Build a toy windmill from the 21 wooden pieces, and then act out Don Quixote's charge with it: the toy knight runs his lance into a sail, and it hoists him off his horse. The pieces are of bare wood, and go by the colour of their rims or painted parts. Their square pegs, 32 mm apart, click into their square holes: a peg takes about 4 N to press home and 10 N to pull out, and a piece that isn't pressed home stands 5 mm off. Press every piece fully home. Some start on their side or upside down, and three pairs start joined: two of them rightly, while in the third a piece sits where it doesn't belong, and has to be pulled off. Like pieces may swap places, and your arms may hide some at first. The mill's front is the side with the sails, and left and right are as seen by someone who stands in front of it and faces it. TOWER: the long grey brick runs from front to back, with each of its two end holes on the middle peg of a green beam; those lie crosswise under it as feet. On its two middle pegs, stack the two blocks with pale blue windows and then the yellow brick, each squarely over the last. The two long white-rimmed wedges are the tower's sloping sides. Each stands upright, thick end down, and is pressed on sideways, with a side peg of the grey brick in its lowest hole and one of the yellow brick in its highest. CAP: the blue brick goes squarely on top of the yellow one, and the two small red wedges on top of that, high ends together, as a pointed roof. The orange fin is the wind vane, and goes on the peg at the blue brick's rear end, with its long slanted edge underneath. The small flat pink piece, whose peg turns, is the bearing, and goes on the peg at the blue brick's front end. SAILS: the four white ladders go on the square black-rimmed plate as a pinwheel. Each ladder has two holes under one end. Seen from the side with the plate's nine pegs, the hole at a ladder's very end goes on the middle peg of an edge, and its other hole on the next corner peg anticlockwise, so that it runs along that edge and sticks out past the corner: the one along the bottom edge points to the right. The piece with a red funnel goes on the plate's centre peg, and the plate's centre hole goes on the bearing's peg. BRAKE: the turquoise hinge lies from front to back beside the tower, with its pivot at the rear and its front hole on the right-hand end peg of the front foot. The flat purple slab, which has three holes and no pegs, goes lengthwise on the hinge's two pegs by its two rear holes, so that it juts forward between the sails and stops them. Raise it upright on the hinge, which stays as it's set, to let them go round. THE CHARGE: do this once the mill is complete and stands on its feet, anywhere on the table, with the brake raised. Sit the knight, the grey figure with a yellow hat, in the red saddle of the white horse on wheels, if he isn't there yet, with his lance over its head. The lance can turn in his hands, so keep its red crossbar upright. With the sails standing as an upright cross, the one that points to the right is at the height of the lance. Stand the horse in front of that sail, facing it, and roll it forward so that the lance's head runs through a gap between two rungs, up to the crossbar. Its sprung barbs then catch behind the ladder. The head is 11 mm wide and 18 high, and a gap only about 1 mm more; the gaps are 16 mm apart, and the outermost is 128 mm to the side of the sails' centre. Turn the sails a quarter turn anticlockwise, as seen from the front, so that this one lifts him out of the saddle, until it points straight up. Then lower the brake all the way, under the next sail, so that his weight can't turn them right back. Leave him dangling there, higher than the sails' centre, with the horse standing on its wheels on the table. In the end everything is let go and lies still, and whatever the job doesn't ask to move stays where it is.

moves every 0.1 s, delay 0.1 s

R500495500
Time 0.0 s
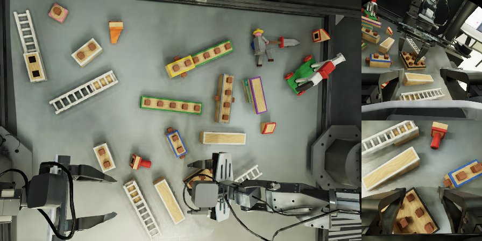C604 R547672208445584501497499400054 L503641209597521487502545589055

R500490500
R499473499 L502500502498499501500
R496455501 L504501502496498502500
R493440504498504503500 L511502508490494505500
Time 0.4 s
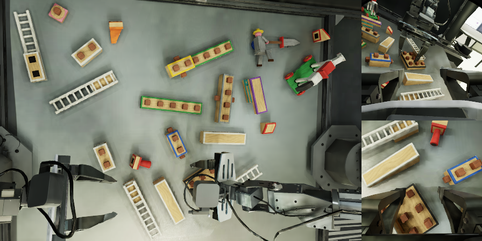C604 R549669208448585501497499400054 L503642209597522488501546589055

R494435509496508502500 L518503510484491507500
R496448521491518500500 L525503517478486509500
R497462530487527499500 L529504519474483510500
R497476539484533498500 L530505524471480511500
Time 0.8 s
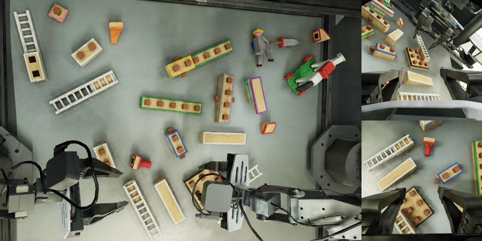C604 R549654211450587502484493402054 L509644213595530494484565575055

R497483541483535498500 L531504525470479510500
R497488542483536498500 L530503527470478510500
R498492542484537497500 L529503528470477509500
R499495542484537497500 L527501529471477507500
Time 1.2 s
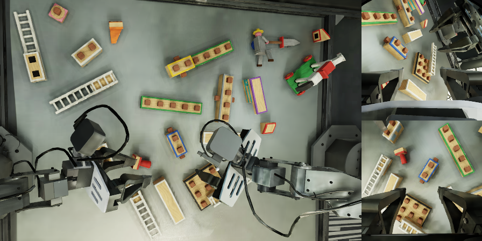C604 R550651225457590505443476421054 L518648222590543505458583537055

R500496541484536497500 L526500530471476506500
R500497541484536498500 L524499531472475506500
R501498541485537497500 L523500531472475506500
R501499541485537498500 L521499532473474504500
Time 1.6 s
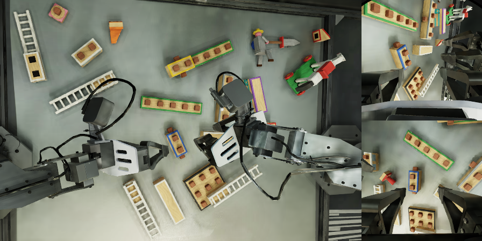C604 R551652237463593504416469455054 L525650231583554513446584494055

R501500541485537498500 L520498533473473503500
R502501543485537498500 L518498535473472503500
R503501542485537497500 L518496535473471503500
R504503545486537497500 L516496536475471503500
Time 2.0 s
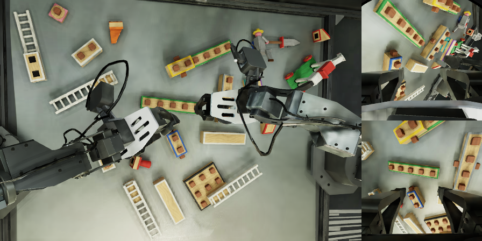C604 R553654253470596501405471511054 L532652243573566519454567442055

R503502543486537498500 L514495536477471502500
R505504544486537498500 L512495537478471502500
R506504544486536498500 L511494537478470501500
R507505543487535498500 L509493538478469501500
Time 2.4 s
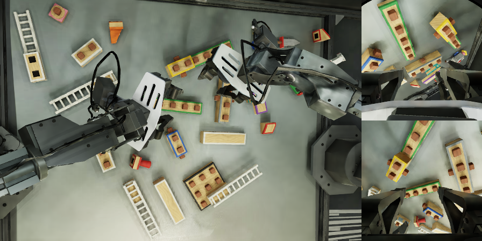C604 R556658266474597496417480552054 L535653254563575522476545414055

R506505543488534498500 L508493538479469501500
R505505536490528498500 L507493535480470500500
R504505529492523498500 L506491532481471500500
R500506520495515499500 L506491527484475499500
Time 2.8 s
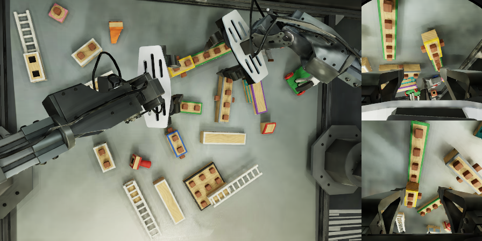C604 R559662280477597491445495584054 L537654267551583523513519403055

R497507514497509500500 L504492522487480499500
R494507507499505501500 L506496517492487499500
R495506504 L508499512495492498500
R494503503 L510500507498496498500
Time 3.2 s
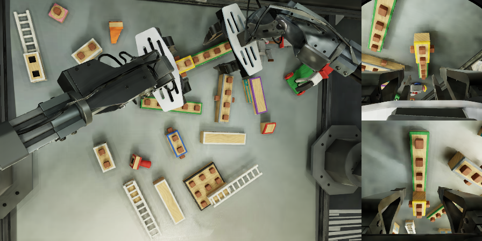C604 R560667284477597488457501590054 L538655275544588520539502408055

R496501502 L509501506499498498500
R497498500 L508497504
R498497500 L508493504501499497500
R498495500 L506491503501500497500
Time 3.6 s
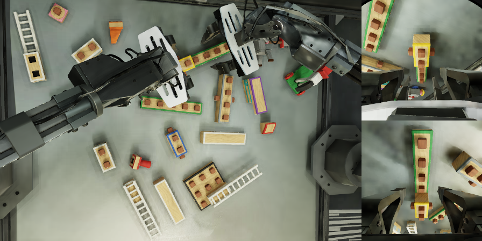C604 R559669285476597489458500591054 L540659277543588519541499409055

R498497499 L505490502
R498497500 L504489501
R498496500 L503488502
R499497499 L504488502
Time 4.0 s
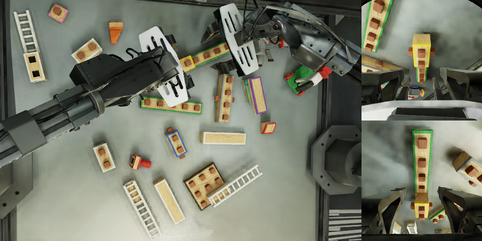C604 R559669285476597489458500591054 L541659277543588519541499409055

R499496500 L504488502
R498495500 L503489501
R498495499 L504487501
R498495500 L503489501
R499496499 L503489501
R499496500 L504488501
R498496499 L504488501
R499496500 L504489500
R498495500 L504488502
R499496500 L504488502
R499496500 L504488501
R499496500 L503489502
R499495499 L504489500
R499496501 L504487501
R499496499 L503488501
R499496499 L503489501
R499496499 L502489502
R498495499 L504487501
R499497500 L503489501
R499495501 L504488502
R498500498 L507490503502500497500
R496503499 L510494502502500497500
R495510497 L515501504503500497500
R494517495 L519506504503501496500
R493518495 L521509505502501496500
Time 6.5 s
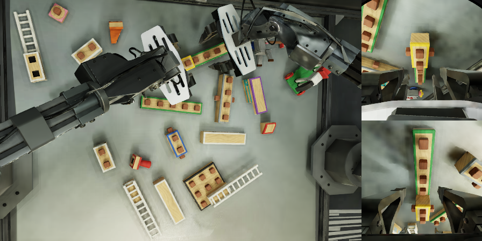C604 R558672285476597490459500591054 L542662279544588520542500409055

R492515496 L521510504501501497500
R494509496 L519506502502501497500
R496505497 L517503501502502497500
R497501497501499500464 L514497499502502497500
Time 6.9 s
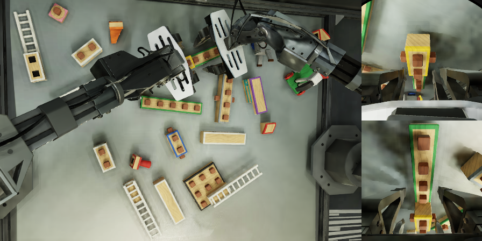C604 R556677284476597489459500591054 L546669281544587521543500410055

R498500497500500500464 L511494498501501497500
R498498497500500500476 L511491497501501497464
R498498497500500500488 L509489497501501497464
R499498497500499500488 L508487498502502497477
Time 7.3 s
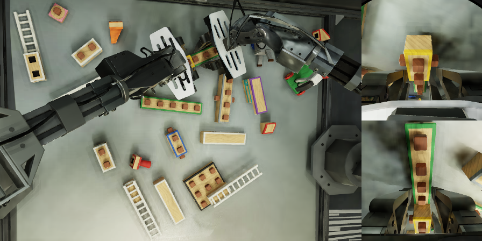C604 R556678284476597490459500591031 L548673281544587521543500410043

R499497497500499500488 L507487498501501497489
R498497498 L506486500501501497489
R499497498 L507486500502501497489
R499497496 L506487500502501498490
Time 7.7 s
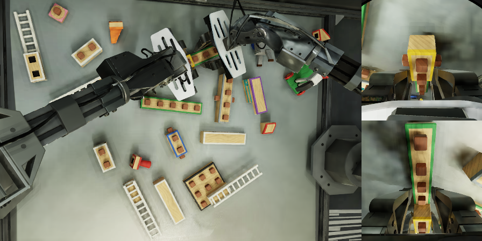C604 R556678284476596490459499591031 L548673281544587520542500409031

R498497497 L506487499
R499498497 L507487499501501497490
R499498496 L506487499501501497490
R499497497 L507487499501501497490
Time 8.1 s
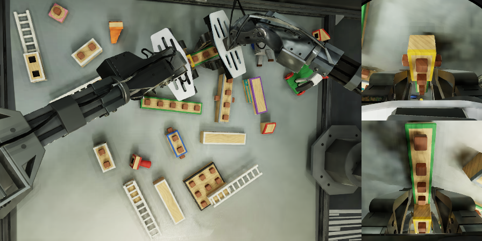C604 R556678284476596490459499591031 L548673281544587520542500409031

R499497497 L507486499502501497490
R499498497 L507486499501500497490
R498497497 L507486500501500497490
R499498497 L507487500502500497490
R499498496 L507486499501500497490
R499498497 L507486499501501497490
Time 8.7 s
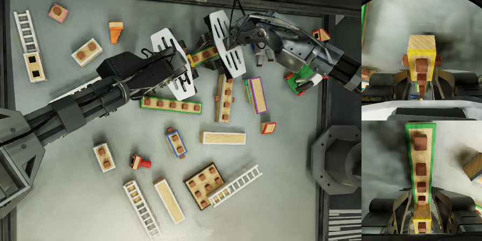C604 R556678284476596490459499591031 L548673281544587520542500409031

R499497496 L506487499
R499497497 L507486499501501497490
R499496497 L507487500501500497490
R498497498 L507486499501500497490
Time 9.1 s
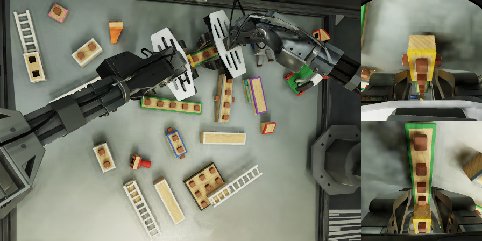C604 R556678284476596490459499591031 L548673281544587520542500409031

R500498498 L507487499502501498490
R499497496 L507486500502501497490
R499498497 L506488500
R499497498 L507486499501501497490
R499498496 L507487498501501497490
R499498497 L506487499501500497490
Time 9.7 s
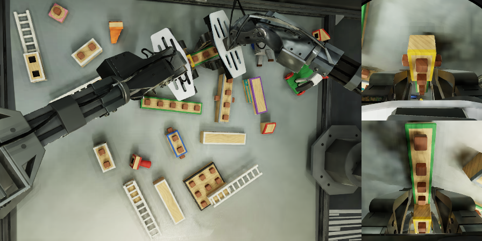C604 R556678284476596490459499591031 L548673281544587520542500409031

R499497497 L507487499501501497490
R498498496 L507486500502501497490
R499497497 L506486500501500497490
R499498496 L507486499502501497490
R499496497 L507487498501501497490
R498497496 L507487500502500497490
R501501497501499499490 L508482500502500496490
R505505497501498497490 L510478501502500495490
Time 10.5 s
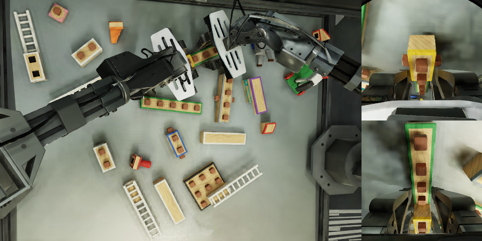C604 R556678284476596490459499591031 L548673281544587520542500409031

R508509497501498496490 L511475502502500494490
R511510498501497495490 L514470502503501493490
R514515497501497493490 L516465504504500492490
R516518498500497492490 L517461504505500491490
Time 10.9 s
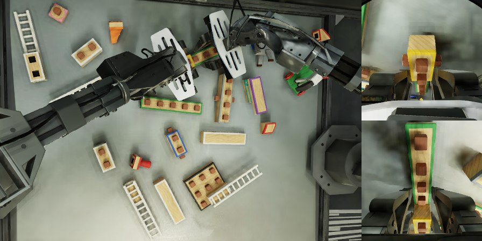C604 R556678284476597490459499591031 L548673281544587520542500409031

R517519499500497492490 L518458504505501491490
R519522498500497491490 L520453505505501490490
R518521498500497492490 L521448508506500489490
R518521498499498492490 L521445508506500488490
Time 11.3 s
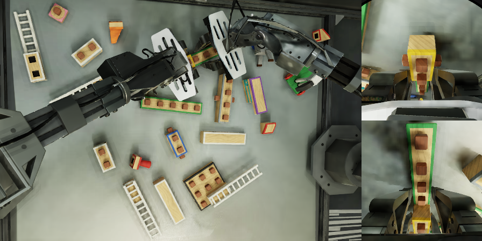C604 R556678284478597492457497590031 L549672281544587520543499410031

R519522498498498492490 L524440508507501486490
R516521496498499493490 L523442507507501486490
R514520496498498493490 L515457503505501491490
R515520496498498493490 L509470501503501494490
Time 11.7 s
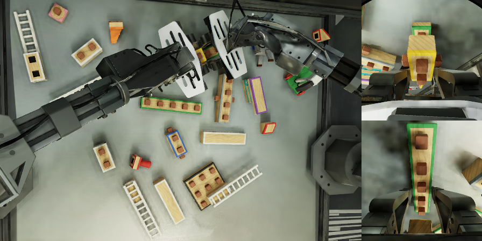C604 R557678285479597493457497590031 L553663283552582524543500410032

R514520497498499494490 L508474499503501495490
R515521496498499493490 L507476498502501496490
R516521497498499493490 L506476498502501496490
R515520496498498493490 L508474498503501495490
R515521496498498493490 L506478498502501496490
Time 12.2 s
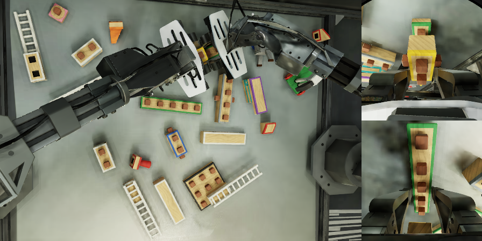C604 R557678285479597493457497590031 L553662283552582524543500410032

R514519497498498494490 L507476499502500495490
R515520496498499494490 L507475498502501495490
R516520496498498493490 L507476497502501495490
R515520497498499493490 L506476498502501495490
R516522496498499493490 L507476498502501496490
R515520496498498493490 L506477498503501496490
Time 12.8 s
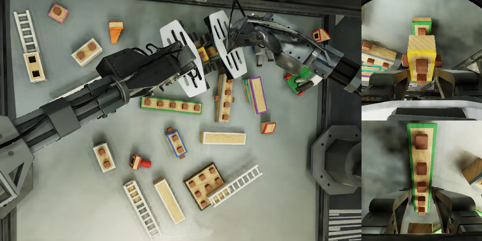C604 R557678285479597493457497590031 L554662283552582524543499410032

R515520497498499493490 L506477498503501496490
R515520496498499493490 L505479498502501496490
R515520496498499493490 L506477497502501496490
R515520496498499493490 L506476498502501496490
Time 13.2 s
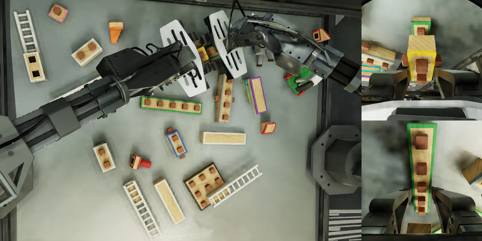C604 R557678285479597493457497590031 L554662284552582525543500410032

R515520497498499493490 L507477497502501496490
R515520496498498493490 L506477497502501495490
R515520496498499494490 L507477499502501495490
R515520497498499494490 L506477498502501496490
R514520496498498493490 L506477498502501496490
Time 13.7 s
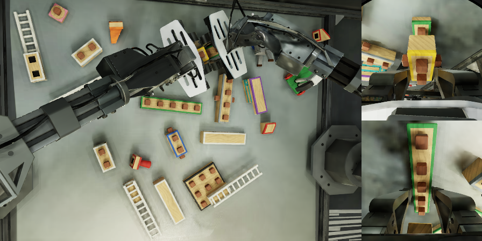C604 R557678285479597493457497590031 L554661284553581525543500410032

R515520496498498493490 L506478497502501496490
R515520495498499494490 L506476499503500496490
R515520497498499494490 L507476498503501495490
R515520497498499493490 L506477498502501496490
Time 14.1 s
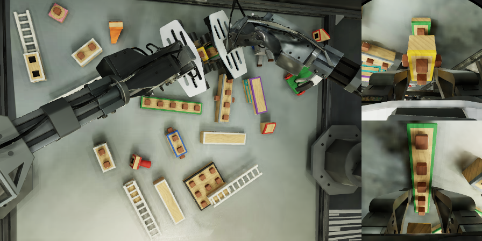C604 R557678285479597493457497590031 L554661284552582525543500410032

R515520496498498493490 L506477497502502496490
R514520496498499494490 L506477498502501496490
R515521496498499493490 L506476498502501495490
R516521497498499493490 L506476497502501495490
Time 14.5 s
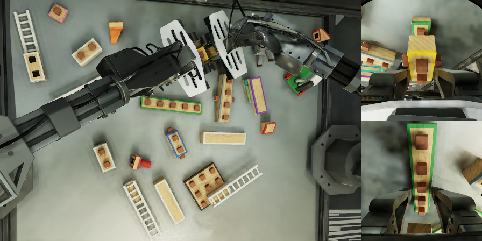C604 R557678285479597493457497590031 L554661284552582525543500410032

R505506497499499498490 L505477496503503497490
R495491498500499502490 L504478493504506499490
R495492498 L501479483507513503490
R498495498 L500477476510519505490
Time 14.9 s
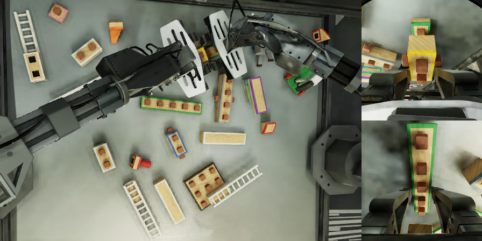C604 R557678285479597493456497590031 L553661283552582524541501409032

R498494499500500501514 L497479468513527508490
R498494499501500500513 L493483462514531510490
R498494500501500501510 L491483461515534511490
R498495500 L489485461515535512490
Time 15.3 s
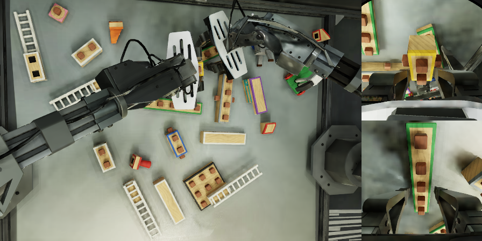C604 R557678285479597492456498590042 L551660273547586519507518402032

R499491500 L486486463515535512490
R501486500 L486486464514536511490
R506473499501499500500 L484488465514537511490
R511458499 L483488466513537512490
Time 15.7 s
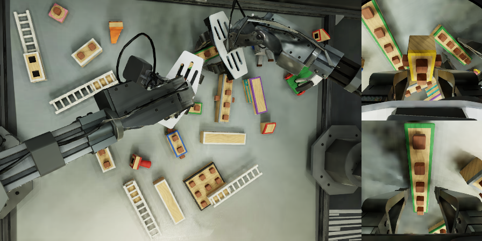C604 R558678284479597491456499590042 L545661262539591515461531413032

R522449489503497500500 L483487468513537511490
R534449479504495498500 L483488469513537510490
R545452467506491498500 L482488472513538510490
R550457457506488497500 L481488472512538510490
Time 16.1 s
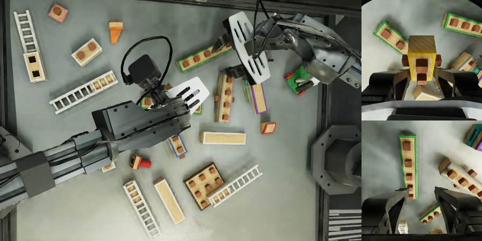C604 R566663279481598493452498588042 L539661252530595512423532445032

R553461452507484496500 L481488474511538509490
R555465451507483495500 L480488476511539509490
R556467455509479493505 L480488478510539509490
R555470458511476492505 L478489479510538510490
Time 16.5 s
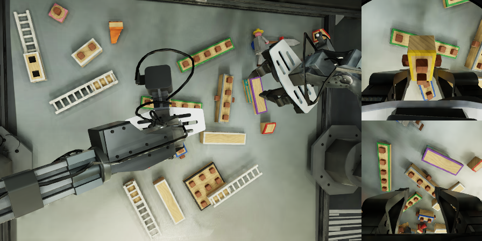C604 R585650263487599497437493577043 L531661244522597512403523491032

R541480470513472490506 L478489481510538510490
R527489481515469489500 L478490481510538510490
R499506497515468489500 L479489483509539510490
R475517508514468489500 L479489484508539511490
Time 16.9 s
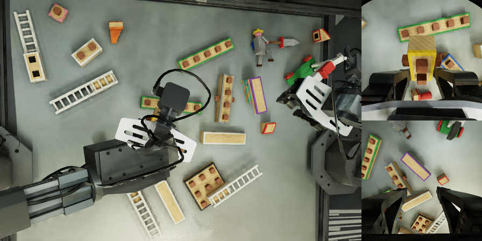C604 R597643253496599510413492549049 L523661238513598514408507538032

R455526514512473491500 L478490487508538511490
R444529517510477493500 L478490488507538511490
R448526515507484496500 L479490489507538511490
R455523512505488497500 L480489490507538511490
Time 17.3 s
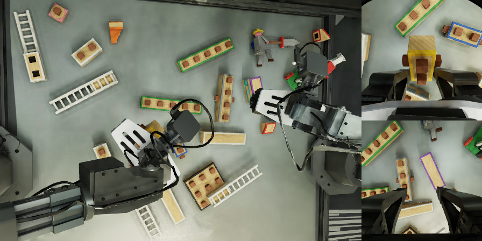C604 R584653256502598521402498519049 L515661234504598517436490576032

R469519511504493498500 L480490491506538512490
R479517510503495499500 L481489492506538512490
R487514508502497501500 L481490493505538513490
R492511507 L482489493505538513490
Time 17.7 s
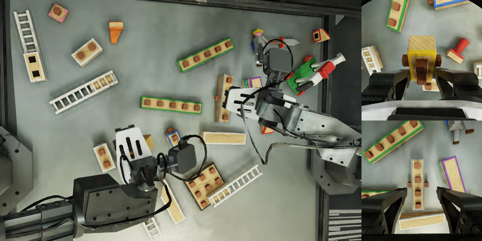C604 R575661259503597524401500511049 L508660231497597523481477595032

R495507506 L483489495504537513490
R499505506 L483489495504537514490
R500504504 L484490496504537515490
R501503503 L485490497504537515490
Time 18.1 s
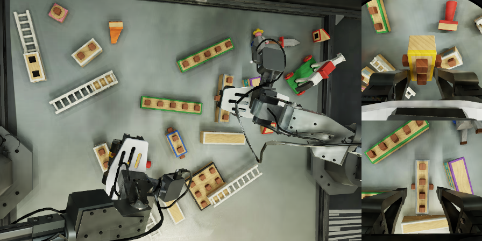C604 R573663260501597525400498510049 L502658230490595530531474592032

R501501505 L485490497503536515490
R501501503 L486489497503536515490
R501501503 L486491498503534516490
R502501503 L488491498503533515490
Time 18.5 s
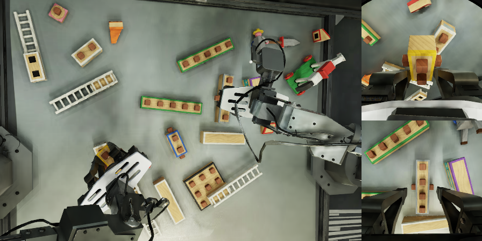C604 R573663260501597525400498510049 L497657230486591538572483567032

R501502502 L491494498502527513490
R501501503 L493496498501522510490
R502502504 L496503499501514506490
R502502503 L497509499501509504490
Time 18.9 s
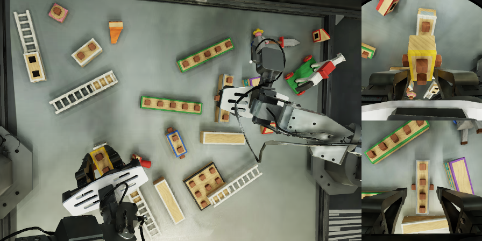C604 R573663260501597525400498510049 L494657229484588544591496542032

R502502504 L500510498501505501490
R501501503 L499511498500503500490
R501501503 L499508498
R501501503 L500505499
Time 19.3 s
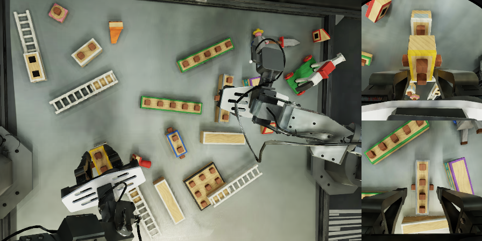C604 R573663260501597525400498510049 L493661230484588545593498537032

R501501503
R501500503
R501501503 L499498499
R501500503 L499498499
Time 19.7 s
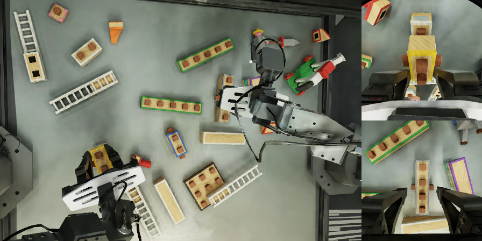C604 R573663260501597525400498510049 L493662230484588545593498536032

R502501503 L499498498
R501501503 L500498498
R501501503 L501497499
R501501503 L500498499
R501500503 L500498499
R500500503 L500498499
R501500504 L500497498
R501501503 L500498498
R502501503 L501498498
R502501503 L500498499
R501500503 L500498498
R501500503 L500498499
R501500504 L500497499
R500500502 L500498499
R501500503 L500498498
R501500503 L500498498
R501500504 L500498499
R501500503 L501497498
R501501502 L500498499
R502501503 L500497499
R501500503 L500498499
R502501504 L502499497500501498490
R501500504 L504501496499500497490
R502501504 L505503495498500497490
R501500503 L506504494498500496490
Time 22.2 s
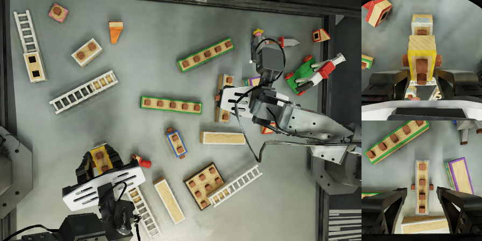C604 R573663260501597525400498510049 L494663229485588545593497536031

R501500503 L505503493497499496490
R501500503 L503503495499500498490
R501500503 L500504498500500501490
R502501503 L499504498
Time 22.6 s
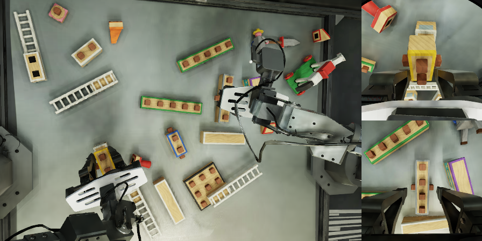C604 R573663260501597525400498510049 L495665228487589543593495537031

R501501503 L499503498500501502490
R500500502 L499501498
R501500503
R501500503 L500500500
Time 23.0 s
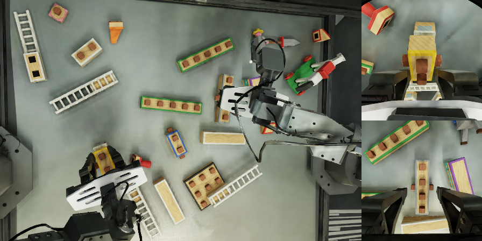C604 R573663260501597525400498510049 L495666228486589544593497537031

R501501503 L500500500
R501500503
R501500503 L500499500
R501500503 L500498499
L500497499
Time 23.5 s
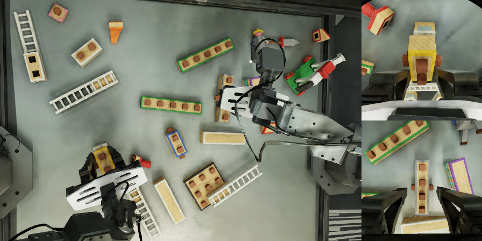C604 R573663260501597525400499509049 L495666228486589544593497537031

R501500502 L500497499
R500500502 L501495499500500498490
L502491499500500497490
R501502501 L502490499499500496490
L501491500500499497490
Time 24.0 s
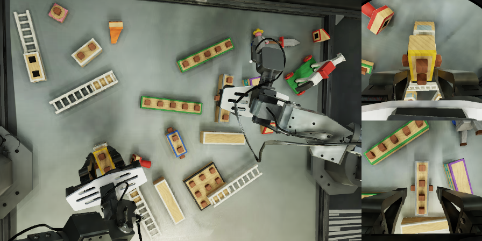C604 R574663261501597525400499509049 L495665228486589544593497537031

L499492501
L499494501
L500494500
L499497499501499500490
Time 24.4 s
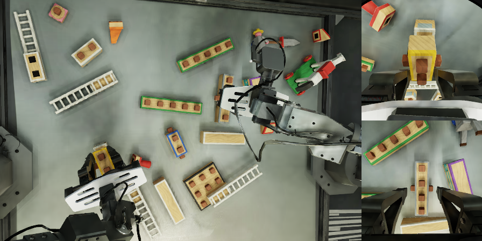C604 R574663261501597526400499509049 L495664228487589544593496537031

L499499500
L500499500500500501490
L500501500
L500501499
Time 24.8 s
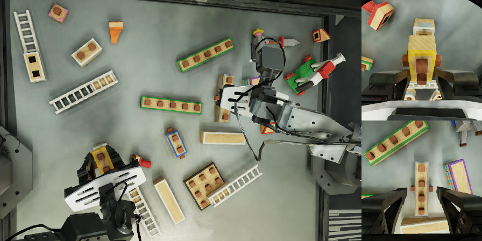C604 R574664261502597526400499509049 L494664228485589544592496538031

L500500500500500501490
L500500500
L500500499
L500501500500500501490
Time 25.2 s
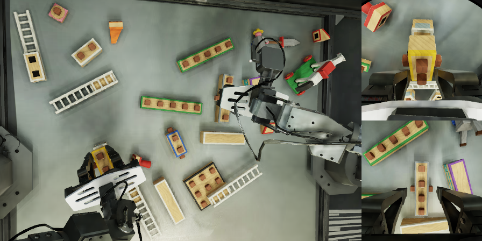C604 R574664261502597525400499509049 L494665228484588544592498538031

L500500500
L500501500501500501490
L500501499
L500500500
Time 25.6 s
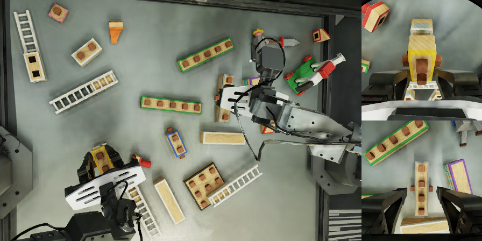C604 R574664261502597525400499509050 L494666229483587545593498538031

L500500500
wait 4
L499499500501500501490
L500499500502500501490
L500498499504500501490
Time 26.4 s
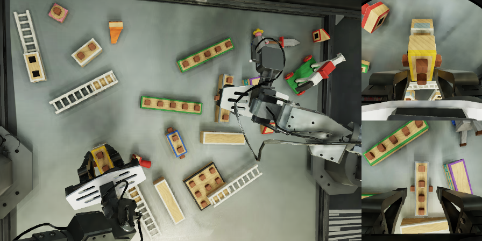C604 R574664261502597525400499509050 L494666229483587545593499538031

L501497499504500501490
L501500496503500502490
L499503495502499503490
L500505494
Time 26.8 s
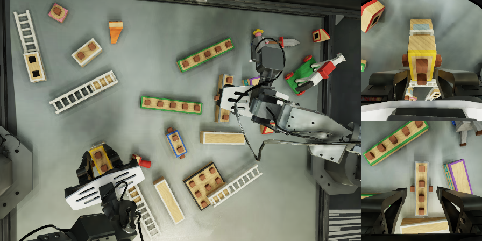C604 R574664261502597525400499509050 L493667229479585549592500539031

L499505492500499502490
L497507490500498503490
L497507490499499503490
L496507488497499502490
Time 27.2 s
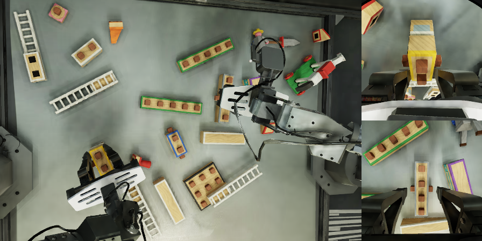C604 R574664261502597525400499509050 L492668229476583550591501541032

L495509486496498501490
L496507489497499501490
L494510487496498502490
L493512484495497502490
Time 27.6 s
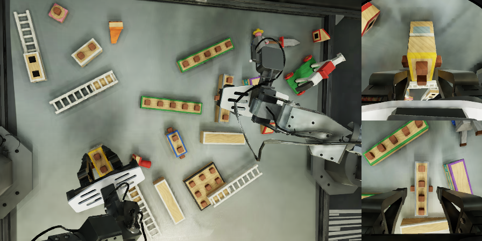C604 R574664261502597525400499509050 L492669228475583549591502542031

L494512485495498502490
L493514483494497503490
L491517481493496503490
L500500500500500500490
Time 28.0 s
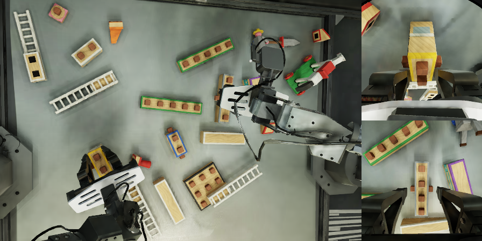C604 R574664261502597526400499509050 L492669227474584548590502544032

L500500500
L499502499
L498503499
R500496499 L500500499
R499493498 L501497500
R500490497 L501497500
R497484496 L500498500
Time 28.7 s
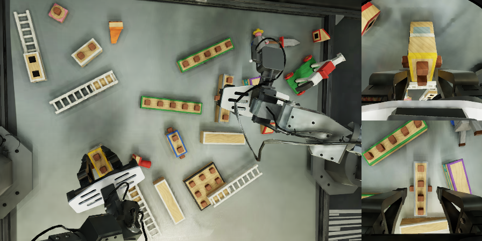C604 R574663261503597525400500510050 L492669227474584548590503544032

R497491497 L501498499501501500514
R496498499 L502498499501501499512
R497504500 L501498499500500499509
R497508501 L501498499
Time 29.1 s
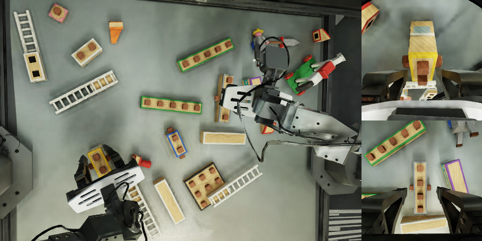C604 R574661261502597526401499510050 L491669228474584548590503544042

R499510500 L502495496
R501510501 L504491494
R503509500 L508478487
R503507499 L512466481499499498500
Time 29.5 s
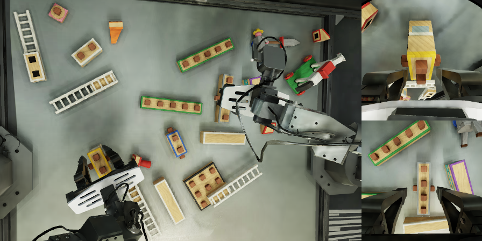C604 R573662261500597526400497509050 L491667227473583548589503544042

R504506499 L511463486498492497500
R504507498 L508465495497485496500
R504507500 L503478515496474494500
R504506500 L499490530496465492500
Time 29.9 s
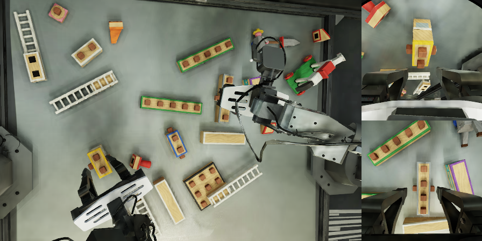C604 R573662261500597526400498509050 L493658223470584545586503551042

R503507499 L497498540496459491505
R504506499 L498500541497458490505
R503506499 L501501542498458490505
R502506499 L502500543498458491500
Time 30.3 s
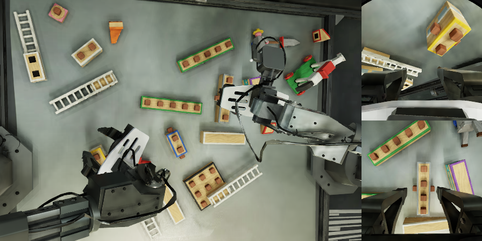C604 R573662261500597526400497509050 L491658237460589523549500587047

R504506500 L504501547499458491500
R503505499 L505501549499458491500
R503506500 L505500554500458492500
R503506499 L505499557501459492500
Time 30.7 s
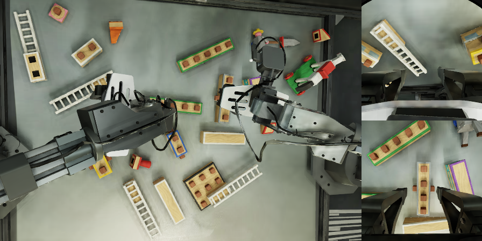C604 R573663261500597526400498509050 L491659253462592501499499600048

R503506499 L503498560501461492500
R503506500 L500498562501462493500
R503505499 L498498557501467494500
R504506499 L497498550502472495500
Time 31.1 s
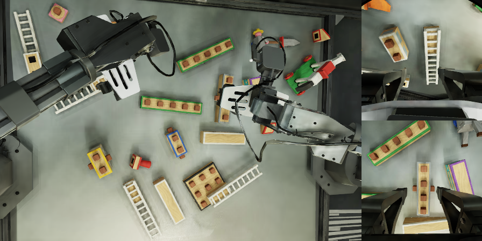C604 R573663261500597526400498509050 L491660273472595485453500588048

R503505498 L498502534502482496500
R504506499 L500506522502489497500
R504506500 L500508511501495498500
R503505499 L501509505501498498500
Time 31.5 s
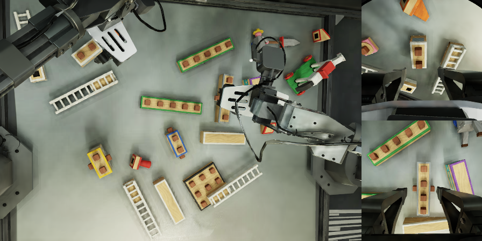C604 R573663261500597526400498509050 L489662284478595480436501577048

R503506498 L501506503
R503505500 L501503501
R504507499
R503505499 L500499502
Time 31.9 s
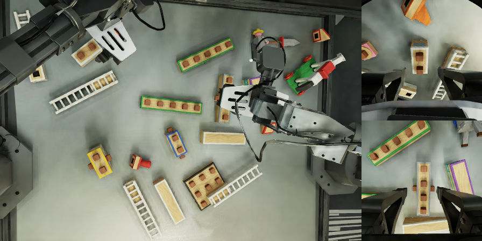C604 R573663261500597526400498509050 L489665284479596481435501576048

R503505499
R503505500 L500497501
R504506499 L500497502
R504506500 L501497501
R503505499 L500497501
R503506499 L500497501
R503506499 L501497502
R503506499 L500497501
R504505499 L501496502
R503505499 L500497502
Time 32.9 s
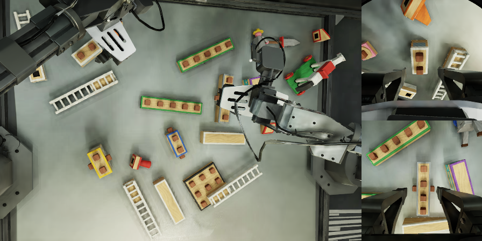C604 R573663261500597526400498509050 L489665284479596480435501576048

R502504500 L500498501
R503505499 L500497502
R502503499 L501496502
R503504499 L501497501
R503504499 L501496501
R501503500 L501497502
R502503499 L501496502
R502503500 L500497502
R502503499 L500496502
R501503499 L500497502
R502503500 L501497502
R501503500 L501496501
R503503500 L500497501
R503508501 L501496502
R503514501500501498500 L500497502
R505523504 L500497501
R506529505 L501496502
R505530507 L500497502
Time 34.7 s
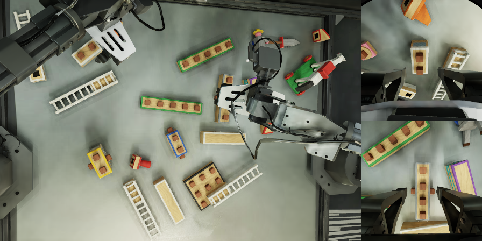C604 R573667262502597526400499510050 L489666284479596480435501576048

R504530506 L500497502
R503521503 L500497501
R503515502 L501498501
R503509499499500499468 L501496501
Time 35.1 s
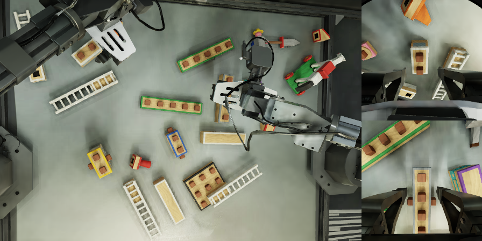C604 R574675264502597526401499510050 L489666284479596480435501576048

R504506499499500498468 L501497501
R503505498499500499480 L500497501
R503505499499500498488 L500497501
R503504499499500499488 L500497502
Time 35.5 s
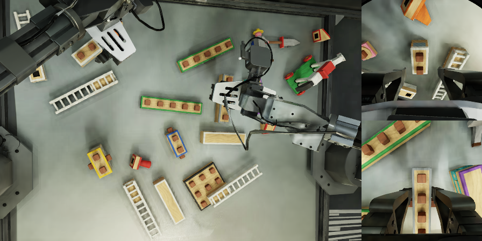C604 R574676264502597526401499510031 L489666284479596480435501576048

R503505499499500499488 L500497502
R503505498 L500497501
R503504499 L500497502
R503504499 L500497502
R503505498 L501497502
R503504499 L501497502
R503504499 L500498501
R504505499 L500497501
R503504499 L501497502
R503504499 L500497502
R503505499 L501497502
R503504499 L500497502
R502504499 L500497502
R503504498 L500497501
R503504499 L501496501
R503504500 L501496502
R503504499 L501497502
R502504499 L500497502
R504505499 L502496502
R503504499 L501497501
R503504499 L501497502
R503504499 L501497501
R503504499 L501497501
R503504499 L500497502
R504504499 L501497501
R503504499 L500497501
R503505499 L501497501
R503504499 L501497501
R502499498 L501497501
R502495499 L501498501
R499485503499496499490 L501497501
R496476507499493500490 L501497500
R484467518500484502490 L501497500
R478465527500476503490 L501498501
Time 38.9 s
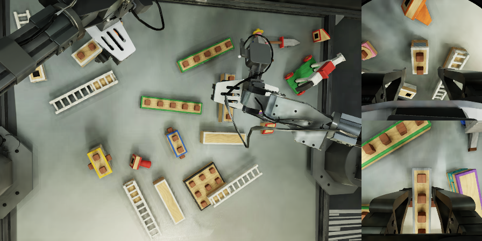C604 R574673265503597524400502503031 L489666284479596480435501576048

R476468533501472504490 L501497501
R475471535501471504490 L501497501
R479481530502477503490 L501497501
R482487524502482503490 L501497502
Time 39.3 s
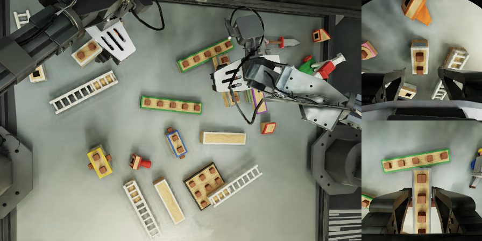C604 R568664275493597524404500472031 L489666284479596480434501576048

R488498515502489502490 L501498500
R490503509501494503490 L501497502
R493509504501497502490 L501497501
R495510503 L501497502
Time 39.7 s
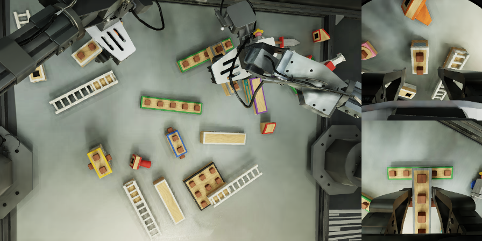C604 R564663281488596524410499457031 L489666284479596480434501576048

R497508501 L500497502
R499507500 L501498501
R499504499 L501497501
R500503499 L501498501
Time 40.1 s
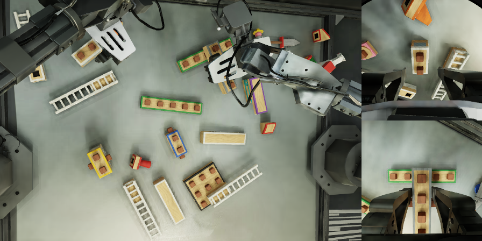C604 R563665282486596525410498456031 L489666284479596480434501575048

R501503499 L501497501
R501503499 L501498500
L501498501
R501503499 L501497501
L501497501
R499501498 L501497500
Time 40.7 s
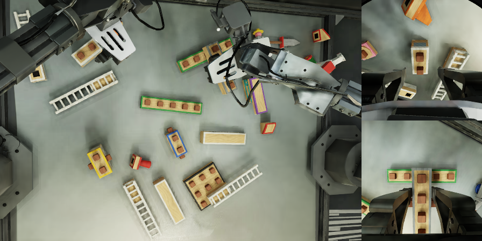C604 R563666282486596525410499456031 L489665284479596480434501575048

L500498500
L501497501
L501497501
L502497501
L501497501
L501498501
L501498501
R499498499 L501497502
L501497501
L501498501
L501497501
L501498501
L500498501
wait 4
R500501499
R498503499499499501490
R498504499
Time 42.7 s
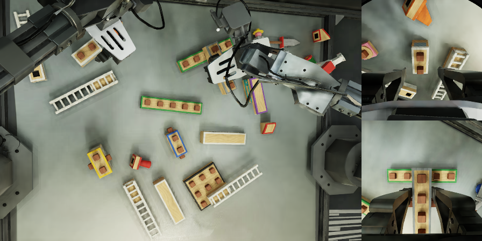C604 R563666282486596524410498456031 L489665285480596481434501575048

R499505500
R501506500499500499490
R502508499
R501505499
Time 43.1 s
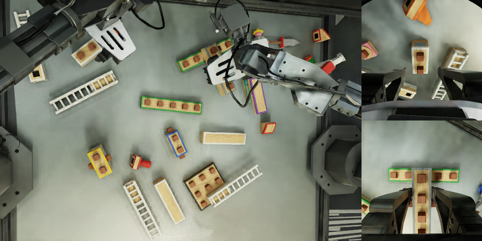C604 R563667281486596523411497455031 L489665285480596481434501575048

R500503501
R500503501
R500503502
R500504501
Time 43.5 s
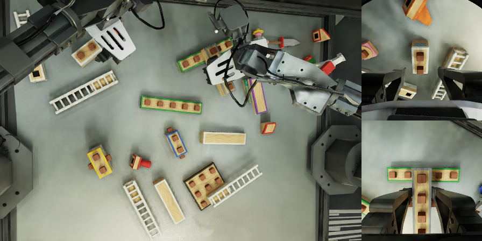C604 R563668281486596523411498455031 L489665285480596481434501575048

R500504500500500499490
R500505500
R500503500
R499503499500500499490
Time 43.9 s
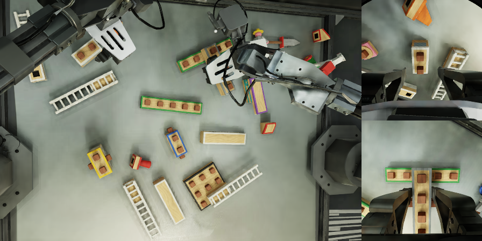C604 R563669281486596523411498455031 L489665285480596481434501575048

R500504499
R500505499
R500505499499500499490
R499504499
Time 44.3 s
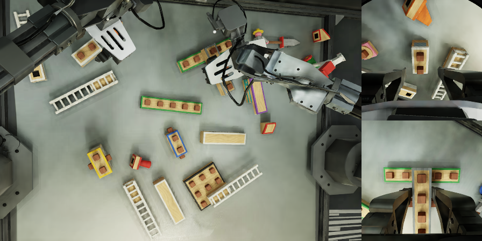C604 R563670281487597523411499455031 L489665285480596481434501575048

R499504498
R499503499
R499504499499500499490
R500506499
R500506499
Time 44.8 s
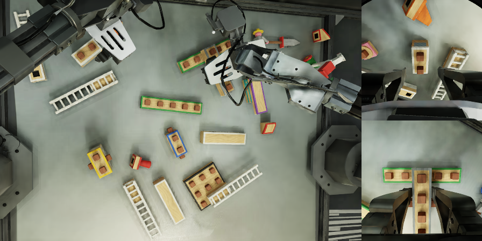C604 R564671281488597522411499455031 L489665285480596481434501575048

R500500500500500500490
R500500500
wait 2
R500500500498500499490
R500500500497500498490
R499500501496501498490
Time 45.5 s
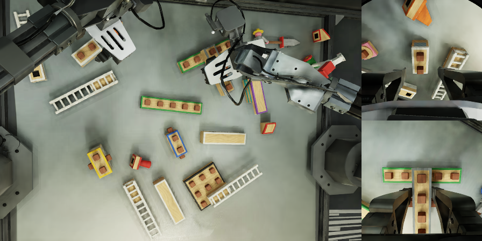C604 R564671281488597521411499455031 L489665285480596481434501575048

R499500501495501498490
R501505500494501497490
R502508498494501496490
R505513497494500495490
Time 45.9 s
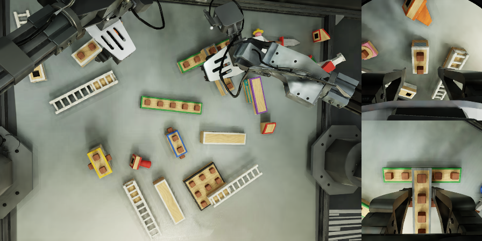C604 R563670281490598517411499455031 L489665285480596481434501575048

R504514495495500496490
R506516495494500495490
R506516493492500494490
R505514494493501495490
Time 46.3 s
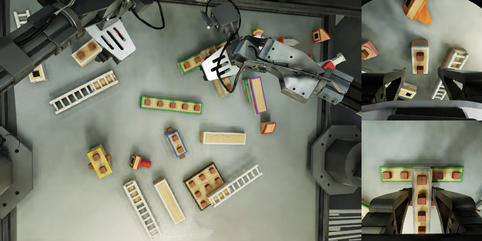C604 R564672281493599512411500455031 L489665285480596481434501575048

R507516493494501496490
R508518491495501496490
R509520490495501495490
R510520490494502495490
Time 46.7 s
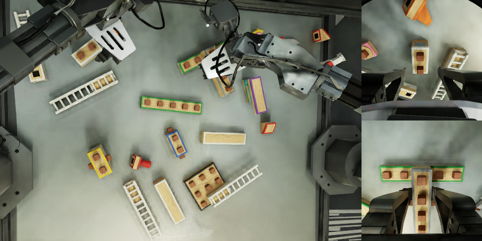C604 R564672281494599509411499455031 L489665285480596481434501575048

R510522488494501494490
R512526486493501493490
R513527485493502493490
R515530484492502492490
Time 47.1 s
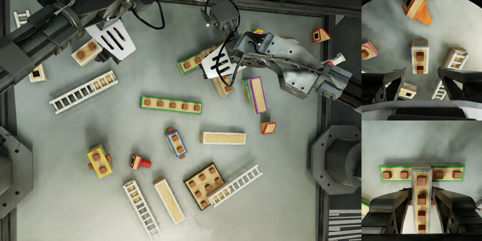C604 R564672280494600508410498456031 L489665285480596481434501575048

R515531482491502491490
R516531483492501491490
R500500500500500500490
R500500500500500500490
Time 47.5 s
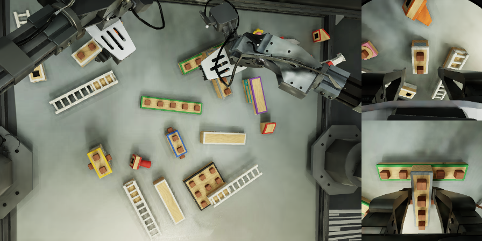C604 R565673279496600506410499456031 L489665285480596481434501575048

R500502498
R501503498
R499493498500500500490
R496481498500500502490
R491474496500504502490
R484466496500507502490
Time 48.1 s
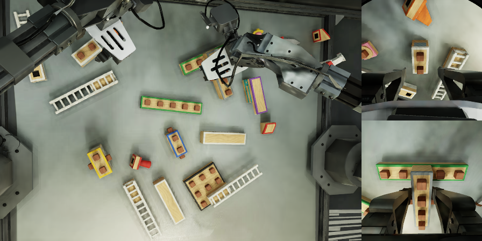C604 R565673278497600504410499457031 L489665285480596481434501575048

R467464493501517503490
R454466487501524503490
R448477481501527502490
R448483480501528501490
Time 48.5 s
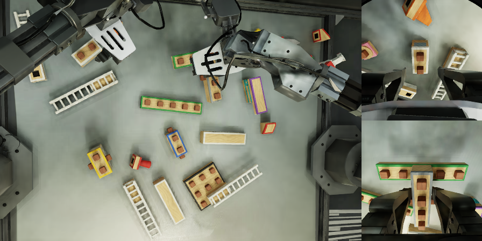C604 R558664277497600505403498475031 L489665285480596481434501575048

R457489483501523501490
R466493486501518501490
R478498494502511502490
R487505497501506502490
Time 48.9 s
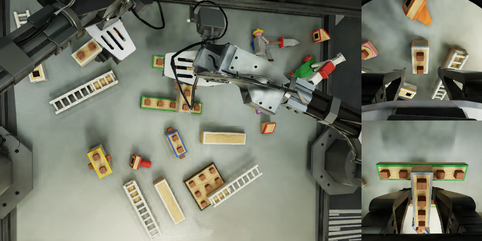C604 R543662270499600505400499507031 L489665285480596481434501575048

R493508499
R494507499
R496506498
R498504498
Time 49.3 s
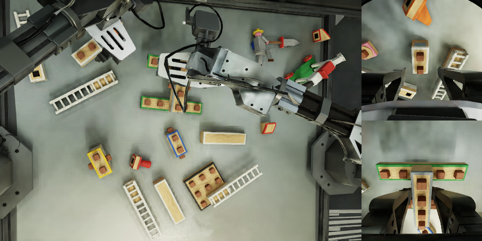C604 R540665270498600506401497510031 L489665285480596481434501575048

R499501497
R498499497
R499499498
R499499497
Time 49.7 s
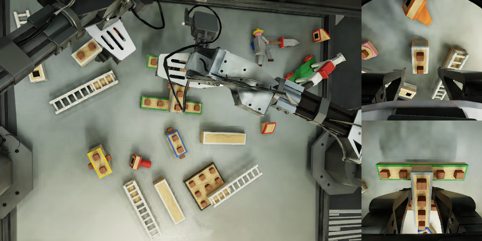C604 R540666270498600506401497510031 L489665285480596481434501575048

R499499497
R498497499
R499499498
R498497498
R499498498
R499498497
R498498497
R499497498
R498498498
R497498498
R498497499
R499499498
R499497498
R498497499
R499498498
R498497497
R499497498
R498497499
R499497499
R499497498
R498497498
R498495499500500500490
R499494499498500500490
R497494499494499501490
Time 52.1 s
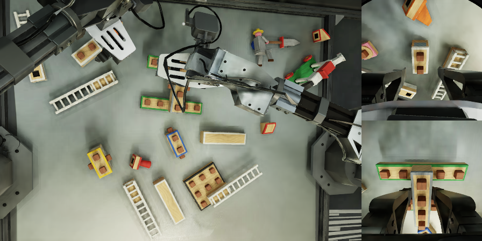C604 R541666270499600505401498511031 L489665285480596481434501575048

R496494501490499502490
R496498504490499503490
R498501506492500503490
R497501505496500502490
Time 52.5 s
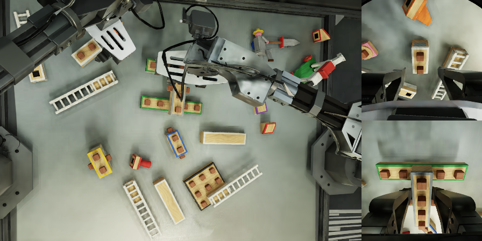C604 R540667269498600495401499510031 L489665285480596481434501575048

R497501502
R497498501
R497496500
R497497501
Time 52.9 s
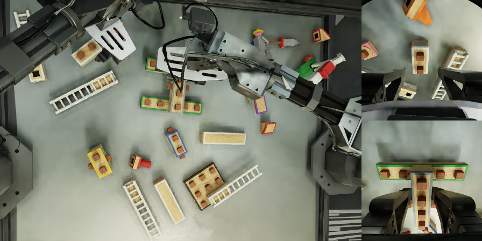C604 R540668270498600492401499511031 L489665285480596481434501575048

R497496501
R498496501
R497496501
R497495501
R498495502
R497495502
R498496501
R497495501
R497496501
R497494502
R498495503
R497496501
R498495502
R497496501
R498497502
R497495501
R498496501
R497495501
R498495502
R497495501
R497495502
R497495501
R496498504502499502490
R495499506503499503490
R495499505503499502490
R497499503
hold
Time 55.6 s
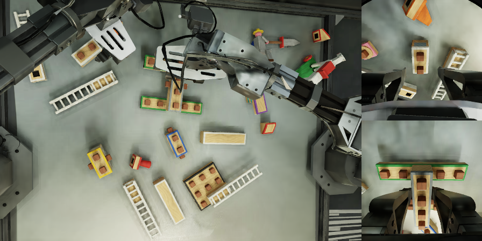C604 R539668271496600494401497511031 L489665285480596481434501575048

R499497501
R498497501
R499498501
R499498500
R499499501
hold
R500501500500500500490
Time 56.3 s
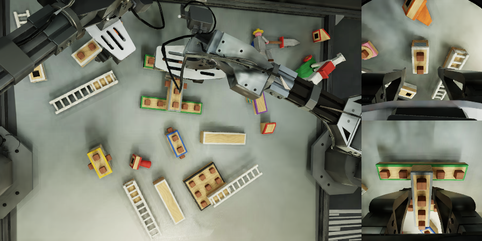C604 R539669271496600495401497511031 L489665285480596481434501575048

R500500501
R500502498499499499490
R501504499
R501504501
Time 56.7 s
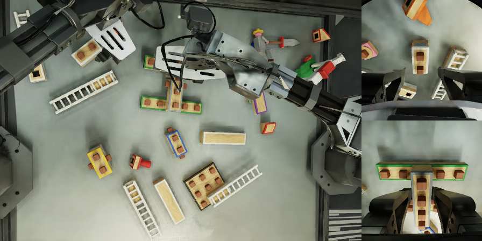C604 R539669271496600494401497511031 L489665285480596481434501575048

R500500500
R500500500
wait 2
R500498500
R500495501501500501490
R500493501
R501494501
R503494500500500499490
R502493500
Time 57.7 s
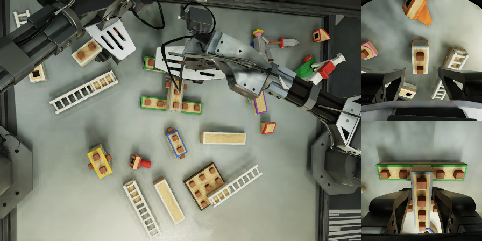C604 R539670271497600494401497511031 L489665285480596481434501575048

R501493500
R499493502
R499496502
R498497502
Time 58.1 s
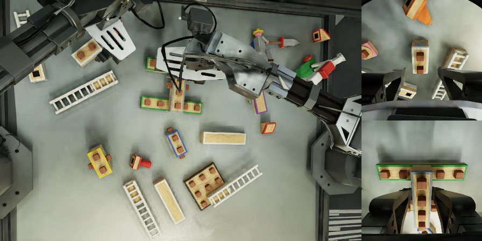C604 R541670271499600493401499511031 L489665285480596481434501575048

R500499501
R500499501500500500490
R501500500
R501500500
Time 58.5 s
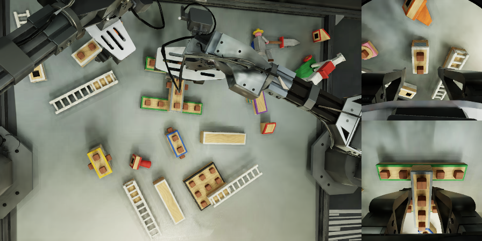C604 R540670271498600493401498511031 L489665285480596481434501575048

R500501500
R501502501500500499490
R501502500
R500503500
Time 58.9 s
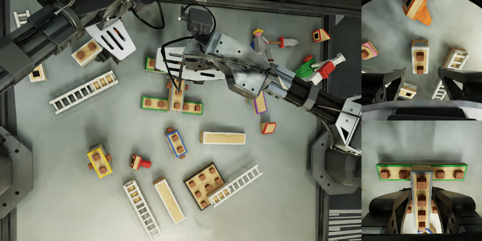C604 R540671271498600493401499511031 L489665285480596481434501575048

R500501500
R500503501500500499490
R500504500
R501504500
R500504500
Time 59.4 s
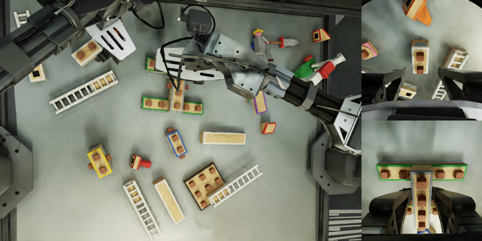C604 R541672271499600493401500511031 L489665285480596481434501575048

R501507500500500498490
R501507499
R501507500
R501505500
R500500500500500500490
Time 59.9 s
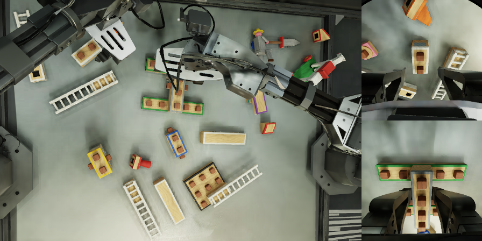C604 R541673271499600493401500511031 L489665285480596481434501575048

R500500500
R500500500
R500498501
R500497501
R501498501
R498493501
R498491502501500502490
R497491503
R495491503501500503490
R493492503501500504490
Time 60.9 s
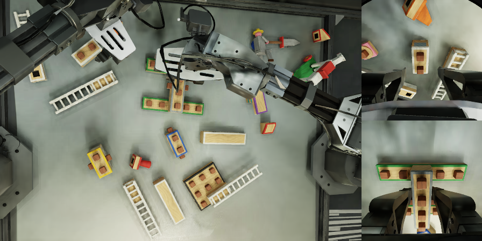C604 R541672271500600492401500511031 L489665285480596481434501575048

R493492503502500505490
R495491502502500504490
R498494502
R498495501501500501490
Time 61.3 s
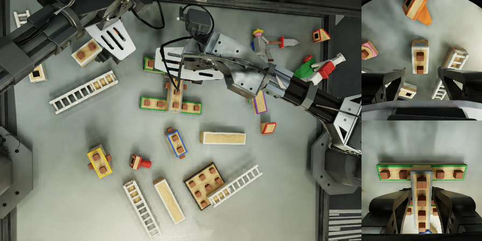C604 R540672271497600493401498511031 L489665285480596481434501575048

R499497501
R499497502
R499498501500500500490
R500499500
R499500500
R498501500
R499502500
R501505500500500499490
R500505499
R501507500500500499490
R501507500
R502508501499500498490
R502510500
R502510500
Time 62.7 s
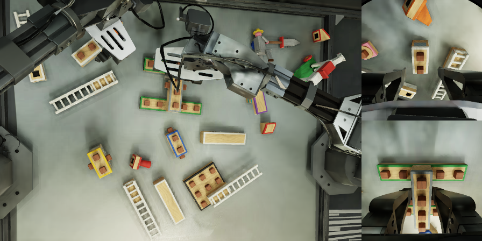C604 R540672271497600493401498511031 L489665285480596481434501575048

R500500500500500500490
R500500500
R500499500
R500498502
R500496501
R499497501
R501502501
R502505502500500499490
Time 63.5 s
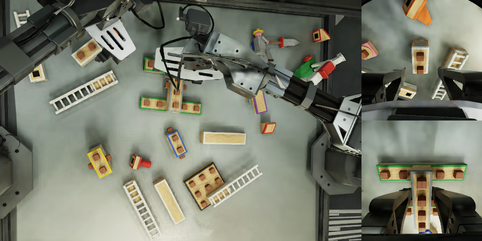C604 R540672271497600493401498511031 L489665285480596481434501575048

R504510501500500497490
R505512501500500497490
R507514502500500496490
R509519501500500494490
R508517501500500495490
R510520503500500495490
R511521502499500494490
R513525503499500493490
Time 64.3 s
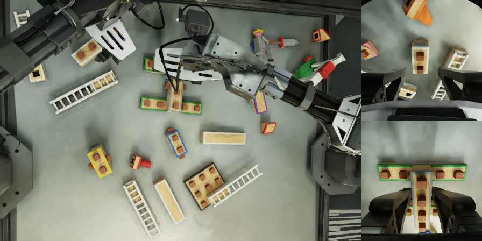C604 R540673271498600494401499510031 L489665285480596481434501575048

R514527503499500493490
R515528504500500492490
R518533504499500491490
R518533505499500491490
R521537505499500490490
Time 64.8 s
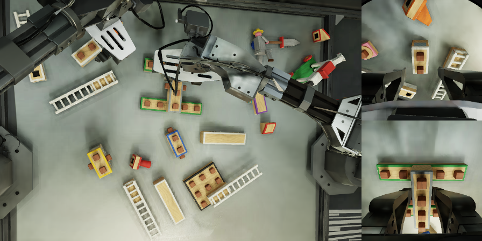C604 R540673271499600495400499510031 L489665285480596481434501575048

R522538507499500489490
R524542506499500488490
R526544507499500488490
R500500500500500500490
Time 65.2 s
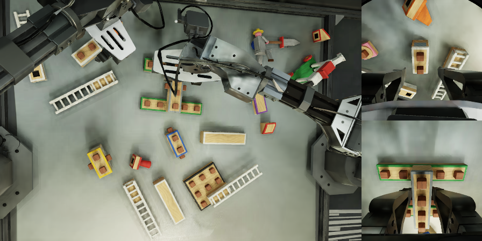C604 R540673271499600495400499509031 L489665285480596481434501575048

R500500500
R502505501
R503506502
R501498499
R499489497499499501490
R499490499
R498491500
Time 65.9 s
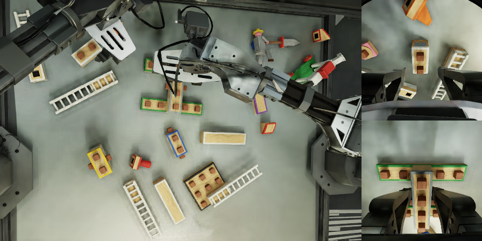C604 R540673270500600495400500509031 L489665285480596481434501575048

R498491500501500502514
R498492500501500501512
R498492499500500501509
R497490500
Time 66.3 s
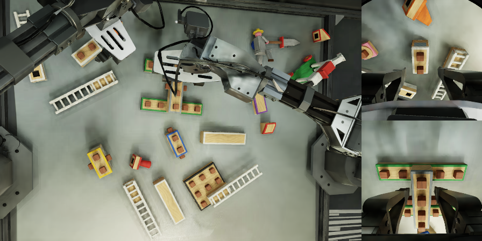C604 R540673270500600495400500509041 L489665285480596481434501575048

R497491501
R496490501
R496491502
R496491501
R497488502 L501497500
R497484502 L503492501
R499470501502500502500 L504488503
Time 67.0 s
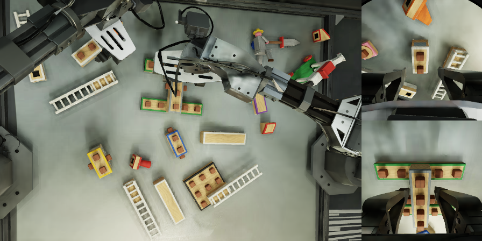C604 R541673270501600494400501509042 L489665285480596480434501575048

R500458500 L506485504
R508450491505501500500 L504490504
R516449482507502499500 L502497503
R530462463509501496500 L501503501
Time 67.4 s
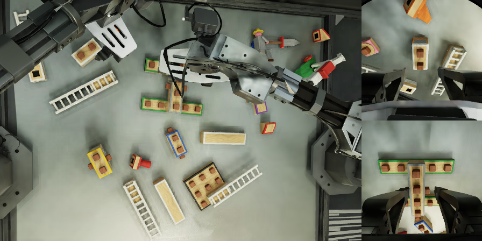C604 R543663269503600496401503510042 L489662285479596480434502575048

R542471453511501495500 L500506500
R552480450514500495505 L499506499
R559484452516499496505 L500504499
R565490457517497497505
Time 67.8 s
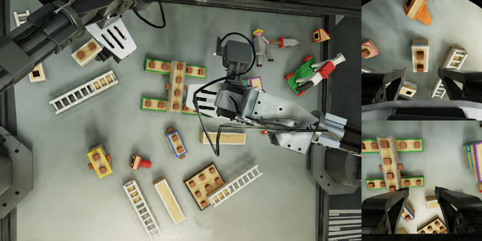C604 R558655253509599509401508513044 L489664285480596480434501575048

R569495461518496498500
R570504466519494500500
R571511472519492501500
R566519478517489503500
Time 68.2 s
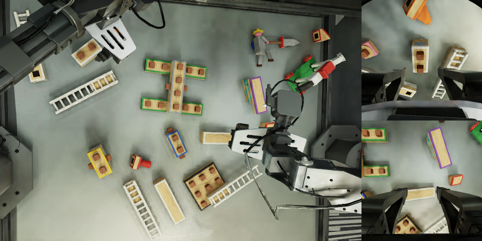C604 R582654239510595531401507511048 L489664285480596480434501575048

R562526483515488503500
R549529490511488503500
R539529494508488502500
R526528500506492500500
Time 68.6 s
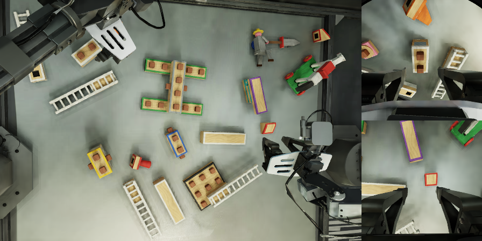C604 R602662233499589546400500498048 L489664285480596481434501575048

R515525503504495499500
R508521506502497498500
R505519508501499497500
R504515508
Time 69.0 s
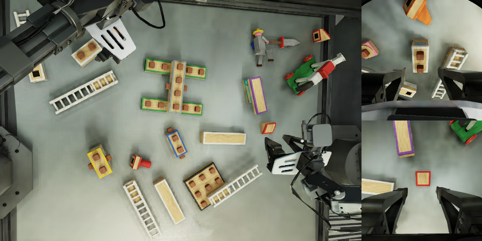C604 R606668233494587548400498492048 L489664285480596481434501575048

R504512507
R505508505
R505506504502500497500
R504505503
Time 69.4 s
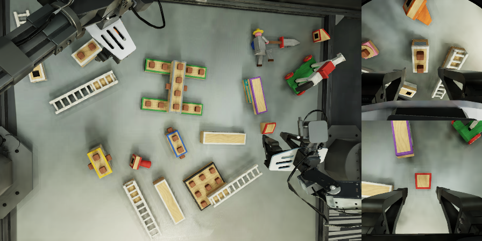C604 R606671234494588548400498492048 L489664285480596481434501575048

R505505502
R505505502
R505505502
R504505502
R504505501
R505505502
R504504501
R505505502
R504505501
R505505501501500497500
R504504502
R504504502
R504505501
R505505502
R504505502
R505505502
R504504502
R504504502
R503504502
R504504502
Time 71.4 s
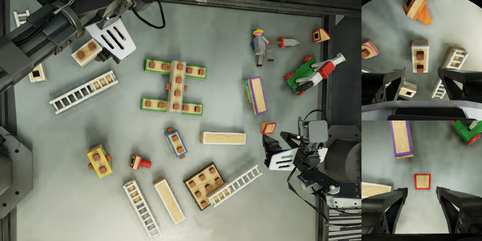C604 R606671235495587548400498492048 L489664285480596481434501575048

R504503501
R504503502
R503504501 L498505500
R503503501 L498511500
R503503501 L496520498500500500500
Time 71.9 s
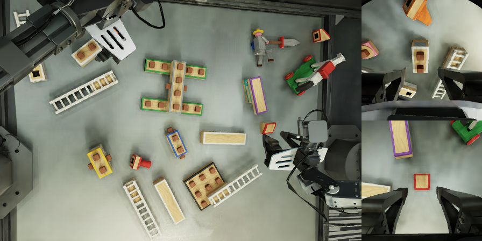C604 R606671235495587549400499492048 L489664285480596481434501575048

R503503501 L494528498
R503503501 L494530497
R503503501 L492530496
R501502501 L494521498
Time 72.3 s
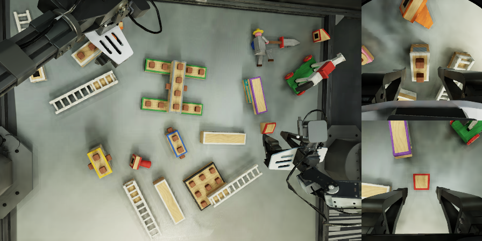C604 R607672235496587549400499492048 L488671284481597482435501576048

R502502500 L494517498
L495511500500499501471
L497507499500499501471
L496506499499500501482
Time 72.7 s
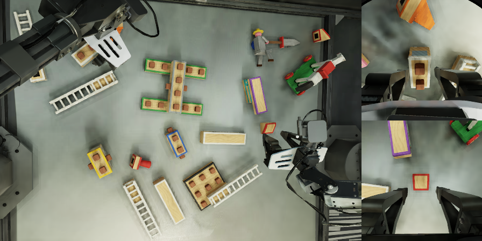C604 R607672235496587549400500492048 L488675283481597482435501576035

L497505499499500501489
L497505500499499501489
L497505500499499501488
L497505500
L497505500
L497505500
L497506499
L496505500
L497505499
L497505500
L497504500
L497505500
L497505499
L497505500
L496505500
L497506499
L497505500
L497504499
L497505500
L497505500
L497504500
L497505499
L497505499
L496505500
L497505500
L497505499
L497505499
L497505499
L497506499
L497505500
L497500500
L498496499
L500486500500504500490
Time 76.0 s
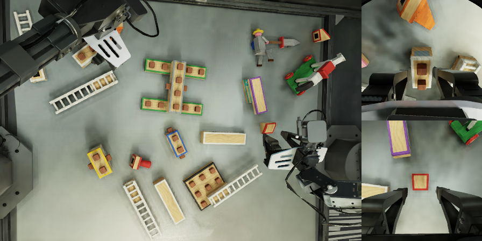C604 R607672235496587549400501492048 L487675283481597482434501576032

L504476500500509499490
L513470501501520496490
L520471498501528495490
L526475497502535494490
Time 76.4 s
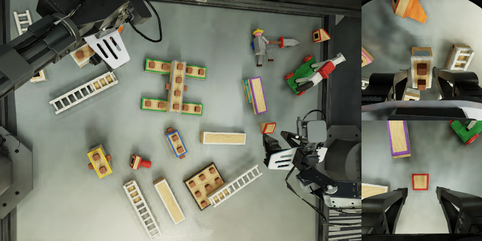C604 R607672235496587549400500492048 L488669283480597484447503584032

L529478496502538494490
L531480497502539495490
L532481495502540495490
L533481496502540495490
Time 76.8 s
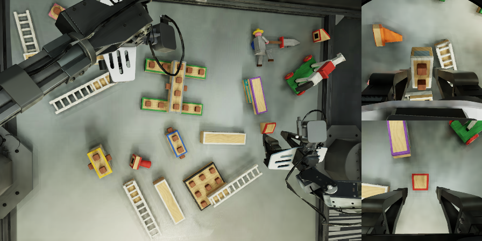C604 R607672235496587549400500492048 L496663281481598492485505599032

L532482495502539496490
L534484493503539497490
L536484493503539496490
L536486490503540497490
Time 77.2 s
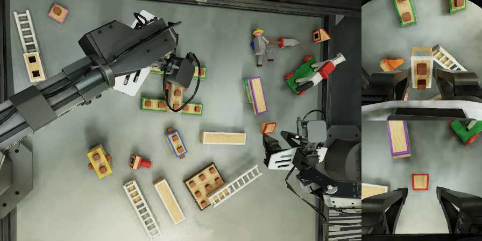C604 R607672235496587549400500492048 L507658278483599503540504592032

L537487490503540497490
L538489488504540498490
L539490487504539499490
L539492485504539499490
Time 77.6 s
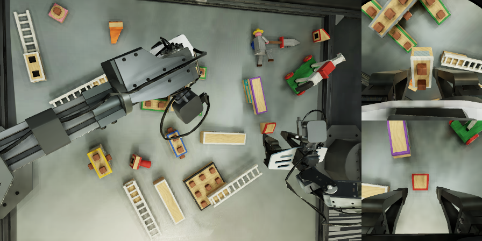C604 R607672235496587549400500492048 L519654274490599513579500561032

L539496484504539500490
L538498483504537501490
L536501482504535502490
L530503484504529501490
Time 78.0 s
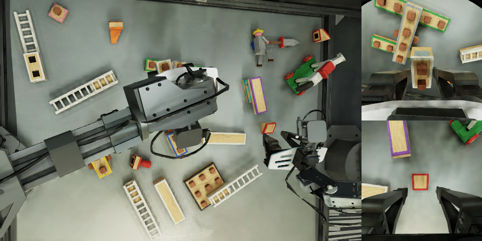C604 R607672235496587549400500492048 L530652270497598520597498524032

L525507487504523501490
L517512493502515501490
L513515495501509500490
L507517498501504500490
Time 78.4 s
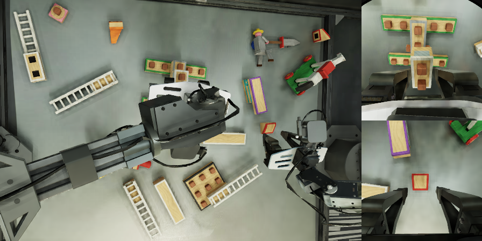C604 R607672235496587549400501492048 L538653265502597524600499494032

L503517499
L501516497
L501514497
L501509497
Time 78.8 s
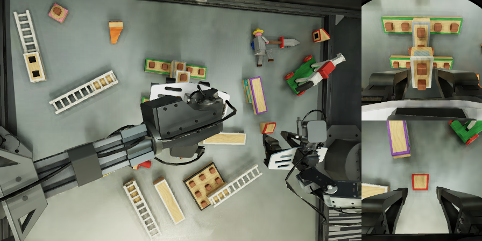C604 R607672235496587549400501492048 L539657265504597524600498491032

L501507497
L500506497
L500506497
L501506497
L501505498
L500505498
L500506498
L500506498
L501506498
L501505498
L501505497
L500505497
L500505497
L500506497
L500505498
L500507498
L500505498
L500505497
L500505498
L500505498
L501505498
L500505498
L500505498
L501506497
L503506499500501500490
L504508500501502500490
L504509500
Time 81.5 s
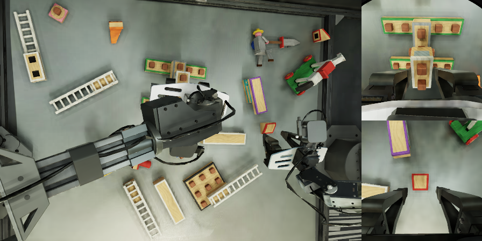C604 R607672235496587549400501492048 L540658265505597525600498490032

L501511499500501502490
L499510499
L500506499
L500507497
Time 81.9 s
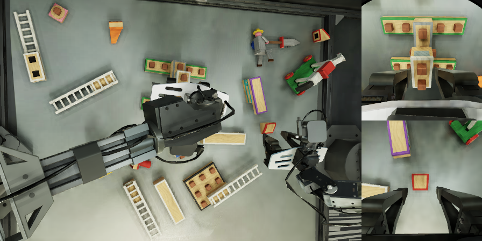C604 R607672235496587549400501492048 L540660265505597525599498490032

L500506498
L501507499
L500508498
L499509498500501503490
L499509498
L499509498
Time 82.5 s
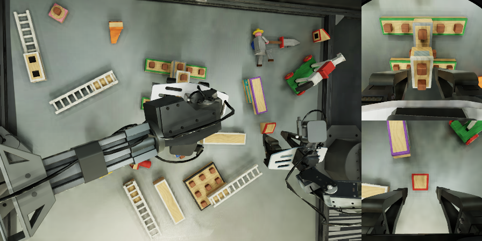C604 R607672235496587549400501492048 L540661265504597525599499490032

L500509497
L500509497499501502490
L500511497
L500500500500500500490
L500500500
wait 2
L500498500
L500495499
L501494499500500499490
L501494498
L501494498500499499490
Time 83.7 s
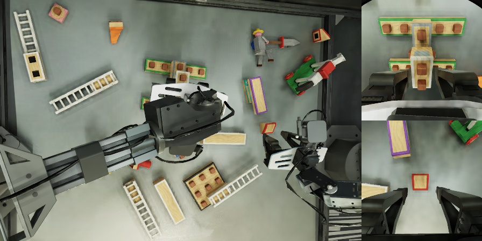C604 R607672235496587549400501492048 L540661265504597525599499489032

L500496498
L500497499
L501498498
L501499498
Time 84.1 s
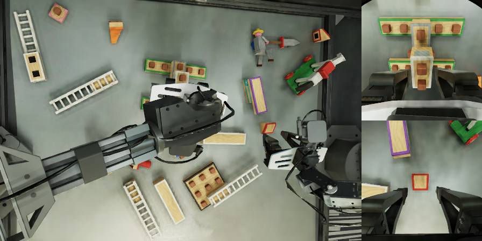C604 R607672235496587549400501492048 L540660265503597525599499490032

L501502499
L501502499499501500490
L500503499
L499503499
L500504500500500501490
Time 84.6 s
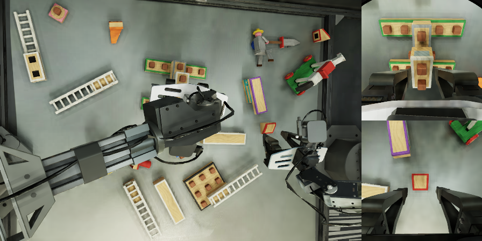C604 R607672235496587549400501492048 L540661265504597524599499490032

L499504500
L499506500
L499507499500500502490
L499507499
L499508499
L500509499499500502490
L499510499
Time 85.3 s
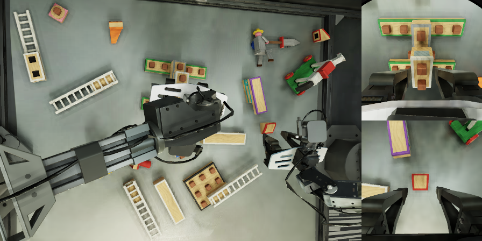C604 R607672235496587549400501492048 L540661265504597525599499489032

L498511499499500503490
L499510499499500503490
L499509499
L498509499
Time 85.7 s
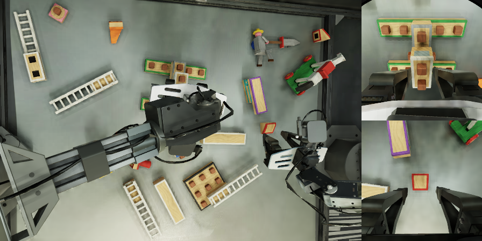C604 R607672235496587549400501492048 L540662265503597524599500489032

L497511499499500503490
L498511499499500503490
L497513498499500504490
L500500500500500500490
L500500500
L500500499
hold
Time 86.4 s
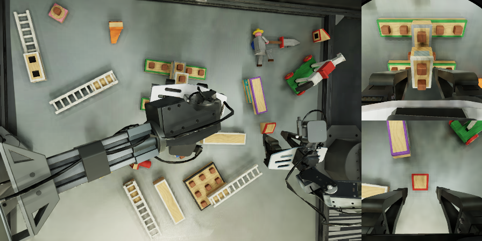C604 R607672235497587549400501492048 L540662265502597524599500489032

L498505498499500502490
L497508497498499502490
L496512496497499503490
L496513495497499503490
L495516493496499503490
L493519490495498504490
L494519491495498504490
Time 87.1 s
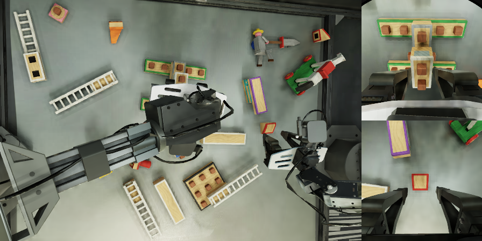C604 R607672235497587549400501492048 L540662265503597523600500490032

L493522488495499505490
L491526486494498506490
L491524486494498506490
L490525485493498506490
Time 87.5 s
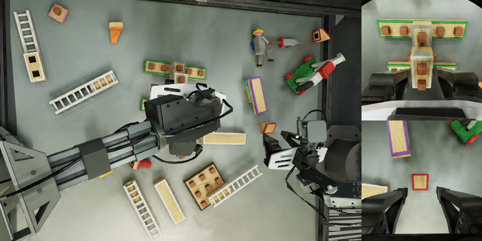C604 R607672235497587549400501492048 L540663264502598522600500491032

L490526484493498506490
L488529481492497507490
L487530480491497507490
L487532478490496508490
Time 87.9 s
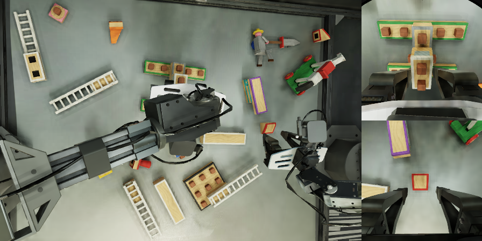C604 R607672235496587549400501492048 L540664264503598521600499491032

L485535476489496509490
L484537474489496509490
L500500500500500500490
hold
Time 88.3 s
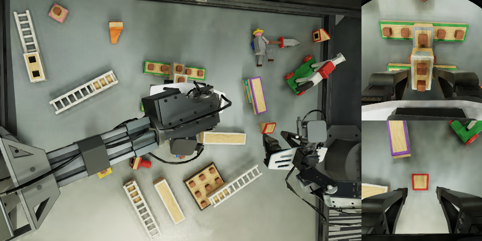C604 R607672235496587549400501492048 L540664264503598518600498493032

L499503498
L498504497
L498505497499500501514
L498504498499500501512
L499502498499500501509
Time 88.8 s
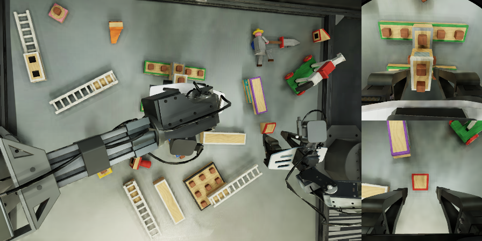C604 R607672235496587549400501492048 L539664264503598518600498493038

L499502499
L500502500
hold
L500502500
L500502500
L501497500
L501492498
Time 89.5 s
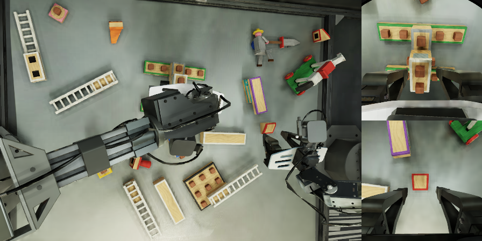C604 R607672235496587549400501492048 L539664263502598517600499494043

L499480491
L499467486500498499500
L492465467500495499500
L485470452499492499500
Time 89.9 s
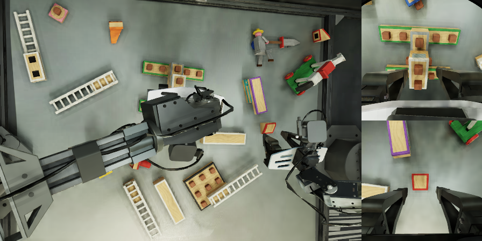C604 R607672235496587549400501492048 L537659260500599517600501496043

L471484438499489501505
L462493431500487502505
L455496432501485502506
L450499434502485503500
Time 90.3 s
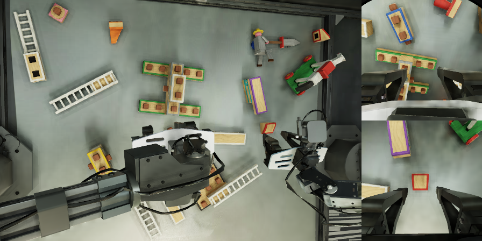C604 R607672235496587549400501492048 L527654239496599516599502512047

L446499442503484503500
L444500448504484503500
L451501461505486502500
L458503469505488501500
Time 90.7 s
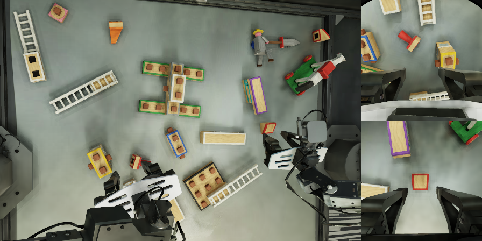C604 R607672235496587549400501492048 L508653218490598518594503534050

L471506483504492501500
L480511491503495501500
L489514499
L495515502
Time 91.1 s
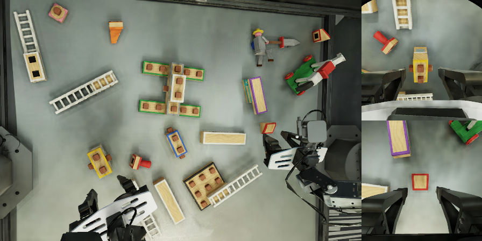C604 R607672235496587549400501492048 L498655212487597521590503543050

L499512502
L499510502
L500507501
L500505502
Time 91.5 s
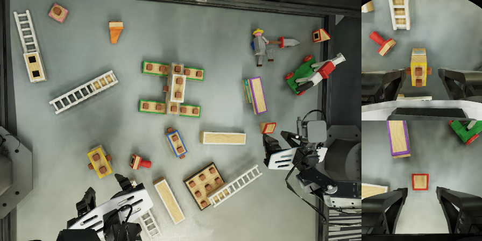C604 R607672235497587549400501492048 L497658212488597521590502543050

L500505501
L500505502
L500505502
L500504501
L500504501
L500504502
L500504501
L501504501
L499504502
L500504502
L501503501
L500504501
L500504502
L500504502
L500504502
L500504501
L500504501
L500504502
L500504502
L500504501
L501503501
L500503501
L500503501
L500503501
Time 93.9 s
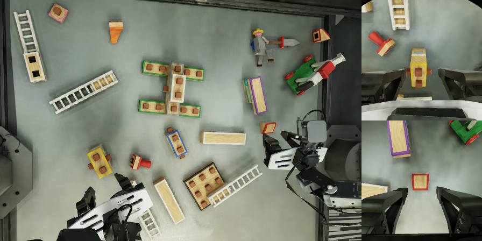C604 R607672235496587549400501492048 L497658212488597521590502543050

L501506503
L501510505
L499520508502500502500
L499526510
L498530510
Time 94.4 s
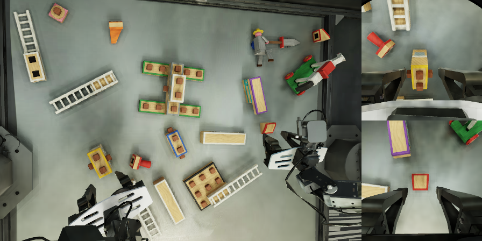C604 R607672235496587549400501492048 L497662213488597522590502543050

L496532510
L496532509
L495531509
L495526508
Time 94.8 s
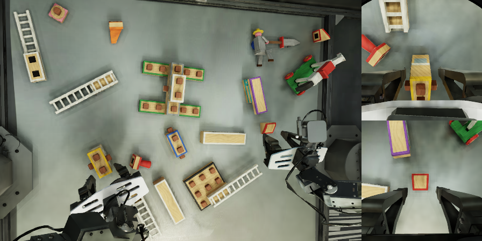C604 R607672235496587549400501492048 L497672215488597523591502542050

L496522507
L495516506
L497511505
L498507502500499501470
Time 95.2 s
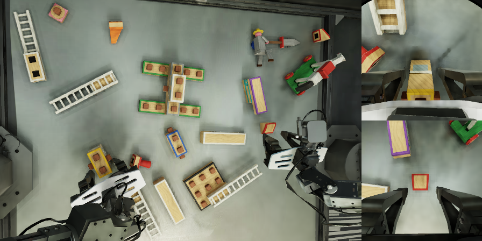C604 R607672235496587549400501492048 L496678217488597523591501542050

L497505503500499501470
L498504503500499501481
L498503502500499501489
L498503503500499501489
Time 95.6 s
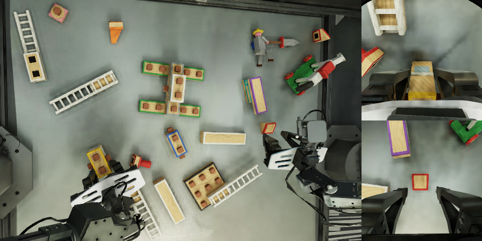C604 R607672235496587549400501492048 L496679217488597523591501542031

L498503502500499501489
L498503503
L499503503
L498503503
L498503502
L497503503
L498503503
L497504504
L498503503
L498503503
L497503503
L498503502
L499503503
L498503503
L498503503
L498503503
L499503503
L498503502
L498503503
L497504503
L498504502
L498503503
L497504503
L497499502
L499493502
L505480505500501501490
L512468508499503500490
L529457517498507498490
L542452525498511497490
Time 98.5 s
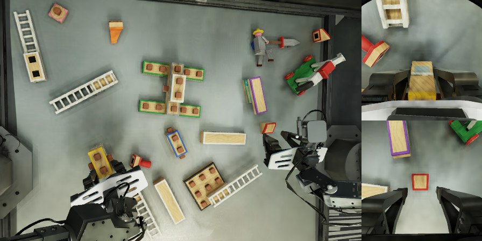C604 R607672235497587549400501492048 L496674218487596523592503540031

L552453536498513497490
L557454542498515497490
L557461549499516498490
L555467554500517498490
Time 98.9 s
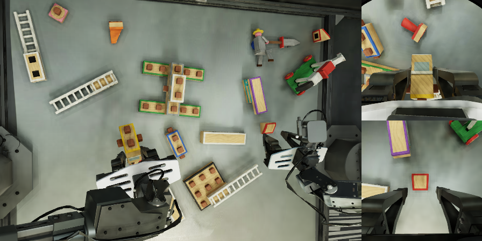C604 R607672235497587549400501492048 L514656230494597522598501520029

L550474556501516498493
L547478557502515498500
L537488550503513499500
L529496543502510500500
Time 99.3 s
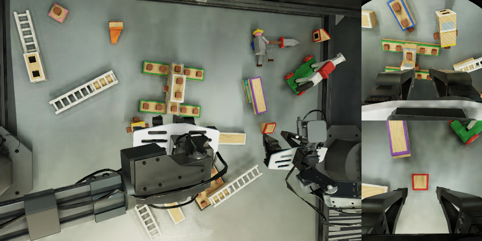C604 R607672235497587549400501492048 L530648247500597523600500501021

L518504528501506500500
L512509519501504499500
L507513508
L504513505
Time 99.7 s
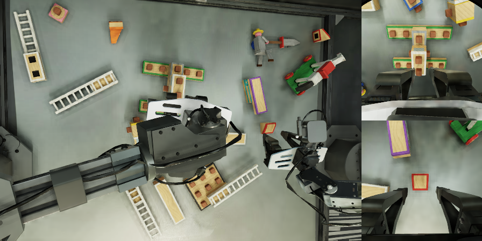C604 R607672235497587549400501492048 L537649258503597524600500491021

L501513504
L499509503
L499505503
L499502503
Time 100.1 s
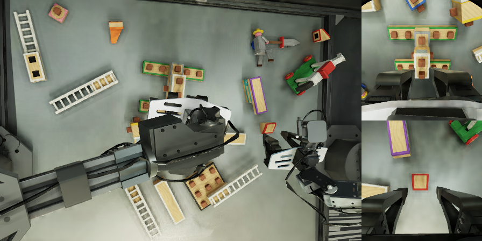C604 R607672235497587549400501492048 L538652258504597524599499489021

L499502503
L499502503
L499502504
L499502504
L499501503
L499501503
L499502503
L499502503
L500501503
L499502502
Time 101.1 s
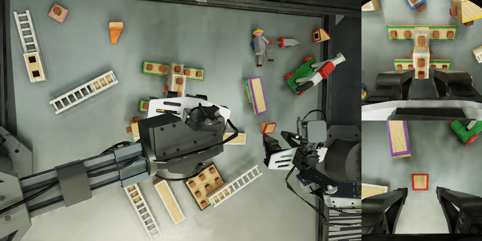C604 R607672235497587549400501492048 L538652258503597524599499490021

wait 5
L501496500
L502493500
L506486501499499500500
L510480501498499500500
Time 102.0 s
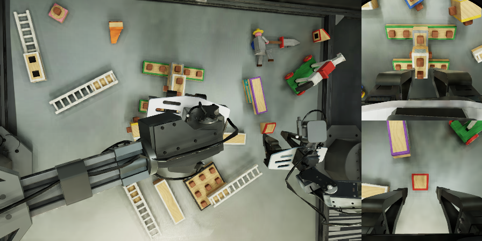C604 R607672235496587549400501492048 L537652259503597524600500490021

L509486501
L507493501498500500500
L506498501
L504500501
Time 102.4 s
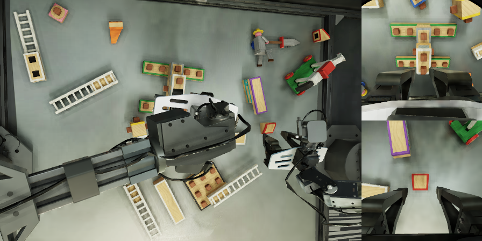C604 R607672235496587549400501492048 L539649259501597522600501491021

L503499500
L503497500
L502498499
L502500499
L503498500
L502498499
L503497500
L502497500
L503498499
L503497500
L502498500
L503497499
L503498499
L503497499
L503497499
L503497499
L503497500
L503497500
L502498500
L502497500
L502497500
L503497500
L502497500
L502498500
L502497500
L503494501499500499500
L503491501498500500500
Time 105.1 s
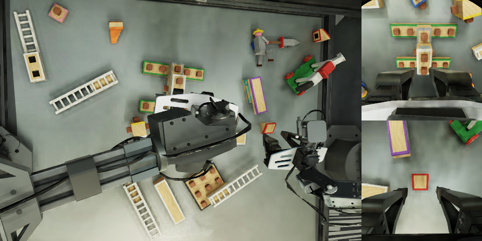C604 R607672235497587549400501492048 L540649259501598522600501491021

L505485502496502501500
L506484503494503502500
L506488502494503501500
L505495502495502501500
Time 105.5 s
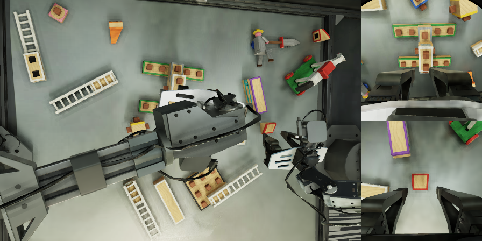C604 R607672235497587549400501492048 L541646259500599517599503488021

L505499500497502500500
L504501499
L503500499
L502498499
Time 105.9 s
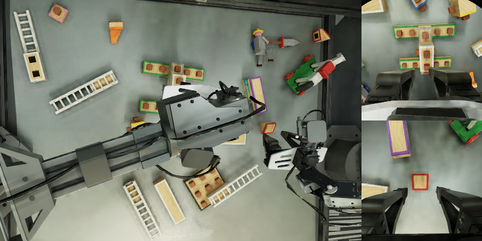C604 R607672235497587549400501492048 L541646260499599514599503486021

L502497499
L502497499
L502498498
L502497500
L502498500
L502497499
L502498499
L502498499
L502498499
L502497499
L503497499
L502497500
L501498500
L502497499
L501498500
L501499499
L502497500
L502498499
L501499500
L501498499
L502497499
hold
L502498499
L501499500500500500526
L501499500500500499526
L501499500500500499516
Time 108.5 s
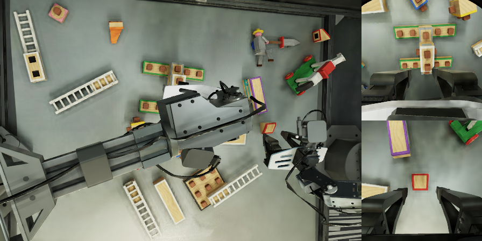C604 R607672235497587549400501492048 L542646260499599514599503486030

hold
L499496499499500500500
L497492499498500501500
L485495498493498504500
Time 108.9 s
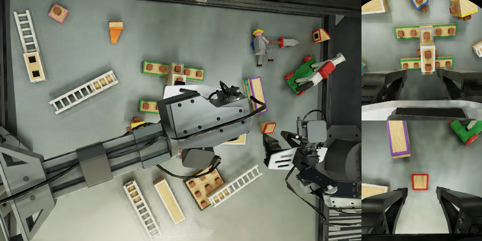C604 R607672235497587549400501492048 L542646260499599513599503486046

L476498496487496505500
L459508494477494508500
L447514489469492510500
L447516485464491508505
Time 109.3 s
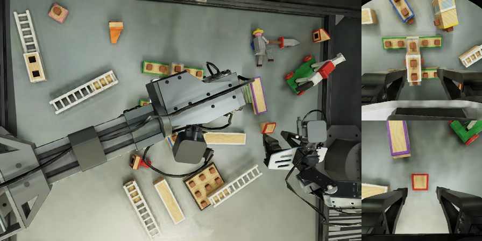C604 R607672235497587549400501492048 L532648258490599493599509488046

L452515481461489505505
L463512480460487500500
L471511479460486498500
L481511486462485495500
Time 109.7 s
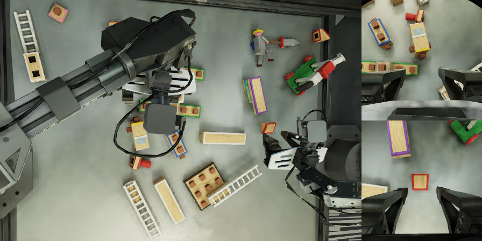C604 R607672235497587549400501492048 L517654253490585449599510497050

L488511490464485494500
L496510495471485494500
L500508498476486493500
L502508493484491495500
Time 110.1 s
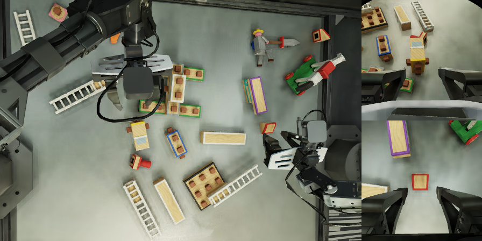C604 R607672235497587549400501492048 L513658252505563422599504510050

L503508489489494497500
L503507486494497499500
L503507485496499499500
L501505486
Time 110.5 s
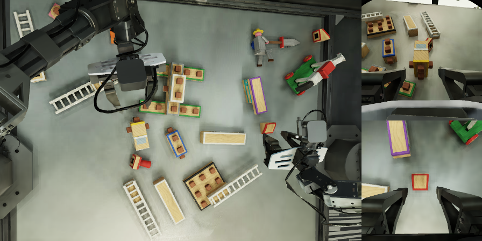C604 R607672235497587549400501492048 L514661251516551415598501519050

L501504487
L501502489
L500501492
L500499493
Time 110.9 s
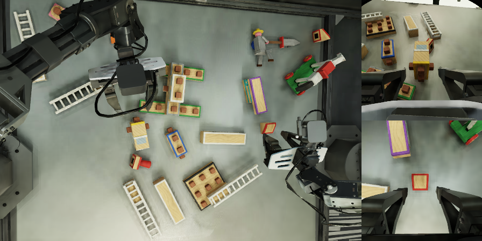C604 R607672235497587549400501492048 L514662249517550415598500519050

L500500492
L500499493
L500499493
L499500493
L500500494
L500499493
L500500494
L500499493
L500499494
L500499494
L500500493
L500500493
L500500495
L501499495
L500499495
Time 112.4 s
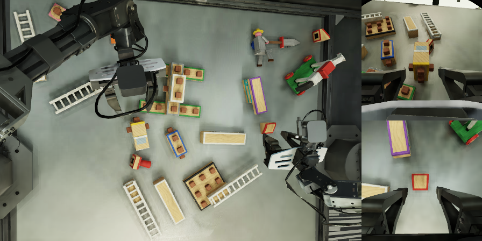C604 R607672235497587549400501492048 L514662248516550415598500519050

L500499496
L500499496
L500500496
L500499495
L500500495
L500499495
L499500497
L500500497
L500499497
L501502493
L503503489
L505508479
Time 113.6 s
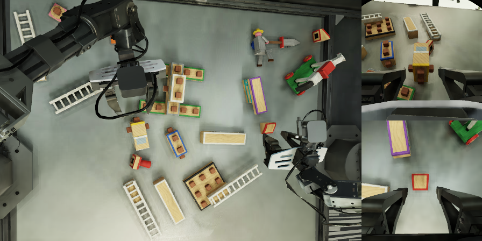C604 R607672235497587549400501492048 L515662247516549415598501519050

L506512473
L507515469
L506516467
L505514472
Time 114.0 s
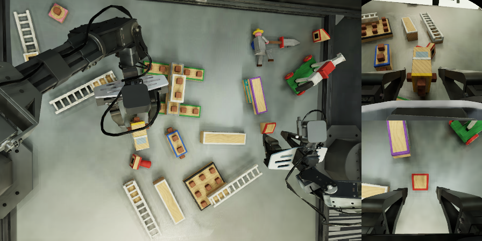C604 R607672235497587549400501492048 L516666240516549414598501519050

L504512476
L503508484
L501506488
L500503493499501499469
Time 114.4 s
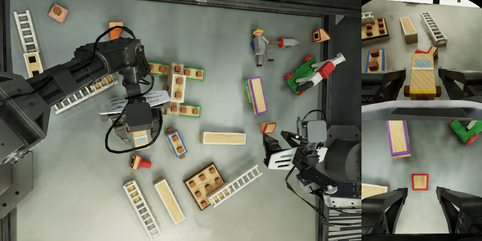C604 R607672235497587549400501492048 L518671232516549415598500519050

L500501495500501500469
L500501497500500500481
L499500497500500500489
L499501497500500501489
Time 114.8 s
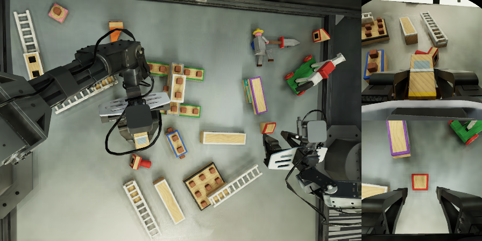C604 R607672235497587549400501492048 L518671231516549414598500519031

L500500497499500500489
L499500497
L499500497
L499501498
L499502497
L499500498
L499501498
L499502497
L498501497
L499501498
L499501497
L499501497
L499501497
L499501497
L498501497
L498501497
L499501498
L499500497
L500501497
L499501498
L499501498
L499501498
L499502497
L499501498
L499501497
L499501498
L499501498
L499501498
L499496497
L499492499
L495482497503504502490
L492472497507507503490
L486472499516512506490
L483475502524516509490
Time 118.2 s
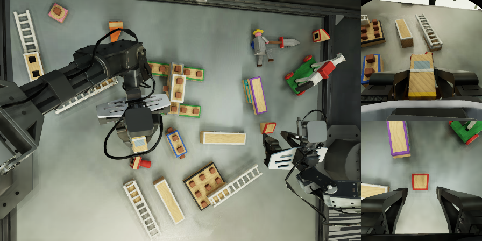C604 R607672235497587549400501492048 L516666230510553416599504514031

L483480511531518510490
L487484519535517510490
L494486529538514508490
L501485535540512506490
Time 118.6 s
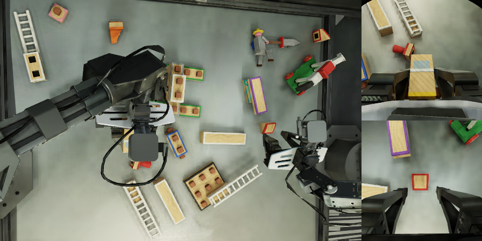C604 R607672235497587549400501492048 L510662233488576436599515500031

L513483541542509501490
L521481544542508498490
L533477545542507493490
L541474543542507489490
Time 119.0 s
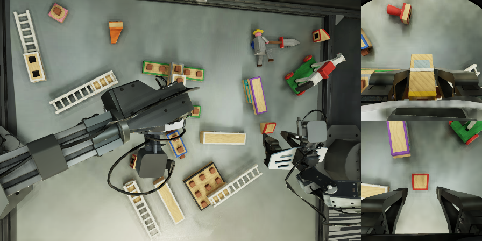C604 R607672235497587549400501492048 L512658247477596486597523498031

L549471537539508486490
L553469531536509484490
L550473522529509484490
L545480516524509486490
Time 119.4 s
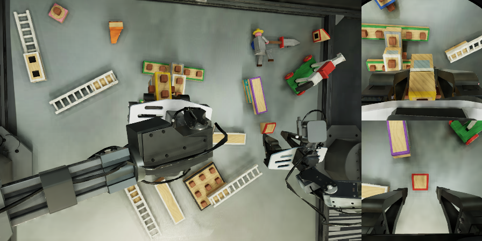C604 R607672235497587549400501492048 L527650259491595531599510498031

L532493509515507490490
L523503505510506493490
L512508503505503496490
L505513501503501499490
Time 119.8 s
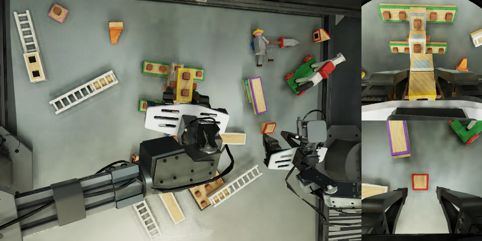C604 R607672235497587549400501492048 L537649262503588546600500492031

L503510500
L503506500
L503502499
L502501500
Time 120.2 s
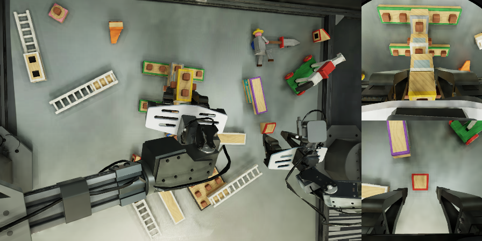C604 R607672235497587549400501492048 L537652262504588547600500492031

L502499499
L503499499
L502498500
L503498500
L503499499
L502498500
L503498500
L503499500
L503499500
L502499499
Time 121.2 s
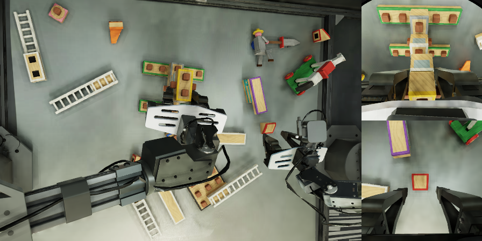C604 R607672235497587549400501492048 L537652262504588548600500492031

L503499499
L502499500
hold
hold
L502498499
L502499500
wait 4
L501498500
L501499499
hold
hold
L503500500500501499490
L505501500500502498490
L504502501
L501504501
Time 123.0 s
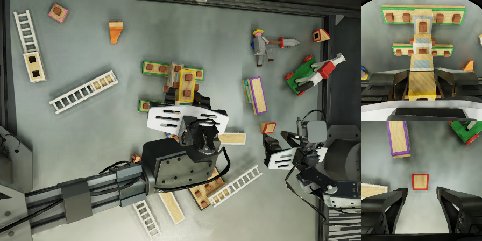C604 R607672235497587549400501492048 L539652262506587548600498490031

L499503501
L498504501
L498503502500500502490
L499503500
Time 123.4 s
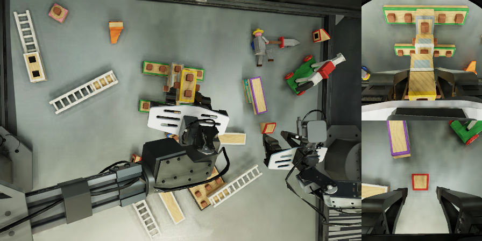C604 R607672235496587549400501492048 L539653262507587548599498490031

L498503501
L499503501
L499504501
L498505501500500502490
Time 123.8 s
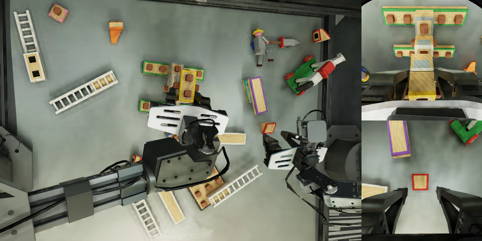C604 R607672235496587549400501492048 L539653262507587548599498490031

L498504501
L498506501
L499504501500500502490
L498505501
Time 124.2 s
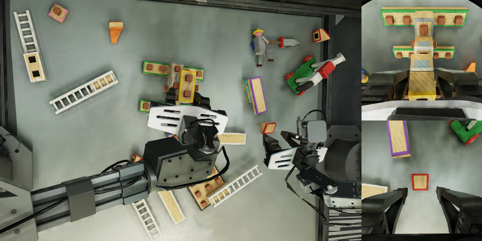C604 R607672235497587549400501492048 L539654262506587548599499489031

L497507501
L500500500500500500490
L500500500
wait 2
L500497501500500499490
L500495500
L500492501
L498493501501499499490
L497492503501498499490
L498492502
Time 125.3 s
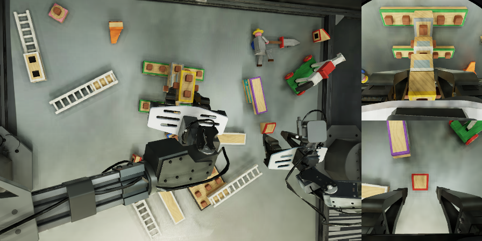C604 R607672235497587549400501492048 L539654262505587549599500490031

L499492502
L499494502
L500495501
L500497502
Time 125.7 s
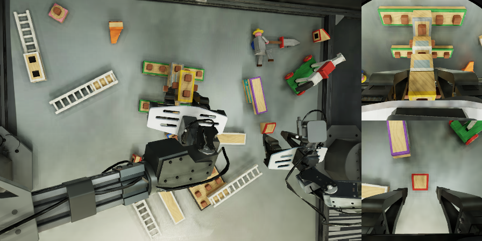C604 R607672235497587549400501492048 L539654262505587549600500490031

L500498501500500500490
L499499501
L499500501
L498501501
L498501502
L498503501500500502490
L497505501
L498504501
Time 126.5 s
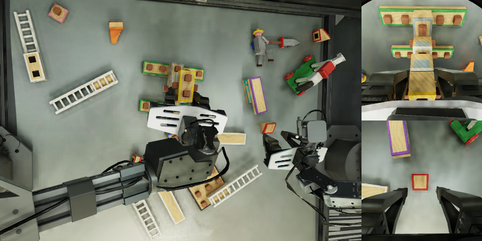C604 R607672235497587549400501492048 L539655262504587549600500491031

L499504501
L499504500500500502490
L499505501
L498504501
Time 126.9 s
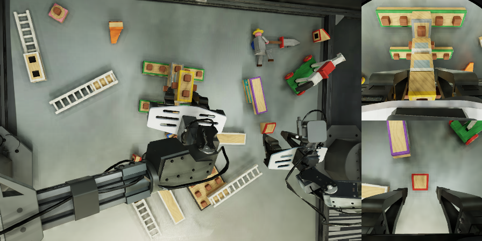C604 R607672235497587549400501492048 L538656262503587549600502491032

L499504500
L499506500
L498506501500499502490
L500500500500500500490
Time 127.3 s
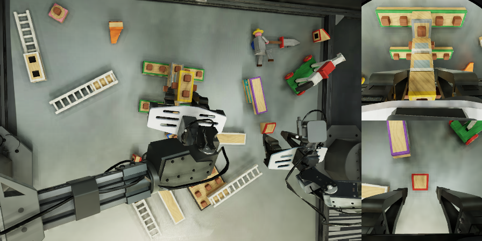C604 R607672235497587549400501492048 L538656262503587550600502491032

L500500500
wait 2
L499505498499500501490
L497507496498499501490
L496510495497499502490
L496514493496499502490
L495515493495498502490
L493518490494498503490
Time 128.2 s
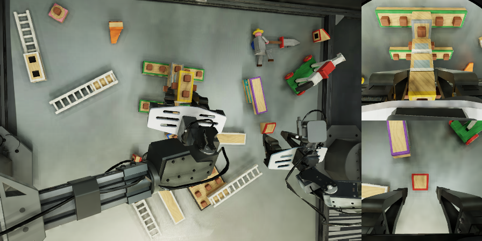C604 R607672235497587549400501492048 L538656262503587549600502491032

L492520489494498504490
L492521488493498504490
L492520489494498504490
L492521486493497504490
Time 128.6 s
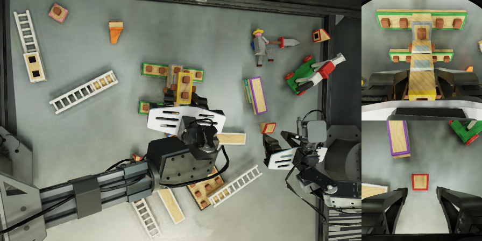C604 R607672235497587549400501492048 L538657261502588547600501492032

L490525484492497505490
L490527482491496505490
L490526482492497504490
L490528479491497505490
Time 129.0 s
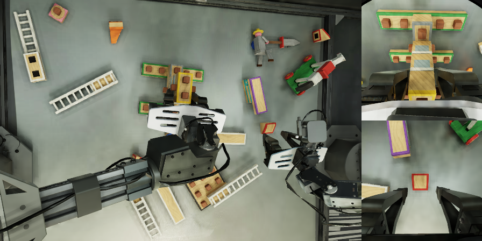C604 R607672235497587549400501492048 L538657261502589546600501493032

L487532477490496506490
L487534475489496506490
L485536473488495507490
L500500500500500500490
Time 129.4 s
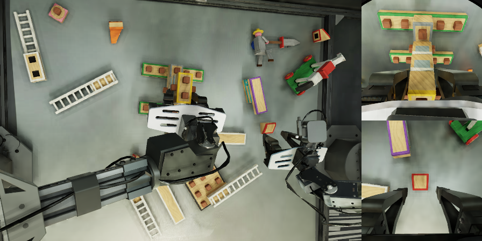C604 R607672235497587549400501492048 L538657261503590544600500495032

L500500500500500500490
L498503499
L497505498
L497505498
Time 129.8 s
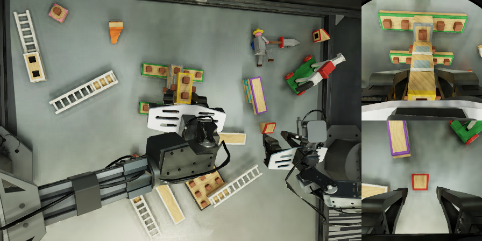C604 R607672235497587549400501492048 L538658261503590544600500495032

L497501500
L499497501500499500490
L499497501500499500514
L499497502500499500512
L499498502500500500509
L500496502
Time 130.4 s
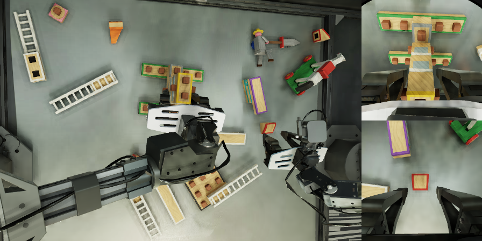C604 R607672235497587549400501492048 L538658261502590543600500496042

L501496503
L500498503
L500496503
L500497502
L500493501
L500489498
L500475492
L502461485
L503454476499497497500
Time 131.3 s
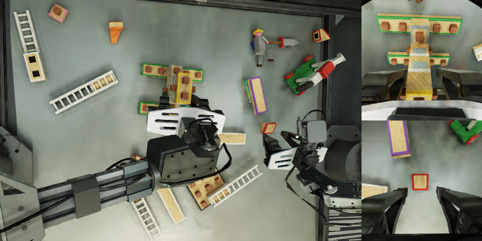C604 R607672235497587549400501492048 L537655259500590543600502496042

L504457468497494497500
L507480457493486496506
L509501451490480496506
L510520448490477497507
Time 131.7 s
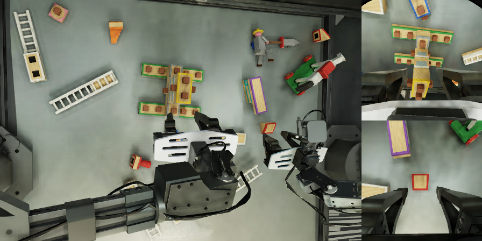C604 R607672235497587549400501492048 L538646246497593538600500508046

L510530450490476499500
L508528458492479500500
L506523466494483501500
L504519480496489501500
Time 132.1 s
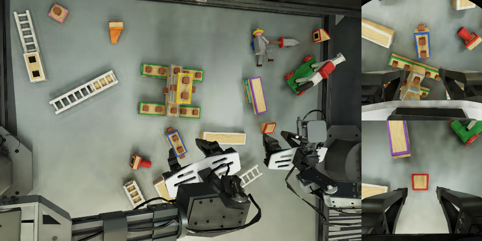C604 R607672235497587549400501492048 L541656230489596526594501535051

L502515491498494500500
L500513499499497499500
L500511503
L499508503
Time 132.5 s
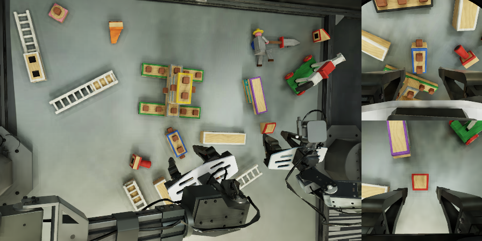C604 R607672235497587549400501492048 L542661225487597522591503542051

L498506504
L498503504
L499501503
L499500504
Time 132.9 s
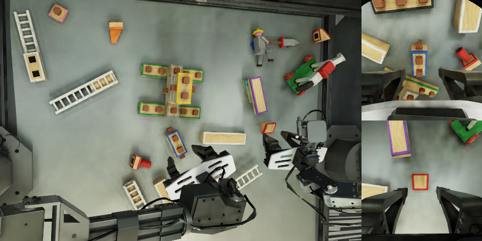C604 R607672235496587549400501492048 L542664225487597522591502542051

L499499504
L500499504
L499499504
L499500504
L499499505
L500499503
L499500504
L499499504
L499498503
L499500504
L499499504
L499499503
L499499504
L500498504
L500498504
L499499504
L499499503
L499499504
L499500504
L499498503
L499498504
L499499505
L500502506
L500506508
L499515510501500499500
L498521513
L498523514
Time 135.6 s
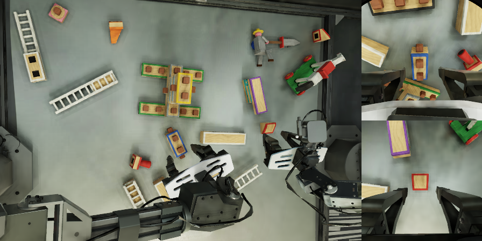C604 R607672235497587549400501492048 L542668226488597523591502541051

L496525515
L496522513
L497517511
L497511509
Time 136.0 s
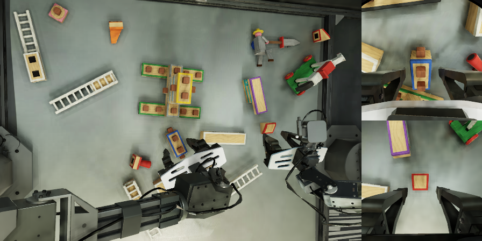C604 R607672235497587549400501492048 L541675228488597523591501541051

L497508508
L498504507500499499468
L499501506500499499468
L499500506500499500480
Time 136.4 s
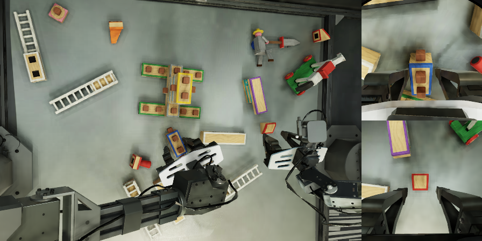C604 R607672235497587549400501492048 L541678229489597523591501541036

L498500507500498500489
L499499506500499500489
L499499506500499500488
L499498507
L498500507
L498500507
L499499506
L499499507
L498499507
L499498507
L498500507
L499498506
L498500507
L499499507
L499499506
L499499506
L499499506
L499498506
L499499506
L499498507
L499498507
L499498507
L499499507
L499499506
L500498506
L499498506
L499499506
L499498506
L499499505
L499500506
L499494505
L498490505
L494475507500500500490
L489460509500502499490
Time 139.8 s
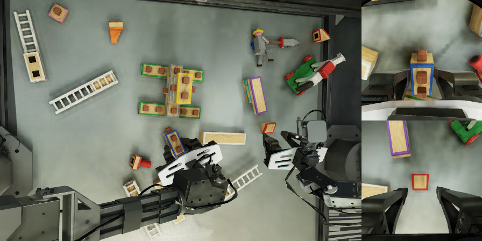C604 R607672235497587549400501492048 L540678230487596523591503541032

L477443515499505497490
L464436520498508498490
L460431527498510497490
L459430531498512497490
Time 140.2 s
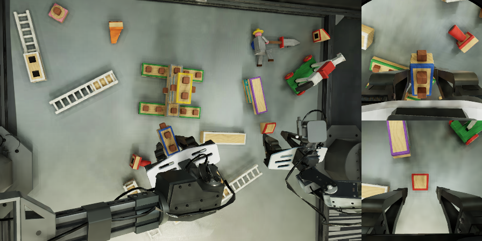C604 R607672235497587549400501492048 L531661234490597522594503533032

L473433537499515498490
L487435541500518498490
L511447546501518498490
L529457548502518497490
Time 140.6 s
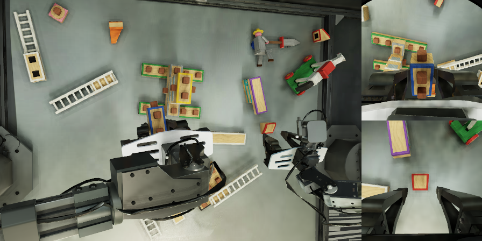C604 R607672235497587549400501492048 L523639246495597522599502511031

L536477542502514498490
L536492536502510499490
L527504524501506499490
L518511515501503499490
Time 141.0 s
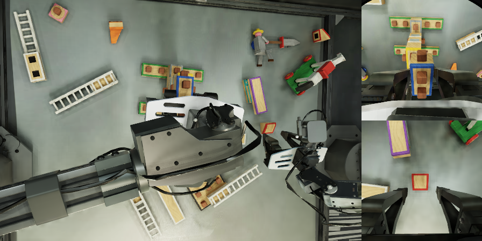C604 R607672235497587549400501492048 L535632259501597524600500494031

L509513509
L504512506
L501510504
L500508503
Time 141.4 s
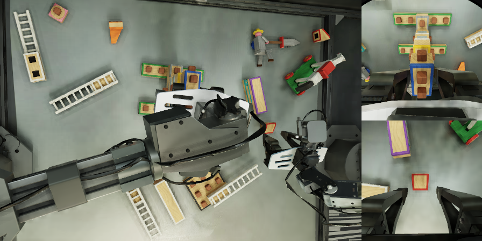C604 R607672235497587549400501492048 L538636261502597525600500492032

L499504504
L498503503
L498502503
L498501503
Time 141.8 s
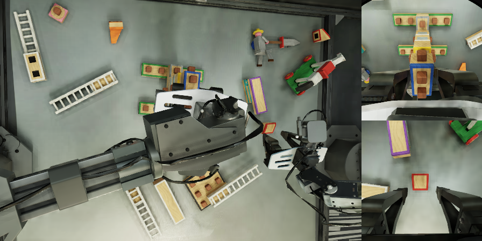C604 R607672235497587549400501492048 L538637261503597525600500491032

L498501504
L498501503
L498500504
L499501503
L499500503
L498500504
L498500504
L499500503
L498500504
L499500504
L498501503
L498500503
L499500504
L499499504
L499500504
L498500504
L498500503
L499499504
L499499504
L499500503
L499500504
L499500505501498500490
L499501507502497500490
L499503507
L499502506
L499501504
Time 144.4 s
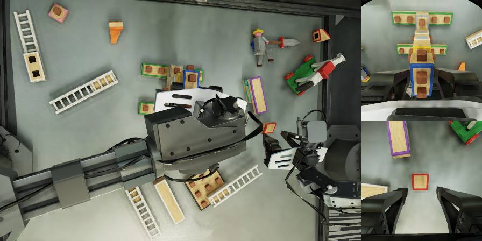C604 R607672235497587549400501492048 L538638262502597526600500493032

L499501504
L498502503
L498503504
L498503504
L498503504500499501490
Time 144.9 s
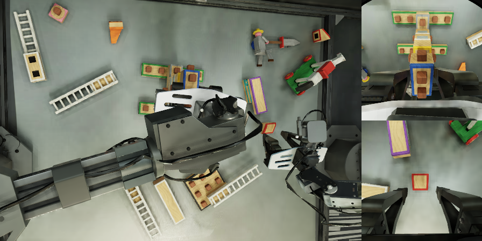C604 R607672235497587549400501492048 L538639262502597526600500493032

L498503504
L498504503
L499503504500499501490
L497505504
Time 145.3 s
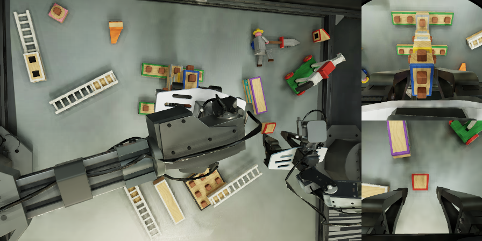C604 R607672235497587549400501492048 L538639262501597526600501493032

L499504503
L499503504
L499503504500499501490
L499504504
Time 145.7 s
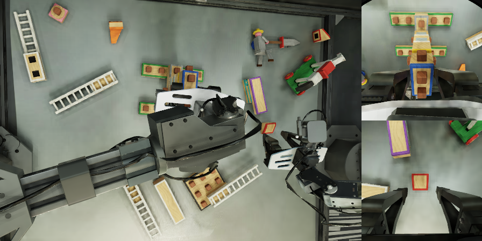C604 R607672235497587549400501492048 L538641262500597526600502493032

L499503504
L500500500500500500490
L500500500
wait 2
L499504500499500501490
L499507499498500501490
L499510496497500502490
L498513495497499503490
L498516493496499503490
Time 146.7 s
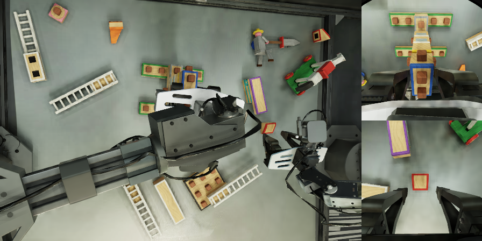C604 R607672235497587549400501492048 L538642262499597525600502493032

L497517492495499503490
L496517490494499503490
L497517491494499503490
L496521488494499504490
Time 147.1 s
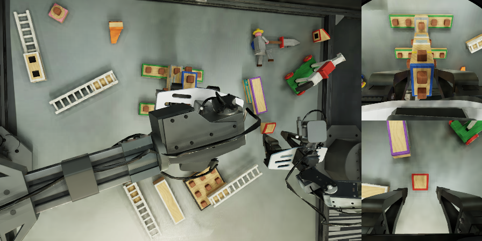C604 R607672235497587549400501492048 L538643261499597523600502494032

L496520487494500504490
L496522485493499505490
L495525482492499505490
L495528480490499506490
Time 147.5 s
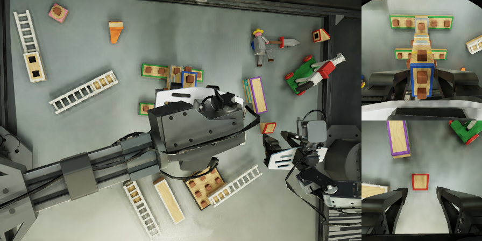C604 R607672235497587549400501492048 L538643261499598522600502495032

L495531478489499506490
L494532475489499507490
L500500500500500500490
L500500500
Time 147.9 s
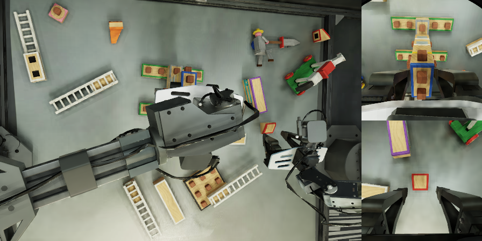C604 R607672235497587549400501492048 L538643261500598519600501496032

L499503498
L499505498
R499496499 L500501499
R500493497 L501498499501500500490
R499488495 L501498500501500499514
R496484492 L501498499500500499512
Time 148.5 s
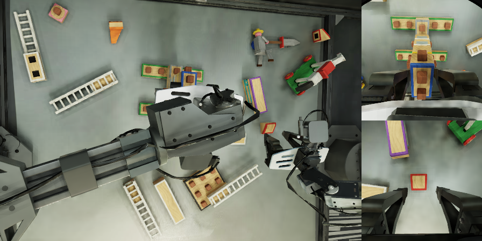C604 R608671235497587549400501493048 L538643261500598519600501496033

R496490495 L500498499500500500509
R497497498 L501497499
R497504503 L500493498
R498508504 L502489497
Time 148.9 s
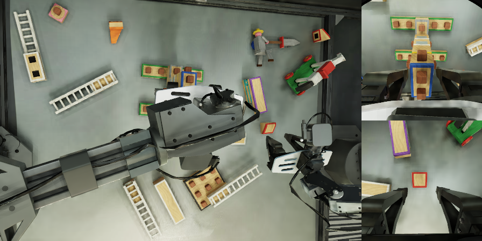C604 R607669233497587549400501492048 L538643261500598519600501496042

R500509505 L500474493
R501508504 L500460487500499498500
R503506503 L492453471498495496500
R504504503 L485449457497491493500
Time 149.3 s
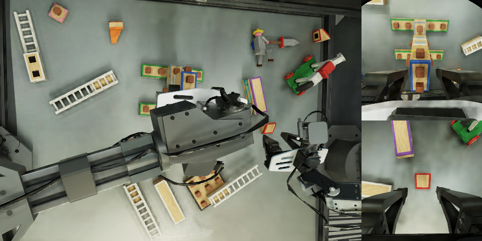C604 R606671234495587549400500491048 L537638260498598519600503497042

R503503502 L472458441495486490500
R504503502 L462471432494483490500
R503502502 L452483429491481491500
R503502502 L448488431490480492500
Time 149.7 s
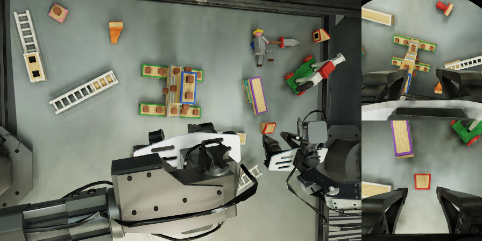C604 R606671234495587549400500491048 L527624239504599513598494518042

R503502501 L442494436490478493500
R503503501 L438499441489478495500
R503502501 L436504446488478496500
R504503502 L435508453488478498500
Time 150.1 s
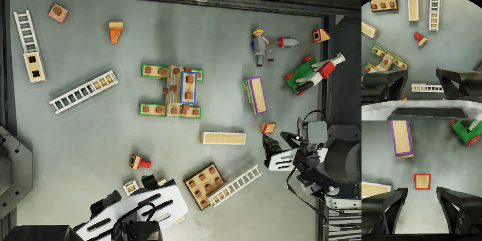C604 R606671234495587549400500491048 L509622219509599504590490543042

R503502501 L442512462489481499500
R504503502 L449514470491484500500
R504502502 L465513481494490501500
R503502501 L478511488496494502500
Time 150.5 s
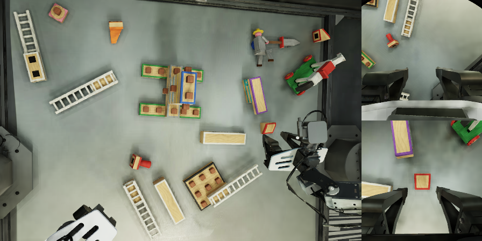C604 R606671234495587549400500491048 L488624205512599494575495566042

R504502502 L490508495498497502500
R503502502 L497505497
R504502502 L500503498
R505503501 L501503498
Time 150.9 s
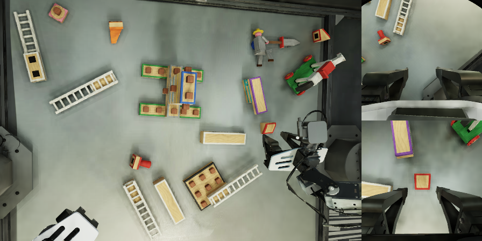C604 R606671234495587549400500491048 L483626202512599491571498570042

R504502501 L501503499
R504502502 L500503499
R503502501 L501503498
R503502501 L500503498
R503502502 L500503498
R502502501 L500502498
R502502501 L501503499
R503502501 L500503498
R502501501 L501503499
R502501501 L500503499
R503502501 L501503499
R503501501 L501503499
R502501501 L501502499
R503502502 L501503498
R502502501 L501503499
R502501501 L501502498
R502501501 L501503499
R503502502 L501503498
R502502501 L501503499
L501503499
R502502501 L501503499
R502504503 L501503499
R500506504 L500503499
R501511508500501500500 L501503499
R500515509 L501503498
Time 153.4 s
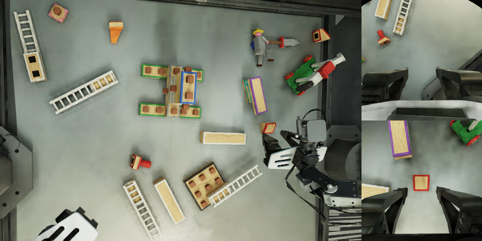C604 R606672235496587549400500492048 L483626202512599491571498570042

R500516509 L501503499
R502515508 L501503499
R502511506 L501503499
R501507504 L500503499
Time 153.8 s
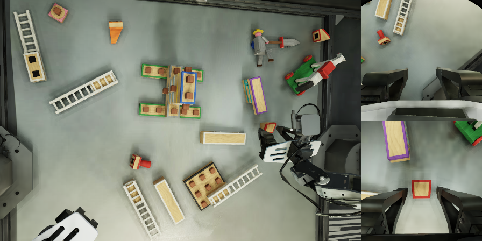C604 R606677238496587549400500492048 L483626202512599491571498570042

R501504502500500500470 L501503498
R502503501500500500470 L501503499
R501501501500500500481 L501503499
R502501501500501500489 L501503499
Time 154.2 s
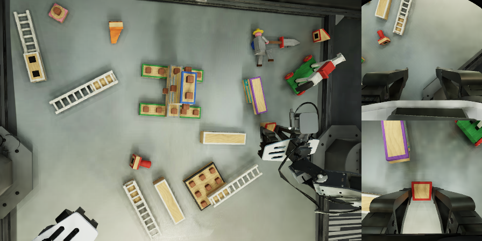C604 R606678239495587549400499492030 L483626202512599491571498570042

R503502501500501500489 L501503498
R501501500500501500489 L501503499
R502501500 L500504499
R502501500 L501503499
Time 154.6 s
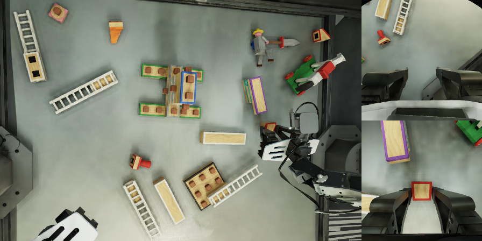C604 R606678239496587549400499493030 L483626202512599491571498570042

R503501501 L501502499
R502501500 L501503499
R503502500 L501503499
R502502501 L500503499
R503502500 L501503498
R502501501 L501503499
R502501500 L501503499
R503501501 L501503499
R502502500 L501503499
R502501500 L501503498
R502501500 L501503499
L501503499
R502501500 L501503499
R502502500 L501503499
R502501500 L501502499
R503502500 L501502499
R502501501 L501503498
R503502501 L501503499
L501502499
R502502500 L501502499
R502501500 L501502499
L501502499
R502501500 L501503499
R502501500 L501502499
R502501501 L501503499
R502497500 L501502498
R501492501 L501503499
R496475503501501501490 L501502499
R489459506502502504490 L501503499
R475442510504504506490 L501503499
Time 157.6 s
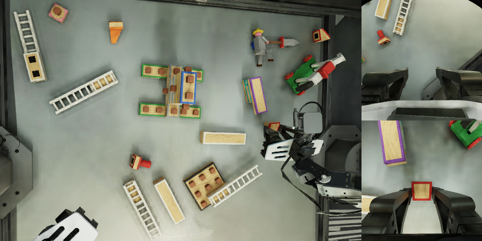C604 R607674240498587550400501494030 L483626202512599491571498570042

R466432513505506507490 L501502499
R454428515505506506490 L501502498
R447428515504506505490 L502502499
R439433517502504503490 L501502499
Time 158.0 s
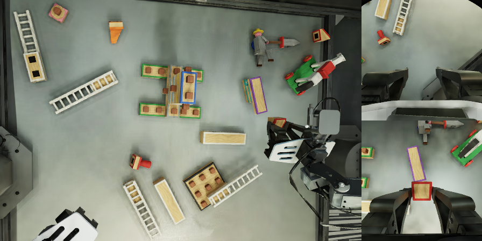C604 R596653244497583555400497500030 L483626202512599491571498570042

R435439517501503500490 L501502499
R432445517499501500490 L501503499
R432450516498501500490 L501502498
R434457516498500500490 L501503499
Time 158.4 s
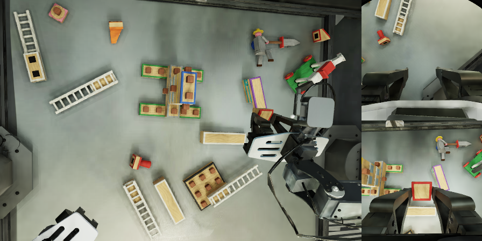C604 R575635250501583555400499503030 L483626202512599491571498570042

R436461517498500501490 L501503499
R441466516498500502490 L501503499
R445468516498501504490 L501503499
R454474514498502504490 L501503499
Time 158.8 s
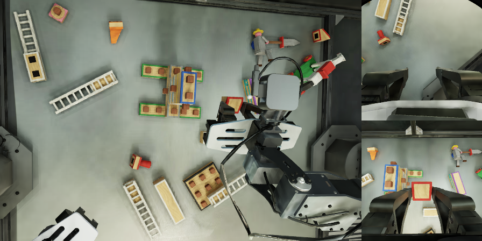C604 R553625255504585553400503503030 L483626202512599491571498570042

R460476512498501505490 L501503499
R471483508498501505490 L501502499
R479488506499501505490 L501502499
R488494505500500505490 L501503499
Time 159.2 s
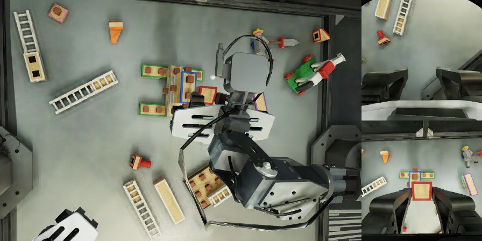C604 R542623258505587550400502505030 L483626202512599491571498570042

R493498502500499505490 L501502499
R496498503501499505490
R499498502501500504490
R500492502501500504490
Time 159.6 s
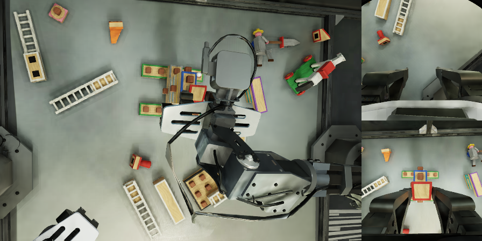C604 R538628259505587549400502505030 L483626202512599491571498570042

R500487500501500505490 L500502499
R499483501501500506490
R500481501501500505490
R501479502501500505490
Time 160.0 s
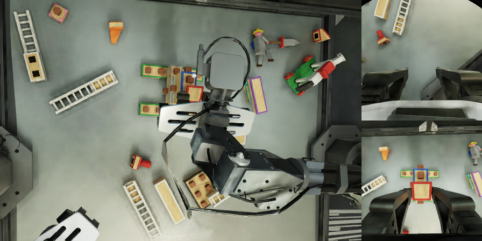C604 R538631259505587549400503505030 L483626202511599491571498570042

R500478501501500506490
R500478501501500505490
R500478500501499505490
R500479501501500505490
R499477502502499506490
R499478502501499506490
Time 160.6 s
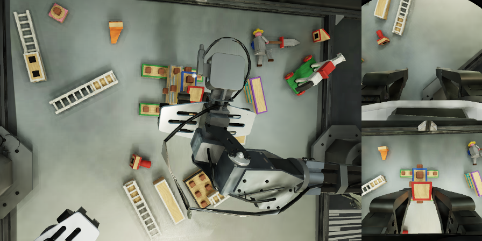C604 R539631259506587548400503506030 L483627202511599491571498570042

R499479502502499506490
R501478502502500505490
R501478502501500505490
R500477501501500506490
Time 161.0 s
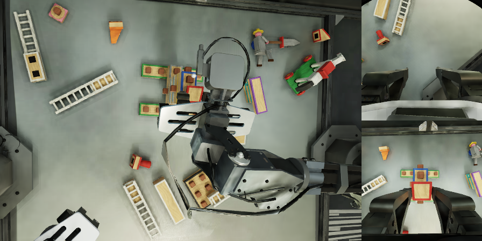C604 R538631259505587548400503505030 L483627202511599491571498570042

R500478502501500506490
R500478501501500505490
R500478502502500506490
R500477502502500506490
R499478502502500506490
R500478501501500505490
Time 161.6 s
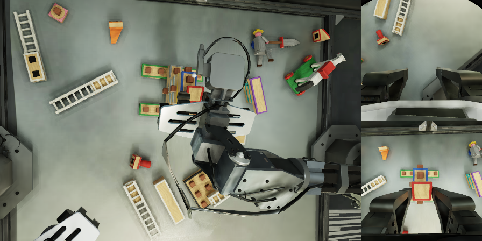C604 R538631259505587548400503506030 L483627202511599491571498570042

R500477501501499506490
R499477502502500506490
R499477502502500506490
R500478501501500505490
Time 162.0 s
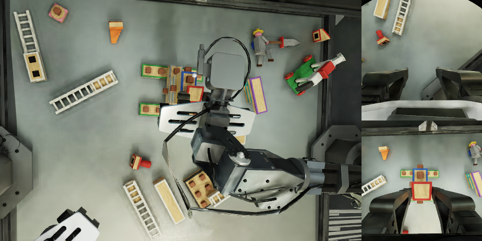C604 R538631259505587548400503506030 L483627202511599491571498570042

R500478502501500505490
R499478502502499506490
R498478502501499506490
R499478501501499506490
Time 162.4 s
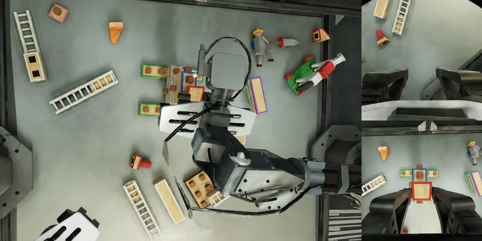C604 R539631259505587548400503506030 L483627202511599491571498570042

R500478502501500505490
R499478502502500505490
R499476501502499506490
R499473502502499507490
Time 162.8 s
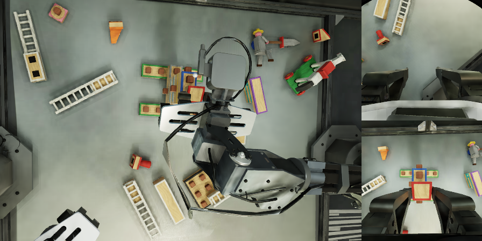C604 R539631259506587548400503506030 L483627202511599491571498570042

R499472502501499508490
R498473501501499508490
R496475500501499509490
R497477501501500507490
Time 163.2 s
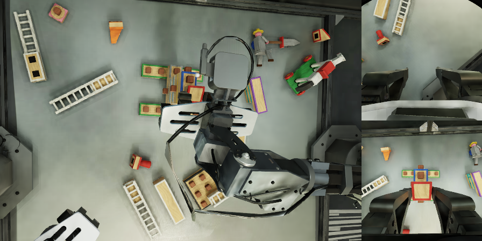C604 R538630259503588548400501505030 L483627202511599491571498570042

R498479501501500506490
R500480501501500505490
R499482501501500505490
R498483500501500505490
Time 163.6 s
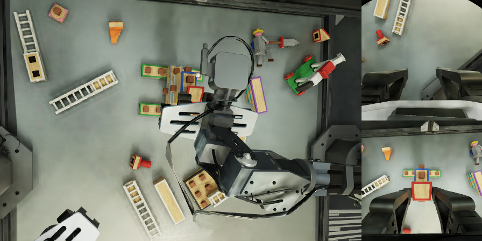C604 R538629259503588548400500505030 L483627202511599491571498570042

R498483502501500505490
R498485502501500505490
R497486501501500505490
R498485501501500505490
R499488501501500504490
R499488502501500503490
R499488501501499503490
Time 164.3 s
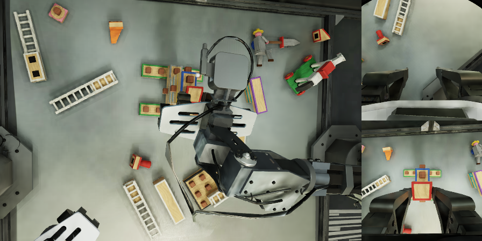C604 R537630259502588548400499506030 L483627202511599491571498570042

R498490502
R498490502501500503490
R497490501501500503490
R498491502
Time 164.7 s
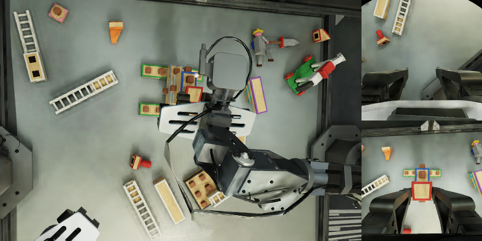C604 R538631259503588548400500506030 L483627202511599491571498570042

R497489501501499503490
R497489501501499503490
R497489501501499503490
R496491501501499504490
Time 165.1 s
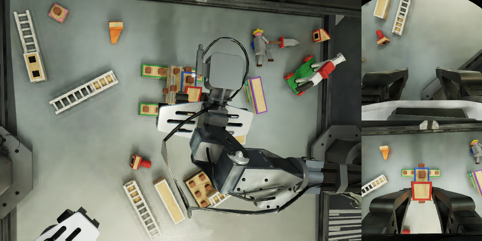C604 R538632259504588548400502506030 L483627202511599491571498570042

R497490501501499504490
R497490501501499503490
R497490501501499503490
R497491500
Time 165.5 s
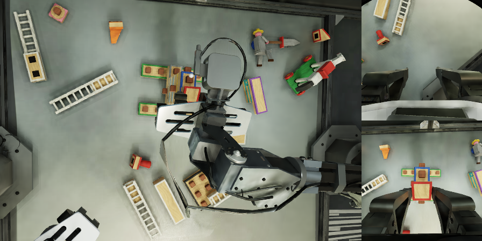C604 R537633259504588547400502506030 L483627202511599491571498570042

R497492502
R497492502501500503490
R497494500
R500500500500500500490
R500500500
R499497500
R499496499
R499495499
R498494499
R498494499
R498493499
R498491499
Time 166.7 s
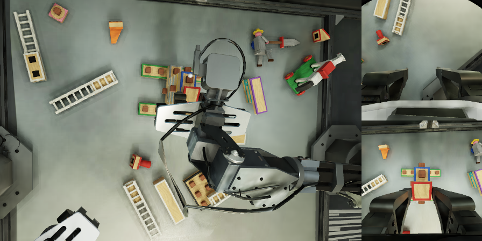C604 R537633259505588547400503506030 L483627202511599491571498570042

R498491499
R497495497499499501490
R498499496498499500490
R498502494497498500490
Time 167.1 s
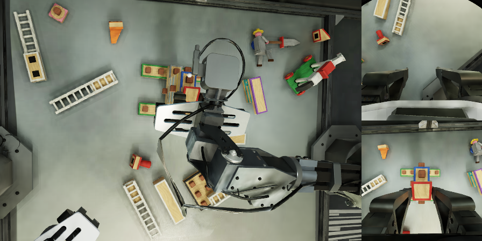C604 R537634259506588547400503507030 L483627202511599491571498570042

R497504493497498500490
R498507492496498499490
R497509489495497499490
R497512487494497499490
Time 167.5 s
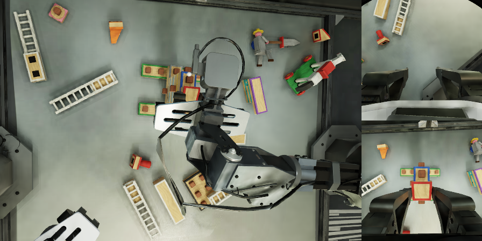C604 R537634259506588546400503507030 L483627202511599491571498570042

R497514485493497498490
R498514486494497498490
R497516483493497498490
R497520480492497497490
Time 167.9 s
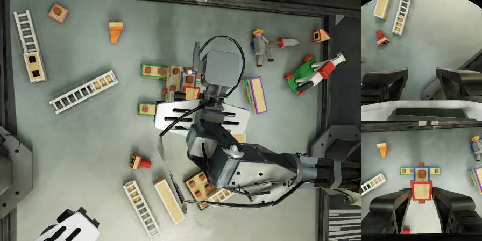C604 R537634259506589545400503507030 L483627202511599491571498570042

R498522479491497497490
R497524475490496496490
R497525475490496496490
R496527471490495496490
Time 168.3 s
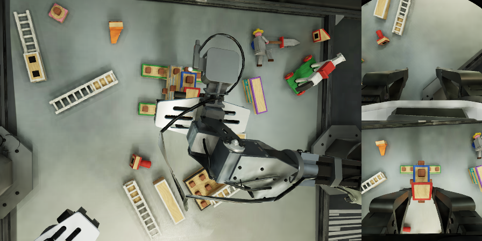C604 R537635258505591541400502508031 L483627202511599491571498570042

R500500500500500500490
R500500500500500500490
R499501498
R499503498
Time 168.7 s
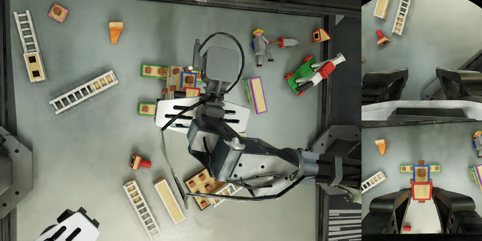C604 R537635258505591541400502508030 L483627202511599491571498570042

R500503498
R501492498500499501490
R502483499501500502490
R502484497
R501484497
R499484499501499504514
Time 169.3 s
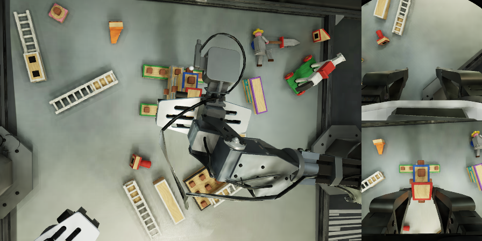C604 R538635258507591540400504509030 L483627202511599491571498570042

R498484499501499504512
R498484499501499504509
R499484499501499504500
R498485499501499504500
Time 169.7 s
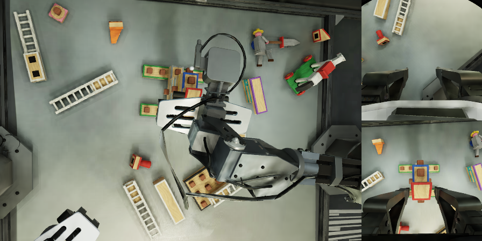C604 R539635258507591540400504509041 L483627202511599491571498570042

R497484498501499504500
R498485499501499504500
R498484499501499504500
R497482497501498504500
R497479497501499504500
R495471492501499504500
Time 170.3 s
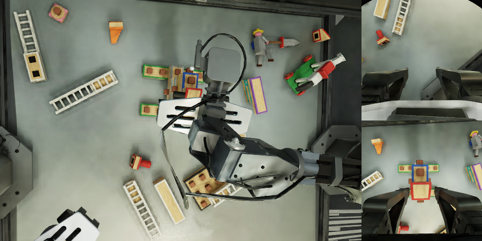C604 R539634258508591540401504509041 L483627202511599491571498570042

R494464488501498504500
R497460487501499504500
R500460489501500504500
R509461498502503504500
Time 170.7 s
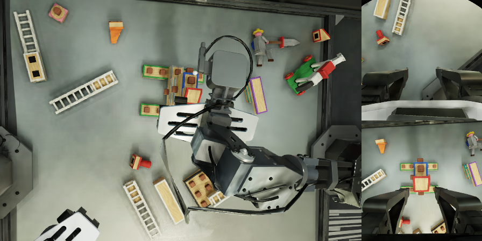C604 R538628255508592539401505509041 L483627202511599491571498570042

R517466505502506502500
R527473519504510501500
R536479530505513499500
R548488542507518498500
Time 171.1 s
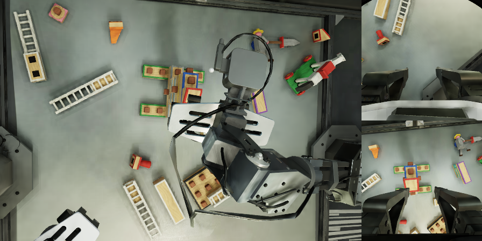C604 R544623257516590540402509518041 L483627202511599491571498570042

R556495547508521496500
R562503546509523496500
R564508545510524496500
R566513542511525495506
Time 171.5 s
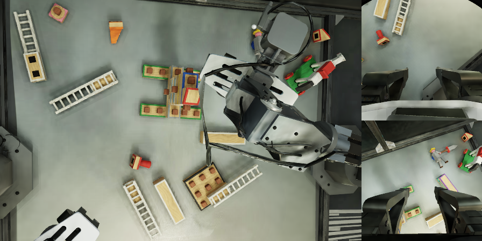C604 R563628273535585540411515544041 L483627202511599491571498570042

R566516540511525495506
R566520536512524495505
R566521533512523494500
R566524530513523494500
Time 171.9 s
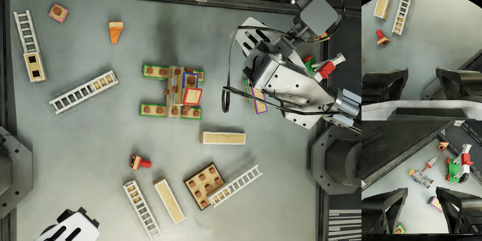C604 R587639286555575536431517571048 L483627202511599491571498570042

R565526529513522493500
R565530526513521492500
R564532524513520492500
R561536520511519491500
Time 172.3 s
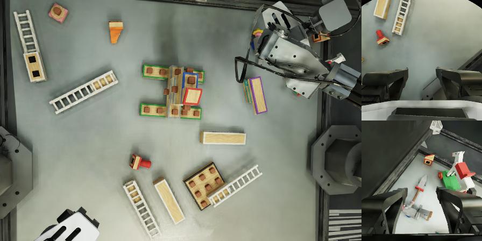C604 R607649294570566529453512587048 L483627202511599491571498570042

R557536516510517491500
R547531513509513493500
R538527510507510494500
R529519508505506496500
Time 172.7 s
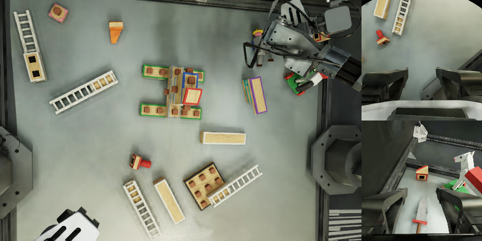C604 R629665301583553518477504597048 L483627202511599491571498570042

R523514506503503498500
R517508506
R513506505
R508501504
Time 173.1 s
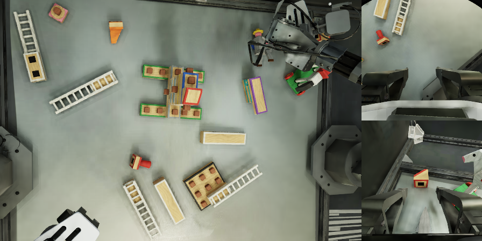C604 R637671302585550515481503598048 L483627202511599491571498570042

R505499503
R503497502
R502496502
R500496503
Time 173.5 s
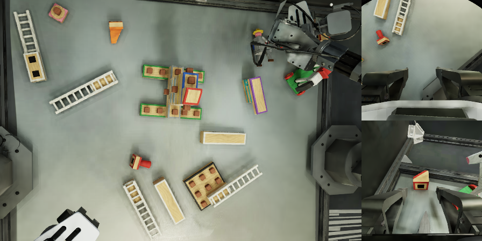C604 R639672302585550515481503598048 L483627202511599491571498570042

R501495502
R499495503
R499495502
R500495502
R499495502
R501495502
R500495503
R499495503
R499496502
R500495503
R500495503
R499495503
R500495503
R499495503
R500495502
R499496501
R499496501
R499496502
R499496502
R499496501
R499495501
R500496502
R502496503
R505497504503500501500
R509501504503500502500
R513502505503500502500
R513501506503501502500
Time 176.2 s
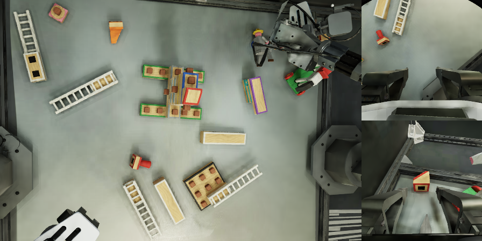C604 R641674303585550516481501598048 L483627202511599491571498570042

R511499505503500501500
R508498504
R504496504
R502496502502500501470
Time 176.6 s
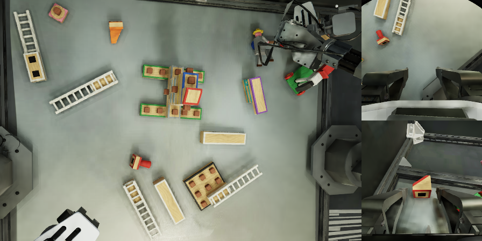C604 R646676304585550516482500598048 L483627202511599491571498570042

R500495502502500501470
R499494502502500501481
R499494502501500501488
R499494502501500501488
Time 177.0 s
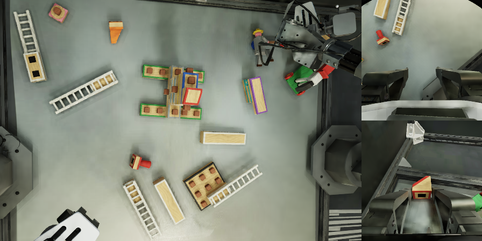C604 R646676304585550516482500598031 L483627202511599491571498570042

R499494502501500501488
R498494502
R499494502
R498494501
R499495502
R499494502
R499495502
R498494502
R498494502
R498495502
R499494502
R498494502
R499494502
R498494501
R499495502
R498496502
R499496501
R499495502
R498496502
R499495502
R499497502
R499495502
R499496502
R498496502
R499496502
R499496502
R500496502
R500496502
R499491502 L503501503502501499500
R499486501 L505500506503502497500
R497470501501497503490 L515499516509507492500
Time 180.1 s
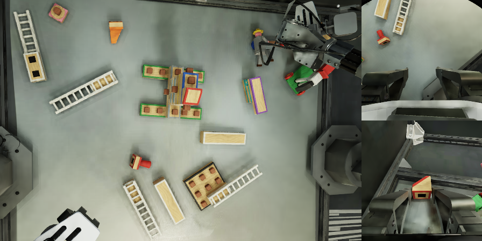C604 R646675304585550516482500598031 L483627202512599492571497570042

R496455501501495505490 L523498525514511489500
R490439501502488511490 L533493534521515485506
R483430501503481515490 L539490541526518483506
R472425504505474518490 L542483542530521482506
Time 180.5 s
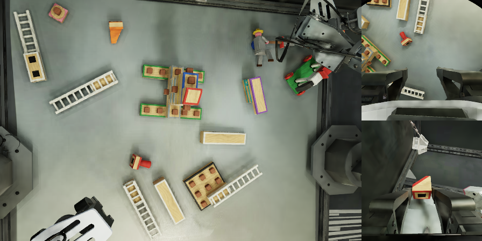C604 R644659305579557523474497596031 L492625211526596508579474556046

R464424508506469519490 L542478542533522483500
R458425510507466517490 L539473536533522486500
R455426513509465515490 L537470530532521487500
R448426514511464512490 L532472522528518490500
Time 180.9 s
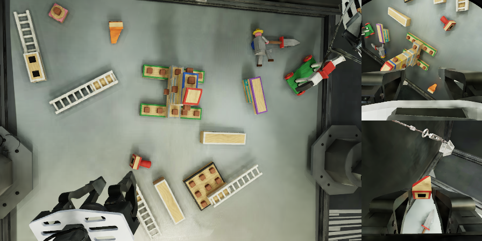C604 R633633307552569550443484580031 L506617225549581532581444518050

R444425515513464510490 L526474516524516492500
R441424512515463508490 L520483512518511495500
R439425509516463506490 L517490510513508496500
R436426505519462504490 L513498509508504498500
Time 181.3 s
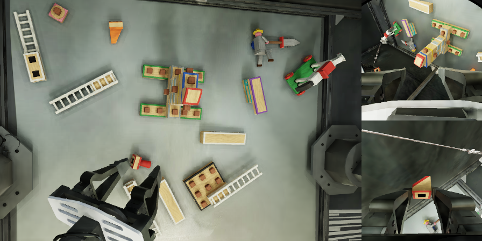C604 R618613311522566572419471551031 L514610230561567542577437489050

R436430501520462502490 L510504510505501499500
R434435495522461499490 L507505508
R433440489523462498490 L505505506
R433449483524463497490 L502502505
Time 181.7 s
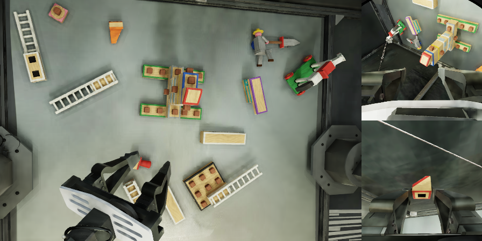C604 R598591312485549586406465504031 L518610232564563544575436482050

R433454477524463497490 L501501504
R433464470525464496490 L500501504
R434469464526464497490 L500500503
R434483456525465497490 L500500503
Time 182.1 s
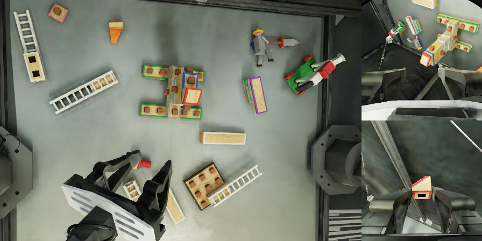C604 R577577306450528582413477455031 L518610233564563544575436481050

R436495451525465496490 L500500503
R437508444525464496490 L500501503
R439517441524464498490 L500501502
R443525436522464500490 L500499503
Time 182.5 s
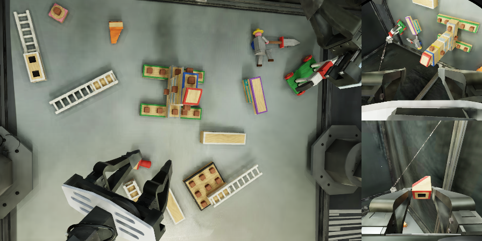C604 R554574288418507557443506418030 L518610233564563544575436481050

R447531432522464500490 L500500502
R454538429519464503490 L500499503
R460541428517465505490 L500500503
R467545430513467508490 L500500503
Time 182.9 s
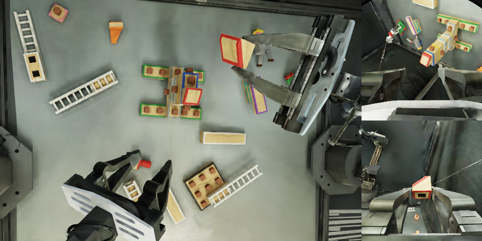C604 R537585266402496519481531407030 L518610233564563544575436481050

R472546433511469510490 L500500502
R480542446506475510490 L500500503
R485538455503479510490 L500500502
R489532469500485508490 L500500502
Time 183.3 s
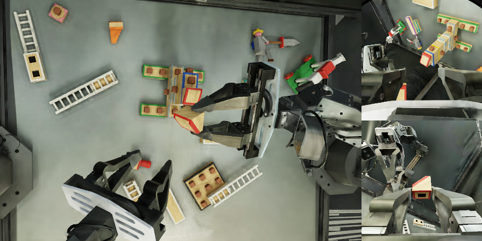C604 R529599247402487487506544410030 L518610233564563544575436481050

R492528479499489506490 L500501503
R495521486498493504490 L500500503
R497517490498495503490 L500500503
R498510492498497502490 L500500503
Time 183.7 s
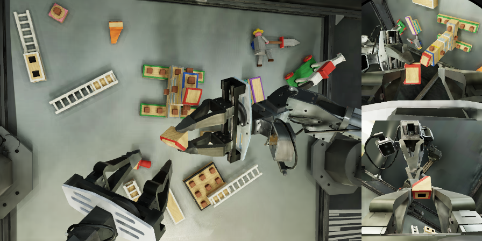C604 R526610239406482472517546413030 L518610233564563544575436481050

R499507495 L500500503
R499502496 L499499502
R499501495 L500500502
R499499497 L500500503
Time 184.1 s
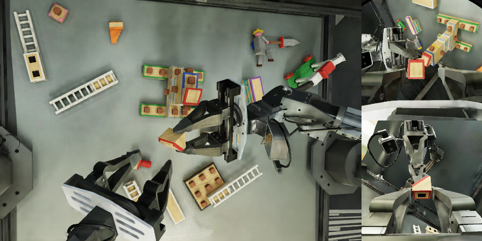C604 R526613238406481471518546413030 L518610233564563544575436481050

R499500496 L500500503
R499498497 L500500503
R499500497 L500500503
R499499495 L500500503
R499499497 L500500502
R499498497 L500500503
R499498497 L500500503
R499498496 L500500502
R499499496 L500500503
R499499496
R499499496
R499500496 L500499503
R499498497 L500500503
R499499496
R499499497 L499501502
R499498497 L499500503
R499498496 L499500502
R499500498
L500500502
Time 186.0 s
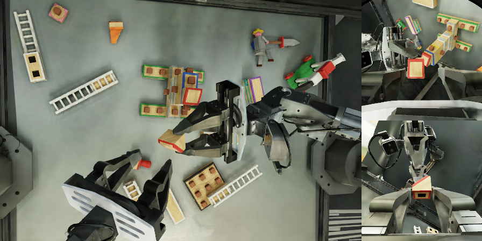C604 R526613238407480471518545413030 L518611233564563544575437481050

L499500502
L500500502
L500499502
L503499504
L506499506500499498500
L511500509500499497500
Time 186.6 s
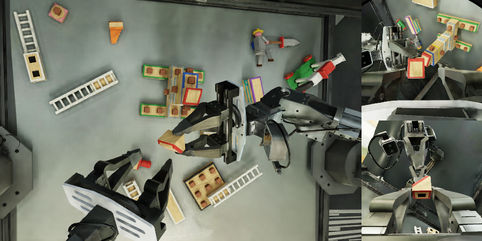C604 R526613238407480471518545412030 L519611233564563544575437481050

L515500511500499496500
L514503512500498497500
L512503510
L509502507
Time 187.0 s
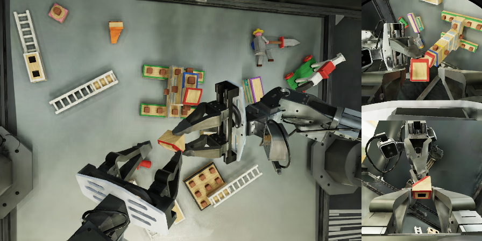C604 R526613238407480471518545412030 L523612236565561545574435482050

L506501505
L503499504499499499469
L502498502500500499469
L501498502500500499481
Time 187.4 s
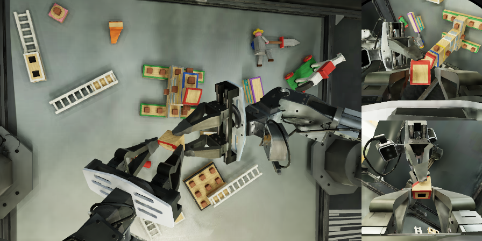C604 R526613237407480471518545412030 L525613238566561545573434482035

L500498501500499499489
L500499502500499499489
L500498503500499499489
L500497502
L500498502
L500498502
L500498502
R500498499 L500499502
R501498500 L500497502
R501498500 L500498501
L500498502
L500498502
L500498502
L500498502
L500498502
L500498501
hold
L500498502
L500498502
hold
L500498501
L499499502
L500498502
L499498502
hold
L500498502
L500498502
L499498502
L499498502
L500498502
R500500500500500500514 L499499502
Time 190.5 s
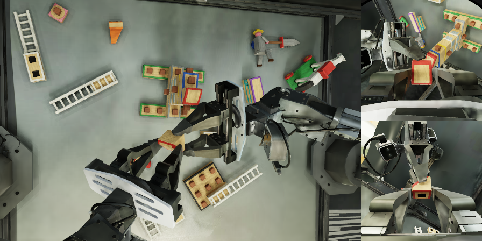C604 R526613238407480470518545412030 L525613238566560545573434481031

R500500500499500500513 L499499502
R500501500500500500510
hold
R503503501
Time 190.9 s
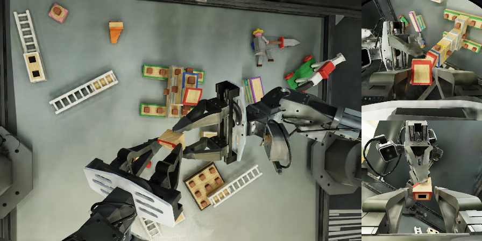C604 R526612237407479470518545412042 L525613238566560545573434482031

R507504502
R517507509499502498500
R525509517499505497500
R524505532500514493500 L500498502498498500490
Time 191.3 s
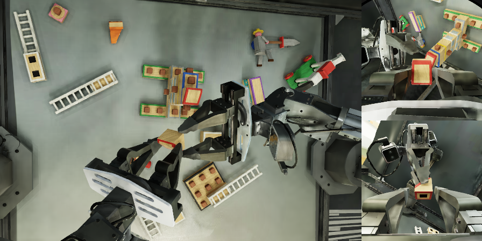C604 R529612238407479471517545412042 L525613238566560545573434482031

R519505541499521489500 L500499502497496500490
R517502549497528484500 L502498507492489498490
R518504554495532481500 L503496511488484496490
R525508552493533478500 L504497515483477495490
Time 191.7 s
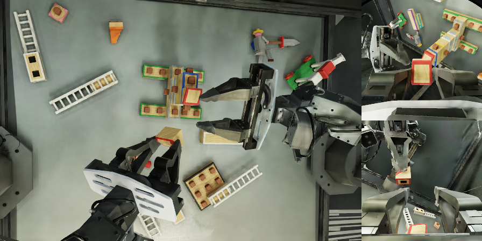C604 R535611250401489491503544410042 L525613239564562546573433489031

R532514548489532477500 L504497518480472494490
R541521536485529475500 L504498518478469493490
R547525527483526474500 L503498518478467492490
R555527519480526474500 L503498516478467492490
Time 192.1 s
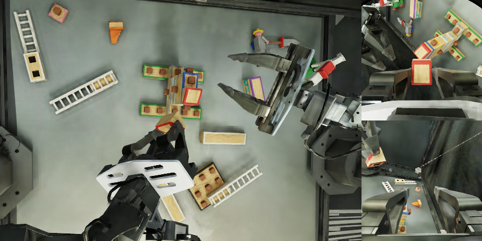C604 R548613269408519533475536410042 L525613246551570550563430534031

R561525515481526475500 L504499514479467492490
R566529503479525475500 L504500512479467493490
R570529495478524474500 L505500512480467493490
R570530480475520473500 L505499511480466492490
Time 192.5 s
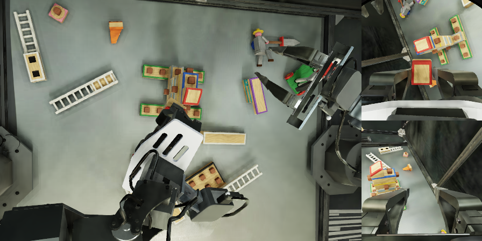C604 R570618273432553550456525414042 L526614251537579549534440572031

R568530468473516473500 L506500511481465492490
R562522457473511476500 L506500510482465493490
R559517449473507477500 L508500508482465493490
R552511444473503479500 L508500509483465493490
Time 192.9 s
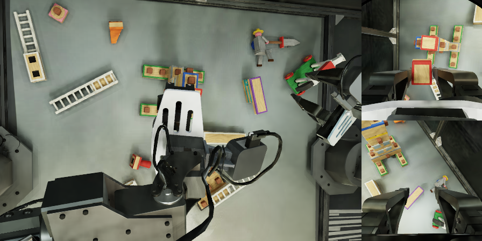C604 R592626264458580542445514418042 L527616254525586544497455589031

R549506444473501480500 L509500508483465493490
R541504450477499483500 L510500508483464493490
R533501456480498486500 L510500508484464494490
R522501470486498489500 L511499509484465495490
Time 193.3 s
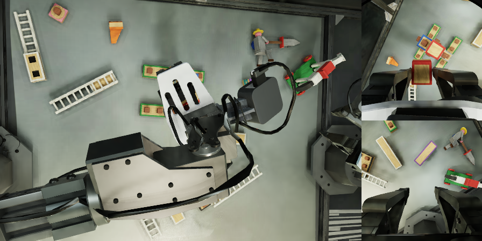C604 R612628242480597513444499417042 L530618258513594532448479583031

R513501481491498492500 L512499510485465496490
R505502492496498495500 L513498510485464496490
R500502497498498497500 L514497509485464497490
R498503500499499497500 L513498511486466498490
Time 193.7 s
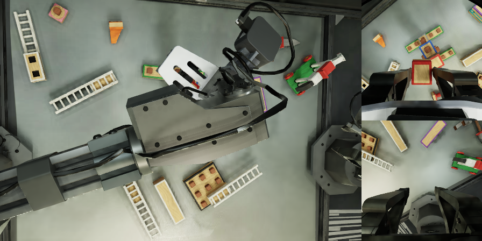C604 R617627236486599503445494417042 L534619261505598518415495553031

R498503501499499497500 L513497511487468499490
R497503501499499497500 L510498509489475499490
R497503501499499497500 L508500507491480499490
R497503502499499497500 L505505504495488499490
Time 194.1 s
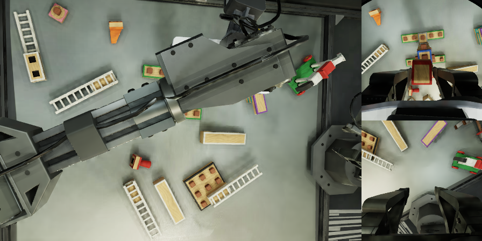C604 R618627235486599503445494417042 L538621265500600503401500517031

R497503502 L504507501497494499490
R497504501499499497500 L503508499
R497504501499499497500 L500510499
R497503502499499497500 L499506498
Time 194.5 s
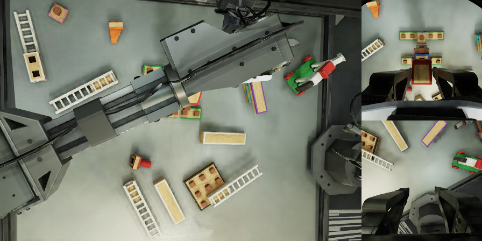C604 R618627235486599503445494417042 L539625266500600500400500508031

R497503501499499497500 L499501498
R497503502 L499496498
R497503502 L499494498
R496503502 L498491498
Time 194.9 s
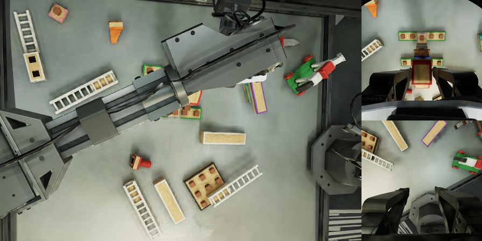C604 R618627235486599503445494417042 L539628266499600499400500508031

R497504502 L499491498
R497504501499499497500 L498490498
R497504502 L498491497
R497504502 L498490498
R497503502 L499490497
R497504501499499497500 L499489498
R497504502 L499490498
R497504502 L499489498
R497504502499499497500 L499490498
R497503502 L499489498
R497504502499499497500 L499490498
R497504502 L499490498
R497503502 L499491498
R497503502 L498490499
R498504502500500497500 L499490498
R497504502500499497500 L499490498
R497504502 L499490498
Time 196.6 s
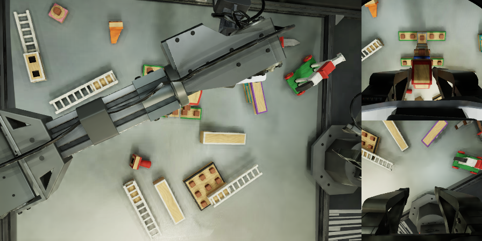C604 R618627235486599502445494416042 L539629266499600499400499508031

R498504502 L499490498
R497504503 L499490499
R497504503 L499490498
R498504502 L499490499
R498504502499500497500 L499490499
R498504503499500497500 L498492497
R498504502 L500493497500501498490
R498504503 L499495496499500499490
R498504503499500497500 L499495494498501500490
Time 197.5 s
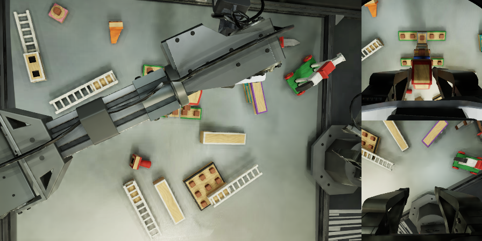C604 R617627235486599502446494416042 L539629266499600499400499508031

R498504503499500497500 L498496495
R498504503 L498495496
R497504503 L499496497
R497504503 L500495497
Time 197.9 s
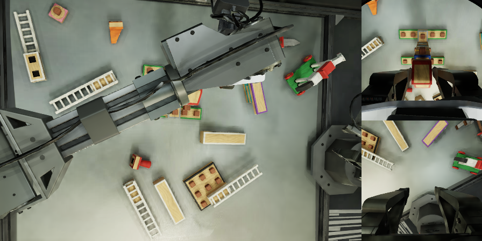C604 R617627235486599502446494416042 L539629266499600497400499507031

R498504502499500497500 L500496497
R498504502499500497500 L500496497
R497504503 L500496497
R498504503 L499498497
R498503503 L500498497
R498504503499500497500 L500498497499501500490
R498504502 L501499497
R498504502499500497500 L500499497
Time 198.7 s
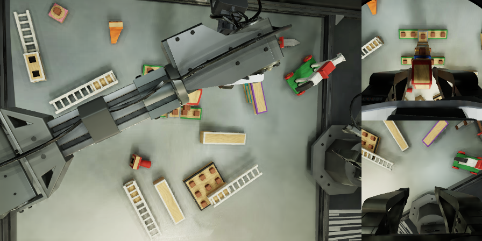C604 R617627235486599502446494416042 L539630266498600497400498507031

R498503503 L500500498500501501490
R498504503499500497500 L501502497
R497504503 L500500500500500500490
R498504503500500497500 L500500500
R498504503
R498504503 L499498499
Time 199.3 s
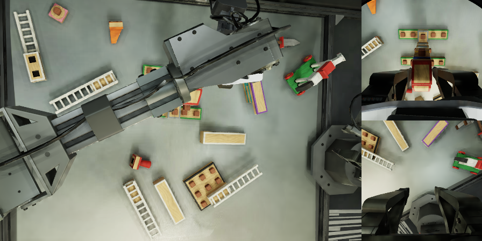C604 R617627235486599502446494416042 L539632266497600496400497507031

R498504502499499497500 L499497500
R498504503 L500496498
R497503503 L500496498
R498504503 L499500499500500501490
R497504503 L498504499
R498504503 L499508499500500502490
R498504503 L498510499
R498504503 L497513500500501503490
R498504504 L498514501500500503490
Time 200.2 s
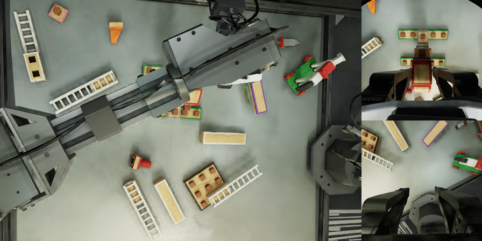C604 R617627235486599502446494416042 L539632266497600497400498507031

R497503503 L497516501500501504490
R498504503 L497517500500501504490
R498503503 L496519501499500506490
R498504503499500497500 L495520502499500506490
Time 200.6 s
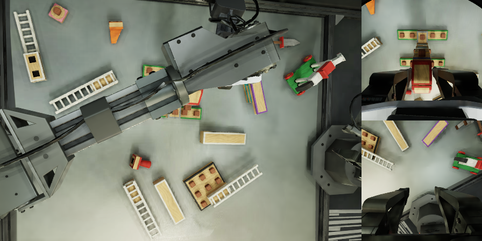C604 R617627235486599502446494416042 L539633266498600497400498507031

R498503503 L494521502499500507490
R498504503 L494525503499500507490
R498504503500500497500 L494525502499500507490
R497503503 L493527503499500508490
R498504503500500497500 L500500500500500500490
R497504503 L500500500
R497504502
R497504502 L500504500
R498504502499500497500 L499507500
R498504502 L499511501500500502490
R497504502 L498512500
R497504502 L498515501499500503490
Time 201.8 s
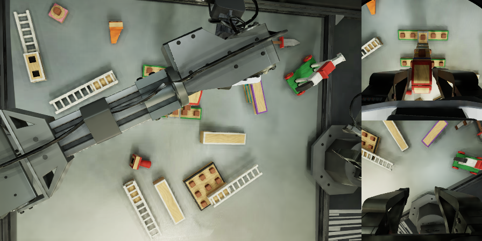C604 R617627235486599503445494416042 L539633266498600498400498507031

R498504503 L498517501499500504490
R497503502 L497518502499500504490
R498504502 L497520502499500505490
R498504503 L497522501499500505490
R498504503 L496524503499500506490
R498503502 L495526503499500506490
R498504502499499497500 L494529502498500507490
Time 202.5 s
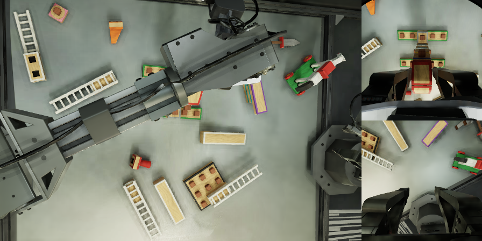C604 R617627235486599503445494416042 L539633266498600498400498506031

R497504503 L494531503498500508490
R497504502499500497500 L493533502498500509490
R498504503499500497500 L493534503498500509490
R498504503499500497500 L492537504498500510490
R498504503 L492538503497499510490
R498504503499500497500 L492540503497500511490
R498504503500500497500 L491543504497499511490
R498504503 L491545503497500512490
R497504503 L490547503497500512490
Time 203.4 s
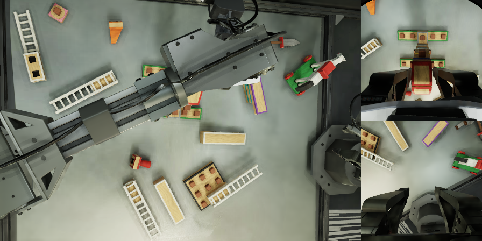C604 R617627235486599502446494416042 L539634266498600498400498506031

R498504503499500497500 L490547503496499512490
R498504502499500497500 L489548503496499513490
R498504503499500497500 L489548503496499513490
R498504503499500497500 L489545504496499512490
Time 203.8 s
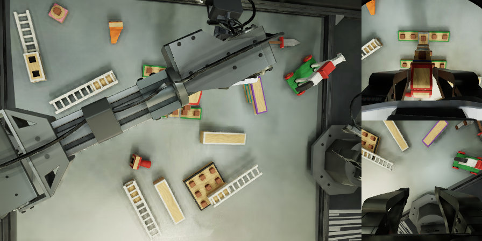C604 R617627235486599502446494416042 L539635266496600498400497506032

R498504503 L489544504497499511490
R498504503499500497500 L489542503497500511490
R498503503 L490541503497500511490
R497503503 L490535501497500510490
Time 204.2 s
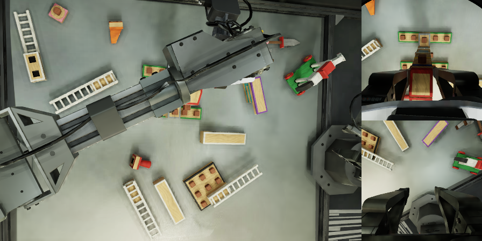C604 R617627235486599502446494416042 L539639266495600498400495506032

R497503503 L489534502497500511490
R497504503 L490530501497500510490
R498504503499500497500 L490530502497500509490
R498503503 L491530502497500509490
R498504503 L491530502497500509490
R498504503499500497500 L490529502497500509490
R498504503500500497500 L491529501497500509490
R498503503 L491530501497500509490
R498504503499500497500 L490531501497500509490
R498504502499500497500 L490530502497500509490
R497504502 L490529502497500509490
R498504503500500497500 L490529501497500509490
R498505503499500497500 L490529502497500509490
R498504503499500497500 L491529501497500509490
R497503503 L491529502497500509490
R498504502499500497500 L491529502497500509490
R498503503 L491530502497500509490
R498504503499500497500 L490530502497500509490
R498504503500500497500 L490529502497500509490
R498504503500500497500 L491529502497500509490
R497504503499500497500 L494514498498500505490
R498505502499500497500 L497498495498501502490
R498504503499500497500 L497499495
R498504503 L497502495498501502490
R498504503499500497500 L497502495498501502519
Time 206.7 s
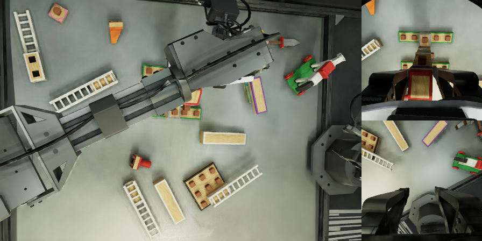C604 R617627235486599502446494416042 L539640267493600497400494506032

R498504503 L496503496498501502519
R498504503500500497500 L498500496499501501514
R498505503499500497500 L499496497
R498504503499500497500 L499496498
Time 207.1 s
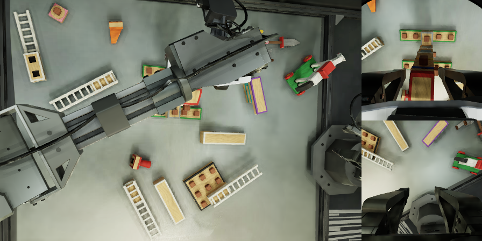C604 R617627235486599502446494416042 L538641266491600496401491506050

R497504503499500497500 L500497498
R498504503500500497500 L499496498
R498505503499500497500 L499496498
R498504502499500497500 L500496498
R498505503500500497500 L500490499
R498504503499500497500 L500486499
R498504502499500497500 L500470500
R498504503 L502455500
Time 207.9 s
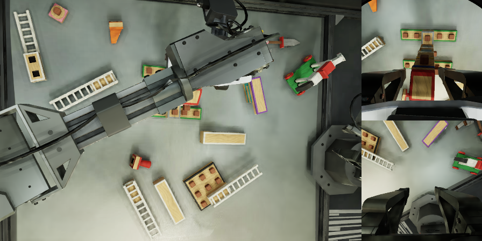C604 R617627235485599502446494416042 L538640266490599495401491506050

R498504503499500497500 L501446493501507499500
R498504503500500497500 L500444486500514498500
R499505503499500497500 L501454472499526497500
R498504503499499497500 L504465458499534497500
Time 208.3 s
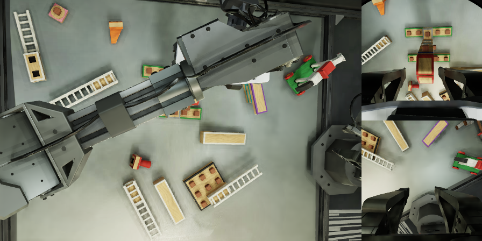C604 R617627235485599502446494416042 L538626266490599496401491511050

R498504503499500497500 L504474451499540496500
R498503503 L503476448499542495500
R497504503500500497500 L500481450498543495500
R498504502500500497500 L499487453498543495500
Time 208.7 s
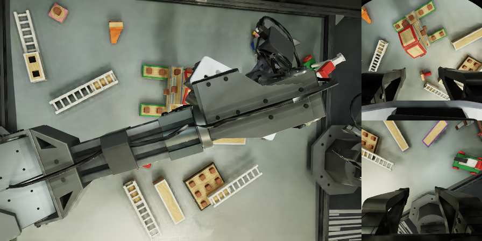C604 R617627235485599502446494416042 L539620250490600497419494559050

R494502505500502496500 L499494453498543495500
R490501506500503496500 L498498452498543495500
R476497515502508495500 L497504451498543496500
R463493522505512494500 L496509451498543496500
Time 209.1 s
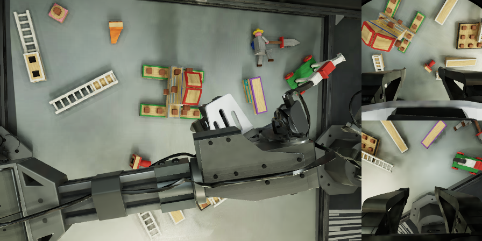C604 R615626236486599504443495418042 L540621235492600499459498591050

R445491529508518494500 L496515453498544496500
R433491532510521494500 L496519454498543496500
R423493531512524496506 L496524454498543496500
R418494529514524497506 L495528452498544497500
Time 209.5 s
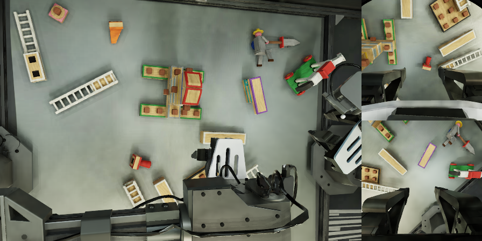C604 R597621246492599515424504435043 L539630221494600500510501599050

R415496523515525499506 L495534453498543497500
R414498518515526501500 L495538453497543496500
R418501512515526503500 L495542454497541496500
R422501507515526506500 L495542456498540496500
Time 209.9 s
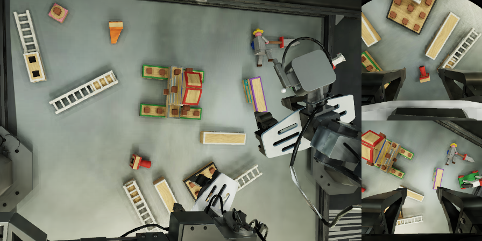C604 R568619253499595532407511465050 L538646206495600501559502581050

R431503501513524507500 L496540460498534497500
R441505497512522507500 L495540467498529498500
R457507497509518506500 L496536476499519500500
R468510498507514505500 L498529483499513499500
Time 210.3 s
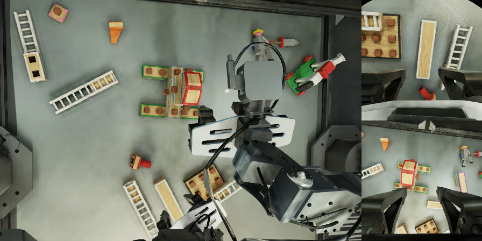C604 R545619253501589545400505494050 L537661195498600500585501553050

R482511502504509503500 L498522489499507500500
R491512506503505501500 L498517492499504500500
R497514508502503500500 L498509494
R499513510502502500500 L498505493
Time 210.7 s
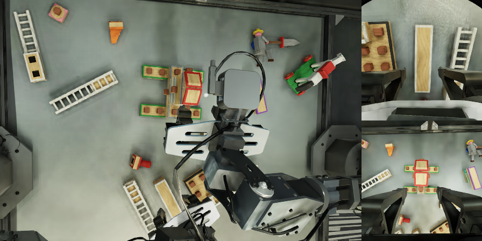C604 R538622252502588548400500504050 L537669193498600500588501548050

R501511509 L498501494
R503507508 L498500494
R503503505 L498499494
R503500505 L499498494
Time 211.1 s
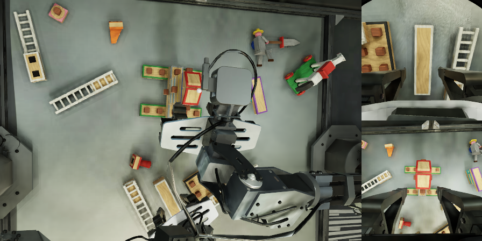C604 R537626254502588548400500504050 L537670193498600500588501548050

R503500504 L498498495
R503499504 L499498494
R503499504 L499498493
R503498504 L498497494
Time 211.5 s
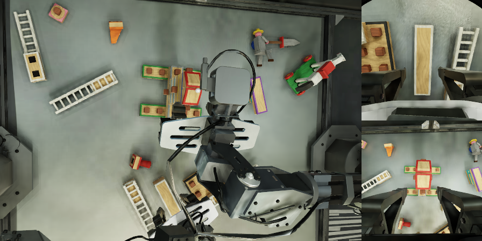C604 R537627254502588548400501504050 L537671193498600500588501547050

R503498504 L499497494
R503499505 L499497494
R503497504 L498497493
R503498505 L499497494
R503498505 L498497494
R503497504 L498497494
R503498504 L499497494
R503497505 L498497494
R503498505 L499498494
R503497504 L499497494
R503497505 L498497494
R503497504 L499498494
R503497504 L499498495
R503498504 L498497494
R503498504 L497498493
R503497504 L499497495
R503497505 L499496494
R502497504 L499497493
R503497504 L498498493
R502497504 L499497494
R502496503 L499497494
R503500507 L498500493499503500500
R504502511503502500500 L499503491499503499500
R505508516503503500500 L499507490499504499500
R506512519503503500500 L498512489499504499500
R505515519503502501500 L499512490498504499500
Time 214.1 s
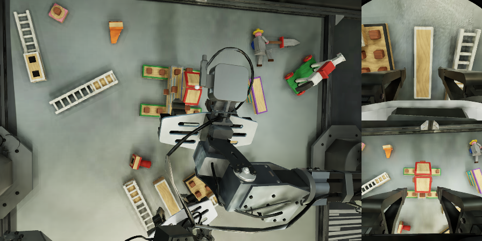C604 R538629255503587549400500505050 L537672193499600500588501547050

R505517518 L498511491499503500500
R503515514 L499507493
R503511513 L498504494
R503508510 L498500494499502500470
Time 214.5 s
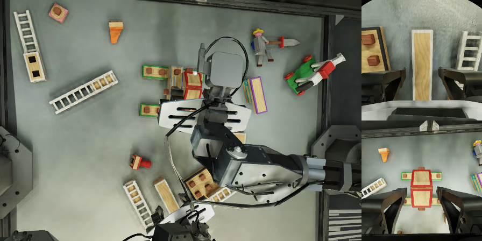C604 R538636261503587550400500506050 L537677192499600500589501545050

R503505507 L498499493499502500469
R503500505501500499468 L498498494499502500481
R503498505501500499468 L498498494499502500489
R502497504501500499480 L498498495499502500488
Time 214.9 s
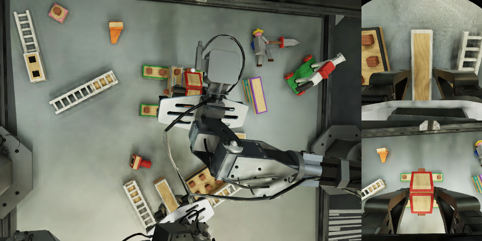C604 R539638262503587550400500506035 L537677192499600500589501545032

R502497504501500500488 L498498493499502500488
R502498504501500500488 L497499494
R502498503501500499488 L498499493
R502498504 L498498493
R502498504 L498498494
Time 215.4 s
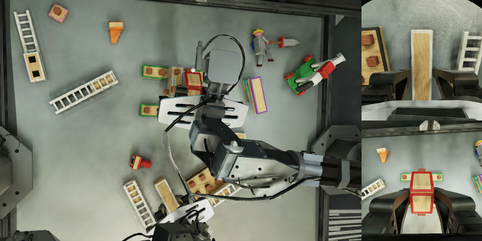C604 R539638262503587550400500506031 L537677192499600500589501545032

R502497502 L497499493
R501498502 L498498494
R503498503 L498498495
R502498503 L498499493
R502498504 L498498494
R502497503 L498498495
R502497503 L499498494
R502496503 L498498495
R502498503 L498498494
R502499504 L498498494
R502498503 L499498493
R502498502 L498498495
R502499502 L498499494
R502497504 L499498494
R502498504 L498498495
R502497504 L499499494
R502498504 L498499494
R502498504 L499498494
R502498503 L498498494
R502498503 L498498495
R502497503 L498498494
R502497503 L498498495
R502498504 L498499494
R502498503 L499498495
R501498503 L498499495
R501496503 L498498495
R501493502 L499494495
R501489502 L499489496
R505482503501497500490 L494472500499499498490
R507477504500493501490 L490457506499497495490
R517478506500486501490 L480442519497492490490
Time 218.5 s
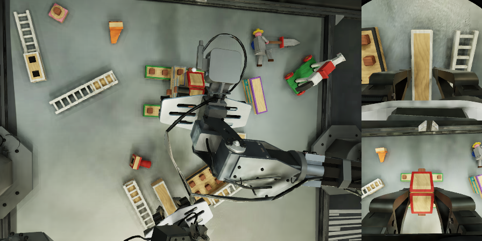C604 R540636262503587550400502504031 L535674191499600499589502545032

R525483506501480501490 L470438529496487487490
R531491508501477501490 L466437538494481481490
R533498506501475501490 L464439543493478478490
R526504504501480501490 L466443543491475475490
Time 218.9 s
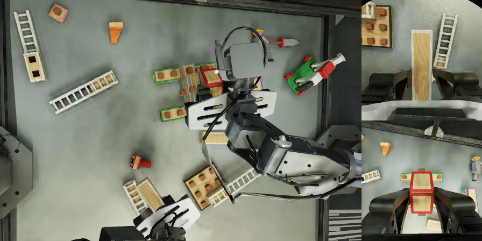C604 R548633264491587548402501479031 L524653200516599495581490558032

R519509503500486501490 L467447542490474474490
R509514501500493501490 L476454541490472472490
R503515499500496500490 L483458539490472470490
R501511499 L499471539489473470490
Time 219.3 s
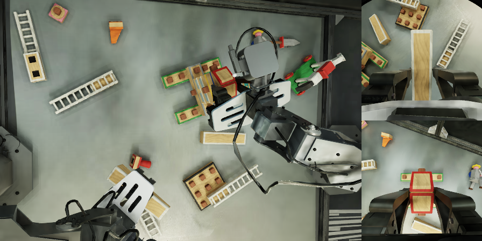C604 R554636264483587546407500464031 L513635213549587494552477582032

R500506500 L512480539489473469490
R501510495497501499490 L525492542490474469490
R500516488493501499490 L531501541490476470490
R502521483491502498490 L530511541491479472490
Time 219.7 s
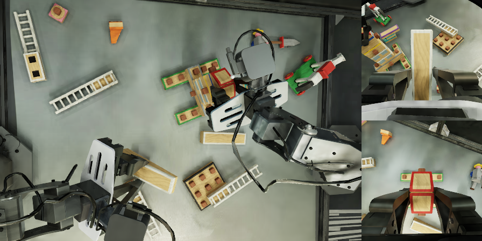C604 R555638264482588545407500464031 L517628226578562504515476596032

R501529476489501496490 L524519541492480474490
R501532473488501496490 L517526538494483476490
R500536468486500495490 L513528535495486478490
R501536470488500494490 L509531530498490481490
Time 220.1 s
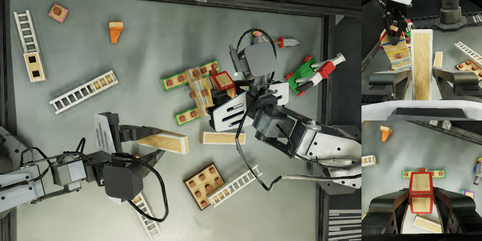C604 R555638262481590540406495466031 L525635238591536519485486598032

R501534473491499493490 L506533527498491482490
R501533474492499493490 L506533525498492484490
R501533474492499493490 L508533525498492485490
R501533474492499493490 L512533524499494487490
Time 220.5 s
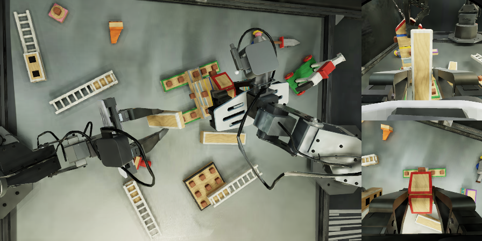C604 R555639262480590538406494467031 L528644246594518527473493596032

R501533473492499493490 L514534523499495488490
R501533473492499493490 L519528521500496490490
R502534473492499493490 L520524520500497491490
R501533475492499493490 L521517517500498494490
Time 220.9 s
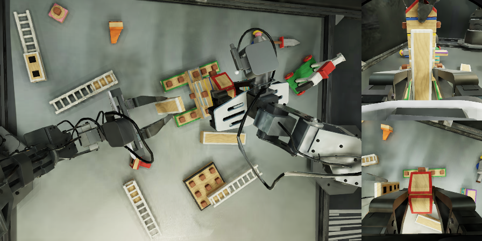C604 R555639262480591538406493467031 L534657254594505534467498594032

R502534474492499492490 L520511515500498496490
R502534474492499493490 L518504512
R501533474492499493490 L515502509
R501533473492499493490 L511501508
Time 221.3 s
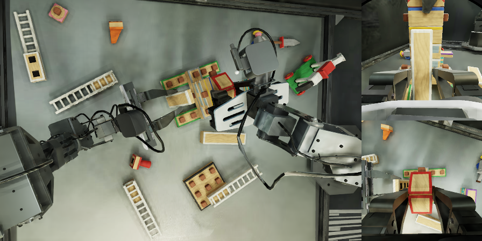C604 R555639262480591538406493467031 L540661258594501535465499594032

R501534475492499493490 L507501506
R501533474492499493490 L504500505
R502534475492499492490 L502501504
R502532474492499493490 L500502503
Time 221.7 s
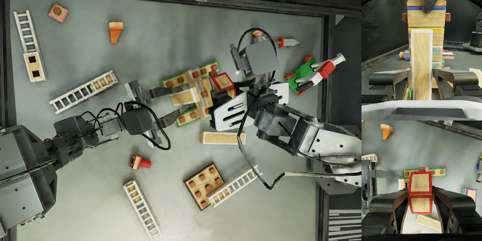C604 R555639262480591537406493467031 L543661259594501535465499594032

R502534475492499492490 L500500503
R502533475492499493490 L500502504
R501533474492499493490 L500501504
R502533475493499492490 L500501504
R501533475493498493490 L500500504
R502533475493499493490 L500500504
R501533475493499493490 L500501504
R502534474492499492490 L500500504
R502533474493498492490 L501499504
R501533474493499493490 L500500504
R501533474493498493490 L500500503
R502534474492499492490 L500500504
R502533475493499492490 L499501504
R502533474493498492490 L500500504
R501533475493498493490 L500501503
R501532475493499493490 L500500503
R501532474493499493490 L500500503
R501533474493499493490 L500499503
R502533475493499492490 L500500504
R502533475493499492490 L500500504
R502533475493498493490 L500499503
R502533475493499493490 L500500503
R502532475493499493490 L501498499500502499490
R501533474493499493490 L505495496500504497490
R501534475493499492490 L507495499500503497490
R502534475493499492490 L508497503
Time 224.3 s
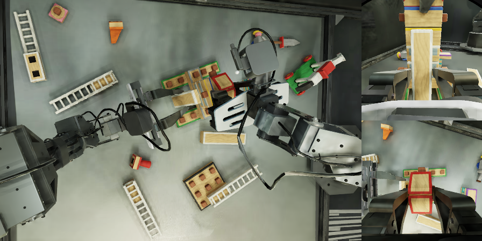C604 R555639262480591537406493467031 L543660257595500532468500595032

R501533474493499493490 L509499505
R502534475493499492490 L509500507
R502533475493499493490 L507500508
R502533475493498493490 L505499507
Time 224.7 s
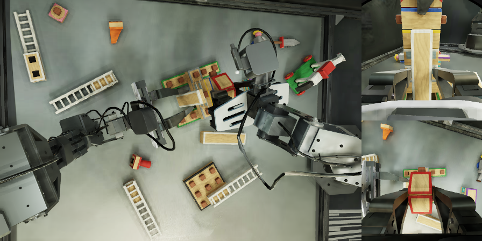C604 R555639262480591537406493467031 L546660258595499532468500595032

R501532475493498493490 L503497505
R501533475493498493490 L502496505
R502534475493499492490 L502496504500499498490
R501533475493499492490 L503495503
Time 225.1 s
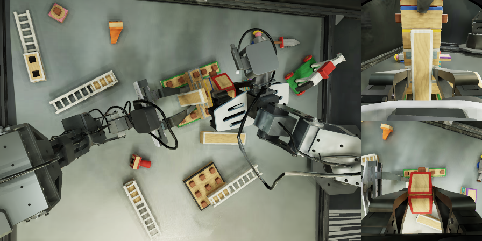C604 R555639262480591537406493467031 L547660258595500532468500595032

R501533475493498492490 L503496505
R501532476493498493490 L505498506500499499490
R501533475493498493490 L505500506500500500490
R501533475493498493490 L503501505499500501490
R501534474493498492490 L501502504
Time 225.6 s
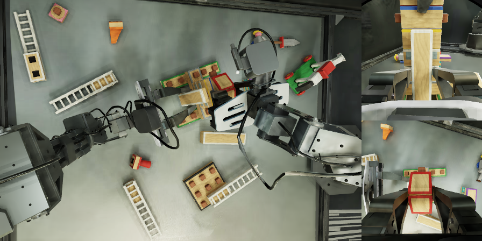C604 R555639262480591537406493467031 L548660258595500532468500595032

R501534474493498492490 L500503504
R501533476493498493490 L499501503
R501534475493498492490 L498499502
R501532475493498493490 L497498503500499499490
R501534475493498492490 L497495502500499497490
R501534475493498492490 L498494501501500497490
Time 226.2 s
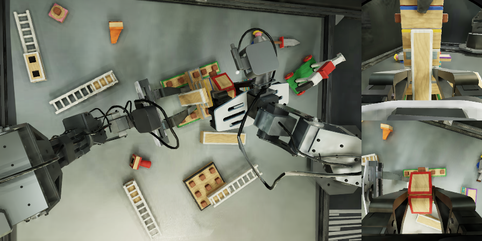C604 R555639262480591537406493467031 L548660258595500531469500595032

R501533476493498493490 L499493501501500496490
R501533474493498493490 L500493503501500497490
R502533475493498492490 L502492502501500497490
R501533475493498493490 L504494504
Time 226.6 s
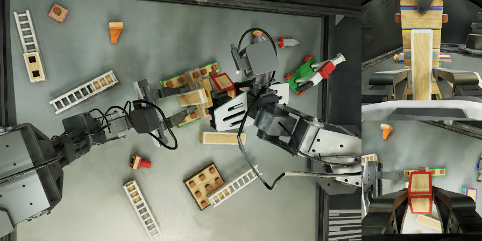C604 R555639262480591537406493467031 L547660258595499531469500595032

R501534474493498492490 L505496504500500499490
R501534475493498492490 L505499504
R502533476493498493490 L505502504499500501490
R501533475493498493490 L503503504499499502490
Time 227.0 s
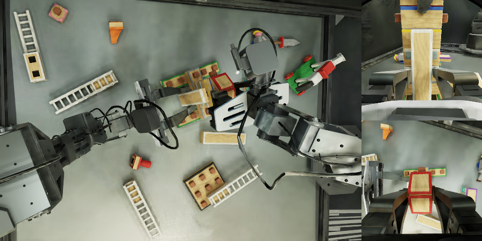C604 R555639262480591537406493467031 L548660258595499531469500595032

R501533475493498493490 L501503504
R501532476493499493490 L500503503
R501533475493498493490 L498502503
R501532476493498493490 L497501503
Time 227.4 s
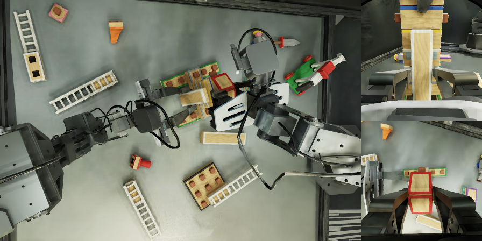C604 R555639262480591537406493467031 L548660259595500531469500595032

R501533475493498492490 L497498503500499499490
R501534474493498492490 L496498503
R502534475493498492490 L496496503500499498490
R501533475493498493490 L497496504
R501533475493498493490 L497496504
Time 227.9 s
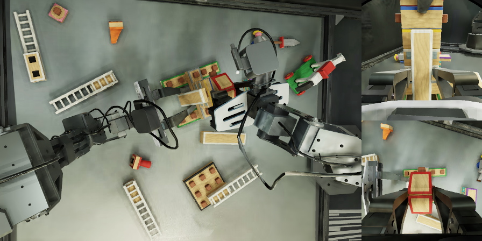C604 R555639262480591537406493467031 L547660258595500531469500595032

R501534475493498492490 L499497504
R502533476493498493490 L501499504500499500490
R501532475493498493490 L503498504
R501532475493498493490 L504498505
R501534475493498492490 L504497504
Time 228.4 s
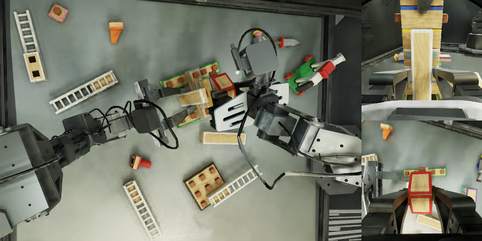C604 R555639262480591537406493467031 L547660258595500532468500595032

R501534475493499493490 L503498505
R501531476493499493490 L501498504
R501532475493498492490 L500498504
R501533475493498493490 L500500500500500500490
R501533475493498493490 L500500500
R501533475493498493490
R501533475493498493490
R501533475493498492490
R501533475493498493490
R502533476493498493490
R501534475493499492490
R502534475493498492490
R501533475493498492490
R501533475493498493490
R502533474493498492490 L500498501
R502533475493498492490
R501534475493498492490
R501532475493498493490 L500498501
R501534474493498492490
R501534475493498492490
R502534476493498492490 L500499502
R501531475493498493490
R501533475493498493490
R501533475493498492490
R499533472492498493490 L501498502500500499490
R497533468492497494490 L503496503
R495532465491497495490 L504496504
R495532465491497494490 L504496504500499498490
R494532461491496495490 L505494504
R492533457490496495490 L505493505
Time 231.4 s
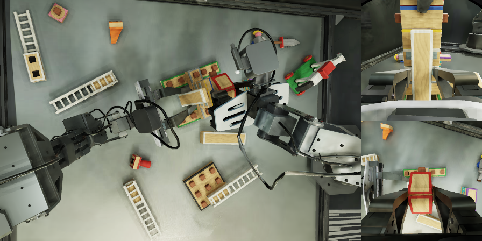C604 R555639261480591537406493468031 L548660258595500532468500595032

R490532455489495496490 L507493506
R490532455490495496490 L506494505
R488532454489495497490 L506491506
R486531452489495498490 L506492506501499497490
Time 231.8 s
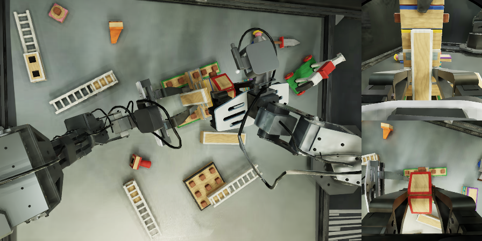C604 R555639261480591536406492468031 L548660259595500532468500595032

R485531451488496499490 L505490508501498496490
R483530450488495499490 L505489509501498496490
R482531448487495500490 L506487510501498496490
R480531446487495500490 L507487510501498495490
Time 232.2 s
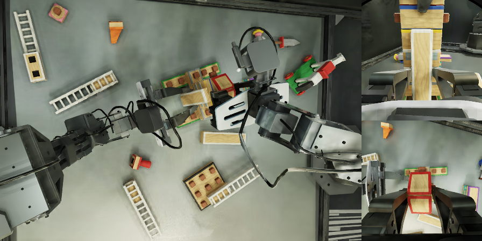C604 R555639261479592534405490469031 L549660258595500532468500595032

R479530446488495500490 L508485511502498495490
R479531446488494500490 L507484513502497495490
R480530446488494500490 L508485513501497495490
R500500500500500500490 L500500500500500500490
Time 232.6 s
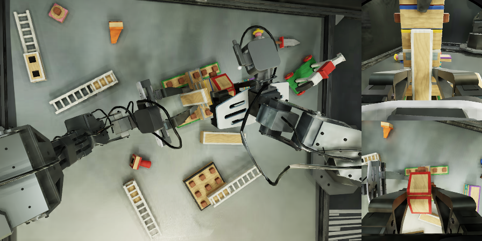C604 R555639261479592533405489470032 L549660258595500532468500595032

R500500500
R499504497
R499504496 L500498502
R498504496 L500499502500499500514
R498504495 L501500502500499500512
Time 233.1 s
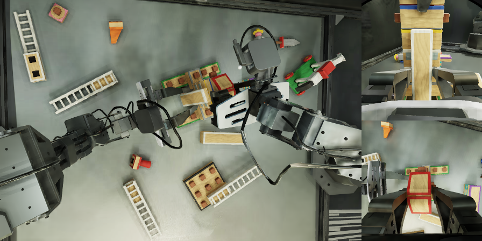C604 R555639261478592532405489470032 L549660258595500532468500595032

R498504496 L500500502500500500509
R498504495 L502498500
R498504496 L497499499
R498504495 L492497498
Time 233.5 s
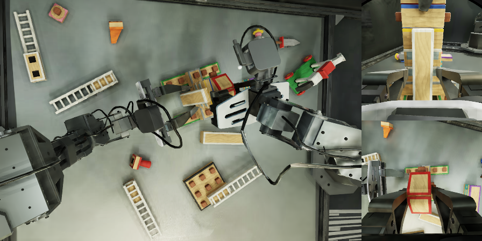C604 R555639261479592532405489470032 L548660259594501533467500594042

R498502495 L482496499498499500500
R499504496 L472495499496498501500
R498504496 L472492513489494504500
R498504495 L475492528482490508500
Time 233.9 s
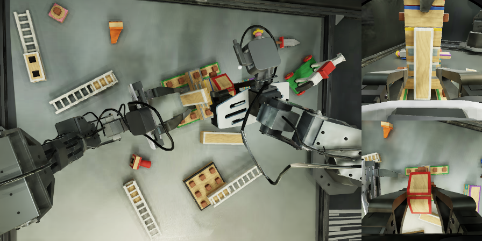C604 R555639261479592532405489470032 L543660258594504533466503594042

R498504495 L477494544475485511500
R498504496 L477497550471482512500
R498505495 L475499552469480512505
R498504496 L475498551469479511505
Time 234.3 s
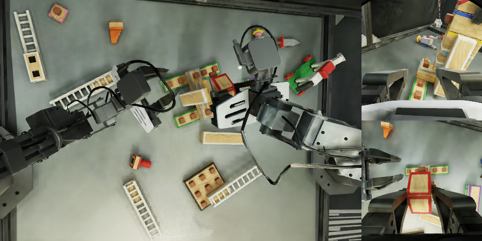C604 R555639261479592532405489470032 L536659269587524543452523585042

R499505496 L470498548470477510500
R499504497 L467498546470475509500
R498504496 L465498542471474508500
R498504496 L462498540472473508500
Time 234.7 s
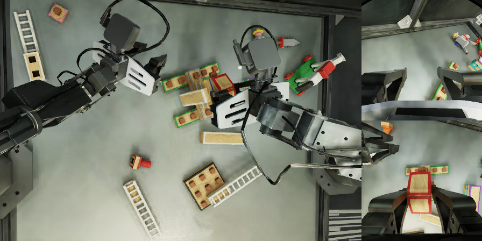C604 R555639261478592532405489470032 L524660286566556549425546548046

R498504495 L459500535473473507500
R499503496 L458498533474472507500
R498503496 L456499529474470507505
R498504496 L455498526476470507505
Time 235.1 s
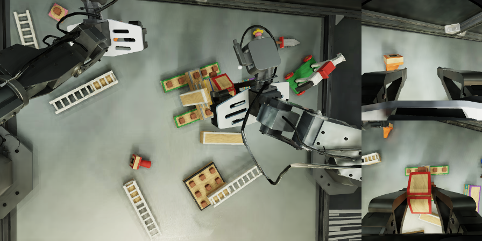C604 R555639261478592532405489470032 L512662295547576545413549508046

R498503496 L453501524476469507500
R498504496 L451503521476469508500
R498503496 L451503517477469508500
R498503496 L451502515478468508500
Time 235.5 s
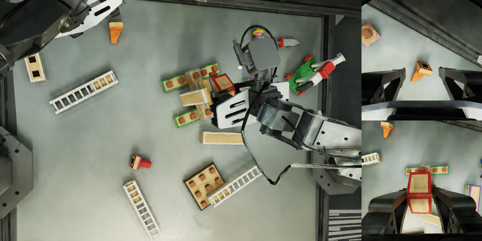C604 R555639261478592532405489470032 L494662302523593530417535456051

R498503496 L454501512479469508500
R498504496 L455500509480471508500
R498504495 L462502507484476507500
R498505496 L468503506487479506500
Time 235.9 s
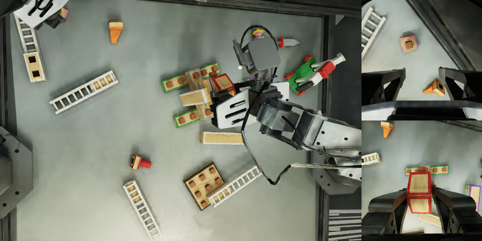C604 R555639261478592532405489470032 L479662305507599510438512422051

R498504496 L479508505491486505500
R498503496 L486511505495491504500
R499504496 L492513505498496502500
R498503496 L494513504
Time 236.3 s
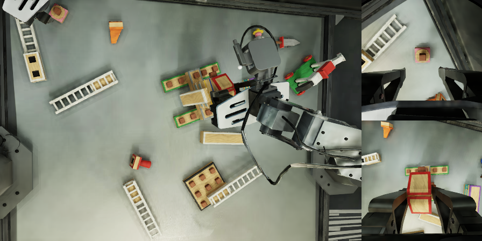C604 R555639261478592532405489470032 L473665305502600500451501413051

R499505496 L495510504
R498503496 L495509502
R499503497 L494505501
R499504497 L495504501
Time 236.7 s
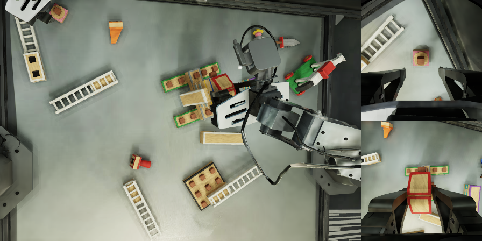C604 R555639261478592532405489470032 L473668306502600500452501413051

R499505496 L494503501
R498503496 L495503501
R498503496 L494502501
R499504496 L495503501
R498503496 L495502502
R498503497 L495503501
R499503497 L495502501
R499504496 L494502501
R498502497 L495501502
R498503497 L494502501
R498503496 L495501501
R499503496 L495502501
R499503496 L494502501
R499503496 L495502500
R498503496 L494502501
R499504497 L495501501
R499503496 L495501501
R499503497 L494502501
R499504496 L495501502
R498503495 L495501501
R498504496 L496501501
R498503497 L496502500
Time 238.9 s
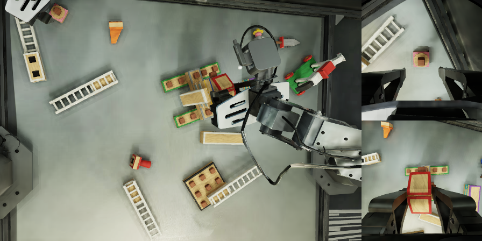C604 R555639261478592532405489470032 L473669306502600500452501412051

R498503497 L496501501
R499503496 L496505501
R499504496 L495510501
R498503496 L494518501
R498504496 L494523501500499502500
R499505496 L495524501
R499504497 L496521501
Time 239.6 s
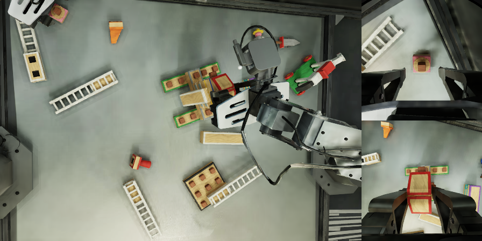C604 R555639261478592532405489470032 L472673306501600500452501412051

R498503497 L496515500
R499503496 L495511500
R498503496 L496506500499500501469
R499503496 L497504501499500501468
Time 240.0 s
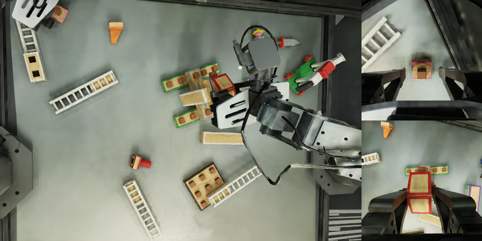C604 R555639261478592533405489470032 L472679306501600500452500412045

R499503496 L496503500499499501480
R498503496 L496502500500499501489
R499503496 L497501501500500501489
R498504496 L496501501500500501489
R499503496 L497502500
R499504497 L496502501
R499503496 L496502501
R499504497 L496502500
R498503496 L496502500
R499504496 L496501501
R498503497 L497502500
R498503497 L496502500
R498504496 L496501501
R498503496 L497502500
R498503496 L495503500
R499503496 L497501501
R498504496 L497502500
R499504496 L497502500
R499503496 L497502500
R499503496 L497502500
R499503496 L496502500
R499503496 L496502500
R498503496 L495502500
R498503496 L497502500
R499503497 L496502499
R499504496 L496502500
R499503496 L497502500
R498504496 L497501500
R499504496 L496502500
R498503496 L497501501
R499503496 L496502500
R498499496 L497497500
R498494497 L498492500
R498487497499495499490 L502478501502503499490
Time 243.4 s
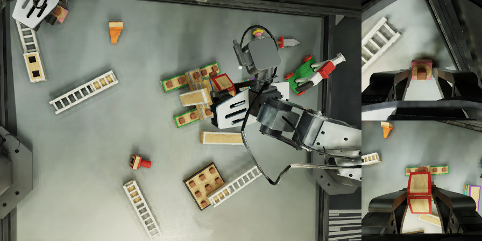C604 R555639261479592533405489470032 L472679306500600500452500412031

R497480498499490500490 L507464501505506498490
R496480503501480500490 L520458500511515495490
R497481508502473500490 L531459499516522493490
R497481512502469502490 L543469494519529492490
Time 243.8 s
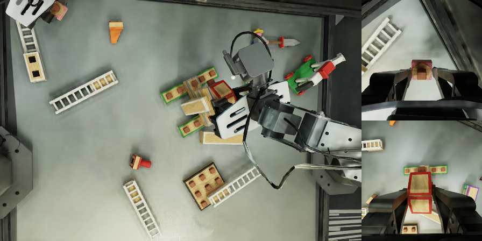C604 R554638257477594526413492452031 L474670306503600506444506418031

R497482513502468503490 L546478493521532492490
R497484512503468504490 L548483492523533491490
R498486511503468503490 L548487490524532491490
R498487509503467503490 L548487487525531492490
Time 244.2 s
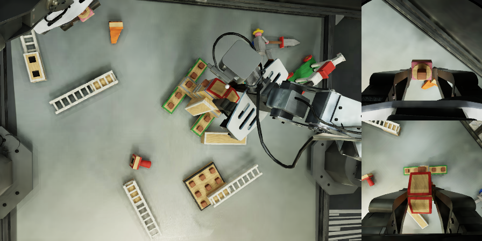C604 R554636259469594515441494420031 L489663303519595526419530449031

R499488509502467502490 L547486485526531492490
R497488509502467503490 L547486482527532493490
R497490509502467503490 L545486480528530493490
R496493510502467503490 L544484476529529492490
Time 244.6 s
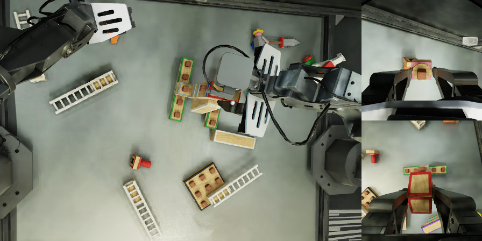C604 R554635260465593503482496402031 L505660298539582542411546494031

R496493510502467502490 L543482473529529492490
R497495509501471502490 L540481469530528492490
R497497507500474502490 L537481466531527492490
R498500508500482503490 L533479462532525491490
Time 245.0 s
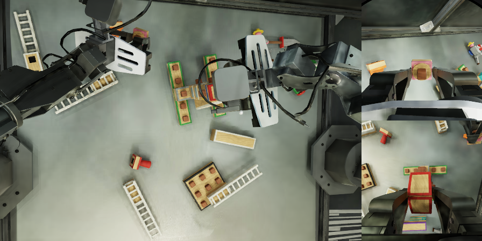C604 R553635261465593491519498402031 L517656290559564550419547535031

R498504507500489503490 L531477459532524490490
R497506506500495502490 L526477456532522489490
R498509506 L522476453533521488490
R500509505 L515481452532518488490
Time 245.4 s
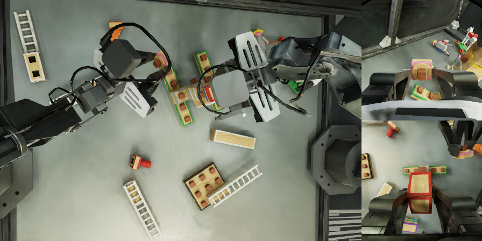C604 R553637261466593486537499407031 L528648275581533549442530576031

R501507505 L510482453530516488490
R503510502499500499490 L508488462524512490490
R506514502499500497490 L507490472519509492490
R508519500498499494490 L511497485511505496490
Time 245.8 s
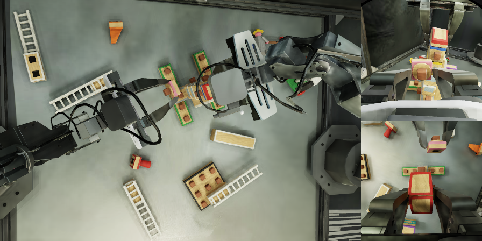C604 R552638262464592486537500407031 L532642262591508541459508591031

R510521499498498493490 L515501493506503498490
R510524499498498492490 L517500499503502499490
R512529496498497490490 L516500502
R512527497498497491490 L513499502
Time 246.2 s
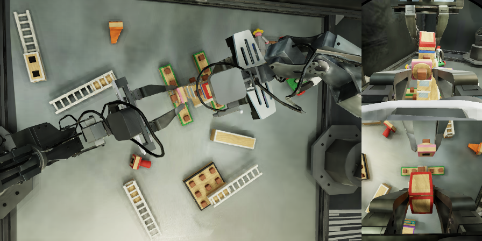C604 R552639263464593487537501407031 L536642259593501537463501593031

R512527497497498491490 L510500502
R512527497497498491490 L507500501
R511527497497498491490 L505500500
R511527496497498491490 L503500500
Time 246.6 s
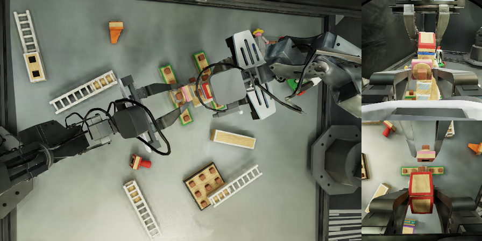C604 R552639263465593487537501407031 L538642260593501537463500593031

R512527496497498491490 L503500499
R511526497497498491490 L503499500
R512526496497498491490 L502500500
R512526497497498491490 L504500499
R512527496497498491490 L503500500
R512527497497498491490 L503500500
R512527497497498491490 L503499500
R512527496497498491490 L503499499
R512527497497498491490 L503499500
R512527496497498491490 L503499500
R511527496497498491490 L503499500
R512527496497498491490 L503498500
R512527497497498491490 L503498500
R512526497497498491490 L503498500
R512526497497498491490 L503499500
R511527496497498491490 L503498500
R511527497497498491490 L503498500
R512527496497498491490 L503500500
R512527496497498491490 L503499500
R512526497497498491490 L503499500
R512527496497498491490 L503499500
R512526497497498491490 L503499499
R510527496497498492490 L503499500
R507526496497498493490 L503499499
R506525496498498493490 L503500499
R504524495497498494490 L503498500
R502524494497498495490 L503499499
R501524494497498495490 L503499500
R502523493497498495490 L503499499
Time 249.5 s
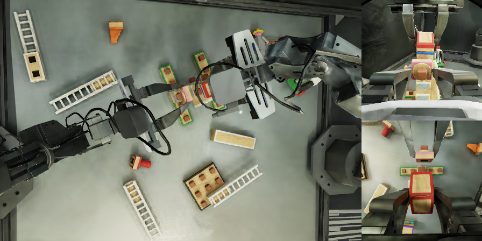C604 R552639263464593488537502407031 L538642260593501537463500593031

R502524493497498495490 L503498500
R502524493497498495490 L502499500
R502523493497498495490 L503499499
R503524492497498494490 L503498500
R503523492497498494490 L503499499
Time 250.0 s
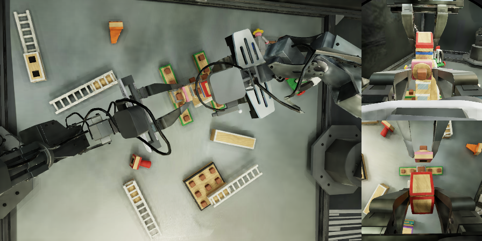C604 R552639264464592488536503407031 L538642260593501537463500593031

R503523492497498495490 L503499500
R503523493497498495490 L503499499
R503523492497498494490 L503499500
R503524491496497494490 L503499500
R504524491496498494490 L503499500
R502523493497498495490 L503499500
R502523493497498494490 L503499500
R503522492497497494490 L503500499
R503524492497498494490 L503499499
R502523493497498494490 L502499500
R503523493497498494490 L503499499
R502523491497498495490 L503499500
R503523492497498495490 L503498499
R503524492496498494490 L503499499
R504524492497498494490 L503498500
R503522492497498494490 L503499500
R504523493497498494490 L503500501
R503523492497498494490 L503499500
R502523492497498495490 L503500499
R502523492497498495490 L503496498501501498490
R503523492497498494490 L506492497501502496490
R503523492496498494490 L509492499501502496490
R504524491496498494490 L511495501
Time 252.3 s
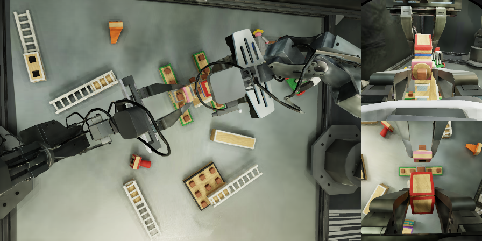C604 R552639264464592489536503407031 L539641259593500536464500593031

R503523492497498494490 L512498502
R503523491496498494490 L512498503
R503522492497498495490 L511498503
R503523492497498494490 L507500502
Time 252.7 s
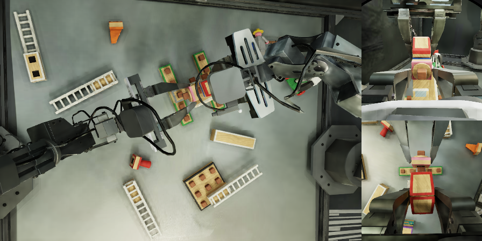C604 R552639264464592489536503407031 L542640260594498535465500594031

R503523492497498494490 L507496501
R504523491496497494490 L507496501
R503523492497498494490 L507495501501500498490
R502523492497498494490 L507493501501500497490
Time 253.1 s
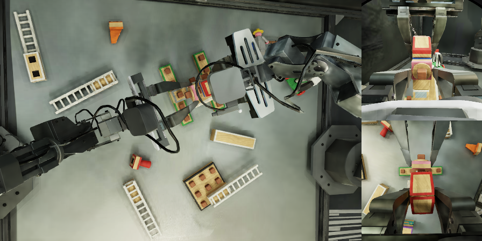C604 R552639264464592489536503407031 L543641260594499535465500594031

R502523491497497494490 L506496500
R503523491497497494490 L506497500500501499490
R503523491497497494490 L504500500
R503523492496498494490 L503501500499500501490
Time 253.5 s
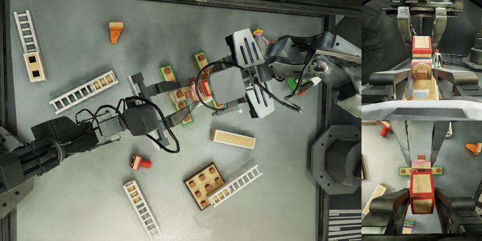C604 R552639264464592489536503407031 L543641260594498535465500594031

R503523493497498494490 L502502500
R503523492497498494490 L501502499
R503523493497498494490 L501501499
R503523491496497494490 L501499499
R503523492497497494490 L500497498500501499490
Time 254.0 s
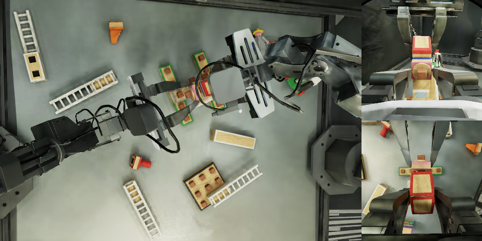C604 R552639264464592489536503407031 L543641260594498535465500594031

R502522492497498495490 L502494499501501497490
R503523492497498494490 L503494499501500497490
R503523492497498494490 L504491500501500496490
R504524493497498494490 L504492498501501496490
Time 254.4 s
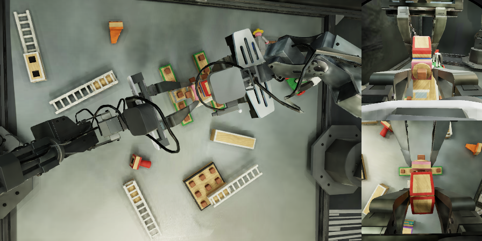C604 R552639264464592489536503407031 L543641260594498535465500594031

R503523492497497494490 L503490498501501496490
R503524491497497494490 L502493498500501497490
R502522491497498495490 L502495497500501498490
R503522491497498494490 L502497498500501500490
R503524492496498494490 L502502498499501501490
R503523492497498494490 L502502499499500502490
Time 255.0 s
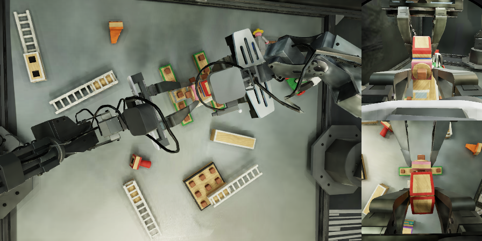C604 R552639264464592489536503407031 L543641260594498535465500594031

R503524492496498494490 L504503499
R502522492497498495490 L504503500
R502522492497497494490 L504503500
R503522492497498494490 L503501500500500500490
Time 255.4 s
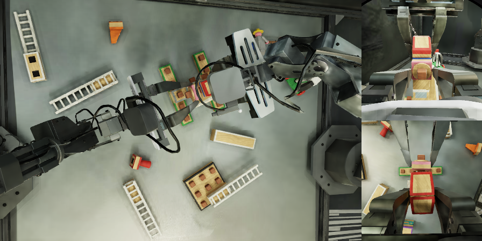C604 R552639264464592489536503407031 L543641260594499535465500594031

R503523491497498494490 L501499500
R503523491497498494490 L501496501500499498490
R503523492497498494490 L501495501501499497490
R503523491496498494490 L501495499
R503522492497498495490 L502494501
R503523492497497494490 L502496500
R503523491496498494490 L502497500500501499490
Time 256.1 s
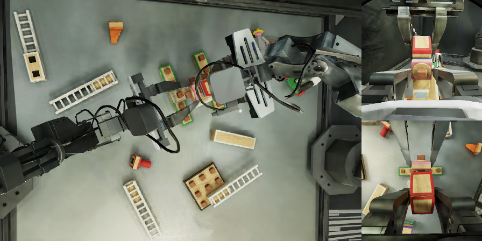C604 R552639264464592489536503407031 L543641260593498536464500593031

R503523492496498494490 L502497499
R503523492497498494490 L502496499
R503523492497498494490 L502498498
R503522492497498494490 L502497499
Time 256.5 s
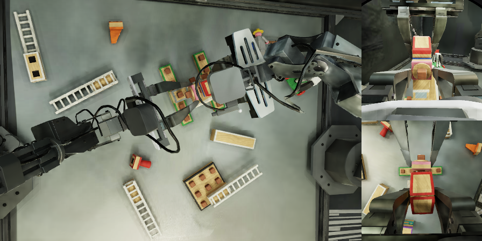C604 R552639264464592489536503407031 L543641260593498536464500593031

R502523491496497494490 L502497499
R503523491496498494490 L503497499
R503523492497498494490 L500500500
R503523492497498494490 L500500500500500500490
R503522491497497494490
R503523492497498494490
R503522492497498495490
R502523490497497494490
R503522492497498494490
R503522492497498494490
R502523491497498494490
R503523491496498494490
R503523490496497494490
R503523491497497494490
R501522488496497495490 L501500501
R498522485496497495490 L502498501
R497521482495496496490 L502498502
R494521478495496496490 L504497502
R493521477495495496490 L504496502
R491520474494496497490 L505496503500499500490
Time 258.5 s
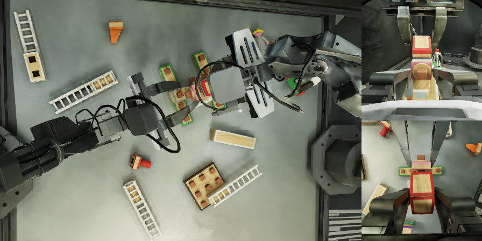C604 R552639264464592489536503407031 L543641260593499536464500593031

R488519472493496499490 L507494504
R486515472493497500490 L507493505
R484513470493496501490 L507494505500499499490
R483514468492496501490 L507493503
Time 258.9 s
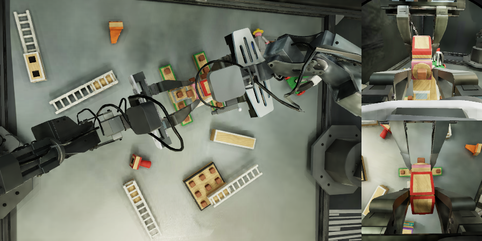C604 R551639264462592488535502407031 L544641261593500536464500593031

R481512468492497502490 L507490504501499497490
R481512467492496502490 L506492504501499497490
R500500500500500500490 L500500500500500500490
R500500500500500500490 L500500500
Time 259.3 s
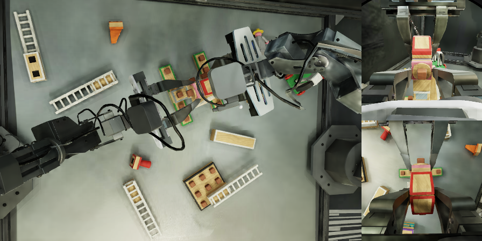C604 R551639264461591486535501406031 L544641261593501537463501593031

R498501498 L501498499
R498500497
R500497498 L500499500500500500514
R500494499 L501498500500500500513
R501493499500500501523 L501498500500500499510
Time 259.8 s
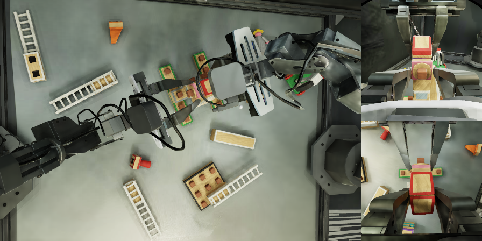C604 R551639264462591487535501406031 L544641261593501537463501593033

R500494498499500501523 L501497501
R500494499500500501517 L501497500
R501494501 L501498499
R500494502 L501498499
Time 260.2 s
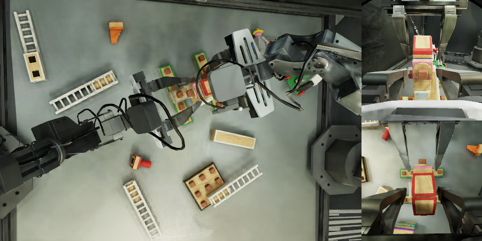C604 R551639263462591486535500406052 L544641261593501537463501593043

R500493502
R500494502
R500493502 L496499498
R500493502 L492499496
R505484503 L480502494498500502500
R510473505 L470503493496499503500
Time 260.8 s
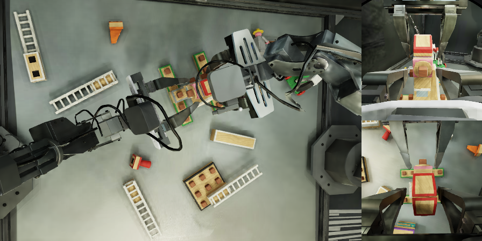C604 R551639263462591486536500407052 L542641261593501537463501593043

R513465507 L466515500488497510500
R513462510 L466526508480494515500
R511468511 L467534519474490520500
R508474509 L469537525472487522500
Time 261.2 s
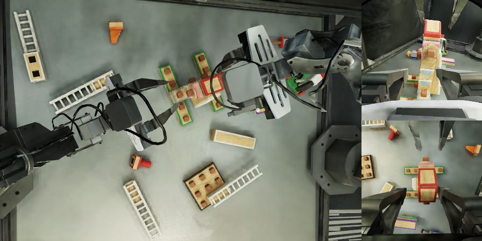C604 R554632263463592485537500407052 L532645260591515539460510591043

R513473506 L470536529471484523506
R520469503501501500500 L473530530472482523506
R536474493503501498500 L476522532473480522505
R548482483505499495500 L476519532473479522500
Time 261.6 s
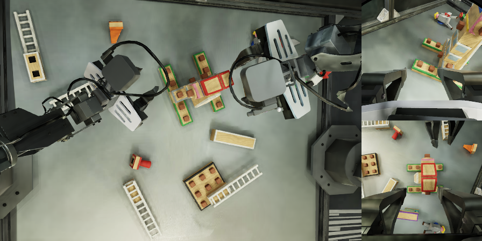C604 R560624263463592486537500407052 L520660270571557541436527572048

R560497471505498493500 L476514534473477521500
R567508465506496491500 L477512536474476521500
R570513463507495490500 L479506538476475521500
R572515465507494490500 L480501540477474521500
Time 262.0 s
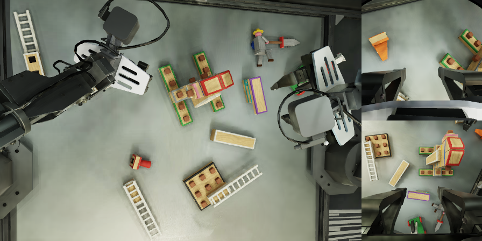C604 R580621253471595492540504408052 L512665280542585533413528540049

R571515469506494490500 L482495541480475521500
R569513472506494490500 L482492540481476520500
R561512478505495491500 L486489537486479516500
R553510483505495492500 L490489533489483513500
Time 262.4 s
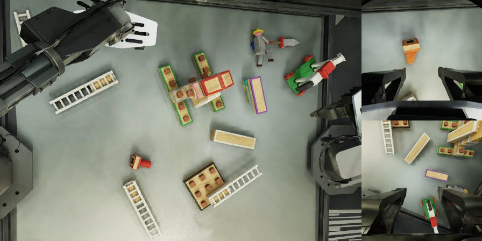C604 R604624241480598499547508412052 L506664293512598517401511506049

R537509490503497493500 L494497523493489509500
R525508494502498494500 L497504517497493505500
R512507498500499496500 L499507511500497502500
R505506500499499496500 L499510508
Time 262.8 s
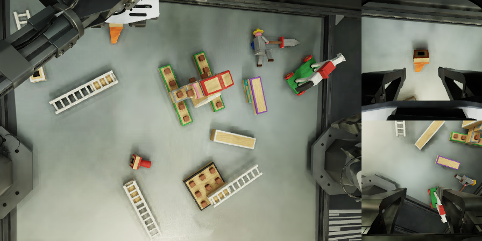C604 R616626237485599503550510414052 L504663299501600509400501493049

R502505501499500497500 L501507506
R501505501499500497500 L500505506
R501505501499500497500 L499501505
R500505501498500497500 L498500504
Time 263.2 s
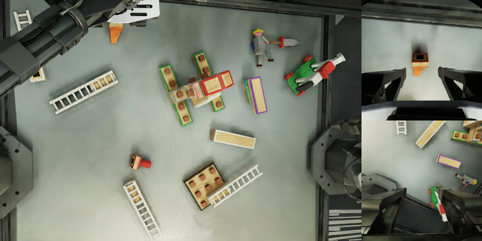C604 R617626237485599503551511415052 L505667300500600509400501492049

R501505501498500497500 L497500503
R500505502499501497500 L498499504
R500506501498501497500 L498499504
R501505502499500497500 L498500503
R501505501498500497500 L498500503
R501505501499500497500 L498499503
R500505501498501497500 L498499504
R500505502498501497500 L499499502
R500505502498501497500 L500499502
R501505501498501497500 L499499502
R500505501498501497500 L499499503
R500505501 L499499502
R500505501 L499499502
R500506501498501497500 L499499503
R500505501 L500498503
R500504502 L499499502
R500505502 L499499502
R500505502499501497500 L499499503
R501505501498500497500 L499499502
R500504501 L499499502
R500505501498501497500
R500504502
R500505502
R501505502499501497500
R500505502
R500504502 L501504501
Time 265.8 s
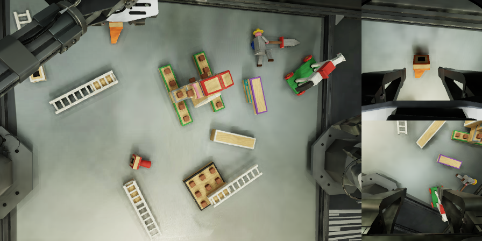C604 R618626237486599503551510415052 L504667301500600509400501492049

R500505501 L500508501499499501500
R500505502 L499516503
R500504502 L499522503
R500503502 L501522503
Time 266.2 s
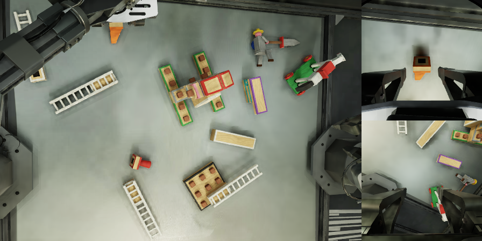C604 R618626237486599503551510415052 L504670301499600509400500491049

R500505502498501498500 L500523501
R500505501498501498500 L499517500
R500505501 L497512499
R501505501499501497500 L498506498500499500470
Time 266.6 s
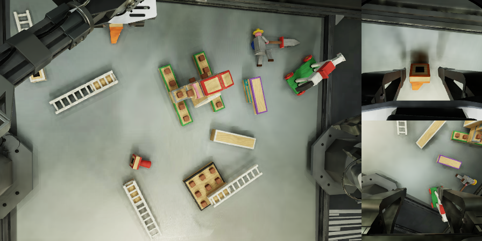C604 R617626237485599503551510415052 L504676303499600509400500491049

R500504502499501497500 L498505497499500501470
R500504502499501497500 L499502498499500501481
R500505501498501497500 L499502498500500500489
R500504501498500497500 L499503498500500500489
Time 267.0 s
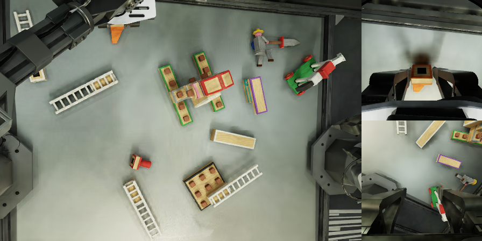C604 R617626237485599504551511415052 L504677303499600509400500491031

R500505501498500497500 L498502498499500501489
R499504502 L498502498
R500504502 L498503498
R500505501498501498500 L499502499
R500504502 L499501498
R500505502498501497500 L499502497
R501505502498501497500 L499503498
R500504502499501497500 L500502498
R500505502499500497500 L499502498
R500505502499501497500 L499502498
R500505502499501497500 L499501498
R500504501498501497500 L499503498
R499505501498500498500 L500502498
R500505501498500498500 L498502499
R500505502498501498500 L499502499
R500505502499501497500 L499502499
R501504502499501497500 L499502499
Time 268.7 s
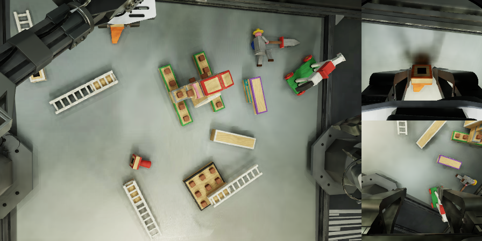C604 R617626237485599503551510415052 L504677303499600509400500490031

R500504502499501497500 L499502498
R500505501498501497500 L498502499
R500504502498501498500 L498502498
R500504502498501497500 L499502498
R500504502499501497500 L498502499
R499504502498501497500 L499502499
R500505502499501497500 L498502499
R500505502 L500501498
R500505501498501497500 L499502499
R500505502498501498500 L498503498
R499504502 L499502498
R499504502498501497500 L499501499
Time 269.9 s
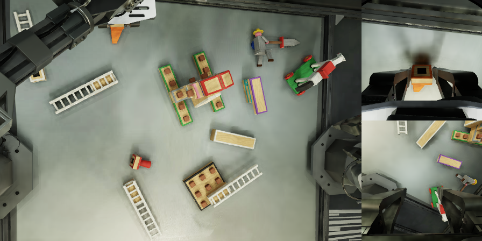C604 R617626237485599503551510415052 L504677303499600509400500490031

R500505502498501497500
R500504502499501497500 L499502499
R495503503499499499500 L498497499
R491503503499497500500 L500491500
R473500504501490505500 L505477493500497497490
R458497506502485510500 L511462490502493494490
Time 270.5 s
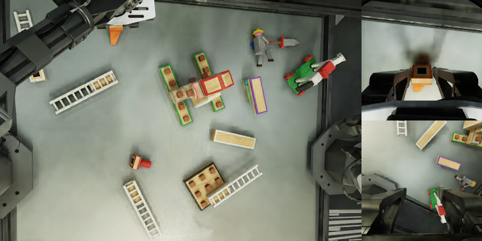C604 R617626237484599503553511416052 L503677302498600508400499490031

R439491506505478515500 L524443477503485486490
R427487506507475518500 L532436464503480480490
R419482505509473520500 L538435450500476476490
R415480504510473521500 L539435444497474473490
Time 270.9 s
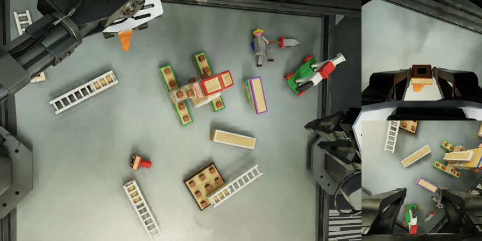C604 R596623238465593503571529436052 L510661294511599509406513468031

R415475503513474522500 L536438440493473472490
R416473501514475523500 L532440439490473472490
R421471500514478522500 L527444438487474472490
R426469499514481521500 L523446439484475472490
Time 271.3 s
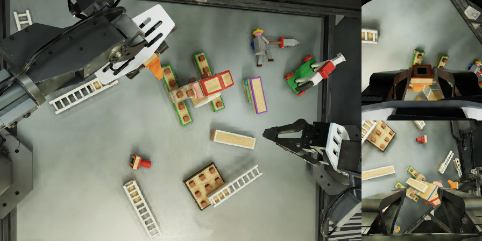C604 R567614238440580502576558470052 L521641274538592510433535435031

R437472499513485518500 L518452441481476474490
R447476499511488515500 L514456442478477475490
R459485501507492511500 L508463447476478477490
R467493502505495507500 L504468450476480478490
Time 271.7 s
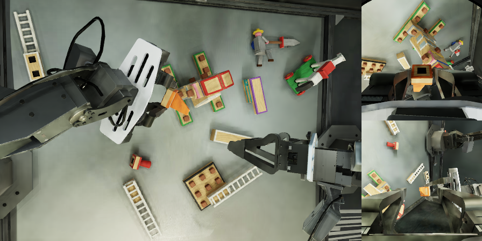C604 R547605237424565500565576495052 L527624255562578506469531410031

R476500502502498504500 L500477459478484483490
R482503503 L499483466480487486490
R487503503 L498491475484490490490
R490503503 L498498481488493492490
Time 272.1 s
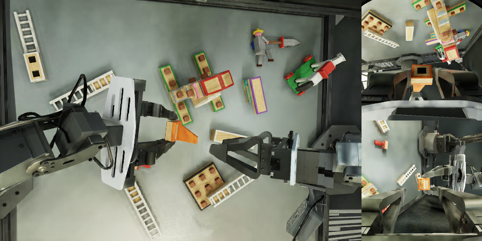C604 R541605237421562500562579500052 L527617243575566502492512401031

R493502504 L500505487492496495490
R495500504 L501508492495498497490
R495499503 L502509495497499499490
R496499504 L502506496
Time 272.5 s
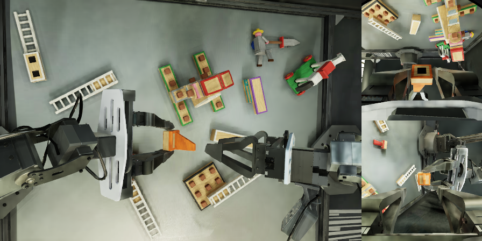C604 R539606237421561500561579500052 L526617239579561500499502400031

R496500503 L501505495
R496500503 L501504496
R496499503 L502501497
R496499504 L502502496
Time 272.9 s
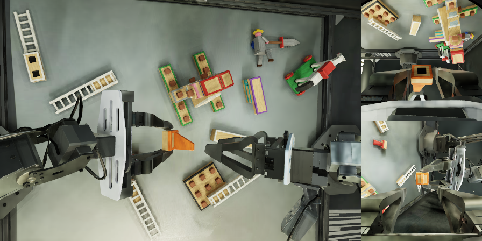C604 R539606237421561500561579500052 L526618239579561501500501400031

R496499505 L502502496
R496499503 L502502496
R496500502 L502501497
R496500503 L502501497
R496500504 L502501496
R496499503 L501501496
R496500504 L502501497
R496500503 L502501497
R496500504 L502501498
R496500504 L501502497
R496500503 L502501497
R496500504 L502501496
R497499504 L502502497
R496501504 L502502497
R496499503 L501502498
R496501504 L502501497
R496500503 L502501496
R496499503 L502501497
R496500504 L502501497
R496500504 L502501497
R496500504 L502501497
R493501505 L502501497
R489503506501501501500 L502500498
R481510508 L501501498
R475514510502500501500 L501501498
R471517508 L502501498
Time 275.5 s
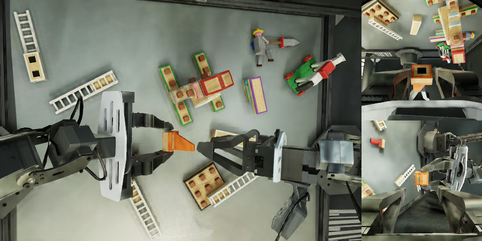C604 R537607237421561500561579500052 L526618238580561500500501400031

R471518506 L502502498
R475516504 L501502497
R479513504 L501502498
R484507503 L501503498
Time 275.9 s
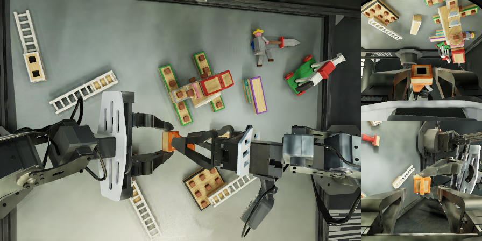C604 R528614239421561501561579502052 L526618238580560500500501400031

R488504504 L501501498
R492501503500501500466 L501502498
R495499504500501500465 L502502498
R496500503499501500478 L502500498
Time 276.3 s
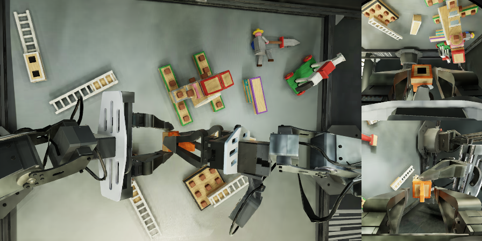C604 R525616239421561501561579502036 L526618238580560500500501400031

R497499503499501500488 L501501498
R497500503499501500488 L501502498
R497499503499501501488 L501501498
R497499503 L501503498
R497500502 L501502498
R497499502 L501501498
R497499503 L501502497
R496499502 L501502498
R497499504 L501502498
R497499503 L502502498
R497498503 L502502498
R497498503 L502501499
R497497504 L502502498
R497499504 L501502499
R497499503 L501501498
R497500504 L501502498
R497497504 L502501499
R497499503 L502502498
R497500503 L502502498
R497499503 L502501498
R497501503 L502502498
R497498504 L502501498
R498498504 L501502498
R497498504 L502503498
R497499503 L502502498
R497499504 L502502498
R497497504 L502501498
R497498503 L502502498
R497499504 L502502498
R497497504 L502501498
R497498504 L500503499500500501490
R498499503 L498506501
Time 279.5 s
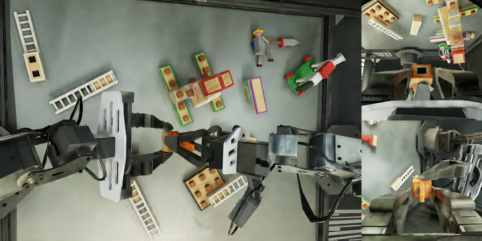C604 R525616239421561501561579502030 L526618238579561500500501400031

R497498502 L499505501500500502514
R498498504 L499505500499500501514
R499498503 L499505501499500501511
R500500503 L500504500
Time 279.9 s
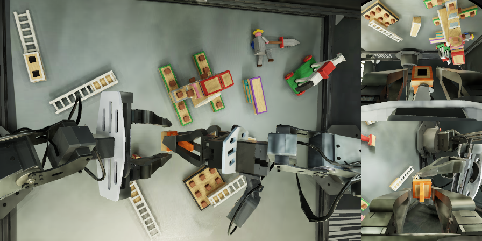C604 R524616239420560501560580501030 L525619238579561500499501400043

R499499503 L500502501
R499501503 L500503501
R500500503 L500503501
R499499503 L501503501
R500500503 L500503501
R499499503 L496500502
R500499503 L493495502
R499499496 L483485502
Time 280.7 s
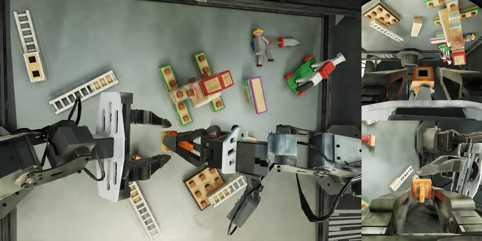C604 R524616239420560501560580501030 L525619238579561500499501400044

R500500492 L475476502501501500500
R504498480 L478462502507506499500
R509496471499502500490 L485452503513510499500
R527489475496505502490 L499449504520518500500
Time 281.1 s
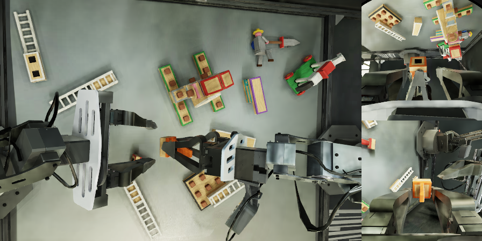C604 R524616236420560501560580501030 L518612238579562499496503400044

R542484482494507503490 L510448505525523501500
R556479498491511505490 L516453509528525502500
R564480506489513506490 L518460510530525503500
R568483510487516508490 L518466512531525503500
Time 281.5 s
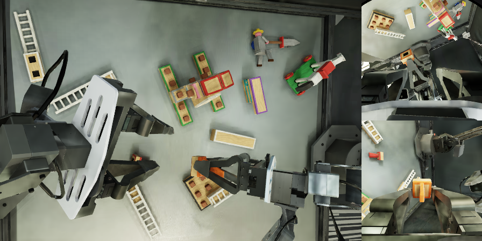C604 R538610229418556503556582487030 L519593239577563497467536413044

R569485513486517508490 L518471513531526504500
R569490512483518509490 L518476513531526505500
R569492512482518510490 L517481515530526505500
R563497513479519512490 L517488516530527506506
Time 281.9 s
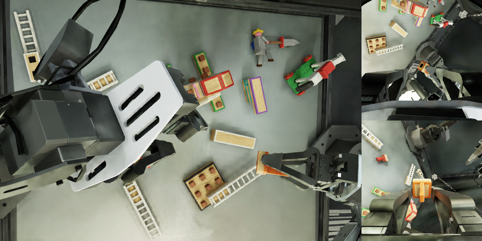C604 R562602231412547510540583461030 L525583244573568499441561447044

R557502514477521514490 L517492517530527507506
R538509519474522516490 L516499519530527507500
R522514521473521518490 L517503519530527507500
R507525525471519520490 L517511520529527508500
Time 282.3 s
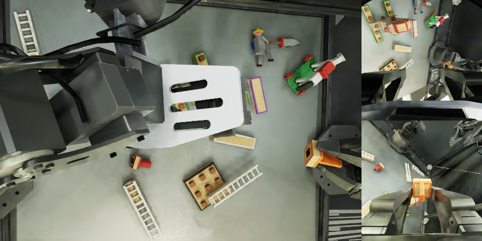C604 R579599234408534519513573433030 L529582250567574501427567489049

R500531526471517521490 L516515520529528509500
R499540525471516522490 L517523520528529510500
R499547524471515522490 L516528522528528510500
R501551519474511519490 L517535522527529510500
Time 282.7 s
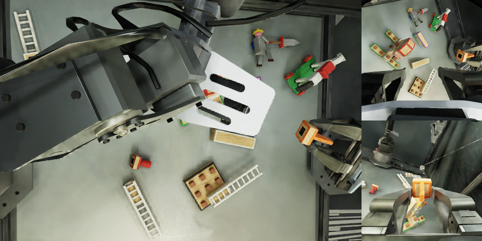C604 R581607243406513531476538411030 L535590259558581508425550543049

R503550516478508517490 L517538523526529510500
R503543510485504511490 L516548522524529511500
R502538505489502507490 L515553521523529512500
R502531502493500504490 L514549509519525510500
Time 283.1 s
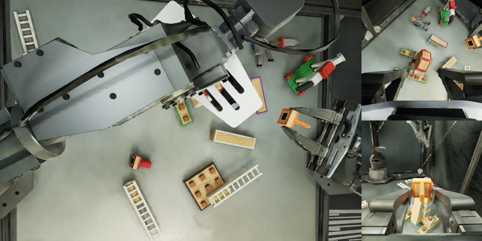C604 R581620248407501538462507408030 L540605268551585514443521579049

R502526502495500502490 L512544498516521508500
R503523502496500499490 L510530482510514505500
R502519501497500498490 L507520472505508502500
R501515500 L507514475502504501500
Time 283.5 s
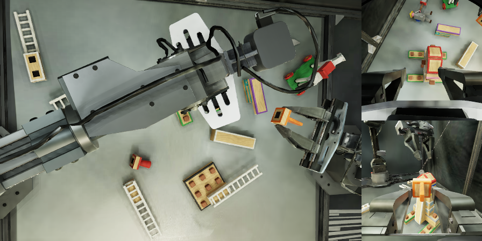C604 R581625248407498538462500407030 L543619267546587518460502592049

R502514501 L507509483
R502513500 L507507493
R503512501499501497490 L508508499
R502510501 L507507498
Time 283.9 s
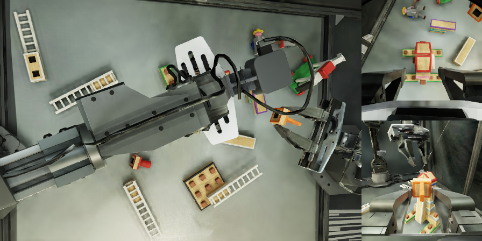C604 R581626248407498538462499407030 L545624263545587518462501593049

R501511500500500497490 L505506498
R501513499500499496490 L503501498
R501513499500499496490 L502499497
R502512499500500496490 L502499496
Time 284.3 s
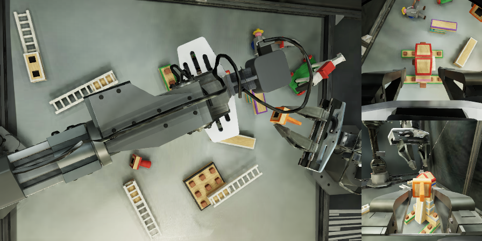C604 R581626248408497538462498408030 L546626263545587518462501593049

R502511500500500497490 L502498497
R502512500499500497490 L502499497
R502512500499500496490 L501499498
R502511500499500496490 L502499497
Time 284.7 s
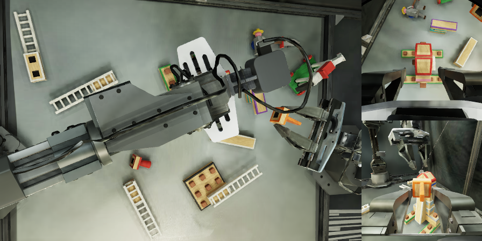C604 R581626248408497538462499408030 L546626263545587518462501593049

R502511499500500496490 L502497499
R501510500500500497490 L502498497
R502510499500500497490 L502497498
R501509499 L502499497
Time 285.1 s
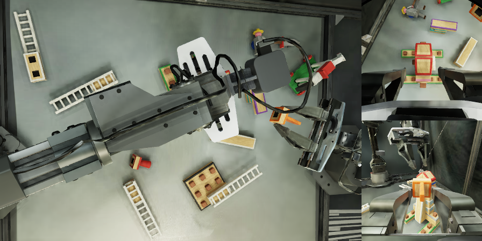C604 R581626248408498538462499408030 L546626263545587518462501593049

R502511499500500497490 L502497497
R501511498500499496490 L502499497
R501511498500499496490 L502498498
R502512500499500496490 L502497498
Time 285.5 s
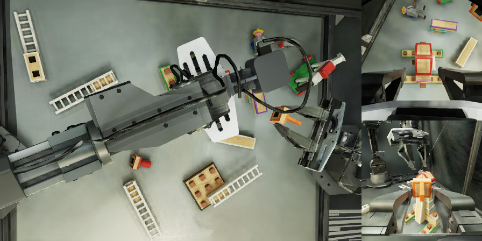C604 R581626248408497539461498408030 L546626263545587518462501593049

R501510499500500497490 L501499497
R502510500500500497490 L502497498
R501510499500499497490 L501497497
R502511499499499496490 L502498497
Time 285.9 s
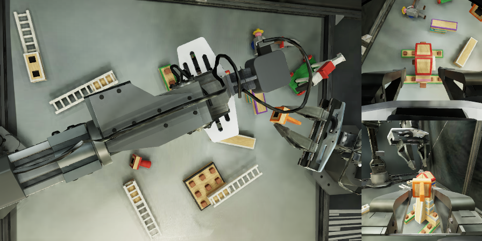C604 R581626248408497539461498408030 L546626263545587518462501593049

R501511499499500496490 L502497497
R502511501499500497490 L502498497
R502510500 L501498498
R502511500500500497490 L502498497
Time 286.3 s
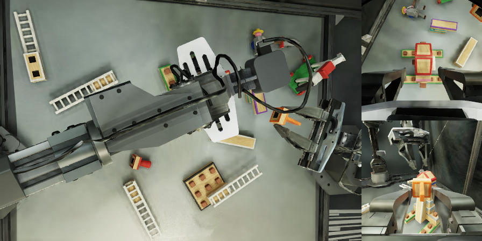C604 R581626248407498538462499407030 L546626263545587518462501593049

R502511501499500497490 L502497497
R501510501500500497490 L502496497
R502512501499500496490 L504501497
R502511501499501496490 L505505497501501498500
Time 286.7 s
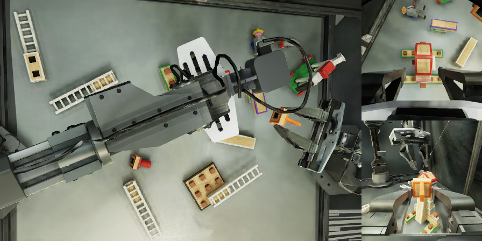C604 R581626248407497538462499407030 L546626263545587518462501593049

R502511501499501496490 L510511497
R502509501 L513517498
R501509499500499497490 L514521498
R501509498500499497490 L514520500
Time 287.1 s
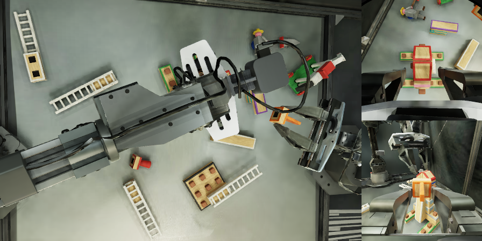C604 R581626248408498539462498408030 L549631264546587519462500593049

R501510500500500497490 L512516500
R502509500 L510513500
R502510500500500497490 L507508499
R501510499500499497490 L506504498
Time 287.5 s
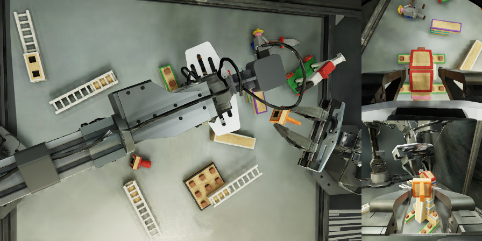C604 R581626248408498539462498408030 L553637265546587518462500593049

R502511500500500496490 L503501499501500498470
R502511500500500496490 L503498498501500498470
R502510500500500497490 L502498497500501499481
R502509500 L501497497500501499489
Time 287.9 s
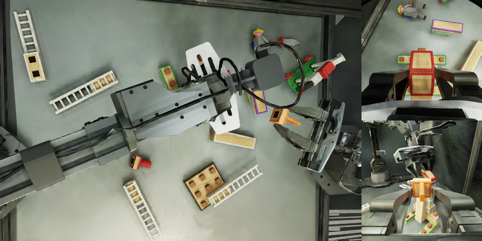C604 R581626248408498538462498408030 L553639265546586519462500592031

R501509500 L503497496500501499488
R502511500500500496490 L502496497500501499489
R502511500500500496490 L502496497
R501511500500500496490 L502497497
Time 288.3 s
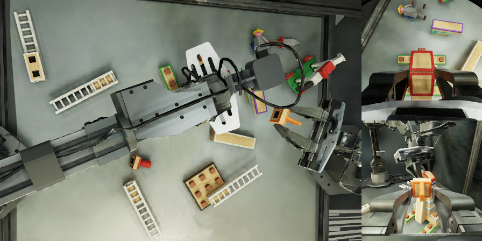C604 R581626248408498538462498408030 L553639265546586519462500592031

R502510500500500497490 L502498497
R501510499500500497490 L502497497
R501509499500499497490 L502496498
R501510499500499497490 L502497496
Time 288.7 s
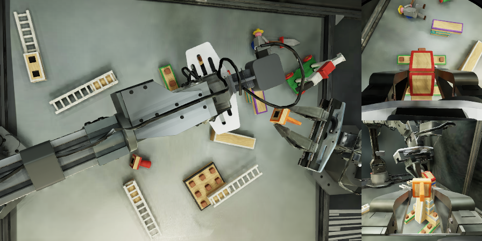C604 R581626248408497538462499408030 L553639265546586519462500592031

R501512500499500496490 L502497497
R501511501499500497490 L502496498
R502510501499500497490 L502498497
R502510501499500497490 L501497498
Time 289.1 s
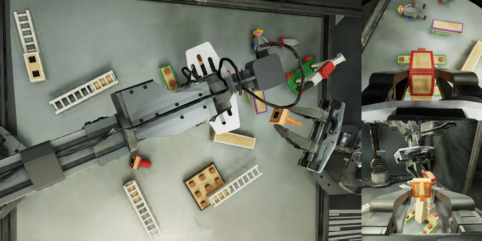C604 R581626248407497538462499407030 L553639265546587519462500592031

R502511500499500497490 L502497498
R502510501499501497490 L502496497
R502510501499500497490 L502498497
R502511500500500496490 L502498497
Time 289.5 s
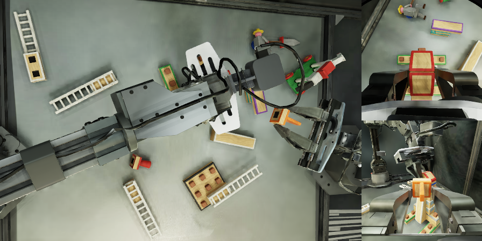C604 R581626248408497538462498408030 L553639265546587519462500592031

R502510500500500496490 L502497497
R502510500499500497490 L502497498
R501510501500500497490 L502497497
R501509500 L501497498
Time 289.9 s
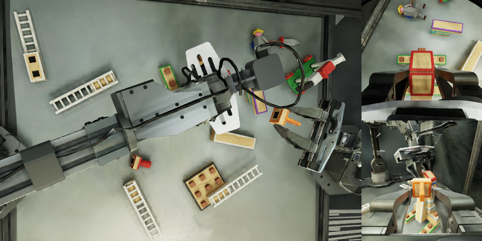C604 R581626248407498538462498407030 L553639265546587519462500592031

R502511501500500497490 L503496496
R502509500500500497490 L503496496
R501510501500500496490 L502497498
R502512501499500496490 L502496498
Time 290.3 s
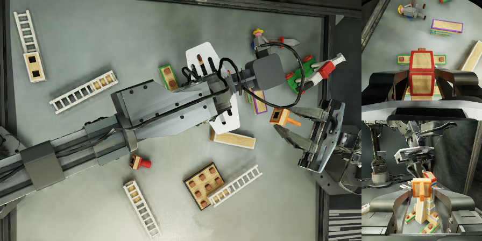C604 R581626248407497538462499407030 L553639265546587519462500592031

R502510501500501497490 L502498497
R502510501499501497490 L502497497
R502510500 L502497497
R501509499500499497490 L502498497
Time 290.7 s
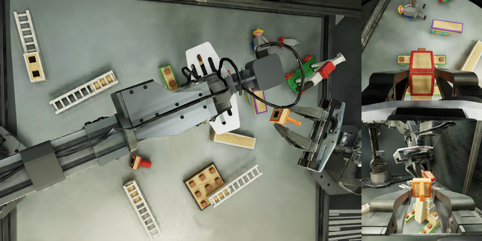C604 R581626248408498539461498408030 L553639265546587519462500592031

R501511500500499496490 L502497496
R501510500500500497490 L502496497
R502510501499500497490 L502497499
R502510500499500497490 L502497498
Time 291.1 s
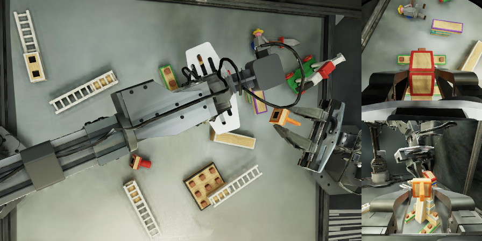C604 R581626248407498538462499407030 L553639265546587519462500592031

R501510500499500497490 L502496498
R502510501499501497490 L502498497
R501509501 L503497496
R502511501500500497490 L502497497
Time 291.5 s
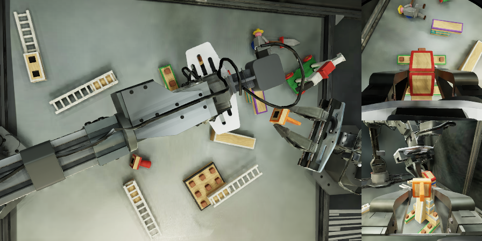C604 R581626248408498538462498408030 L553639265546587519462500592031

R501510499500499496490 L501497498
R501510500500500496490 L502496498
R502510500499500497490 L502498498
R502509501 L501498499
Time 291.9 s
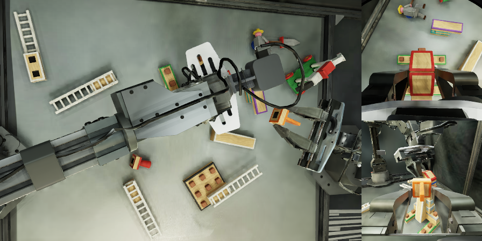C604 R581626248408498538462499408030 L553639265546587519462500592031

R501508500 L502497498
R501508501 L502497497
R502511500500500497490 L502497497
R502510501500500497490 L502497499
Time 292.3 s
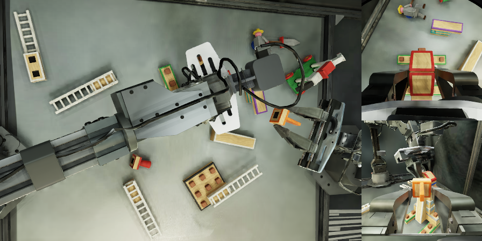C604 R581626248407498538462499407030 L553639265546587519462500592031

R501511500500500496490 L502497498
R502511501499500496490 L501496498
R502511501499500496490 L502498498
R502510501500500497490 L501497498
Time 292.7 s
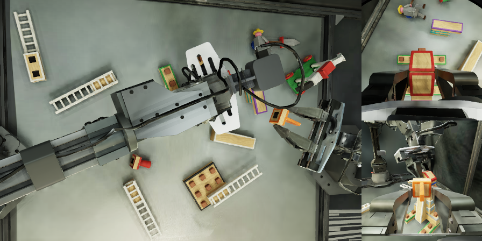C604 R581626248407498538462499407030 L553639265546587519462500592031

R501509502 L502497498
R501509501 L502496498
R502510501499500497490 L502497497
R502510501499501497490 L502497498
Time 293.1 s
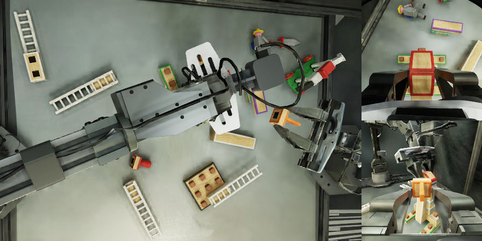C604 R581626248407497537463499407030 L553639265546587519462500592031

R502509501499501497490 L502492497
R502510500500500497490 L502487499
R501510499500499496490 L500481499501506499490
R502510499500500496490 L501475498500511498490
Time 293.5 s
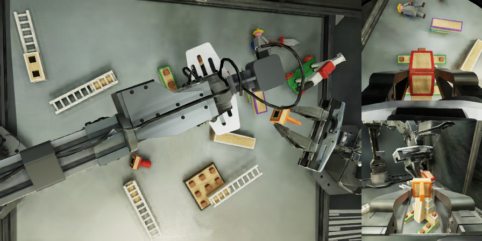C604 R581626248408497539461498408030 L553638265545587518462500593031

R502512500500500496490 L499476500500520498490
R501510500500500497490 L497479502500527497490
R501509500 L495483505500530497490
R501509500500500497490 L495484503499532496490
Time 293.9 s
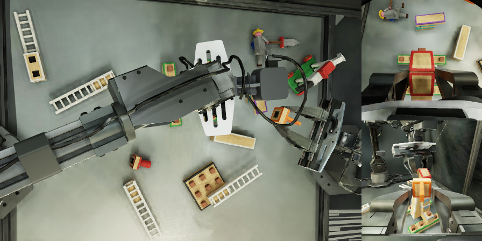C604 R581626248408498538462498408030 L552635262547588504493500600031

R499511500500500497490 L496488501499530496490
R497512501 L497492501498527497490
R491519503499499497490 L498498501498519498490
R485523505500499497490 L499500502498513498490
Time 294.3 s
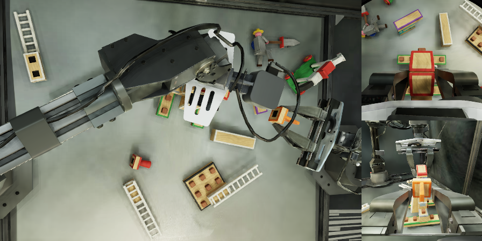C604 R581628248408498539461498408030 L550634262546588485531500595031

R478527510 L500504503499505497490
R475532512 L502506502499501497490
R475530513500500497490 L501504503
R475524513 L500503502
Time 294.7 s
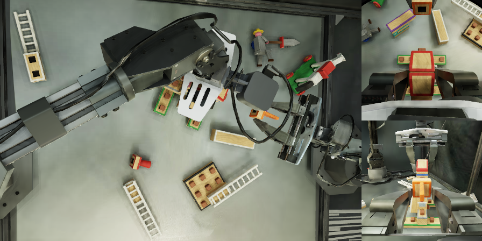C604 R573636251407499538462499407030 L550637261545587480540500592031

R476517511 L498506501499500501490
R479512510 L495509503500500502490
R482507509 L493515501500500504490
R486507508500500500490 L490518501500501506490
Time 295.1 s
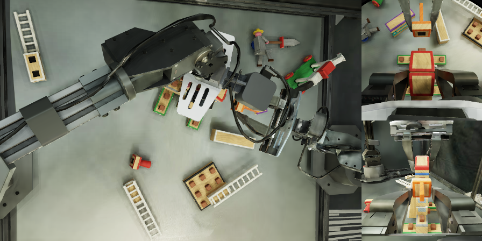C604 R565640254407500538462499407030 L550638261545587480540500592031

R490508505 L489524501499501508490
R495508504 L488527500499501508490
R498506503 L489525500499501508490
R499505502 L489525500499501508490
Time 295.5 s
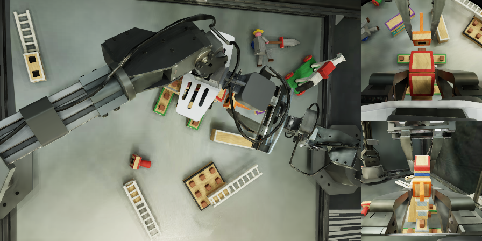C604 R562641256407499538462499407030 L550639262544587480540500592032

R500505502 L488526501499501508490
R501505501 L489524501499500507490
R501505501 L489523501499501507490
R500504502 L488525500499501508490
R501504501 L489525500499501508490
R501504502 L488525500499501508490
R501504501 L489525501499500507490
R501504502 L489525500499501508490
R501504502 L489524500499501507490
R501504501 L489523501499501507490
R501504501 L489525499499501508490
R501505501 L489524500499501507490
R501505501 L489524500499501507490
R501505502 L488525502499500508490
R502505502 L488524500499501507490
R501504501 L489524499499501507490
R501504501 L489525500499501507490
R501504502 L489524500499500507490
R501505501 L489524500499500507490
R501504502 L489524499499501507490
R501504502 L489523501499501507490
R501505502 L488524500499501507490
R501504502 L489524500499500507490
R502504503 L489524500499501508490
R500502503500501499490 L489524500499501507490
R497502504 L489524501499500507490
R495503504 L488524501499501508490
R494503504 L488525500499501508490
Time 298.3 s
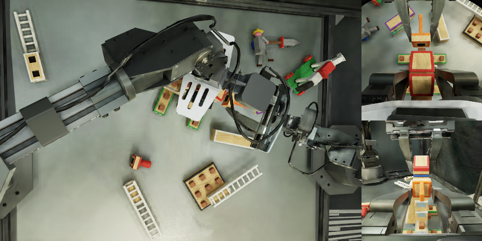C604 R561641256408499539461499408030 L550639262544588481540500591032

R494505503 L489524500499501507490
R494505503 L489524501499500507490
R495504502 L488524501499500507490
R497503503 L489524501499500507490
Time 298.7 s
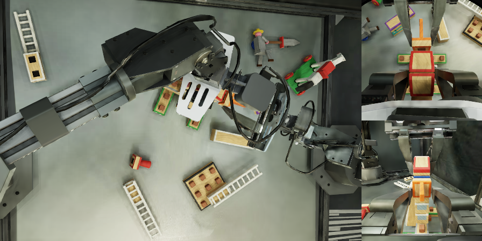C604 R559641257408499538462499408030 L550639262544588481540500591032

R498502503501500500490 L489524500499501507490
R497500503 L489524500499501507490
R496500504 L489524500499500507490
R497502504 L489524500499500507490
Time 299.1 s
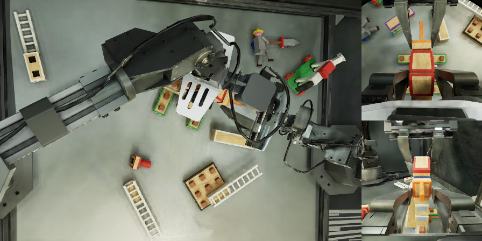C604 R558641257408498538462499408030 L550639262544588481540500591032

R497503503500500499490 L489525500499501508490
R499507503499500497490 L488524500499500507490
R500508503499500497490 L489524501499500507490
R500509503499501497490 L489524500499500507490
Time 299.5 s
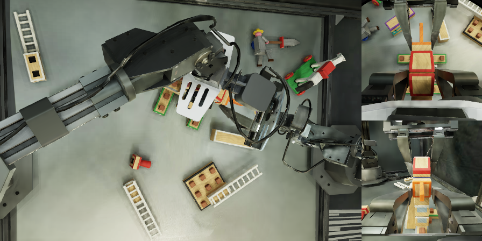C604 R558641258408499538462499408030 L550639262544588481540500591032

R501509502499500496490 L489524499499501507490
R501508501499500497490 L489524500499501507490
R502505501500500498490 L489525500499501508490
R503503502501500499490 L488524501499501507490
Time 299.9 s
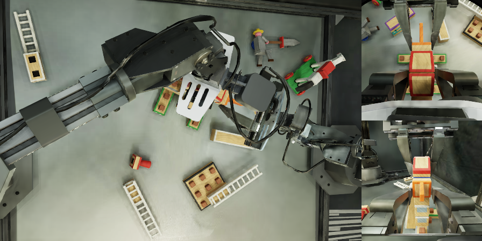C604 R558641258408499538462499408030 L550639262544588481540500591032

R503501502501501500490 L488525501499500508490
R504500502501501501490 L489524501499500507490
R503498502501501502490 L489525500499501507490
R503497503 L489523500499501507490
R502498502 L489524500499500507490
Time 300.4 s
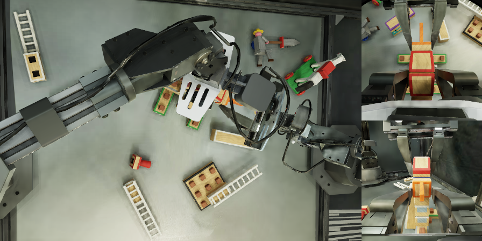C604 R558641258408498539461499408030 L550639262544588481540500591032

R503499503 L488525501499500508490
R503502503501501499490 L489523499499501507490
R502504503500501498490 L489524501499501507490
R502507502499500497490 L488525501499500507490
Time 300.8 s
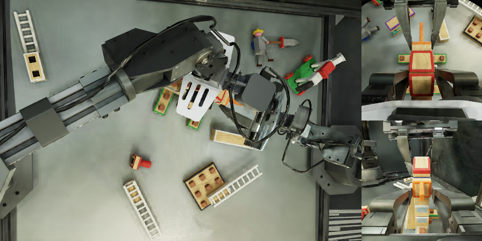C604 R558641258408498539461499408030 L550639262544588481540500591032

R502508501499500496490 L488524501499500507490
R502510501499500495490 L489524500499501507490
R502509501499500496490 L489524500499501507490
R502509501499500497490 L489523500499501507490
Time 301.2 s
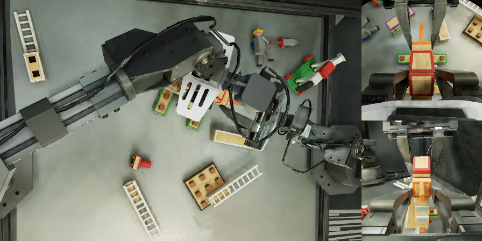C604 R558641258408499539461499408030 L550639262544588481540500591032

R501506501500499498490 L489525500498501508490
R501505501500499499490 L488524502499500507490
R501503500 L489524500498501507490
R501502500501499500490 L488524501499500507490
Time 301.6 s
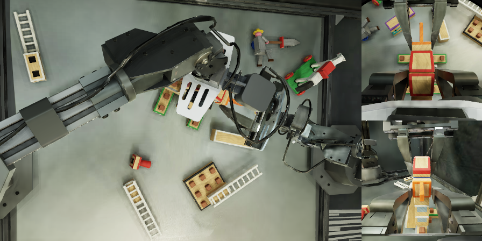C604 R558641258408499538462499408030 L550639262544588481540500591032

R502501501 L489523501499501507490
L488525501499501508490
R502503500 L489524501499501507490
R501504500500500499490 L489524501499500507490
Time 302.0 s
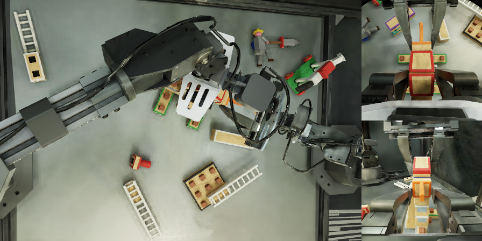C604 R558641258407499538462499407030 L550639262544588481540500591032

R502504501 L489525501499501507490
R503504502 L489525500498501508490
R503505502 L488524500498500507490
R502504500 L489524501499500507490
R502504501 L488525500498500508490
R502504501 L489524501498500507490
R500500500500500500490 L488524501499500507490
R500500500 L489524501498500507490
L489524501498500507490
L489525500498501507490
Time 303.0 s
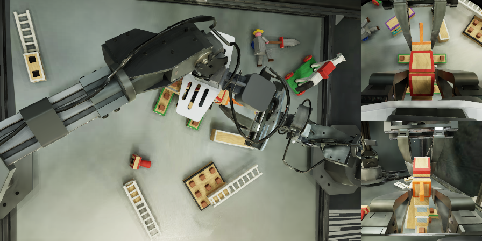C604 R558641258408499538462499408030 L550639262544588481540500591032

L489523501499500507490
L489525500499500507490
L488525500498500508490
L489525501499501508490
L489524500498501507490
L488523501499500507490
L489524500498500507490
L489524501499500507490
L489523501499500507490
R499499501 L491523498498501507490
R498500501 L493523494498502506490
R498499502 L495523491498502506490
R497497503 L497521488497502505490
R497496503 L498520486497503505490
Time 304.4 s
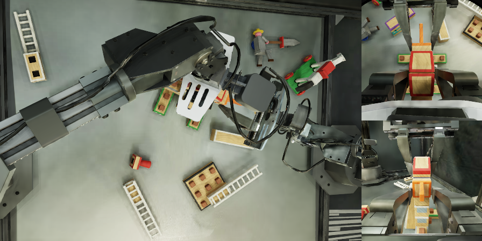C604 R557641258407499538462499407030 L550639262544588481540500591032

R498497504 L500519485497502504490
R496496503 L503518482495502503490
R496495504500501502490 L504517482495502502490
R495494504 L507515481494501501490
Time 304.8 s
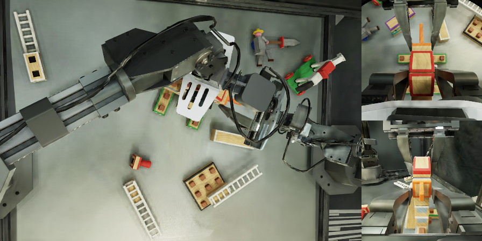C604 R557641258407500538462500407030 L550639262544588481540500592032

R495494505 L508514480494501500490
R495495505501501502490 L510512479494501499490
R494493505501501503490 L512511478494501499490
R500500500500500500490 L500500500500500500490
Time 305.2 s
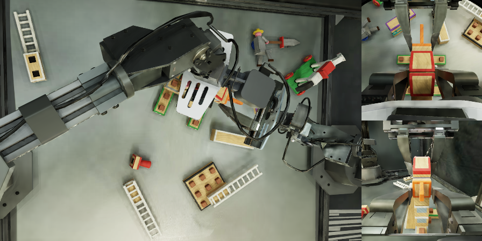C604 R557641258408500538462499408030 L550639262545587479539502592032

L500500500500500500490
L502500498
L502502497
L501496496
R499498501 L499493497499500499490
L500491498499500499524
L501493497499500499524
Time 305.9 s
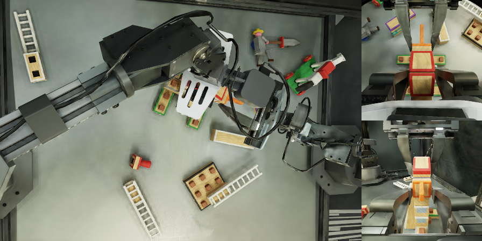C604 R557641258408500538462499408030 L550639262545587479539502592034

L502492498500499498517
L502494500
L502494499
L501493498
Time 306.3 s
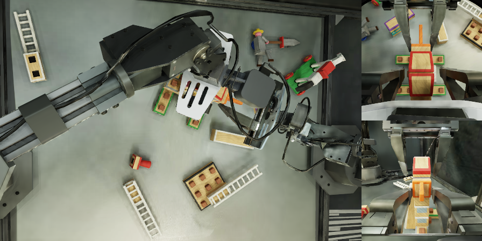C604 R557641258408500538462499408030 L550638262545587479539502592054

L501494499
L501494499
L501493500
L495484502
L491474503
L486465506
L484461509
L487465510501498497500
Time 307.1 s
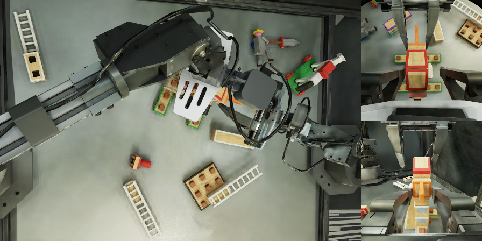C604 R557641258408500538462499408030 L547633261544587477540503591054

L490472508
L488470501500500499500
L484462496500501499500
L479458476501504501500
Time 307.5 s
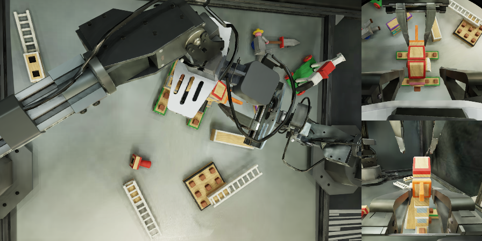C604 R557641258408500538462499408030 L543626262543587477541504591054

L476458458501506502500
L474461438501509504500
L471468426500512506500
L465472425501513508500
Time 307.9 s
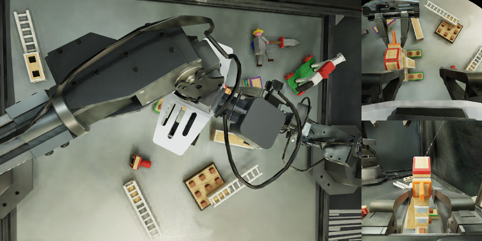C604 R557641258408500538462499408030 L536614251539589475546505589054

L461473428502513508500
L456475433504512509500
L454477437505511510500
L471494451506505512500
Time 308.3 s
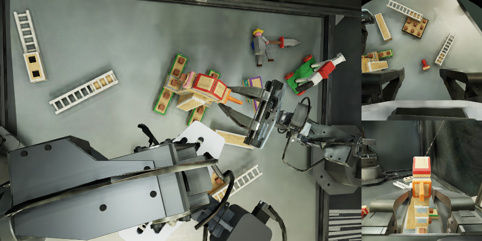C604 R557641258408500538462499408030 L522604222524593473560508580054

L489508463507501512500
L520529486507494510500
L541544501507490508500
R502500500 L554553514506486506500
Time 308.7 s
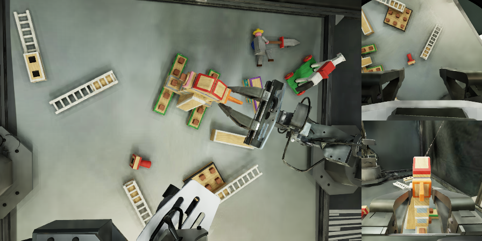C604 R557641258408500538462499408030 L519606210512597479561510579054

R504501503 L558555520506486505500
R503501502500501500514 L559554523505487505500
R503502501499501500513 L559553526505487504500
R502502500499500500509 L559553531505486504500
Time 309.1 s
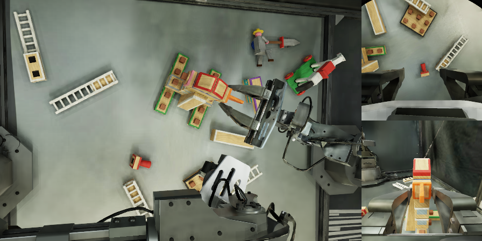C604 R557640259408498539461499408036 L540628216505599488545508589054

R502504499 L559551531505487503500
R506506497 L555549530505488503500
R506506497 L534528520503493501500
R506508498499500497500 L514510513502496500500
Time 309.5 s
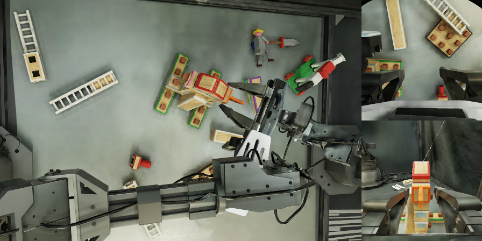C604 R558638259408497539461499408041 L560646224501600494533505594054

R504508497498500497500 L504496506
R504510497498500497500 L502494504
R504511498499500497500 L500495504
R504512497498500496500 L501494503
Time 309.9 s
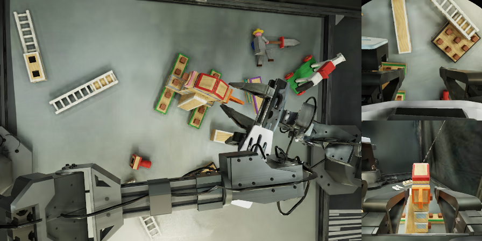C604 R558638259408496539461499408041 L562648225501600495532504595054

R504512497498500496500 L501495504
R504514496498499496500 L501495504
R503510496499499497500 L501495504
R504512497498500496500 L501494504
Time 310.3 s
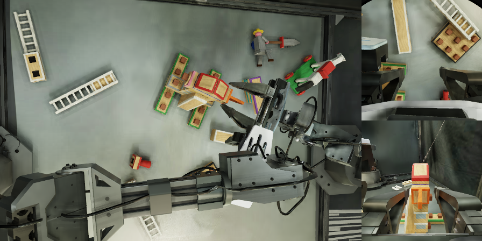C604 R558638259408496539461499408041 L562648225501600495532504595054

R504512497498500496500 L500494503
R504512497499500496500 L501495503
R504511497499500496500 L501494503
R504511496498499496500 L501495504
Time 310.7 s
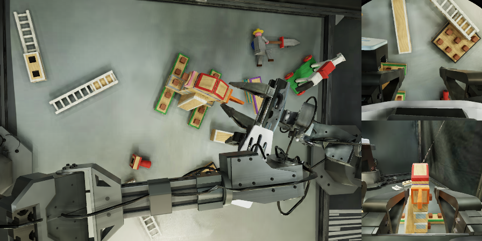C604 R558638259408496540460499408041 L562649225501600495532504595054

R504512496498499496500 L501495504
R504511496498499497500 L500495503
R504511496498499497500 L500494504
R504511498499500497500 L500496504
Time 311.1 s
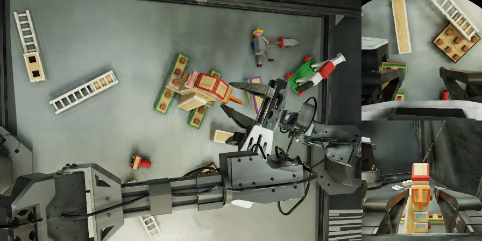C604 R558638259408496539461499408041 L562648225501600496531504595054

R504512498498500496500 L500494503
R504512497498500496500 L500496503
R504512497498500496500 L500496503
R504511496498499496500 L500495503
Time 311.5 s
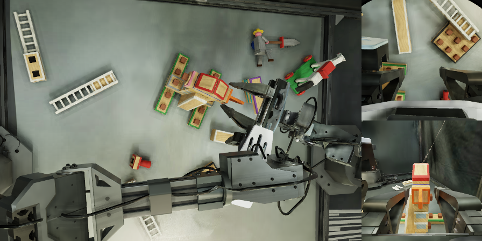C604 R558638259408496539461499408041 L562648225501600496531504595054

R504511497498500496500 L500495503
R504511497499500497500 L500496504
R504511497499500497500 L500495503
R504512496498499496500 L500497503
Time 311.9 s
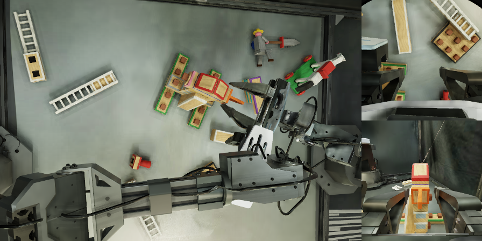C604 R558637259408496539461499408041 L562648225501600496531504595054

R503514496498499496500 L500495503
R503513496498499496500 L500496504
R504512498498500496500 L500495504
R504512497498500496500 L500496503
R504512498498500497500 L500495503
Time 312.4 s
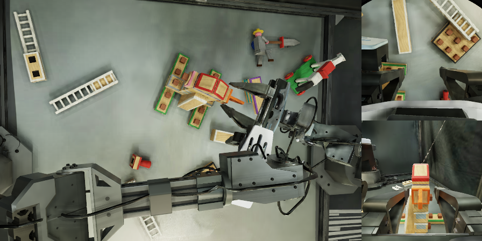C604 R558638259408496539461499408041 L562648225501600496531504595054

R504511497499500497500 L500496504
R503512497498499496500 L500497503
R503514497498499496500 L501495502
R504513497498500496500 L500495504
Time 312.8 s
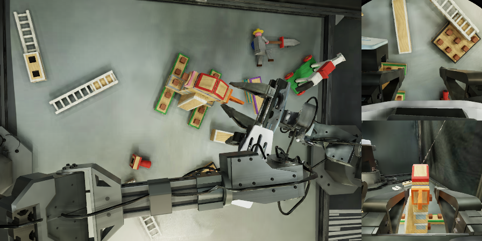C604 R558637259408495539461499408041 L562648225501600496531504595054

R504512496498500496500 L501496504
R504513498498500496500 L500496502
R504512497498500496500 L500495503
R503512496498499496500 L500495503
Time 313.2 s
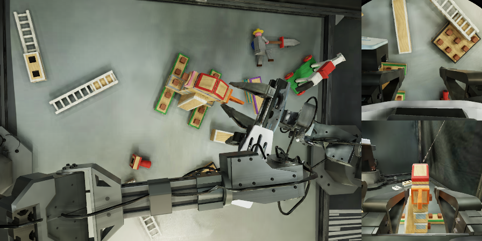C604 R558638259408496540460499408041 L562648225501600496531504595054

R504513496498499495510 L498497501
R504513496497499493510 L496497497
R504515496495499487506 L486500488500502499500
R504516496493499483500 L477499478500504498500
R504517497490499478500 L463501464500508498500
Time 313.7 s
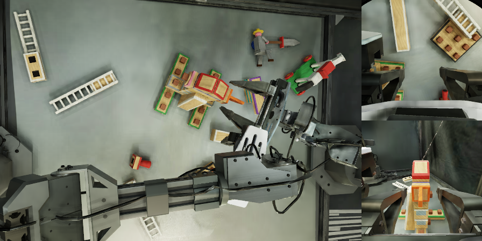C604 R558639259408501539461499408050 L560650225500600495530504595054

R502515497488499475500 L452506456501510498500
R501513497488499472500 L454512459501509499500
R502511498487500471500 L461516467502507499500
R502509497487500470500 L494516495502501500500
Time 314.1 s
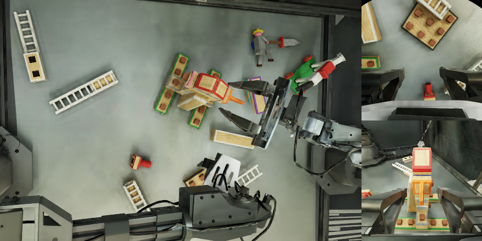C604 R559642258412530536462499408050 L547654212501600496539503592054

R502507496487499470500 L523514515502496500500
R501501496487499470500 L546511535501490500500
R500497495486499470500 L556509548501487500500
R498492497487499469500 L552507549501488501500
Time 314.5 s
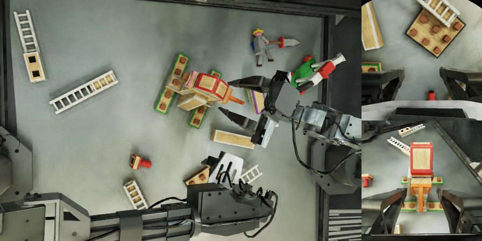C604 R559642258430566528462499408050 L553659215501600498536502593054

R498491496487499468500 L545505546501489501500
R497487498487500469500 L533506534500492501500
R498492497491500479500 L517503521500495500500
R500499496495499489500 L506500509
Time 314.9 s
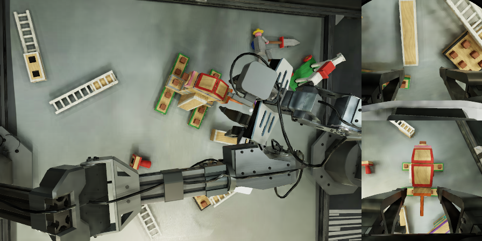C604 R557637259454587518462499408050 L567661228500600499525501597054

R501504496498499496500 L503497503
R501505497 L501497500
R501505496
R501505496 L500498501
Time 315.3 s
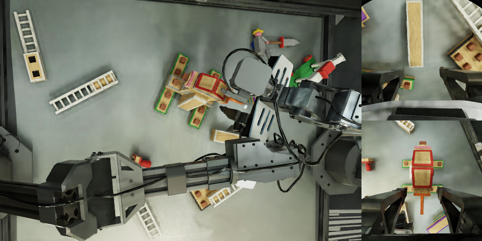C604 R557636259460590515462499408050 L569662231500600499523501597054

R501505497
R501505496
R501505496
R501505496
R501505496 L501498501
R501505496
R501505496 L501498500
R501505496
R501505496
R501505496 L500498501
R502505496 L501498500
R502506497
R501505496 L501498500
R501505496
R501505497 L500498501
R501505496
R502505496499499497500
R501505496
R501504496
R501504497
R501505496
R501501500
R501498503
R500489511498500496500
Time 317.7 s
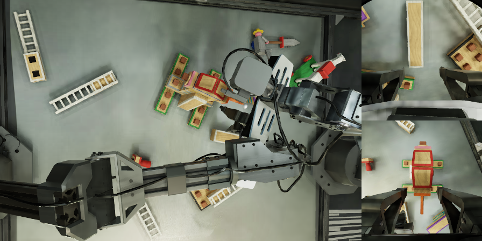C604 R557635259460591515462499407050 L569662231500600499523501597054

R500481518497500495500
R501474515495500489500 L502499501
R502472508493500484500 L503500503
R503471498492499480500 L505503505501500500500
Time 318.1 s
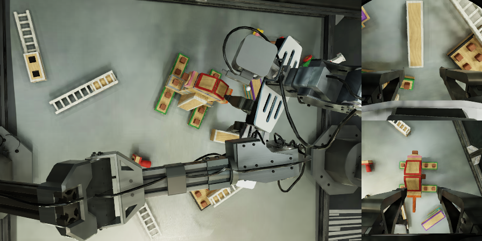C604 R556627264467593512462498408050 L569661231500600499523501597054

R503472493492499479500 L507508507
R504474490492500480500 L506515506
R504475487493500482500 L505518505501500502500
R500484489495500485500 L503520505
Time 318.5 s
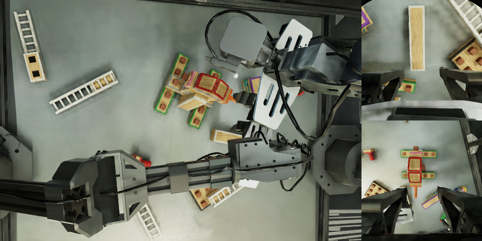C604 R556617264485599505462499407050 L571662231501600499523501597054

R495493489496500488500 L501520505
R487509493497500492500 L500516504
R481520494498500495500 L499515504
R483524495499500496500 L498513502
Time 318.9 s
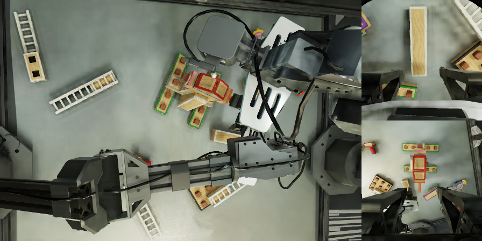C604 R554614262498600500462499408050 L572665232501600500523500597054

R487521495 L498512504
R494515495 L498511504
R499512496 L497510504
R503507495 L498508504
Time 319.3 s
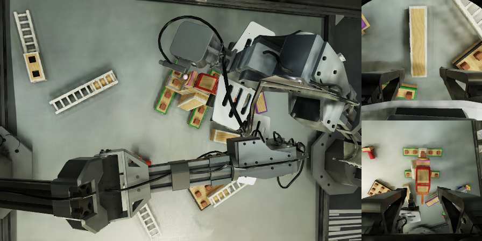C604 R548623262501600499462500408050 L572666232501600500523500597054

R505501494 L498508504
R505498495 L498508503
R505497495 L498509503
R505496494 L498508503
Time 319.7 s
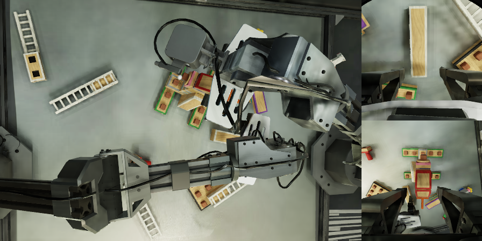C604 R548626262501600499462500408050 L572666232501600500523500597054

R505493493 L498508505
R505494494 L499508505
R505494495 L498509504
R505493494 L498508505
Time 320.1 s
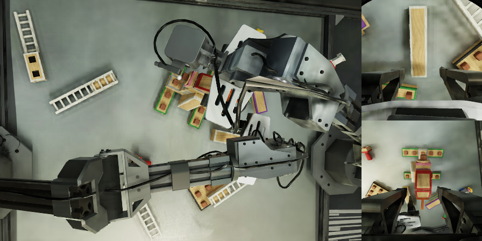C604 R548627262501600499462500408050 L572667232501600500523500597054

R505494494 L497507504
R505493495 L498508503
R505493493 L498508504
R505494494 L498509504
R505495495 L498508504
R504493494 L498507504
R505493494 L498508504
R505493495 L498508504
R504494495 L498508503
R504493495 L498508504
R504493494 L498508504
R504493494 L498507503
R504493495 L498507503
R504493494 L498508503
R504493496 L498508503
R504494494 L498508503
R504493495 L498507504
R504493495 L498507504
R505493495 L498507504
R504493494 L498507504
R506495496 L497512505
R508496496 L497515506499499502500
R509502495500501500500 L497523507499498502500
R510507495 L496527507499498503500
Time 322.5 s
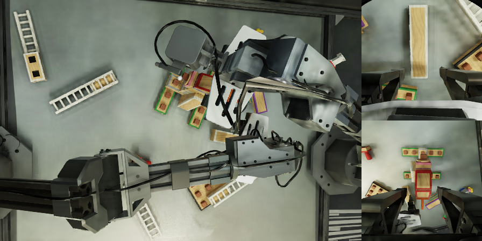C604 R548627262501600499462500408050 L572668232500600500523500597054

R509514496 L495531506499499503500
R509517496 L495530504499499503500
R507516497 L496523503
R507513497 L497519504
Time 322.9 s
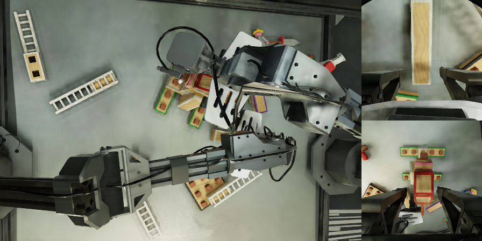C604 R549634262500600500462500408050 L572675233500600499522501598054

R507507497 L497513504500499502465
R506502497 L496512503500500503465
R507499498500501499467 L497510504500499502477
R506496498500501500467 L497510503500499502489
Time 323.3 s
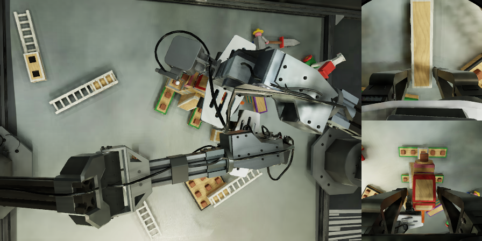C604 R549638261500600500462500408050 L572676233500600499522501598031

R506494498499501500479 L497510504500499502489
R506495496499501499488 L497509504500499502489
R506495497499500499488 L496511502
R505495495500500499488 L496511503
R506495497 L497510503
R506494497 L497511503
R505495495 L496510503
R504495495 L497510503
R505494496 L497509503
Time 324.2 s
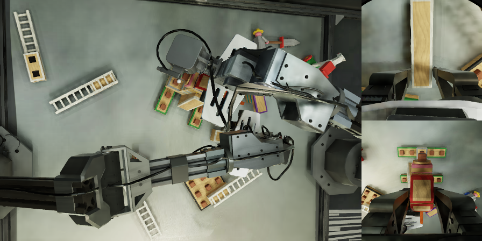C604 R550638262500600500461500408031 L572676233500600499522501598031

R505494496 L497511503
R506495496 L497509502
R505495496 L496509503
R505495495 L496510503
R505495495 L496511503
R505495495 L497510502
R505495495 L497510503
R505495496 L497511502
R505495496 L497510503
R505495496 L497511502
R505495496 L497510503
R505495496 L496511503
R505494496 L496510503
R505495496 L498508503
R505495496 L497509503
R505494495 L497510502
R505495495 L497509502
R505495496 L497510503
R505495496 L497509504
R505494495 L497510502
R505495495 L497510502
R505494495 L497509503
R505490496 L497504503
R504485496 L497499502
R503478496499495499490 L498484497
R502475496499489500490 L501469490
R502481497500479499490 L509463480500501495490
R502487497499472499490 L516463468500501490490
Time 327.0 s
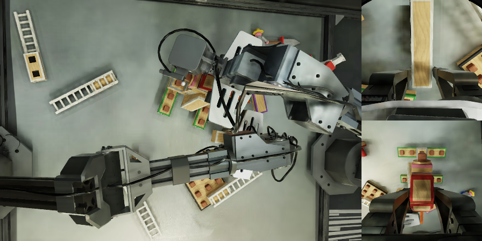C604 R550633262500600500469500405031 L571671233498600499520502598031

R502493497499467499490 L529471460501502479490
R502496496499465499490 L540474458501502470490
R503496497499465499490 L546476460499502463490
R502496496499464499490 L547477460497501460490
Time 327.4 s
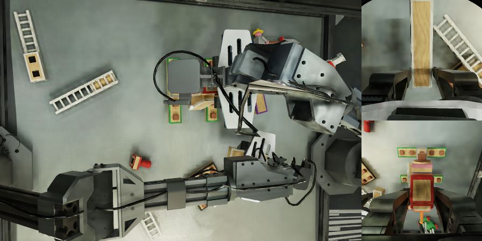C604 R550631263500600500510500400031 L581665221521598500521496598031

R501497495499464499490 L543469461495501458490
R502497495499464499490 L539461456494501457490
R502498494499465499490 L527457465493500459490
R503497494499464499490 L517456474492499460490
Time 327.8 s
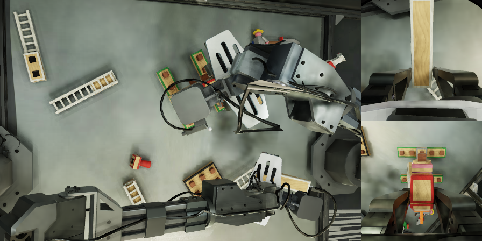C604 R551631263500600500548499412031 L594659210560580496517492598031

R504498494498464499490 L499464499493497464490
R505498493498464498490 L484475521494494469490
R506497494499464498490 L471487538495492476490
R507496492499464498490 L463495552496489481490
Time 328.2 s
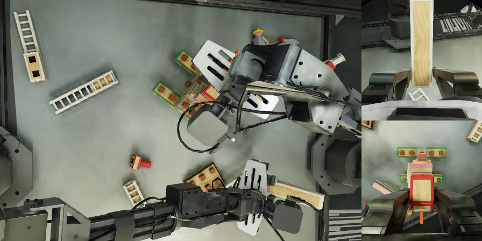C604 R550632264501600499584499446031 L594648207589545494510494599032

R506494492499464499490 L458503556498489485490
R506491493499464500490 L455507553499489487490
R506490493499464500490 L452511549499490489490
R507490493499465500490 L451511546499490489490
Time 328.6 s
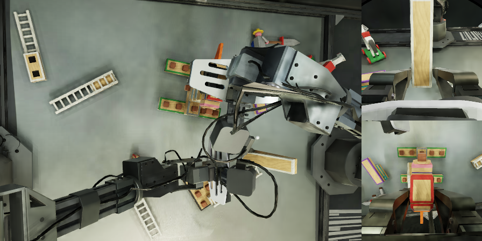C604 R550633264502600499599498484031 L581650223595530504497496600032

R507491493499468500490 L448513545500489490490
R508492494499472499490 L447513543500489490490
R507497493499479499490 L444514539501489490490
R507502494499486499490 L441515536501490490490
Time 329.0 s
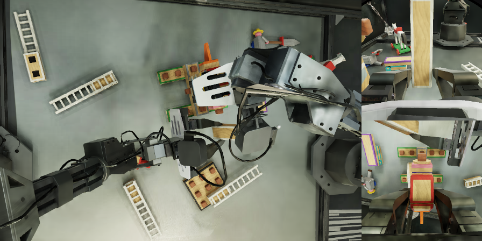C604 R551634264502600499596499527031 L561655240597517517483498598031

R507505494499493499490 L438517533501489491490
R506505493499496499490 L437521529501489492490
R507502492 L442527531500488493490
R506499491 L450532525501490495490
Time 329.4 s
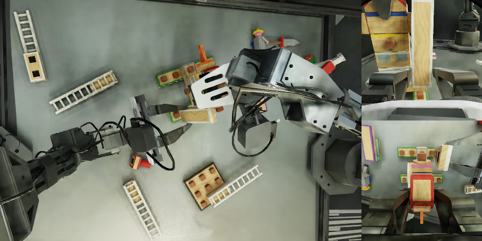C604 R551637264502600499594499534031 L544657248596505526474499597032

R505499490 L472537511500495498490
R505504489498498498490 L487540506
R505507487497498496490 L502532505
R504511486496498495490 L511523508
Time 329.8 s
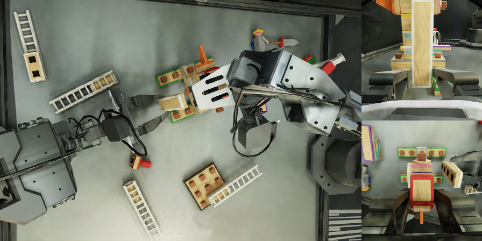C604 R551638264501600500594499535031 L533667255594499534466499594032

R504515485496497494490 L514515507
R504518483495497494490 L513512507
R503517484495497494490 L507512504
R504516484496497494490 L503512504
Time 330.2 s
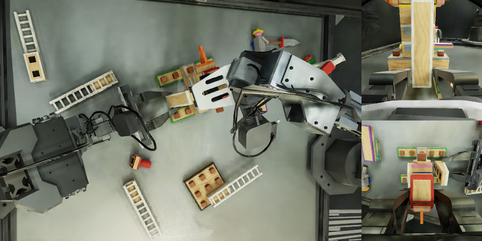C604 R551638264501600499594499535031 L539670257594498535465499594032

R504515484496497495490 L500510503
R503516485495497494490 L499509502
R503516485496497494490 L497510501
R503515484496497495490 L496509501
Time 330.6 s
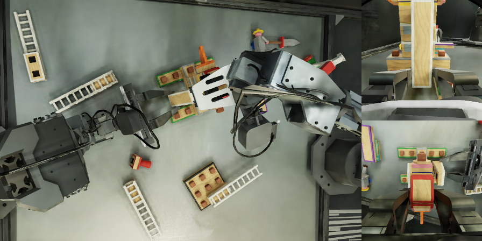C604 R551638264501600499594499535031 L540671258594498535465500594032

R504517484495497494490 L496509501
R503516485496497494490 L497509501
R504517485495497494490 L496509501
R503517484496497494490 L496509501
R504516484496497494490 L497509500
R504517485495497494490 L497509500
R503516485496497494490 L497509501
R504516484496497494490 L497509501
R503516483495497494490 L496510501
R503516485496497494490 L497509500
R504516484496497494490 L497509500
R503516484496497494490 L496508502
R504516484495497494490 L497509500
R504516484495497494490 L497509500
R504517484495497494490 L497509501
R503516484496497494490 L496509501
R504517485496497494490 L497509500
R504517485496497494490 L497507501
R503516484496497494490 L497508501
R503516484496497494490 L497508501
R504517485495497494490 L497509500
R504516484496497494490 L495506505499497500490
R503516485496497494490 L496504508499496499490
R503516484496497494490 L498505507499497500490
R504516484495497494490 L501506505
R504517485496497494490 L503508504
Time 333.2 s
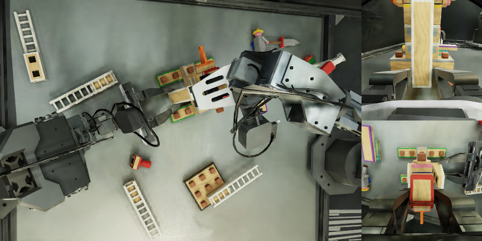C604 R551638264501600499594499535031 L540670259593497537463501593032

R503516484496497494490 L503507503
R503515485496497495490 L502507504
R503516484496497494490 L501508503
R503516483495497494490 L500506502
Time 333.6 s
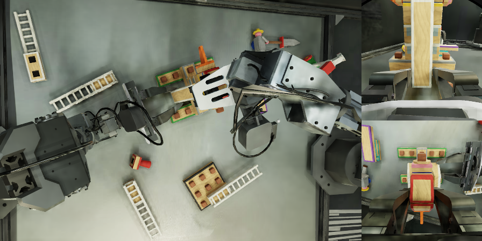C604 R551638264501600499594499535031 L542670260593497537463501593032

R503516484496497494490 L499506503500499501490
R504517485496497494490 L499504502
R503517484495497494490 L500503503500499500490
R503516485496497494490 L501506503
R504516485496497494490 L501507502499499501490
R504516484496497494490 L500509502499499502490
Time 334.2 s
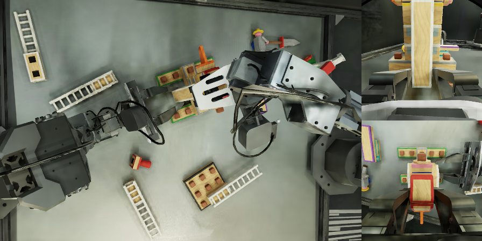C604 R551638264501600499594499535031 L542670260593497537463500593032

R503516484495497494490 L499511502499499503490
R504516485496497494490 L499511502498500503490
R503517484496497494490 L498512502498499504490
R503517484495497494490 L497510502499499503490
R503516484496497494490 L497508501
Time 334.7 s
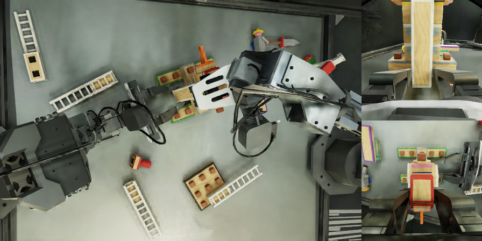C604 R551638264501600499594499535031 L543670261593497537463500593032

R504517485495497494490 L496506501500499501490
R503517485496497494490 L496504500500500500490
R503516484496497494490 L495503500500500499490
R503517484495497494490 L496501499
R503516483495497494490 L496501499
R504518485496497494490 L498501500
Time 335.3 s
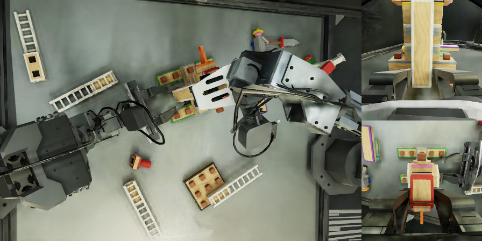C604 R551638264501600499594499535031 L543670260593496537463500593032

R504516485496497494490 L499502502
R504516485496497494490 L502505501
R503516484496497494490 L502507502499500502490
R503516484496497494490 L502510503499500503490
R503516484496497494490 L501511502498500504490
R503516484496497494490 L499511501498499504490
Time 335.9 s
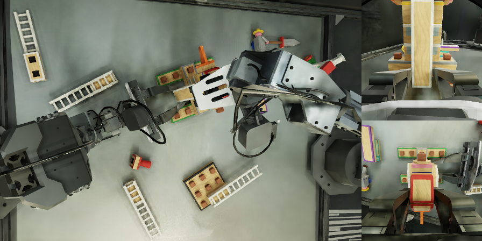C604 R551638264501600499594499535031 L543670261593497537463500593032

R504516484496497494490 L496512502498499504490
R504516484496497494490 L495510500499499503490
R502516484495497494490 L493508500
R504516485496497494490 L492507501499499501490
R504517485496497494490 L493505501500498500490
R503516484496497494490 L495505502
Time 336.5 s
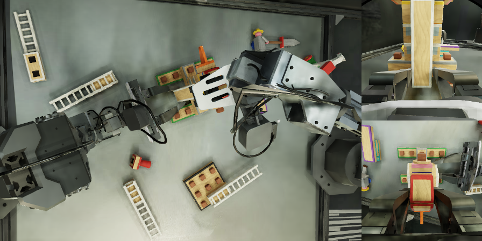C604 R551638264501600499594499535031 L543670261593497537463500593032

R503516484496497494490 L497503502
R503516485496497495490 L497503502500499500490
R503517484496497494490 L497504503
R503516484496497494490 L497506501499500501490
R503516485496497494490 L497507502
R503516484495497494490 L497506502
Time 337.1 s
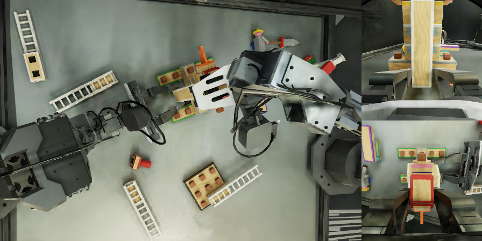C604 R551638264501600499594499535031 L543670261593497538462500593032

R503517484496497494490 L497506502
R503517484496497494490 L498506502
R503515484496497494490 L498506502
R503516484495497494490 L497506501
R503516484496497494490 L500500500500500500490
R503516485496497495490 L500500500
R503516484496497494490
R503515484496497494490
R503517483495497494490
R503517484496497494490
R503517483496497494490
R503517484496497494490
R504516484495497494490
R503516485496497494490
R503516484496497494490
R504517485496497494490 L499502500
R503517485496497494490
R503516484496497494490
R503515484496497494490
R503516484496497494490
R504517485496497494490
R503516484496497494490
R503516484496497494490
R504517485495497494490
R503516484496497494490
R504516485496497494490
R503516484496497494490
R503516484495497494490
R503516485496497494490
R504516485496497494490
R502516484496497495490
R503517484495497494490
R503516484496497494490
R501515481495496495490 L502499500
R499516478495496495490 L504500501
R497516474494495496490 L505500500500502501490
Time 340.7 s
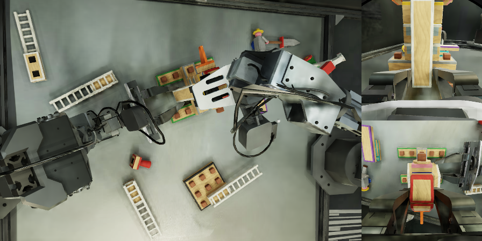C604 R551638264501600499594499535031 L543670261593496537463500593032

R495516471494495496490 L505499501
R493516468494494497490 L506498501500502500490
R492517467494494497490 L506497501
R490516465493493498490 L507496502500501499490
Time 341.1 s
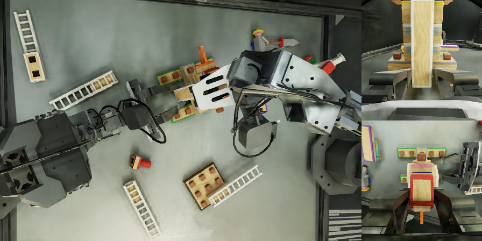C604 R551638264501600499594500535031 L543670261593497536464500593032

R489516465493494499490 L509495501
R487515464492493500490 L509494500500501498490
R500500500500500500490 L500500500500500500490
R500500500 L500500500
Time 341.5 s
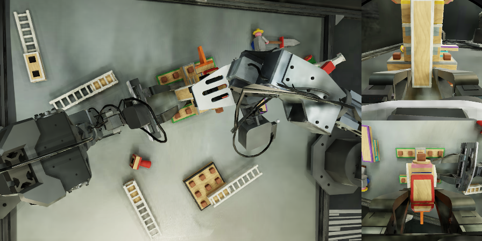C604 R551638264500600499594501535031 L544670261593497535465500593032

R499501498
R499503496 L500501499
R499501495 L501501498
R500504495 L501501498
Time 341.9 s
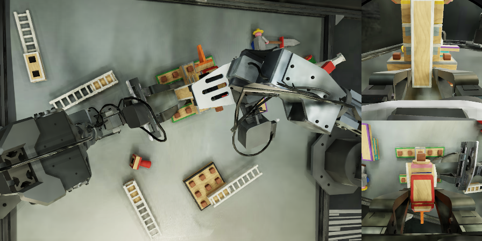C604 R551638264499600499594501535031 L544670262593496536464501593032

R500502495 L501501498
R503502497 L499503498
R506502498499500497490 L498504499500500502490
R506503498499500497524 L498506498499500502514
R506503497499500497524 L499504498500500502512
R505502496499500497517 L499504498500500502509
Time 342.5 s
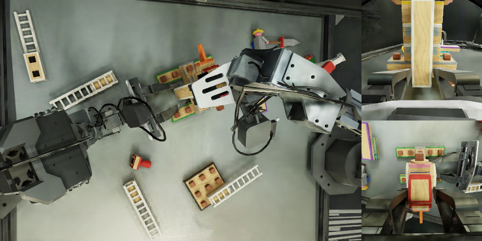C604 R550638265499600500594501535043 L544670262593496536464501593038

R505502496 L499504497
R506501496499500497500 L499503497
R506503495498500497500 L499504496
R506503495498500497500 L499504496
R506503496498500497500 L500503496
R506502495498500497500 L499504496
R507492496498500497500 L496503495
R506481496498500497500 L492504492
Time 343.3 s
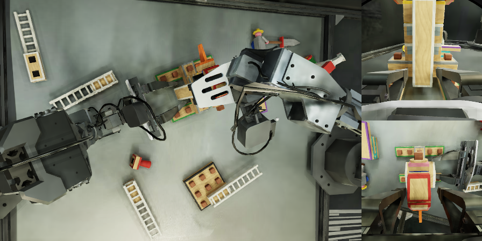C604 R550638265499600500594501535053 L543670262593496537463501593042

R505471497499500497500 L482503486499502503500
R505469496499500497500 L475501480498503505500
R504479497498500497500 L479496469496506510500
R503485496 L486490460495508515500
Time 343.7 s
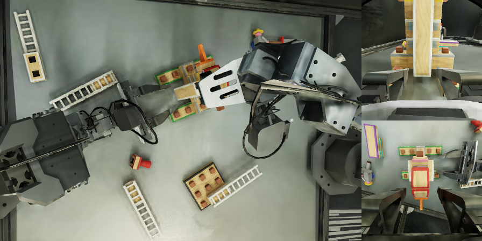C604 R551629265499600500594501535053 L538672260593500537463501593042

R503485497 L491488452494511520500
R502479497 L492488449493512523500
R505478495499501498500 L489488451493512524500
R509479495 L486489453494512524500
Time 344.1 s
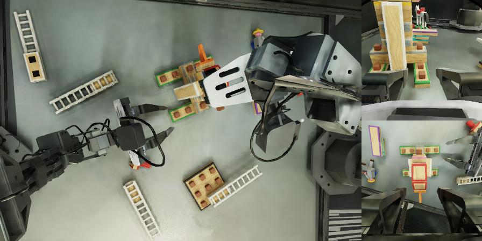C604 R550621265499600500594501535053 L535667245594525524474502597042

R515487493501502498500 L482488455496512523500
R519493492502503498500 L478489456496512523500
R528497491504505499500 L475487457497512523500
R535501487504505499500 L473484459497511523500
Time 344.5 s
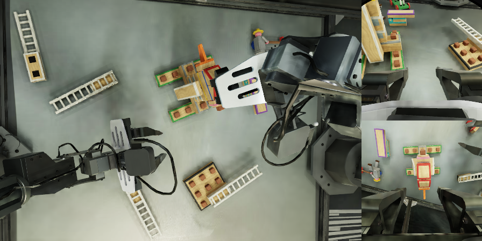C604 R554618265499600502595500532053 L529662230585551510486503599042

R541510486505505499500 L470480461498511523500
R545517486506505499500 L467477463499512523500
R547528485507504499500 L463473465500513523500
R550534486507504499500 L460471466500513524500
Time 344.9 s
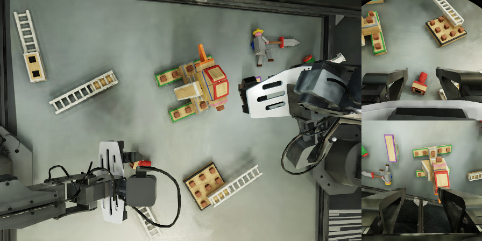C604 R566621262497599510597500525053 L518655217569573498498504600042

R551546486507502499500 L455467468501513525500
R552554486507501499500 L451463471503514526500
R548561486506500499500 L448459476504514526500
R545564484505498499500 L448457480505513525500
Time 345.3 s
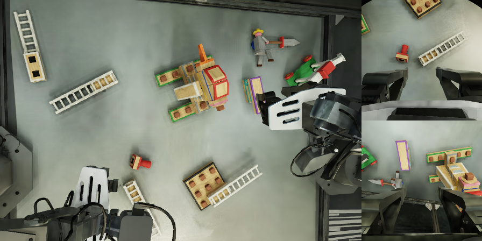C604 R580632259494598519598501522053 L504645207547588490510505599042

R537559485503497498500 L453459486505511522500
R532555487502497498500 L459462490505510519500
R523546490500498497500 L472472494504507513500
R516538493500498497500 L482481496503505509500
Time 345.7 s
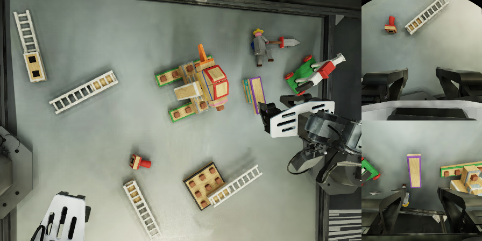C604 R591651256491597525597503524053 L487631202520597490523505597042

R513531496499499496500 L492490498501503505500
R510529497498500495500 L497495499501502503500
R509522499499500495500
R511519499499501494500 L501499498
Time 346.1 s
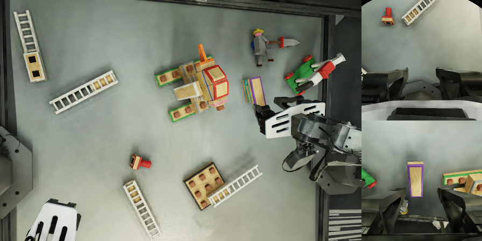C604 R593660255489596525596505526053 L482627201513599491526505597042

R512515499499501494500 L501499498
R512513497498501494500 L501500498
R512512498498501494500
R511511497498501495500 L502500498
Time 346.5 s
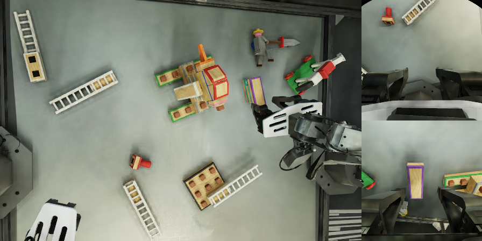C604 R593661255489596526596504526053 L482626201513599491526505597042

R512511497498501495500 L502500499
R510510497498501495500 L501501498
R511510497498501494500
R511510497498501495500
R510510497499500495500
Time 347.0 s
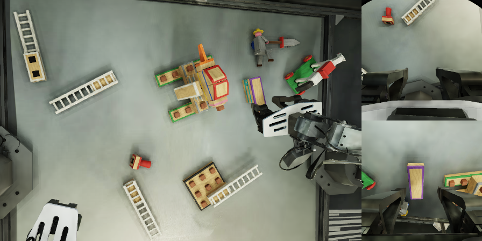C604 R593662255489596525596504526053 L482627201512599491526505596042

R511510497499500495500
R511510497499500494500
R511510497498501494500
R511510497498501494500
R510509497498501495500
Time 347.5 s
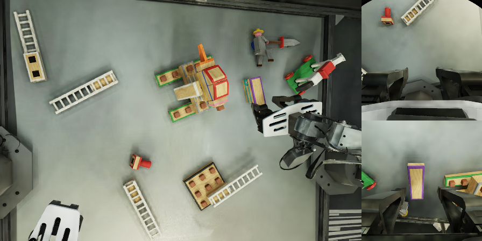C604 R593662255489596526597504526053 L482627201512599492527505596042

R509508497499501495500
R509509497499501495500
R510509497498501495500
R509509498498501495500
R509509497499500495500
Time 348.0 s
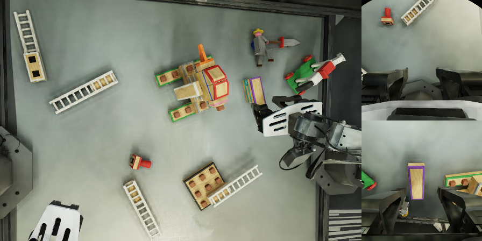C604 R593662255489596525597504526053 L482626201512599492527505596042

R510509497499500495500
R509509498499500495500
R511510497498501495500
R510509496498500495500
R510509497499500495500
R510509497498500495500
R512512498498501494500
R515516499498501493500
R516524500498501492500
R517530502498501492500
R516535502498501492500
R514535503499501493500
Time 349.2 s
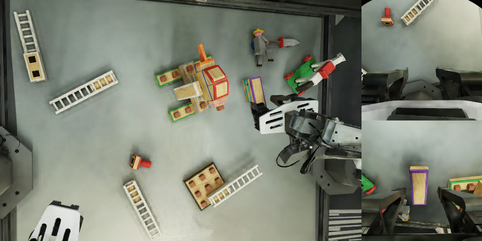C604 R594667257492597525597502525053 L482626201512599492527505596042

R513532501499501493500
R512528501498501494500
R513521500498501495500
R513518499498501495500
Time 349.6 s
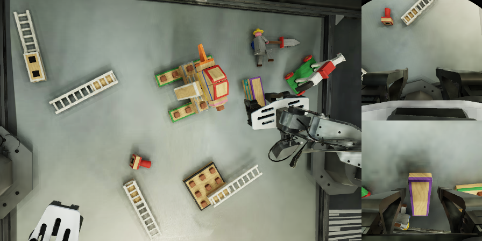C604 R594674258493597525597500525053 L482626201512599492527505596042

R513514497498500495465
R513512496498500494465
R513510496499501494477
R514510495498501494488
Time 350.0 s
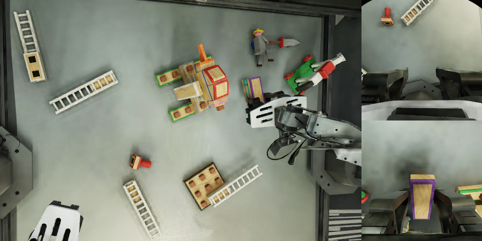C604 R594676259493597525597501525031 L482626201512599492527505596042

R513510495498500494488
R513511496498501494488
R513510496499501494490
R513511495498500494490
R513510496498500494490
R513510496498501494490
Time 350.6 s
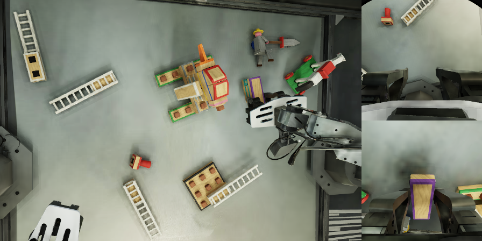C604 R594676259493596525597501525031 L482626201512599492527505596042

R513510497498500495490
R513510496498500494490
R513510496498500494490
R514511495498500494490
R514511495498500494490
R513510496498501494490
R514510496498501494490
R512509496499500495490
R514511495498500494490
R514510495498501494490
R512509496498501495490
R513510496498500494490
R513510496498500494490
R513510496498501494490
R513510496498500494490
R513510496498501495490
R513510495498500494490
R512510495498500494490
R513510496498500494490
R513510496498501494490
R513511495498501494490
R513509496498501495490
R513510496498500494490
R511504497499500495490
R511499496498500495490
R501488497499499496490
R489477498499498498490
R471472498500494499490
R456471496500491499490
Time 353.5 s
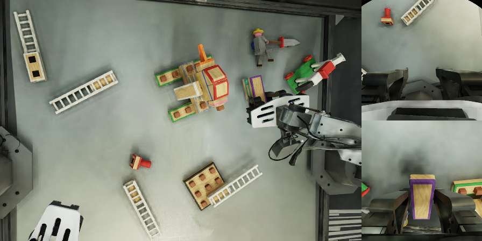C604 R591670259493597525596500526031 L482626201512599492527505596042

R454480494500491499490
R459488493499492499490
R473501494499495499490
R484510493499497498490
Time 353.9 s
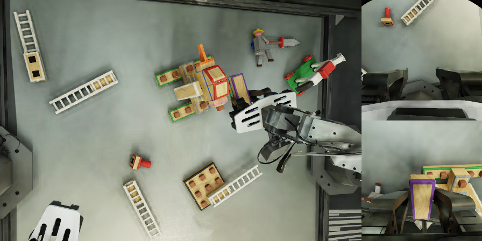C604 R576662259488596525594503535031 L482626201512599492527505596042

R494516494499498498490
R498518495
R502516496
R506515495499500496490
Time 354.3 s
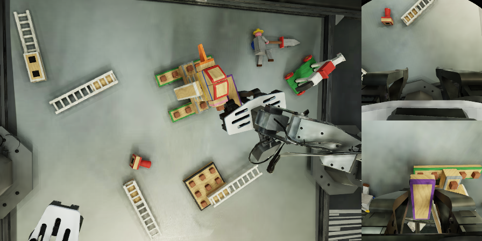C604 R571664258485596524592505538031 L482626201512599492527505596042

R507513495499500496490
R508511495499500496490
R508510495499500496490
R508510494499499496490
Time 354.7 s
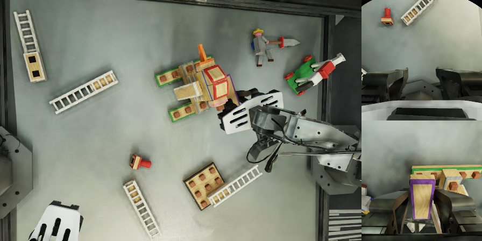C604 R570665259484596525592506538031 L482626201512599492527505596042

R508511494499499495490
R508510494499500495490
R509510494499500495490
R507509493499500496490
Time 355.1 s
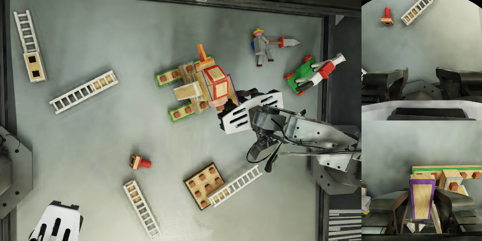C604 R570666259484596525592506538031 L482626201512599492527505596042

R508509494499499496490
R507508495499500496490
R509510495499500495490
R508509495499499495490
R508509494498499495490
R509509494499500495490
R508509495499500496490
R508508496499500496490
R508509495499499495490
R508508495499500496490
R508509495499500496490
R509509495499500495490
R508508496499500496490
R507507495499499496490
R508509495499499495490
R507508496499500496490
R508509495499499496490
R509510495499500495490
R509511495499500495490
R510513494498499494490
R510514495498500494490
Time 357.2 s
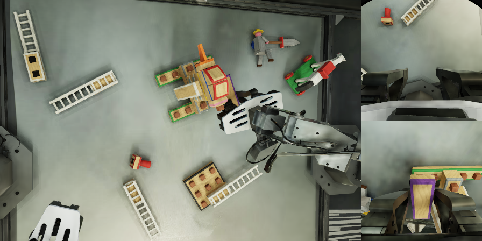C604 R570666258484596525592505538031 L482626201512599492527505596042

R511514495498500493490
R511514495499499493490
R511512496499499494490
R509510495499499495490
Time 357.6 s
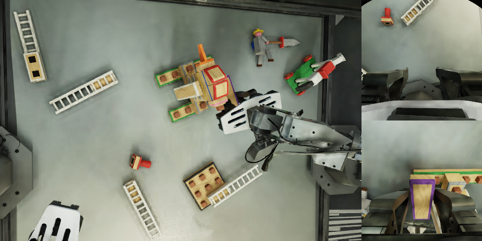C604 R571668258486596524593504538031 L482626201512599492527505596042

R509509495499499495490
R510509495499500494490
R509510495499500495490
R509510495499499495490
R509511495499499495490
R510512495498500494490
R510513495498500494490
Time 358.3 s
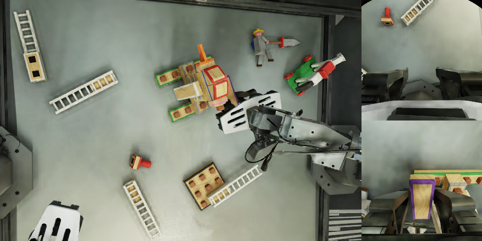C604 R571669258487596524593503538031 L482626201512599492527505596042

R510512495499500494490
R509511496499499495490
R510512495499499494490
R510512495499500494490
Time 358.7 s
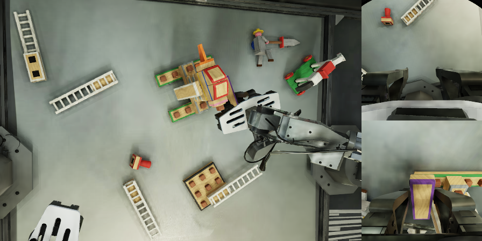C604 R571670258488596524593502538031 L482626201512599492527505596042

R509512495498500495490
R510512495498500494490
R510512496499500494490
R511513495498500494490
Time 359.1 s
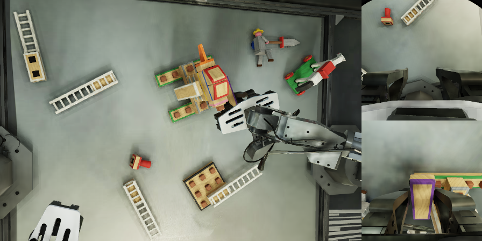C604 R571670258489596524592502538031 L482626201512599492527505596042

R500500500500500500490
R500500500
R502501500
R503502499
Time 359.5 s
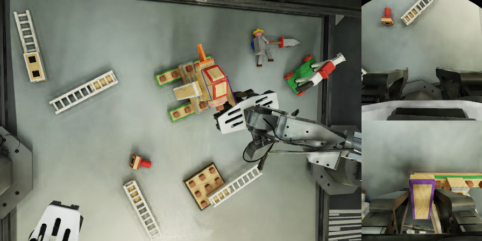C604 R571671258488596524592502538031 L482626201512599492527505596042

R504502500
R504501499499500498490
R505502499499500497490
R505503499498501497490
R506506498498501496490
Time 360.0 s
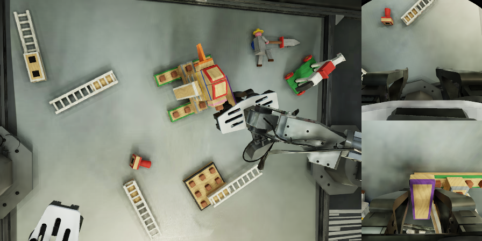C604 R571670258488596524592503538031 L482626201512599492527505596042

R509510498497501495490
R510513496497500494490
R510513496497500494490
R512516495497500493490
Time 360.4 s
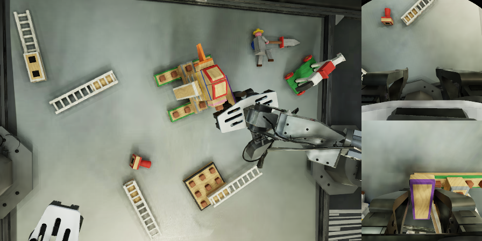C604 R571671258488597522593503538031 L482626201512599492527505596042

R514516494497501493490
R515518493496501492490
R517520492496501491490
R519521491495502491490
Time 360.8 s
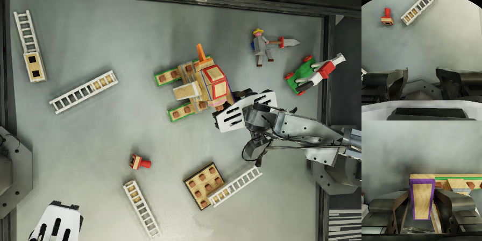C604 R571672258489597521593502538031 L482626201512599492527505596042

R520522490495502491490
R521524489495502490490
R523525489495502490490
R524526488494503489490
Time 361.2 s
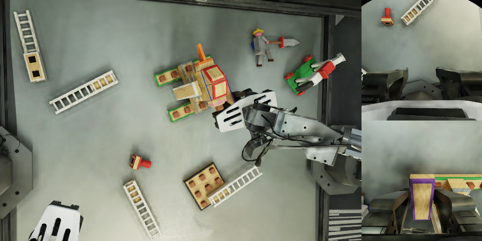C604 R571672258489597521593502538031 L482626201512599492527505596042

R526528487494503488490
R527530485493503488490
R530532484493503487490
R531533484493503486490
R532534483493503485490
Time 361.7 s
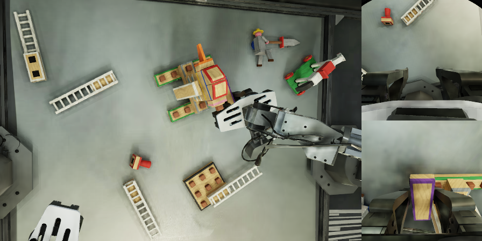C604 R571672258489597520593503537031 L482626201512599492527505596042

R500500500500500500490
R500500500
R503504499
R505504498
R505504499
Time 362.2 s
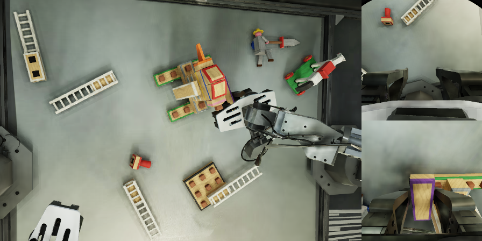C604 R570672258488597520593504537031 L482626201512599492527505596042

R506505498
R505504499499501498514
R505504499499501498512
R507505499499501497509
R507504498499501497500
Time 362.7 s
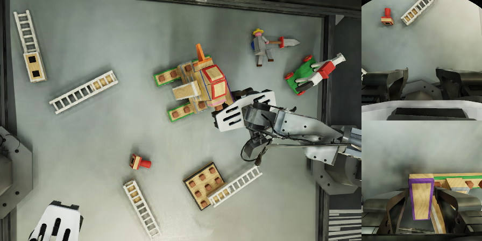C604 R570672258487597520593504537041 L482626201512599492527505596042

R507504499499500497500
R506504499499500497500
R507504499499501497500
R506504498499501497500
R507499497499501496500
R508495497499500497500
R509480495500500497500
R509465492
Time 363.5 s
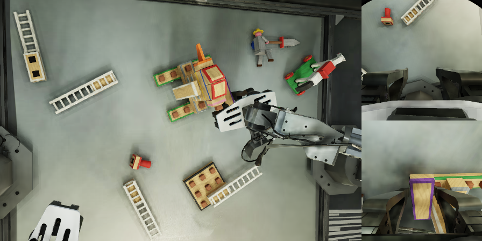C604 R570671258488597520593504537041 L482626201512599492527505596042

R513448490502498494500
R516438488504496492500
R523445487510490486500
R527455487514485481500
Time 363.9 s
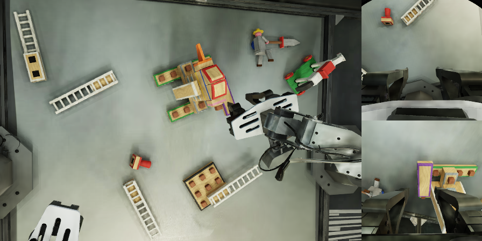C604 R573655256491597522593500538041 L482626201512599492527505596042

R526478488518480476500
R521493490520477475500
R515510490521474475486
R514522490521473473486
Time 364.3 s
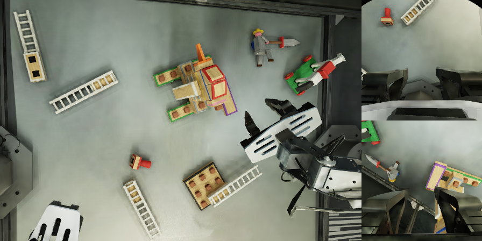C604 R579643252503591541580473554041 L482626201512599492527505596042

R508530490520471473477
R506533489520470473484
R501535488519470474477
R499537486519470473484
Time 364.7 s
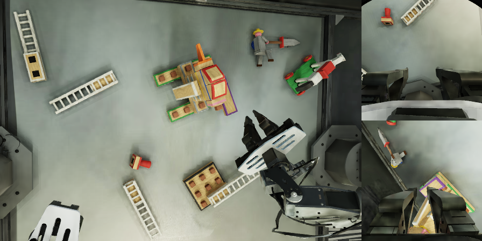C604 R579652248507575565543439566010 L482626201512599492527505596042

R497536486518471474495
R496535486518473475500
R497532489515477479500
R498529492514481482500
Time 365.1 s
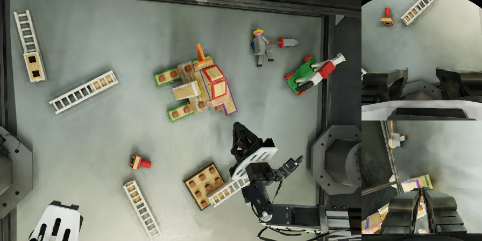C604 R575664242499561579504421561000 L482626201512599492527505596042

R502524500510488486500
R504520506508492489500
R507515512506496492500
R508512515504498494500
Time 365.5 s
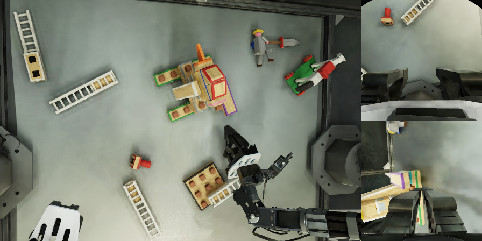C604 R573671241493555583487417554000 L482626201512599492527505596042

R509509513504500495500
R510506512504501495500
R510504508504500496500
R509502506503500496500
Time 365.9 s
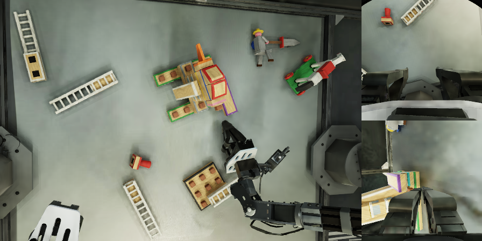C604 R573673243493554584485416553000 L482626201512599492527505596042

R509502505503501496500
R510501506504501496500
R511502505503500496500
R510501506503501496500
R510501505504501496500
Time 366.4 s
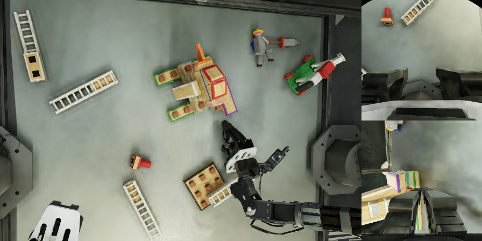C604 R572674243492555583485417553000 L482626201512599492527505596042

R510500505504501496500
R509500504504501496500
R509501505503501496500
R509501504503501496500
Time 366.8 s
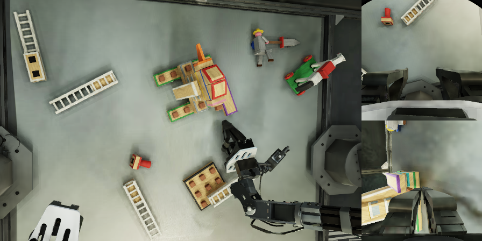C604 R573674244492554584485417553000 L482626201512599492527505596042

R510502505503501496500
R510501505504501496500
R509501505503500496500
R509501505503501496500
R509501505503501496500
R509500505504500496500
R509501505504500496500
R510501505504501495500
R509501505504501496500
R509501505503501496500
R509501505503500496500
R508501505503500496500
R509500505504500496500
R509500505504501496500
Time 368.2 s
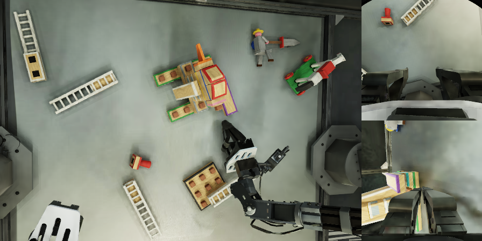C604 R573674244492555583485417553000 L482626201512599492527505596042

R509501508504500496500
R510503512505501496500
R511503521506501495500
R511503525506500494500
R512493524506501494500
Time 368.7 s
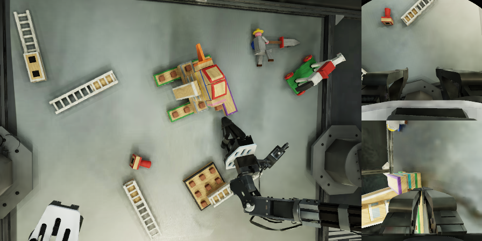C604 R572674246492553584485416552000 L482626201512599492527505596042

R511484518505501494500
R509473513504500495500
R507465512504500496500
R505462517504501497500
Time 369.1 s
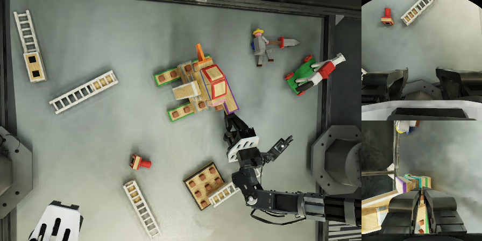C604 R573669251493552585482415550000 L482626201512599492527505596042

R504465520503502497500
R500467526503503498500
R497470529503503498500
R496477532502502498500
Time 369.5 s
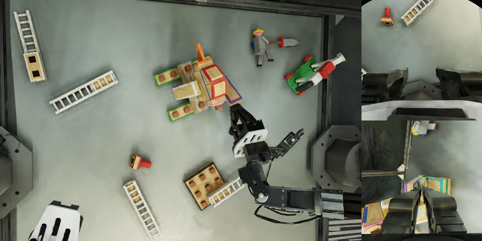C604 R572658257494551586481415549000 L482626201512599492527505596042

R496481533503502498500
R495486531503501498500
R496490527503501499500
R498494520502501498500
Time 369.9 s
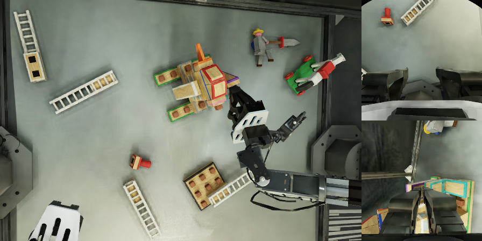C604 R568653267495551586482415550000 L482626201512599492527505596042

R500496515503501497500
R501498509503501497500
R503500505503501497500
R504501505503501496500
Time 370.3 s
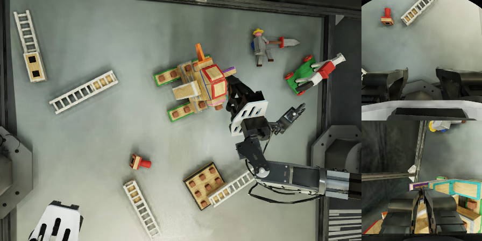C604 R567652270495551586483415550000 L482626201512599492527505596042

R504500504503500496500
R504500504502500496500
R505501504502501497500
R505500503502501497500
R506500503502501497500
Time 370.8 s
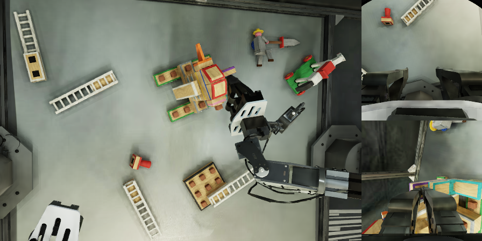C604 R567652270494551586482415550000 L482626201512599492527505596042

R505500504503501497500
R505499504503501497500
R506500503502501496500
R507501503502501496500
R505500503502501497500
R506500503502501497500
R506500503502501497500
R506500504503501497500
R506500503503501497500
R506500503502501497500
R506500503502501497500
R506500503502501497500
R506500503502501497500
R506500503502501497500
R506501503502502497500
R506499503503501497500
R506500502502501497500
R507500498502501496500
R507498494502501497500
R509495482500502499514
R509492469498502502505
R508498461492505508500
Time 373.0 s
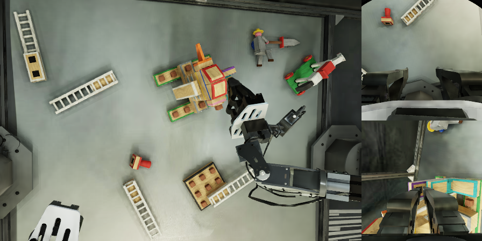C604 R567651267495553585484416551004 L482626201512599492527505596042

R509506459486508513500
R505515460480512518507
R502520460476514521507
R500522459473516521507
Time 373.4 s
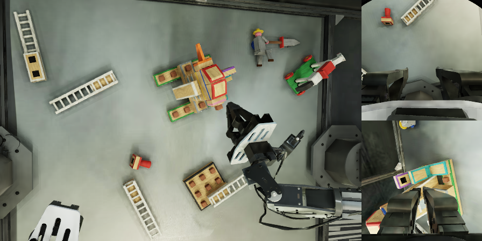C604 R567653253490567573508427568003 L482626201512599492527505596042

R499521458472517520500
R498521454472518518506
R498519452472520517500
R497518451471520515506
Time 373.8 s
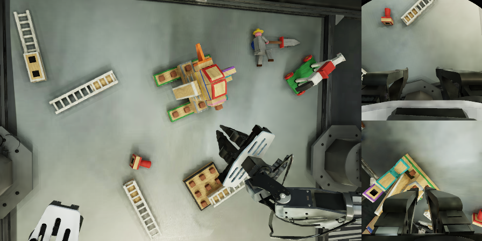C604 R563660238481585549541462583010 L482626201512599492527505596042

R497515452471521514500
R497513452471522513506
R497512452471523512500
R495509452470523512506
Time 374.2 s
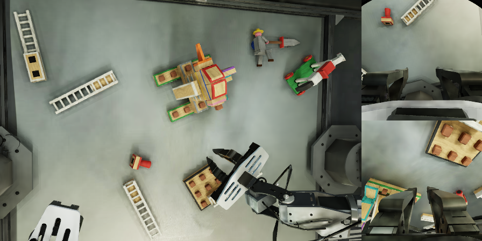C604 R559663221471593522567503574017 L482626201512599492527505596042

R494508454470524510500
R493506458471525509506
R492506461471526509500
R490505466472527509506
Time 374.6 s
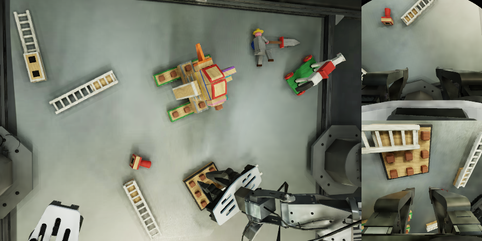C604 R553663207458591499581538544024 L482626201512599492527505596042

R490506472473528508505
R490508479474529507506
R490510485474530506500
R490512489475530506506
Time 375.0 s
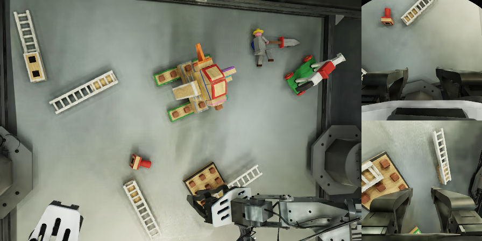C604 R547662198442580488581558498030 L482626201512599492527505596042

R491514492475530506500
R491514495475529506505
R492515495474528506500
R492515497473527507500
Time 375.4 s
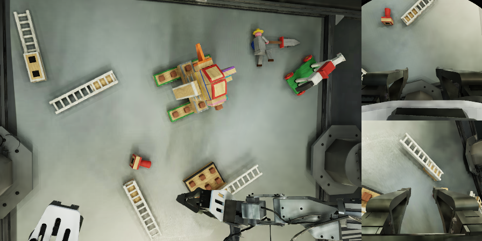C604 R540662197428568489564559451037 L482626201512599492527505596042

R492515496472526508500
R493516500472525509500
R494517502472524509500
R496519509473526509500
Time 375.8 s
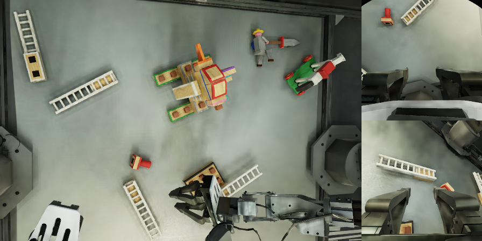C604 R535663197417555492537545419037 L482626201512599492527505596042

R497521515474527509500
R502524522478527509500
R505526527481527509500
R507527527486524507500
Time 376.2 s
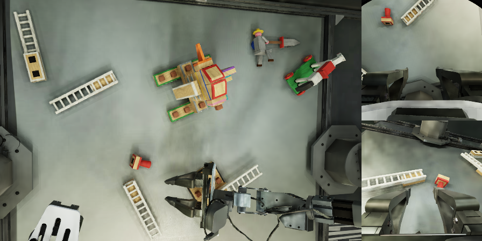C604 R531666202409541506502518402037 L482626201512599492527505596042

R508527525489521505500
R505526518493514502500
R499521512495508501500
R494518506497504499500
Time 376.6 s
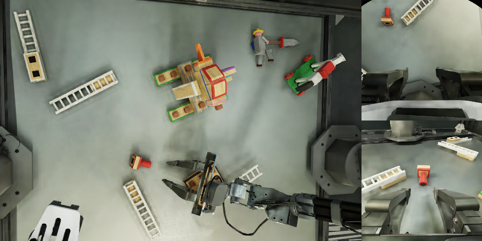C604 R532672213409533526473502404037 L482626201512599492527505596042

R491513506
R493510504
R496510502
R499509500
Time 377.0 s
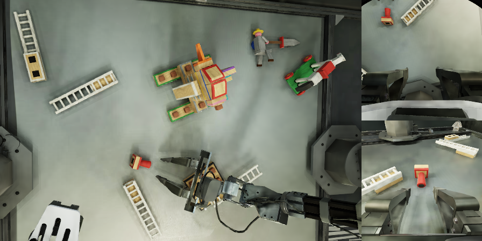C604 R529675214410533528470500405037 L482626201512599492527505596042

R501508499
R502506499
R503508499
R503508499
R503508499
R502507499
R502507499
R502507500
R502506498
R502507499
R503508499
R503507499
R503508500
R503507498
R503508498
R503508499
R502506500
R503506499
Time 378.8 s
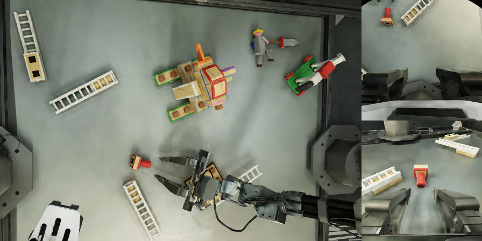C604 R528675215410533528470500405037 L482626201512599492527505596042

R502506498
R502507499
R502506498
R503506499
R503506499
R502504500
R502504499
R498504500
R494504500
R486505503501499500500
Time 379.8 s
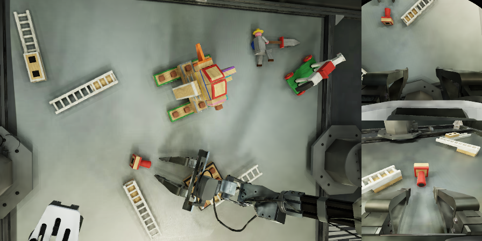C604 R528676214410534528470500404037 L482626201512599492527505596042

R481506505
R480510506
R483511507
R488507505
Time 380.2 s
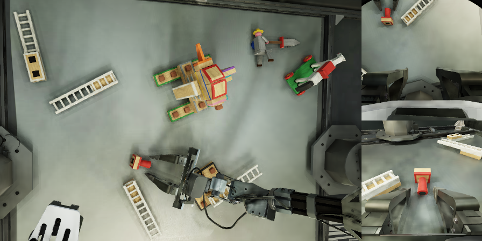C604 R521677216410533528471500404037 L482626201512599492527505596042

R492504503
R495503500500500499470
R498503499500500499470
R500503499500499499482
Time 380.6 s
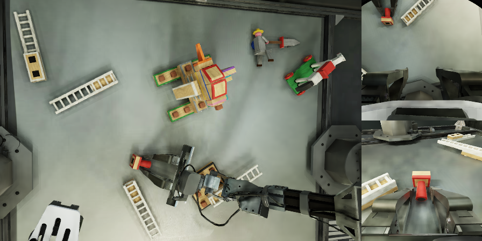C604 R519678217410533528470500404021 L482626201512599492527505596042

R501503499500499499493
R501502499500500499493
R502503499500500499493
R501503500
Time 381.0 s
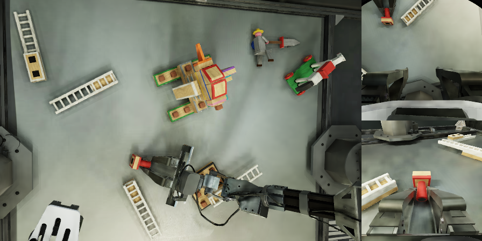C604 R518678217410533528471500404015 L482626201512599492527505596042

R501504498
R501502499
R502504498
R501503498
R501503499
R501503499
R502504498
R502504500
R501502498
R501502499
R501502499
R502504499
hold
R501503499
R501503498
R501502499
R502504498
R501503499
R501503498
R502503500
R501503499
R501503499
R501503499
R501503499
R501503499
R501502499
L501503503500498500500
R501503499 L504505507500497500500
R501502499 L509514519501492501500
R502504499 L515522530502487503500
R501496499 L520532545502481504505
R501491499 L521539555502478505505
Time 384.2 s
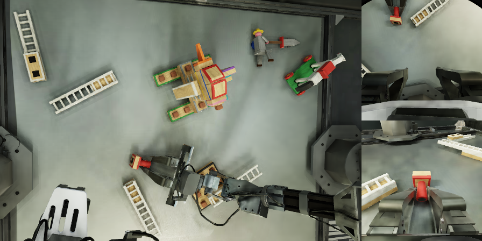C604 R518678218410533528471500404015 L485630206512599493519504598042

R501477491500496498490 L520541564502476505506
R499463484501492497490 L516542568502476505500
R500451464504482495490 L510541571501476505500
R503449448507474492490 L506539572500477505500
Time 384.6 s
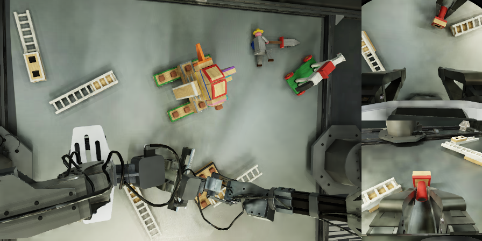C604 R518672214410537523477503403015 L494645230506600499487502599049

R511455440512468488490 L501535570500478504500
R518461441515467486490 L497532567500480504500
R523466447518466486490 L497524557501484502500
R525469453519467487490 L497519547500488501500
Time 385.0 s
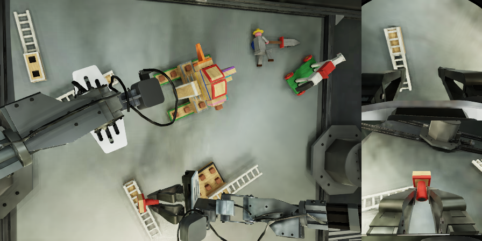C604 R522660196414551496515518403015 L494659253500600499461501592049

R526471459521467489490 L498517532501493500500
R529475461521466490490 L499516521501495499500
R531478465520467490490 L500513511
R534482468519467490490 L501511505
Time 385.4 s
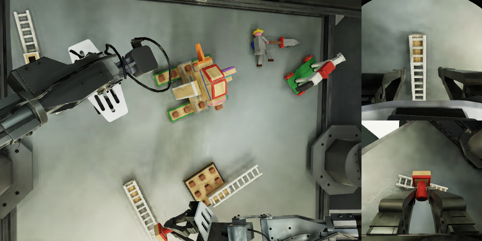C604 R532655183430568479557536426015 L493666264499600499453500588049

R535487478521469490490 L499508502
R535491486523470490490 L498506500
R533496501527472490490 L498502500
R531498510529474490490 L497501500
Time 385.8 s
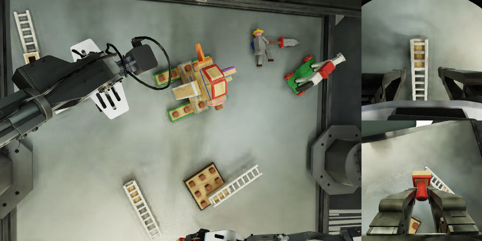C604 R545654176450584476585540465015 L493669265499600500452500588049

R528499520531477491490 L497500500
R525500527532478492490 L497500500
R520497533533478493490 L498498500
R518497535534479492490 L498499499
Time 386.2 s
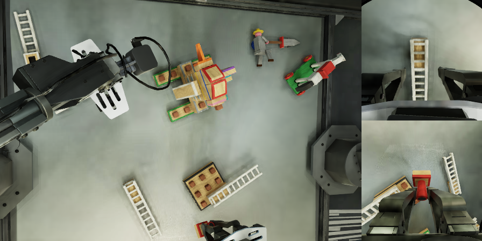C604 R555656185467594498594534507015 L493669265499600500452500588049

R514496535533481492490 L497499500
R511496533532482492490 L498499500
R509500529527485493490 L497499499
R508506524523487493490 L497499500
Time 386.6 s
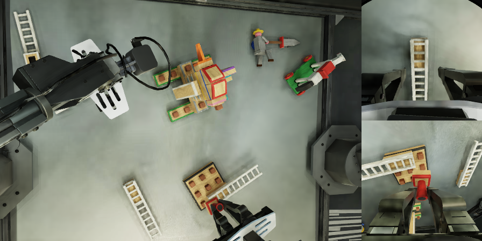C604 R560655195472593525592518536015 L493669265499600500452500588049

R507513515515491494490 L497499500
R506518509510494496490 L498499499
R505520505505497497490 L497499500
R504519501503499498490 L498499500
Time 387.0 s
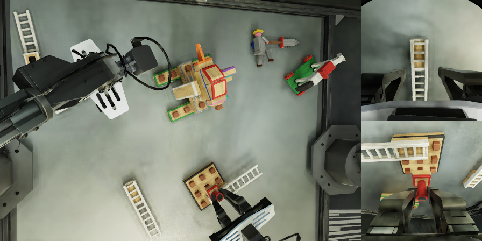C604 R561659202473588540587504549015 L493669265499600500452500588049

R505515501 L498499500
R504511500 L498499499
R504507500 L498499500
R504506500 L498499500
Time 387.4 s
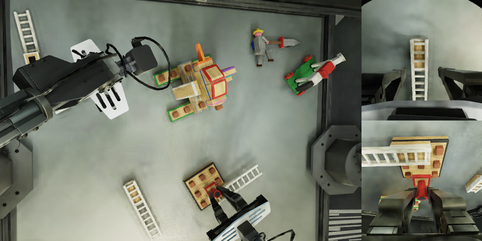C604 R561662202474587541587503550015 L493669265499600500452500588049

R503504500 L498499500
R504504499 L497499499
R504504499 L499498500
R504503499 L497499500
R504503499 L497499500
R504502500 L499498500
R504503500 L498499500
R504502500 L498498500
R504503500 L498499500
R504504500 L497500499
R503503500 L498499500
R504504500 L498498500
R504504500 L498499500
R504503500
R504503499 L498499500
R505504500 L499498500
R503502501 L498498500
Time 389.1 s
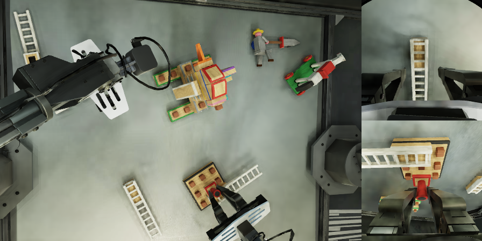C604 R561663202474587541587502550015 L493669265499600500452500588049

R502502500 L498498500
L498499500
L498499500
L498498500
L499498500
L498498500
L498498500
L498499499
L498498500
R500502499 L498498501
R500503500 L498498500
R499505500 L498499499
R499505499 L498498500
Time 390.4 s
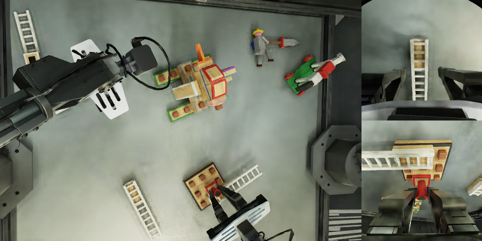C604 R562664202475587542587501550015 L493669265499600500452500588049

R498505499499499500490 L498498500
R497505498 L498499500
R498503499 L498499500
R499502499 L498498500
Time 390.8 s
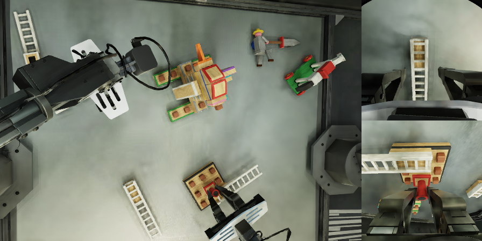C604 R561666201474587541586502550015 L493669265499600500452500588049

hold
L498498500
R499499500 L498498500
R499500500 L498498500
R499501500 L498498500
R500503501 L498498500
R500503500 L497499499
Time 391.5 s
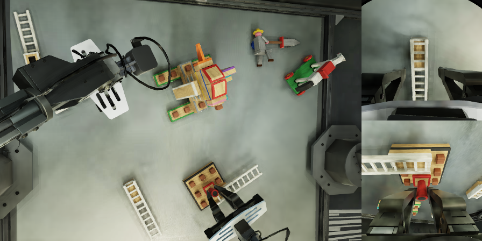C604 R561666201474588541586502551015 L493669265499600500452500588049

R501503501501500499490 L498499499
R501504502 L498499500
R502505501 L498498500
R502504500 L498498500
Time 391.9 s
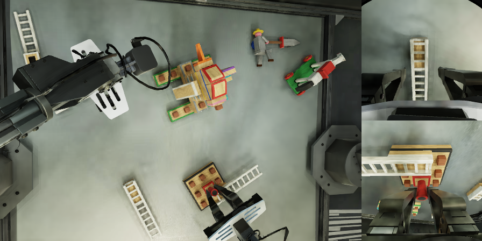C604 R561668201475587541586501551015 L493669265499600500452500588049

R501504501500500499490 L498498500
R501503501 L498498500
R502505500501500498490 L498499500
R502505501 L498498500
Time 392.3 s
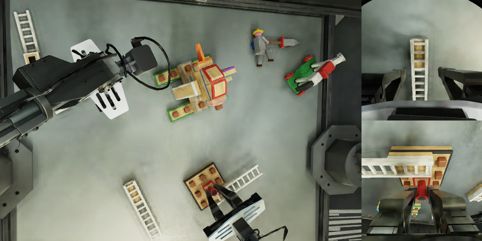C604 R561668201475587542586501551015 L493669265499600500452500588049

R500500500500500500490 L498498500
R500500500 L498499500
L498499500
L498499500
R503504500500500499490 L498498500
R504507500500500498490 L499499500
R507511500500501496490 L498498500
R507510500500501497490 L498499500
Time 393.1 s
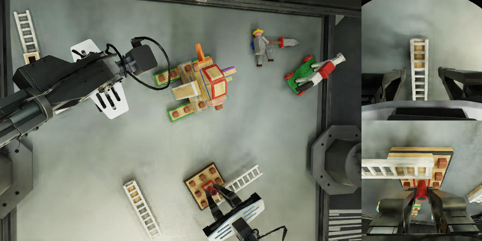C604 R561669201475587542586500551015 L493669265499600500452500588049

R508510500499501497490 L497499499
R508512499498502496490 L499498500
R511515499498502495490 L498498500
R513517498498503495490 L498498500
R514518497497503494490 L498499500
R516521496497503493490 L498499499
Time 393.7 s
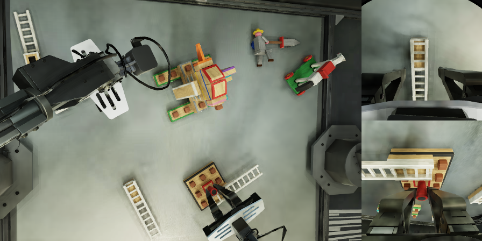C604 R562670201476588542586500551015 L493669265499600500452500588049

R517523497497504493490 L499498500
R518524495497504493490 L498499500
R500500500500500500490 L499498499
R500500500
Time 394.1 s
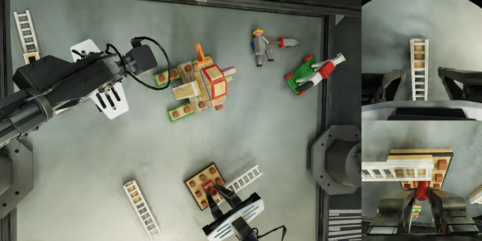C604 R562670201476588541587501550015 L493669265499600500452500588050

R501502500 L499499500
R503503500 L498498500
R503503500 L498501500500501500500
R503503500 L498504500
R502502499 L497510499499502500500
R502503500 L497514500499503500500
R502503500 L496514501
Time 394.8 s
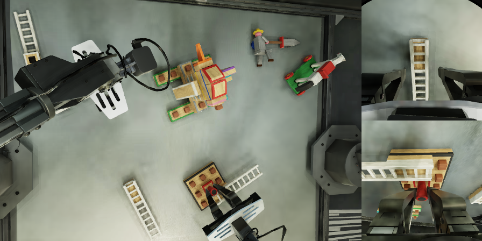C604 R562670201476588541587501550015 L493672265499600499454500589050

R501502500 L496513500
R502503500 L497509499
R502503500 L497506499
R502503500 L498502499500500499470
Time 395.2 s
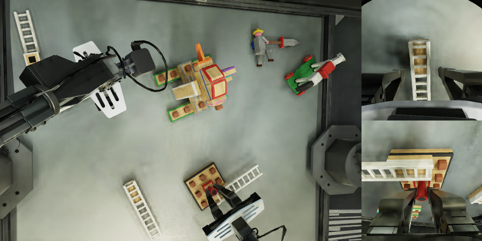C604 R562670201476588541587501550015 L493676265499600499455500589050

R502502499 L498501500500500499470
R501502499 L498500500500500499481
R502503500 L498499500500500499488
R502503500 L498499499500500500489
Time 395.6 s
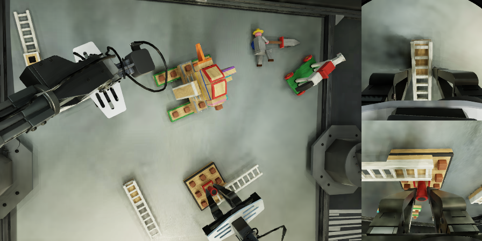C604 R562670201476588541587501550015 L493676265499600499455501590031

R502503499 L498499499500500500489
R502502500 L498499499
R501502499 L498500499
R501502500 L498499499
R502503500 L498499499
R501502499 L498499499
R502503500 L498499499
R502503501 L498499499
R502503499 L498500499
R503503499 L498499499
R502502500 L498499499
R499499498500500500490 L498495499
R496493496499499502490 L498490499
R498495496499499501515 L504477497500504500490
R498496496499499501515 L513464495501509499490
R498496496500499501511 L524449489502519497490
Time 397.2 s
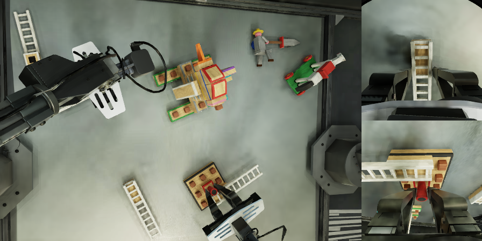C604 R562670201476588541587501550022 L492674264497600497457501590031

R497495498 L533441479501527497490
R499492498 L537432470501532497490
R500488495 L536428465501534497490
R505475491499500501500 L534428461500536497490
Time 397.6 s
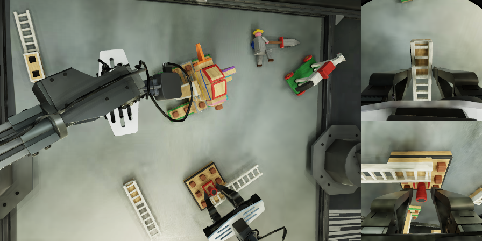C604 R562670200476588541586500551028 L503655257497600498488502599031

R509463487 L533429458500536497490
R522453487494504501500 L538438456500537497490
R533448490491506501500 L544447454500538497490
R550452497486510500500 L552471453500536498490
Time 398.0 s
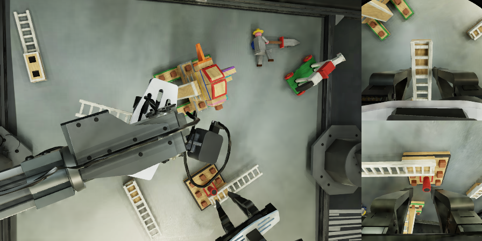C604 R568660197478589539588501548028 L515634243499600499533502594031

R562459502483512498500 L557489454500533499490
R568461502480513497500 L560508457500529498490
R568460502479514498500 L560519460501525497490
R564461499479513497500 L559528463500521497490
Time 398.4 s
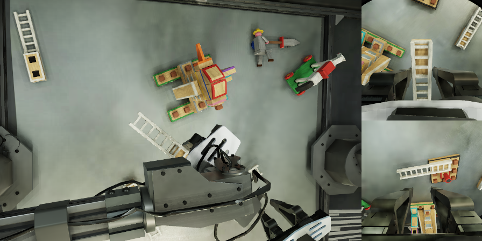C604 R589644196484596522594508534028 L535634229498600499567502574031

R561462496479512497500 L558531465500519497490
R552467494482509497500 L553533469500515498490
R544471494485506497500 L548531469500513497490
R530480495489504498500 L539527474500510497490
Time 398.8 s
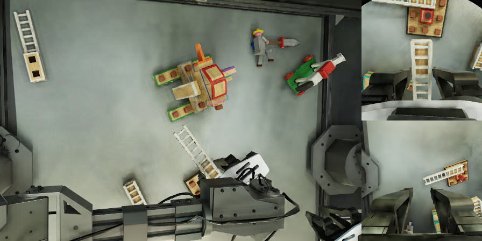C604 R610631195488599501597512520028 L554649218497600500581502558031

R519486496493502498500 L532522480500508497490
R509494498496502498500 L521517486499506497490
R503498500 L514513491499504497490
L508507493499502497490
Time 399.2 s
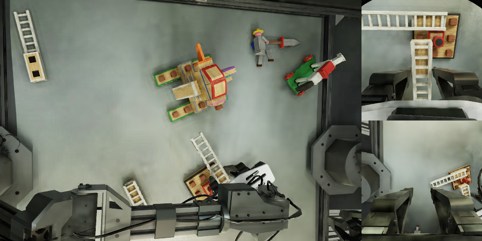C604 R617627194489599494598512518028 L564661213497600500586502551031

L504502494499501497490
L503497494499501497490
L500497495
R498500498 L500493495
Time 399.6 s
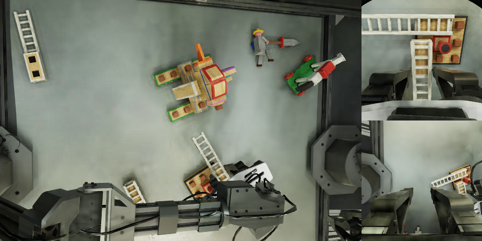C604 R617627194490599493598511517028 L565665212499600500586501551031

R498500499 L500492495
R498500499 L500490495
R498499499 L500490496
R498499499 L501488496
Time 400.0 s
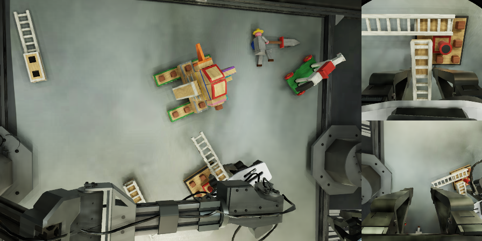C604 R617627194490599493598511517028 L565666212498600500586501551031

L500489495
L500488494
L500490495
R498499499 L500490495
R499498499 L500488495
R499498499 L501489496
R499498500 L500489496
L500489495
L500490496
L501489496
R498499500 L500489495
L500489496
L500489496
R499498500 L500489496
L500489496
R499498499 L501489496
L500489496
L500490496
L500488496
L500489495
L501491497
L500494496
L501495495
L501496493499502499490
L502497493498501499490
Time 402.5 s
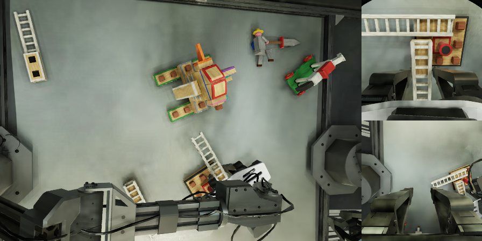C604 R616627194490599493598511516028 L565667212499600500586501551031

L502498491497502498490
L503496493498501498490
L502493495
L500494495
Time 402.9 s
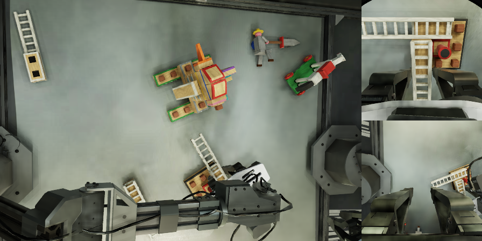C604 R616627194490599493598511516028 L566668211498600498586502550031

L501493496
L501493496
L501494495
L501495496
L501496496
L500497496
L499499496500501500490
L499498496
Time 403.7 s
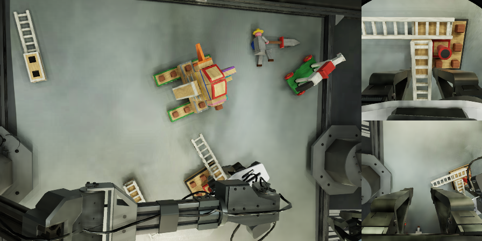C604 R616627194490599493598511516028 L566669211499600498586502550031

L499499496
L499499496500501501490
L498501497
L499499497
L500499497
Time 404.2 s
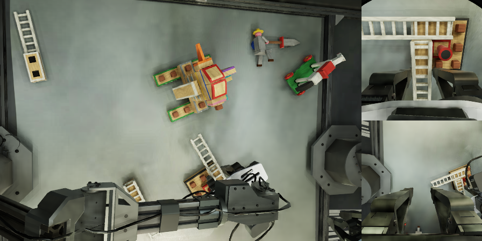C604 R616627194490599493598511516028 L565670211497600498586503550031

L499500497
L499500496
L498501497500501501490
L498501497
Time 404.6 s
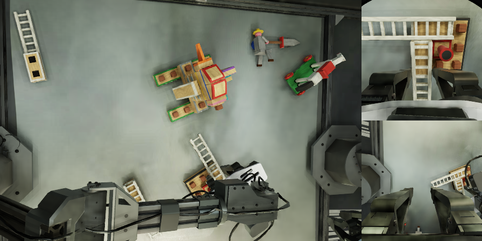C604 R616627194490599493598511516028 L565670210498600498586503550031

L499500497
L500499498
L498500497500501501490
L499501497
L498503497
L500500500500500500490
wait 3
L498504499
L498507500500500501490
L496512499500500503490
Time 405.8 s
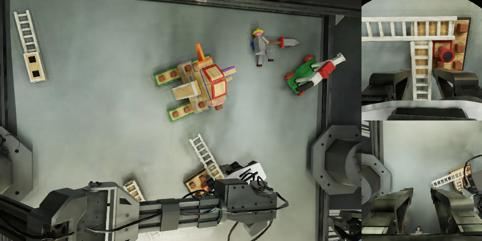C604 R616627194490599493598511516028 L565672210497600498586504550031

L495512499500500503490
L494514500500500504490
L493516500500500504490
L493516500500500504490
L492517501500500505490
L491520500500500505490
L490523499500500506490
L489525500500500506490
L488528501500500507490
L487530501500500508490
L486533501500500508490
L485535501500500509490
L483539501500500510490
L482540500500500510490
L480543501500500511490
L479545501500500512490
L479545502500499512490
L478548502500499512490
L500500500500500500490
L500500500
L498504500
L497507500
L497498502
L498488503501500500490
L498490504
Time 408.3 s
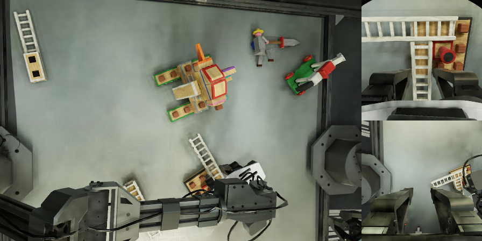C604 R616627194490599493598511516028 L565672210496600498586504550031

L499491503
L500492503500500499514
L500493502500500499513
L499494504500499500509
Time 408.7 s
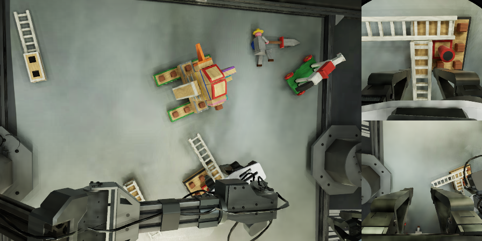C604 R616627194490599493598511516028 L565672211496600498587505550038

L500494502
L500493502
L502493502
L502494502
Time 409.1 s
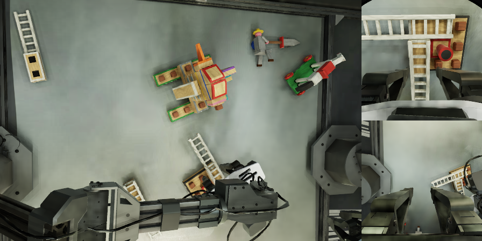C604 R616627194490599493598511516028 L564671211494600498586506550043

L501495503
L502490502
L502485502
L496472498
L490459495
L471448485500501497500
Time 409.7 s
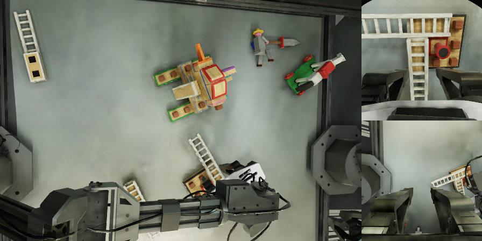C604 R616627194490599493598511516028 L563669211493600498586507550043

L454445478501502497500
L437457472500504496507
L428470471500504496507
L425492476500504497507
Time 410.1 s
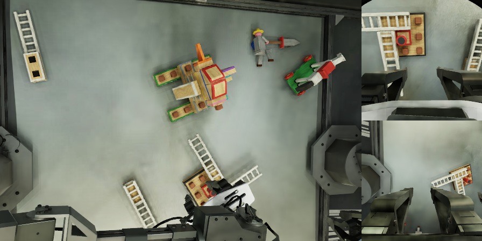C604 R616627194490599493598511516028 L546655203494600499588505548047

L425509480500503498500
L437522487500503498500
L448528492501503498500
L465528496
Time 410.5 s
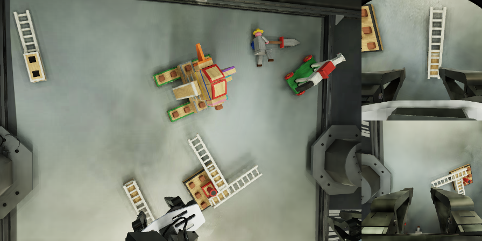C604 R616627194490599493598511516028 L522660196496600499590504543051

L478525499
L489521500
L495516501
L496512501
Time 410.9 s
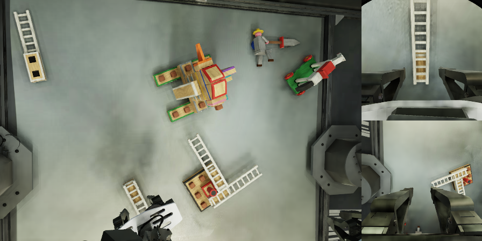C604 R616627194490599493598511516028 L516668195498600500590502543051

L497510501
L497507501
L497504501
L497503501
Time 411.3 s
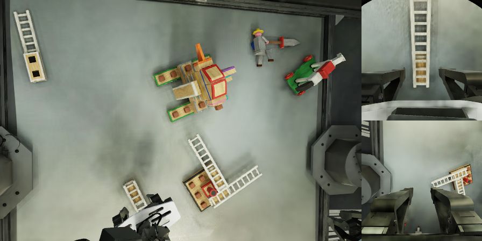C604 R616627194490599493598511516028 L516670195498600500590502543051

L496504501
L497503501
L497503500
L497503500
L497503500
L497503501
L498503501
L497503501
L497502501
L497502500
L497502501
L497503501
L497503502
L498503501
L498502501
L498503501
L498503501
L499502501
L498502501
L498502500
L498502501
hold
L498502500
L500505500
L500509500
L500514501
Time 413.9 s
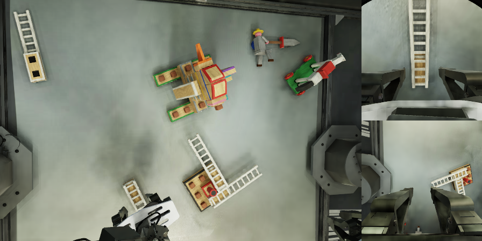C604 R616627194490599493598511516028 L515671195498600500590502543051

L501517501500500499500
L499516501
L499512501
L500506500500499500468
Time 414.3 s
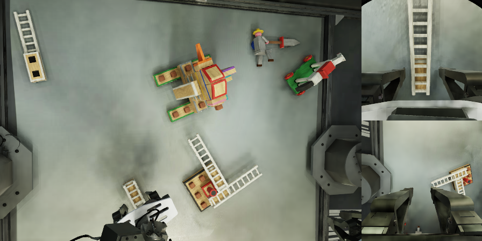C604 R616627194490599493598511516028 L515676195499600500590501543051

L499504501500500500468
L498502501500500500479
L499501500500500500489
L499502501501500501489
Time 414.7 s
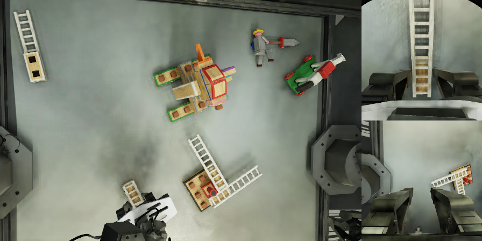C604 R616627194490599493598511516028 L515677195499600500590501543031

L499501501500500500489
hold
hold
L499502501
L499502501
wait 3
L499502501
L499502502
L499502501
L499497501
L499492501
L503483501500505501490
L509473502500510500490
L521471502499520498490
L528475505499528498490
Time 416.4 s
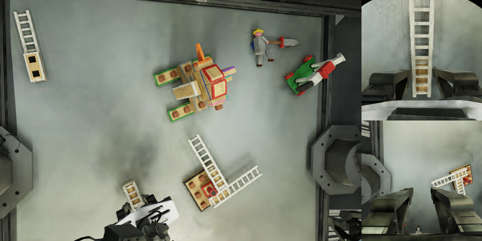C604 R616627194490599493598511516028 L516673195496600501594504534032

L534479507498534498490
L537484509498537498490
L537487509499538499490
L536488509499538500490
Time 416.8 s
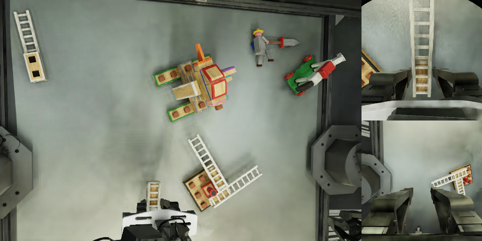C604 R616627194490599493598511516028 L526666196498600500599502489032

L537486509499538499490
L537486510499538499490
L535486510499536499490
L534487510499535498490
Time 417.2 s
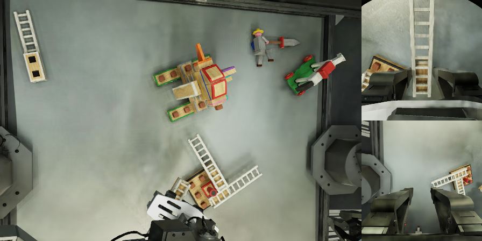C604 R616627194490599493598511516028 L538663198498600500581501442031

L528491510499528499490
L524493509500523499490
L515501507500514499490
L511506505500508499490
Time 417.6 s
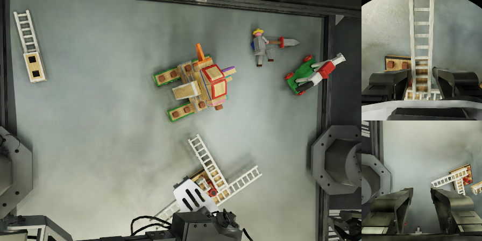C604 R616627194490599493598511516028 L547661201499600500556500417032

L506510504500504499490
L506510505
L503508504
L500506505
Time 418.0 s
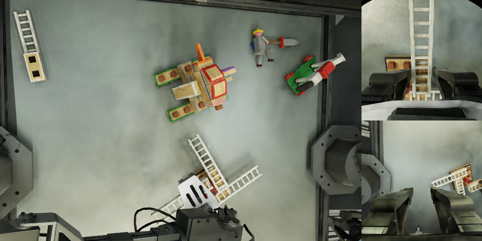C604 R616627194490599493598511516028 L549665201500600500551500414032

L500503505
L499502504
L500499504
L500499504
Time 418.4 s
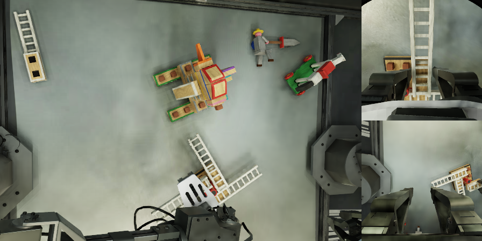C604 R616627194490599493598511516028 L549666201500600500551500414032

L500499504
L500498503
L501498505
L500499505
L500499504
L500498504
L500499505
L500499504
L500499503
L500499504
L500498504
L499499505
L500498504
L499500504
L499499504
L500498504
L500497504
L500498504
L501498504
L500498504
L500498504
L501500505
L500503505
L503503505
L503504506501499499490
L505503507501498498490
L507503506502498497490
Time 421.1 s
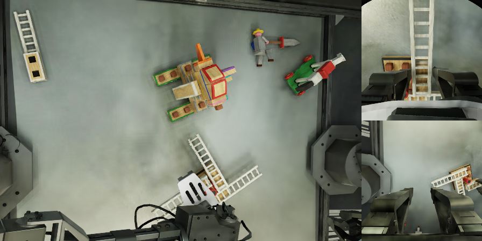C604 R616627194490599493598511516028 L550668201500600500551500414032

L506503507502499498490
L503500505
L502499505
L502498503
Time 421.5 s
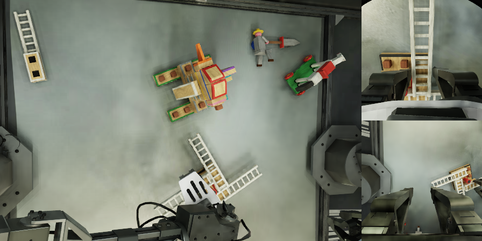C604 R616627194490599493598511516028 L551669202502600502551501414032

L502498503
L502498504
L501499503
L501499504
L500500503
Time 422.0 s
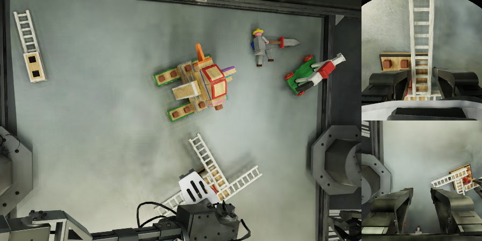C604 R616627194490599493598511516028 L551669202502600502551501414032

L499501504500499501490
L499502503
L499503504
L500502504
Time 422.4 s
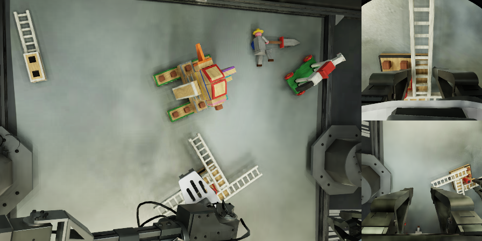C604 R616627194490599493598511516028 L551670202502600502551501414032

L499502504
L499502504500499501490
L499501503
L498503504
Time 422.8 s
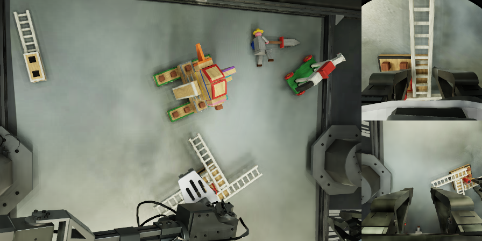C604 R616627194490599493598511516028 L551671202502600502551501414032

L500502503500499501490
L499503504
L499505504
L500500500500500500490
L500500500
L501499501
L500498501
L500498502
L498501501
L497506501500500502490
L495509502500499503490
L494509502500500503490
L493512502500499504490
L492514503501499505490
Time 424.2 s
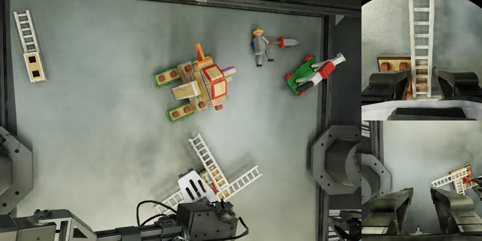C604 R616627194490599493598511516028 L551672202501600502551501414032

L491514503501499505490
L490515503500499505490
L489516503500499506490
L487519503500499506490
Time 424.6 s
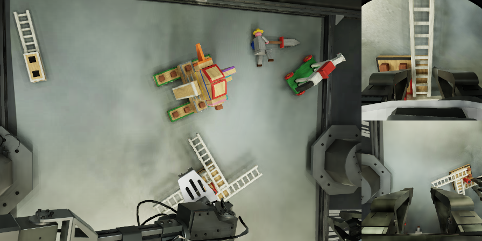C604 R616627194490599493598511516028 L551673202501600502551501414032

L487521503501499507490
L484523503501499508490
L482525503500499509490
L482527504500499509490
L481529504501499510490
L478532504501499511490
L477533504501498511490
L476536505501498512490
L474537504501499513490
L472539504501499514490
L471541505501499514490
L470542505501498514490
L500500500500500500490
L500500500
L498504500
L496506500
L501498500500500500490
L505491501500500497490
L506489500500500497490
L504491500
L504491499500500498514
L504492500500500498513
L505491500500500497509
L504492499
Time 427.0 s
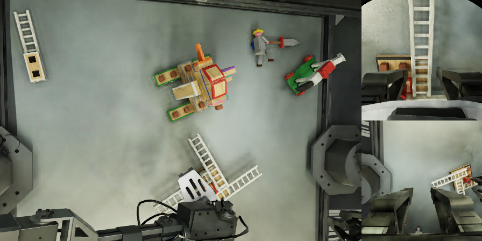C604 R616627194490599493598511516028 L551673202501600502551501414043

L504492499
L502493500
L504491499
L503492500
L502489500
L502485499
L499476505500499499500
L495467511500497499500
L487467530499492499500
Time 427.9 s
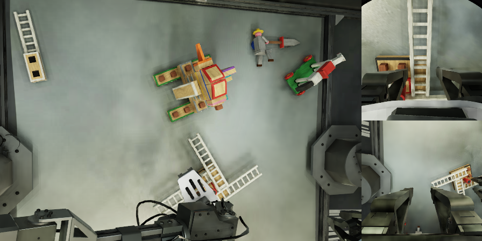C604 R616627194490599493598511516028 L550671203500600502551502414043

L480473549499488498500
L468485567499483499500
L461492572500481499500
L454496570500480500500
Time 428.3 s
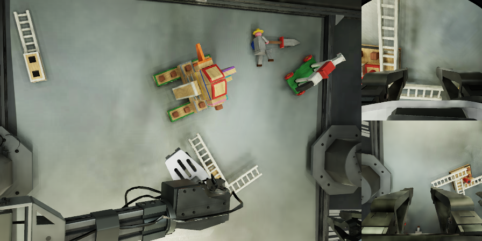C604 R616627194490599493598511516028 L542665218499600502563502422043

L450497567500480500500
L445498563500479500505
L441499561500478500505
L438498556500477499505
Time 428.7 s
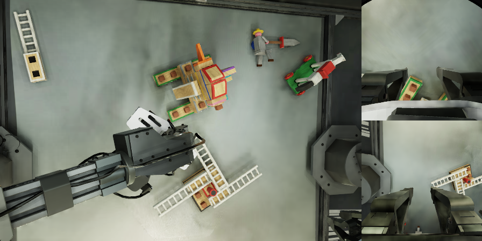C604 R616627194490599493598511516028 L527666239497600501578503437044

L435498552500476499500
L431497547500475499500
L428497543500474500500
L426498536500473500500
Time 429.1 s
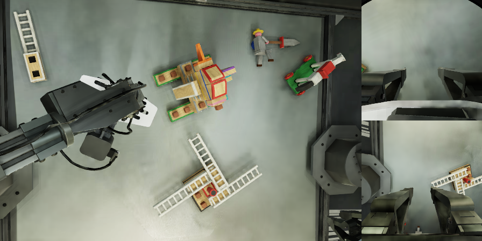C604 R616627194490599493598511516028 L502665259498600500593502465049

L423498531500472500500
L425499523500472500500
L427499518500472500500
L440502510499476501500
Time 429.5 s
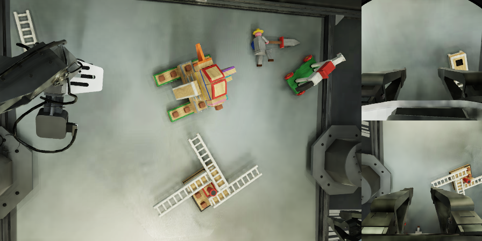C604 R616627194490599493598511516028 L476664270498600500600502497049

L450503507500480501500
L466509502500486501500
L477513501499491500500
L488515500499495501500
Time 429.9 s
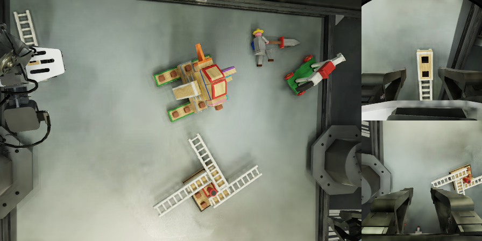C604 R616627194490599493598511516028 L461665272498600501598502519049

L493516499
L496514498
L497510499
L496507498
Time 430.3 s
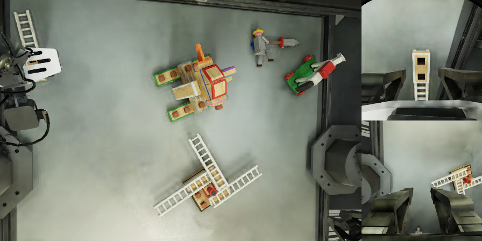C604 R616627194490599493598511516028 L460669273498600501598501521049

L497505499
L497504499
L496504498
L497503498
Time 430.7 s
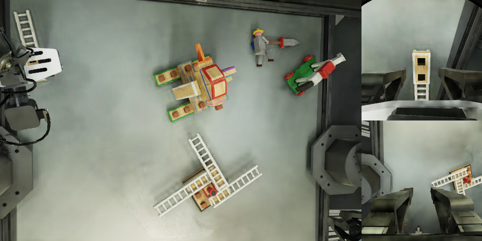C604 R616627194490599493598511516028 L460670273498600501598501521049

L496504497
L497503498
L496504497
L497503498
L496504497
L497503498
L497503498
L497503499
L497503499
L498503499
L497503499
L497503498
L497502499
L497502499
L498501500
L497502500
L497502500
L498502500
L498502499
L497502499
L497506499
L498509499498499499500
L498516499
L498520499
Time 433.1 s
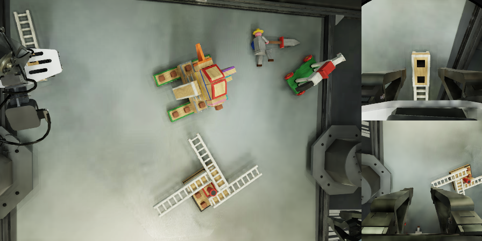C604 R616627194490599493598511516028 L459672273499600500598501522049

L498521499
L497519499
L496515497
L497510499
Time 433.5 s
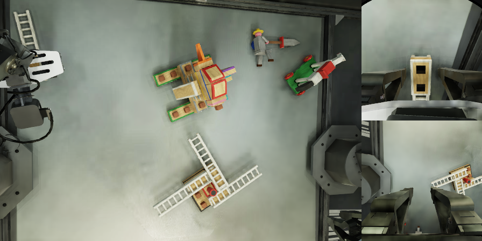C604 R616627194490599493598511516028 L459677273499600500597501522049

L498507498498500500471
L497504497498500500471
L497503499499499500482
L496503497499499501489
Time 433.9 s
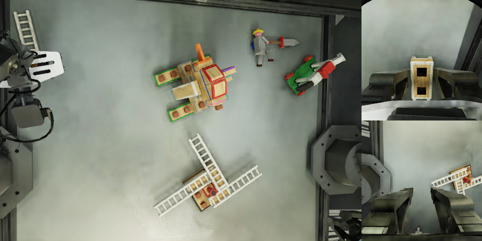C604 R616627194490599493598511516028 L459679273500600500598501522031

L497503498499499501489
L497502498499500501489
L498502499
L498502499
L498502498
L498503498
L498502498
L497502498
L498503498
L497502498
L498503498
L498502499
L498502498
L497502498
L497502498
L498502498
L498502498
L498502499
L497502498
L498502498
L498502498
L498503497
L498503497
L497502498
L497502498
L498503497
L497502498
L497503497
L497502498
R499500500500502501500 L498497498
R497499500499504501500 L498493498
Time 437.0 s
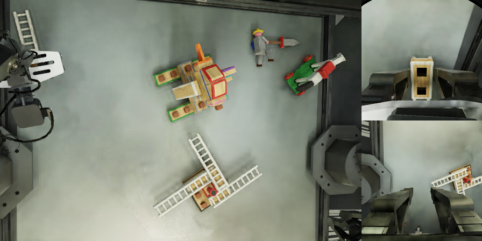C604 R616627194490599493598511516028 L459679273499600500597501522031

R489495499496511503500 L506482504503502499490
R483493499493518504500 L515473512508505496490
R474486499489526506506 L535470520517512491490
R467482500486530508506 L552470525523517488490
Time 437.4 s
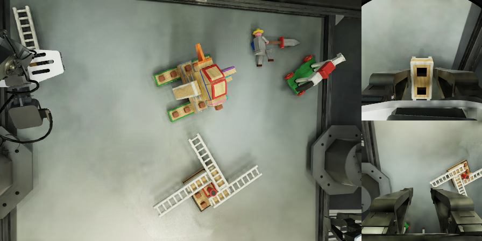C604 R613626193486598490599514500029 L462674274502600504598498519031

R463478501485533509507 L568469524527521484490
R461477503484535509505 L576465522529522482490
R460473506483535510506 L581460515528522479490
R459472508482534510500 L582458506526522478490
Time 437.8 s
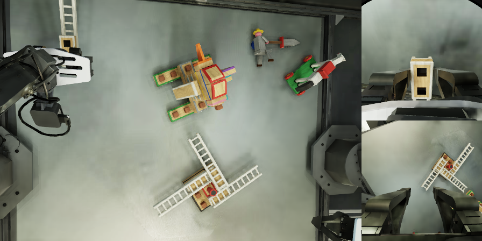C604 R603621194474595482591518462037 L480665281520594529598481495031

R458470512482534510506 L581454496524522476490
R458467515481534510500 L579450488522521475490
R459465519481534510506 L575448478520521475490
R459464521480533511500 L572448471518521475490
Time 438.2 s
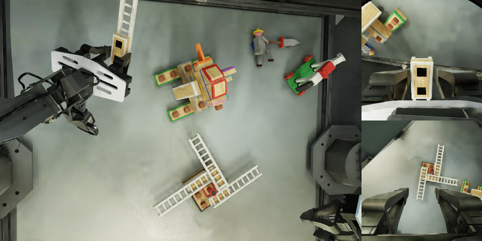C604 R589613197456587478564513425044 L507652281552573544585462463031

R460463524480533511505 L568446464517521474490
R461461528479532512500 L564444458517520473490
R462459532479531513500 L557445452514519472490
R464457535479531513500 L551445448512518472490
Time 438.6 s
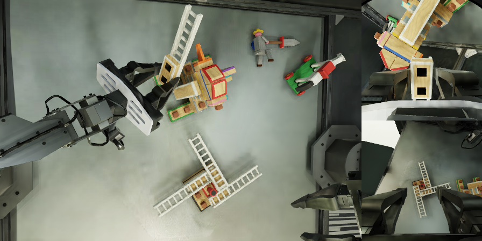C604 R574601207437575480523493403050 L532633266583541538555452432032

R467458536479529513500 L543445442510519472490
R470459536480527513500 L537444437510520471490
R476463532484522512500 L528449434508520472490
R481466530487519511500 L521451434506519473490
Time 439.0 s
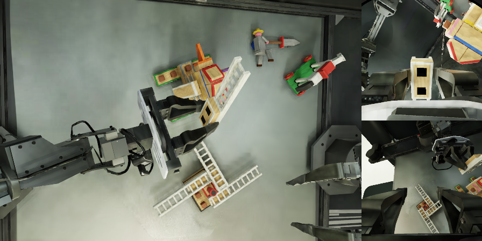C604 R563590219423562487490468406050 L546616246598507520521449416032

R485475520491512509500 L513457441504517476490
R486482514494508507500 L508463447503515478490
R487489508497505505500 L504474460502511483490
R489492505499503504500 L503481469501509487490
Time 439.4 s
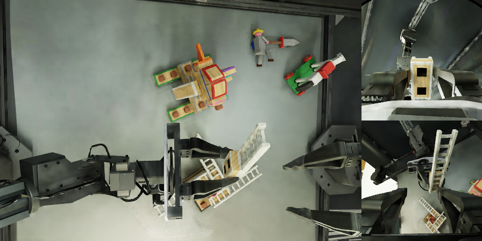C604 R558585225417556492479457412050 L551605228599483502494452412032

R492493503501501503500 L502489482500505491490
R495493501501500503500 L501495488500503494490
R497491500501500503500 L501499494500502496490
R499490499501500503500 L501499497500501497490
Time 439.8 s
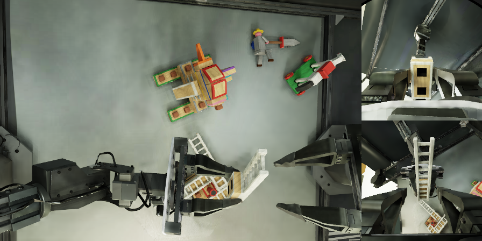C604 R555586226417555493477455414050 L551602220596473495482454413032

R499491500
R499491499502500503500
R499490499501500503500 L500497499
R500491499 L500498499
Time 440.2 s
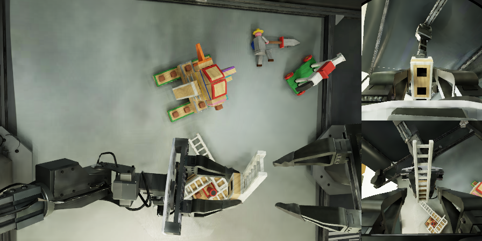C604 R554586226417555493477455414050 L551602220596472494481454413032

R500490500
R500491499
R500491499 L500498499
R500490500 L501498500
R500491500
R501491500 L500498499
R501491500
R501491499
R500491500
R500491500
R500491500
R501491500
R500492500
R500492500
R501491499
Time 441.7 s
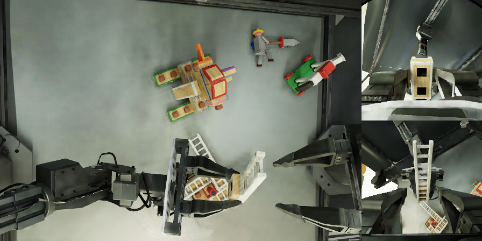C604 R554585226416554493478454414050 L551602219595471494480454413032

R500491500
R500493499
R501491500
R500491500
R500492500
R501491499
R501492500
R501492499
R497495500
R493496499502499503500
R487501500502499504500
R481504499501499504500
R481505498501499504500
R484507498
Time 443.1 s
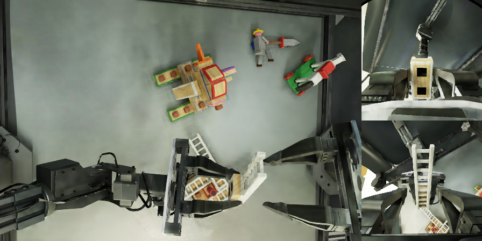C604 R550586227415552493479454414050 L551602219595471494480454413032

R489503497
R493502497
R497498498502499501468
R498497498502499501468
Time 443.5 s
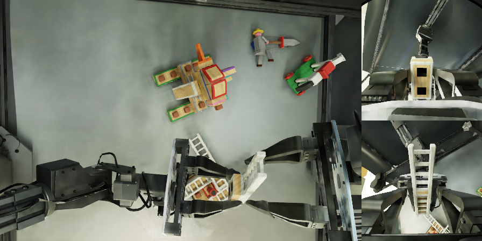C604 R546590227414551493479454414044 L551602219595470494480454413032

R499497498501499501480
R500493498501499502488
R500494498501499502488
R500495498501499502488
R500496497
R500495498
R500495498
R500494498
R500494497
R500496499
R500495498
R500496498
R500496498
R500495498
R500495497
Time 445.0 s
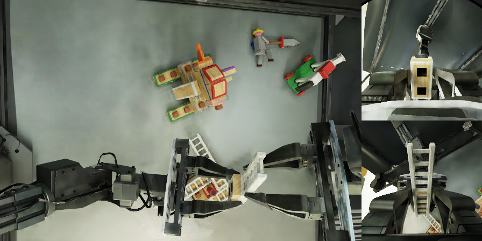C604 R545590227415552493479454414030 L551602219595470494480455413032

R500495498
R500494498
R500495498
R500495499
R500495498
R500495498
R500494498
R500495498
R500495498
R500495498
R500494498
R500495497
R500494498
R500495498
R500495498
R500496498
R500495498 L501502500500500501514
R500495498 L501504500500500502513
R500495499 L501502499500500501510
R501495498
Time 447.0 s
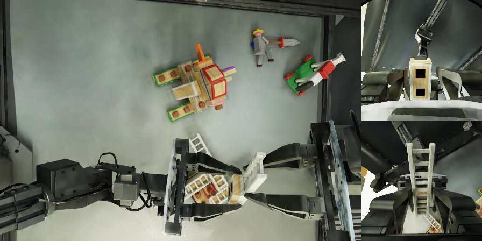C604 R545590227414551493479454414030 L551603219596472494481454413043

R500495499 L496500500
R500495498 L492503500
R501494499 L480506500499500501500
R501497498 L471509501498501502500
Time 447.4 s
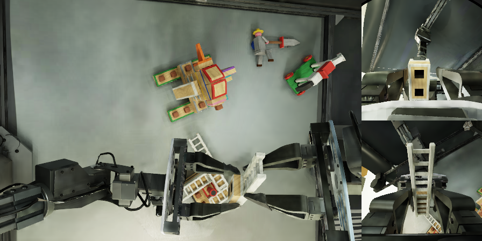C604 R545590227415551493479454414030 L550604219596472494481453414043

R501494499 L473513499491502508500
R500496498 L480517499486502514500
R500498495503498500490 L489521497479502521500
R500500494505496499490 L496523494475502525500
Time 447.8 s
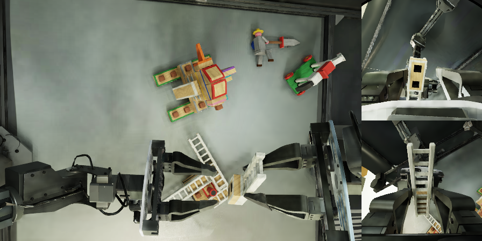C604 R545590226415552493479454414030 L543608220598483495486439422043

R500508486511491497490 L496525490473500527500
R500516481515487495490 L494524489473499527500
R502523473520481492490 L491521488472497526500
R503529468523476490490 L488521489473495527500
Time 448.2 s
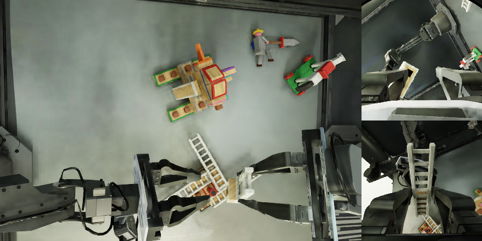C604 R545596222419558490487466407030 L541618217599514496510415448043

R506530467525473489490 L483519487473494527500
R507527468526472490490 L479518488474492527500
R509525468525471491490 L474516487475489527500
R511524470525471491490 L471515488476487527500
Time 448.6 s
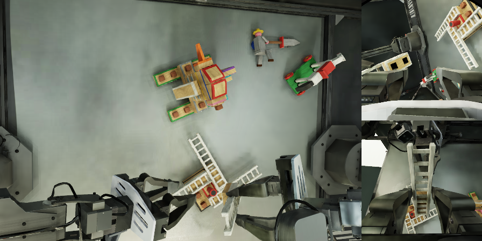C604 R548608211433573485517495402030 L534626213589545494544412483043

R512522472524470491490 L466512489480486527500
R512521474524469491490 L462511489480485527500
R513520475523469492490 L457509488481483528500
R513521477522469492490 L455506488483482529500
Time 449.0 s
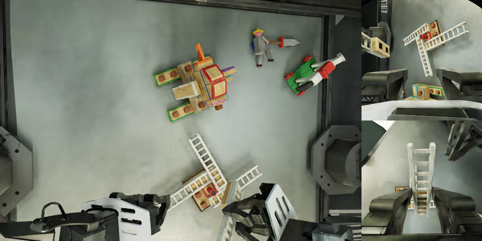C604 R552619202449585486553518417030 L521631209570571493571432518043

R513522477522468493490 L450502486485481530500
R513521479522468492490 L447497487487480530500
R513524480521468492490 L446492488490480529500
R512524482521467492490 L445490490492480528500
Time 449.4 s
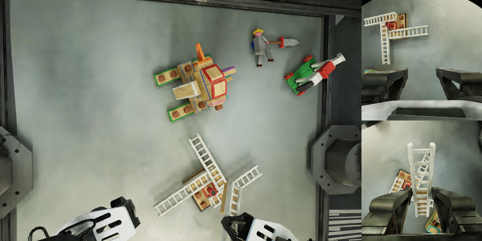C604 R557629194464593493583528451030 L503632205542590492581467549043

R512526482520467492490 L451486492495483524500
R511528483519467491490 L457486494497486521500
R511532483519467490490 L471488496499491515500
R511536483519467490490 L481492498500495510500
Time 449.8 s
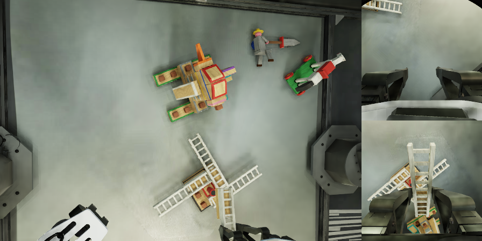C604 R560638189474597501596526490030 L487629203519598491574492567043

R510536484517469491490 L491495498500498504500
R509536484516470491490 L498497498
R507535489513475492490 L501498498
R505530490511479494490 L501499499
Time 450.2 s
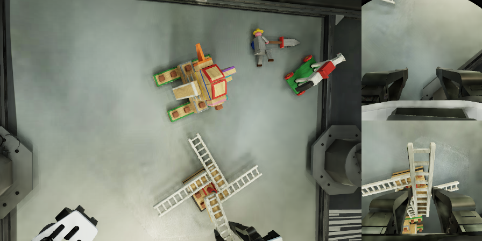C604 R563653182484598515593510536030 L482627202511599492570498571043

R504526494507487496490 L502499499
R504523497504492498490 L501499499
R503517499502496499490
R503513500502497500490
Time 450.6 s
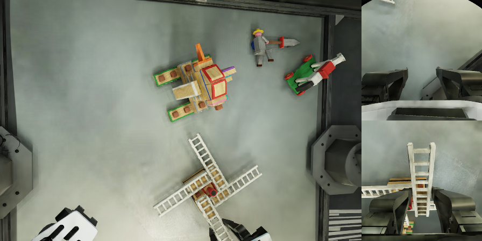C604 R563663179487597520587502549030 L482627202511599492570498571043

R503508501
R503504501
R503501500
R502499501
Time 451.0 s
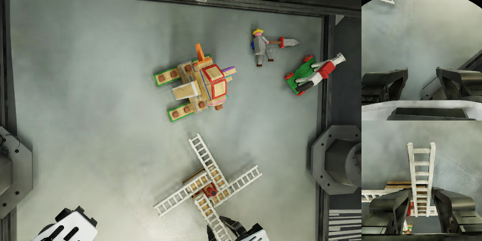C604 R564667179486597520586501551030 L482627202511599492570498571043

R503498500
R503497501
R503497501
R502496501
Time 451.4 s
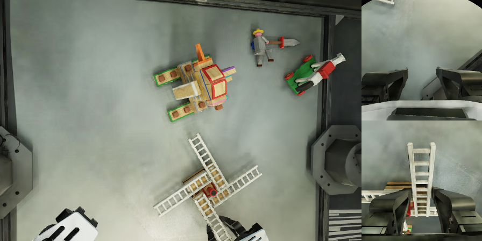C604 R564667179486597520586501551030 L482627202511599492571498571043

R503497500
R503497500
R502497500
R503497501
R503497501
R503496501
R503497500
R502496499
R502497501
R503496500
R503497502
R502496501
R503497500
R503497501
R503497501
R503497501
R503497501
R503497501
R503496500
R503498502
R503500502501500500490
R503501505503500499490
R502501507504500500490
R502499505
R502497503
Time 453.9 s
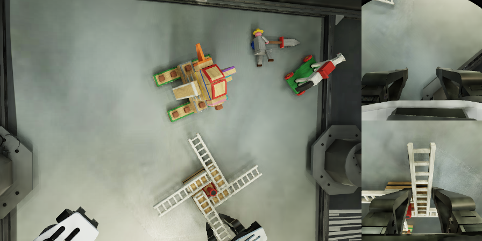C604 R564669180487597522586500551030 L482627202511599492571498571043

R502496502
R503497501
R503498501
R504498501
R503499501
R504500501501500499490
R504501501
R502500501
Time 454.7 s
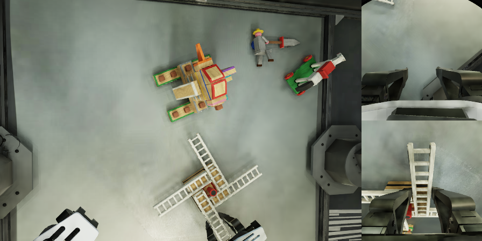C604 R564669181487596523586499551030 L482627202511599492571498571043

R502499501
R503499501501500499490
R503500501
R503499501
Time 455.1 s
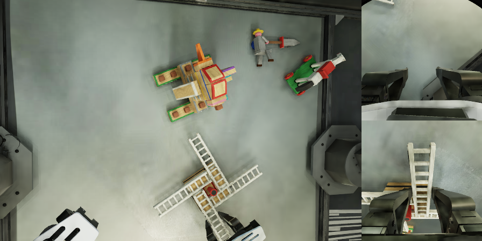C604 R564671181488596524586498551030 L483627202511599492571498571043

R502500502
R502499501501500500490
R502500501
R503501501501500499490
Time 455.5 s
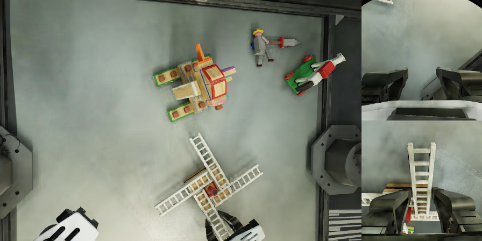C604 R564672181489596525586497551030 L483627202511599492571498571043

R500500500500500500490
R500500500
R500498499
R501496500
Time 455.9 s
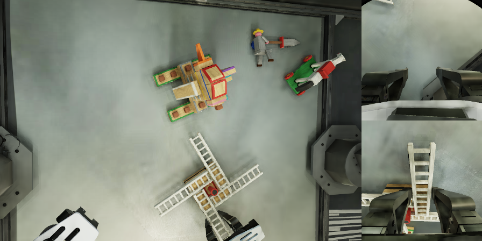C604 R564672181489596525586496551030 L483627202511599492571498571043

R501496500
R501495499
R502495500
R501494499
R499491497499499502490
R496488497499499503490
R497488497499499503514
R497489497499499503512
R498489497499499503509
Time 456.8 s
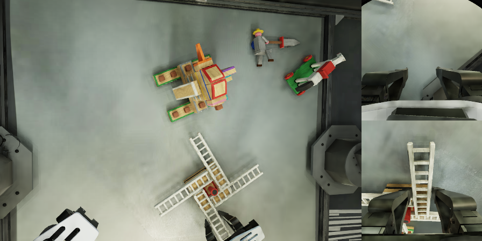C604 R564672181489596525586496551036 L483627202511599492571498571043

R498489497
R498489498
R498488498
R498488497
R498489498
R499485497
R499480496
R500471498498500500500
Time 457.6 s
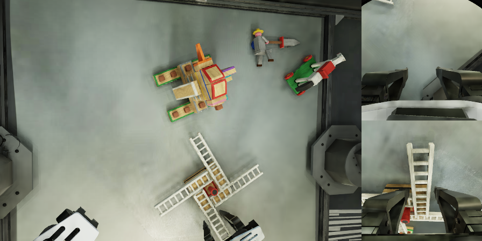C604 R564672181489596525586496551041 L483627202511599492571498571043

R500462498496500499500
R493461509491501497500
R489464522486502495500
R484473531484503496500
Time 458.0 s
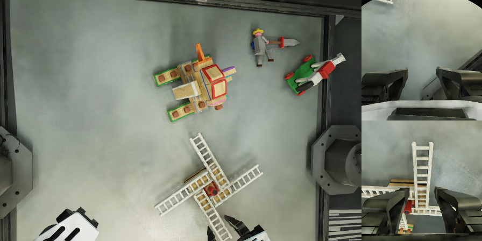C604 R564664181495598519585494552041 L483627202511599492571498571043

R482478532483503497500
R486486521487501500487
R490493513491501501487
R494499504495500502477
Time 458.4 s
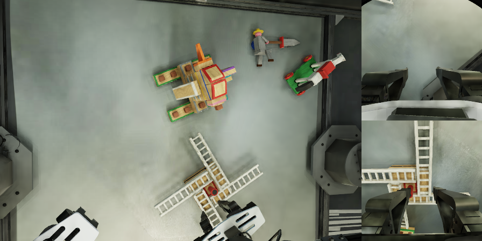C604 R559661191501600503587498550033 L483627202511599492571498571043

R497504501498500501484
R499503500499500501477
R502502500500500500484
R502498501500500501495
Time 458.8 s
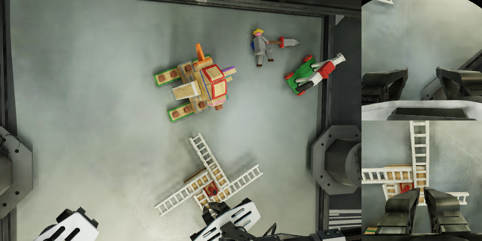C604 R558663191500600500587501550005 L483627202511599492571498571043

R504499502
R504498501
R504497501
R503497501
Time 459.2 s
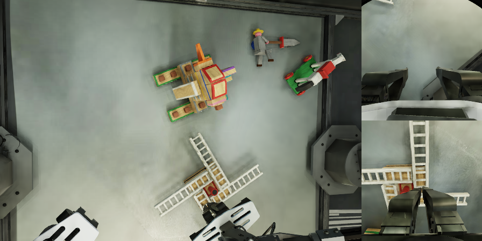C604 R558663191499600499587501550000 L483627202511599492571498571043

R503497502
R503497502
R504497501
R503496501
R503497502
R503497501
R503497502
R503497501
R502496501
R502495501
R501495501
R501494501
R501495501
R500495500
R500495501
R499495501
R501495500
R501494500
R501495501
R501496501
R499499501
R499503502
R499503502
R500503503
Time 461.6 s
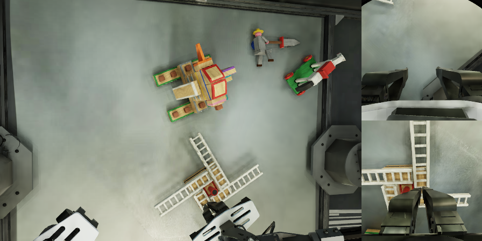C604 R558664191499600499587501550000 L483627202511599492571498571043

R500503502
R501505502
R501505502
R502505503
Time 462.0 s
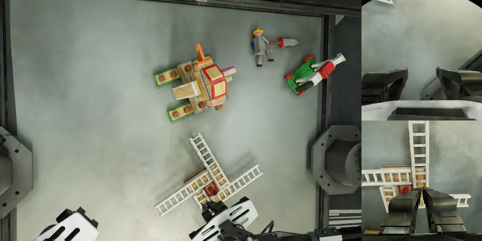C604 R557665191499600499587502550000 L483627202511599492571498571043

R501505502
R502505502
R502507502
R502506503501499499500
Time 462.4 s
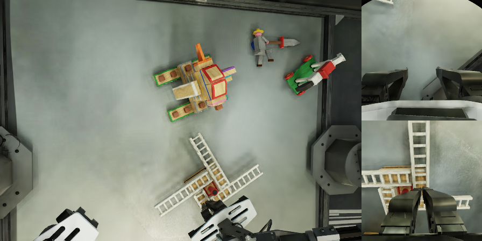C604 R558667191499600499587502550000 L483627202511599492571498571043

R503504503
R504505503500500498500
R504505503
R504505502500499498500
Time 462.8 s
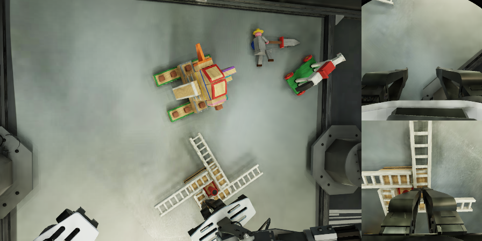C604 R558668192500600500587500550000 L483627202511599492571498571043

R503505502500500498500
R504505502
R505505501500500498500
R505506501501499497500
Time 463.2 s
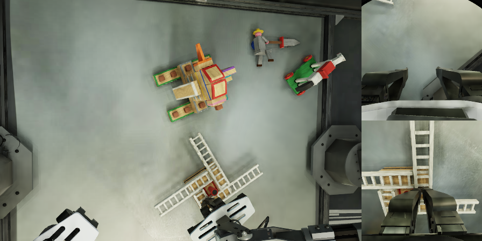C604 R558669192501600500587500550000 L483627202511599492571498571043

R506508502501500497500
R507509502501500496500
R507509502501500497500
R507511502501500496500
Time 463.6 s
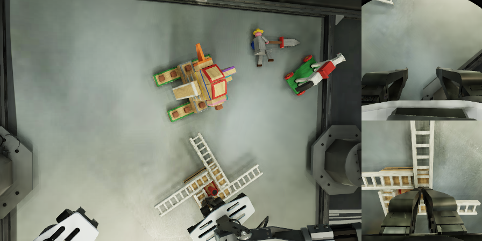C604 R559670192501600500587499550000 L483627202511599492571498571043

R507510502500500496500
R509511502501500496500
R509511502501500496500
R509512502501500496500
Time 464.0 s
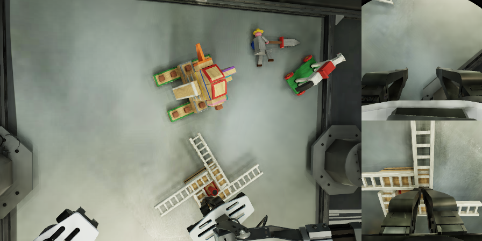C604 R559671192502600500587498550000 L483627202511599492571498571043

R511513502501500495500
R511515502501500495500
R512516501501500494500
R514517502501500494500
R514519503501500493500
R515520503501500493500
R516521503501500493500
R518523502501500492500
R500500500500500500500
hold
R501503501
R503505501
R500494499 L504503501499499499500
R500485499500500500500 L508505501499497497500
R497473504500500502514 L520516504497492491494
R493462511500500503507 L530524508495486486494
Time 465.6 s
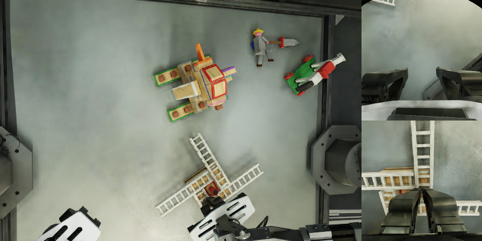C604 R559670192503600500587497550000 L484627202513599491570497571043

R489452530502501505511 L543532515493480480489
R485447547503501507507 L550535521492477475492
R483445563505502508519 L553532526492475472487
R484447569506503507515 L552529530492475471490
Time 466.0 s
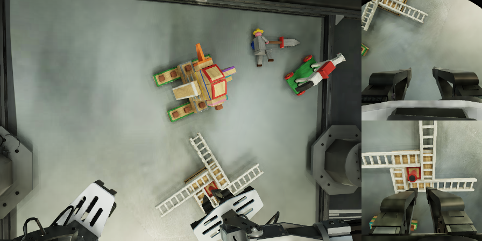C604 R557659200501600502587498550012 L497637206536593490553489584032

R487448571507503507521 L548524535493477471487
R489447572507504507514 L544520539493478471491
R492446571508504506517 L537515542494479472490
R495447572508505505511 L531512543495479473493
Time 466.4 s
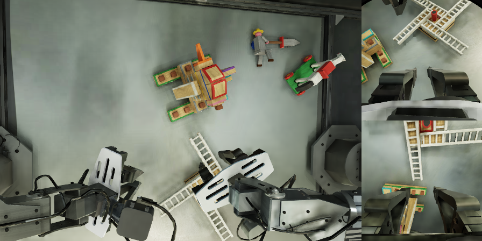C604 R552643227495599511589499546040 L517647219571571499518484597014

R497448568508505505508 L525508544496481473494
R500451566508505504500 L520505546496481473500
R500460554506504503500 L514503545498484473495
R502470546505504502500 L509500544499485473500
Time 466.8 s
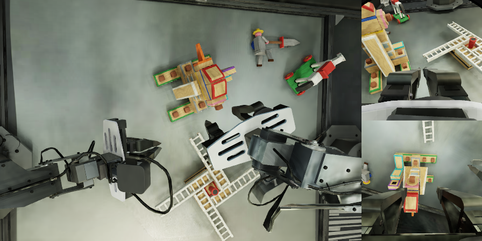C604 R551628248492598519591499542050 L526649233587548513492487599003

R501484532504503502500 L503499540499487474500
R501493522503502501500 L499497538500488476500
R499502513 L495496532501490479500
R497506508 L494496525501492483500
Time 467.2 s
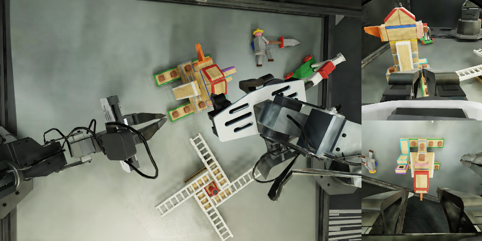C604 R552623260492597523593499538050 L529650249594517530471495595000

R498505505 L497497519500494488500
R500505505 L500497515500496491500
R501503504 L505498511500498495500
R502501502 L508495509500498497500
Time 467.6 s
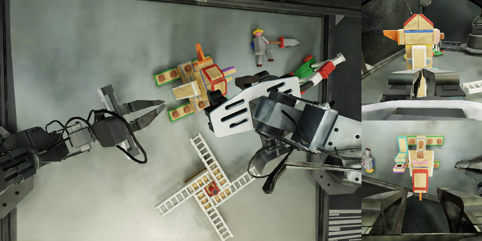C604 R551625261491597523593499538050 L529650256593504536464498593000

R502501502 L507496505
R502501503 L506496503
R502500503 L502497501
R502500502 L501497500
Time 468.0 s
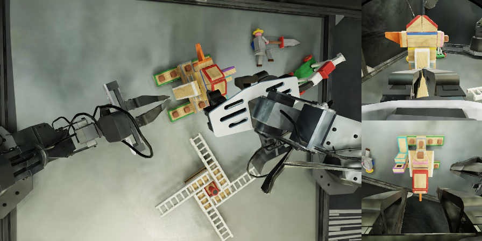C604 R551625261491597523593499538050 L531649258593503537463499593000

R502499502 L500497500
R502499502 L500497498
R501499501 L500497499
L500497499
R501499501 L500495499
R502498502 L500496499
R502499502 L499496500
R502499502 L499497498
R501499501 L499497499
R501498501 L499497498
R501498501 L500496499
L500496499
L500496499
L500496499
R501498501 L499497500
L500497499
L500496499
L499496499
L500496499
L499496499
L499497498
R500498501 L500495499
L500495499
R500502501 L500496498
R499505502500501502500 L499496499
R499514504 L500496499
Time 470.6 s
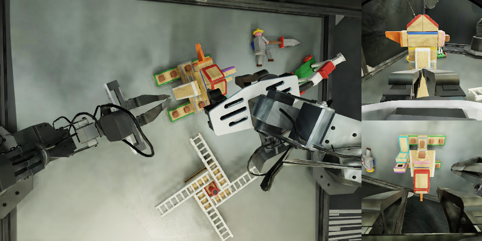C604 R551626262492597524592499538050 L532650258593504538462499593000

R499517506 L500496499
R498520506 L499496499
R498522506 L499496499
R498521504 L499497499
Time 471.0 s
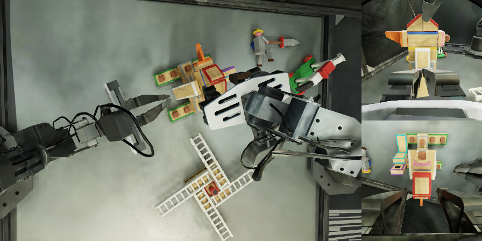C604 R551632264490597524592499538050 L532650258593504538462499593000

R498518504 L500495499
R499515503 L499497499
R499513502 L499496499
R500510502500501500468 L499496500
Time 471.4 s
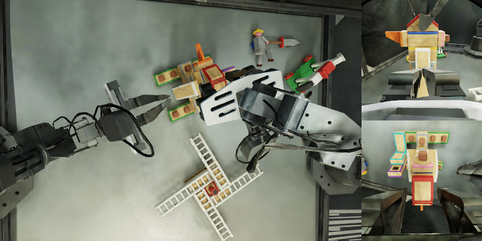C604 R551636265489596524592500538050 L532650258593504538462499593000

R500508501500501500468 L500496499
R500505500499501500479 L499496499
R501504500499501499488 L499497499
R500504500500501499488 L499497499
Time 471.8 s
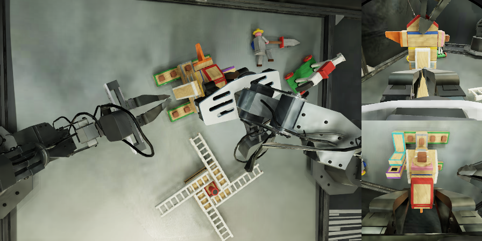C604 R550637265489596525592501538031 L532650258593504537463499593000

R500504500500501499488 L499496499
R500504500 L499496499
R500504500 L499496498
R500504501 L500495499
R500504500 L499496499
R499505499 L499496498
R500504500 L500496498
R500505500 L500496499
R500504500 L499497499
R500504501 L499496499
R499504500 L499496499
R499504499 L500496499
R500503501 L499496498
R500504500 L499496499
R500503501 L500496499
R499503501 L499496498
R500503501 L499496498
R499504499 L500496498
R500503500 L500496499
R500504500 L499496499
R499504500 L500497498
R499503500 L499496499
R500504500 L500495499
R500503500 L499496499
R500503501 L499497499
R500503500 L499496498
R499504499 L499496498
R500503500 L500496499
R500509497498501499490 L501495499500501498500
R501515494496501498490 L503494499
R501519491495501496490 L508493501
R501523487494500496490 L511495503500501498500
R501526486493500495490 L512494505
R501530482492500494490 L511495504
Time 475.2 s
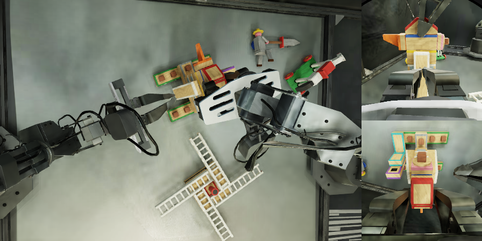C604 R550637265489596524593502538030 L535649259593502537463499593000

R501529484493500494490 L507496505500499500500
R502529485494500494490 L504495504
R501527484494500494490 L501496502
R501529484493500494490 L500495501
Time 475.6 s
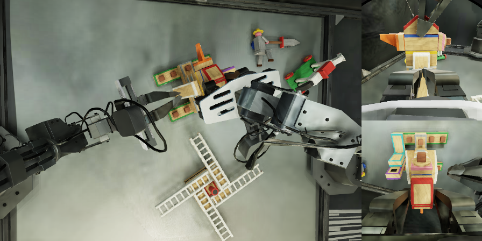C604 R550637265488597523593502537030 L537649260593503537463499593000

R502529484494499494490 L499494501
R501528483494499494490 L500494500
R502528485494500494490 L499493500
R501528484494500494490 L500493500
R502530484494499493490 L500493501
R502528484494500494490 L500493500
R502528484494500494490 L500494499
R501528484494499494490 L499494499
R502528485494500494490 L500493500
R501528483494499494490 L500494500
R502528485494500494490 L500493500
R501528484494499494490 L499494499
R501530484494500494490 L499495499
R501528484494499494490 L499494500
R502529484494500494490 L499494499
R501528484494499494490 L499493500
R501528484494499494490 L500493500
R502529484494499494490 L499494500
R501529485494500494490 L500493500
R501528484494500494490 L499493500
R501528484494499494490 L500493499
R502529485494500494490 L500493500
R502528484494500494490 L500493500
R502529485494499494490 L503493500502501497500
R501529484494499494490 L506492501502501495500
R502529484494500494490 L507492502502500496500
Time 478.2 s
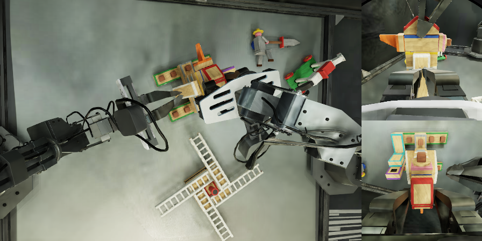C604 R550637265488597523593502537030 L538649260593503537463499593000

R502528485494500494490 L505493503501500497500
R502528484494499494490 L505495502
R501529483494499494490 L504496502
R502528485494499494490 L504495503
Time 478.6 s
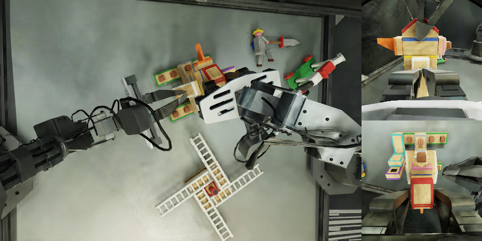C604 R550637265488597523593502537030 L540648261593500536464499593000

R501528483494499494490 L503496502
R499529480494498494490 L503495502
R497528477493498495490 L501494503
R495529475493497495490 L500495502
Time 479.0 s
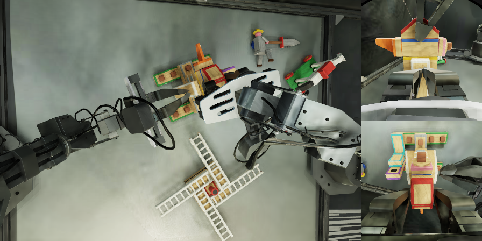C604 R550637265488597523593502537030 L542648261593500536464499593000

R493529472493496496490 L500495502
R491528469493496496490 L500493502
R491529467492496496490 L500493502501499498500
R489527466492496497490 L500493502
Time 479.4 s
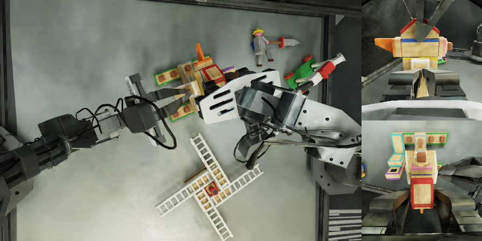C604 R550637265488597523593503537030 L542648261593501536464499593000

R488528465492495498490 L500491501501500497500
R488527465491496498490 L500492500
R486527464491495499490 L500492501
R486528464491496499490 L501491502501500497500
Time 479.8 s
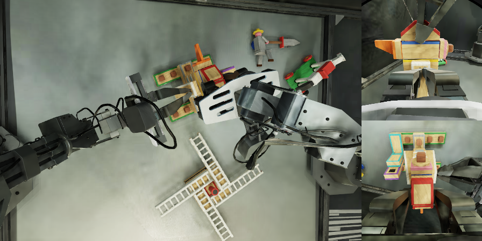C604 R550637265487597522593504537030 L542647261593500536464499593000

R484527463491495499490 L502491502501500497500
R483526463490495500490 L502490502501499497500
R482526461490495501490 L501491502
R482526462490495500490 L501490502501500497500
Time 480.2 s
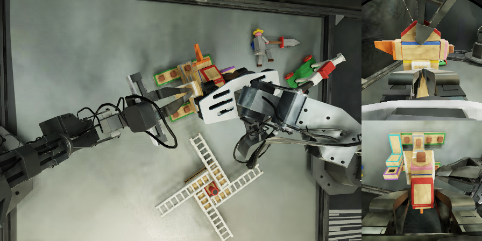C604 R549637265487597522593505537030 L543647262593499536464499593000

R483526462491495500490 L502489502501500497500
R481526461492495500490 L502489502501500497500
R483525462492495500490 L502489502501500497500
R500500500500500500490 L500500500500500500500
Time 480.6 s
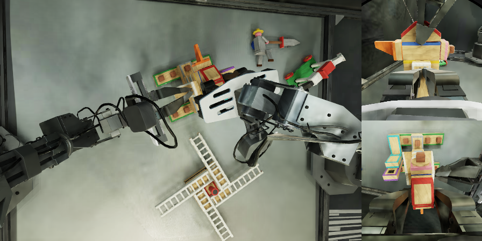C604 R549637265486597520593506536031 L543647262593499536463499593000

L500500500
R499503498 L501497500
R497502496 L500497501
R497503496 L500496500
R498503498 L500497501
R500502498499500499490 L495497498
R503501499500501499490 L491496496
R502500499500501499524 L477493493499499500514
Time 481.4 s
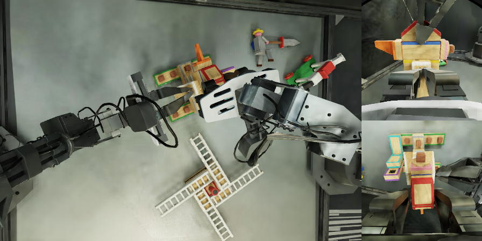C604 R550637265487597520593505536031 L543647262593499536464499593000

R502500500500501499524 L467488489497499500505
R500500498500500500517 L461479491492498501505
L460475494487496503500
R501490496 L463471498482495505506
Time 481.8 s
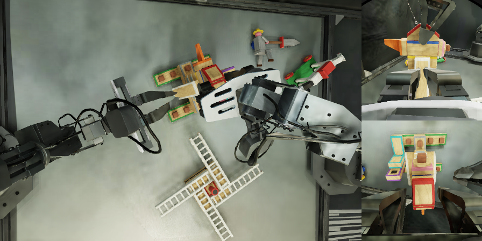C604 R551637265488597520593504536053 L533644259593504538462504593004

R503478494 L466473502479494507505
R503467493 L471473502476493508508
R502459492 L476474501474493509506
R499465491500499503500 L479473500472492509510
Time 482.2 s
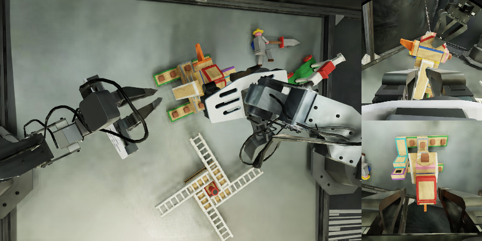C604 R552633264490598520594502535053 L523635258589523540455526585012

R498471493500499503500 L480471500471491509508
R498473486499498503500 L480471497469489510512
R500472479499497502500 L479470495468488510508
R502489462497495501500 L482472496467486513512
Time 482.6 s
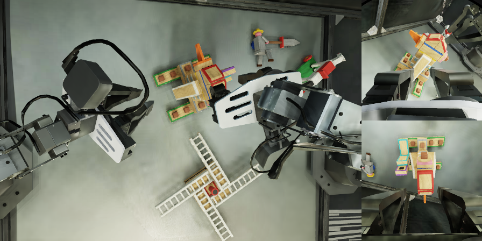C604 R553626263490598519594503534053 L517628257582544537444547568024

R503504448496493501500 L486472497466485514509
R506527435494492500500 L496474499466484515514
R509541429493492498500 L503477502466483516509
R513546429492493497482 L511479506468482517511
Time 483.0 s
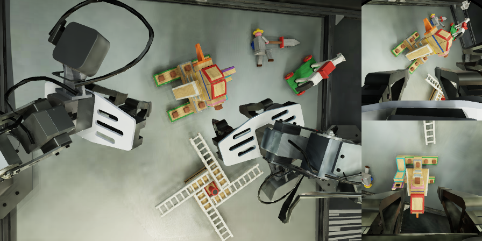C604 R555630245490599514591504541053 L512618255564574523423558528041

R516549429492493496482 L517479509469482518507
R518548433493494496471 L523480513471483518507
R520547436493495496480 L525482516473483518500
R519540446494496496471 L527483519477485517500
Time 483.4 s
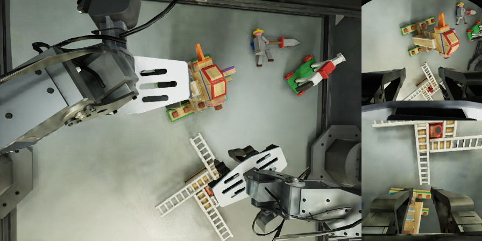C604 R561647222495600505588502547024 L519612258542591502410542489051

R518534455495497496480 L527484520480487516500
R513529468496498497493 L524487521485490514500
R509526477498499498500 L522487520488492512500
R505523487 L518488519492495510500
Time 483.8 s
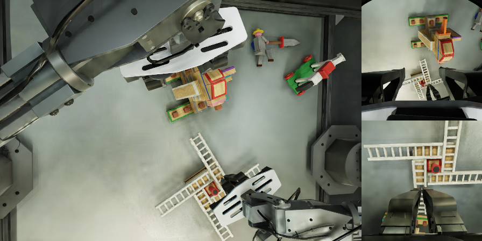C604 R566657209498600500586501550000 L528609264525596486407519469052

R503521493 L515490518495497508500
R502516495 L513494514498498505500
R502512496 L510498510499499504500
R503508496 L515504500
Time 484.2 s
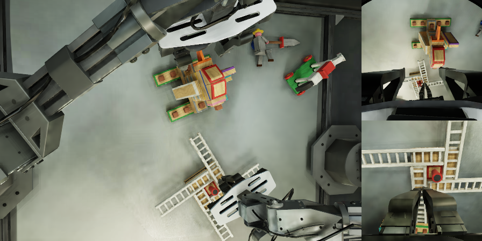C604 R567663207498600500586501550000 L535609271514597478407505464052

R502506496 L518508493
R502505496 L522511488
R501504497 L526513484500501499500
R503505496 L521511486
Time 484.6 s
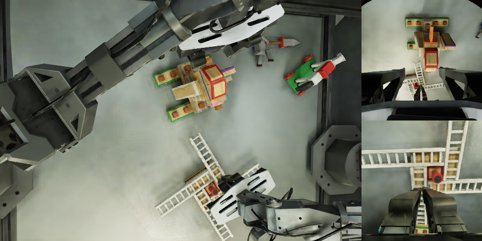C604 R567664207498600500586501550000 L541615272511597477407502463052

R502504496 L513508491
R502504496 L507502493
R502505496 L503498494
R501504495 L500492494
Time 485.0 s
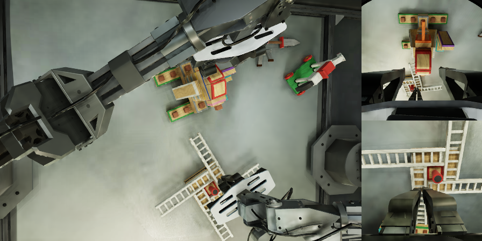C604 R567664207498600500586501550000 L548624269509596475407499462052

R502505496 L498488493502501497500
R502504497 L498485493501501497500
R502504496 L498485494502501497500
R501503496 L497482494502501497500
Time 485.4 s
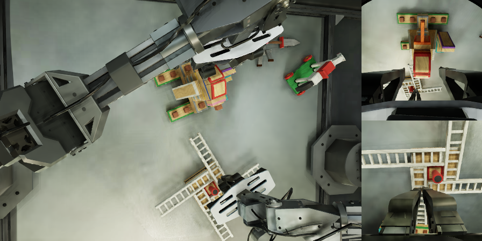C604 R567664207498600500586501550000 L549626269509596475407499462052

R502505496 L497481493502501497500
R502504496 L497480495502501497500
R502505496 L498481494502501497500
R502505496 L498481495502501497500
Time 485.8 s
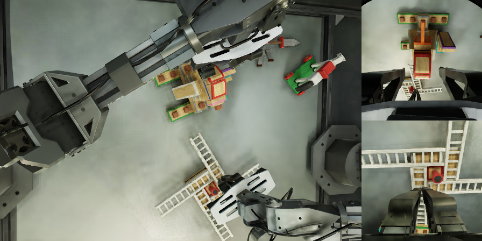C604 R567664207498600500586501550000 L549627269509596475407499462052

R502505496 L498481495502501497500
R502504496 L499481494502501497500
R502504497 L498482495502501497500
R502504495 L499483495502501497500
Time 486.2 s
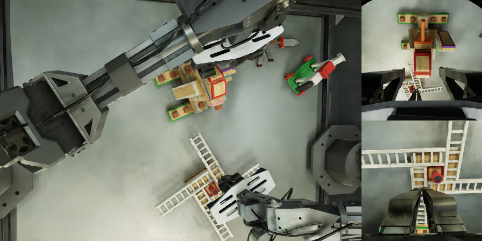C604 R567664207498600500586501550000 L549626269509596475407499462052

R501504496 L499485495502501497500
R502504496 L499484495502501497500
R501504496 L498484494502501497500
R502504496 L498484494502501497500
R502504496 L498484496502501497500
R502505496 L497482495502501497500
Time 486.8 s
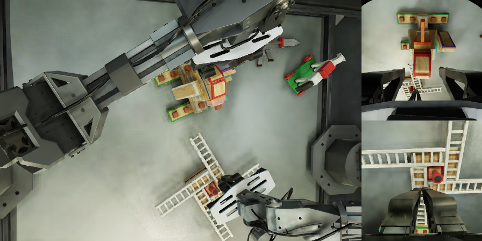C604 R567664207499600500586501550000 L549627269509596475407499462052

R502504496 L497482495502501497500
R502505495 L498481494502501497500
R502504497 L497480495502501497500
R501503497 L498481495502501497500
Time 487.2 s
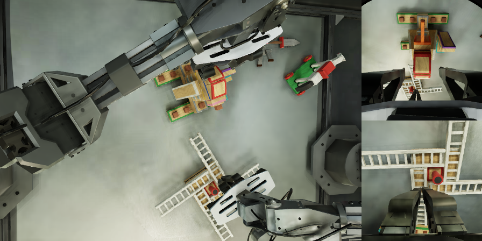C604 R567664207499600500586501550000 L549627269509596475407499463052

R501502497 L498481495502501497500
R501502498 L498481495502501497500
R501503497 L498481496502500497500
R501502497 L500483495502500497500
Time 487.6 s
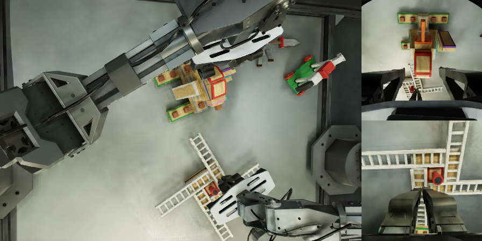C604 R567664207499600500586501550000 L548626269509596475407499463052

R501503497 L499484495502501497500
R501503497 L499485495502501497500
R501502497 L499484495502501497500
R502503499 L498484494
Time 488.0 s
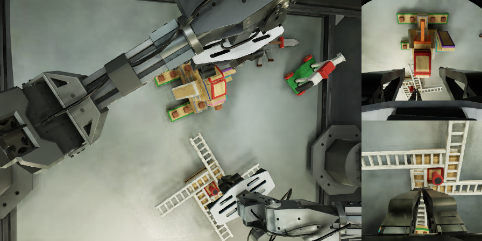C604 R567665207499600500586501550000 L549626269509596475407500463052

L498483495
L497484495
L498484494
L498482495501500497500
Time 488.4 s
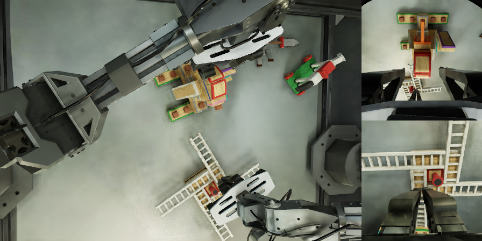C604 R567665206499600500586501550000 L549626269509596475407499463052

L498482495502501497500
L498481495502501497500
L498481495502501497500
L498482495502501497500
L498482495502500497500
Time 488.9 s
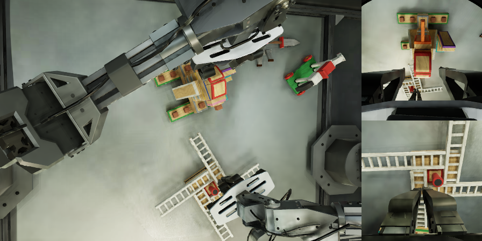C604 R567665206499600499586501550000 L549626269509596475407499463052

L498482495502501497500
R501503501 L498484496
R503507501500501499500 L498484495502501497500
R501508501 L499485496502500497500
R502507501 L499485494
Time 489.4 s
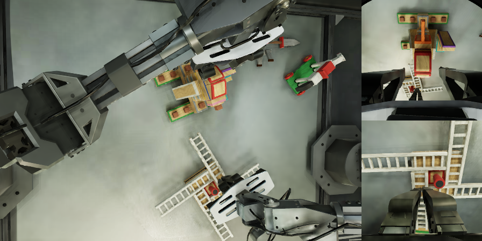C604 R568666206500600499586500550000 L548626269509596475407499463052

R500505501 L498482495502501497500
R500504501 L497482494501501497500
R500506501 L497482495502501497500
R500505501 L498482495502501497500
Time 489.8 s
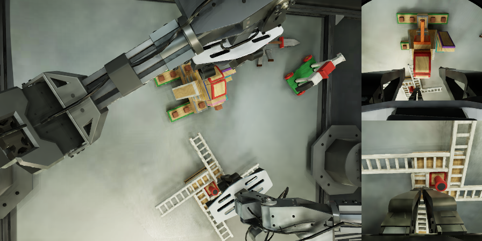C604 R568668206500600500586500550000 L549626269509596475407499463052

R500505501 L497481496502501497500
R502504501500501499500 L497480496502501497500
R503505501 L498481495502501497500
R504506501500500497500 L499482495502501497500
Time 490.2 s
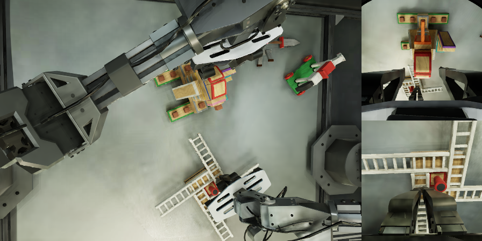C604 R568669206500600499586501550000 L549626269509596475407499463052

R506507501500501497500 L499483496502500497500
R506507501500501497500 L499483495502500497500
R506508500500501496500 L499484495501501497500
R507509502500501496500 L498484495501501497500
R508510500500500496500 L499484495502501497500
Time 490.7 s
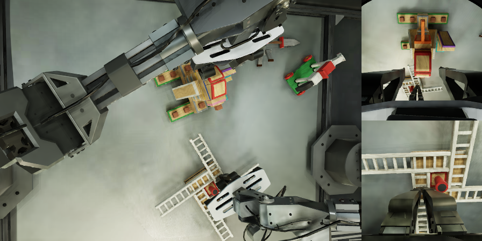C604 R568670207500600499587500550000 L549626269509596475407500463052

R508509499500500496500 L498485496
R509510500500501495500 L498484495
R510511499500500495500 L498485495
R510511500500500495500 L498485496
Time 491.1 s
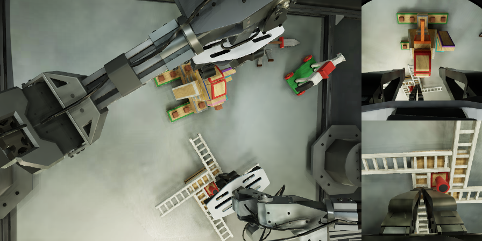C604 R568671207501600500587499550000 L549626269510596475407500463052

R510510499500500495500 L498485495
R511512499500500495500 L498486496
R512513499500500495500 L498485494
R513514500500500494500 L498485495
R515516499500500493500 L497485495
R515516500500501493500 L498484495
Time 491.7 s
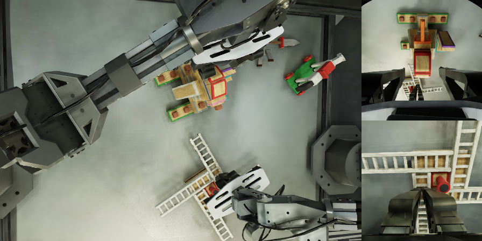C604 R568671207501600500587499550000 L549626269509596475407499463052

R516517499500501493500 L498483495502500497500
R518519499500500492500 L498482494502501497500
R518520499500500492500 L498482495502501497500
R519522500500501491500 L497482495502500497500
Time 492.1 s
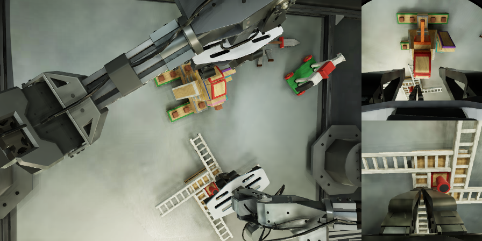C604 R568671207501600500587499550000 L549626269509596475407499463052

R500500500500500500500 L498481495502501497500
L497482496502501497500
L498481495502501497500
R502502500 L498482496502500497500
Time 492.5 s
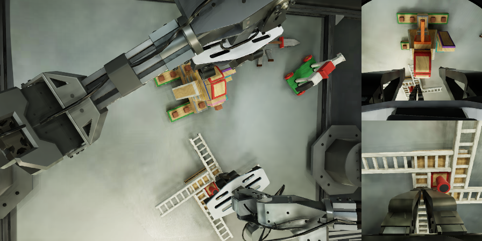C604 R568671207501600500587499550000 L549626269509596475407499463052

R503503500 L498482495502501497500
R501494499 L497479495502501497500
R498484500500500501500 L496476495502501497500
R498473496500500500514 L496472496502501497500
R491459491500499503514 L496472496502501497500
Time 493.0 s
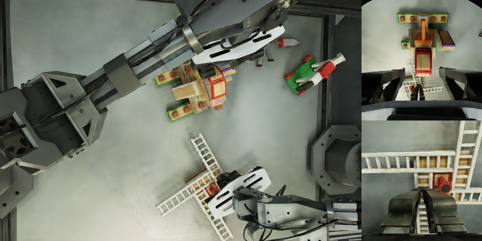C604 R569670207504600500587497550001 L548624269510596476407500463052

R485454484500498504532 L498482497
R482456479500497504523 L499488497
R484471481500498504517 L500493497
R487485485499498504506 L501496496
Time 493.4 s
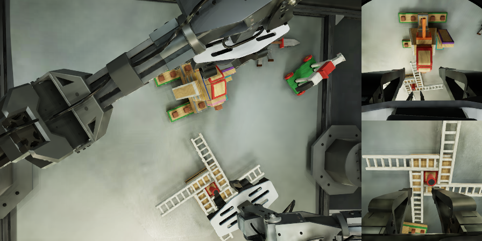C604 R566659202503600500585497552034 L548622268510597476407500464052

R491497492500499503500 L499494496
R493505497 L498488495502500497500
R495505497 L498485495502500497500
R496504499 L498484495502501497500
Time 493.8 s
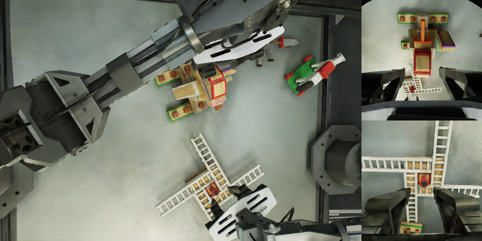C604 R565658200502600500585498553037 L549626269509596475407499463052

R498502499 L497483495502501497500
L497483495502501497500
L497481495502501497500
L498480495502501497500
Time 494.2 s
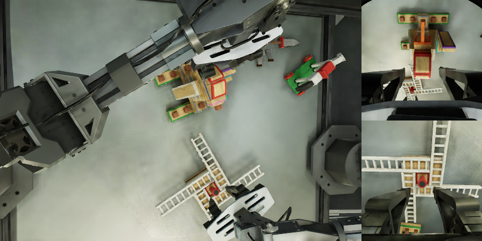C604 R564659199501600500585499553037 L549627269509596475407499463052

L498480495502501497500
L498482495502501497500
L498484496502500497500
L498485495502500497500
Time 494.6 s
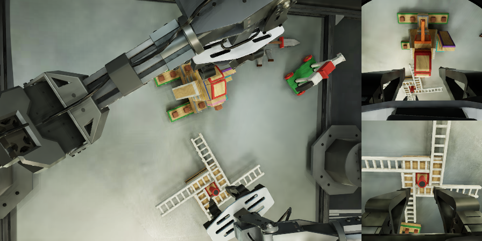C604 R564659199501600500585499553037 L549626269509596475407499463052

L498483495502501497500
L497481495502501497500
L498481495502501497500
L498481495502501497500
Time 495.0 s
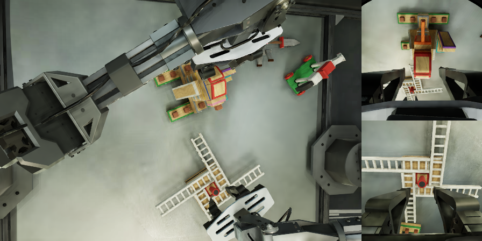C604 R564659199501600500585499553037 L549626269509596475407499462052

L498481495502501497500
L498483495502501497500
L499484496502500497500
L498484497502501497500
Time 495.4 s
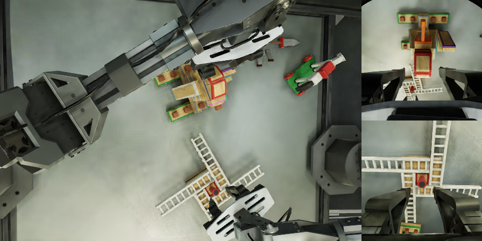C604 R564659199501600500585499553037 L549626269509596475407499463052

L498483495502501497500
L498482495502501497500
L497483495502501497500
L498483495502501497500
L497482495502500497500
L498481495502501497500
L497480495502501497500
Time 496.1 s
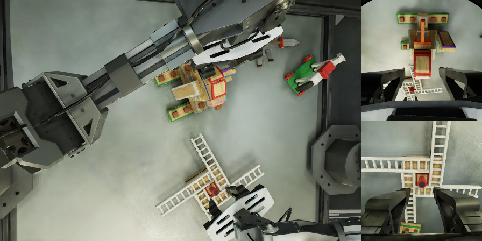C604 R564659199501600500585499553037 L549626269509596475407499462052

L498481495502501497500
L499483495502501497500
L499483495502501497500
R499502500 L500486495502500497500
R500506500499501500500 L502488493502501497500
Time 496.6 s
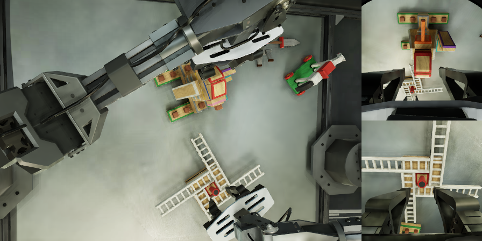C604 R564659199501600500585499553037 L548626269509596475407499463052

R499513500 L503495490503501497500
R501520501 L503502488503501497500
R502522504 L503505488503501496500
R502520504 L502504488502501496500
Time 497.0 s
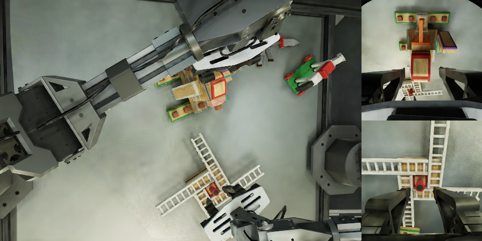C604 R563662199500600499585501553037 L550630267509597475407499462052

R502514503 L500500491502501497500
R502510503 L500497493502501497500
R502505503500501499470 L500493493502501497500
R503504504500502499470 L499489494502501497500
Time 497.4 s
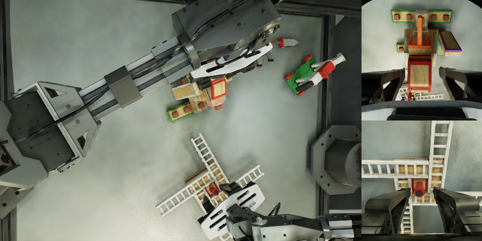C604 R563667199500600499585501553032 L551638265509596475407499462052

R503503503500501499481 L499485494502502497467
R502502503500501499491 L499482495502501497467
R502502503500501499491 L499482495502501497479
R503503502500501499491 L499481496502501496489
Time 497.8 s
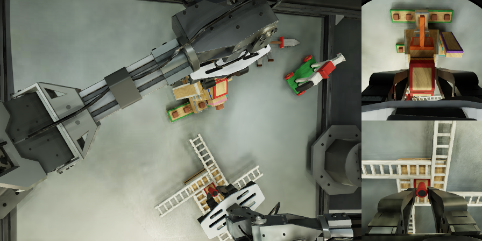C604 R563667199500600499585501552017 L551639265509596475407499463031

R502502502 L499481496502501496489
R502502502 L499481495502501497489
R502502502 L499482495502501497490
R502502503 L499481496502501497490
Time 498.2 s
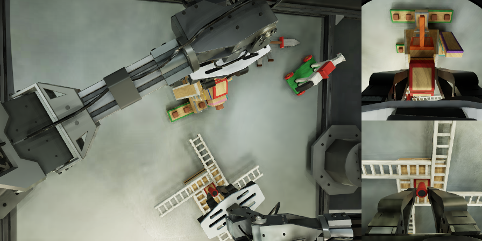C604 R563667199500600499585501552017 L551639265509597475407499463031

R502502502 L499481496502501497490
R503503503 L499482496502501497490
R503503502 L499482496502501497490
R502502503 L500482496502501496490
R503503503 L500481496502501496490
R502503503 L499482496502501497490
R502502502 L499482496502501497490
R503503502 L500480496502501496490
R503503502 L500481496502501496490
R503503502 L499481495502501497490
R502502502 L500481495502501497490
R503503503 L499482496502501497490
R502502502 L500481496502501497490
R503503502 L500482495502501496490
R502502502 L500482495502501497490
R502502503 L499482495502501497490
R502502504 L500482495502501497490
R502502503 L499482495502501497490
R502502502 L499483496502501497490
R502502503 L500481495502501497490
R502502502 L499482495502501497490
R502502503 L500482495502500497490
R502503503 L500481496502500497490
R502502503 L499482496502501497490
R502502502 L500482496502501497490
R502498502 L500478497502501497490
R502493502 L500474496502500497490
R508482505500501501490 L498469497501496497490
R513471508500502504490 L497464497501493497490
R525463516498506511490 L493466498501485496490
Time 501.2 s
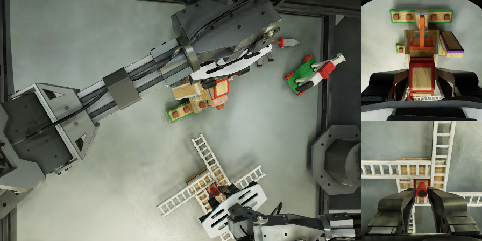C604 R565666199501600499586500552017 L550637265508597476408498460031

R534462524497509517490 L489468499502478495490
R540466530497512522490 L485470502503471495490
R543469531496514525490 L482473503503468495490
R539472531496516528490 L481477505503468495490
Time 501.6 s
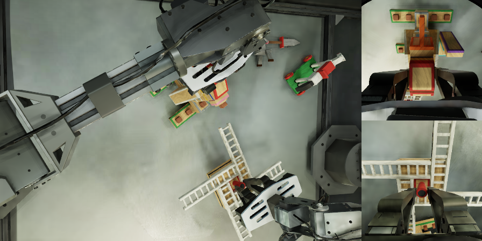C604 R577654207481598497589519541017 L548634264513597479423496436032

R536473532496517530490 L482479503503469495490
R520475532496518533490 L484482502502474496490
R506477532496518534490 L486483502502478496490
R486480535497519534490 L490486502502485495490
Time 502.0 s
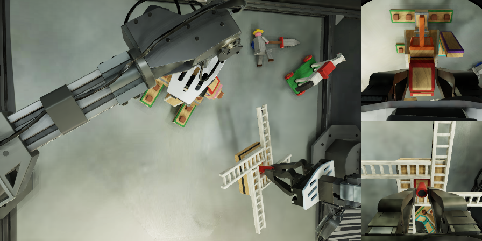C604 R587644218446584500582553522017 L543635266519597486451497413032

R473481538498518534490 L492490501503491495490
R469485539499517533490 L495492500503496496490
R471487540499516533490 L496493500502498496490
R478494539500515530490 L498489500502499496490
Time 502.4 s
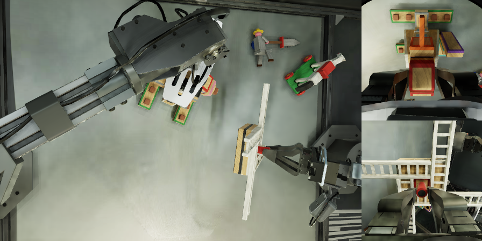C604 R580638230418556513557582505017 L541638266521597488460498408031

R483497537501513528490 L497488500502499496490
R490501533502511526490 L496492499501500498490
R495503531502510525490 L495496499501500500490
R499505526502509522490 L494501499501500502490
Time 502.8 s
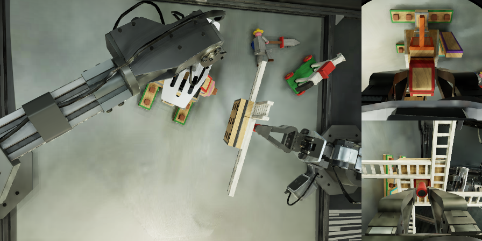C604 R574637243407526527527596499017 L541639266522597489461498408031

R502506523502508519490 L493504497500500503490
R501507518502506514490 L492506497500501503490
R498507514502504511490 L492510498500501504490
R493507512501502507490 L493509497500501504490
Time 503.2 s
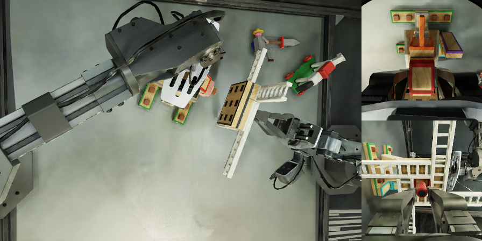C604 R574640250407506536507600500017 L540639266521597489460498408032

R487503511500502505490 L493509497500501504490
R484500509500501503490 L493508496500501504490
R483496507 L494508497500500503490
R488495506 L494507498
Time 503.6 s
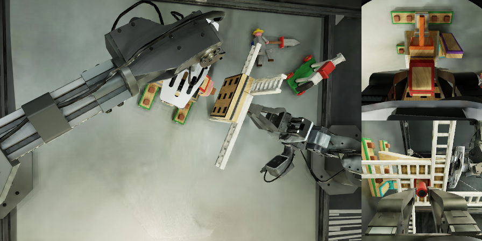C604 R571642253407503538503600501017 L540639266521597489460498408032

R490496503 L494508497500501503490
R494497502 L495507497500501503490
R496497502 L494508497499501503490
R497497501 L494508496499501503490
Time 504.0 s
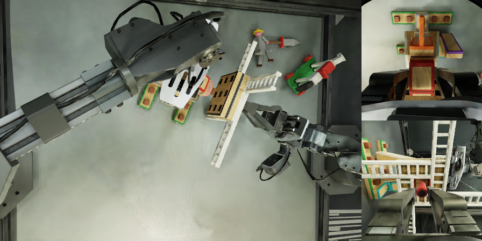C604 R569642254407503538503600501017 L540639266521597489460498408032

R497496501 L494508497500501503490
R498496502 L495507498500500503490
R497495501 L495508497500500503490
R497495501 L494508497499501503490
R496496501 L494508497499501503490
R497495501 L494508497500500504490
R497496501 L495507497500500503490
R497495501 L495507497
R497495502 L495506497
R497494502 L495507497500500503490
R497496501 L495507497500501503490
R498495502 L495507498
R497496502 L495507497500500503490
R497495501 L495507497499500503490
R497495501 L495507497500501503490
R498495501 L495507496500501503490
R497495501 L495508496499501503490
R497495502 L495507496499501503490
R497495501 L495507497
R497494501 L495507498
R497495500 L495507497499500503490
R498495502 L494507498
R496491499501498504490 L496506497
R494486497502497507490 L495507497
R490487500501497506490 L496507496
R487490504501499504490 L495507497500500503490
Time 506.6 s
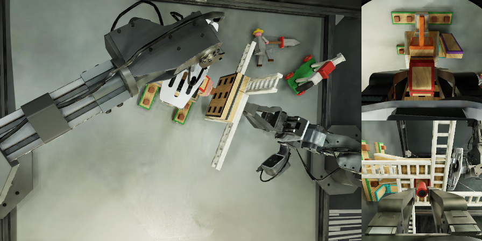C604 R568641254407501536501600501017 L540639266521597489460498408032

R486494506 L495507497
R486495507 L495507497
R488495506 L495507497500501503490
R491495504 L495508497499500503490
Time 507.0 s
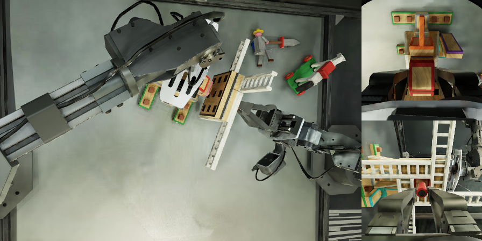C604 R564640254406499535499600502017 L540639266521597489460498408032

R494494502501499503490 L495507497
R496492503501500503490 L496507496
R497491502501500504490 L496507496
R499492500501500504490 L496507496
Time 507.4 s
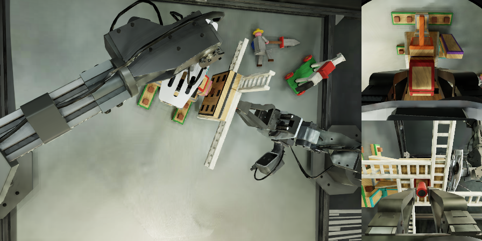C604 R564640255406499535500600502017 L539639266520597490460498408032

R499491501501500504490 L497506496
R500495500500500502490 L496507496
R501498500 L496507497
R501499499500500500490 L497507496
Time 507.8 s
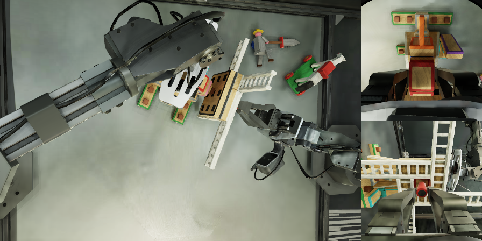C604 R564640255406498535499600502017 L539639266520597490460498408032

R501500500 L496507496
R501500500499500500490 L496507496
R499497501 L496508497
R498495501500499502490 L496507496
R497491502501500504490 L496507496
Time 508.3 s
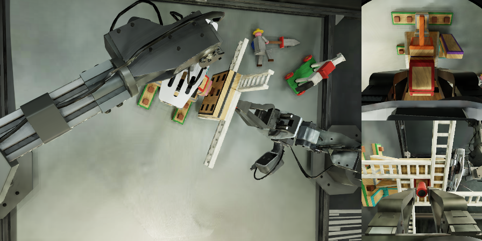C604 R564641255407500536501600501017 L539639266520597490460498408032

R496489503502500505490 L496507496
R494488504502500505490 L495507496
R495488503502500505490 L496507496
R497487503502501505490 L497507495
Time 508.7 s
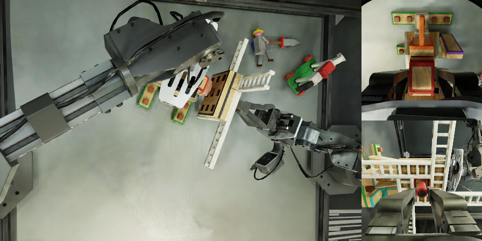C604 R564641255406499535499600501017 L539639266520597490460498408032

R497487501502500505490 L496507497
R499490502501500503490 L495507497
R499493502 L496508496
R500495501500500501490 L496507496
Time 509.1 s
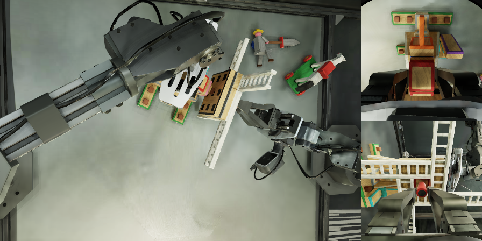C604 R564640255407498536499600501017 L539639266520597490460498408032

R499497500 L497506495
R500498501500500500490 L496507496
R500499500500500499490 L496508497
R500498499 L496506496
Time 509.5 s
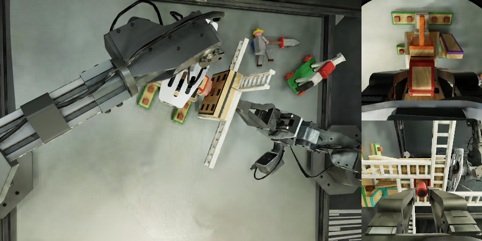C604 R564641255407500536500600501017 L539639266520597490460498408032

R500494499 L496507497
R500492498501499503490 L496507496
R498490498502499504490 L496507496
R496489499502498504490 L496507496
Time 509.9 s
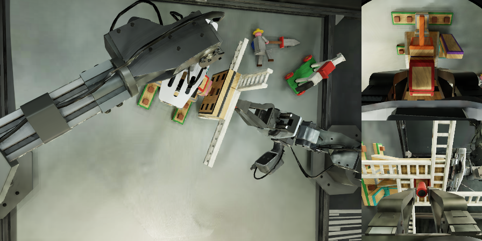C604 R564641255407501536501600501017 L539639266520597490460498408032

R495489499502498504490 L496507496
R494491501501499504490 L496507497
R494490501501500504490 L496508496
R496491502501500504490 L497507496
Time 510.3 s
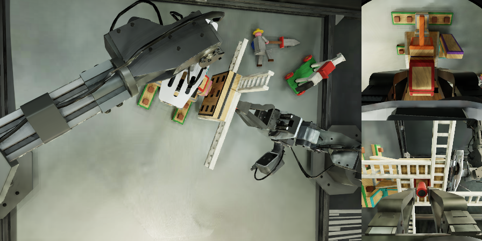C604 R564641254406499535500600501017 L539639266520597490460498408032

R497493502501500503490 L496507496
R498493503 L496507497
R499493502 L496507496
R498492501 L496506496
R499492501 L496507497
R501492502 L496507496
R500492502501501503490 L497507495
R500500500500500500490 L496507496
L496508495
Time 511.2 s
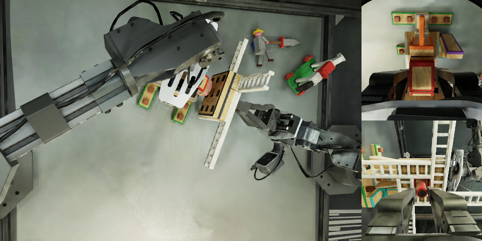C604 R564641255406499535500600501017 L539639266520597490460498408032

L496507497
R500498500 L497507496
R500498500 L496507496
L496508497
L496507496
R500498500 L496506497
L495507496
L496507496
L496507495
L495507497
L496507497
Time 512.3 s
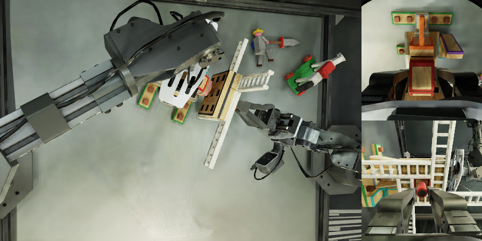C604 R564641255406500535500600501017 L539639266520597490460498408032

L496507497
L496508496
L496507497
L496507496
L496507497
L496507496
L496507497
L496507496
R503498500501501501490 L496507496
R503496500 L496507497
R501496501 L496507497
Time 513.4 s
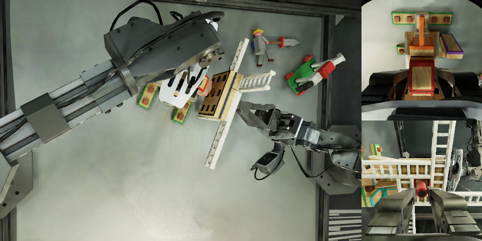C604 R564640255406498535499600502017 L539639266520597490460498408032

R497495501 L496507497
R495495502 L495507497
R494495503 L496507496
R493494503502500502490 L496507497
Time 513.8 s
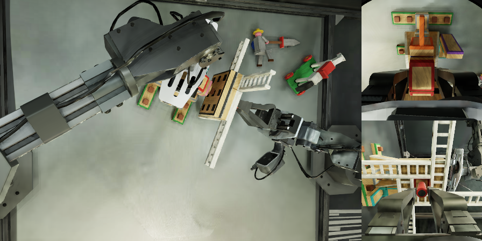C604 R564641255407499536500600501017 L539639266520597490460498408032

R492494504502500503490 L496506497
R494493503501500503490 L496507497
R495492502502500503490 L496507497
R496494502501500502490 L496507496
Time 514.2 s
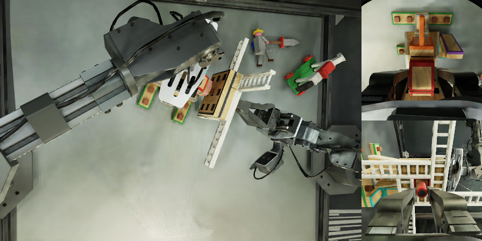C604 R564641255407498536498600502017 L539639266520597490460498408032

R497496501501500501490 L496507497
R498496500501500500490 L496507496
R500499501 L496507497
R500499501500500499490 L497507496
R501499500 L496507496
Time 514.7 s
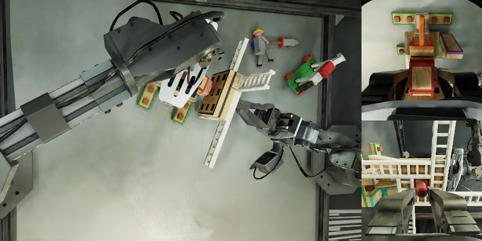C604 R564641255407498536499600502017 L539639266520597490460498408032

R501496500 L497506495
R499494500501500501490 L497507495
R498492502501501502490 L496507497
R496490502502501504490 L496507497
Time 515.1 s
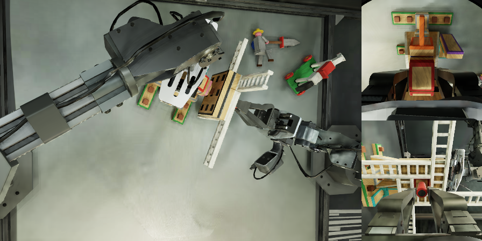C604 R564641255406499535500600501017 L539639266520597490460498408032

R495489502502500504490 L497507496
R493489503502500504490 L496508496
R492491502502500503490 L496507497
R493490504502501503490 L496507496
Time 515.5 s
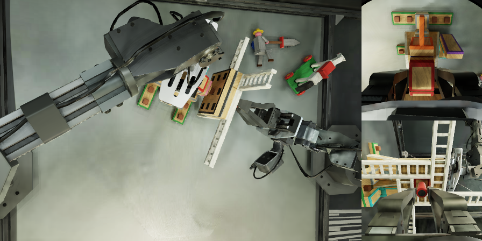C604 R564640255407497536498600502017 L539639266520597490460498408032

R494493503 L496507497
R493494503501500501490 L496507497
R491496504501500500490 L496508495
R491499503500500499490 L496507496
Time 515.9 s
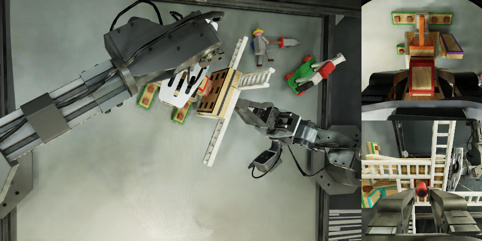C604 R563640256407497536498600502017 L539639266520597490460498408032

R493500502500500499490 L496507496
R494502501500500498490 L496507497
R495501501 L496507496
R496501499 L496506497
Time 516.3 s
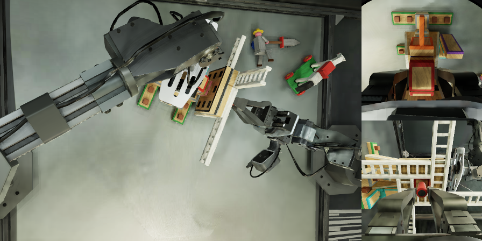C604 R562640256407498536499600502017 L539639266520597490460498408032

R497498499501499500490 L497506497
R497496498 L496508496
R497496499501499501490 L496507497
R498495499501499502490 L496507497
R498494498 L496507496
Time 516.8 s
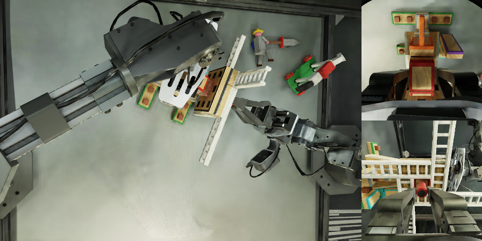C604 R561640256407498536499600502017 L539639266520597490460498408032

R498494498 L496507496
R499496499 L496507497
R498496500 L496506496
R498496500 L496506497
R498496500500500501490 L496507497
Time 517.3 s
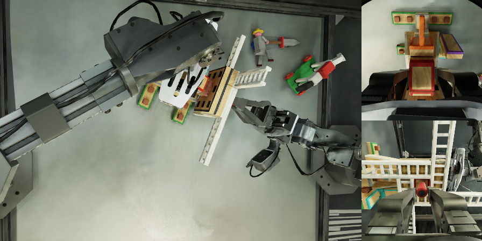C604 R561640256407498536499600502017 L539639266520597490460498408032

R498496501 L496507497
R498497500 L496507496
R498496500 L496507497
R497495500 L496508496
R500500500 L496507496
R500500500500500500490 L496508496
L497507496
L496507497
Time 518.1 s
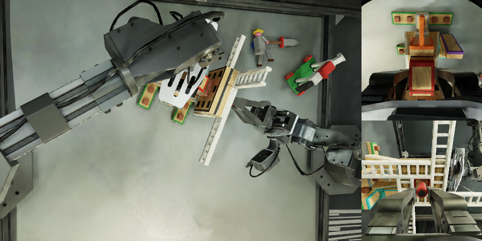C604 R561640256407498536499600502017 L539639266520597490460498408032

L496506497
L497507496
L496508496
L496507496
L497507495
L496508497
L496507496
L496507497
L497507496
L496507496
L495509496499501503490
L495511495499501504490
L494513494499501505490
L494515493499501505490
L494517492499502506490
L494518491498502506490
L493518491498502506490
L493518492498502506490
L493518492499502506490
L493519492498502506490
L493519492498502506490
L494518492498502506490
L493518492498502506490
L493519492498502506490
L494517492498502506490
L493519492498501506490
L494518492498502506490
L494518492498502506490
L494518492498502506490
L494518491498502506490
R500500500 L496518488498502505490
R499497501500501501490 L498517486498503505490
R499497501 L501516482497503504490
R498494501501501502490 L503516480497504503490
R498495502 L503517478497504504490
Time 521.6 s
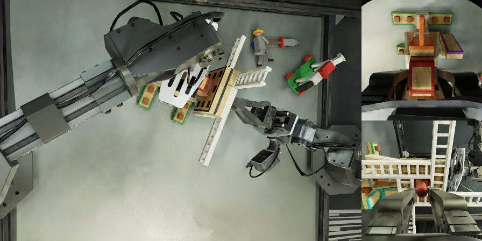C604 R561640256407498536499600502017 L539639266520597490460498408032

R497494503 L505515476496504502490
R497493502501501502490 L508514474495504501490
R497493503501501502490 L508514473495504501490
R496492503501501503490 L511513472494504500490
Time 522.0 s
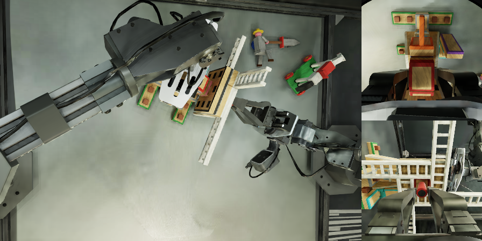C604 R561640256407498537499600502017 L539639266520597489460498408032

R496492504501501503490 L514511471494503499490
R496491505501501503490 L516509469493503497490
R495491505501501503490 L518509467493503497490
R500500500500500500490 L500500500500500500490
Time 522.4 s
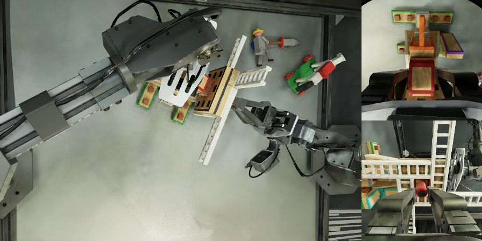C604 R561640256407498537499600502017 L540639266521597488461497408032

R500500500 L500500500500500500490
L501501497
L501500497
R499499501500500500516 L501502496
R499499501500500501516 L501502496
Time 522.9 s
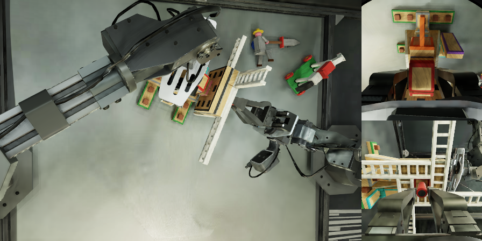C604 R562640256407498537499600502018 L540639266522597487461497408032

R499500500500500500512 L500503497
L500502497
L501502497
L501502497
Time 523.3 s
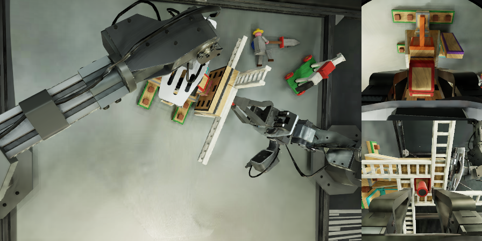C604 R562640257407498538499600501031 L540639266522597487461497408032

L501502496
L500503497
L501502497
R504498499 L500503497
R508500496 L501502497
R521500496498501498500 L501503496
R533502496497502496500 L500502497
R539504507492506491500 L501502496
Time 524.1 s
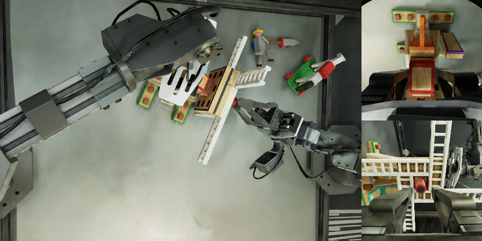C604 R565639256407499538500600501031 L540639266522597487461497408032

R541510518487510486500 L501502497
R541515527481513482500 L500503497
R540518530478515480500 L500502497
R542524530474517478500 L500502498
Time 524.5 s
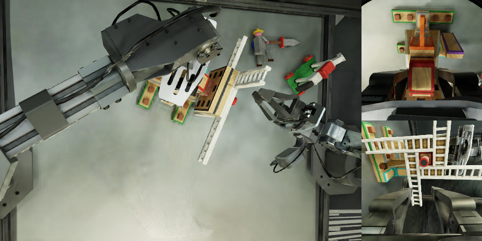C604 R579641262414520547515598485031 L540639266522597487461497408032

R541524528472517479500 L501502496
R540523527470518480500 L501502496
R539522529470520480500 L501502497
R537524528469520480500 L500503497
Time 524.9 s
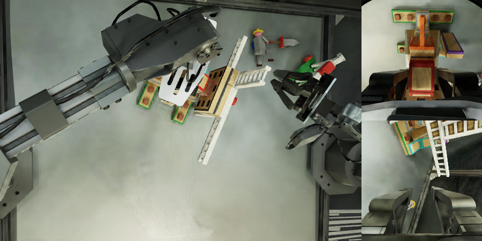C604 R592649270431553550531584454031 L540639266522597487461497408032

R534523529468521481500 L501502497
R531524529466522482494 L500502497
R528522531466522483494 L501502497
R524519532467521485500 L500502497
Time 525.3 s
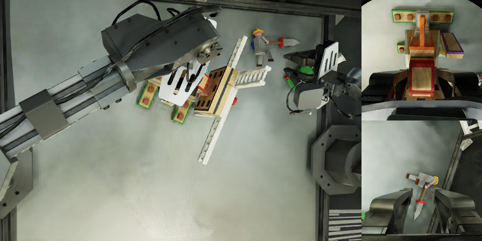C604 R606657281463586535530547417028 L540639266522597487461497408032

R521517534468520486500 L500501497
R515514531473517489500 L501502497
R511512529477514492500 L501502496
R505513521484509496500 L500503496
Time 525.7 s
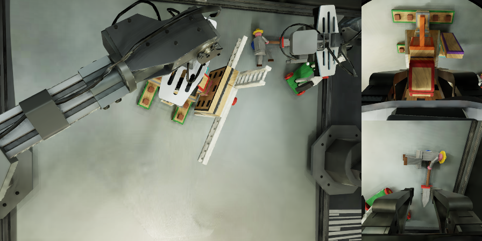C604 R613663293483598508514510401026 L540639266522597487461497408032

R501515515490506498500 L500503496
R497515508495503499500 L501502496
R495514504 L501502497
R497512501 L501502497
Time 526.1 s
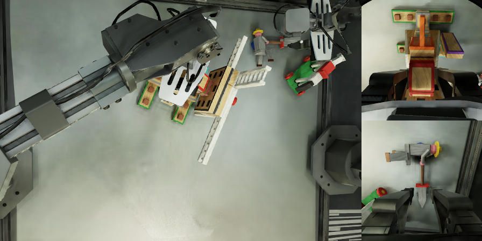C604 R614669297487599497508498400026 L540639266522597487461497408032

R496507501 L501502496
R497504500 L501502497
R497502499 L500503497
R498502498 L501502497
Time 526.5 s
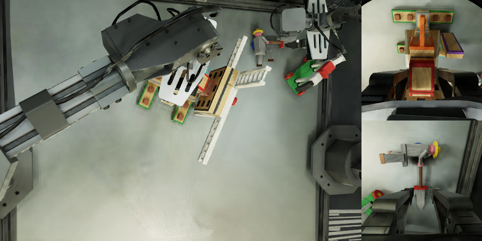C604 R614670298487599498507499400026 L540639266522597487461497408032

R498501499 L500502497
R497502497 L501502497
R497501499 L501503496
R498502498 L501502497
R497501497 L500503496
R498502498 L500503496
R498502498 L500503497
R498501498 L500502496
R497501498 L500502498
R497500499 L500504497
R498501498 L500503497
R499501498 L500503497
R498501498 L501503498
R498501499 L501502498
R498501498 L500502497
R498500498 L500502496
R498502497 L500502497
R498500498 L501503495
R498501498 L501502497
R498501498 L500503497
R498501498 L500502496
R498501498 L501502498
R499505497 L501504497
R497507498 L500503497
R497513496 L500503497
R496519493498499500500 L501502496
R497520493 L501503497
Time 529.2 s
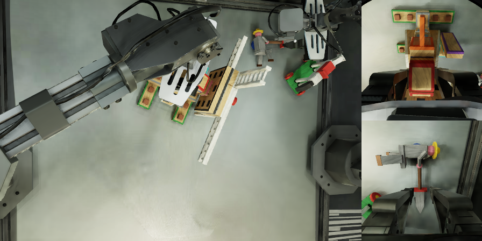C604 R613672298486599498507499400026 L540639266522597487461497408032

R497517495 L500503497
R497514494 L500503497
R498510495 L500502497
R499506495498499500473 L501503496
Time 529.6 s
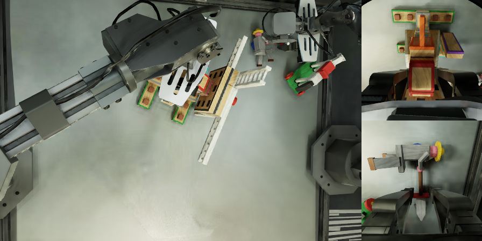C604 R613677298486599498506498400026 L540639266522597487461497408032

R498504495498498500473 L500502497
R500503495498499500486 L500503497
R499503496499499500495 L500503496
R499503496499499500495 L500503497
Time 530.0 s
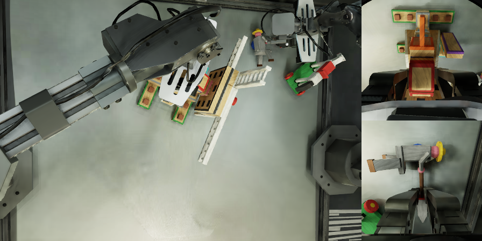C604 R612678297486599497506498400006 L540639266522597487461497408032

R500502495498499500495 L500503497
R500503496 L501503497
R500503495 L500502497
R499502497 L500503496
R500504496 L500503497
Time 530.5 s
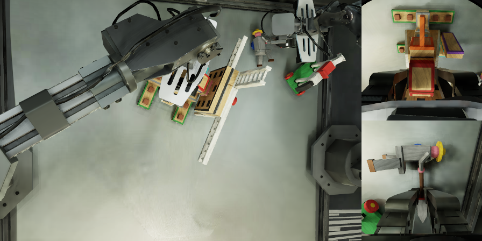C604 R612678297485599497507498400006 L540639266522597487461497408032

R501504497 L500503497
R500504496 L500503497
R500502496 L500503497
R501504496 L501501496
R500503496 L500503497
R500503496 L500503496
R500503496 L500503498
R500503496 L500502497
R500503496 L500503497
R500503496 L501502497
R500503497 L500502497
R500504496 L500503497
R500503497 L500503497
R500503497 L501503496
R500503497 L500503497
R500503496 L501503497
R500503496 L500503497
R500502497 L500504497
R500503497 L501503497
R500502497 L500502497
R500503497 L501503497
R500504496 L500504497
R500503497 L500502496
R500498498 L500502497
R500494497 L500503497
R501479499 L501502497
R499465501 L500502497
R498448506503500501495 L500503497
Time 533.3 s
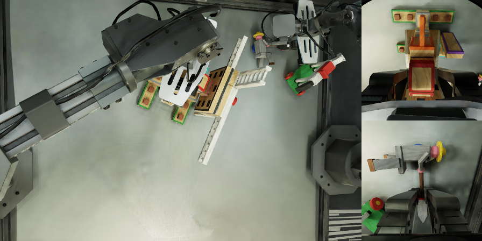C604 R613676295486599493507494400006 L540639266522597487461497408032

R497437507504500501495 L500502497
R499434507507501502495 L500503497
R500434505509501504495 L500503497
R503436504515502508495 L501503498
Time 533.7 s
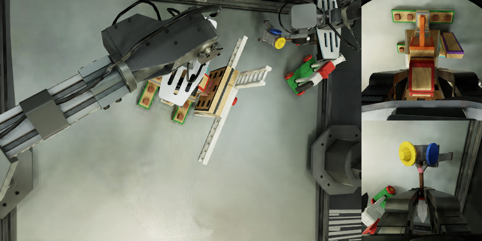C604 R613659296486599495507496400006 L540639266522597487461497408032

R505438504520504510495 L500504497
R510447502525506512495 L500503496
R513457500527506513495 L501502497
R516466500530505512495 L500504496
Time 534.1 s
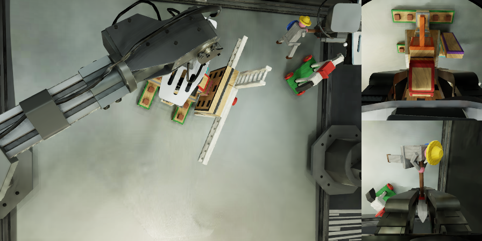C604 R614640296474595518503520402006 L540639266522597487461497408032

R518474500530505510495 L500504497
R518481499531502506495 L500503496
R518487499531500504495 L500503497
R517492498531497502495 L500502497
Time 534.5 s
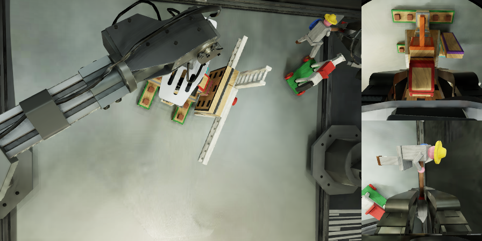C604 R621632295466579551496553415006 L540639266522597487461497408032

R516493498531496500495 L501503496
R516496498531495498495 L501503497
R515497497530494497495 L500503497
R515496497530492496495 L500503496
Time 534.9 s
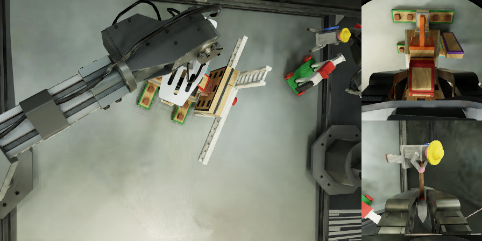C604 R627631294463556574500580440006 L540639266522597487461497408032

R517497497530492495495 L500502497
R520497496530492494495 L500503497
R521498495529492493495 L500503497
R520499494526491493495 L500503497
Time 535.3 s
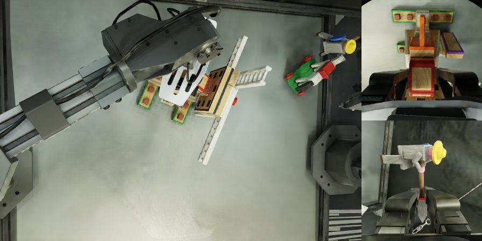C604 R632630292459532585509595469006 L540639266522597487461497408032

R519499492524490493495 L500503497
R517502490518488495495 L500503497
R516506489512487498495 L500502498
R513510490505486504495 L500503497
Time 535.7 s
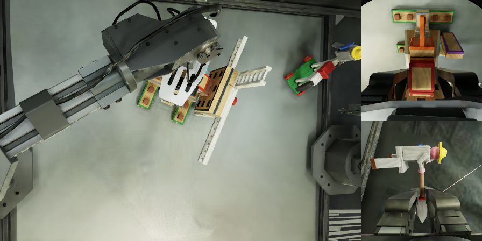C604 R641628290450507586520598503006 L540639266522597487461497408032

R509512490500486509495 L500503497
R505513493496487511495 L501502496
R502512495495489512495 L499503497
R501510498495493510495 L500503497
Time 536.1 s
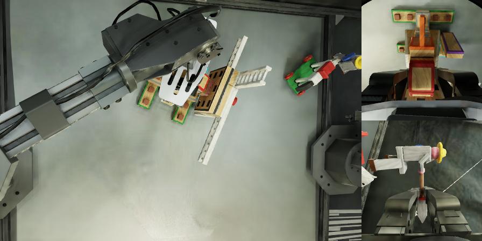C604 R645633287438502578511599506006 L540639266522597487461497408032

R501508500495495508495 L499503497
R501505501496497505495 L500502497
R502504502497499504495 L500503497
R501502502498500503495 L500503496
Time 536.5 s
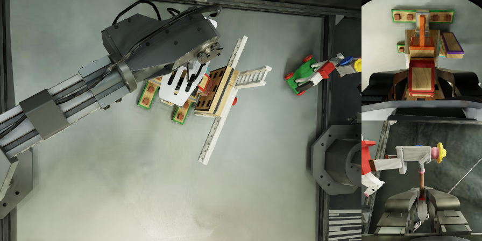C604 R645636286434501575503600502006 L540639266522597487461497408032

L500503496
L500503496
L500503497
L500503497
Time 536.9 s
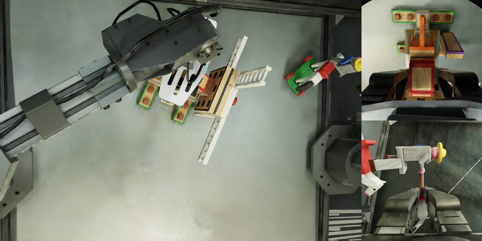C604 R645636287434501575502600501006 L540639266522597487461497408032

L500503497
L500504497
L500503496
L500502496
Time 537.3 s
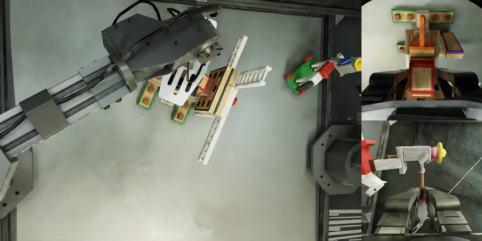C604 R645636287434501575501600500006 L540639266522597487461497408032

L500504497
L500502497
L500503496
L500503496
L500502497
L500503496
L500503497
L500504496
R501502500 L499504498
R500504499 L500503497
R500505499 L500503497
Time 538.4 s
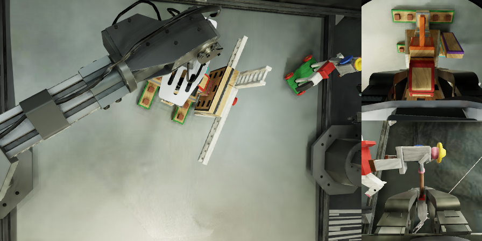C604 R645636287434501575501600500006 L540639266522597487461497408032

R500506498 L500504497
R501504499 L500502498
R500503498 L500502497
R500505498 L500503496
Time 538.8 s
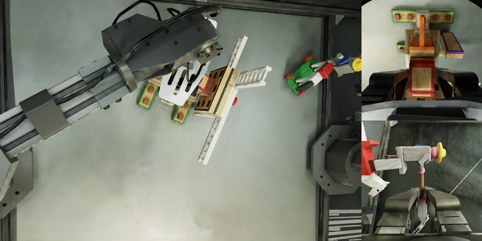C604 R645637287433500574501600500006 L540639266522597487461497408032

R500508498 L500502497
R500509498 L500504497
R500510497 L501502497
R500510497 L500503497
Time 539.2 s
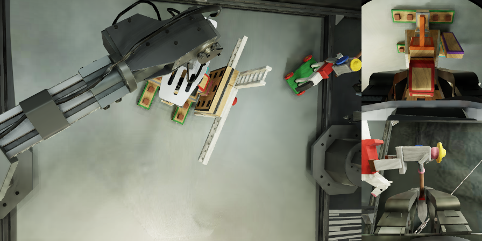C604 R645639287433500574501600501006 L540639266522597487461497408032

R500509497 L500502496
R500510498 L500502496
R499510497 L500503497
R499509497 L500502497
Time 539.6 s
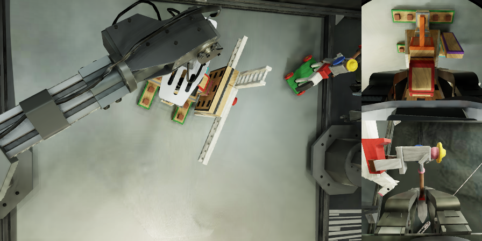C604 R645642287433500575501600501006 L540639266522597487461497408032

R499509497 L500504496
R498509496 L500503496
R498510496 L500502497
R499510496 L500503496
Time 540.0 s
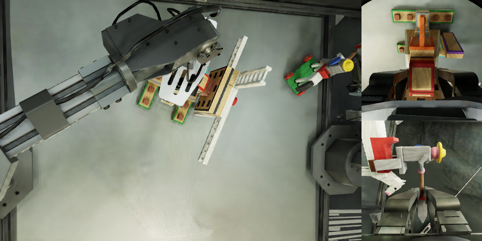C604 R645645288434500575501600501005 L540639266522597487461497408032

R499508496 L500502497
R499509496 L500503496
R499509496 L500503496
R498508496 L501503497
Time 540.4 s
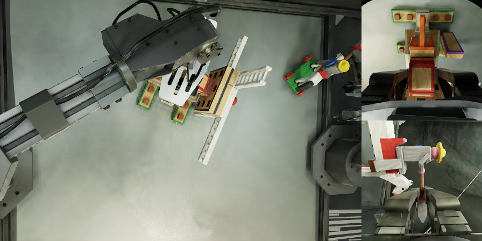C604 R645648287434500575500600501005 L540639266522597487461497408032

R500500500500500500495 L500503496
R500500500 L500502496
L500502497
R498501498 L500503497
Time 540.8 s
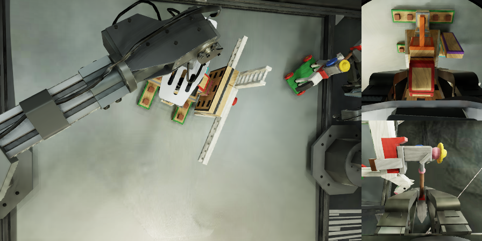C604 R646648288434499575499600501006 L540639266522597487461497408032

R499501498 L500502497
R498501498 L501503497
L500504497
R498499498501499500494 L500503497
R498497497 L500502497
R497497496 L500503497
R497497494 L500503497
R497496494 L500503497
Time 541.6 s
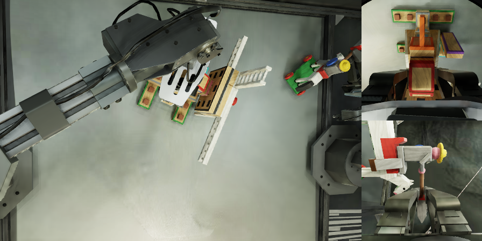C604 R646648288434498575499600501006 L540639266522597487461497408032

R497497493 L500502497
R497498493 L500502497
R497499494 L501502497
R497499495 L501504497
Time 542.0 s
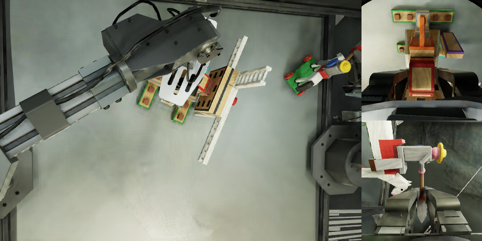C604 R645647287434498575499600502006 L540639266522597487461497408032

R497499495 L500502497
R498499495 L500502497
R498500495 L500503496
R498500495 L500502496
R497500495 L500503496
R498500496 L500503497
R498500495 L500504496
R498500495 L500503497
R498500495 L501502497
R498500495 L500503497
R498500495 L500502497
R498500496 L500502497
R497500495 L500503496
R498500495 L500503497
R498499496 L500504497
R498500495 L500502497
R498500495 L500502496
R498500495 L500503497
R498499495 L500502497
R497500495 L500503497
R498500495 L500503497
R498500495 L500503496
R498500496500500500514 L500503496
R498500496500500500508 L500503497
R498500495499500500505 L500503496
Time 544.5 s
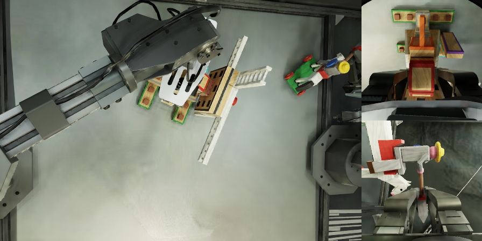C604 R645647287434498575499600502011 L540639266522597487461497408032

R498500496 L500502497
R498500496 L500503497
R498500496 L500503497
R498500495 L500503496
R498501495 L501502497
R499500495 L500503497
R500500493500498500500 L500502497
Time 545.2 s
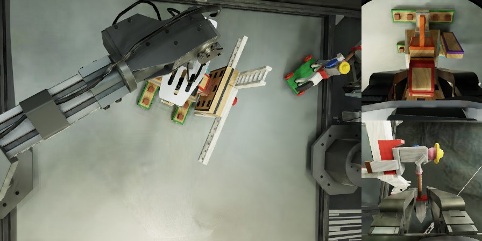C604 R645647287433498575499600502014 L540639266522597487461497408031

R503496489500494500500 L500502497
R506493487500491500500 L500504497
R508484488501493497500 L500503496
R507478489501496494500 L500502498
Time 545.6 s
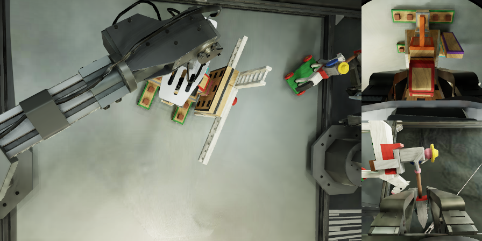C604 R647645284429498570498600501014 L540639266522597487461497408032

R505476493504503488500 L500503497
R502477496505509484500 L501502497
R501480499505515484500 L500502497
R501483499505518486500 L500503496
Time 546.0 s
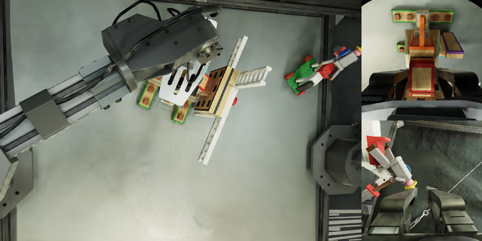C604 R649636283432504574512599506014 L540639266522597487461497408032

R501483500502519494500 L500503496
R503483501499521502500 L500503496
R503482500495520514505 L501502497
R505482499493520524505 L500503497
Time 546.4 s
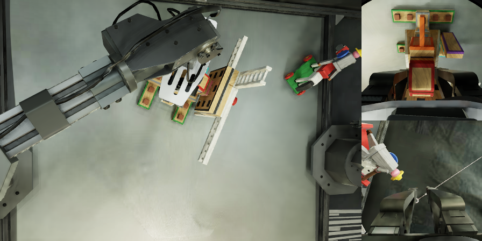C604 R650630283449507586521598505014 L540639266522597487461497408032

R505486499490517531507 L500503497
R504490499487514535500 L500502496
R505494500485512537505 L500503496
R505496501484510537500 L500503497
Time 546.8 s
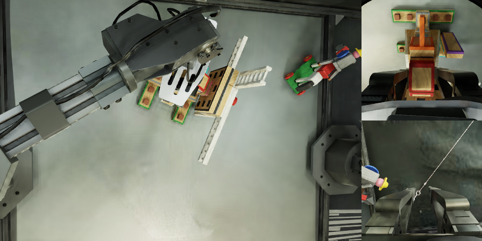C604 R650623282467502594480598490021 L540639266522597487461497408032

R504495502483509537505 L499503497
R505495502483510536500 L500502497
R502495501482510535505 L500504496
R500496501481509534500 L500503497
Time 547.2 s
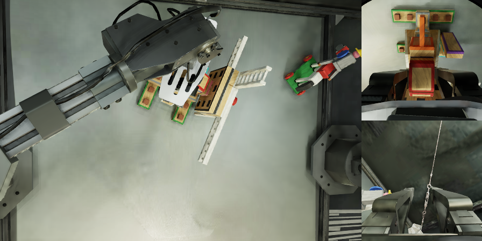C604 R651623282475509596437574477027 L540639266522597487461497408032

R498498500480509534505 L500503497
R496498499479510533500 L500504496
R494500498477511532500 L500503497
R490500496477510530500 L500502497
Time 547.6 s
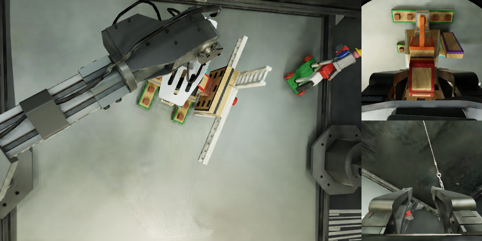C604 R651623282479522595412539472032 L540639266522597487461497408031

R487502495475510526505 L499503497
R485504493473510524505 L500502497
R483505492471512522505 L500502498
R480505490470513522500 L500502498
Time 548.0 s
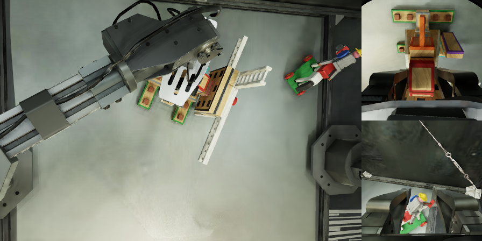C604 R646625279479546586402490482036 L540639266522597487461497408031

R476506488468514517500 L500502497
R475507487467515514500 L500502496
R472508486467517508500 L500504497
R472509484466518503500 L500502497
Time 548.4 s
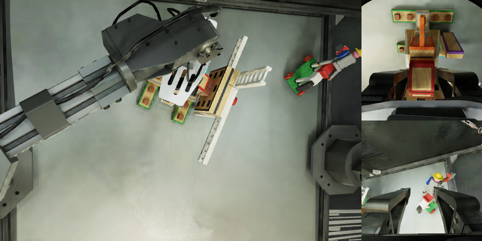C604 R639627275479569569406466506038 L540639266522597487461497408031

R471511483468520496500 L499502497
R472511483470522491500 L500502498
R476511486476523487500 L500504496
R482513489480524485500 L500503497
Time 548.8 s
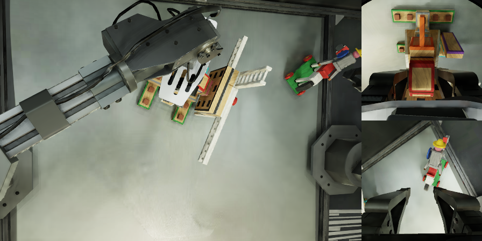C604 R628633268497593536416478549038 L540639266522597487461497408031

R492517495487522487500 L500504497
R498520500492519490500 L500504497
R503520504497511495500 L499503497
R506520505499505497500 L500503496
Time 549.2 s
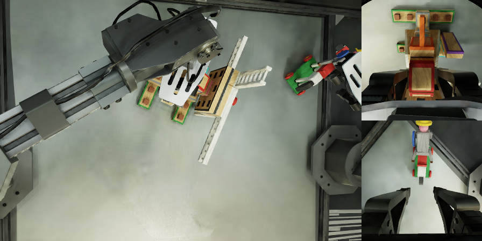C604 R624640266517597518431499572038 L540639266522597487461497408031

R507518504 L500504496
R508516504 L500502496
R507511502 L499503498
R507507501 L500504496
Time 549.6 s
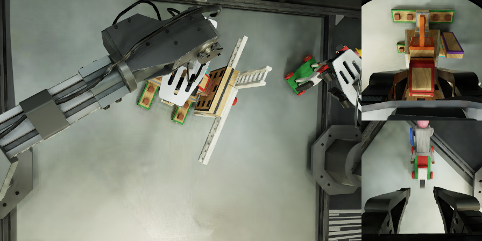C604 R625645267518597517434499575038 L540639266522597487461497408031

R507504501 L500503496
R507502501 L500503497
R506501501 L499503497
R506501500 L499503497
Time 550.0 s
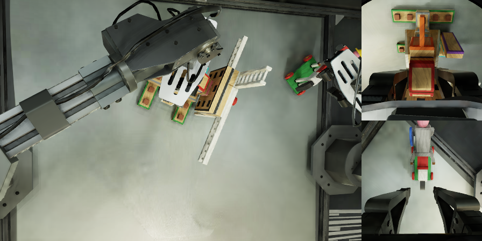C604 R625647268518597517434499575038 L540639266522597487461497408031

R506501499 L500503496
R505501500 L500503497
R504499500 L500503496
R504500500 L500502497
R503500499 L500502497
R503500500 L500503497
R504500500 L500503497
R504500500 L500503496
R503499500 L500502497
R503500499 L499504497
R503499500 L500503497
R504500500 L500504497
R504501500 L500502498
R503499500 L500503496
R504500500 L500503496
R504500500 L500503496
R504500500 L500502497
R503500500 L500502498
R504500500 L500502496
R504500500 L500504497
R504500500 L500504497
R505496501 L500504497
R508493502498500499500 L499503497
R514482505493502501507 L500503497
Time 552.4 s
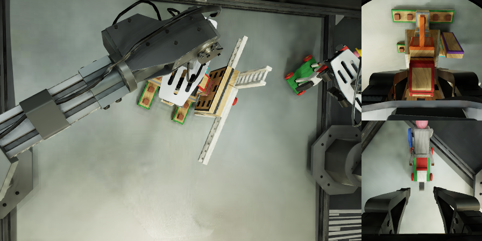C604 R626647268519597517434500575038 L540639266522597487461497408031

R519472509490504503507 L500503497
R526462517486504509509 L500503497
R528458521483502513505 L500503496
R529463526484501517506 L500503497
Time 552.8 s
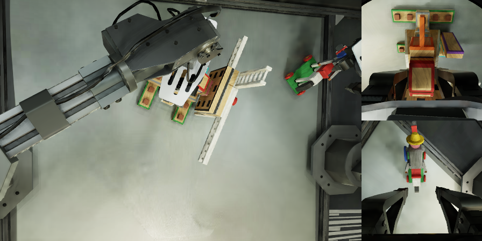C604 R633639271514599501436508576047 L540639266522597487461497408031

R527470529487499519500 L500503496
R521481528493499518500 L500503496
R517489525496499516500 L499503497
R509499516499499511500 L500503496
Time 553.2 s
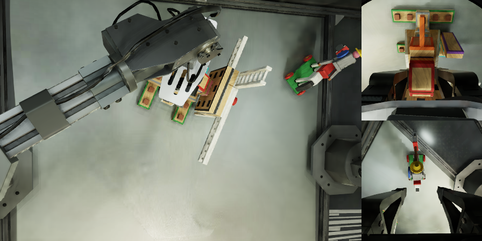C604 R643631281494599486434507575052 L540639266522597487461497408031

R504505510500499506500 L500502498
R499507504501498503500 L499503497
R497509500 L500502497
R499508497 L499503497
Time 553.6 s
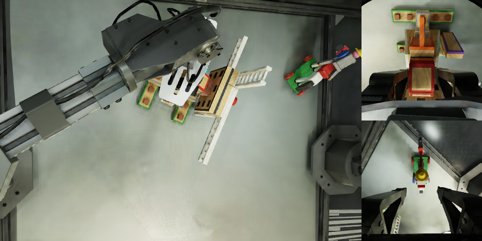C604 R644634284487598485434503575052 L540639266522597487461497408031

R499505497 L499503497
R499502497 L500503497
R499501497 L500504496
R499499498 L500502496
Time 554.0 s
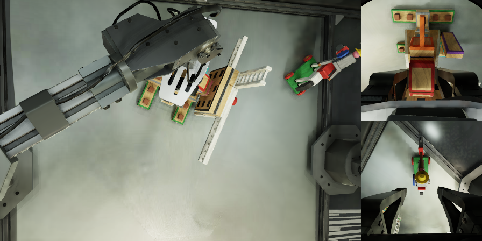C604 R644635284487598485435503576052 L540639266522597487461497408031

R500499498 L500503497
R499498498 L500502497
R499498498 L500503497
R500499498 L500504497
R500499497 L500503496
R499499498 L500503498
R499498498 L500504497
R499499497 L500503497
R499499498 L500502498
R500499498 L500502496
R500499498 L500504497
R500499498 L499504498
R501499498 L499503497
R499499498 L501502497
R500499498 L500502497
R499498498 L499503497
R499499498 L500503497
R500498498 L499503497
R499499498 L499503496
R500498498 L500503497
R500498498 L500503497
R499498498 L500503496
R499502498 L500503496
R499506498501497501500 L500503497
R498514497501497501500 L500502498
R496521496501497501500 L500503497
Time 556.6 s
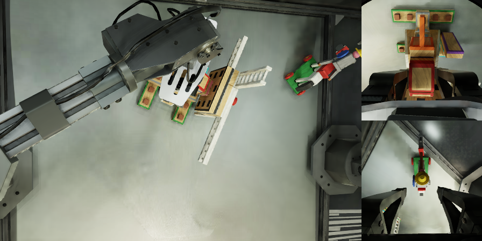C604 R644637284486598485434502575052 L540639266522597487461497408031

R496524495 L500502497
R496524494 L500502497
R495521494 L500503497
R496518494500497500500 L500503497
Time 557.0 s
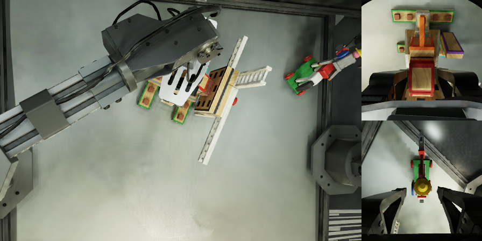C604 R643645284486598486434501575052 L540639266522597487461497408031

R497512495 L500503496
R497507496 L500503497
R498503497500498501472 L500503496
R498500497500497501472 L500503497
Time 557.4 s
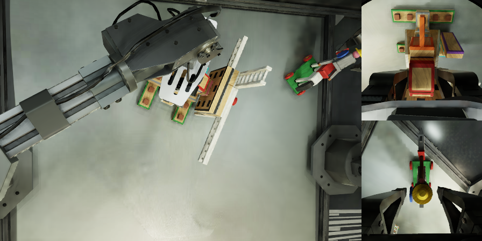C604 R642650283486598486434501575047 L540639266522597487461497408031

R499500498500498500482 L499503497
R499499497499497500488 L500502497
R498499498500498500488 L500503497
R499499498500498500488 L500504496
R499499498 L500503497
R499500497 L500504496
R499499498 L500503497
R499499498 L499503497
R499499497 L500503496
R499500497 L500504497
R499500497 L500503497
R499499498 L499502497
R499499498 L499503497
R499499497 L500503497
R499499498 L499504497
R499500498 L500503496
R499499498 L500503498
R499499498 L500504497
R498499497 L499503496
R499500497 L500503497
R499499498 L499503497
L500503496
L500502496
R499499498 L500502497
L499503498
L500503498
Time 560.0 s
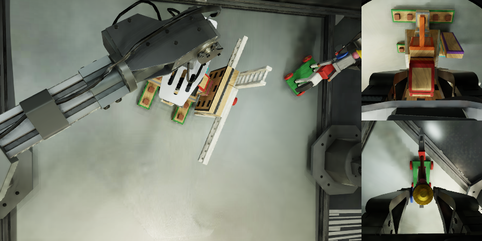C604 R642650282486598486433501574036 L540639266522597487461497408031

R499499498 L499503497
L500504496
R500500498 L499503496
L500502498
L500503498
L499503497
L500503497
L500502497
L500503497
L500503496
R500498499501500499490 L499503497
R500496500502500498490 L499503497
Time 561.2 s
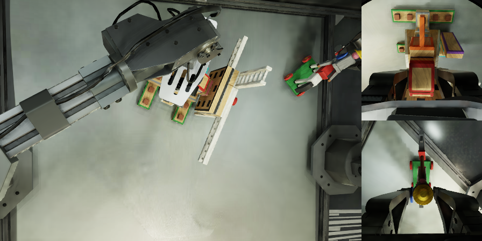C604 R642650282487598486432501573036 L540639266522597487461497408031

R499493499505500495490 L500504497
R497492498508501492490 L499503497
R496492498511501489490 L500503496
R496495499513501487490 L500502497
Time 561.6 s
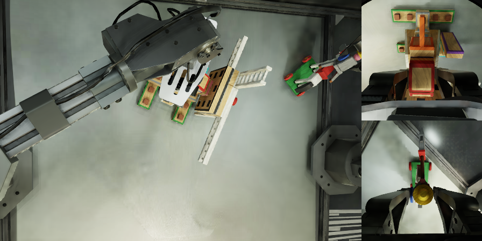C604 R642648281494599492432502573036 L540639266522597487461497408031

R497497499513501487490 L499502497
R497499499514500487490 L500503497
R497500499514500487490 L500503497
R497499499514500486490 L500504496
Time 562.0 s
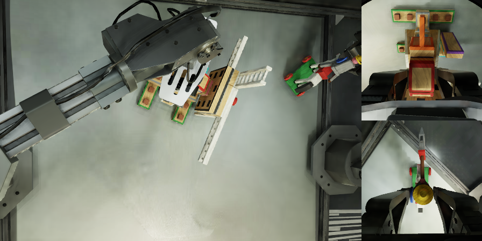C604 R640647280510599507433502574036 L540639266522597487461497408031

R497500499513500486490 L500502497
R497501500513500486490 L500502497
R498501500514500486490 L499503496
R498500499514500486490 L500502498
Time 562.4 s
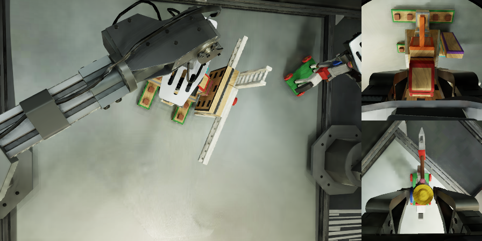C604 R639648279524595520433501574036 L540639266522597487461497408031

R498502499512500487490 L500504496
R498502500510500488490 L500502497
R499502501508500490490 L499504497
R500503501507500491490 L499503497
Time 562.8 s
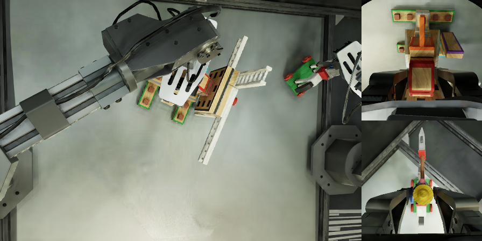C604 R638648278539585535433499574036 L540639266522597487461497408031

R501502501505500493490 L500503497
R501503501503501495490 L500504497
R502501502502501497490 L500503497
R501502501 L500504497
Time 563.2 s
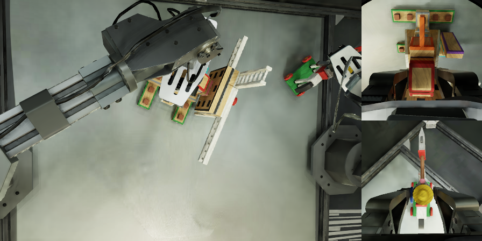C604 R637648278543581540433500574036 L540639266522597487461497408031

R501501502 L500502497
L500503496
R501501502 L500503496
R501501501 L500503497
R501502501 L500503497
R501501501 L500503497
R501501501 L500502497
R500501502 L501501497
L500503497
R501501502 L500503496
R501501502 L500502497
R501501502 L500502497
R501501501 L500502497
R501501501 L500502496
R500501502 L500503497
R501501502 L500504497
R501501501 L500503496
R501501502 L499503497
R501502502 L499503496
R501501501 L500503497
R500501502 L500503497
R501502501 L499503497
R500501502 L500503497
R499502501 L499503498
R499503501 L500502497
R498504501 L500503497
R497503501 L500503497
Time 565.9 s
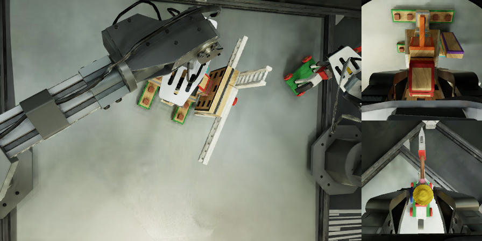C604 R637648278544580540433500574036 L540639266522597487461497408031

R496503501 L500502497
R497503500 L500502497
R497502500 L500503497
R498502500 L500503498
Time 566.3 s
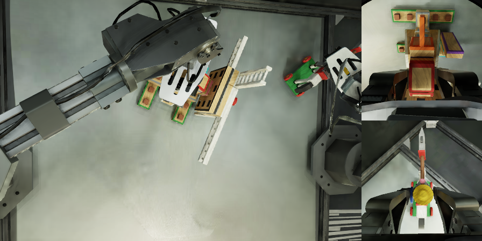C604 R636649277544580540432500574036 L540639266522597487461497408031

R497502500 L500502497
R499504499 L499503497
R498504500 L499503497
R499504500 L500503497
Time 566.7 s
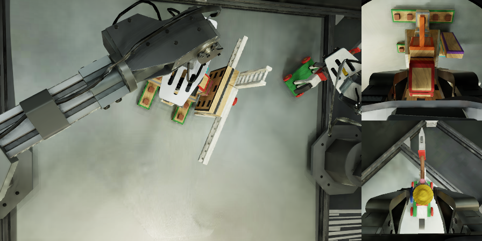C604 R636649277544580540433500574036 L540639266522597487461497408031

R499504500 L499503496
R499504500 L500502497
R500505500 L499503497
R500500500500500500490 L500502497
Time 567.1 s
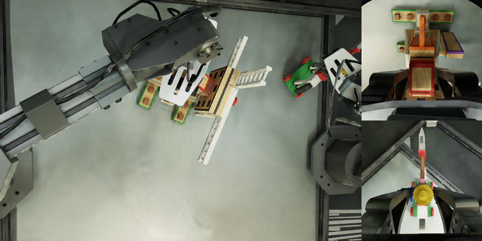C604 R636650277544580541433500574036 L540639266522597487461497408031

L499503497
L500503498
L500502497
L500503497
L500502497
R501500501500500500508 L499503497
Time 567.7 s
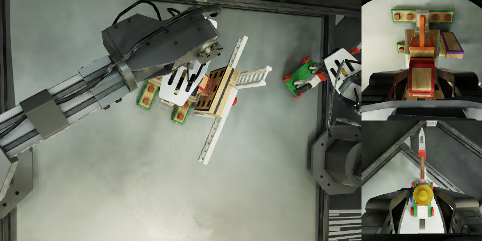C604 R636649277544580541433500574036 L540639266522597487461497408031

L499504496
L500502498
L499503497
L500504496
R500500501501501499514 L500504497
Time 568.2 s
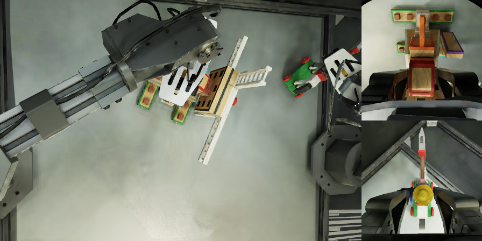C604 R635649277544580541432500574037 L540639266522597487461497408031

L500502497
R500500501500501500496 L500502497
R500500500500500500491 L499503497
R500501500500501500494 L500503497
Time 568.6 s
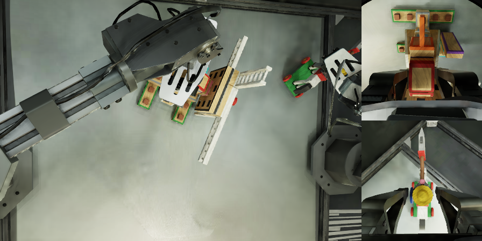C604 R636649277544580541432500574042 L540639266522597487461497408031

L500502497
L500502497
L500503497
R500500500500500499513 L500503497
R500501500500500500513 L500502497
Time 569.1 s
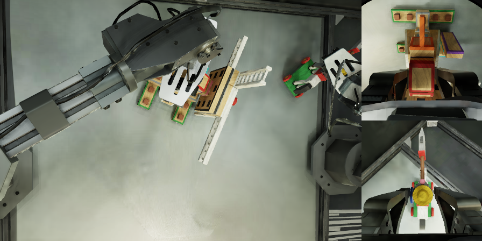C604 R636649277544580541432500574042 L540639266522597487461497408031

R500501500500500500508 L500502497
L500502497
L499503496
L500503497
R498496499 L500503497
R497493496 L500503497
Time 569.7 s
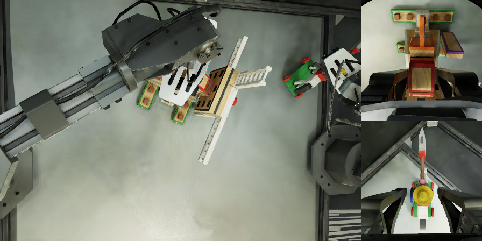C604 R635649277544580541432499574052 L540639266522597487461497408031

R489485490498500502500 L500504496
R482479485496500504500 L500502497
R479484481490500510500 L500502497
R478491479485500515500 L500502498
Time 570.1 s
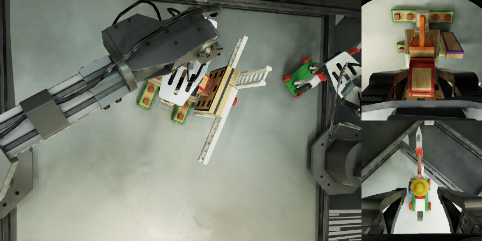C604 R634647274544581538433501574052 L540639266522597487461497408031

R479499483484501518500 L500503497
R481502489486502519500 L500504498
R485505496491502516500 L500503497
R489508500494501511500 L500503497
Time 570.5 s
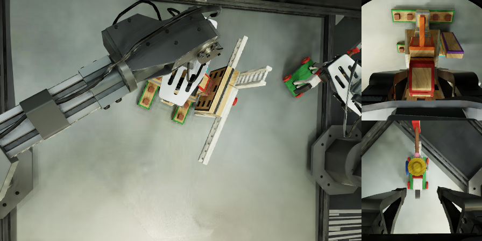C604 R628646267529593522433504574052 L540639266522597487461497408031

R494510501497500506493 L500501497
R499513501498500503493 L500502497
R500511501499499501492 L500503497
R500508501499499501495 L500504497
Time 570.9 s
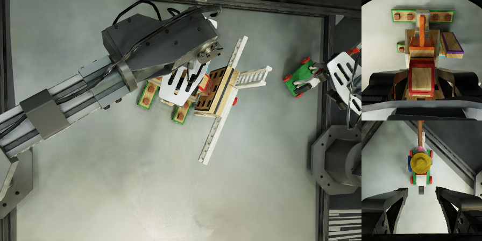C604 R626649267520596518434500575046 L540639266522597487461497408031

R500505500 L499503496
R500503500 L500502497
R500502500 L500502497
R500502500 L499503497
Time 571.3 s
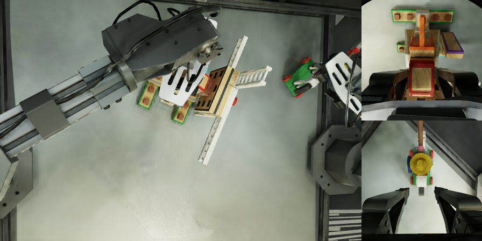C604 R626651267520596518433500575042 L540639266522597487461497408031

R499502500 L499503496
L500503497
R500502499 L499504497
R500502499 L500503496
R499502499 L499503497
R499502500 L500502498
L499504497
L499503497
L500503496
R500502499 L500504497
L500503497
L499503498
L499503497
L500504496
L500504497
L500503497
L500502498
L499502497
L499502497
L499503497
L499503497
R501505502 L500503497
R501509503 L500503497
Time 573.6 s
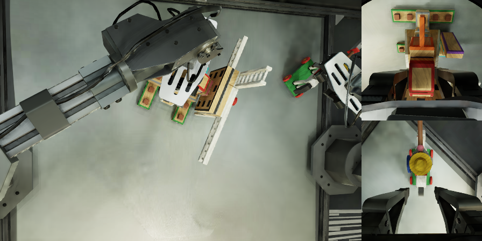C604 R626651267520597517433500574042 L540639266522597487461497408031

R503516505 L500503496
R505522506500500499500 L500503497
R505523506 L499503496
R506522505 L500503497
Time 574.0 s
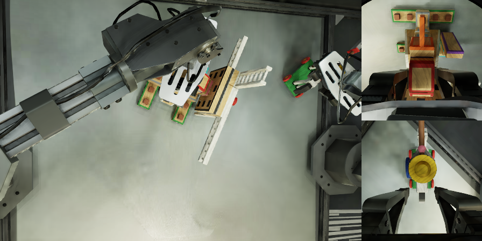C604 R627656269520597517433501574042 L540639266522597487461497408031

R504515503 L499503497
R503509503 L500504497
R502505501501500500485 L500503498
R501502501501500500485 L499503497
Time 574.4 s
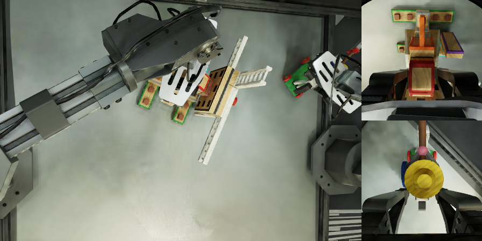C604 R628662270520597517433501574039 L540639266522597487461497408031

R500499501501500500491 L500502497
R501500501 L500502497
L500504497
L499503497
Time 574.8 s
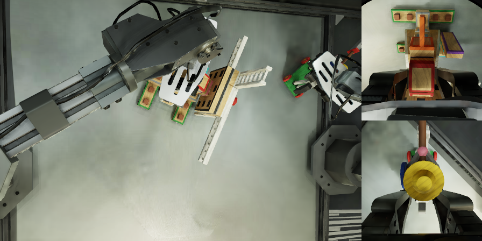C604 R628663270520596517433501574027 L540639266522597487461497408031

L499503498
R500499500500500500492 L500503497
R500499500500500500492 L499503497
R500499501501500500495 L499503497
L500503497
L500503497
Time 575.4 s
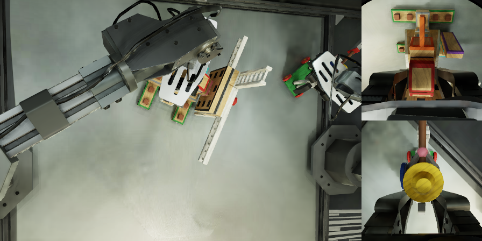C604 R628663270520596517433501574022 L540639266522597487461497408031

L500502497
R500499500500500500487 L499502497
R500499500500500500487 L500503497
R500499500500500500488 L499503497
L499503497
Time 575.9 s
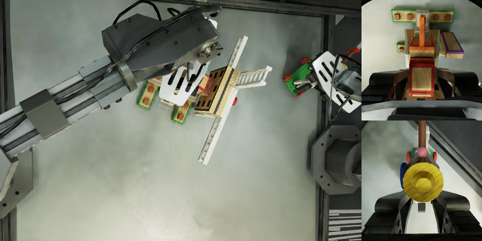C604 R628663270520596517432501574022 L540639266522597487461497408031

L500503496
L500502497
L499502497
L499503497
L500503496
L499504497
L499503497
L499503496
L499503497
L500503497
L499502496
L500502497
L499503497
L499503496
L499503497
L500502497
L500503497
L500503497
L499503497
L500503496
L500503497
L500502497
L500504497
L500502497
L500502498
L500503497
L499503497
L500502497
R498499499502500498490 L499503497
R497498497504500496490 L499503497
R494497496506500494490 L500502498
R494497495506500494490 L500504497
R497498496503499495490 L500503497
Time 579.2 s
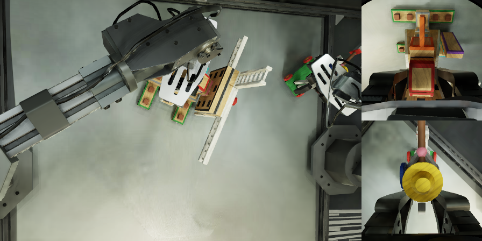C604 R628662269525594522433500575022 L540639266522597487461497408031

R499498499501499497490 L499503497
R500494500 L500502496
R500491500500499499490 L500503496
R499488500500495499490 L500503497
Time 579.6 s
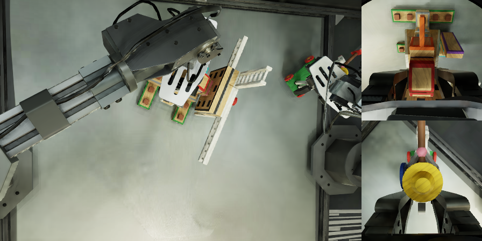C604 R627660269527593524433500574022 L540639266522597487461497408031

R498487499500491500490 L499503497
R497488499500487500490 L499503497
R497490499500484500490 L500502497
R497495500500480499490 L499503496
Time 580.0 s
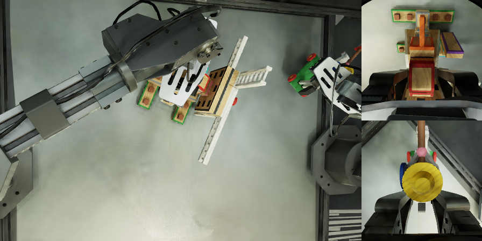C604 R627656269525593527425501566022 L540639266522597487461497408031

R497500499500477499490 L499503497
R498504497499476499490 L500502497
R499506496499476499490 L499503497
R498506496499476499490 L499503497
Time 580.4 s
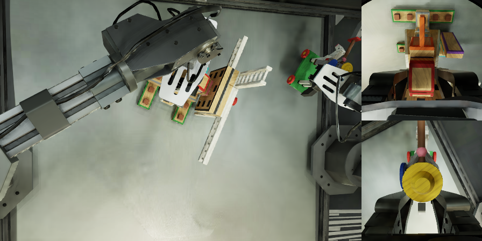C604 R625654270516593533410501543022 L540639266522597487461497408031

R499507496499476499490 L500503497
R500506496499476499490 L500502496
R500506497499477500490 L499502497
R499506497499477500490 L499504496
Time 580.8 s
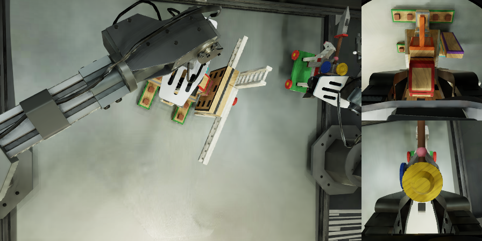C604 R624655269506593536401501512022 L540639266522597487461497408031

R499507497499478500490 L499503497
R499507496499477500490 L500502497
R498506496498477500490 L500503497
R499507496498477500490 L500502497
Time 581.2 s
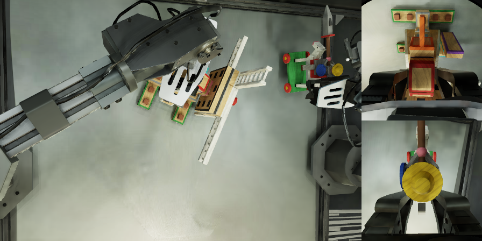C604 R623655269496593537401501486022 L540639266522597487461497408031

R498507496498478500490 L500503496
R498507496499478501490 L500503497
R497507496499478501490 L500502497
R497506496498478501490 L499503496
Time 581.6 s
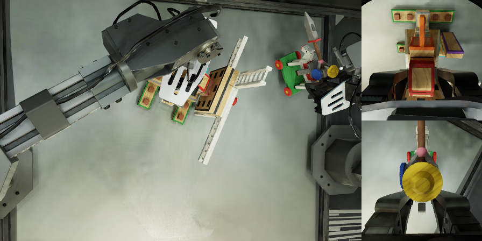C604 R622656268486593533410502456022 L540639266522597487461497408031

R496505497498478501490 L500503497
R496505497498479501490 L500502497
R496507495498479501490 L500503497
R496506496498479501490 L499503497
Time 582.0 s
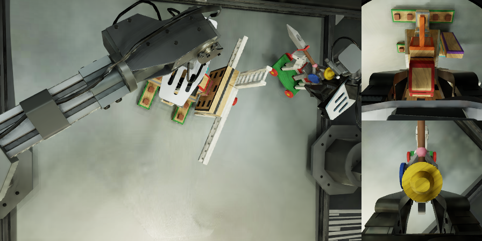C604 R621656268477593528428503431022 L540639266522597487461497408031

R495507496497479501490 L499503497
R496507497497482501490 L500502497
R493506499497485502490 L499503497
R492506500498489502490 L500503496
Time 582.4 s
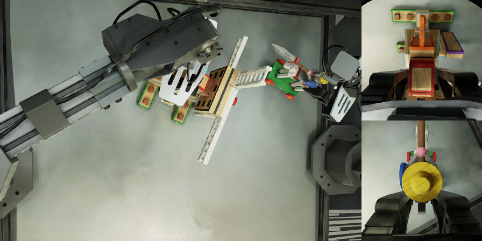C604 R621658267470594519453503412022 L540639266522597487461497408031

R491505502498492502490 L500503497
R491505503498496502490 L499503497
R491505503 L499502497
R493505503 L500503497
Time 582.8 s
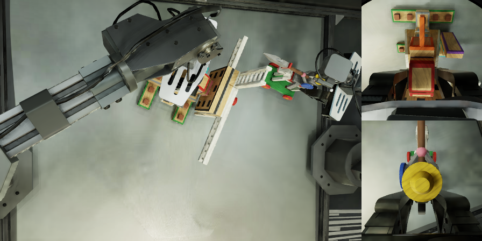C604 R619659267468594514462502407022 L540639266522597487461497408031

R493503503 L499504496
R494501501 L500503497
R495501500 L499504497
R495501500 L500504497
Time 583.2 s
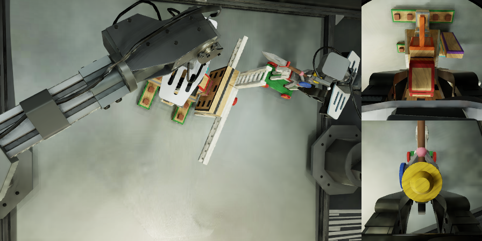C604 R619660268468594514462501408022 L540639266522597487461497408031

R495501501 L500502497
R495500501 L500502497
R495501501 L499503497
R495501500 L500502497
R495500500 L499503497
R495500500 L499503497
R495500500 L500503497
R496501500 L500503497
R496501499 L500503497
R496501500 L500503497
R495500501 L499502497
R495501499 L500502497
R495500500 L500502497
R495500500 L499503498
R495500500 L500503497
R495501500 L499503497
R495501500 L499503497
R496501500 L499503498
R495501500 L500502497
R495501500 L500503496
R496501500 L500502496
R495501500 L500503497
R495501500 L499503497
R495500500 L500503497
R495501500 L499503496
R496500500 L499503497
R495500500 L500502497
R494501500499500501490 L500502496
R493501500498500499490 L500502497
R493502500498500498490 L499503497
R493502500497500498490 L500502497
R493501501497500498490 L499503497
R493501501497501497490 L500503497
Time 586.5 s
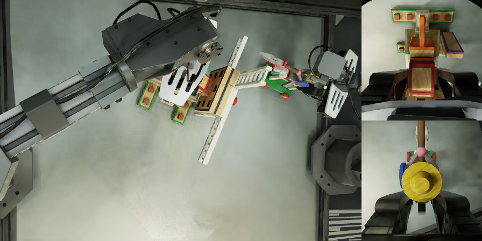C604 R618661268471595513463501407022 L540639266522597487461497408031

R494503500 L499503496
R494504500 L499503497
R496506499 L500502497
R496507499 L500503496
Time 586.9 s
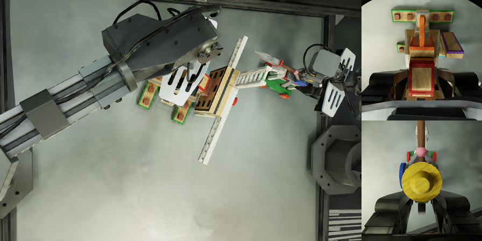C604 R617661268474596512463501407022 L540639266522597487461497408031

R496507498 L500502497
R496508498 L500503497
R497509496 L499503497
R497510496 L499503497
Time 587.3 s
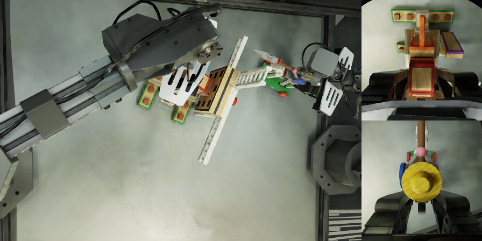C604 R617662270473596513462502407022 L540639266522597487461497408031

R498512494 L499503498
R499511494 L499503496
R500500500500500500490 L499503497
R500500500 L500503496
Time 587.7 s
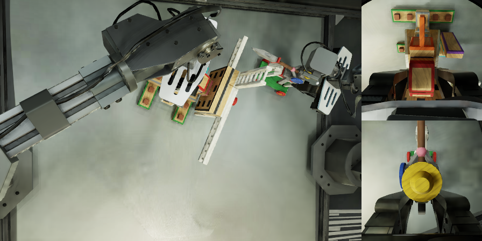C604 R616663270472595514462502408022 L540639266522597487461497408031

L500502496
R498501500 L500503497
R498501499 L500503497
R498501500 L499503497
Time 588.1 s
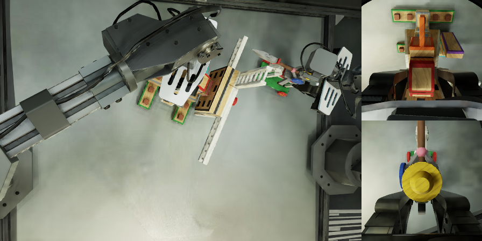C604 R616663270473595513462502407022 L540639266522597487461497408031

R497501500 L499503497
R496502499 L500502497
R494502501498501500490 L499503497
R490502501 L500504497
R490501502 L500503496
R491502500 L499503496
R490502502498501500490 L500503497
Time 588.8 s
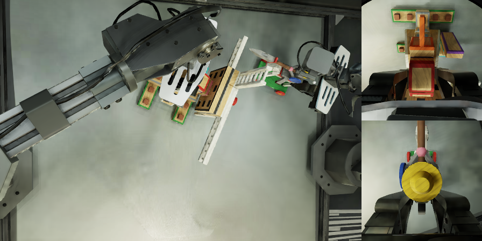C604 R615663270474596513463502407022 L540639266522597487461497408031

R490502501497501500490 L500502497
R490502502 L500503496
R489502500 L499502497
R490502501 L499502497
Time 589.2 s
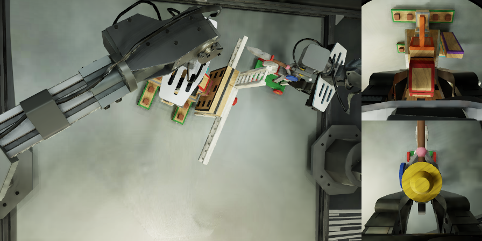C604 R613663271475596512463501407022 L540639266522597487461497408031

R489502501 L500503497
R488501502 L500502497
R489501501 L499502497
R489501501 L499503497
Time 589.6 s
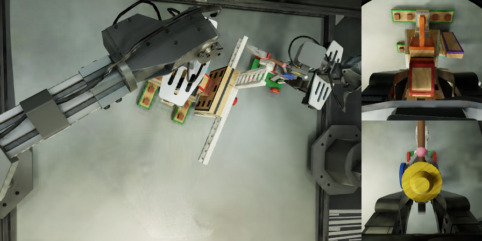C604 R610663272475596511463501407022 L540639266522597487461497408031

R488501501 L499503496
R489501501 L500503497
R489501502 L499503497
R489502501 L500502497
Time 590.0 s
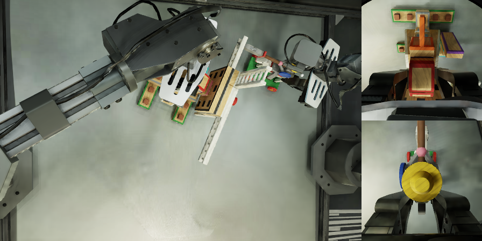C604 R608663273475596511463501407022 L540639266522597487461497408031

R489501501 L500503497
R489502501 L499503497
R489501502 L500502497
R490502501 L499503497
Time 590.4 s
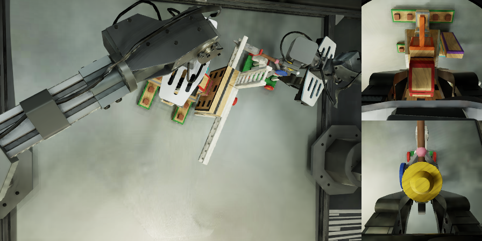C604 R605663274475596511463501407022 L540639266522597487461497408031

R489501501 L500502496
R489501501 L500503497
R490501501 L500503497
R489501502 L499503498
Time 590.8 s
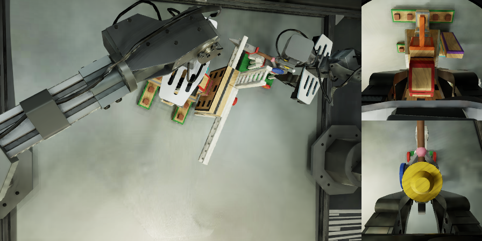C604 R603663275475596511463501407022 L540639266522597487461497408031

R488501501 L499503498
R489500501 L500504496
R489501501 L499503497
R489502501 L500503497
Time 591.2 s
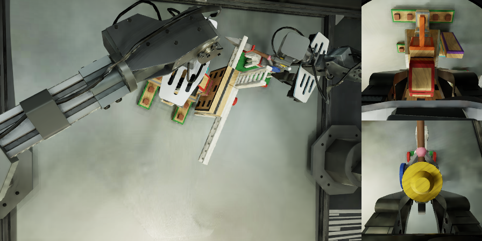C604 R601663276475596511463501407022 L540639266522597487461497408031

R489501501 L499502497
R489502501 L499503497
R489501501 L499503498
R489501501 L499502497
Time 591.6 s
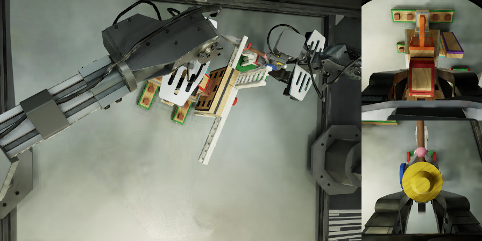C604 R598663277475596511463501407022 L540639266522597487461497408031

R490501500 L499503497
R489501501 L500502497
R491501501 L499503497
R492501500 L499503497
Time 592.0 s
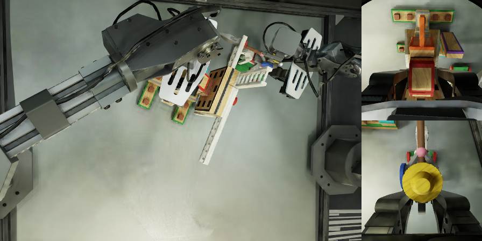C604 R596663278475596511463501407022 L540639266522597487461497408031

R492500500 L500502497
R493501500 L500504498
R495501499 L500503496
R496502499 L499502497
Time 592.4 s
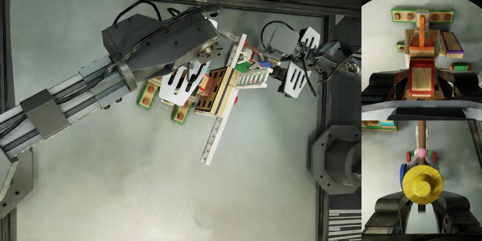C604 R595663279475596511463501407022 L540639266522597487461497408031

R495500498 L499503497
R496501498 L499503497
R496501499 L500502497
R496501498 L500502497
R496501498 L500502496
R495501498 L499503496
R495501498 L500504497
R496501499 L499503498
R495500498 L500502497
R495500499 L499503497
R496501499 L499504497
R496501499 L499503496
R495501499 L500503497
R496501498 L500502497
R495500499 L500502497
R496500499 L499503496
R496501498 L499503497
R496500499 L500503496
R496501499 L500502497
R496501499 L499503497
R495500499 L500502496
R496501499 L500503497
R497501499499501500517 L500502497
R496500501500500501517 L499502497
R497502500499501501512 L499503497
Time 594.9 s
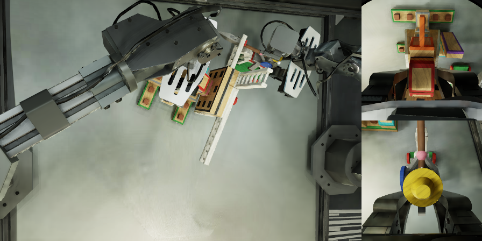C604 R595663279475596511463501407025 L540639266522597487461497408031

R498503499 L500502497
R498497499 L500502496
R499493498 L500503497
R503478497 L500503496
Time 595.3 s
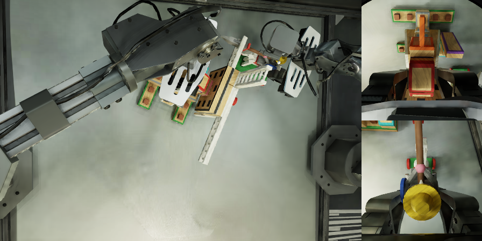C604 R595663279476596511463501407036 L540639266522597487461497408031

R507463497501501502500 L499503497
R510461492505502505500 L499503497
R512466486508504508500 L500502497
R510486481514505514500 L500504497
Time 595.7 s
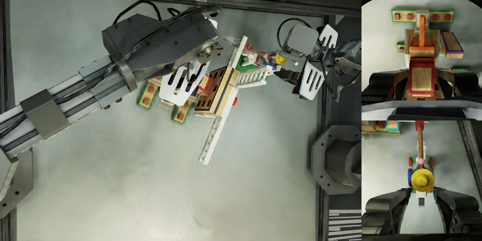C604 R598651277473595515462504408036 L540639266522597487461497408031

R505505475518504519500 L500503497
R495511474520503525500 L499503496
R489511475519501528500 L500503496
R482505479517499529500 L499503496
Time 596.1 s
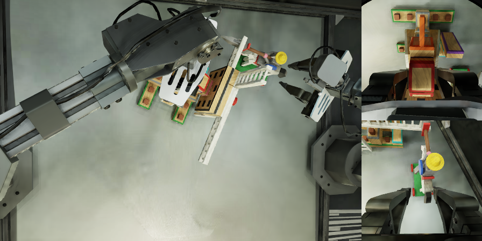C604 R599650271453580537456515411036 L540639266522597487461497408031

R478501482515499529500 L499503496
R472498485512498529500 L499503497
R468496487511497528500 L499503497
R467494483509494528500 L500503497
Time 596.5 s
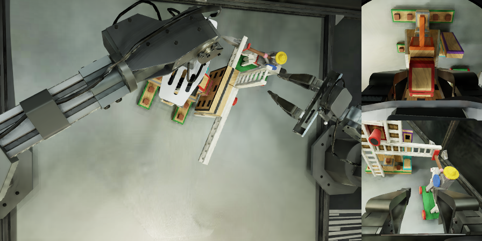C604 R590648266428549549452515414036 L540639266522597487461497408031

R469493479507492527500 L499503497
R474492476504491526500 L499504497
R479493472502490525500 L499503497
R484495474500491520500 L499503497
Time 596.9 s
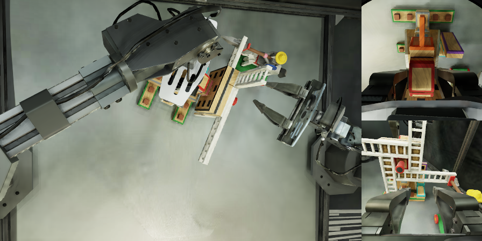C604 R578642260412517545456508411036 L540639266522597487461497408031

R488497476499492516500 L499503497
R490501485498495510500 L500503497
R490503492499497506500 L499503497
R489505499498499503500 L499503497
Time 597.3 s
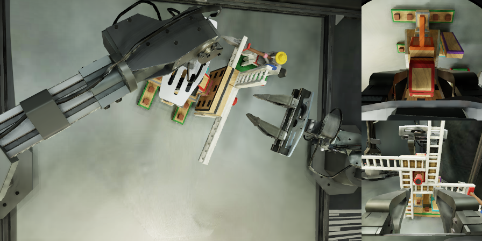C604 R573640254407499537463502407036 L540639266522597487461497408031

R488504501 L500503496
R491504502 L499503497
R494504502 L499503497
R498505500 L500503496
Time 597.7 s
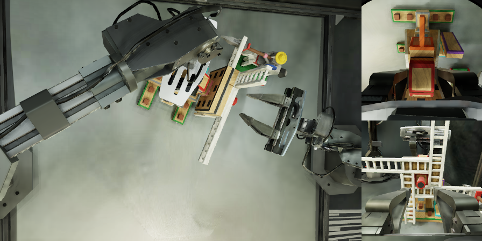C604 R569640254407497536464501407036 L540639266522597487461497408031

R500505500 L499503497
R501505499 L499503498
R501504500 L499503498
R501504499 L499504497
R501504499 L500502497
R501504500 L500503497
R501504499 L499503497
R501504500 L499503497
R501504499 L499502497
R501505499 L499503496
R501504501 L499503496
R501505499 L500502497
R501504501 L499503497
R502504500 L500502497
R501504499 L499504497
R501503500 L499503496
R501505500 L499502497
R501504499 L500502497
R501504500 L499503497
R501504500 L500503497
R501504500 L499503497
R501504499 L500503497
R501504499 L500502496
R501503499 L500503497
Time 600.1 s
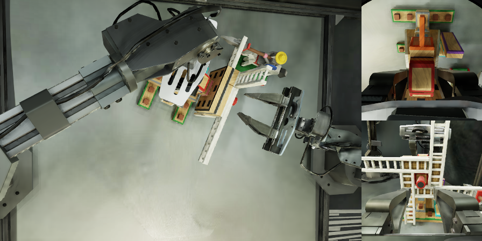C604 R568640254407498536464501407036 L540639266522597487461497408031

R501502500 L499504497
R498502500 L499503496
R495501501499502499500 L500502496
R490501501499502499500 L499503497
R486501502499503499500 L500504497
R485500504 L500502497
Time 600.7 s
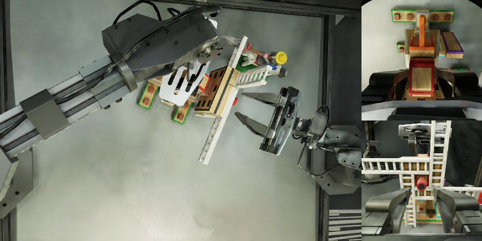C604 R566640255407498538462500407037 L540639266522597487461497408031

R486502504 L499502497
R491502504 L500502497
R495503503 L499503497
R498502502500501499471 L499503496
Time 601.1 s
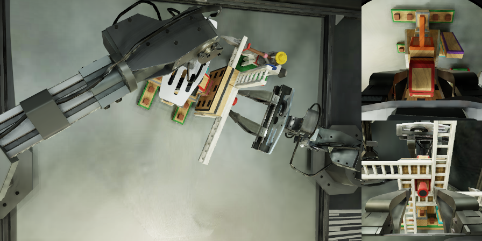C604 R562640256408499539461499408037 L540639266522597487461497408031

R500502500500500499471 L500502497
R500502500500500499482 L500503497
R500502501500501499491 L499503497
R500501499500500500491 L499503496
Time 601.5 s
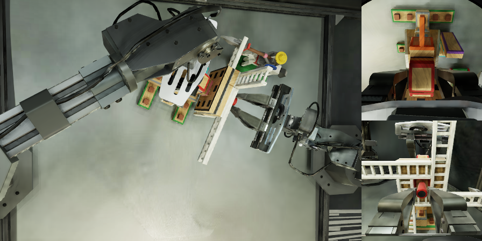C604 R561640256408499539461499408017 L540639266522597487461497408031

R500501499500500500491 L500503497
L499503496
L500502497
R500503500 L500503497
L499503497
L500503496
L499503497
L499504497
L499503497
L500503496
L500503496
R500502499 L500503497
R500502499 L500503497
L500503497
L499503496
L500502497
L499503497
L500502497
L499503497
L500503497
L500502497
L500502496
L499503496
L500503497
L500502497
R500500499502500499490 L500502497
R501500500503500498490 L500503496
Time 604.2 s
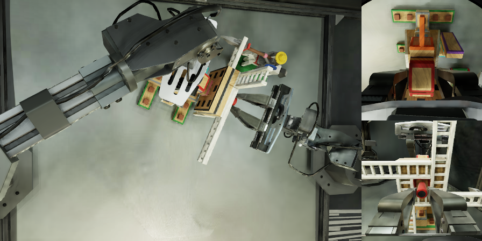C604 R561640256408499539461499408017 L540639266522597487461497408031

R501500500507500497490 L499504496
R501500500511500495490 L500503497
R501500500515500494490 L499503496
R501498500517500494490 L500503497
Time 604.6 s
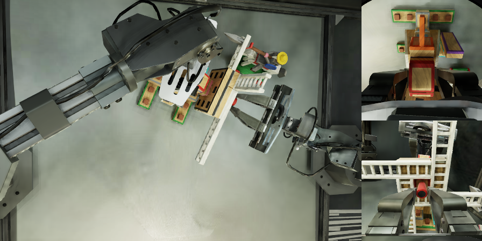C604 R561640256408499539461508408017 L540639266522597487461497408031

R501498501518501493490 L499503497
R501498502518501493490 L499503497
R501497501518501493490 L500503495
R500496501518501494490 L500502496
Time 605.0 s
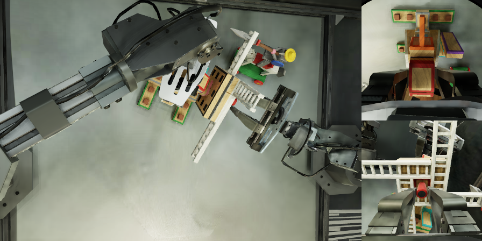C604 R561640256408499539463535414017 L540639266522597487461497408031

R501495502518501494490 L499503497
R501497502518501493490 L500502497
R501497502519501493490 L499503497
R501495501519501494490 L500503497
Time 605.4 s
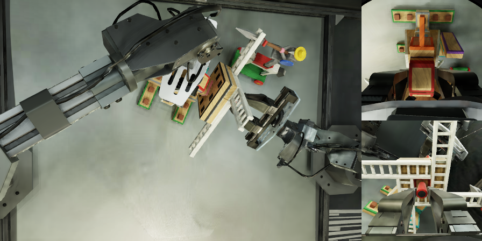C604 R561640256408499539468558426017 L540639266522597487461497408031

R501496501518501494490 L500504497
R501496502518501494490 L500503497
R500495502518501494490 L500502497
R501496502518501494490 L500502497
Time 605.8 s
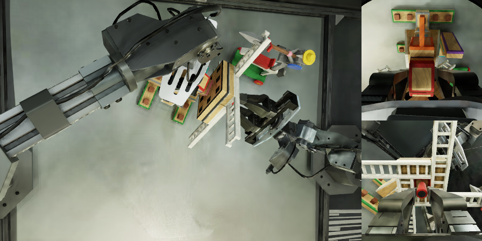C604 R561640256408499539475578442017 L540639266522597487461497408031

R501496501518501494490 L499503497
R501496501518501494490 L499503496
R501495502518501494490 L500504496
R501495501518501494490 L499503497
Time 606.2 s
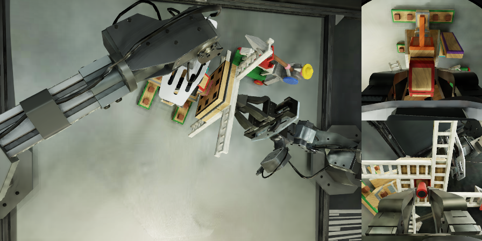C604 R561640257408499539483591463017 L540639266522597487461497408031

R501495502517501494490 L500502497
R501495502517501495490 L500502497
R501496501514501496490 L499503496
R501496501512501496490 L499503497
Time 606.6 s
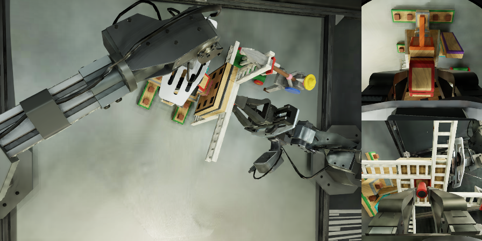C604 R561640257408499540493598484017 L540639266522597487461497408031

R501495502509501498490 L500503497
R501495500507500499490 L500503497
R501496501504500500490 L500502496
R501495502503500501490 L500502497
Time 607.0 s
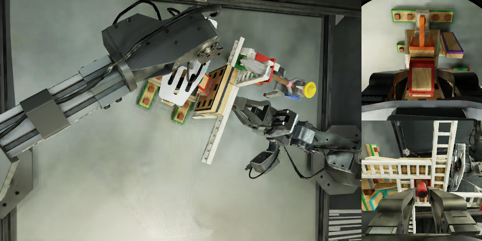C604 R561640257408500540497600495017 L540639266522597487461497408031

R500494502 L500502498
R501495502 L500503497
R501495502 L500502497
R501495501 L500503497
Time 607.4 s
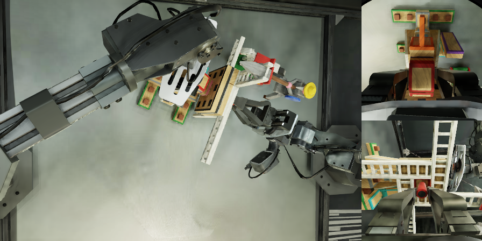C604 R561640257408499540498600497017 L540639266522597487461497408031

R501495502 L500502497
R501495502 L500502497
R501495502 L500502497
R501496502 L499503496
R501495501 L500502497
R501494502 L500502496
R501495502 L500504497
R501495502 L500502497
R501495502 L500503497
R501496502 L500502497
R501496501 L500503497
R501495501 L500503497
R501495501 L500502497
R501495501 L500503497
R501495502 L500502497
R501495502 L500503497
R501495501 L500503497
R501496501 L500503497
R501495501 L499503497
R501496502 L499503496
R501495501 L500503497
R501495501 L496498496
R501495501 L494493496500501501490
R501495502 L494494496
R501495502 L495495496
R502494502 L495494498500500501524
R502496502 L495495497500500501524
R502496503 L496494498500500500517
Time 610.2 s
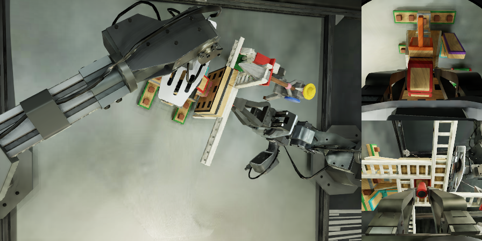C604 R561640256408499539498600497017 L539639266521597486460496408045

R502495504 L498494499
R502495504 L498494499
R502494504 L499494498
R501495503 L498494498
R502496503 L498493499
R502495503 L498494499
R502495503 L496484500
R502494503 L493473502
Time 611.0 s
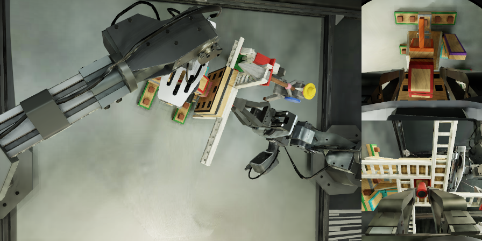C604 R561641256408499539498600497017 L539639265520597486460495408054

R502496504 L492463503
R502495504 L490458505
R502495504 L492462505502499497500
R502495504 L494467503502499497500
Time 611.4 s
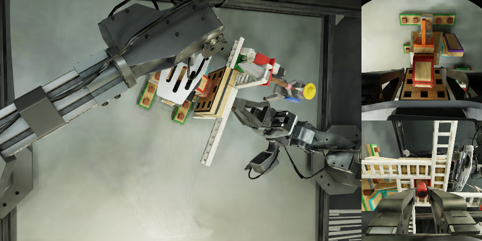C604 R561641256408499539498600497017 L537632266518597484459493409054

R501494503 L494462504500501497500
R502495503 L492453507499503497500
R502495503 L490451511494511494500
R502495503 L489458512489518492500
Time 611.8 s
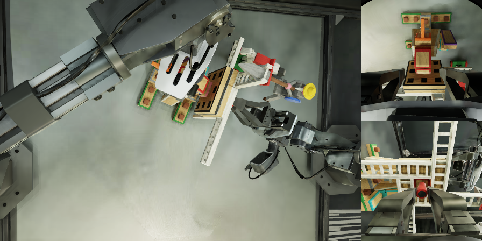C604 R561641256408499539498600497017 L536623267520597484458493410054

R502496503 L490483520484522487500
R502495503 L492503524482523483500
R502494504 L496529529481517479483
R502495504 L500543530481510478483
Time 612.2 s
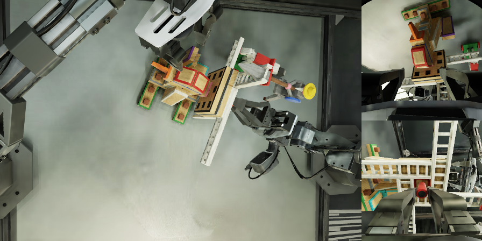C604 R561641256408499539498600497017 L533619275526587458431487429051

R502495504 L502553528484501481471
R502496503 L502556525486497485480
R502495504 L503546518490495489471
R502495504 L502538515492495492480
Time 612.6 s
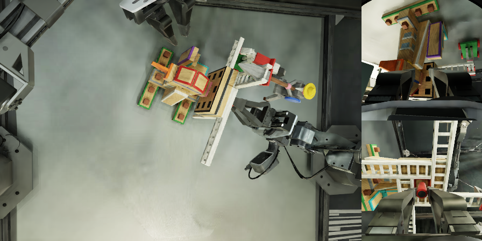C604 R561641256408499539498600497017 L534640285541570442426489434014

R502494504 L502527507496497495493
R502496504 L503520501497498497500
R502495503 L504511496
R502495504 L503506494
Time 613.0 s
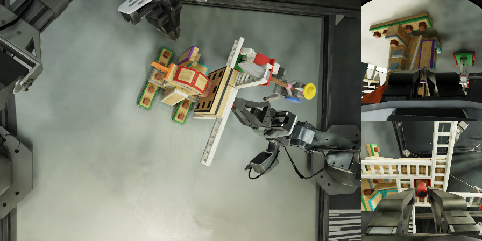C604 R561640256408499539498600497017 L535652288546564439428488432000

R502495503 L502502495
R502495503 L502497495
R501494503 L502494495
R502495503 L502492496
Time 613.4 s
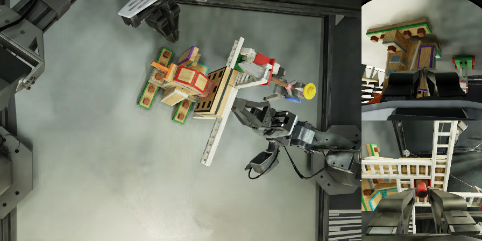C604 R561640256408499539498600497017 L535656288547564439429487431000

R502495503 L503491495
R502496503 L502491495
R502495503 L502491495
R502494503 L502491496
R501495503 L503491494
R502496503 L502492495
R502496503 L502490495
R502496504 L502490495
R501495503 L502490495
R501495503 L503491495
R502496503 L502491495
R502495504 L502491495
R501494504 L502490495
R502495503 L502490495
R502496504 L502491496
R502495502 L503490495
R502496504 L502490495
R502494503 L502491495
R502496502 L502491495
R502496503 L502490496
R502496503 L503490496
R502495504 L501491495
R502494504 L502490495
R502495504 L502490495
R502496502 L503492494
R502495504 L505494491501501498500
R502495504 L505493491
R502496503 L506493490
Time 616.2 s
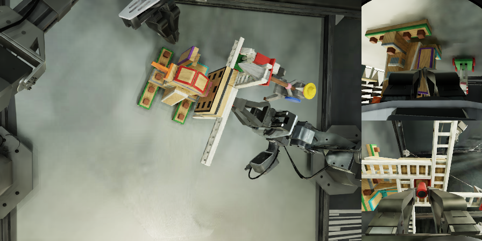C604 R561640256408499539498600497017 L535657288547564439429487431000

R501496503 L508492490501500497500
R501495502 L508492489
R502495504 L508491490502500497500
R502496504 L508489489502501497500
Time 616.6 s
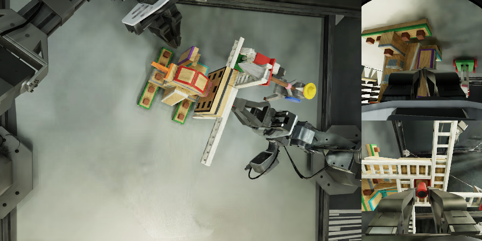C604 R561640256408499539498600497017 L537659286548563439429487431000

R502496504 L509488490502501497500
R502496503 L509485491502501497500
R502494503 L510484491502501498500
R502496503 L510483492502501498500
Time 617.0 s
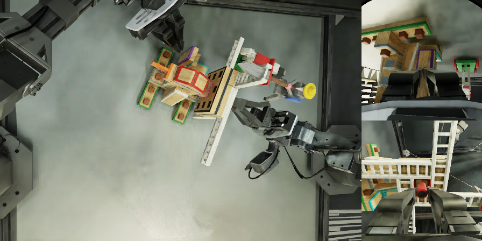C604 R561640256408499539498600497017 L539661284548563440429488431000

R502496503 L510484491
R502496503 L512483492502501497500
R501495503 L512484493501500497500
R501494502 L513484493501500497500
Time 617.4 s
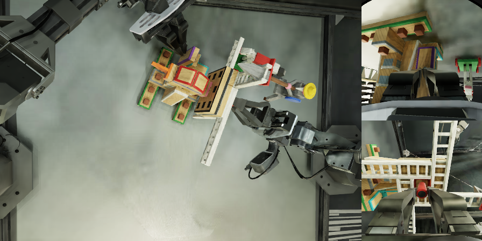C604 R561640256408499539498600497017 L541660282548564440429488431000

R502496504 L514484492501501497500
R502495503 L514485492
R502496504 L514486492
R502496503 L513486491
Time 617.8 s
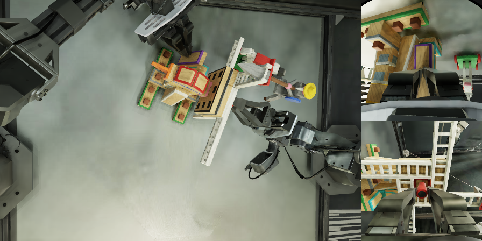C604 R561640256408499539498600497017 L544659281549563440429489431000

R501494502 L513487492
R502495503 L514488491
R502496503 L514487491
R502495504 L512488492
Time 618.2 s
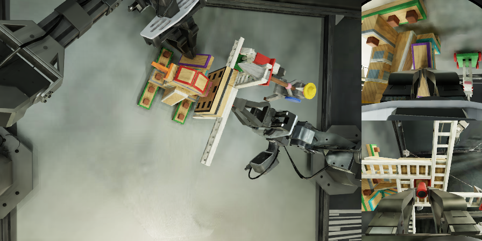C604 R561640256408499539498600497017 L546659280549563440428489431000

R502495504 L512488492
R502495504 L513490491
R501497502 L513491491
R501494503 L513492492
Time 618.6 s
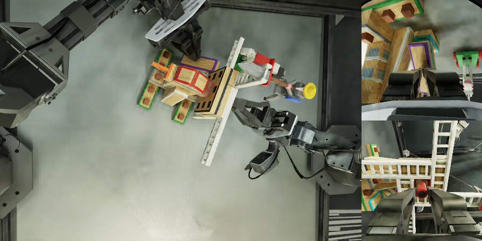C604 R561640256408499539498600497017 L549659279549563440428489431000

R502496504 L513490492
R502496503 L512491492
R502496502 L511491493
R502496503 L511492492
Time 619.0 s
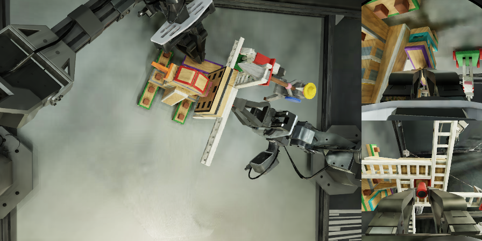C604 R561640256408499539498600497017 L551660278549563440428489431000

R502496503 L511492493
R501496503 L512492492
R502496504 L511493492
R501495502 L509491493
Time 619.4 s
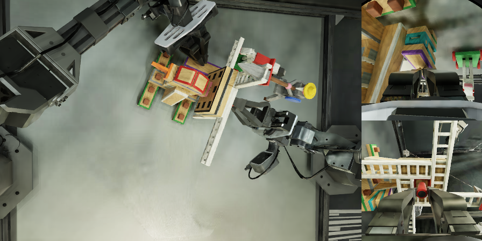C604 R561640256408499539498600497017 L554661277549563440428489431000

R502495504 L509491493
R502496503 L508491494
R502495503 L506492495502500499500
R502496503 L504495496
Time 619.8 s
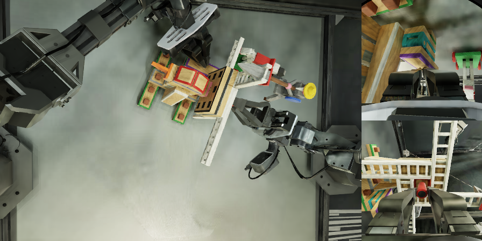C604 R561640256408499539498600497017 L555663276549563440428489431000

R501495503 L501495498502501500500
R501496503 L500500500500500500500
R502496503 L500500500
R502496504 L500500500
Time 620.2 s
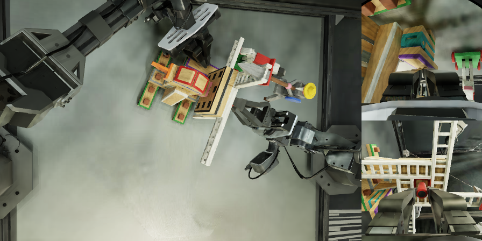C604 R561640256408499539498600497017 L556663276549563440429489431000

R502496503 L499498500
R502495503 L499498500
R501495503 L499496500
R502497503 L498494499
R502496504 L498494498
R502496504 L498493499
R502496503 L497493500
R501495502 L497493500
R502495503 L497492499
R502496504 L497485500
R502495504 L495482501
R502497504 L490465506
R502495504 L486452511
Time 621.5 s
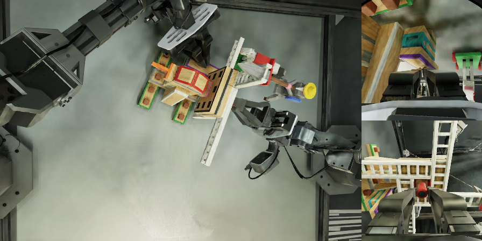C604 R561640256408499539498600497017 L555663276548563439429488431000

R502496503 L478435513503500498500
R502497502 L470425513505500496500
R502496502 L461424508510503495500
R501496503 L455429502514506496500
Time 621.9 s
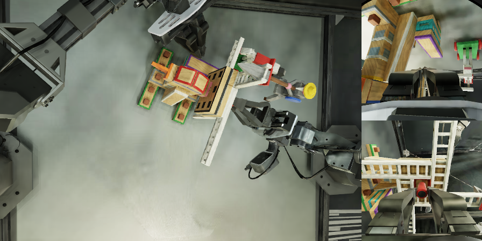C604 R561640256408499539498600497017 L547648280547565440428489432000

R501495503 L452434498519510496500
R502496504498502502490 L451437497522513495500
R502496504496501503490 L452439494523514496500
R502496504494501504490 L452442491524515497500
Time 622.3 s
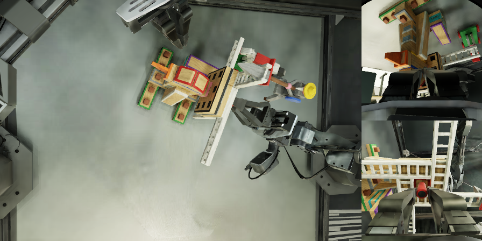C604 R561640256408499539498600497017 L531630280542575449419505441000

R502496503492501504490 L460451476523518498500
R501495503491501505490 L466460463522520499500
R502496503490501505490 L477473446518522499500
R502495503490501506490 L485483435516525499500
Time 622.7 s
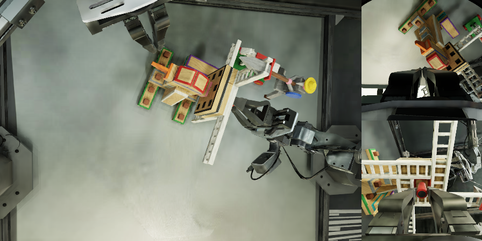C604 R561640256408499539494599488017 L518617273534586461409519463000

R502496504489501506490 L488492430514525499500
R502495504489501506490 L487497431513525498500
R502496504490501505490 L483502432512526498500
R502495503490501505490 L481504434511527498500
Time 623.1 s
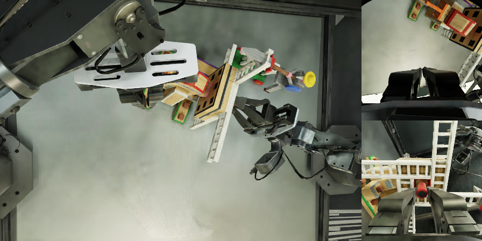C604 R561640256408499539489596476017 L515616250523591466403522495000

R502496503491501505490 L477506437512528498500
R502496503492501505490 L473506437512530497500
R503496504493501504490 L468508440513532496500
R502496504494501503490 L466508444513534495500
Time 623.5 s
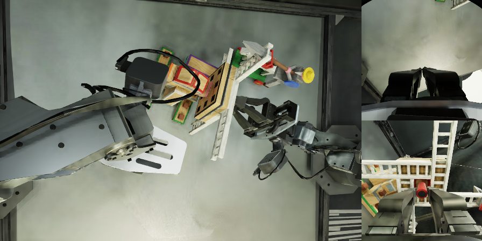C604 R561640256408499539485593466017 L507619228514595473408522531000

R502495503496501503490 L463509449513536495500
R502497503496500503490 L461508453513537495500
R502496503497501503490 L461509460513538494500
R502496504498501502490 L462508466512538493500
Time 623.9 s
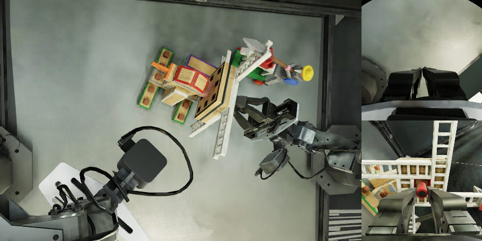C604 R561640256408499539483591462017 L495622210510598483432519571000

R502496503 L467507474511534493500
R502496503 L471506480510530494500
R501495503 L479506488507521496500
R502496504 L487504493505514497500
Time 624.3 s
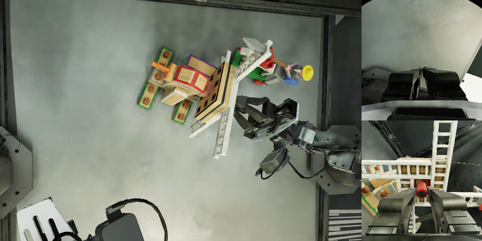C604 R561640256408499539483591462017 L484624201512599490467513593000

R502496503 L493503499503507499500
R502496504 L497502500502504499500
R502495503 L498502500
R502496503
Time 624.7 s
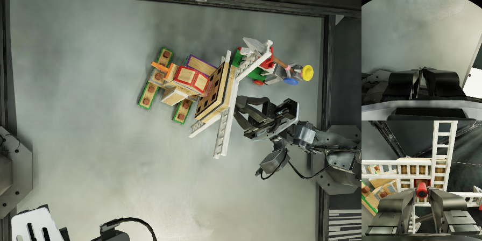C604 R561640256408499539483591462017 L482624200513599492475511596000

R502496503
R502496504 L498502501
R502495504
R502496503
R502496503
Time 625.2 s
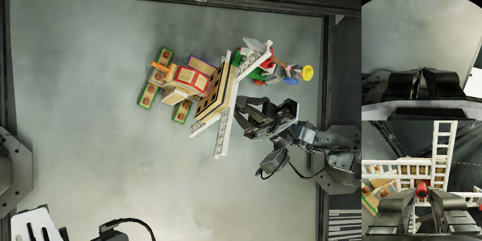C604 R561640256408499539483591462017 L481625200513599493476510596000

R502496503
R501495503
R502495504
R502495503
R502496503
R502496504
R502495504
R502495503
R502496503
R502496503
R501496502
R502495503
R502495504
R502496504
R502496503
R502497503
R502496502499501502525
R500496499499500502525
R501497500499500501519
R500496500
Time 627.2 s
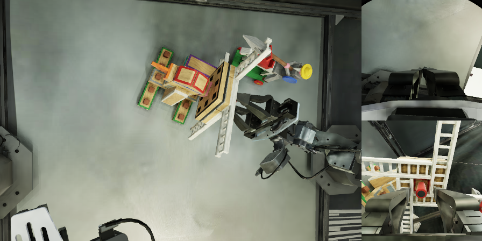C604 R561640256408499539483591462037 L481625200513599493476510597000

R505497498
R508496495
R523496490
R536498484
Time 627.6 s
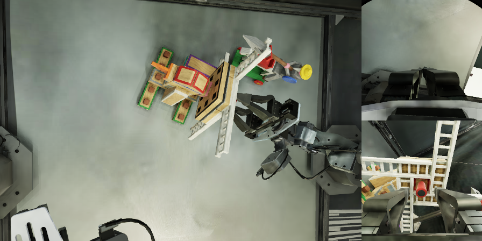C604 R562640255408499539483591462041 L481625200513599493476510597000

R540500481497499498500
R539501481496499494500
R527505486493499488500
R516509489491498482500
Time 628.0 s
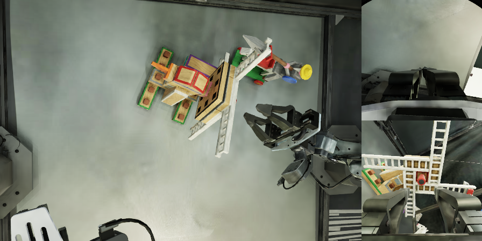C604 R573640250408502538485591460041 L481625200513599493476510597000

R509510491489497479500
R508509492489497477500
R508505491490497477500
R512502493490497476500
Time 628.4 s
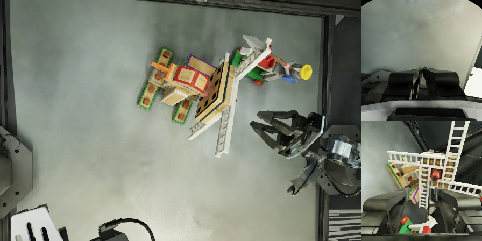C604 R577643246410528533509586450041 L481625200513599493476510597000

R517499492490497475500
R522498492490498474500
R528494491490498473500
R531490489489498472500
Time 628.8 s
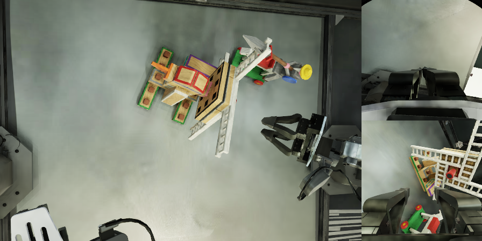C604 R584644241425562522541570442041 L481625200513599493476510597000

R538485489490499471500
R542482488490499470500
R546475490491500470500
R548471490491500470500
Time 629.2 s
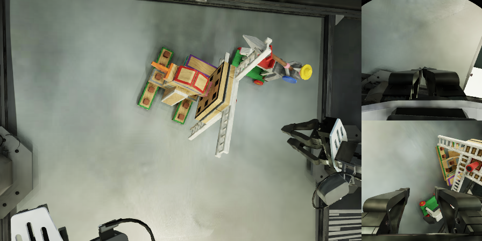C604 R597640236451587511564544437041 L481625200513599493476510597000

R544470492492501474500
R540471493493501477500
R528478496495502484500
R519485498497502489500
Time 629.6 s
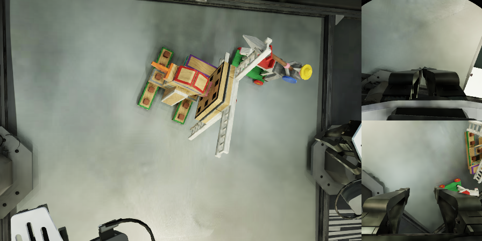C604 R611631233477597504574520436041 L481625200513599493476510597000

R509492500498502495500
R503496501
R500498502
hold
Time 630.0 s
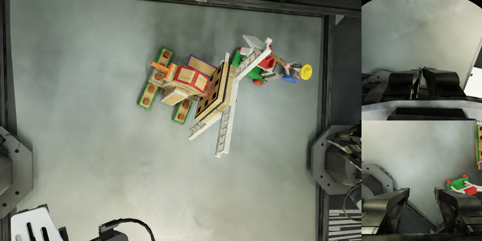C604 R615627233486599502575512435041 L481625200513599493476510597000

hold
hold
hold
hold
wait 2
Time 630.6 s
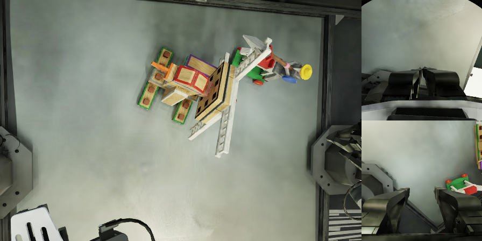C604 R615627233486599501574511434041 L481625200513599493476510597000

hold
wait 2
L500500500500500500540
L500500499500500500540
L500499499500500500532
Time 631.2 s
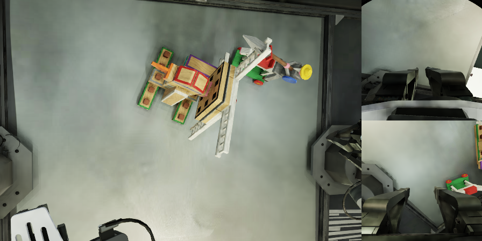C604 R615627233486599501574511434041 L481625200513599493476510597010

L500500500500500500512
hold
hold
hold
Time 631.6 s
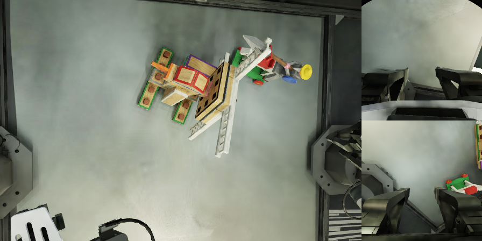C604 R615627233486599501574511434041 L481625200513599493476510597041

hold
hold
hold
hold
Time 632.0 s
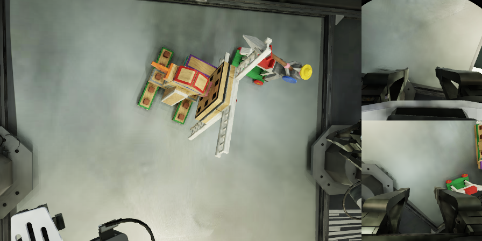C604 R615627233486599501574511434041 L481625200513599493476510597041

hold
hold
hold
hold
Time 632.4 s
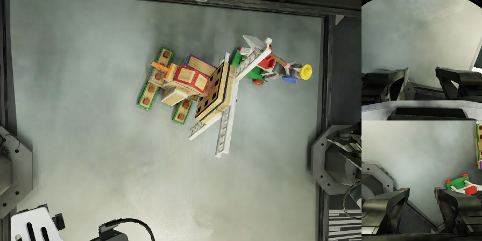C604 R615627233486599501574511434041 L481625200513599493476510597041

hold
hold
hold
hold
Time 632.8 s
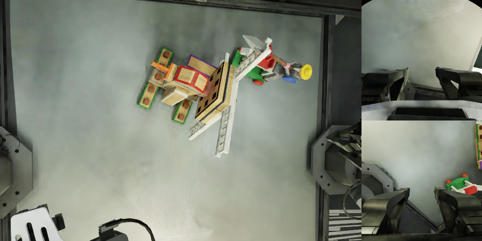C604 R615627233486599501574511434041 L481625200513599493476510597041

done
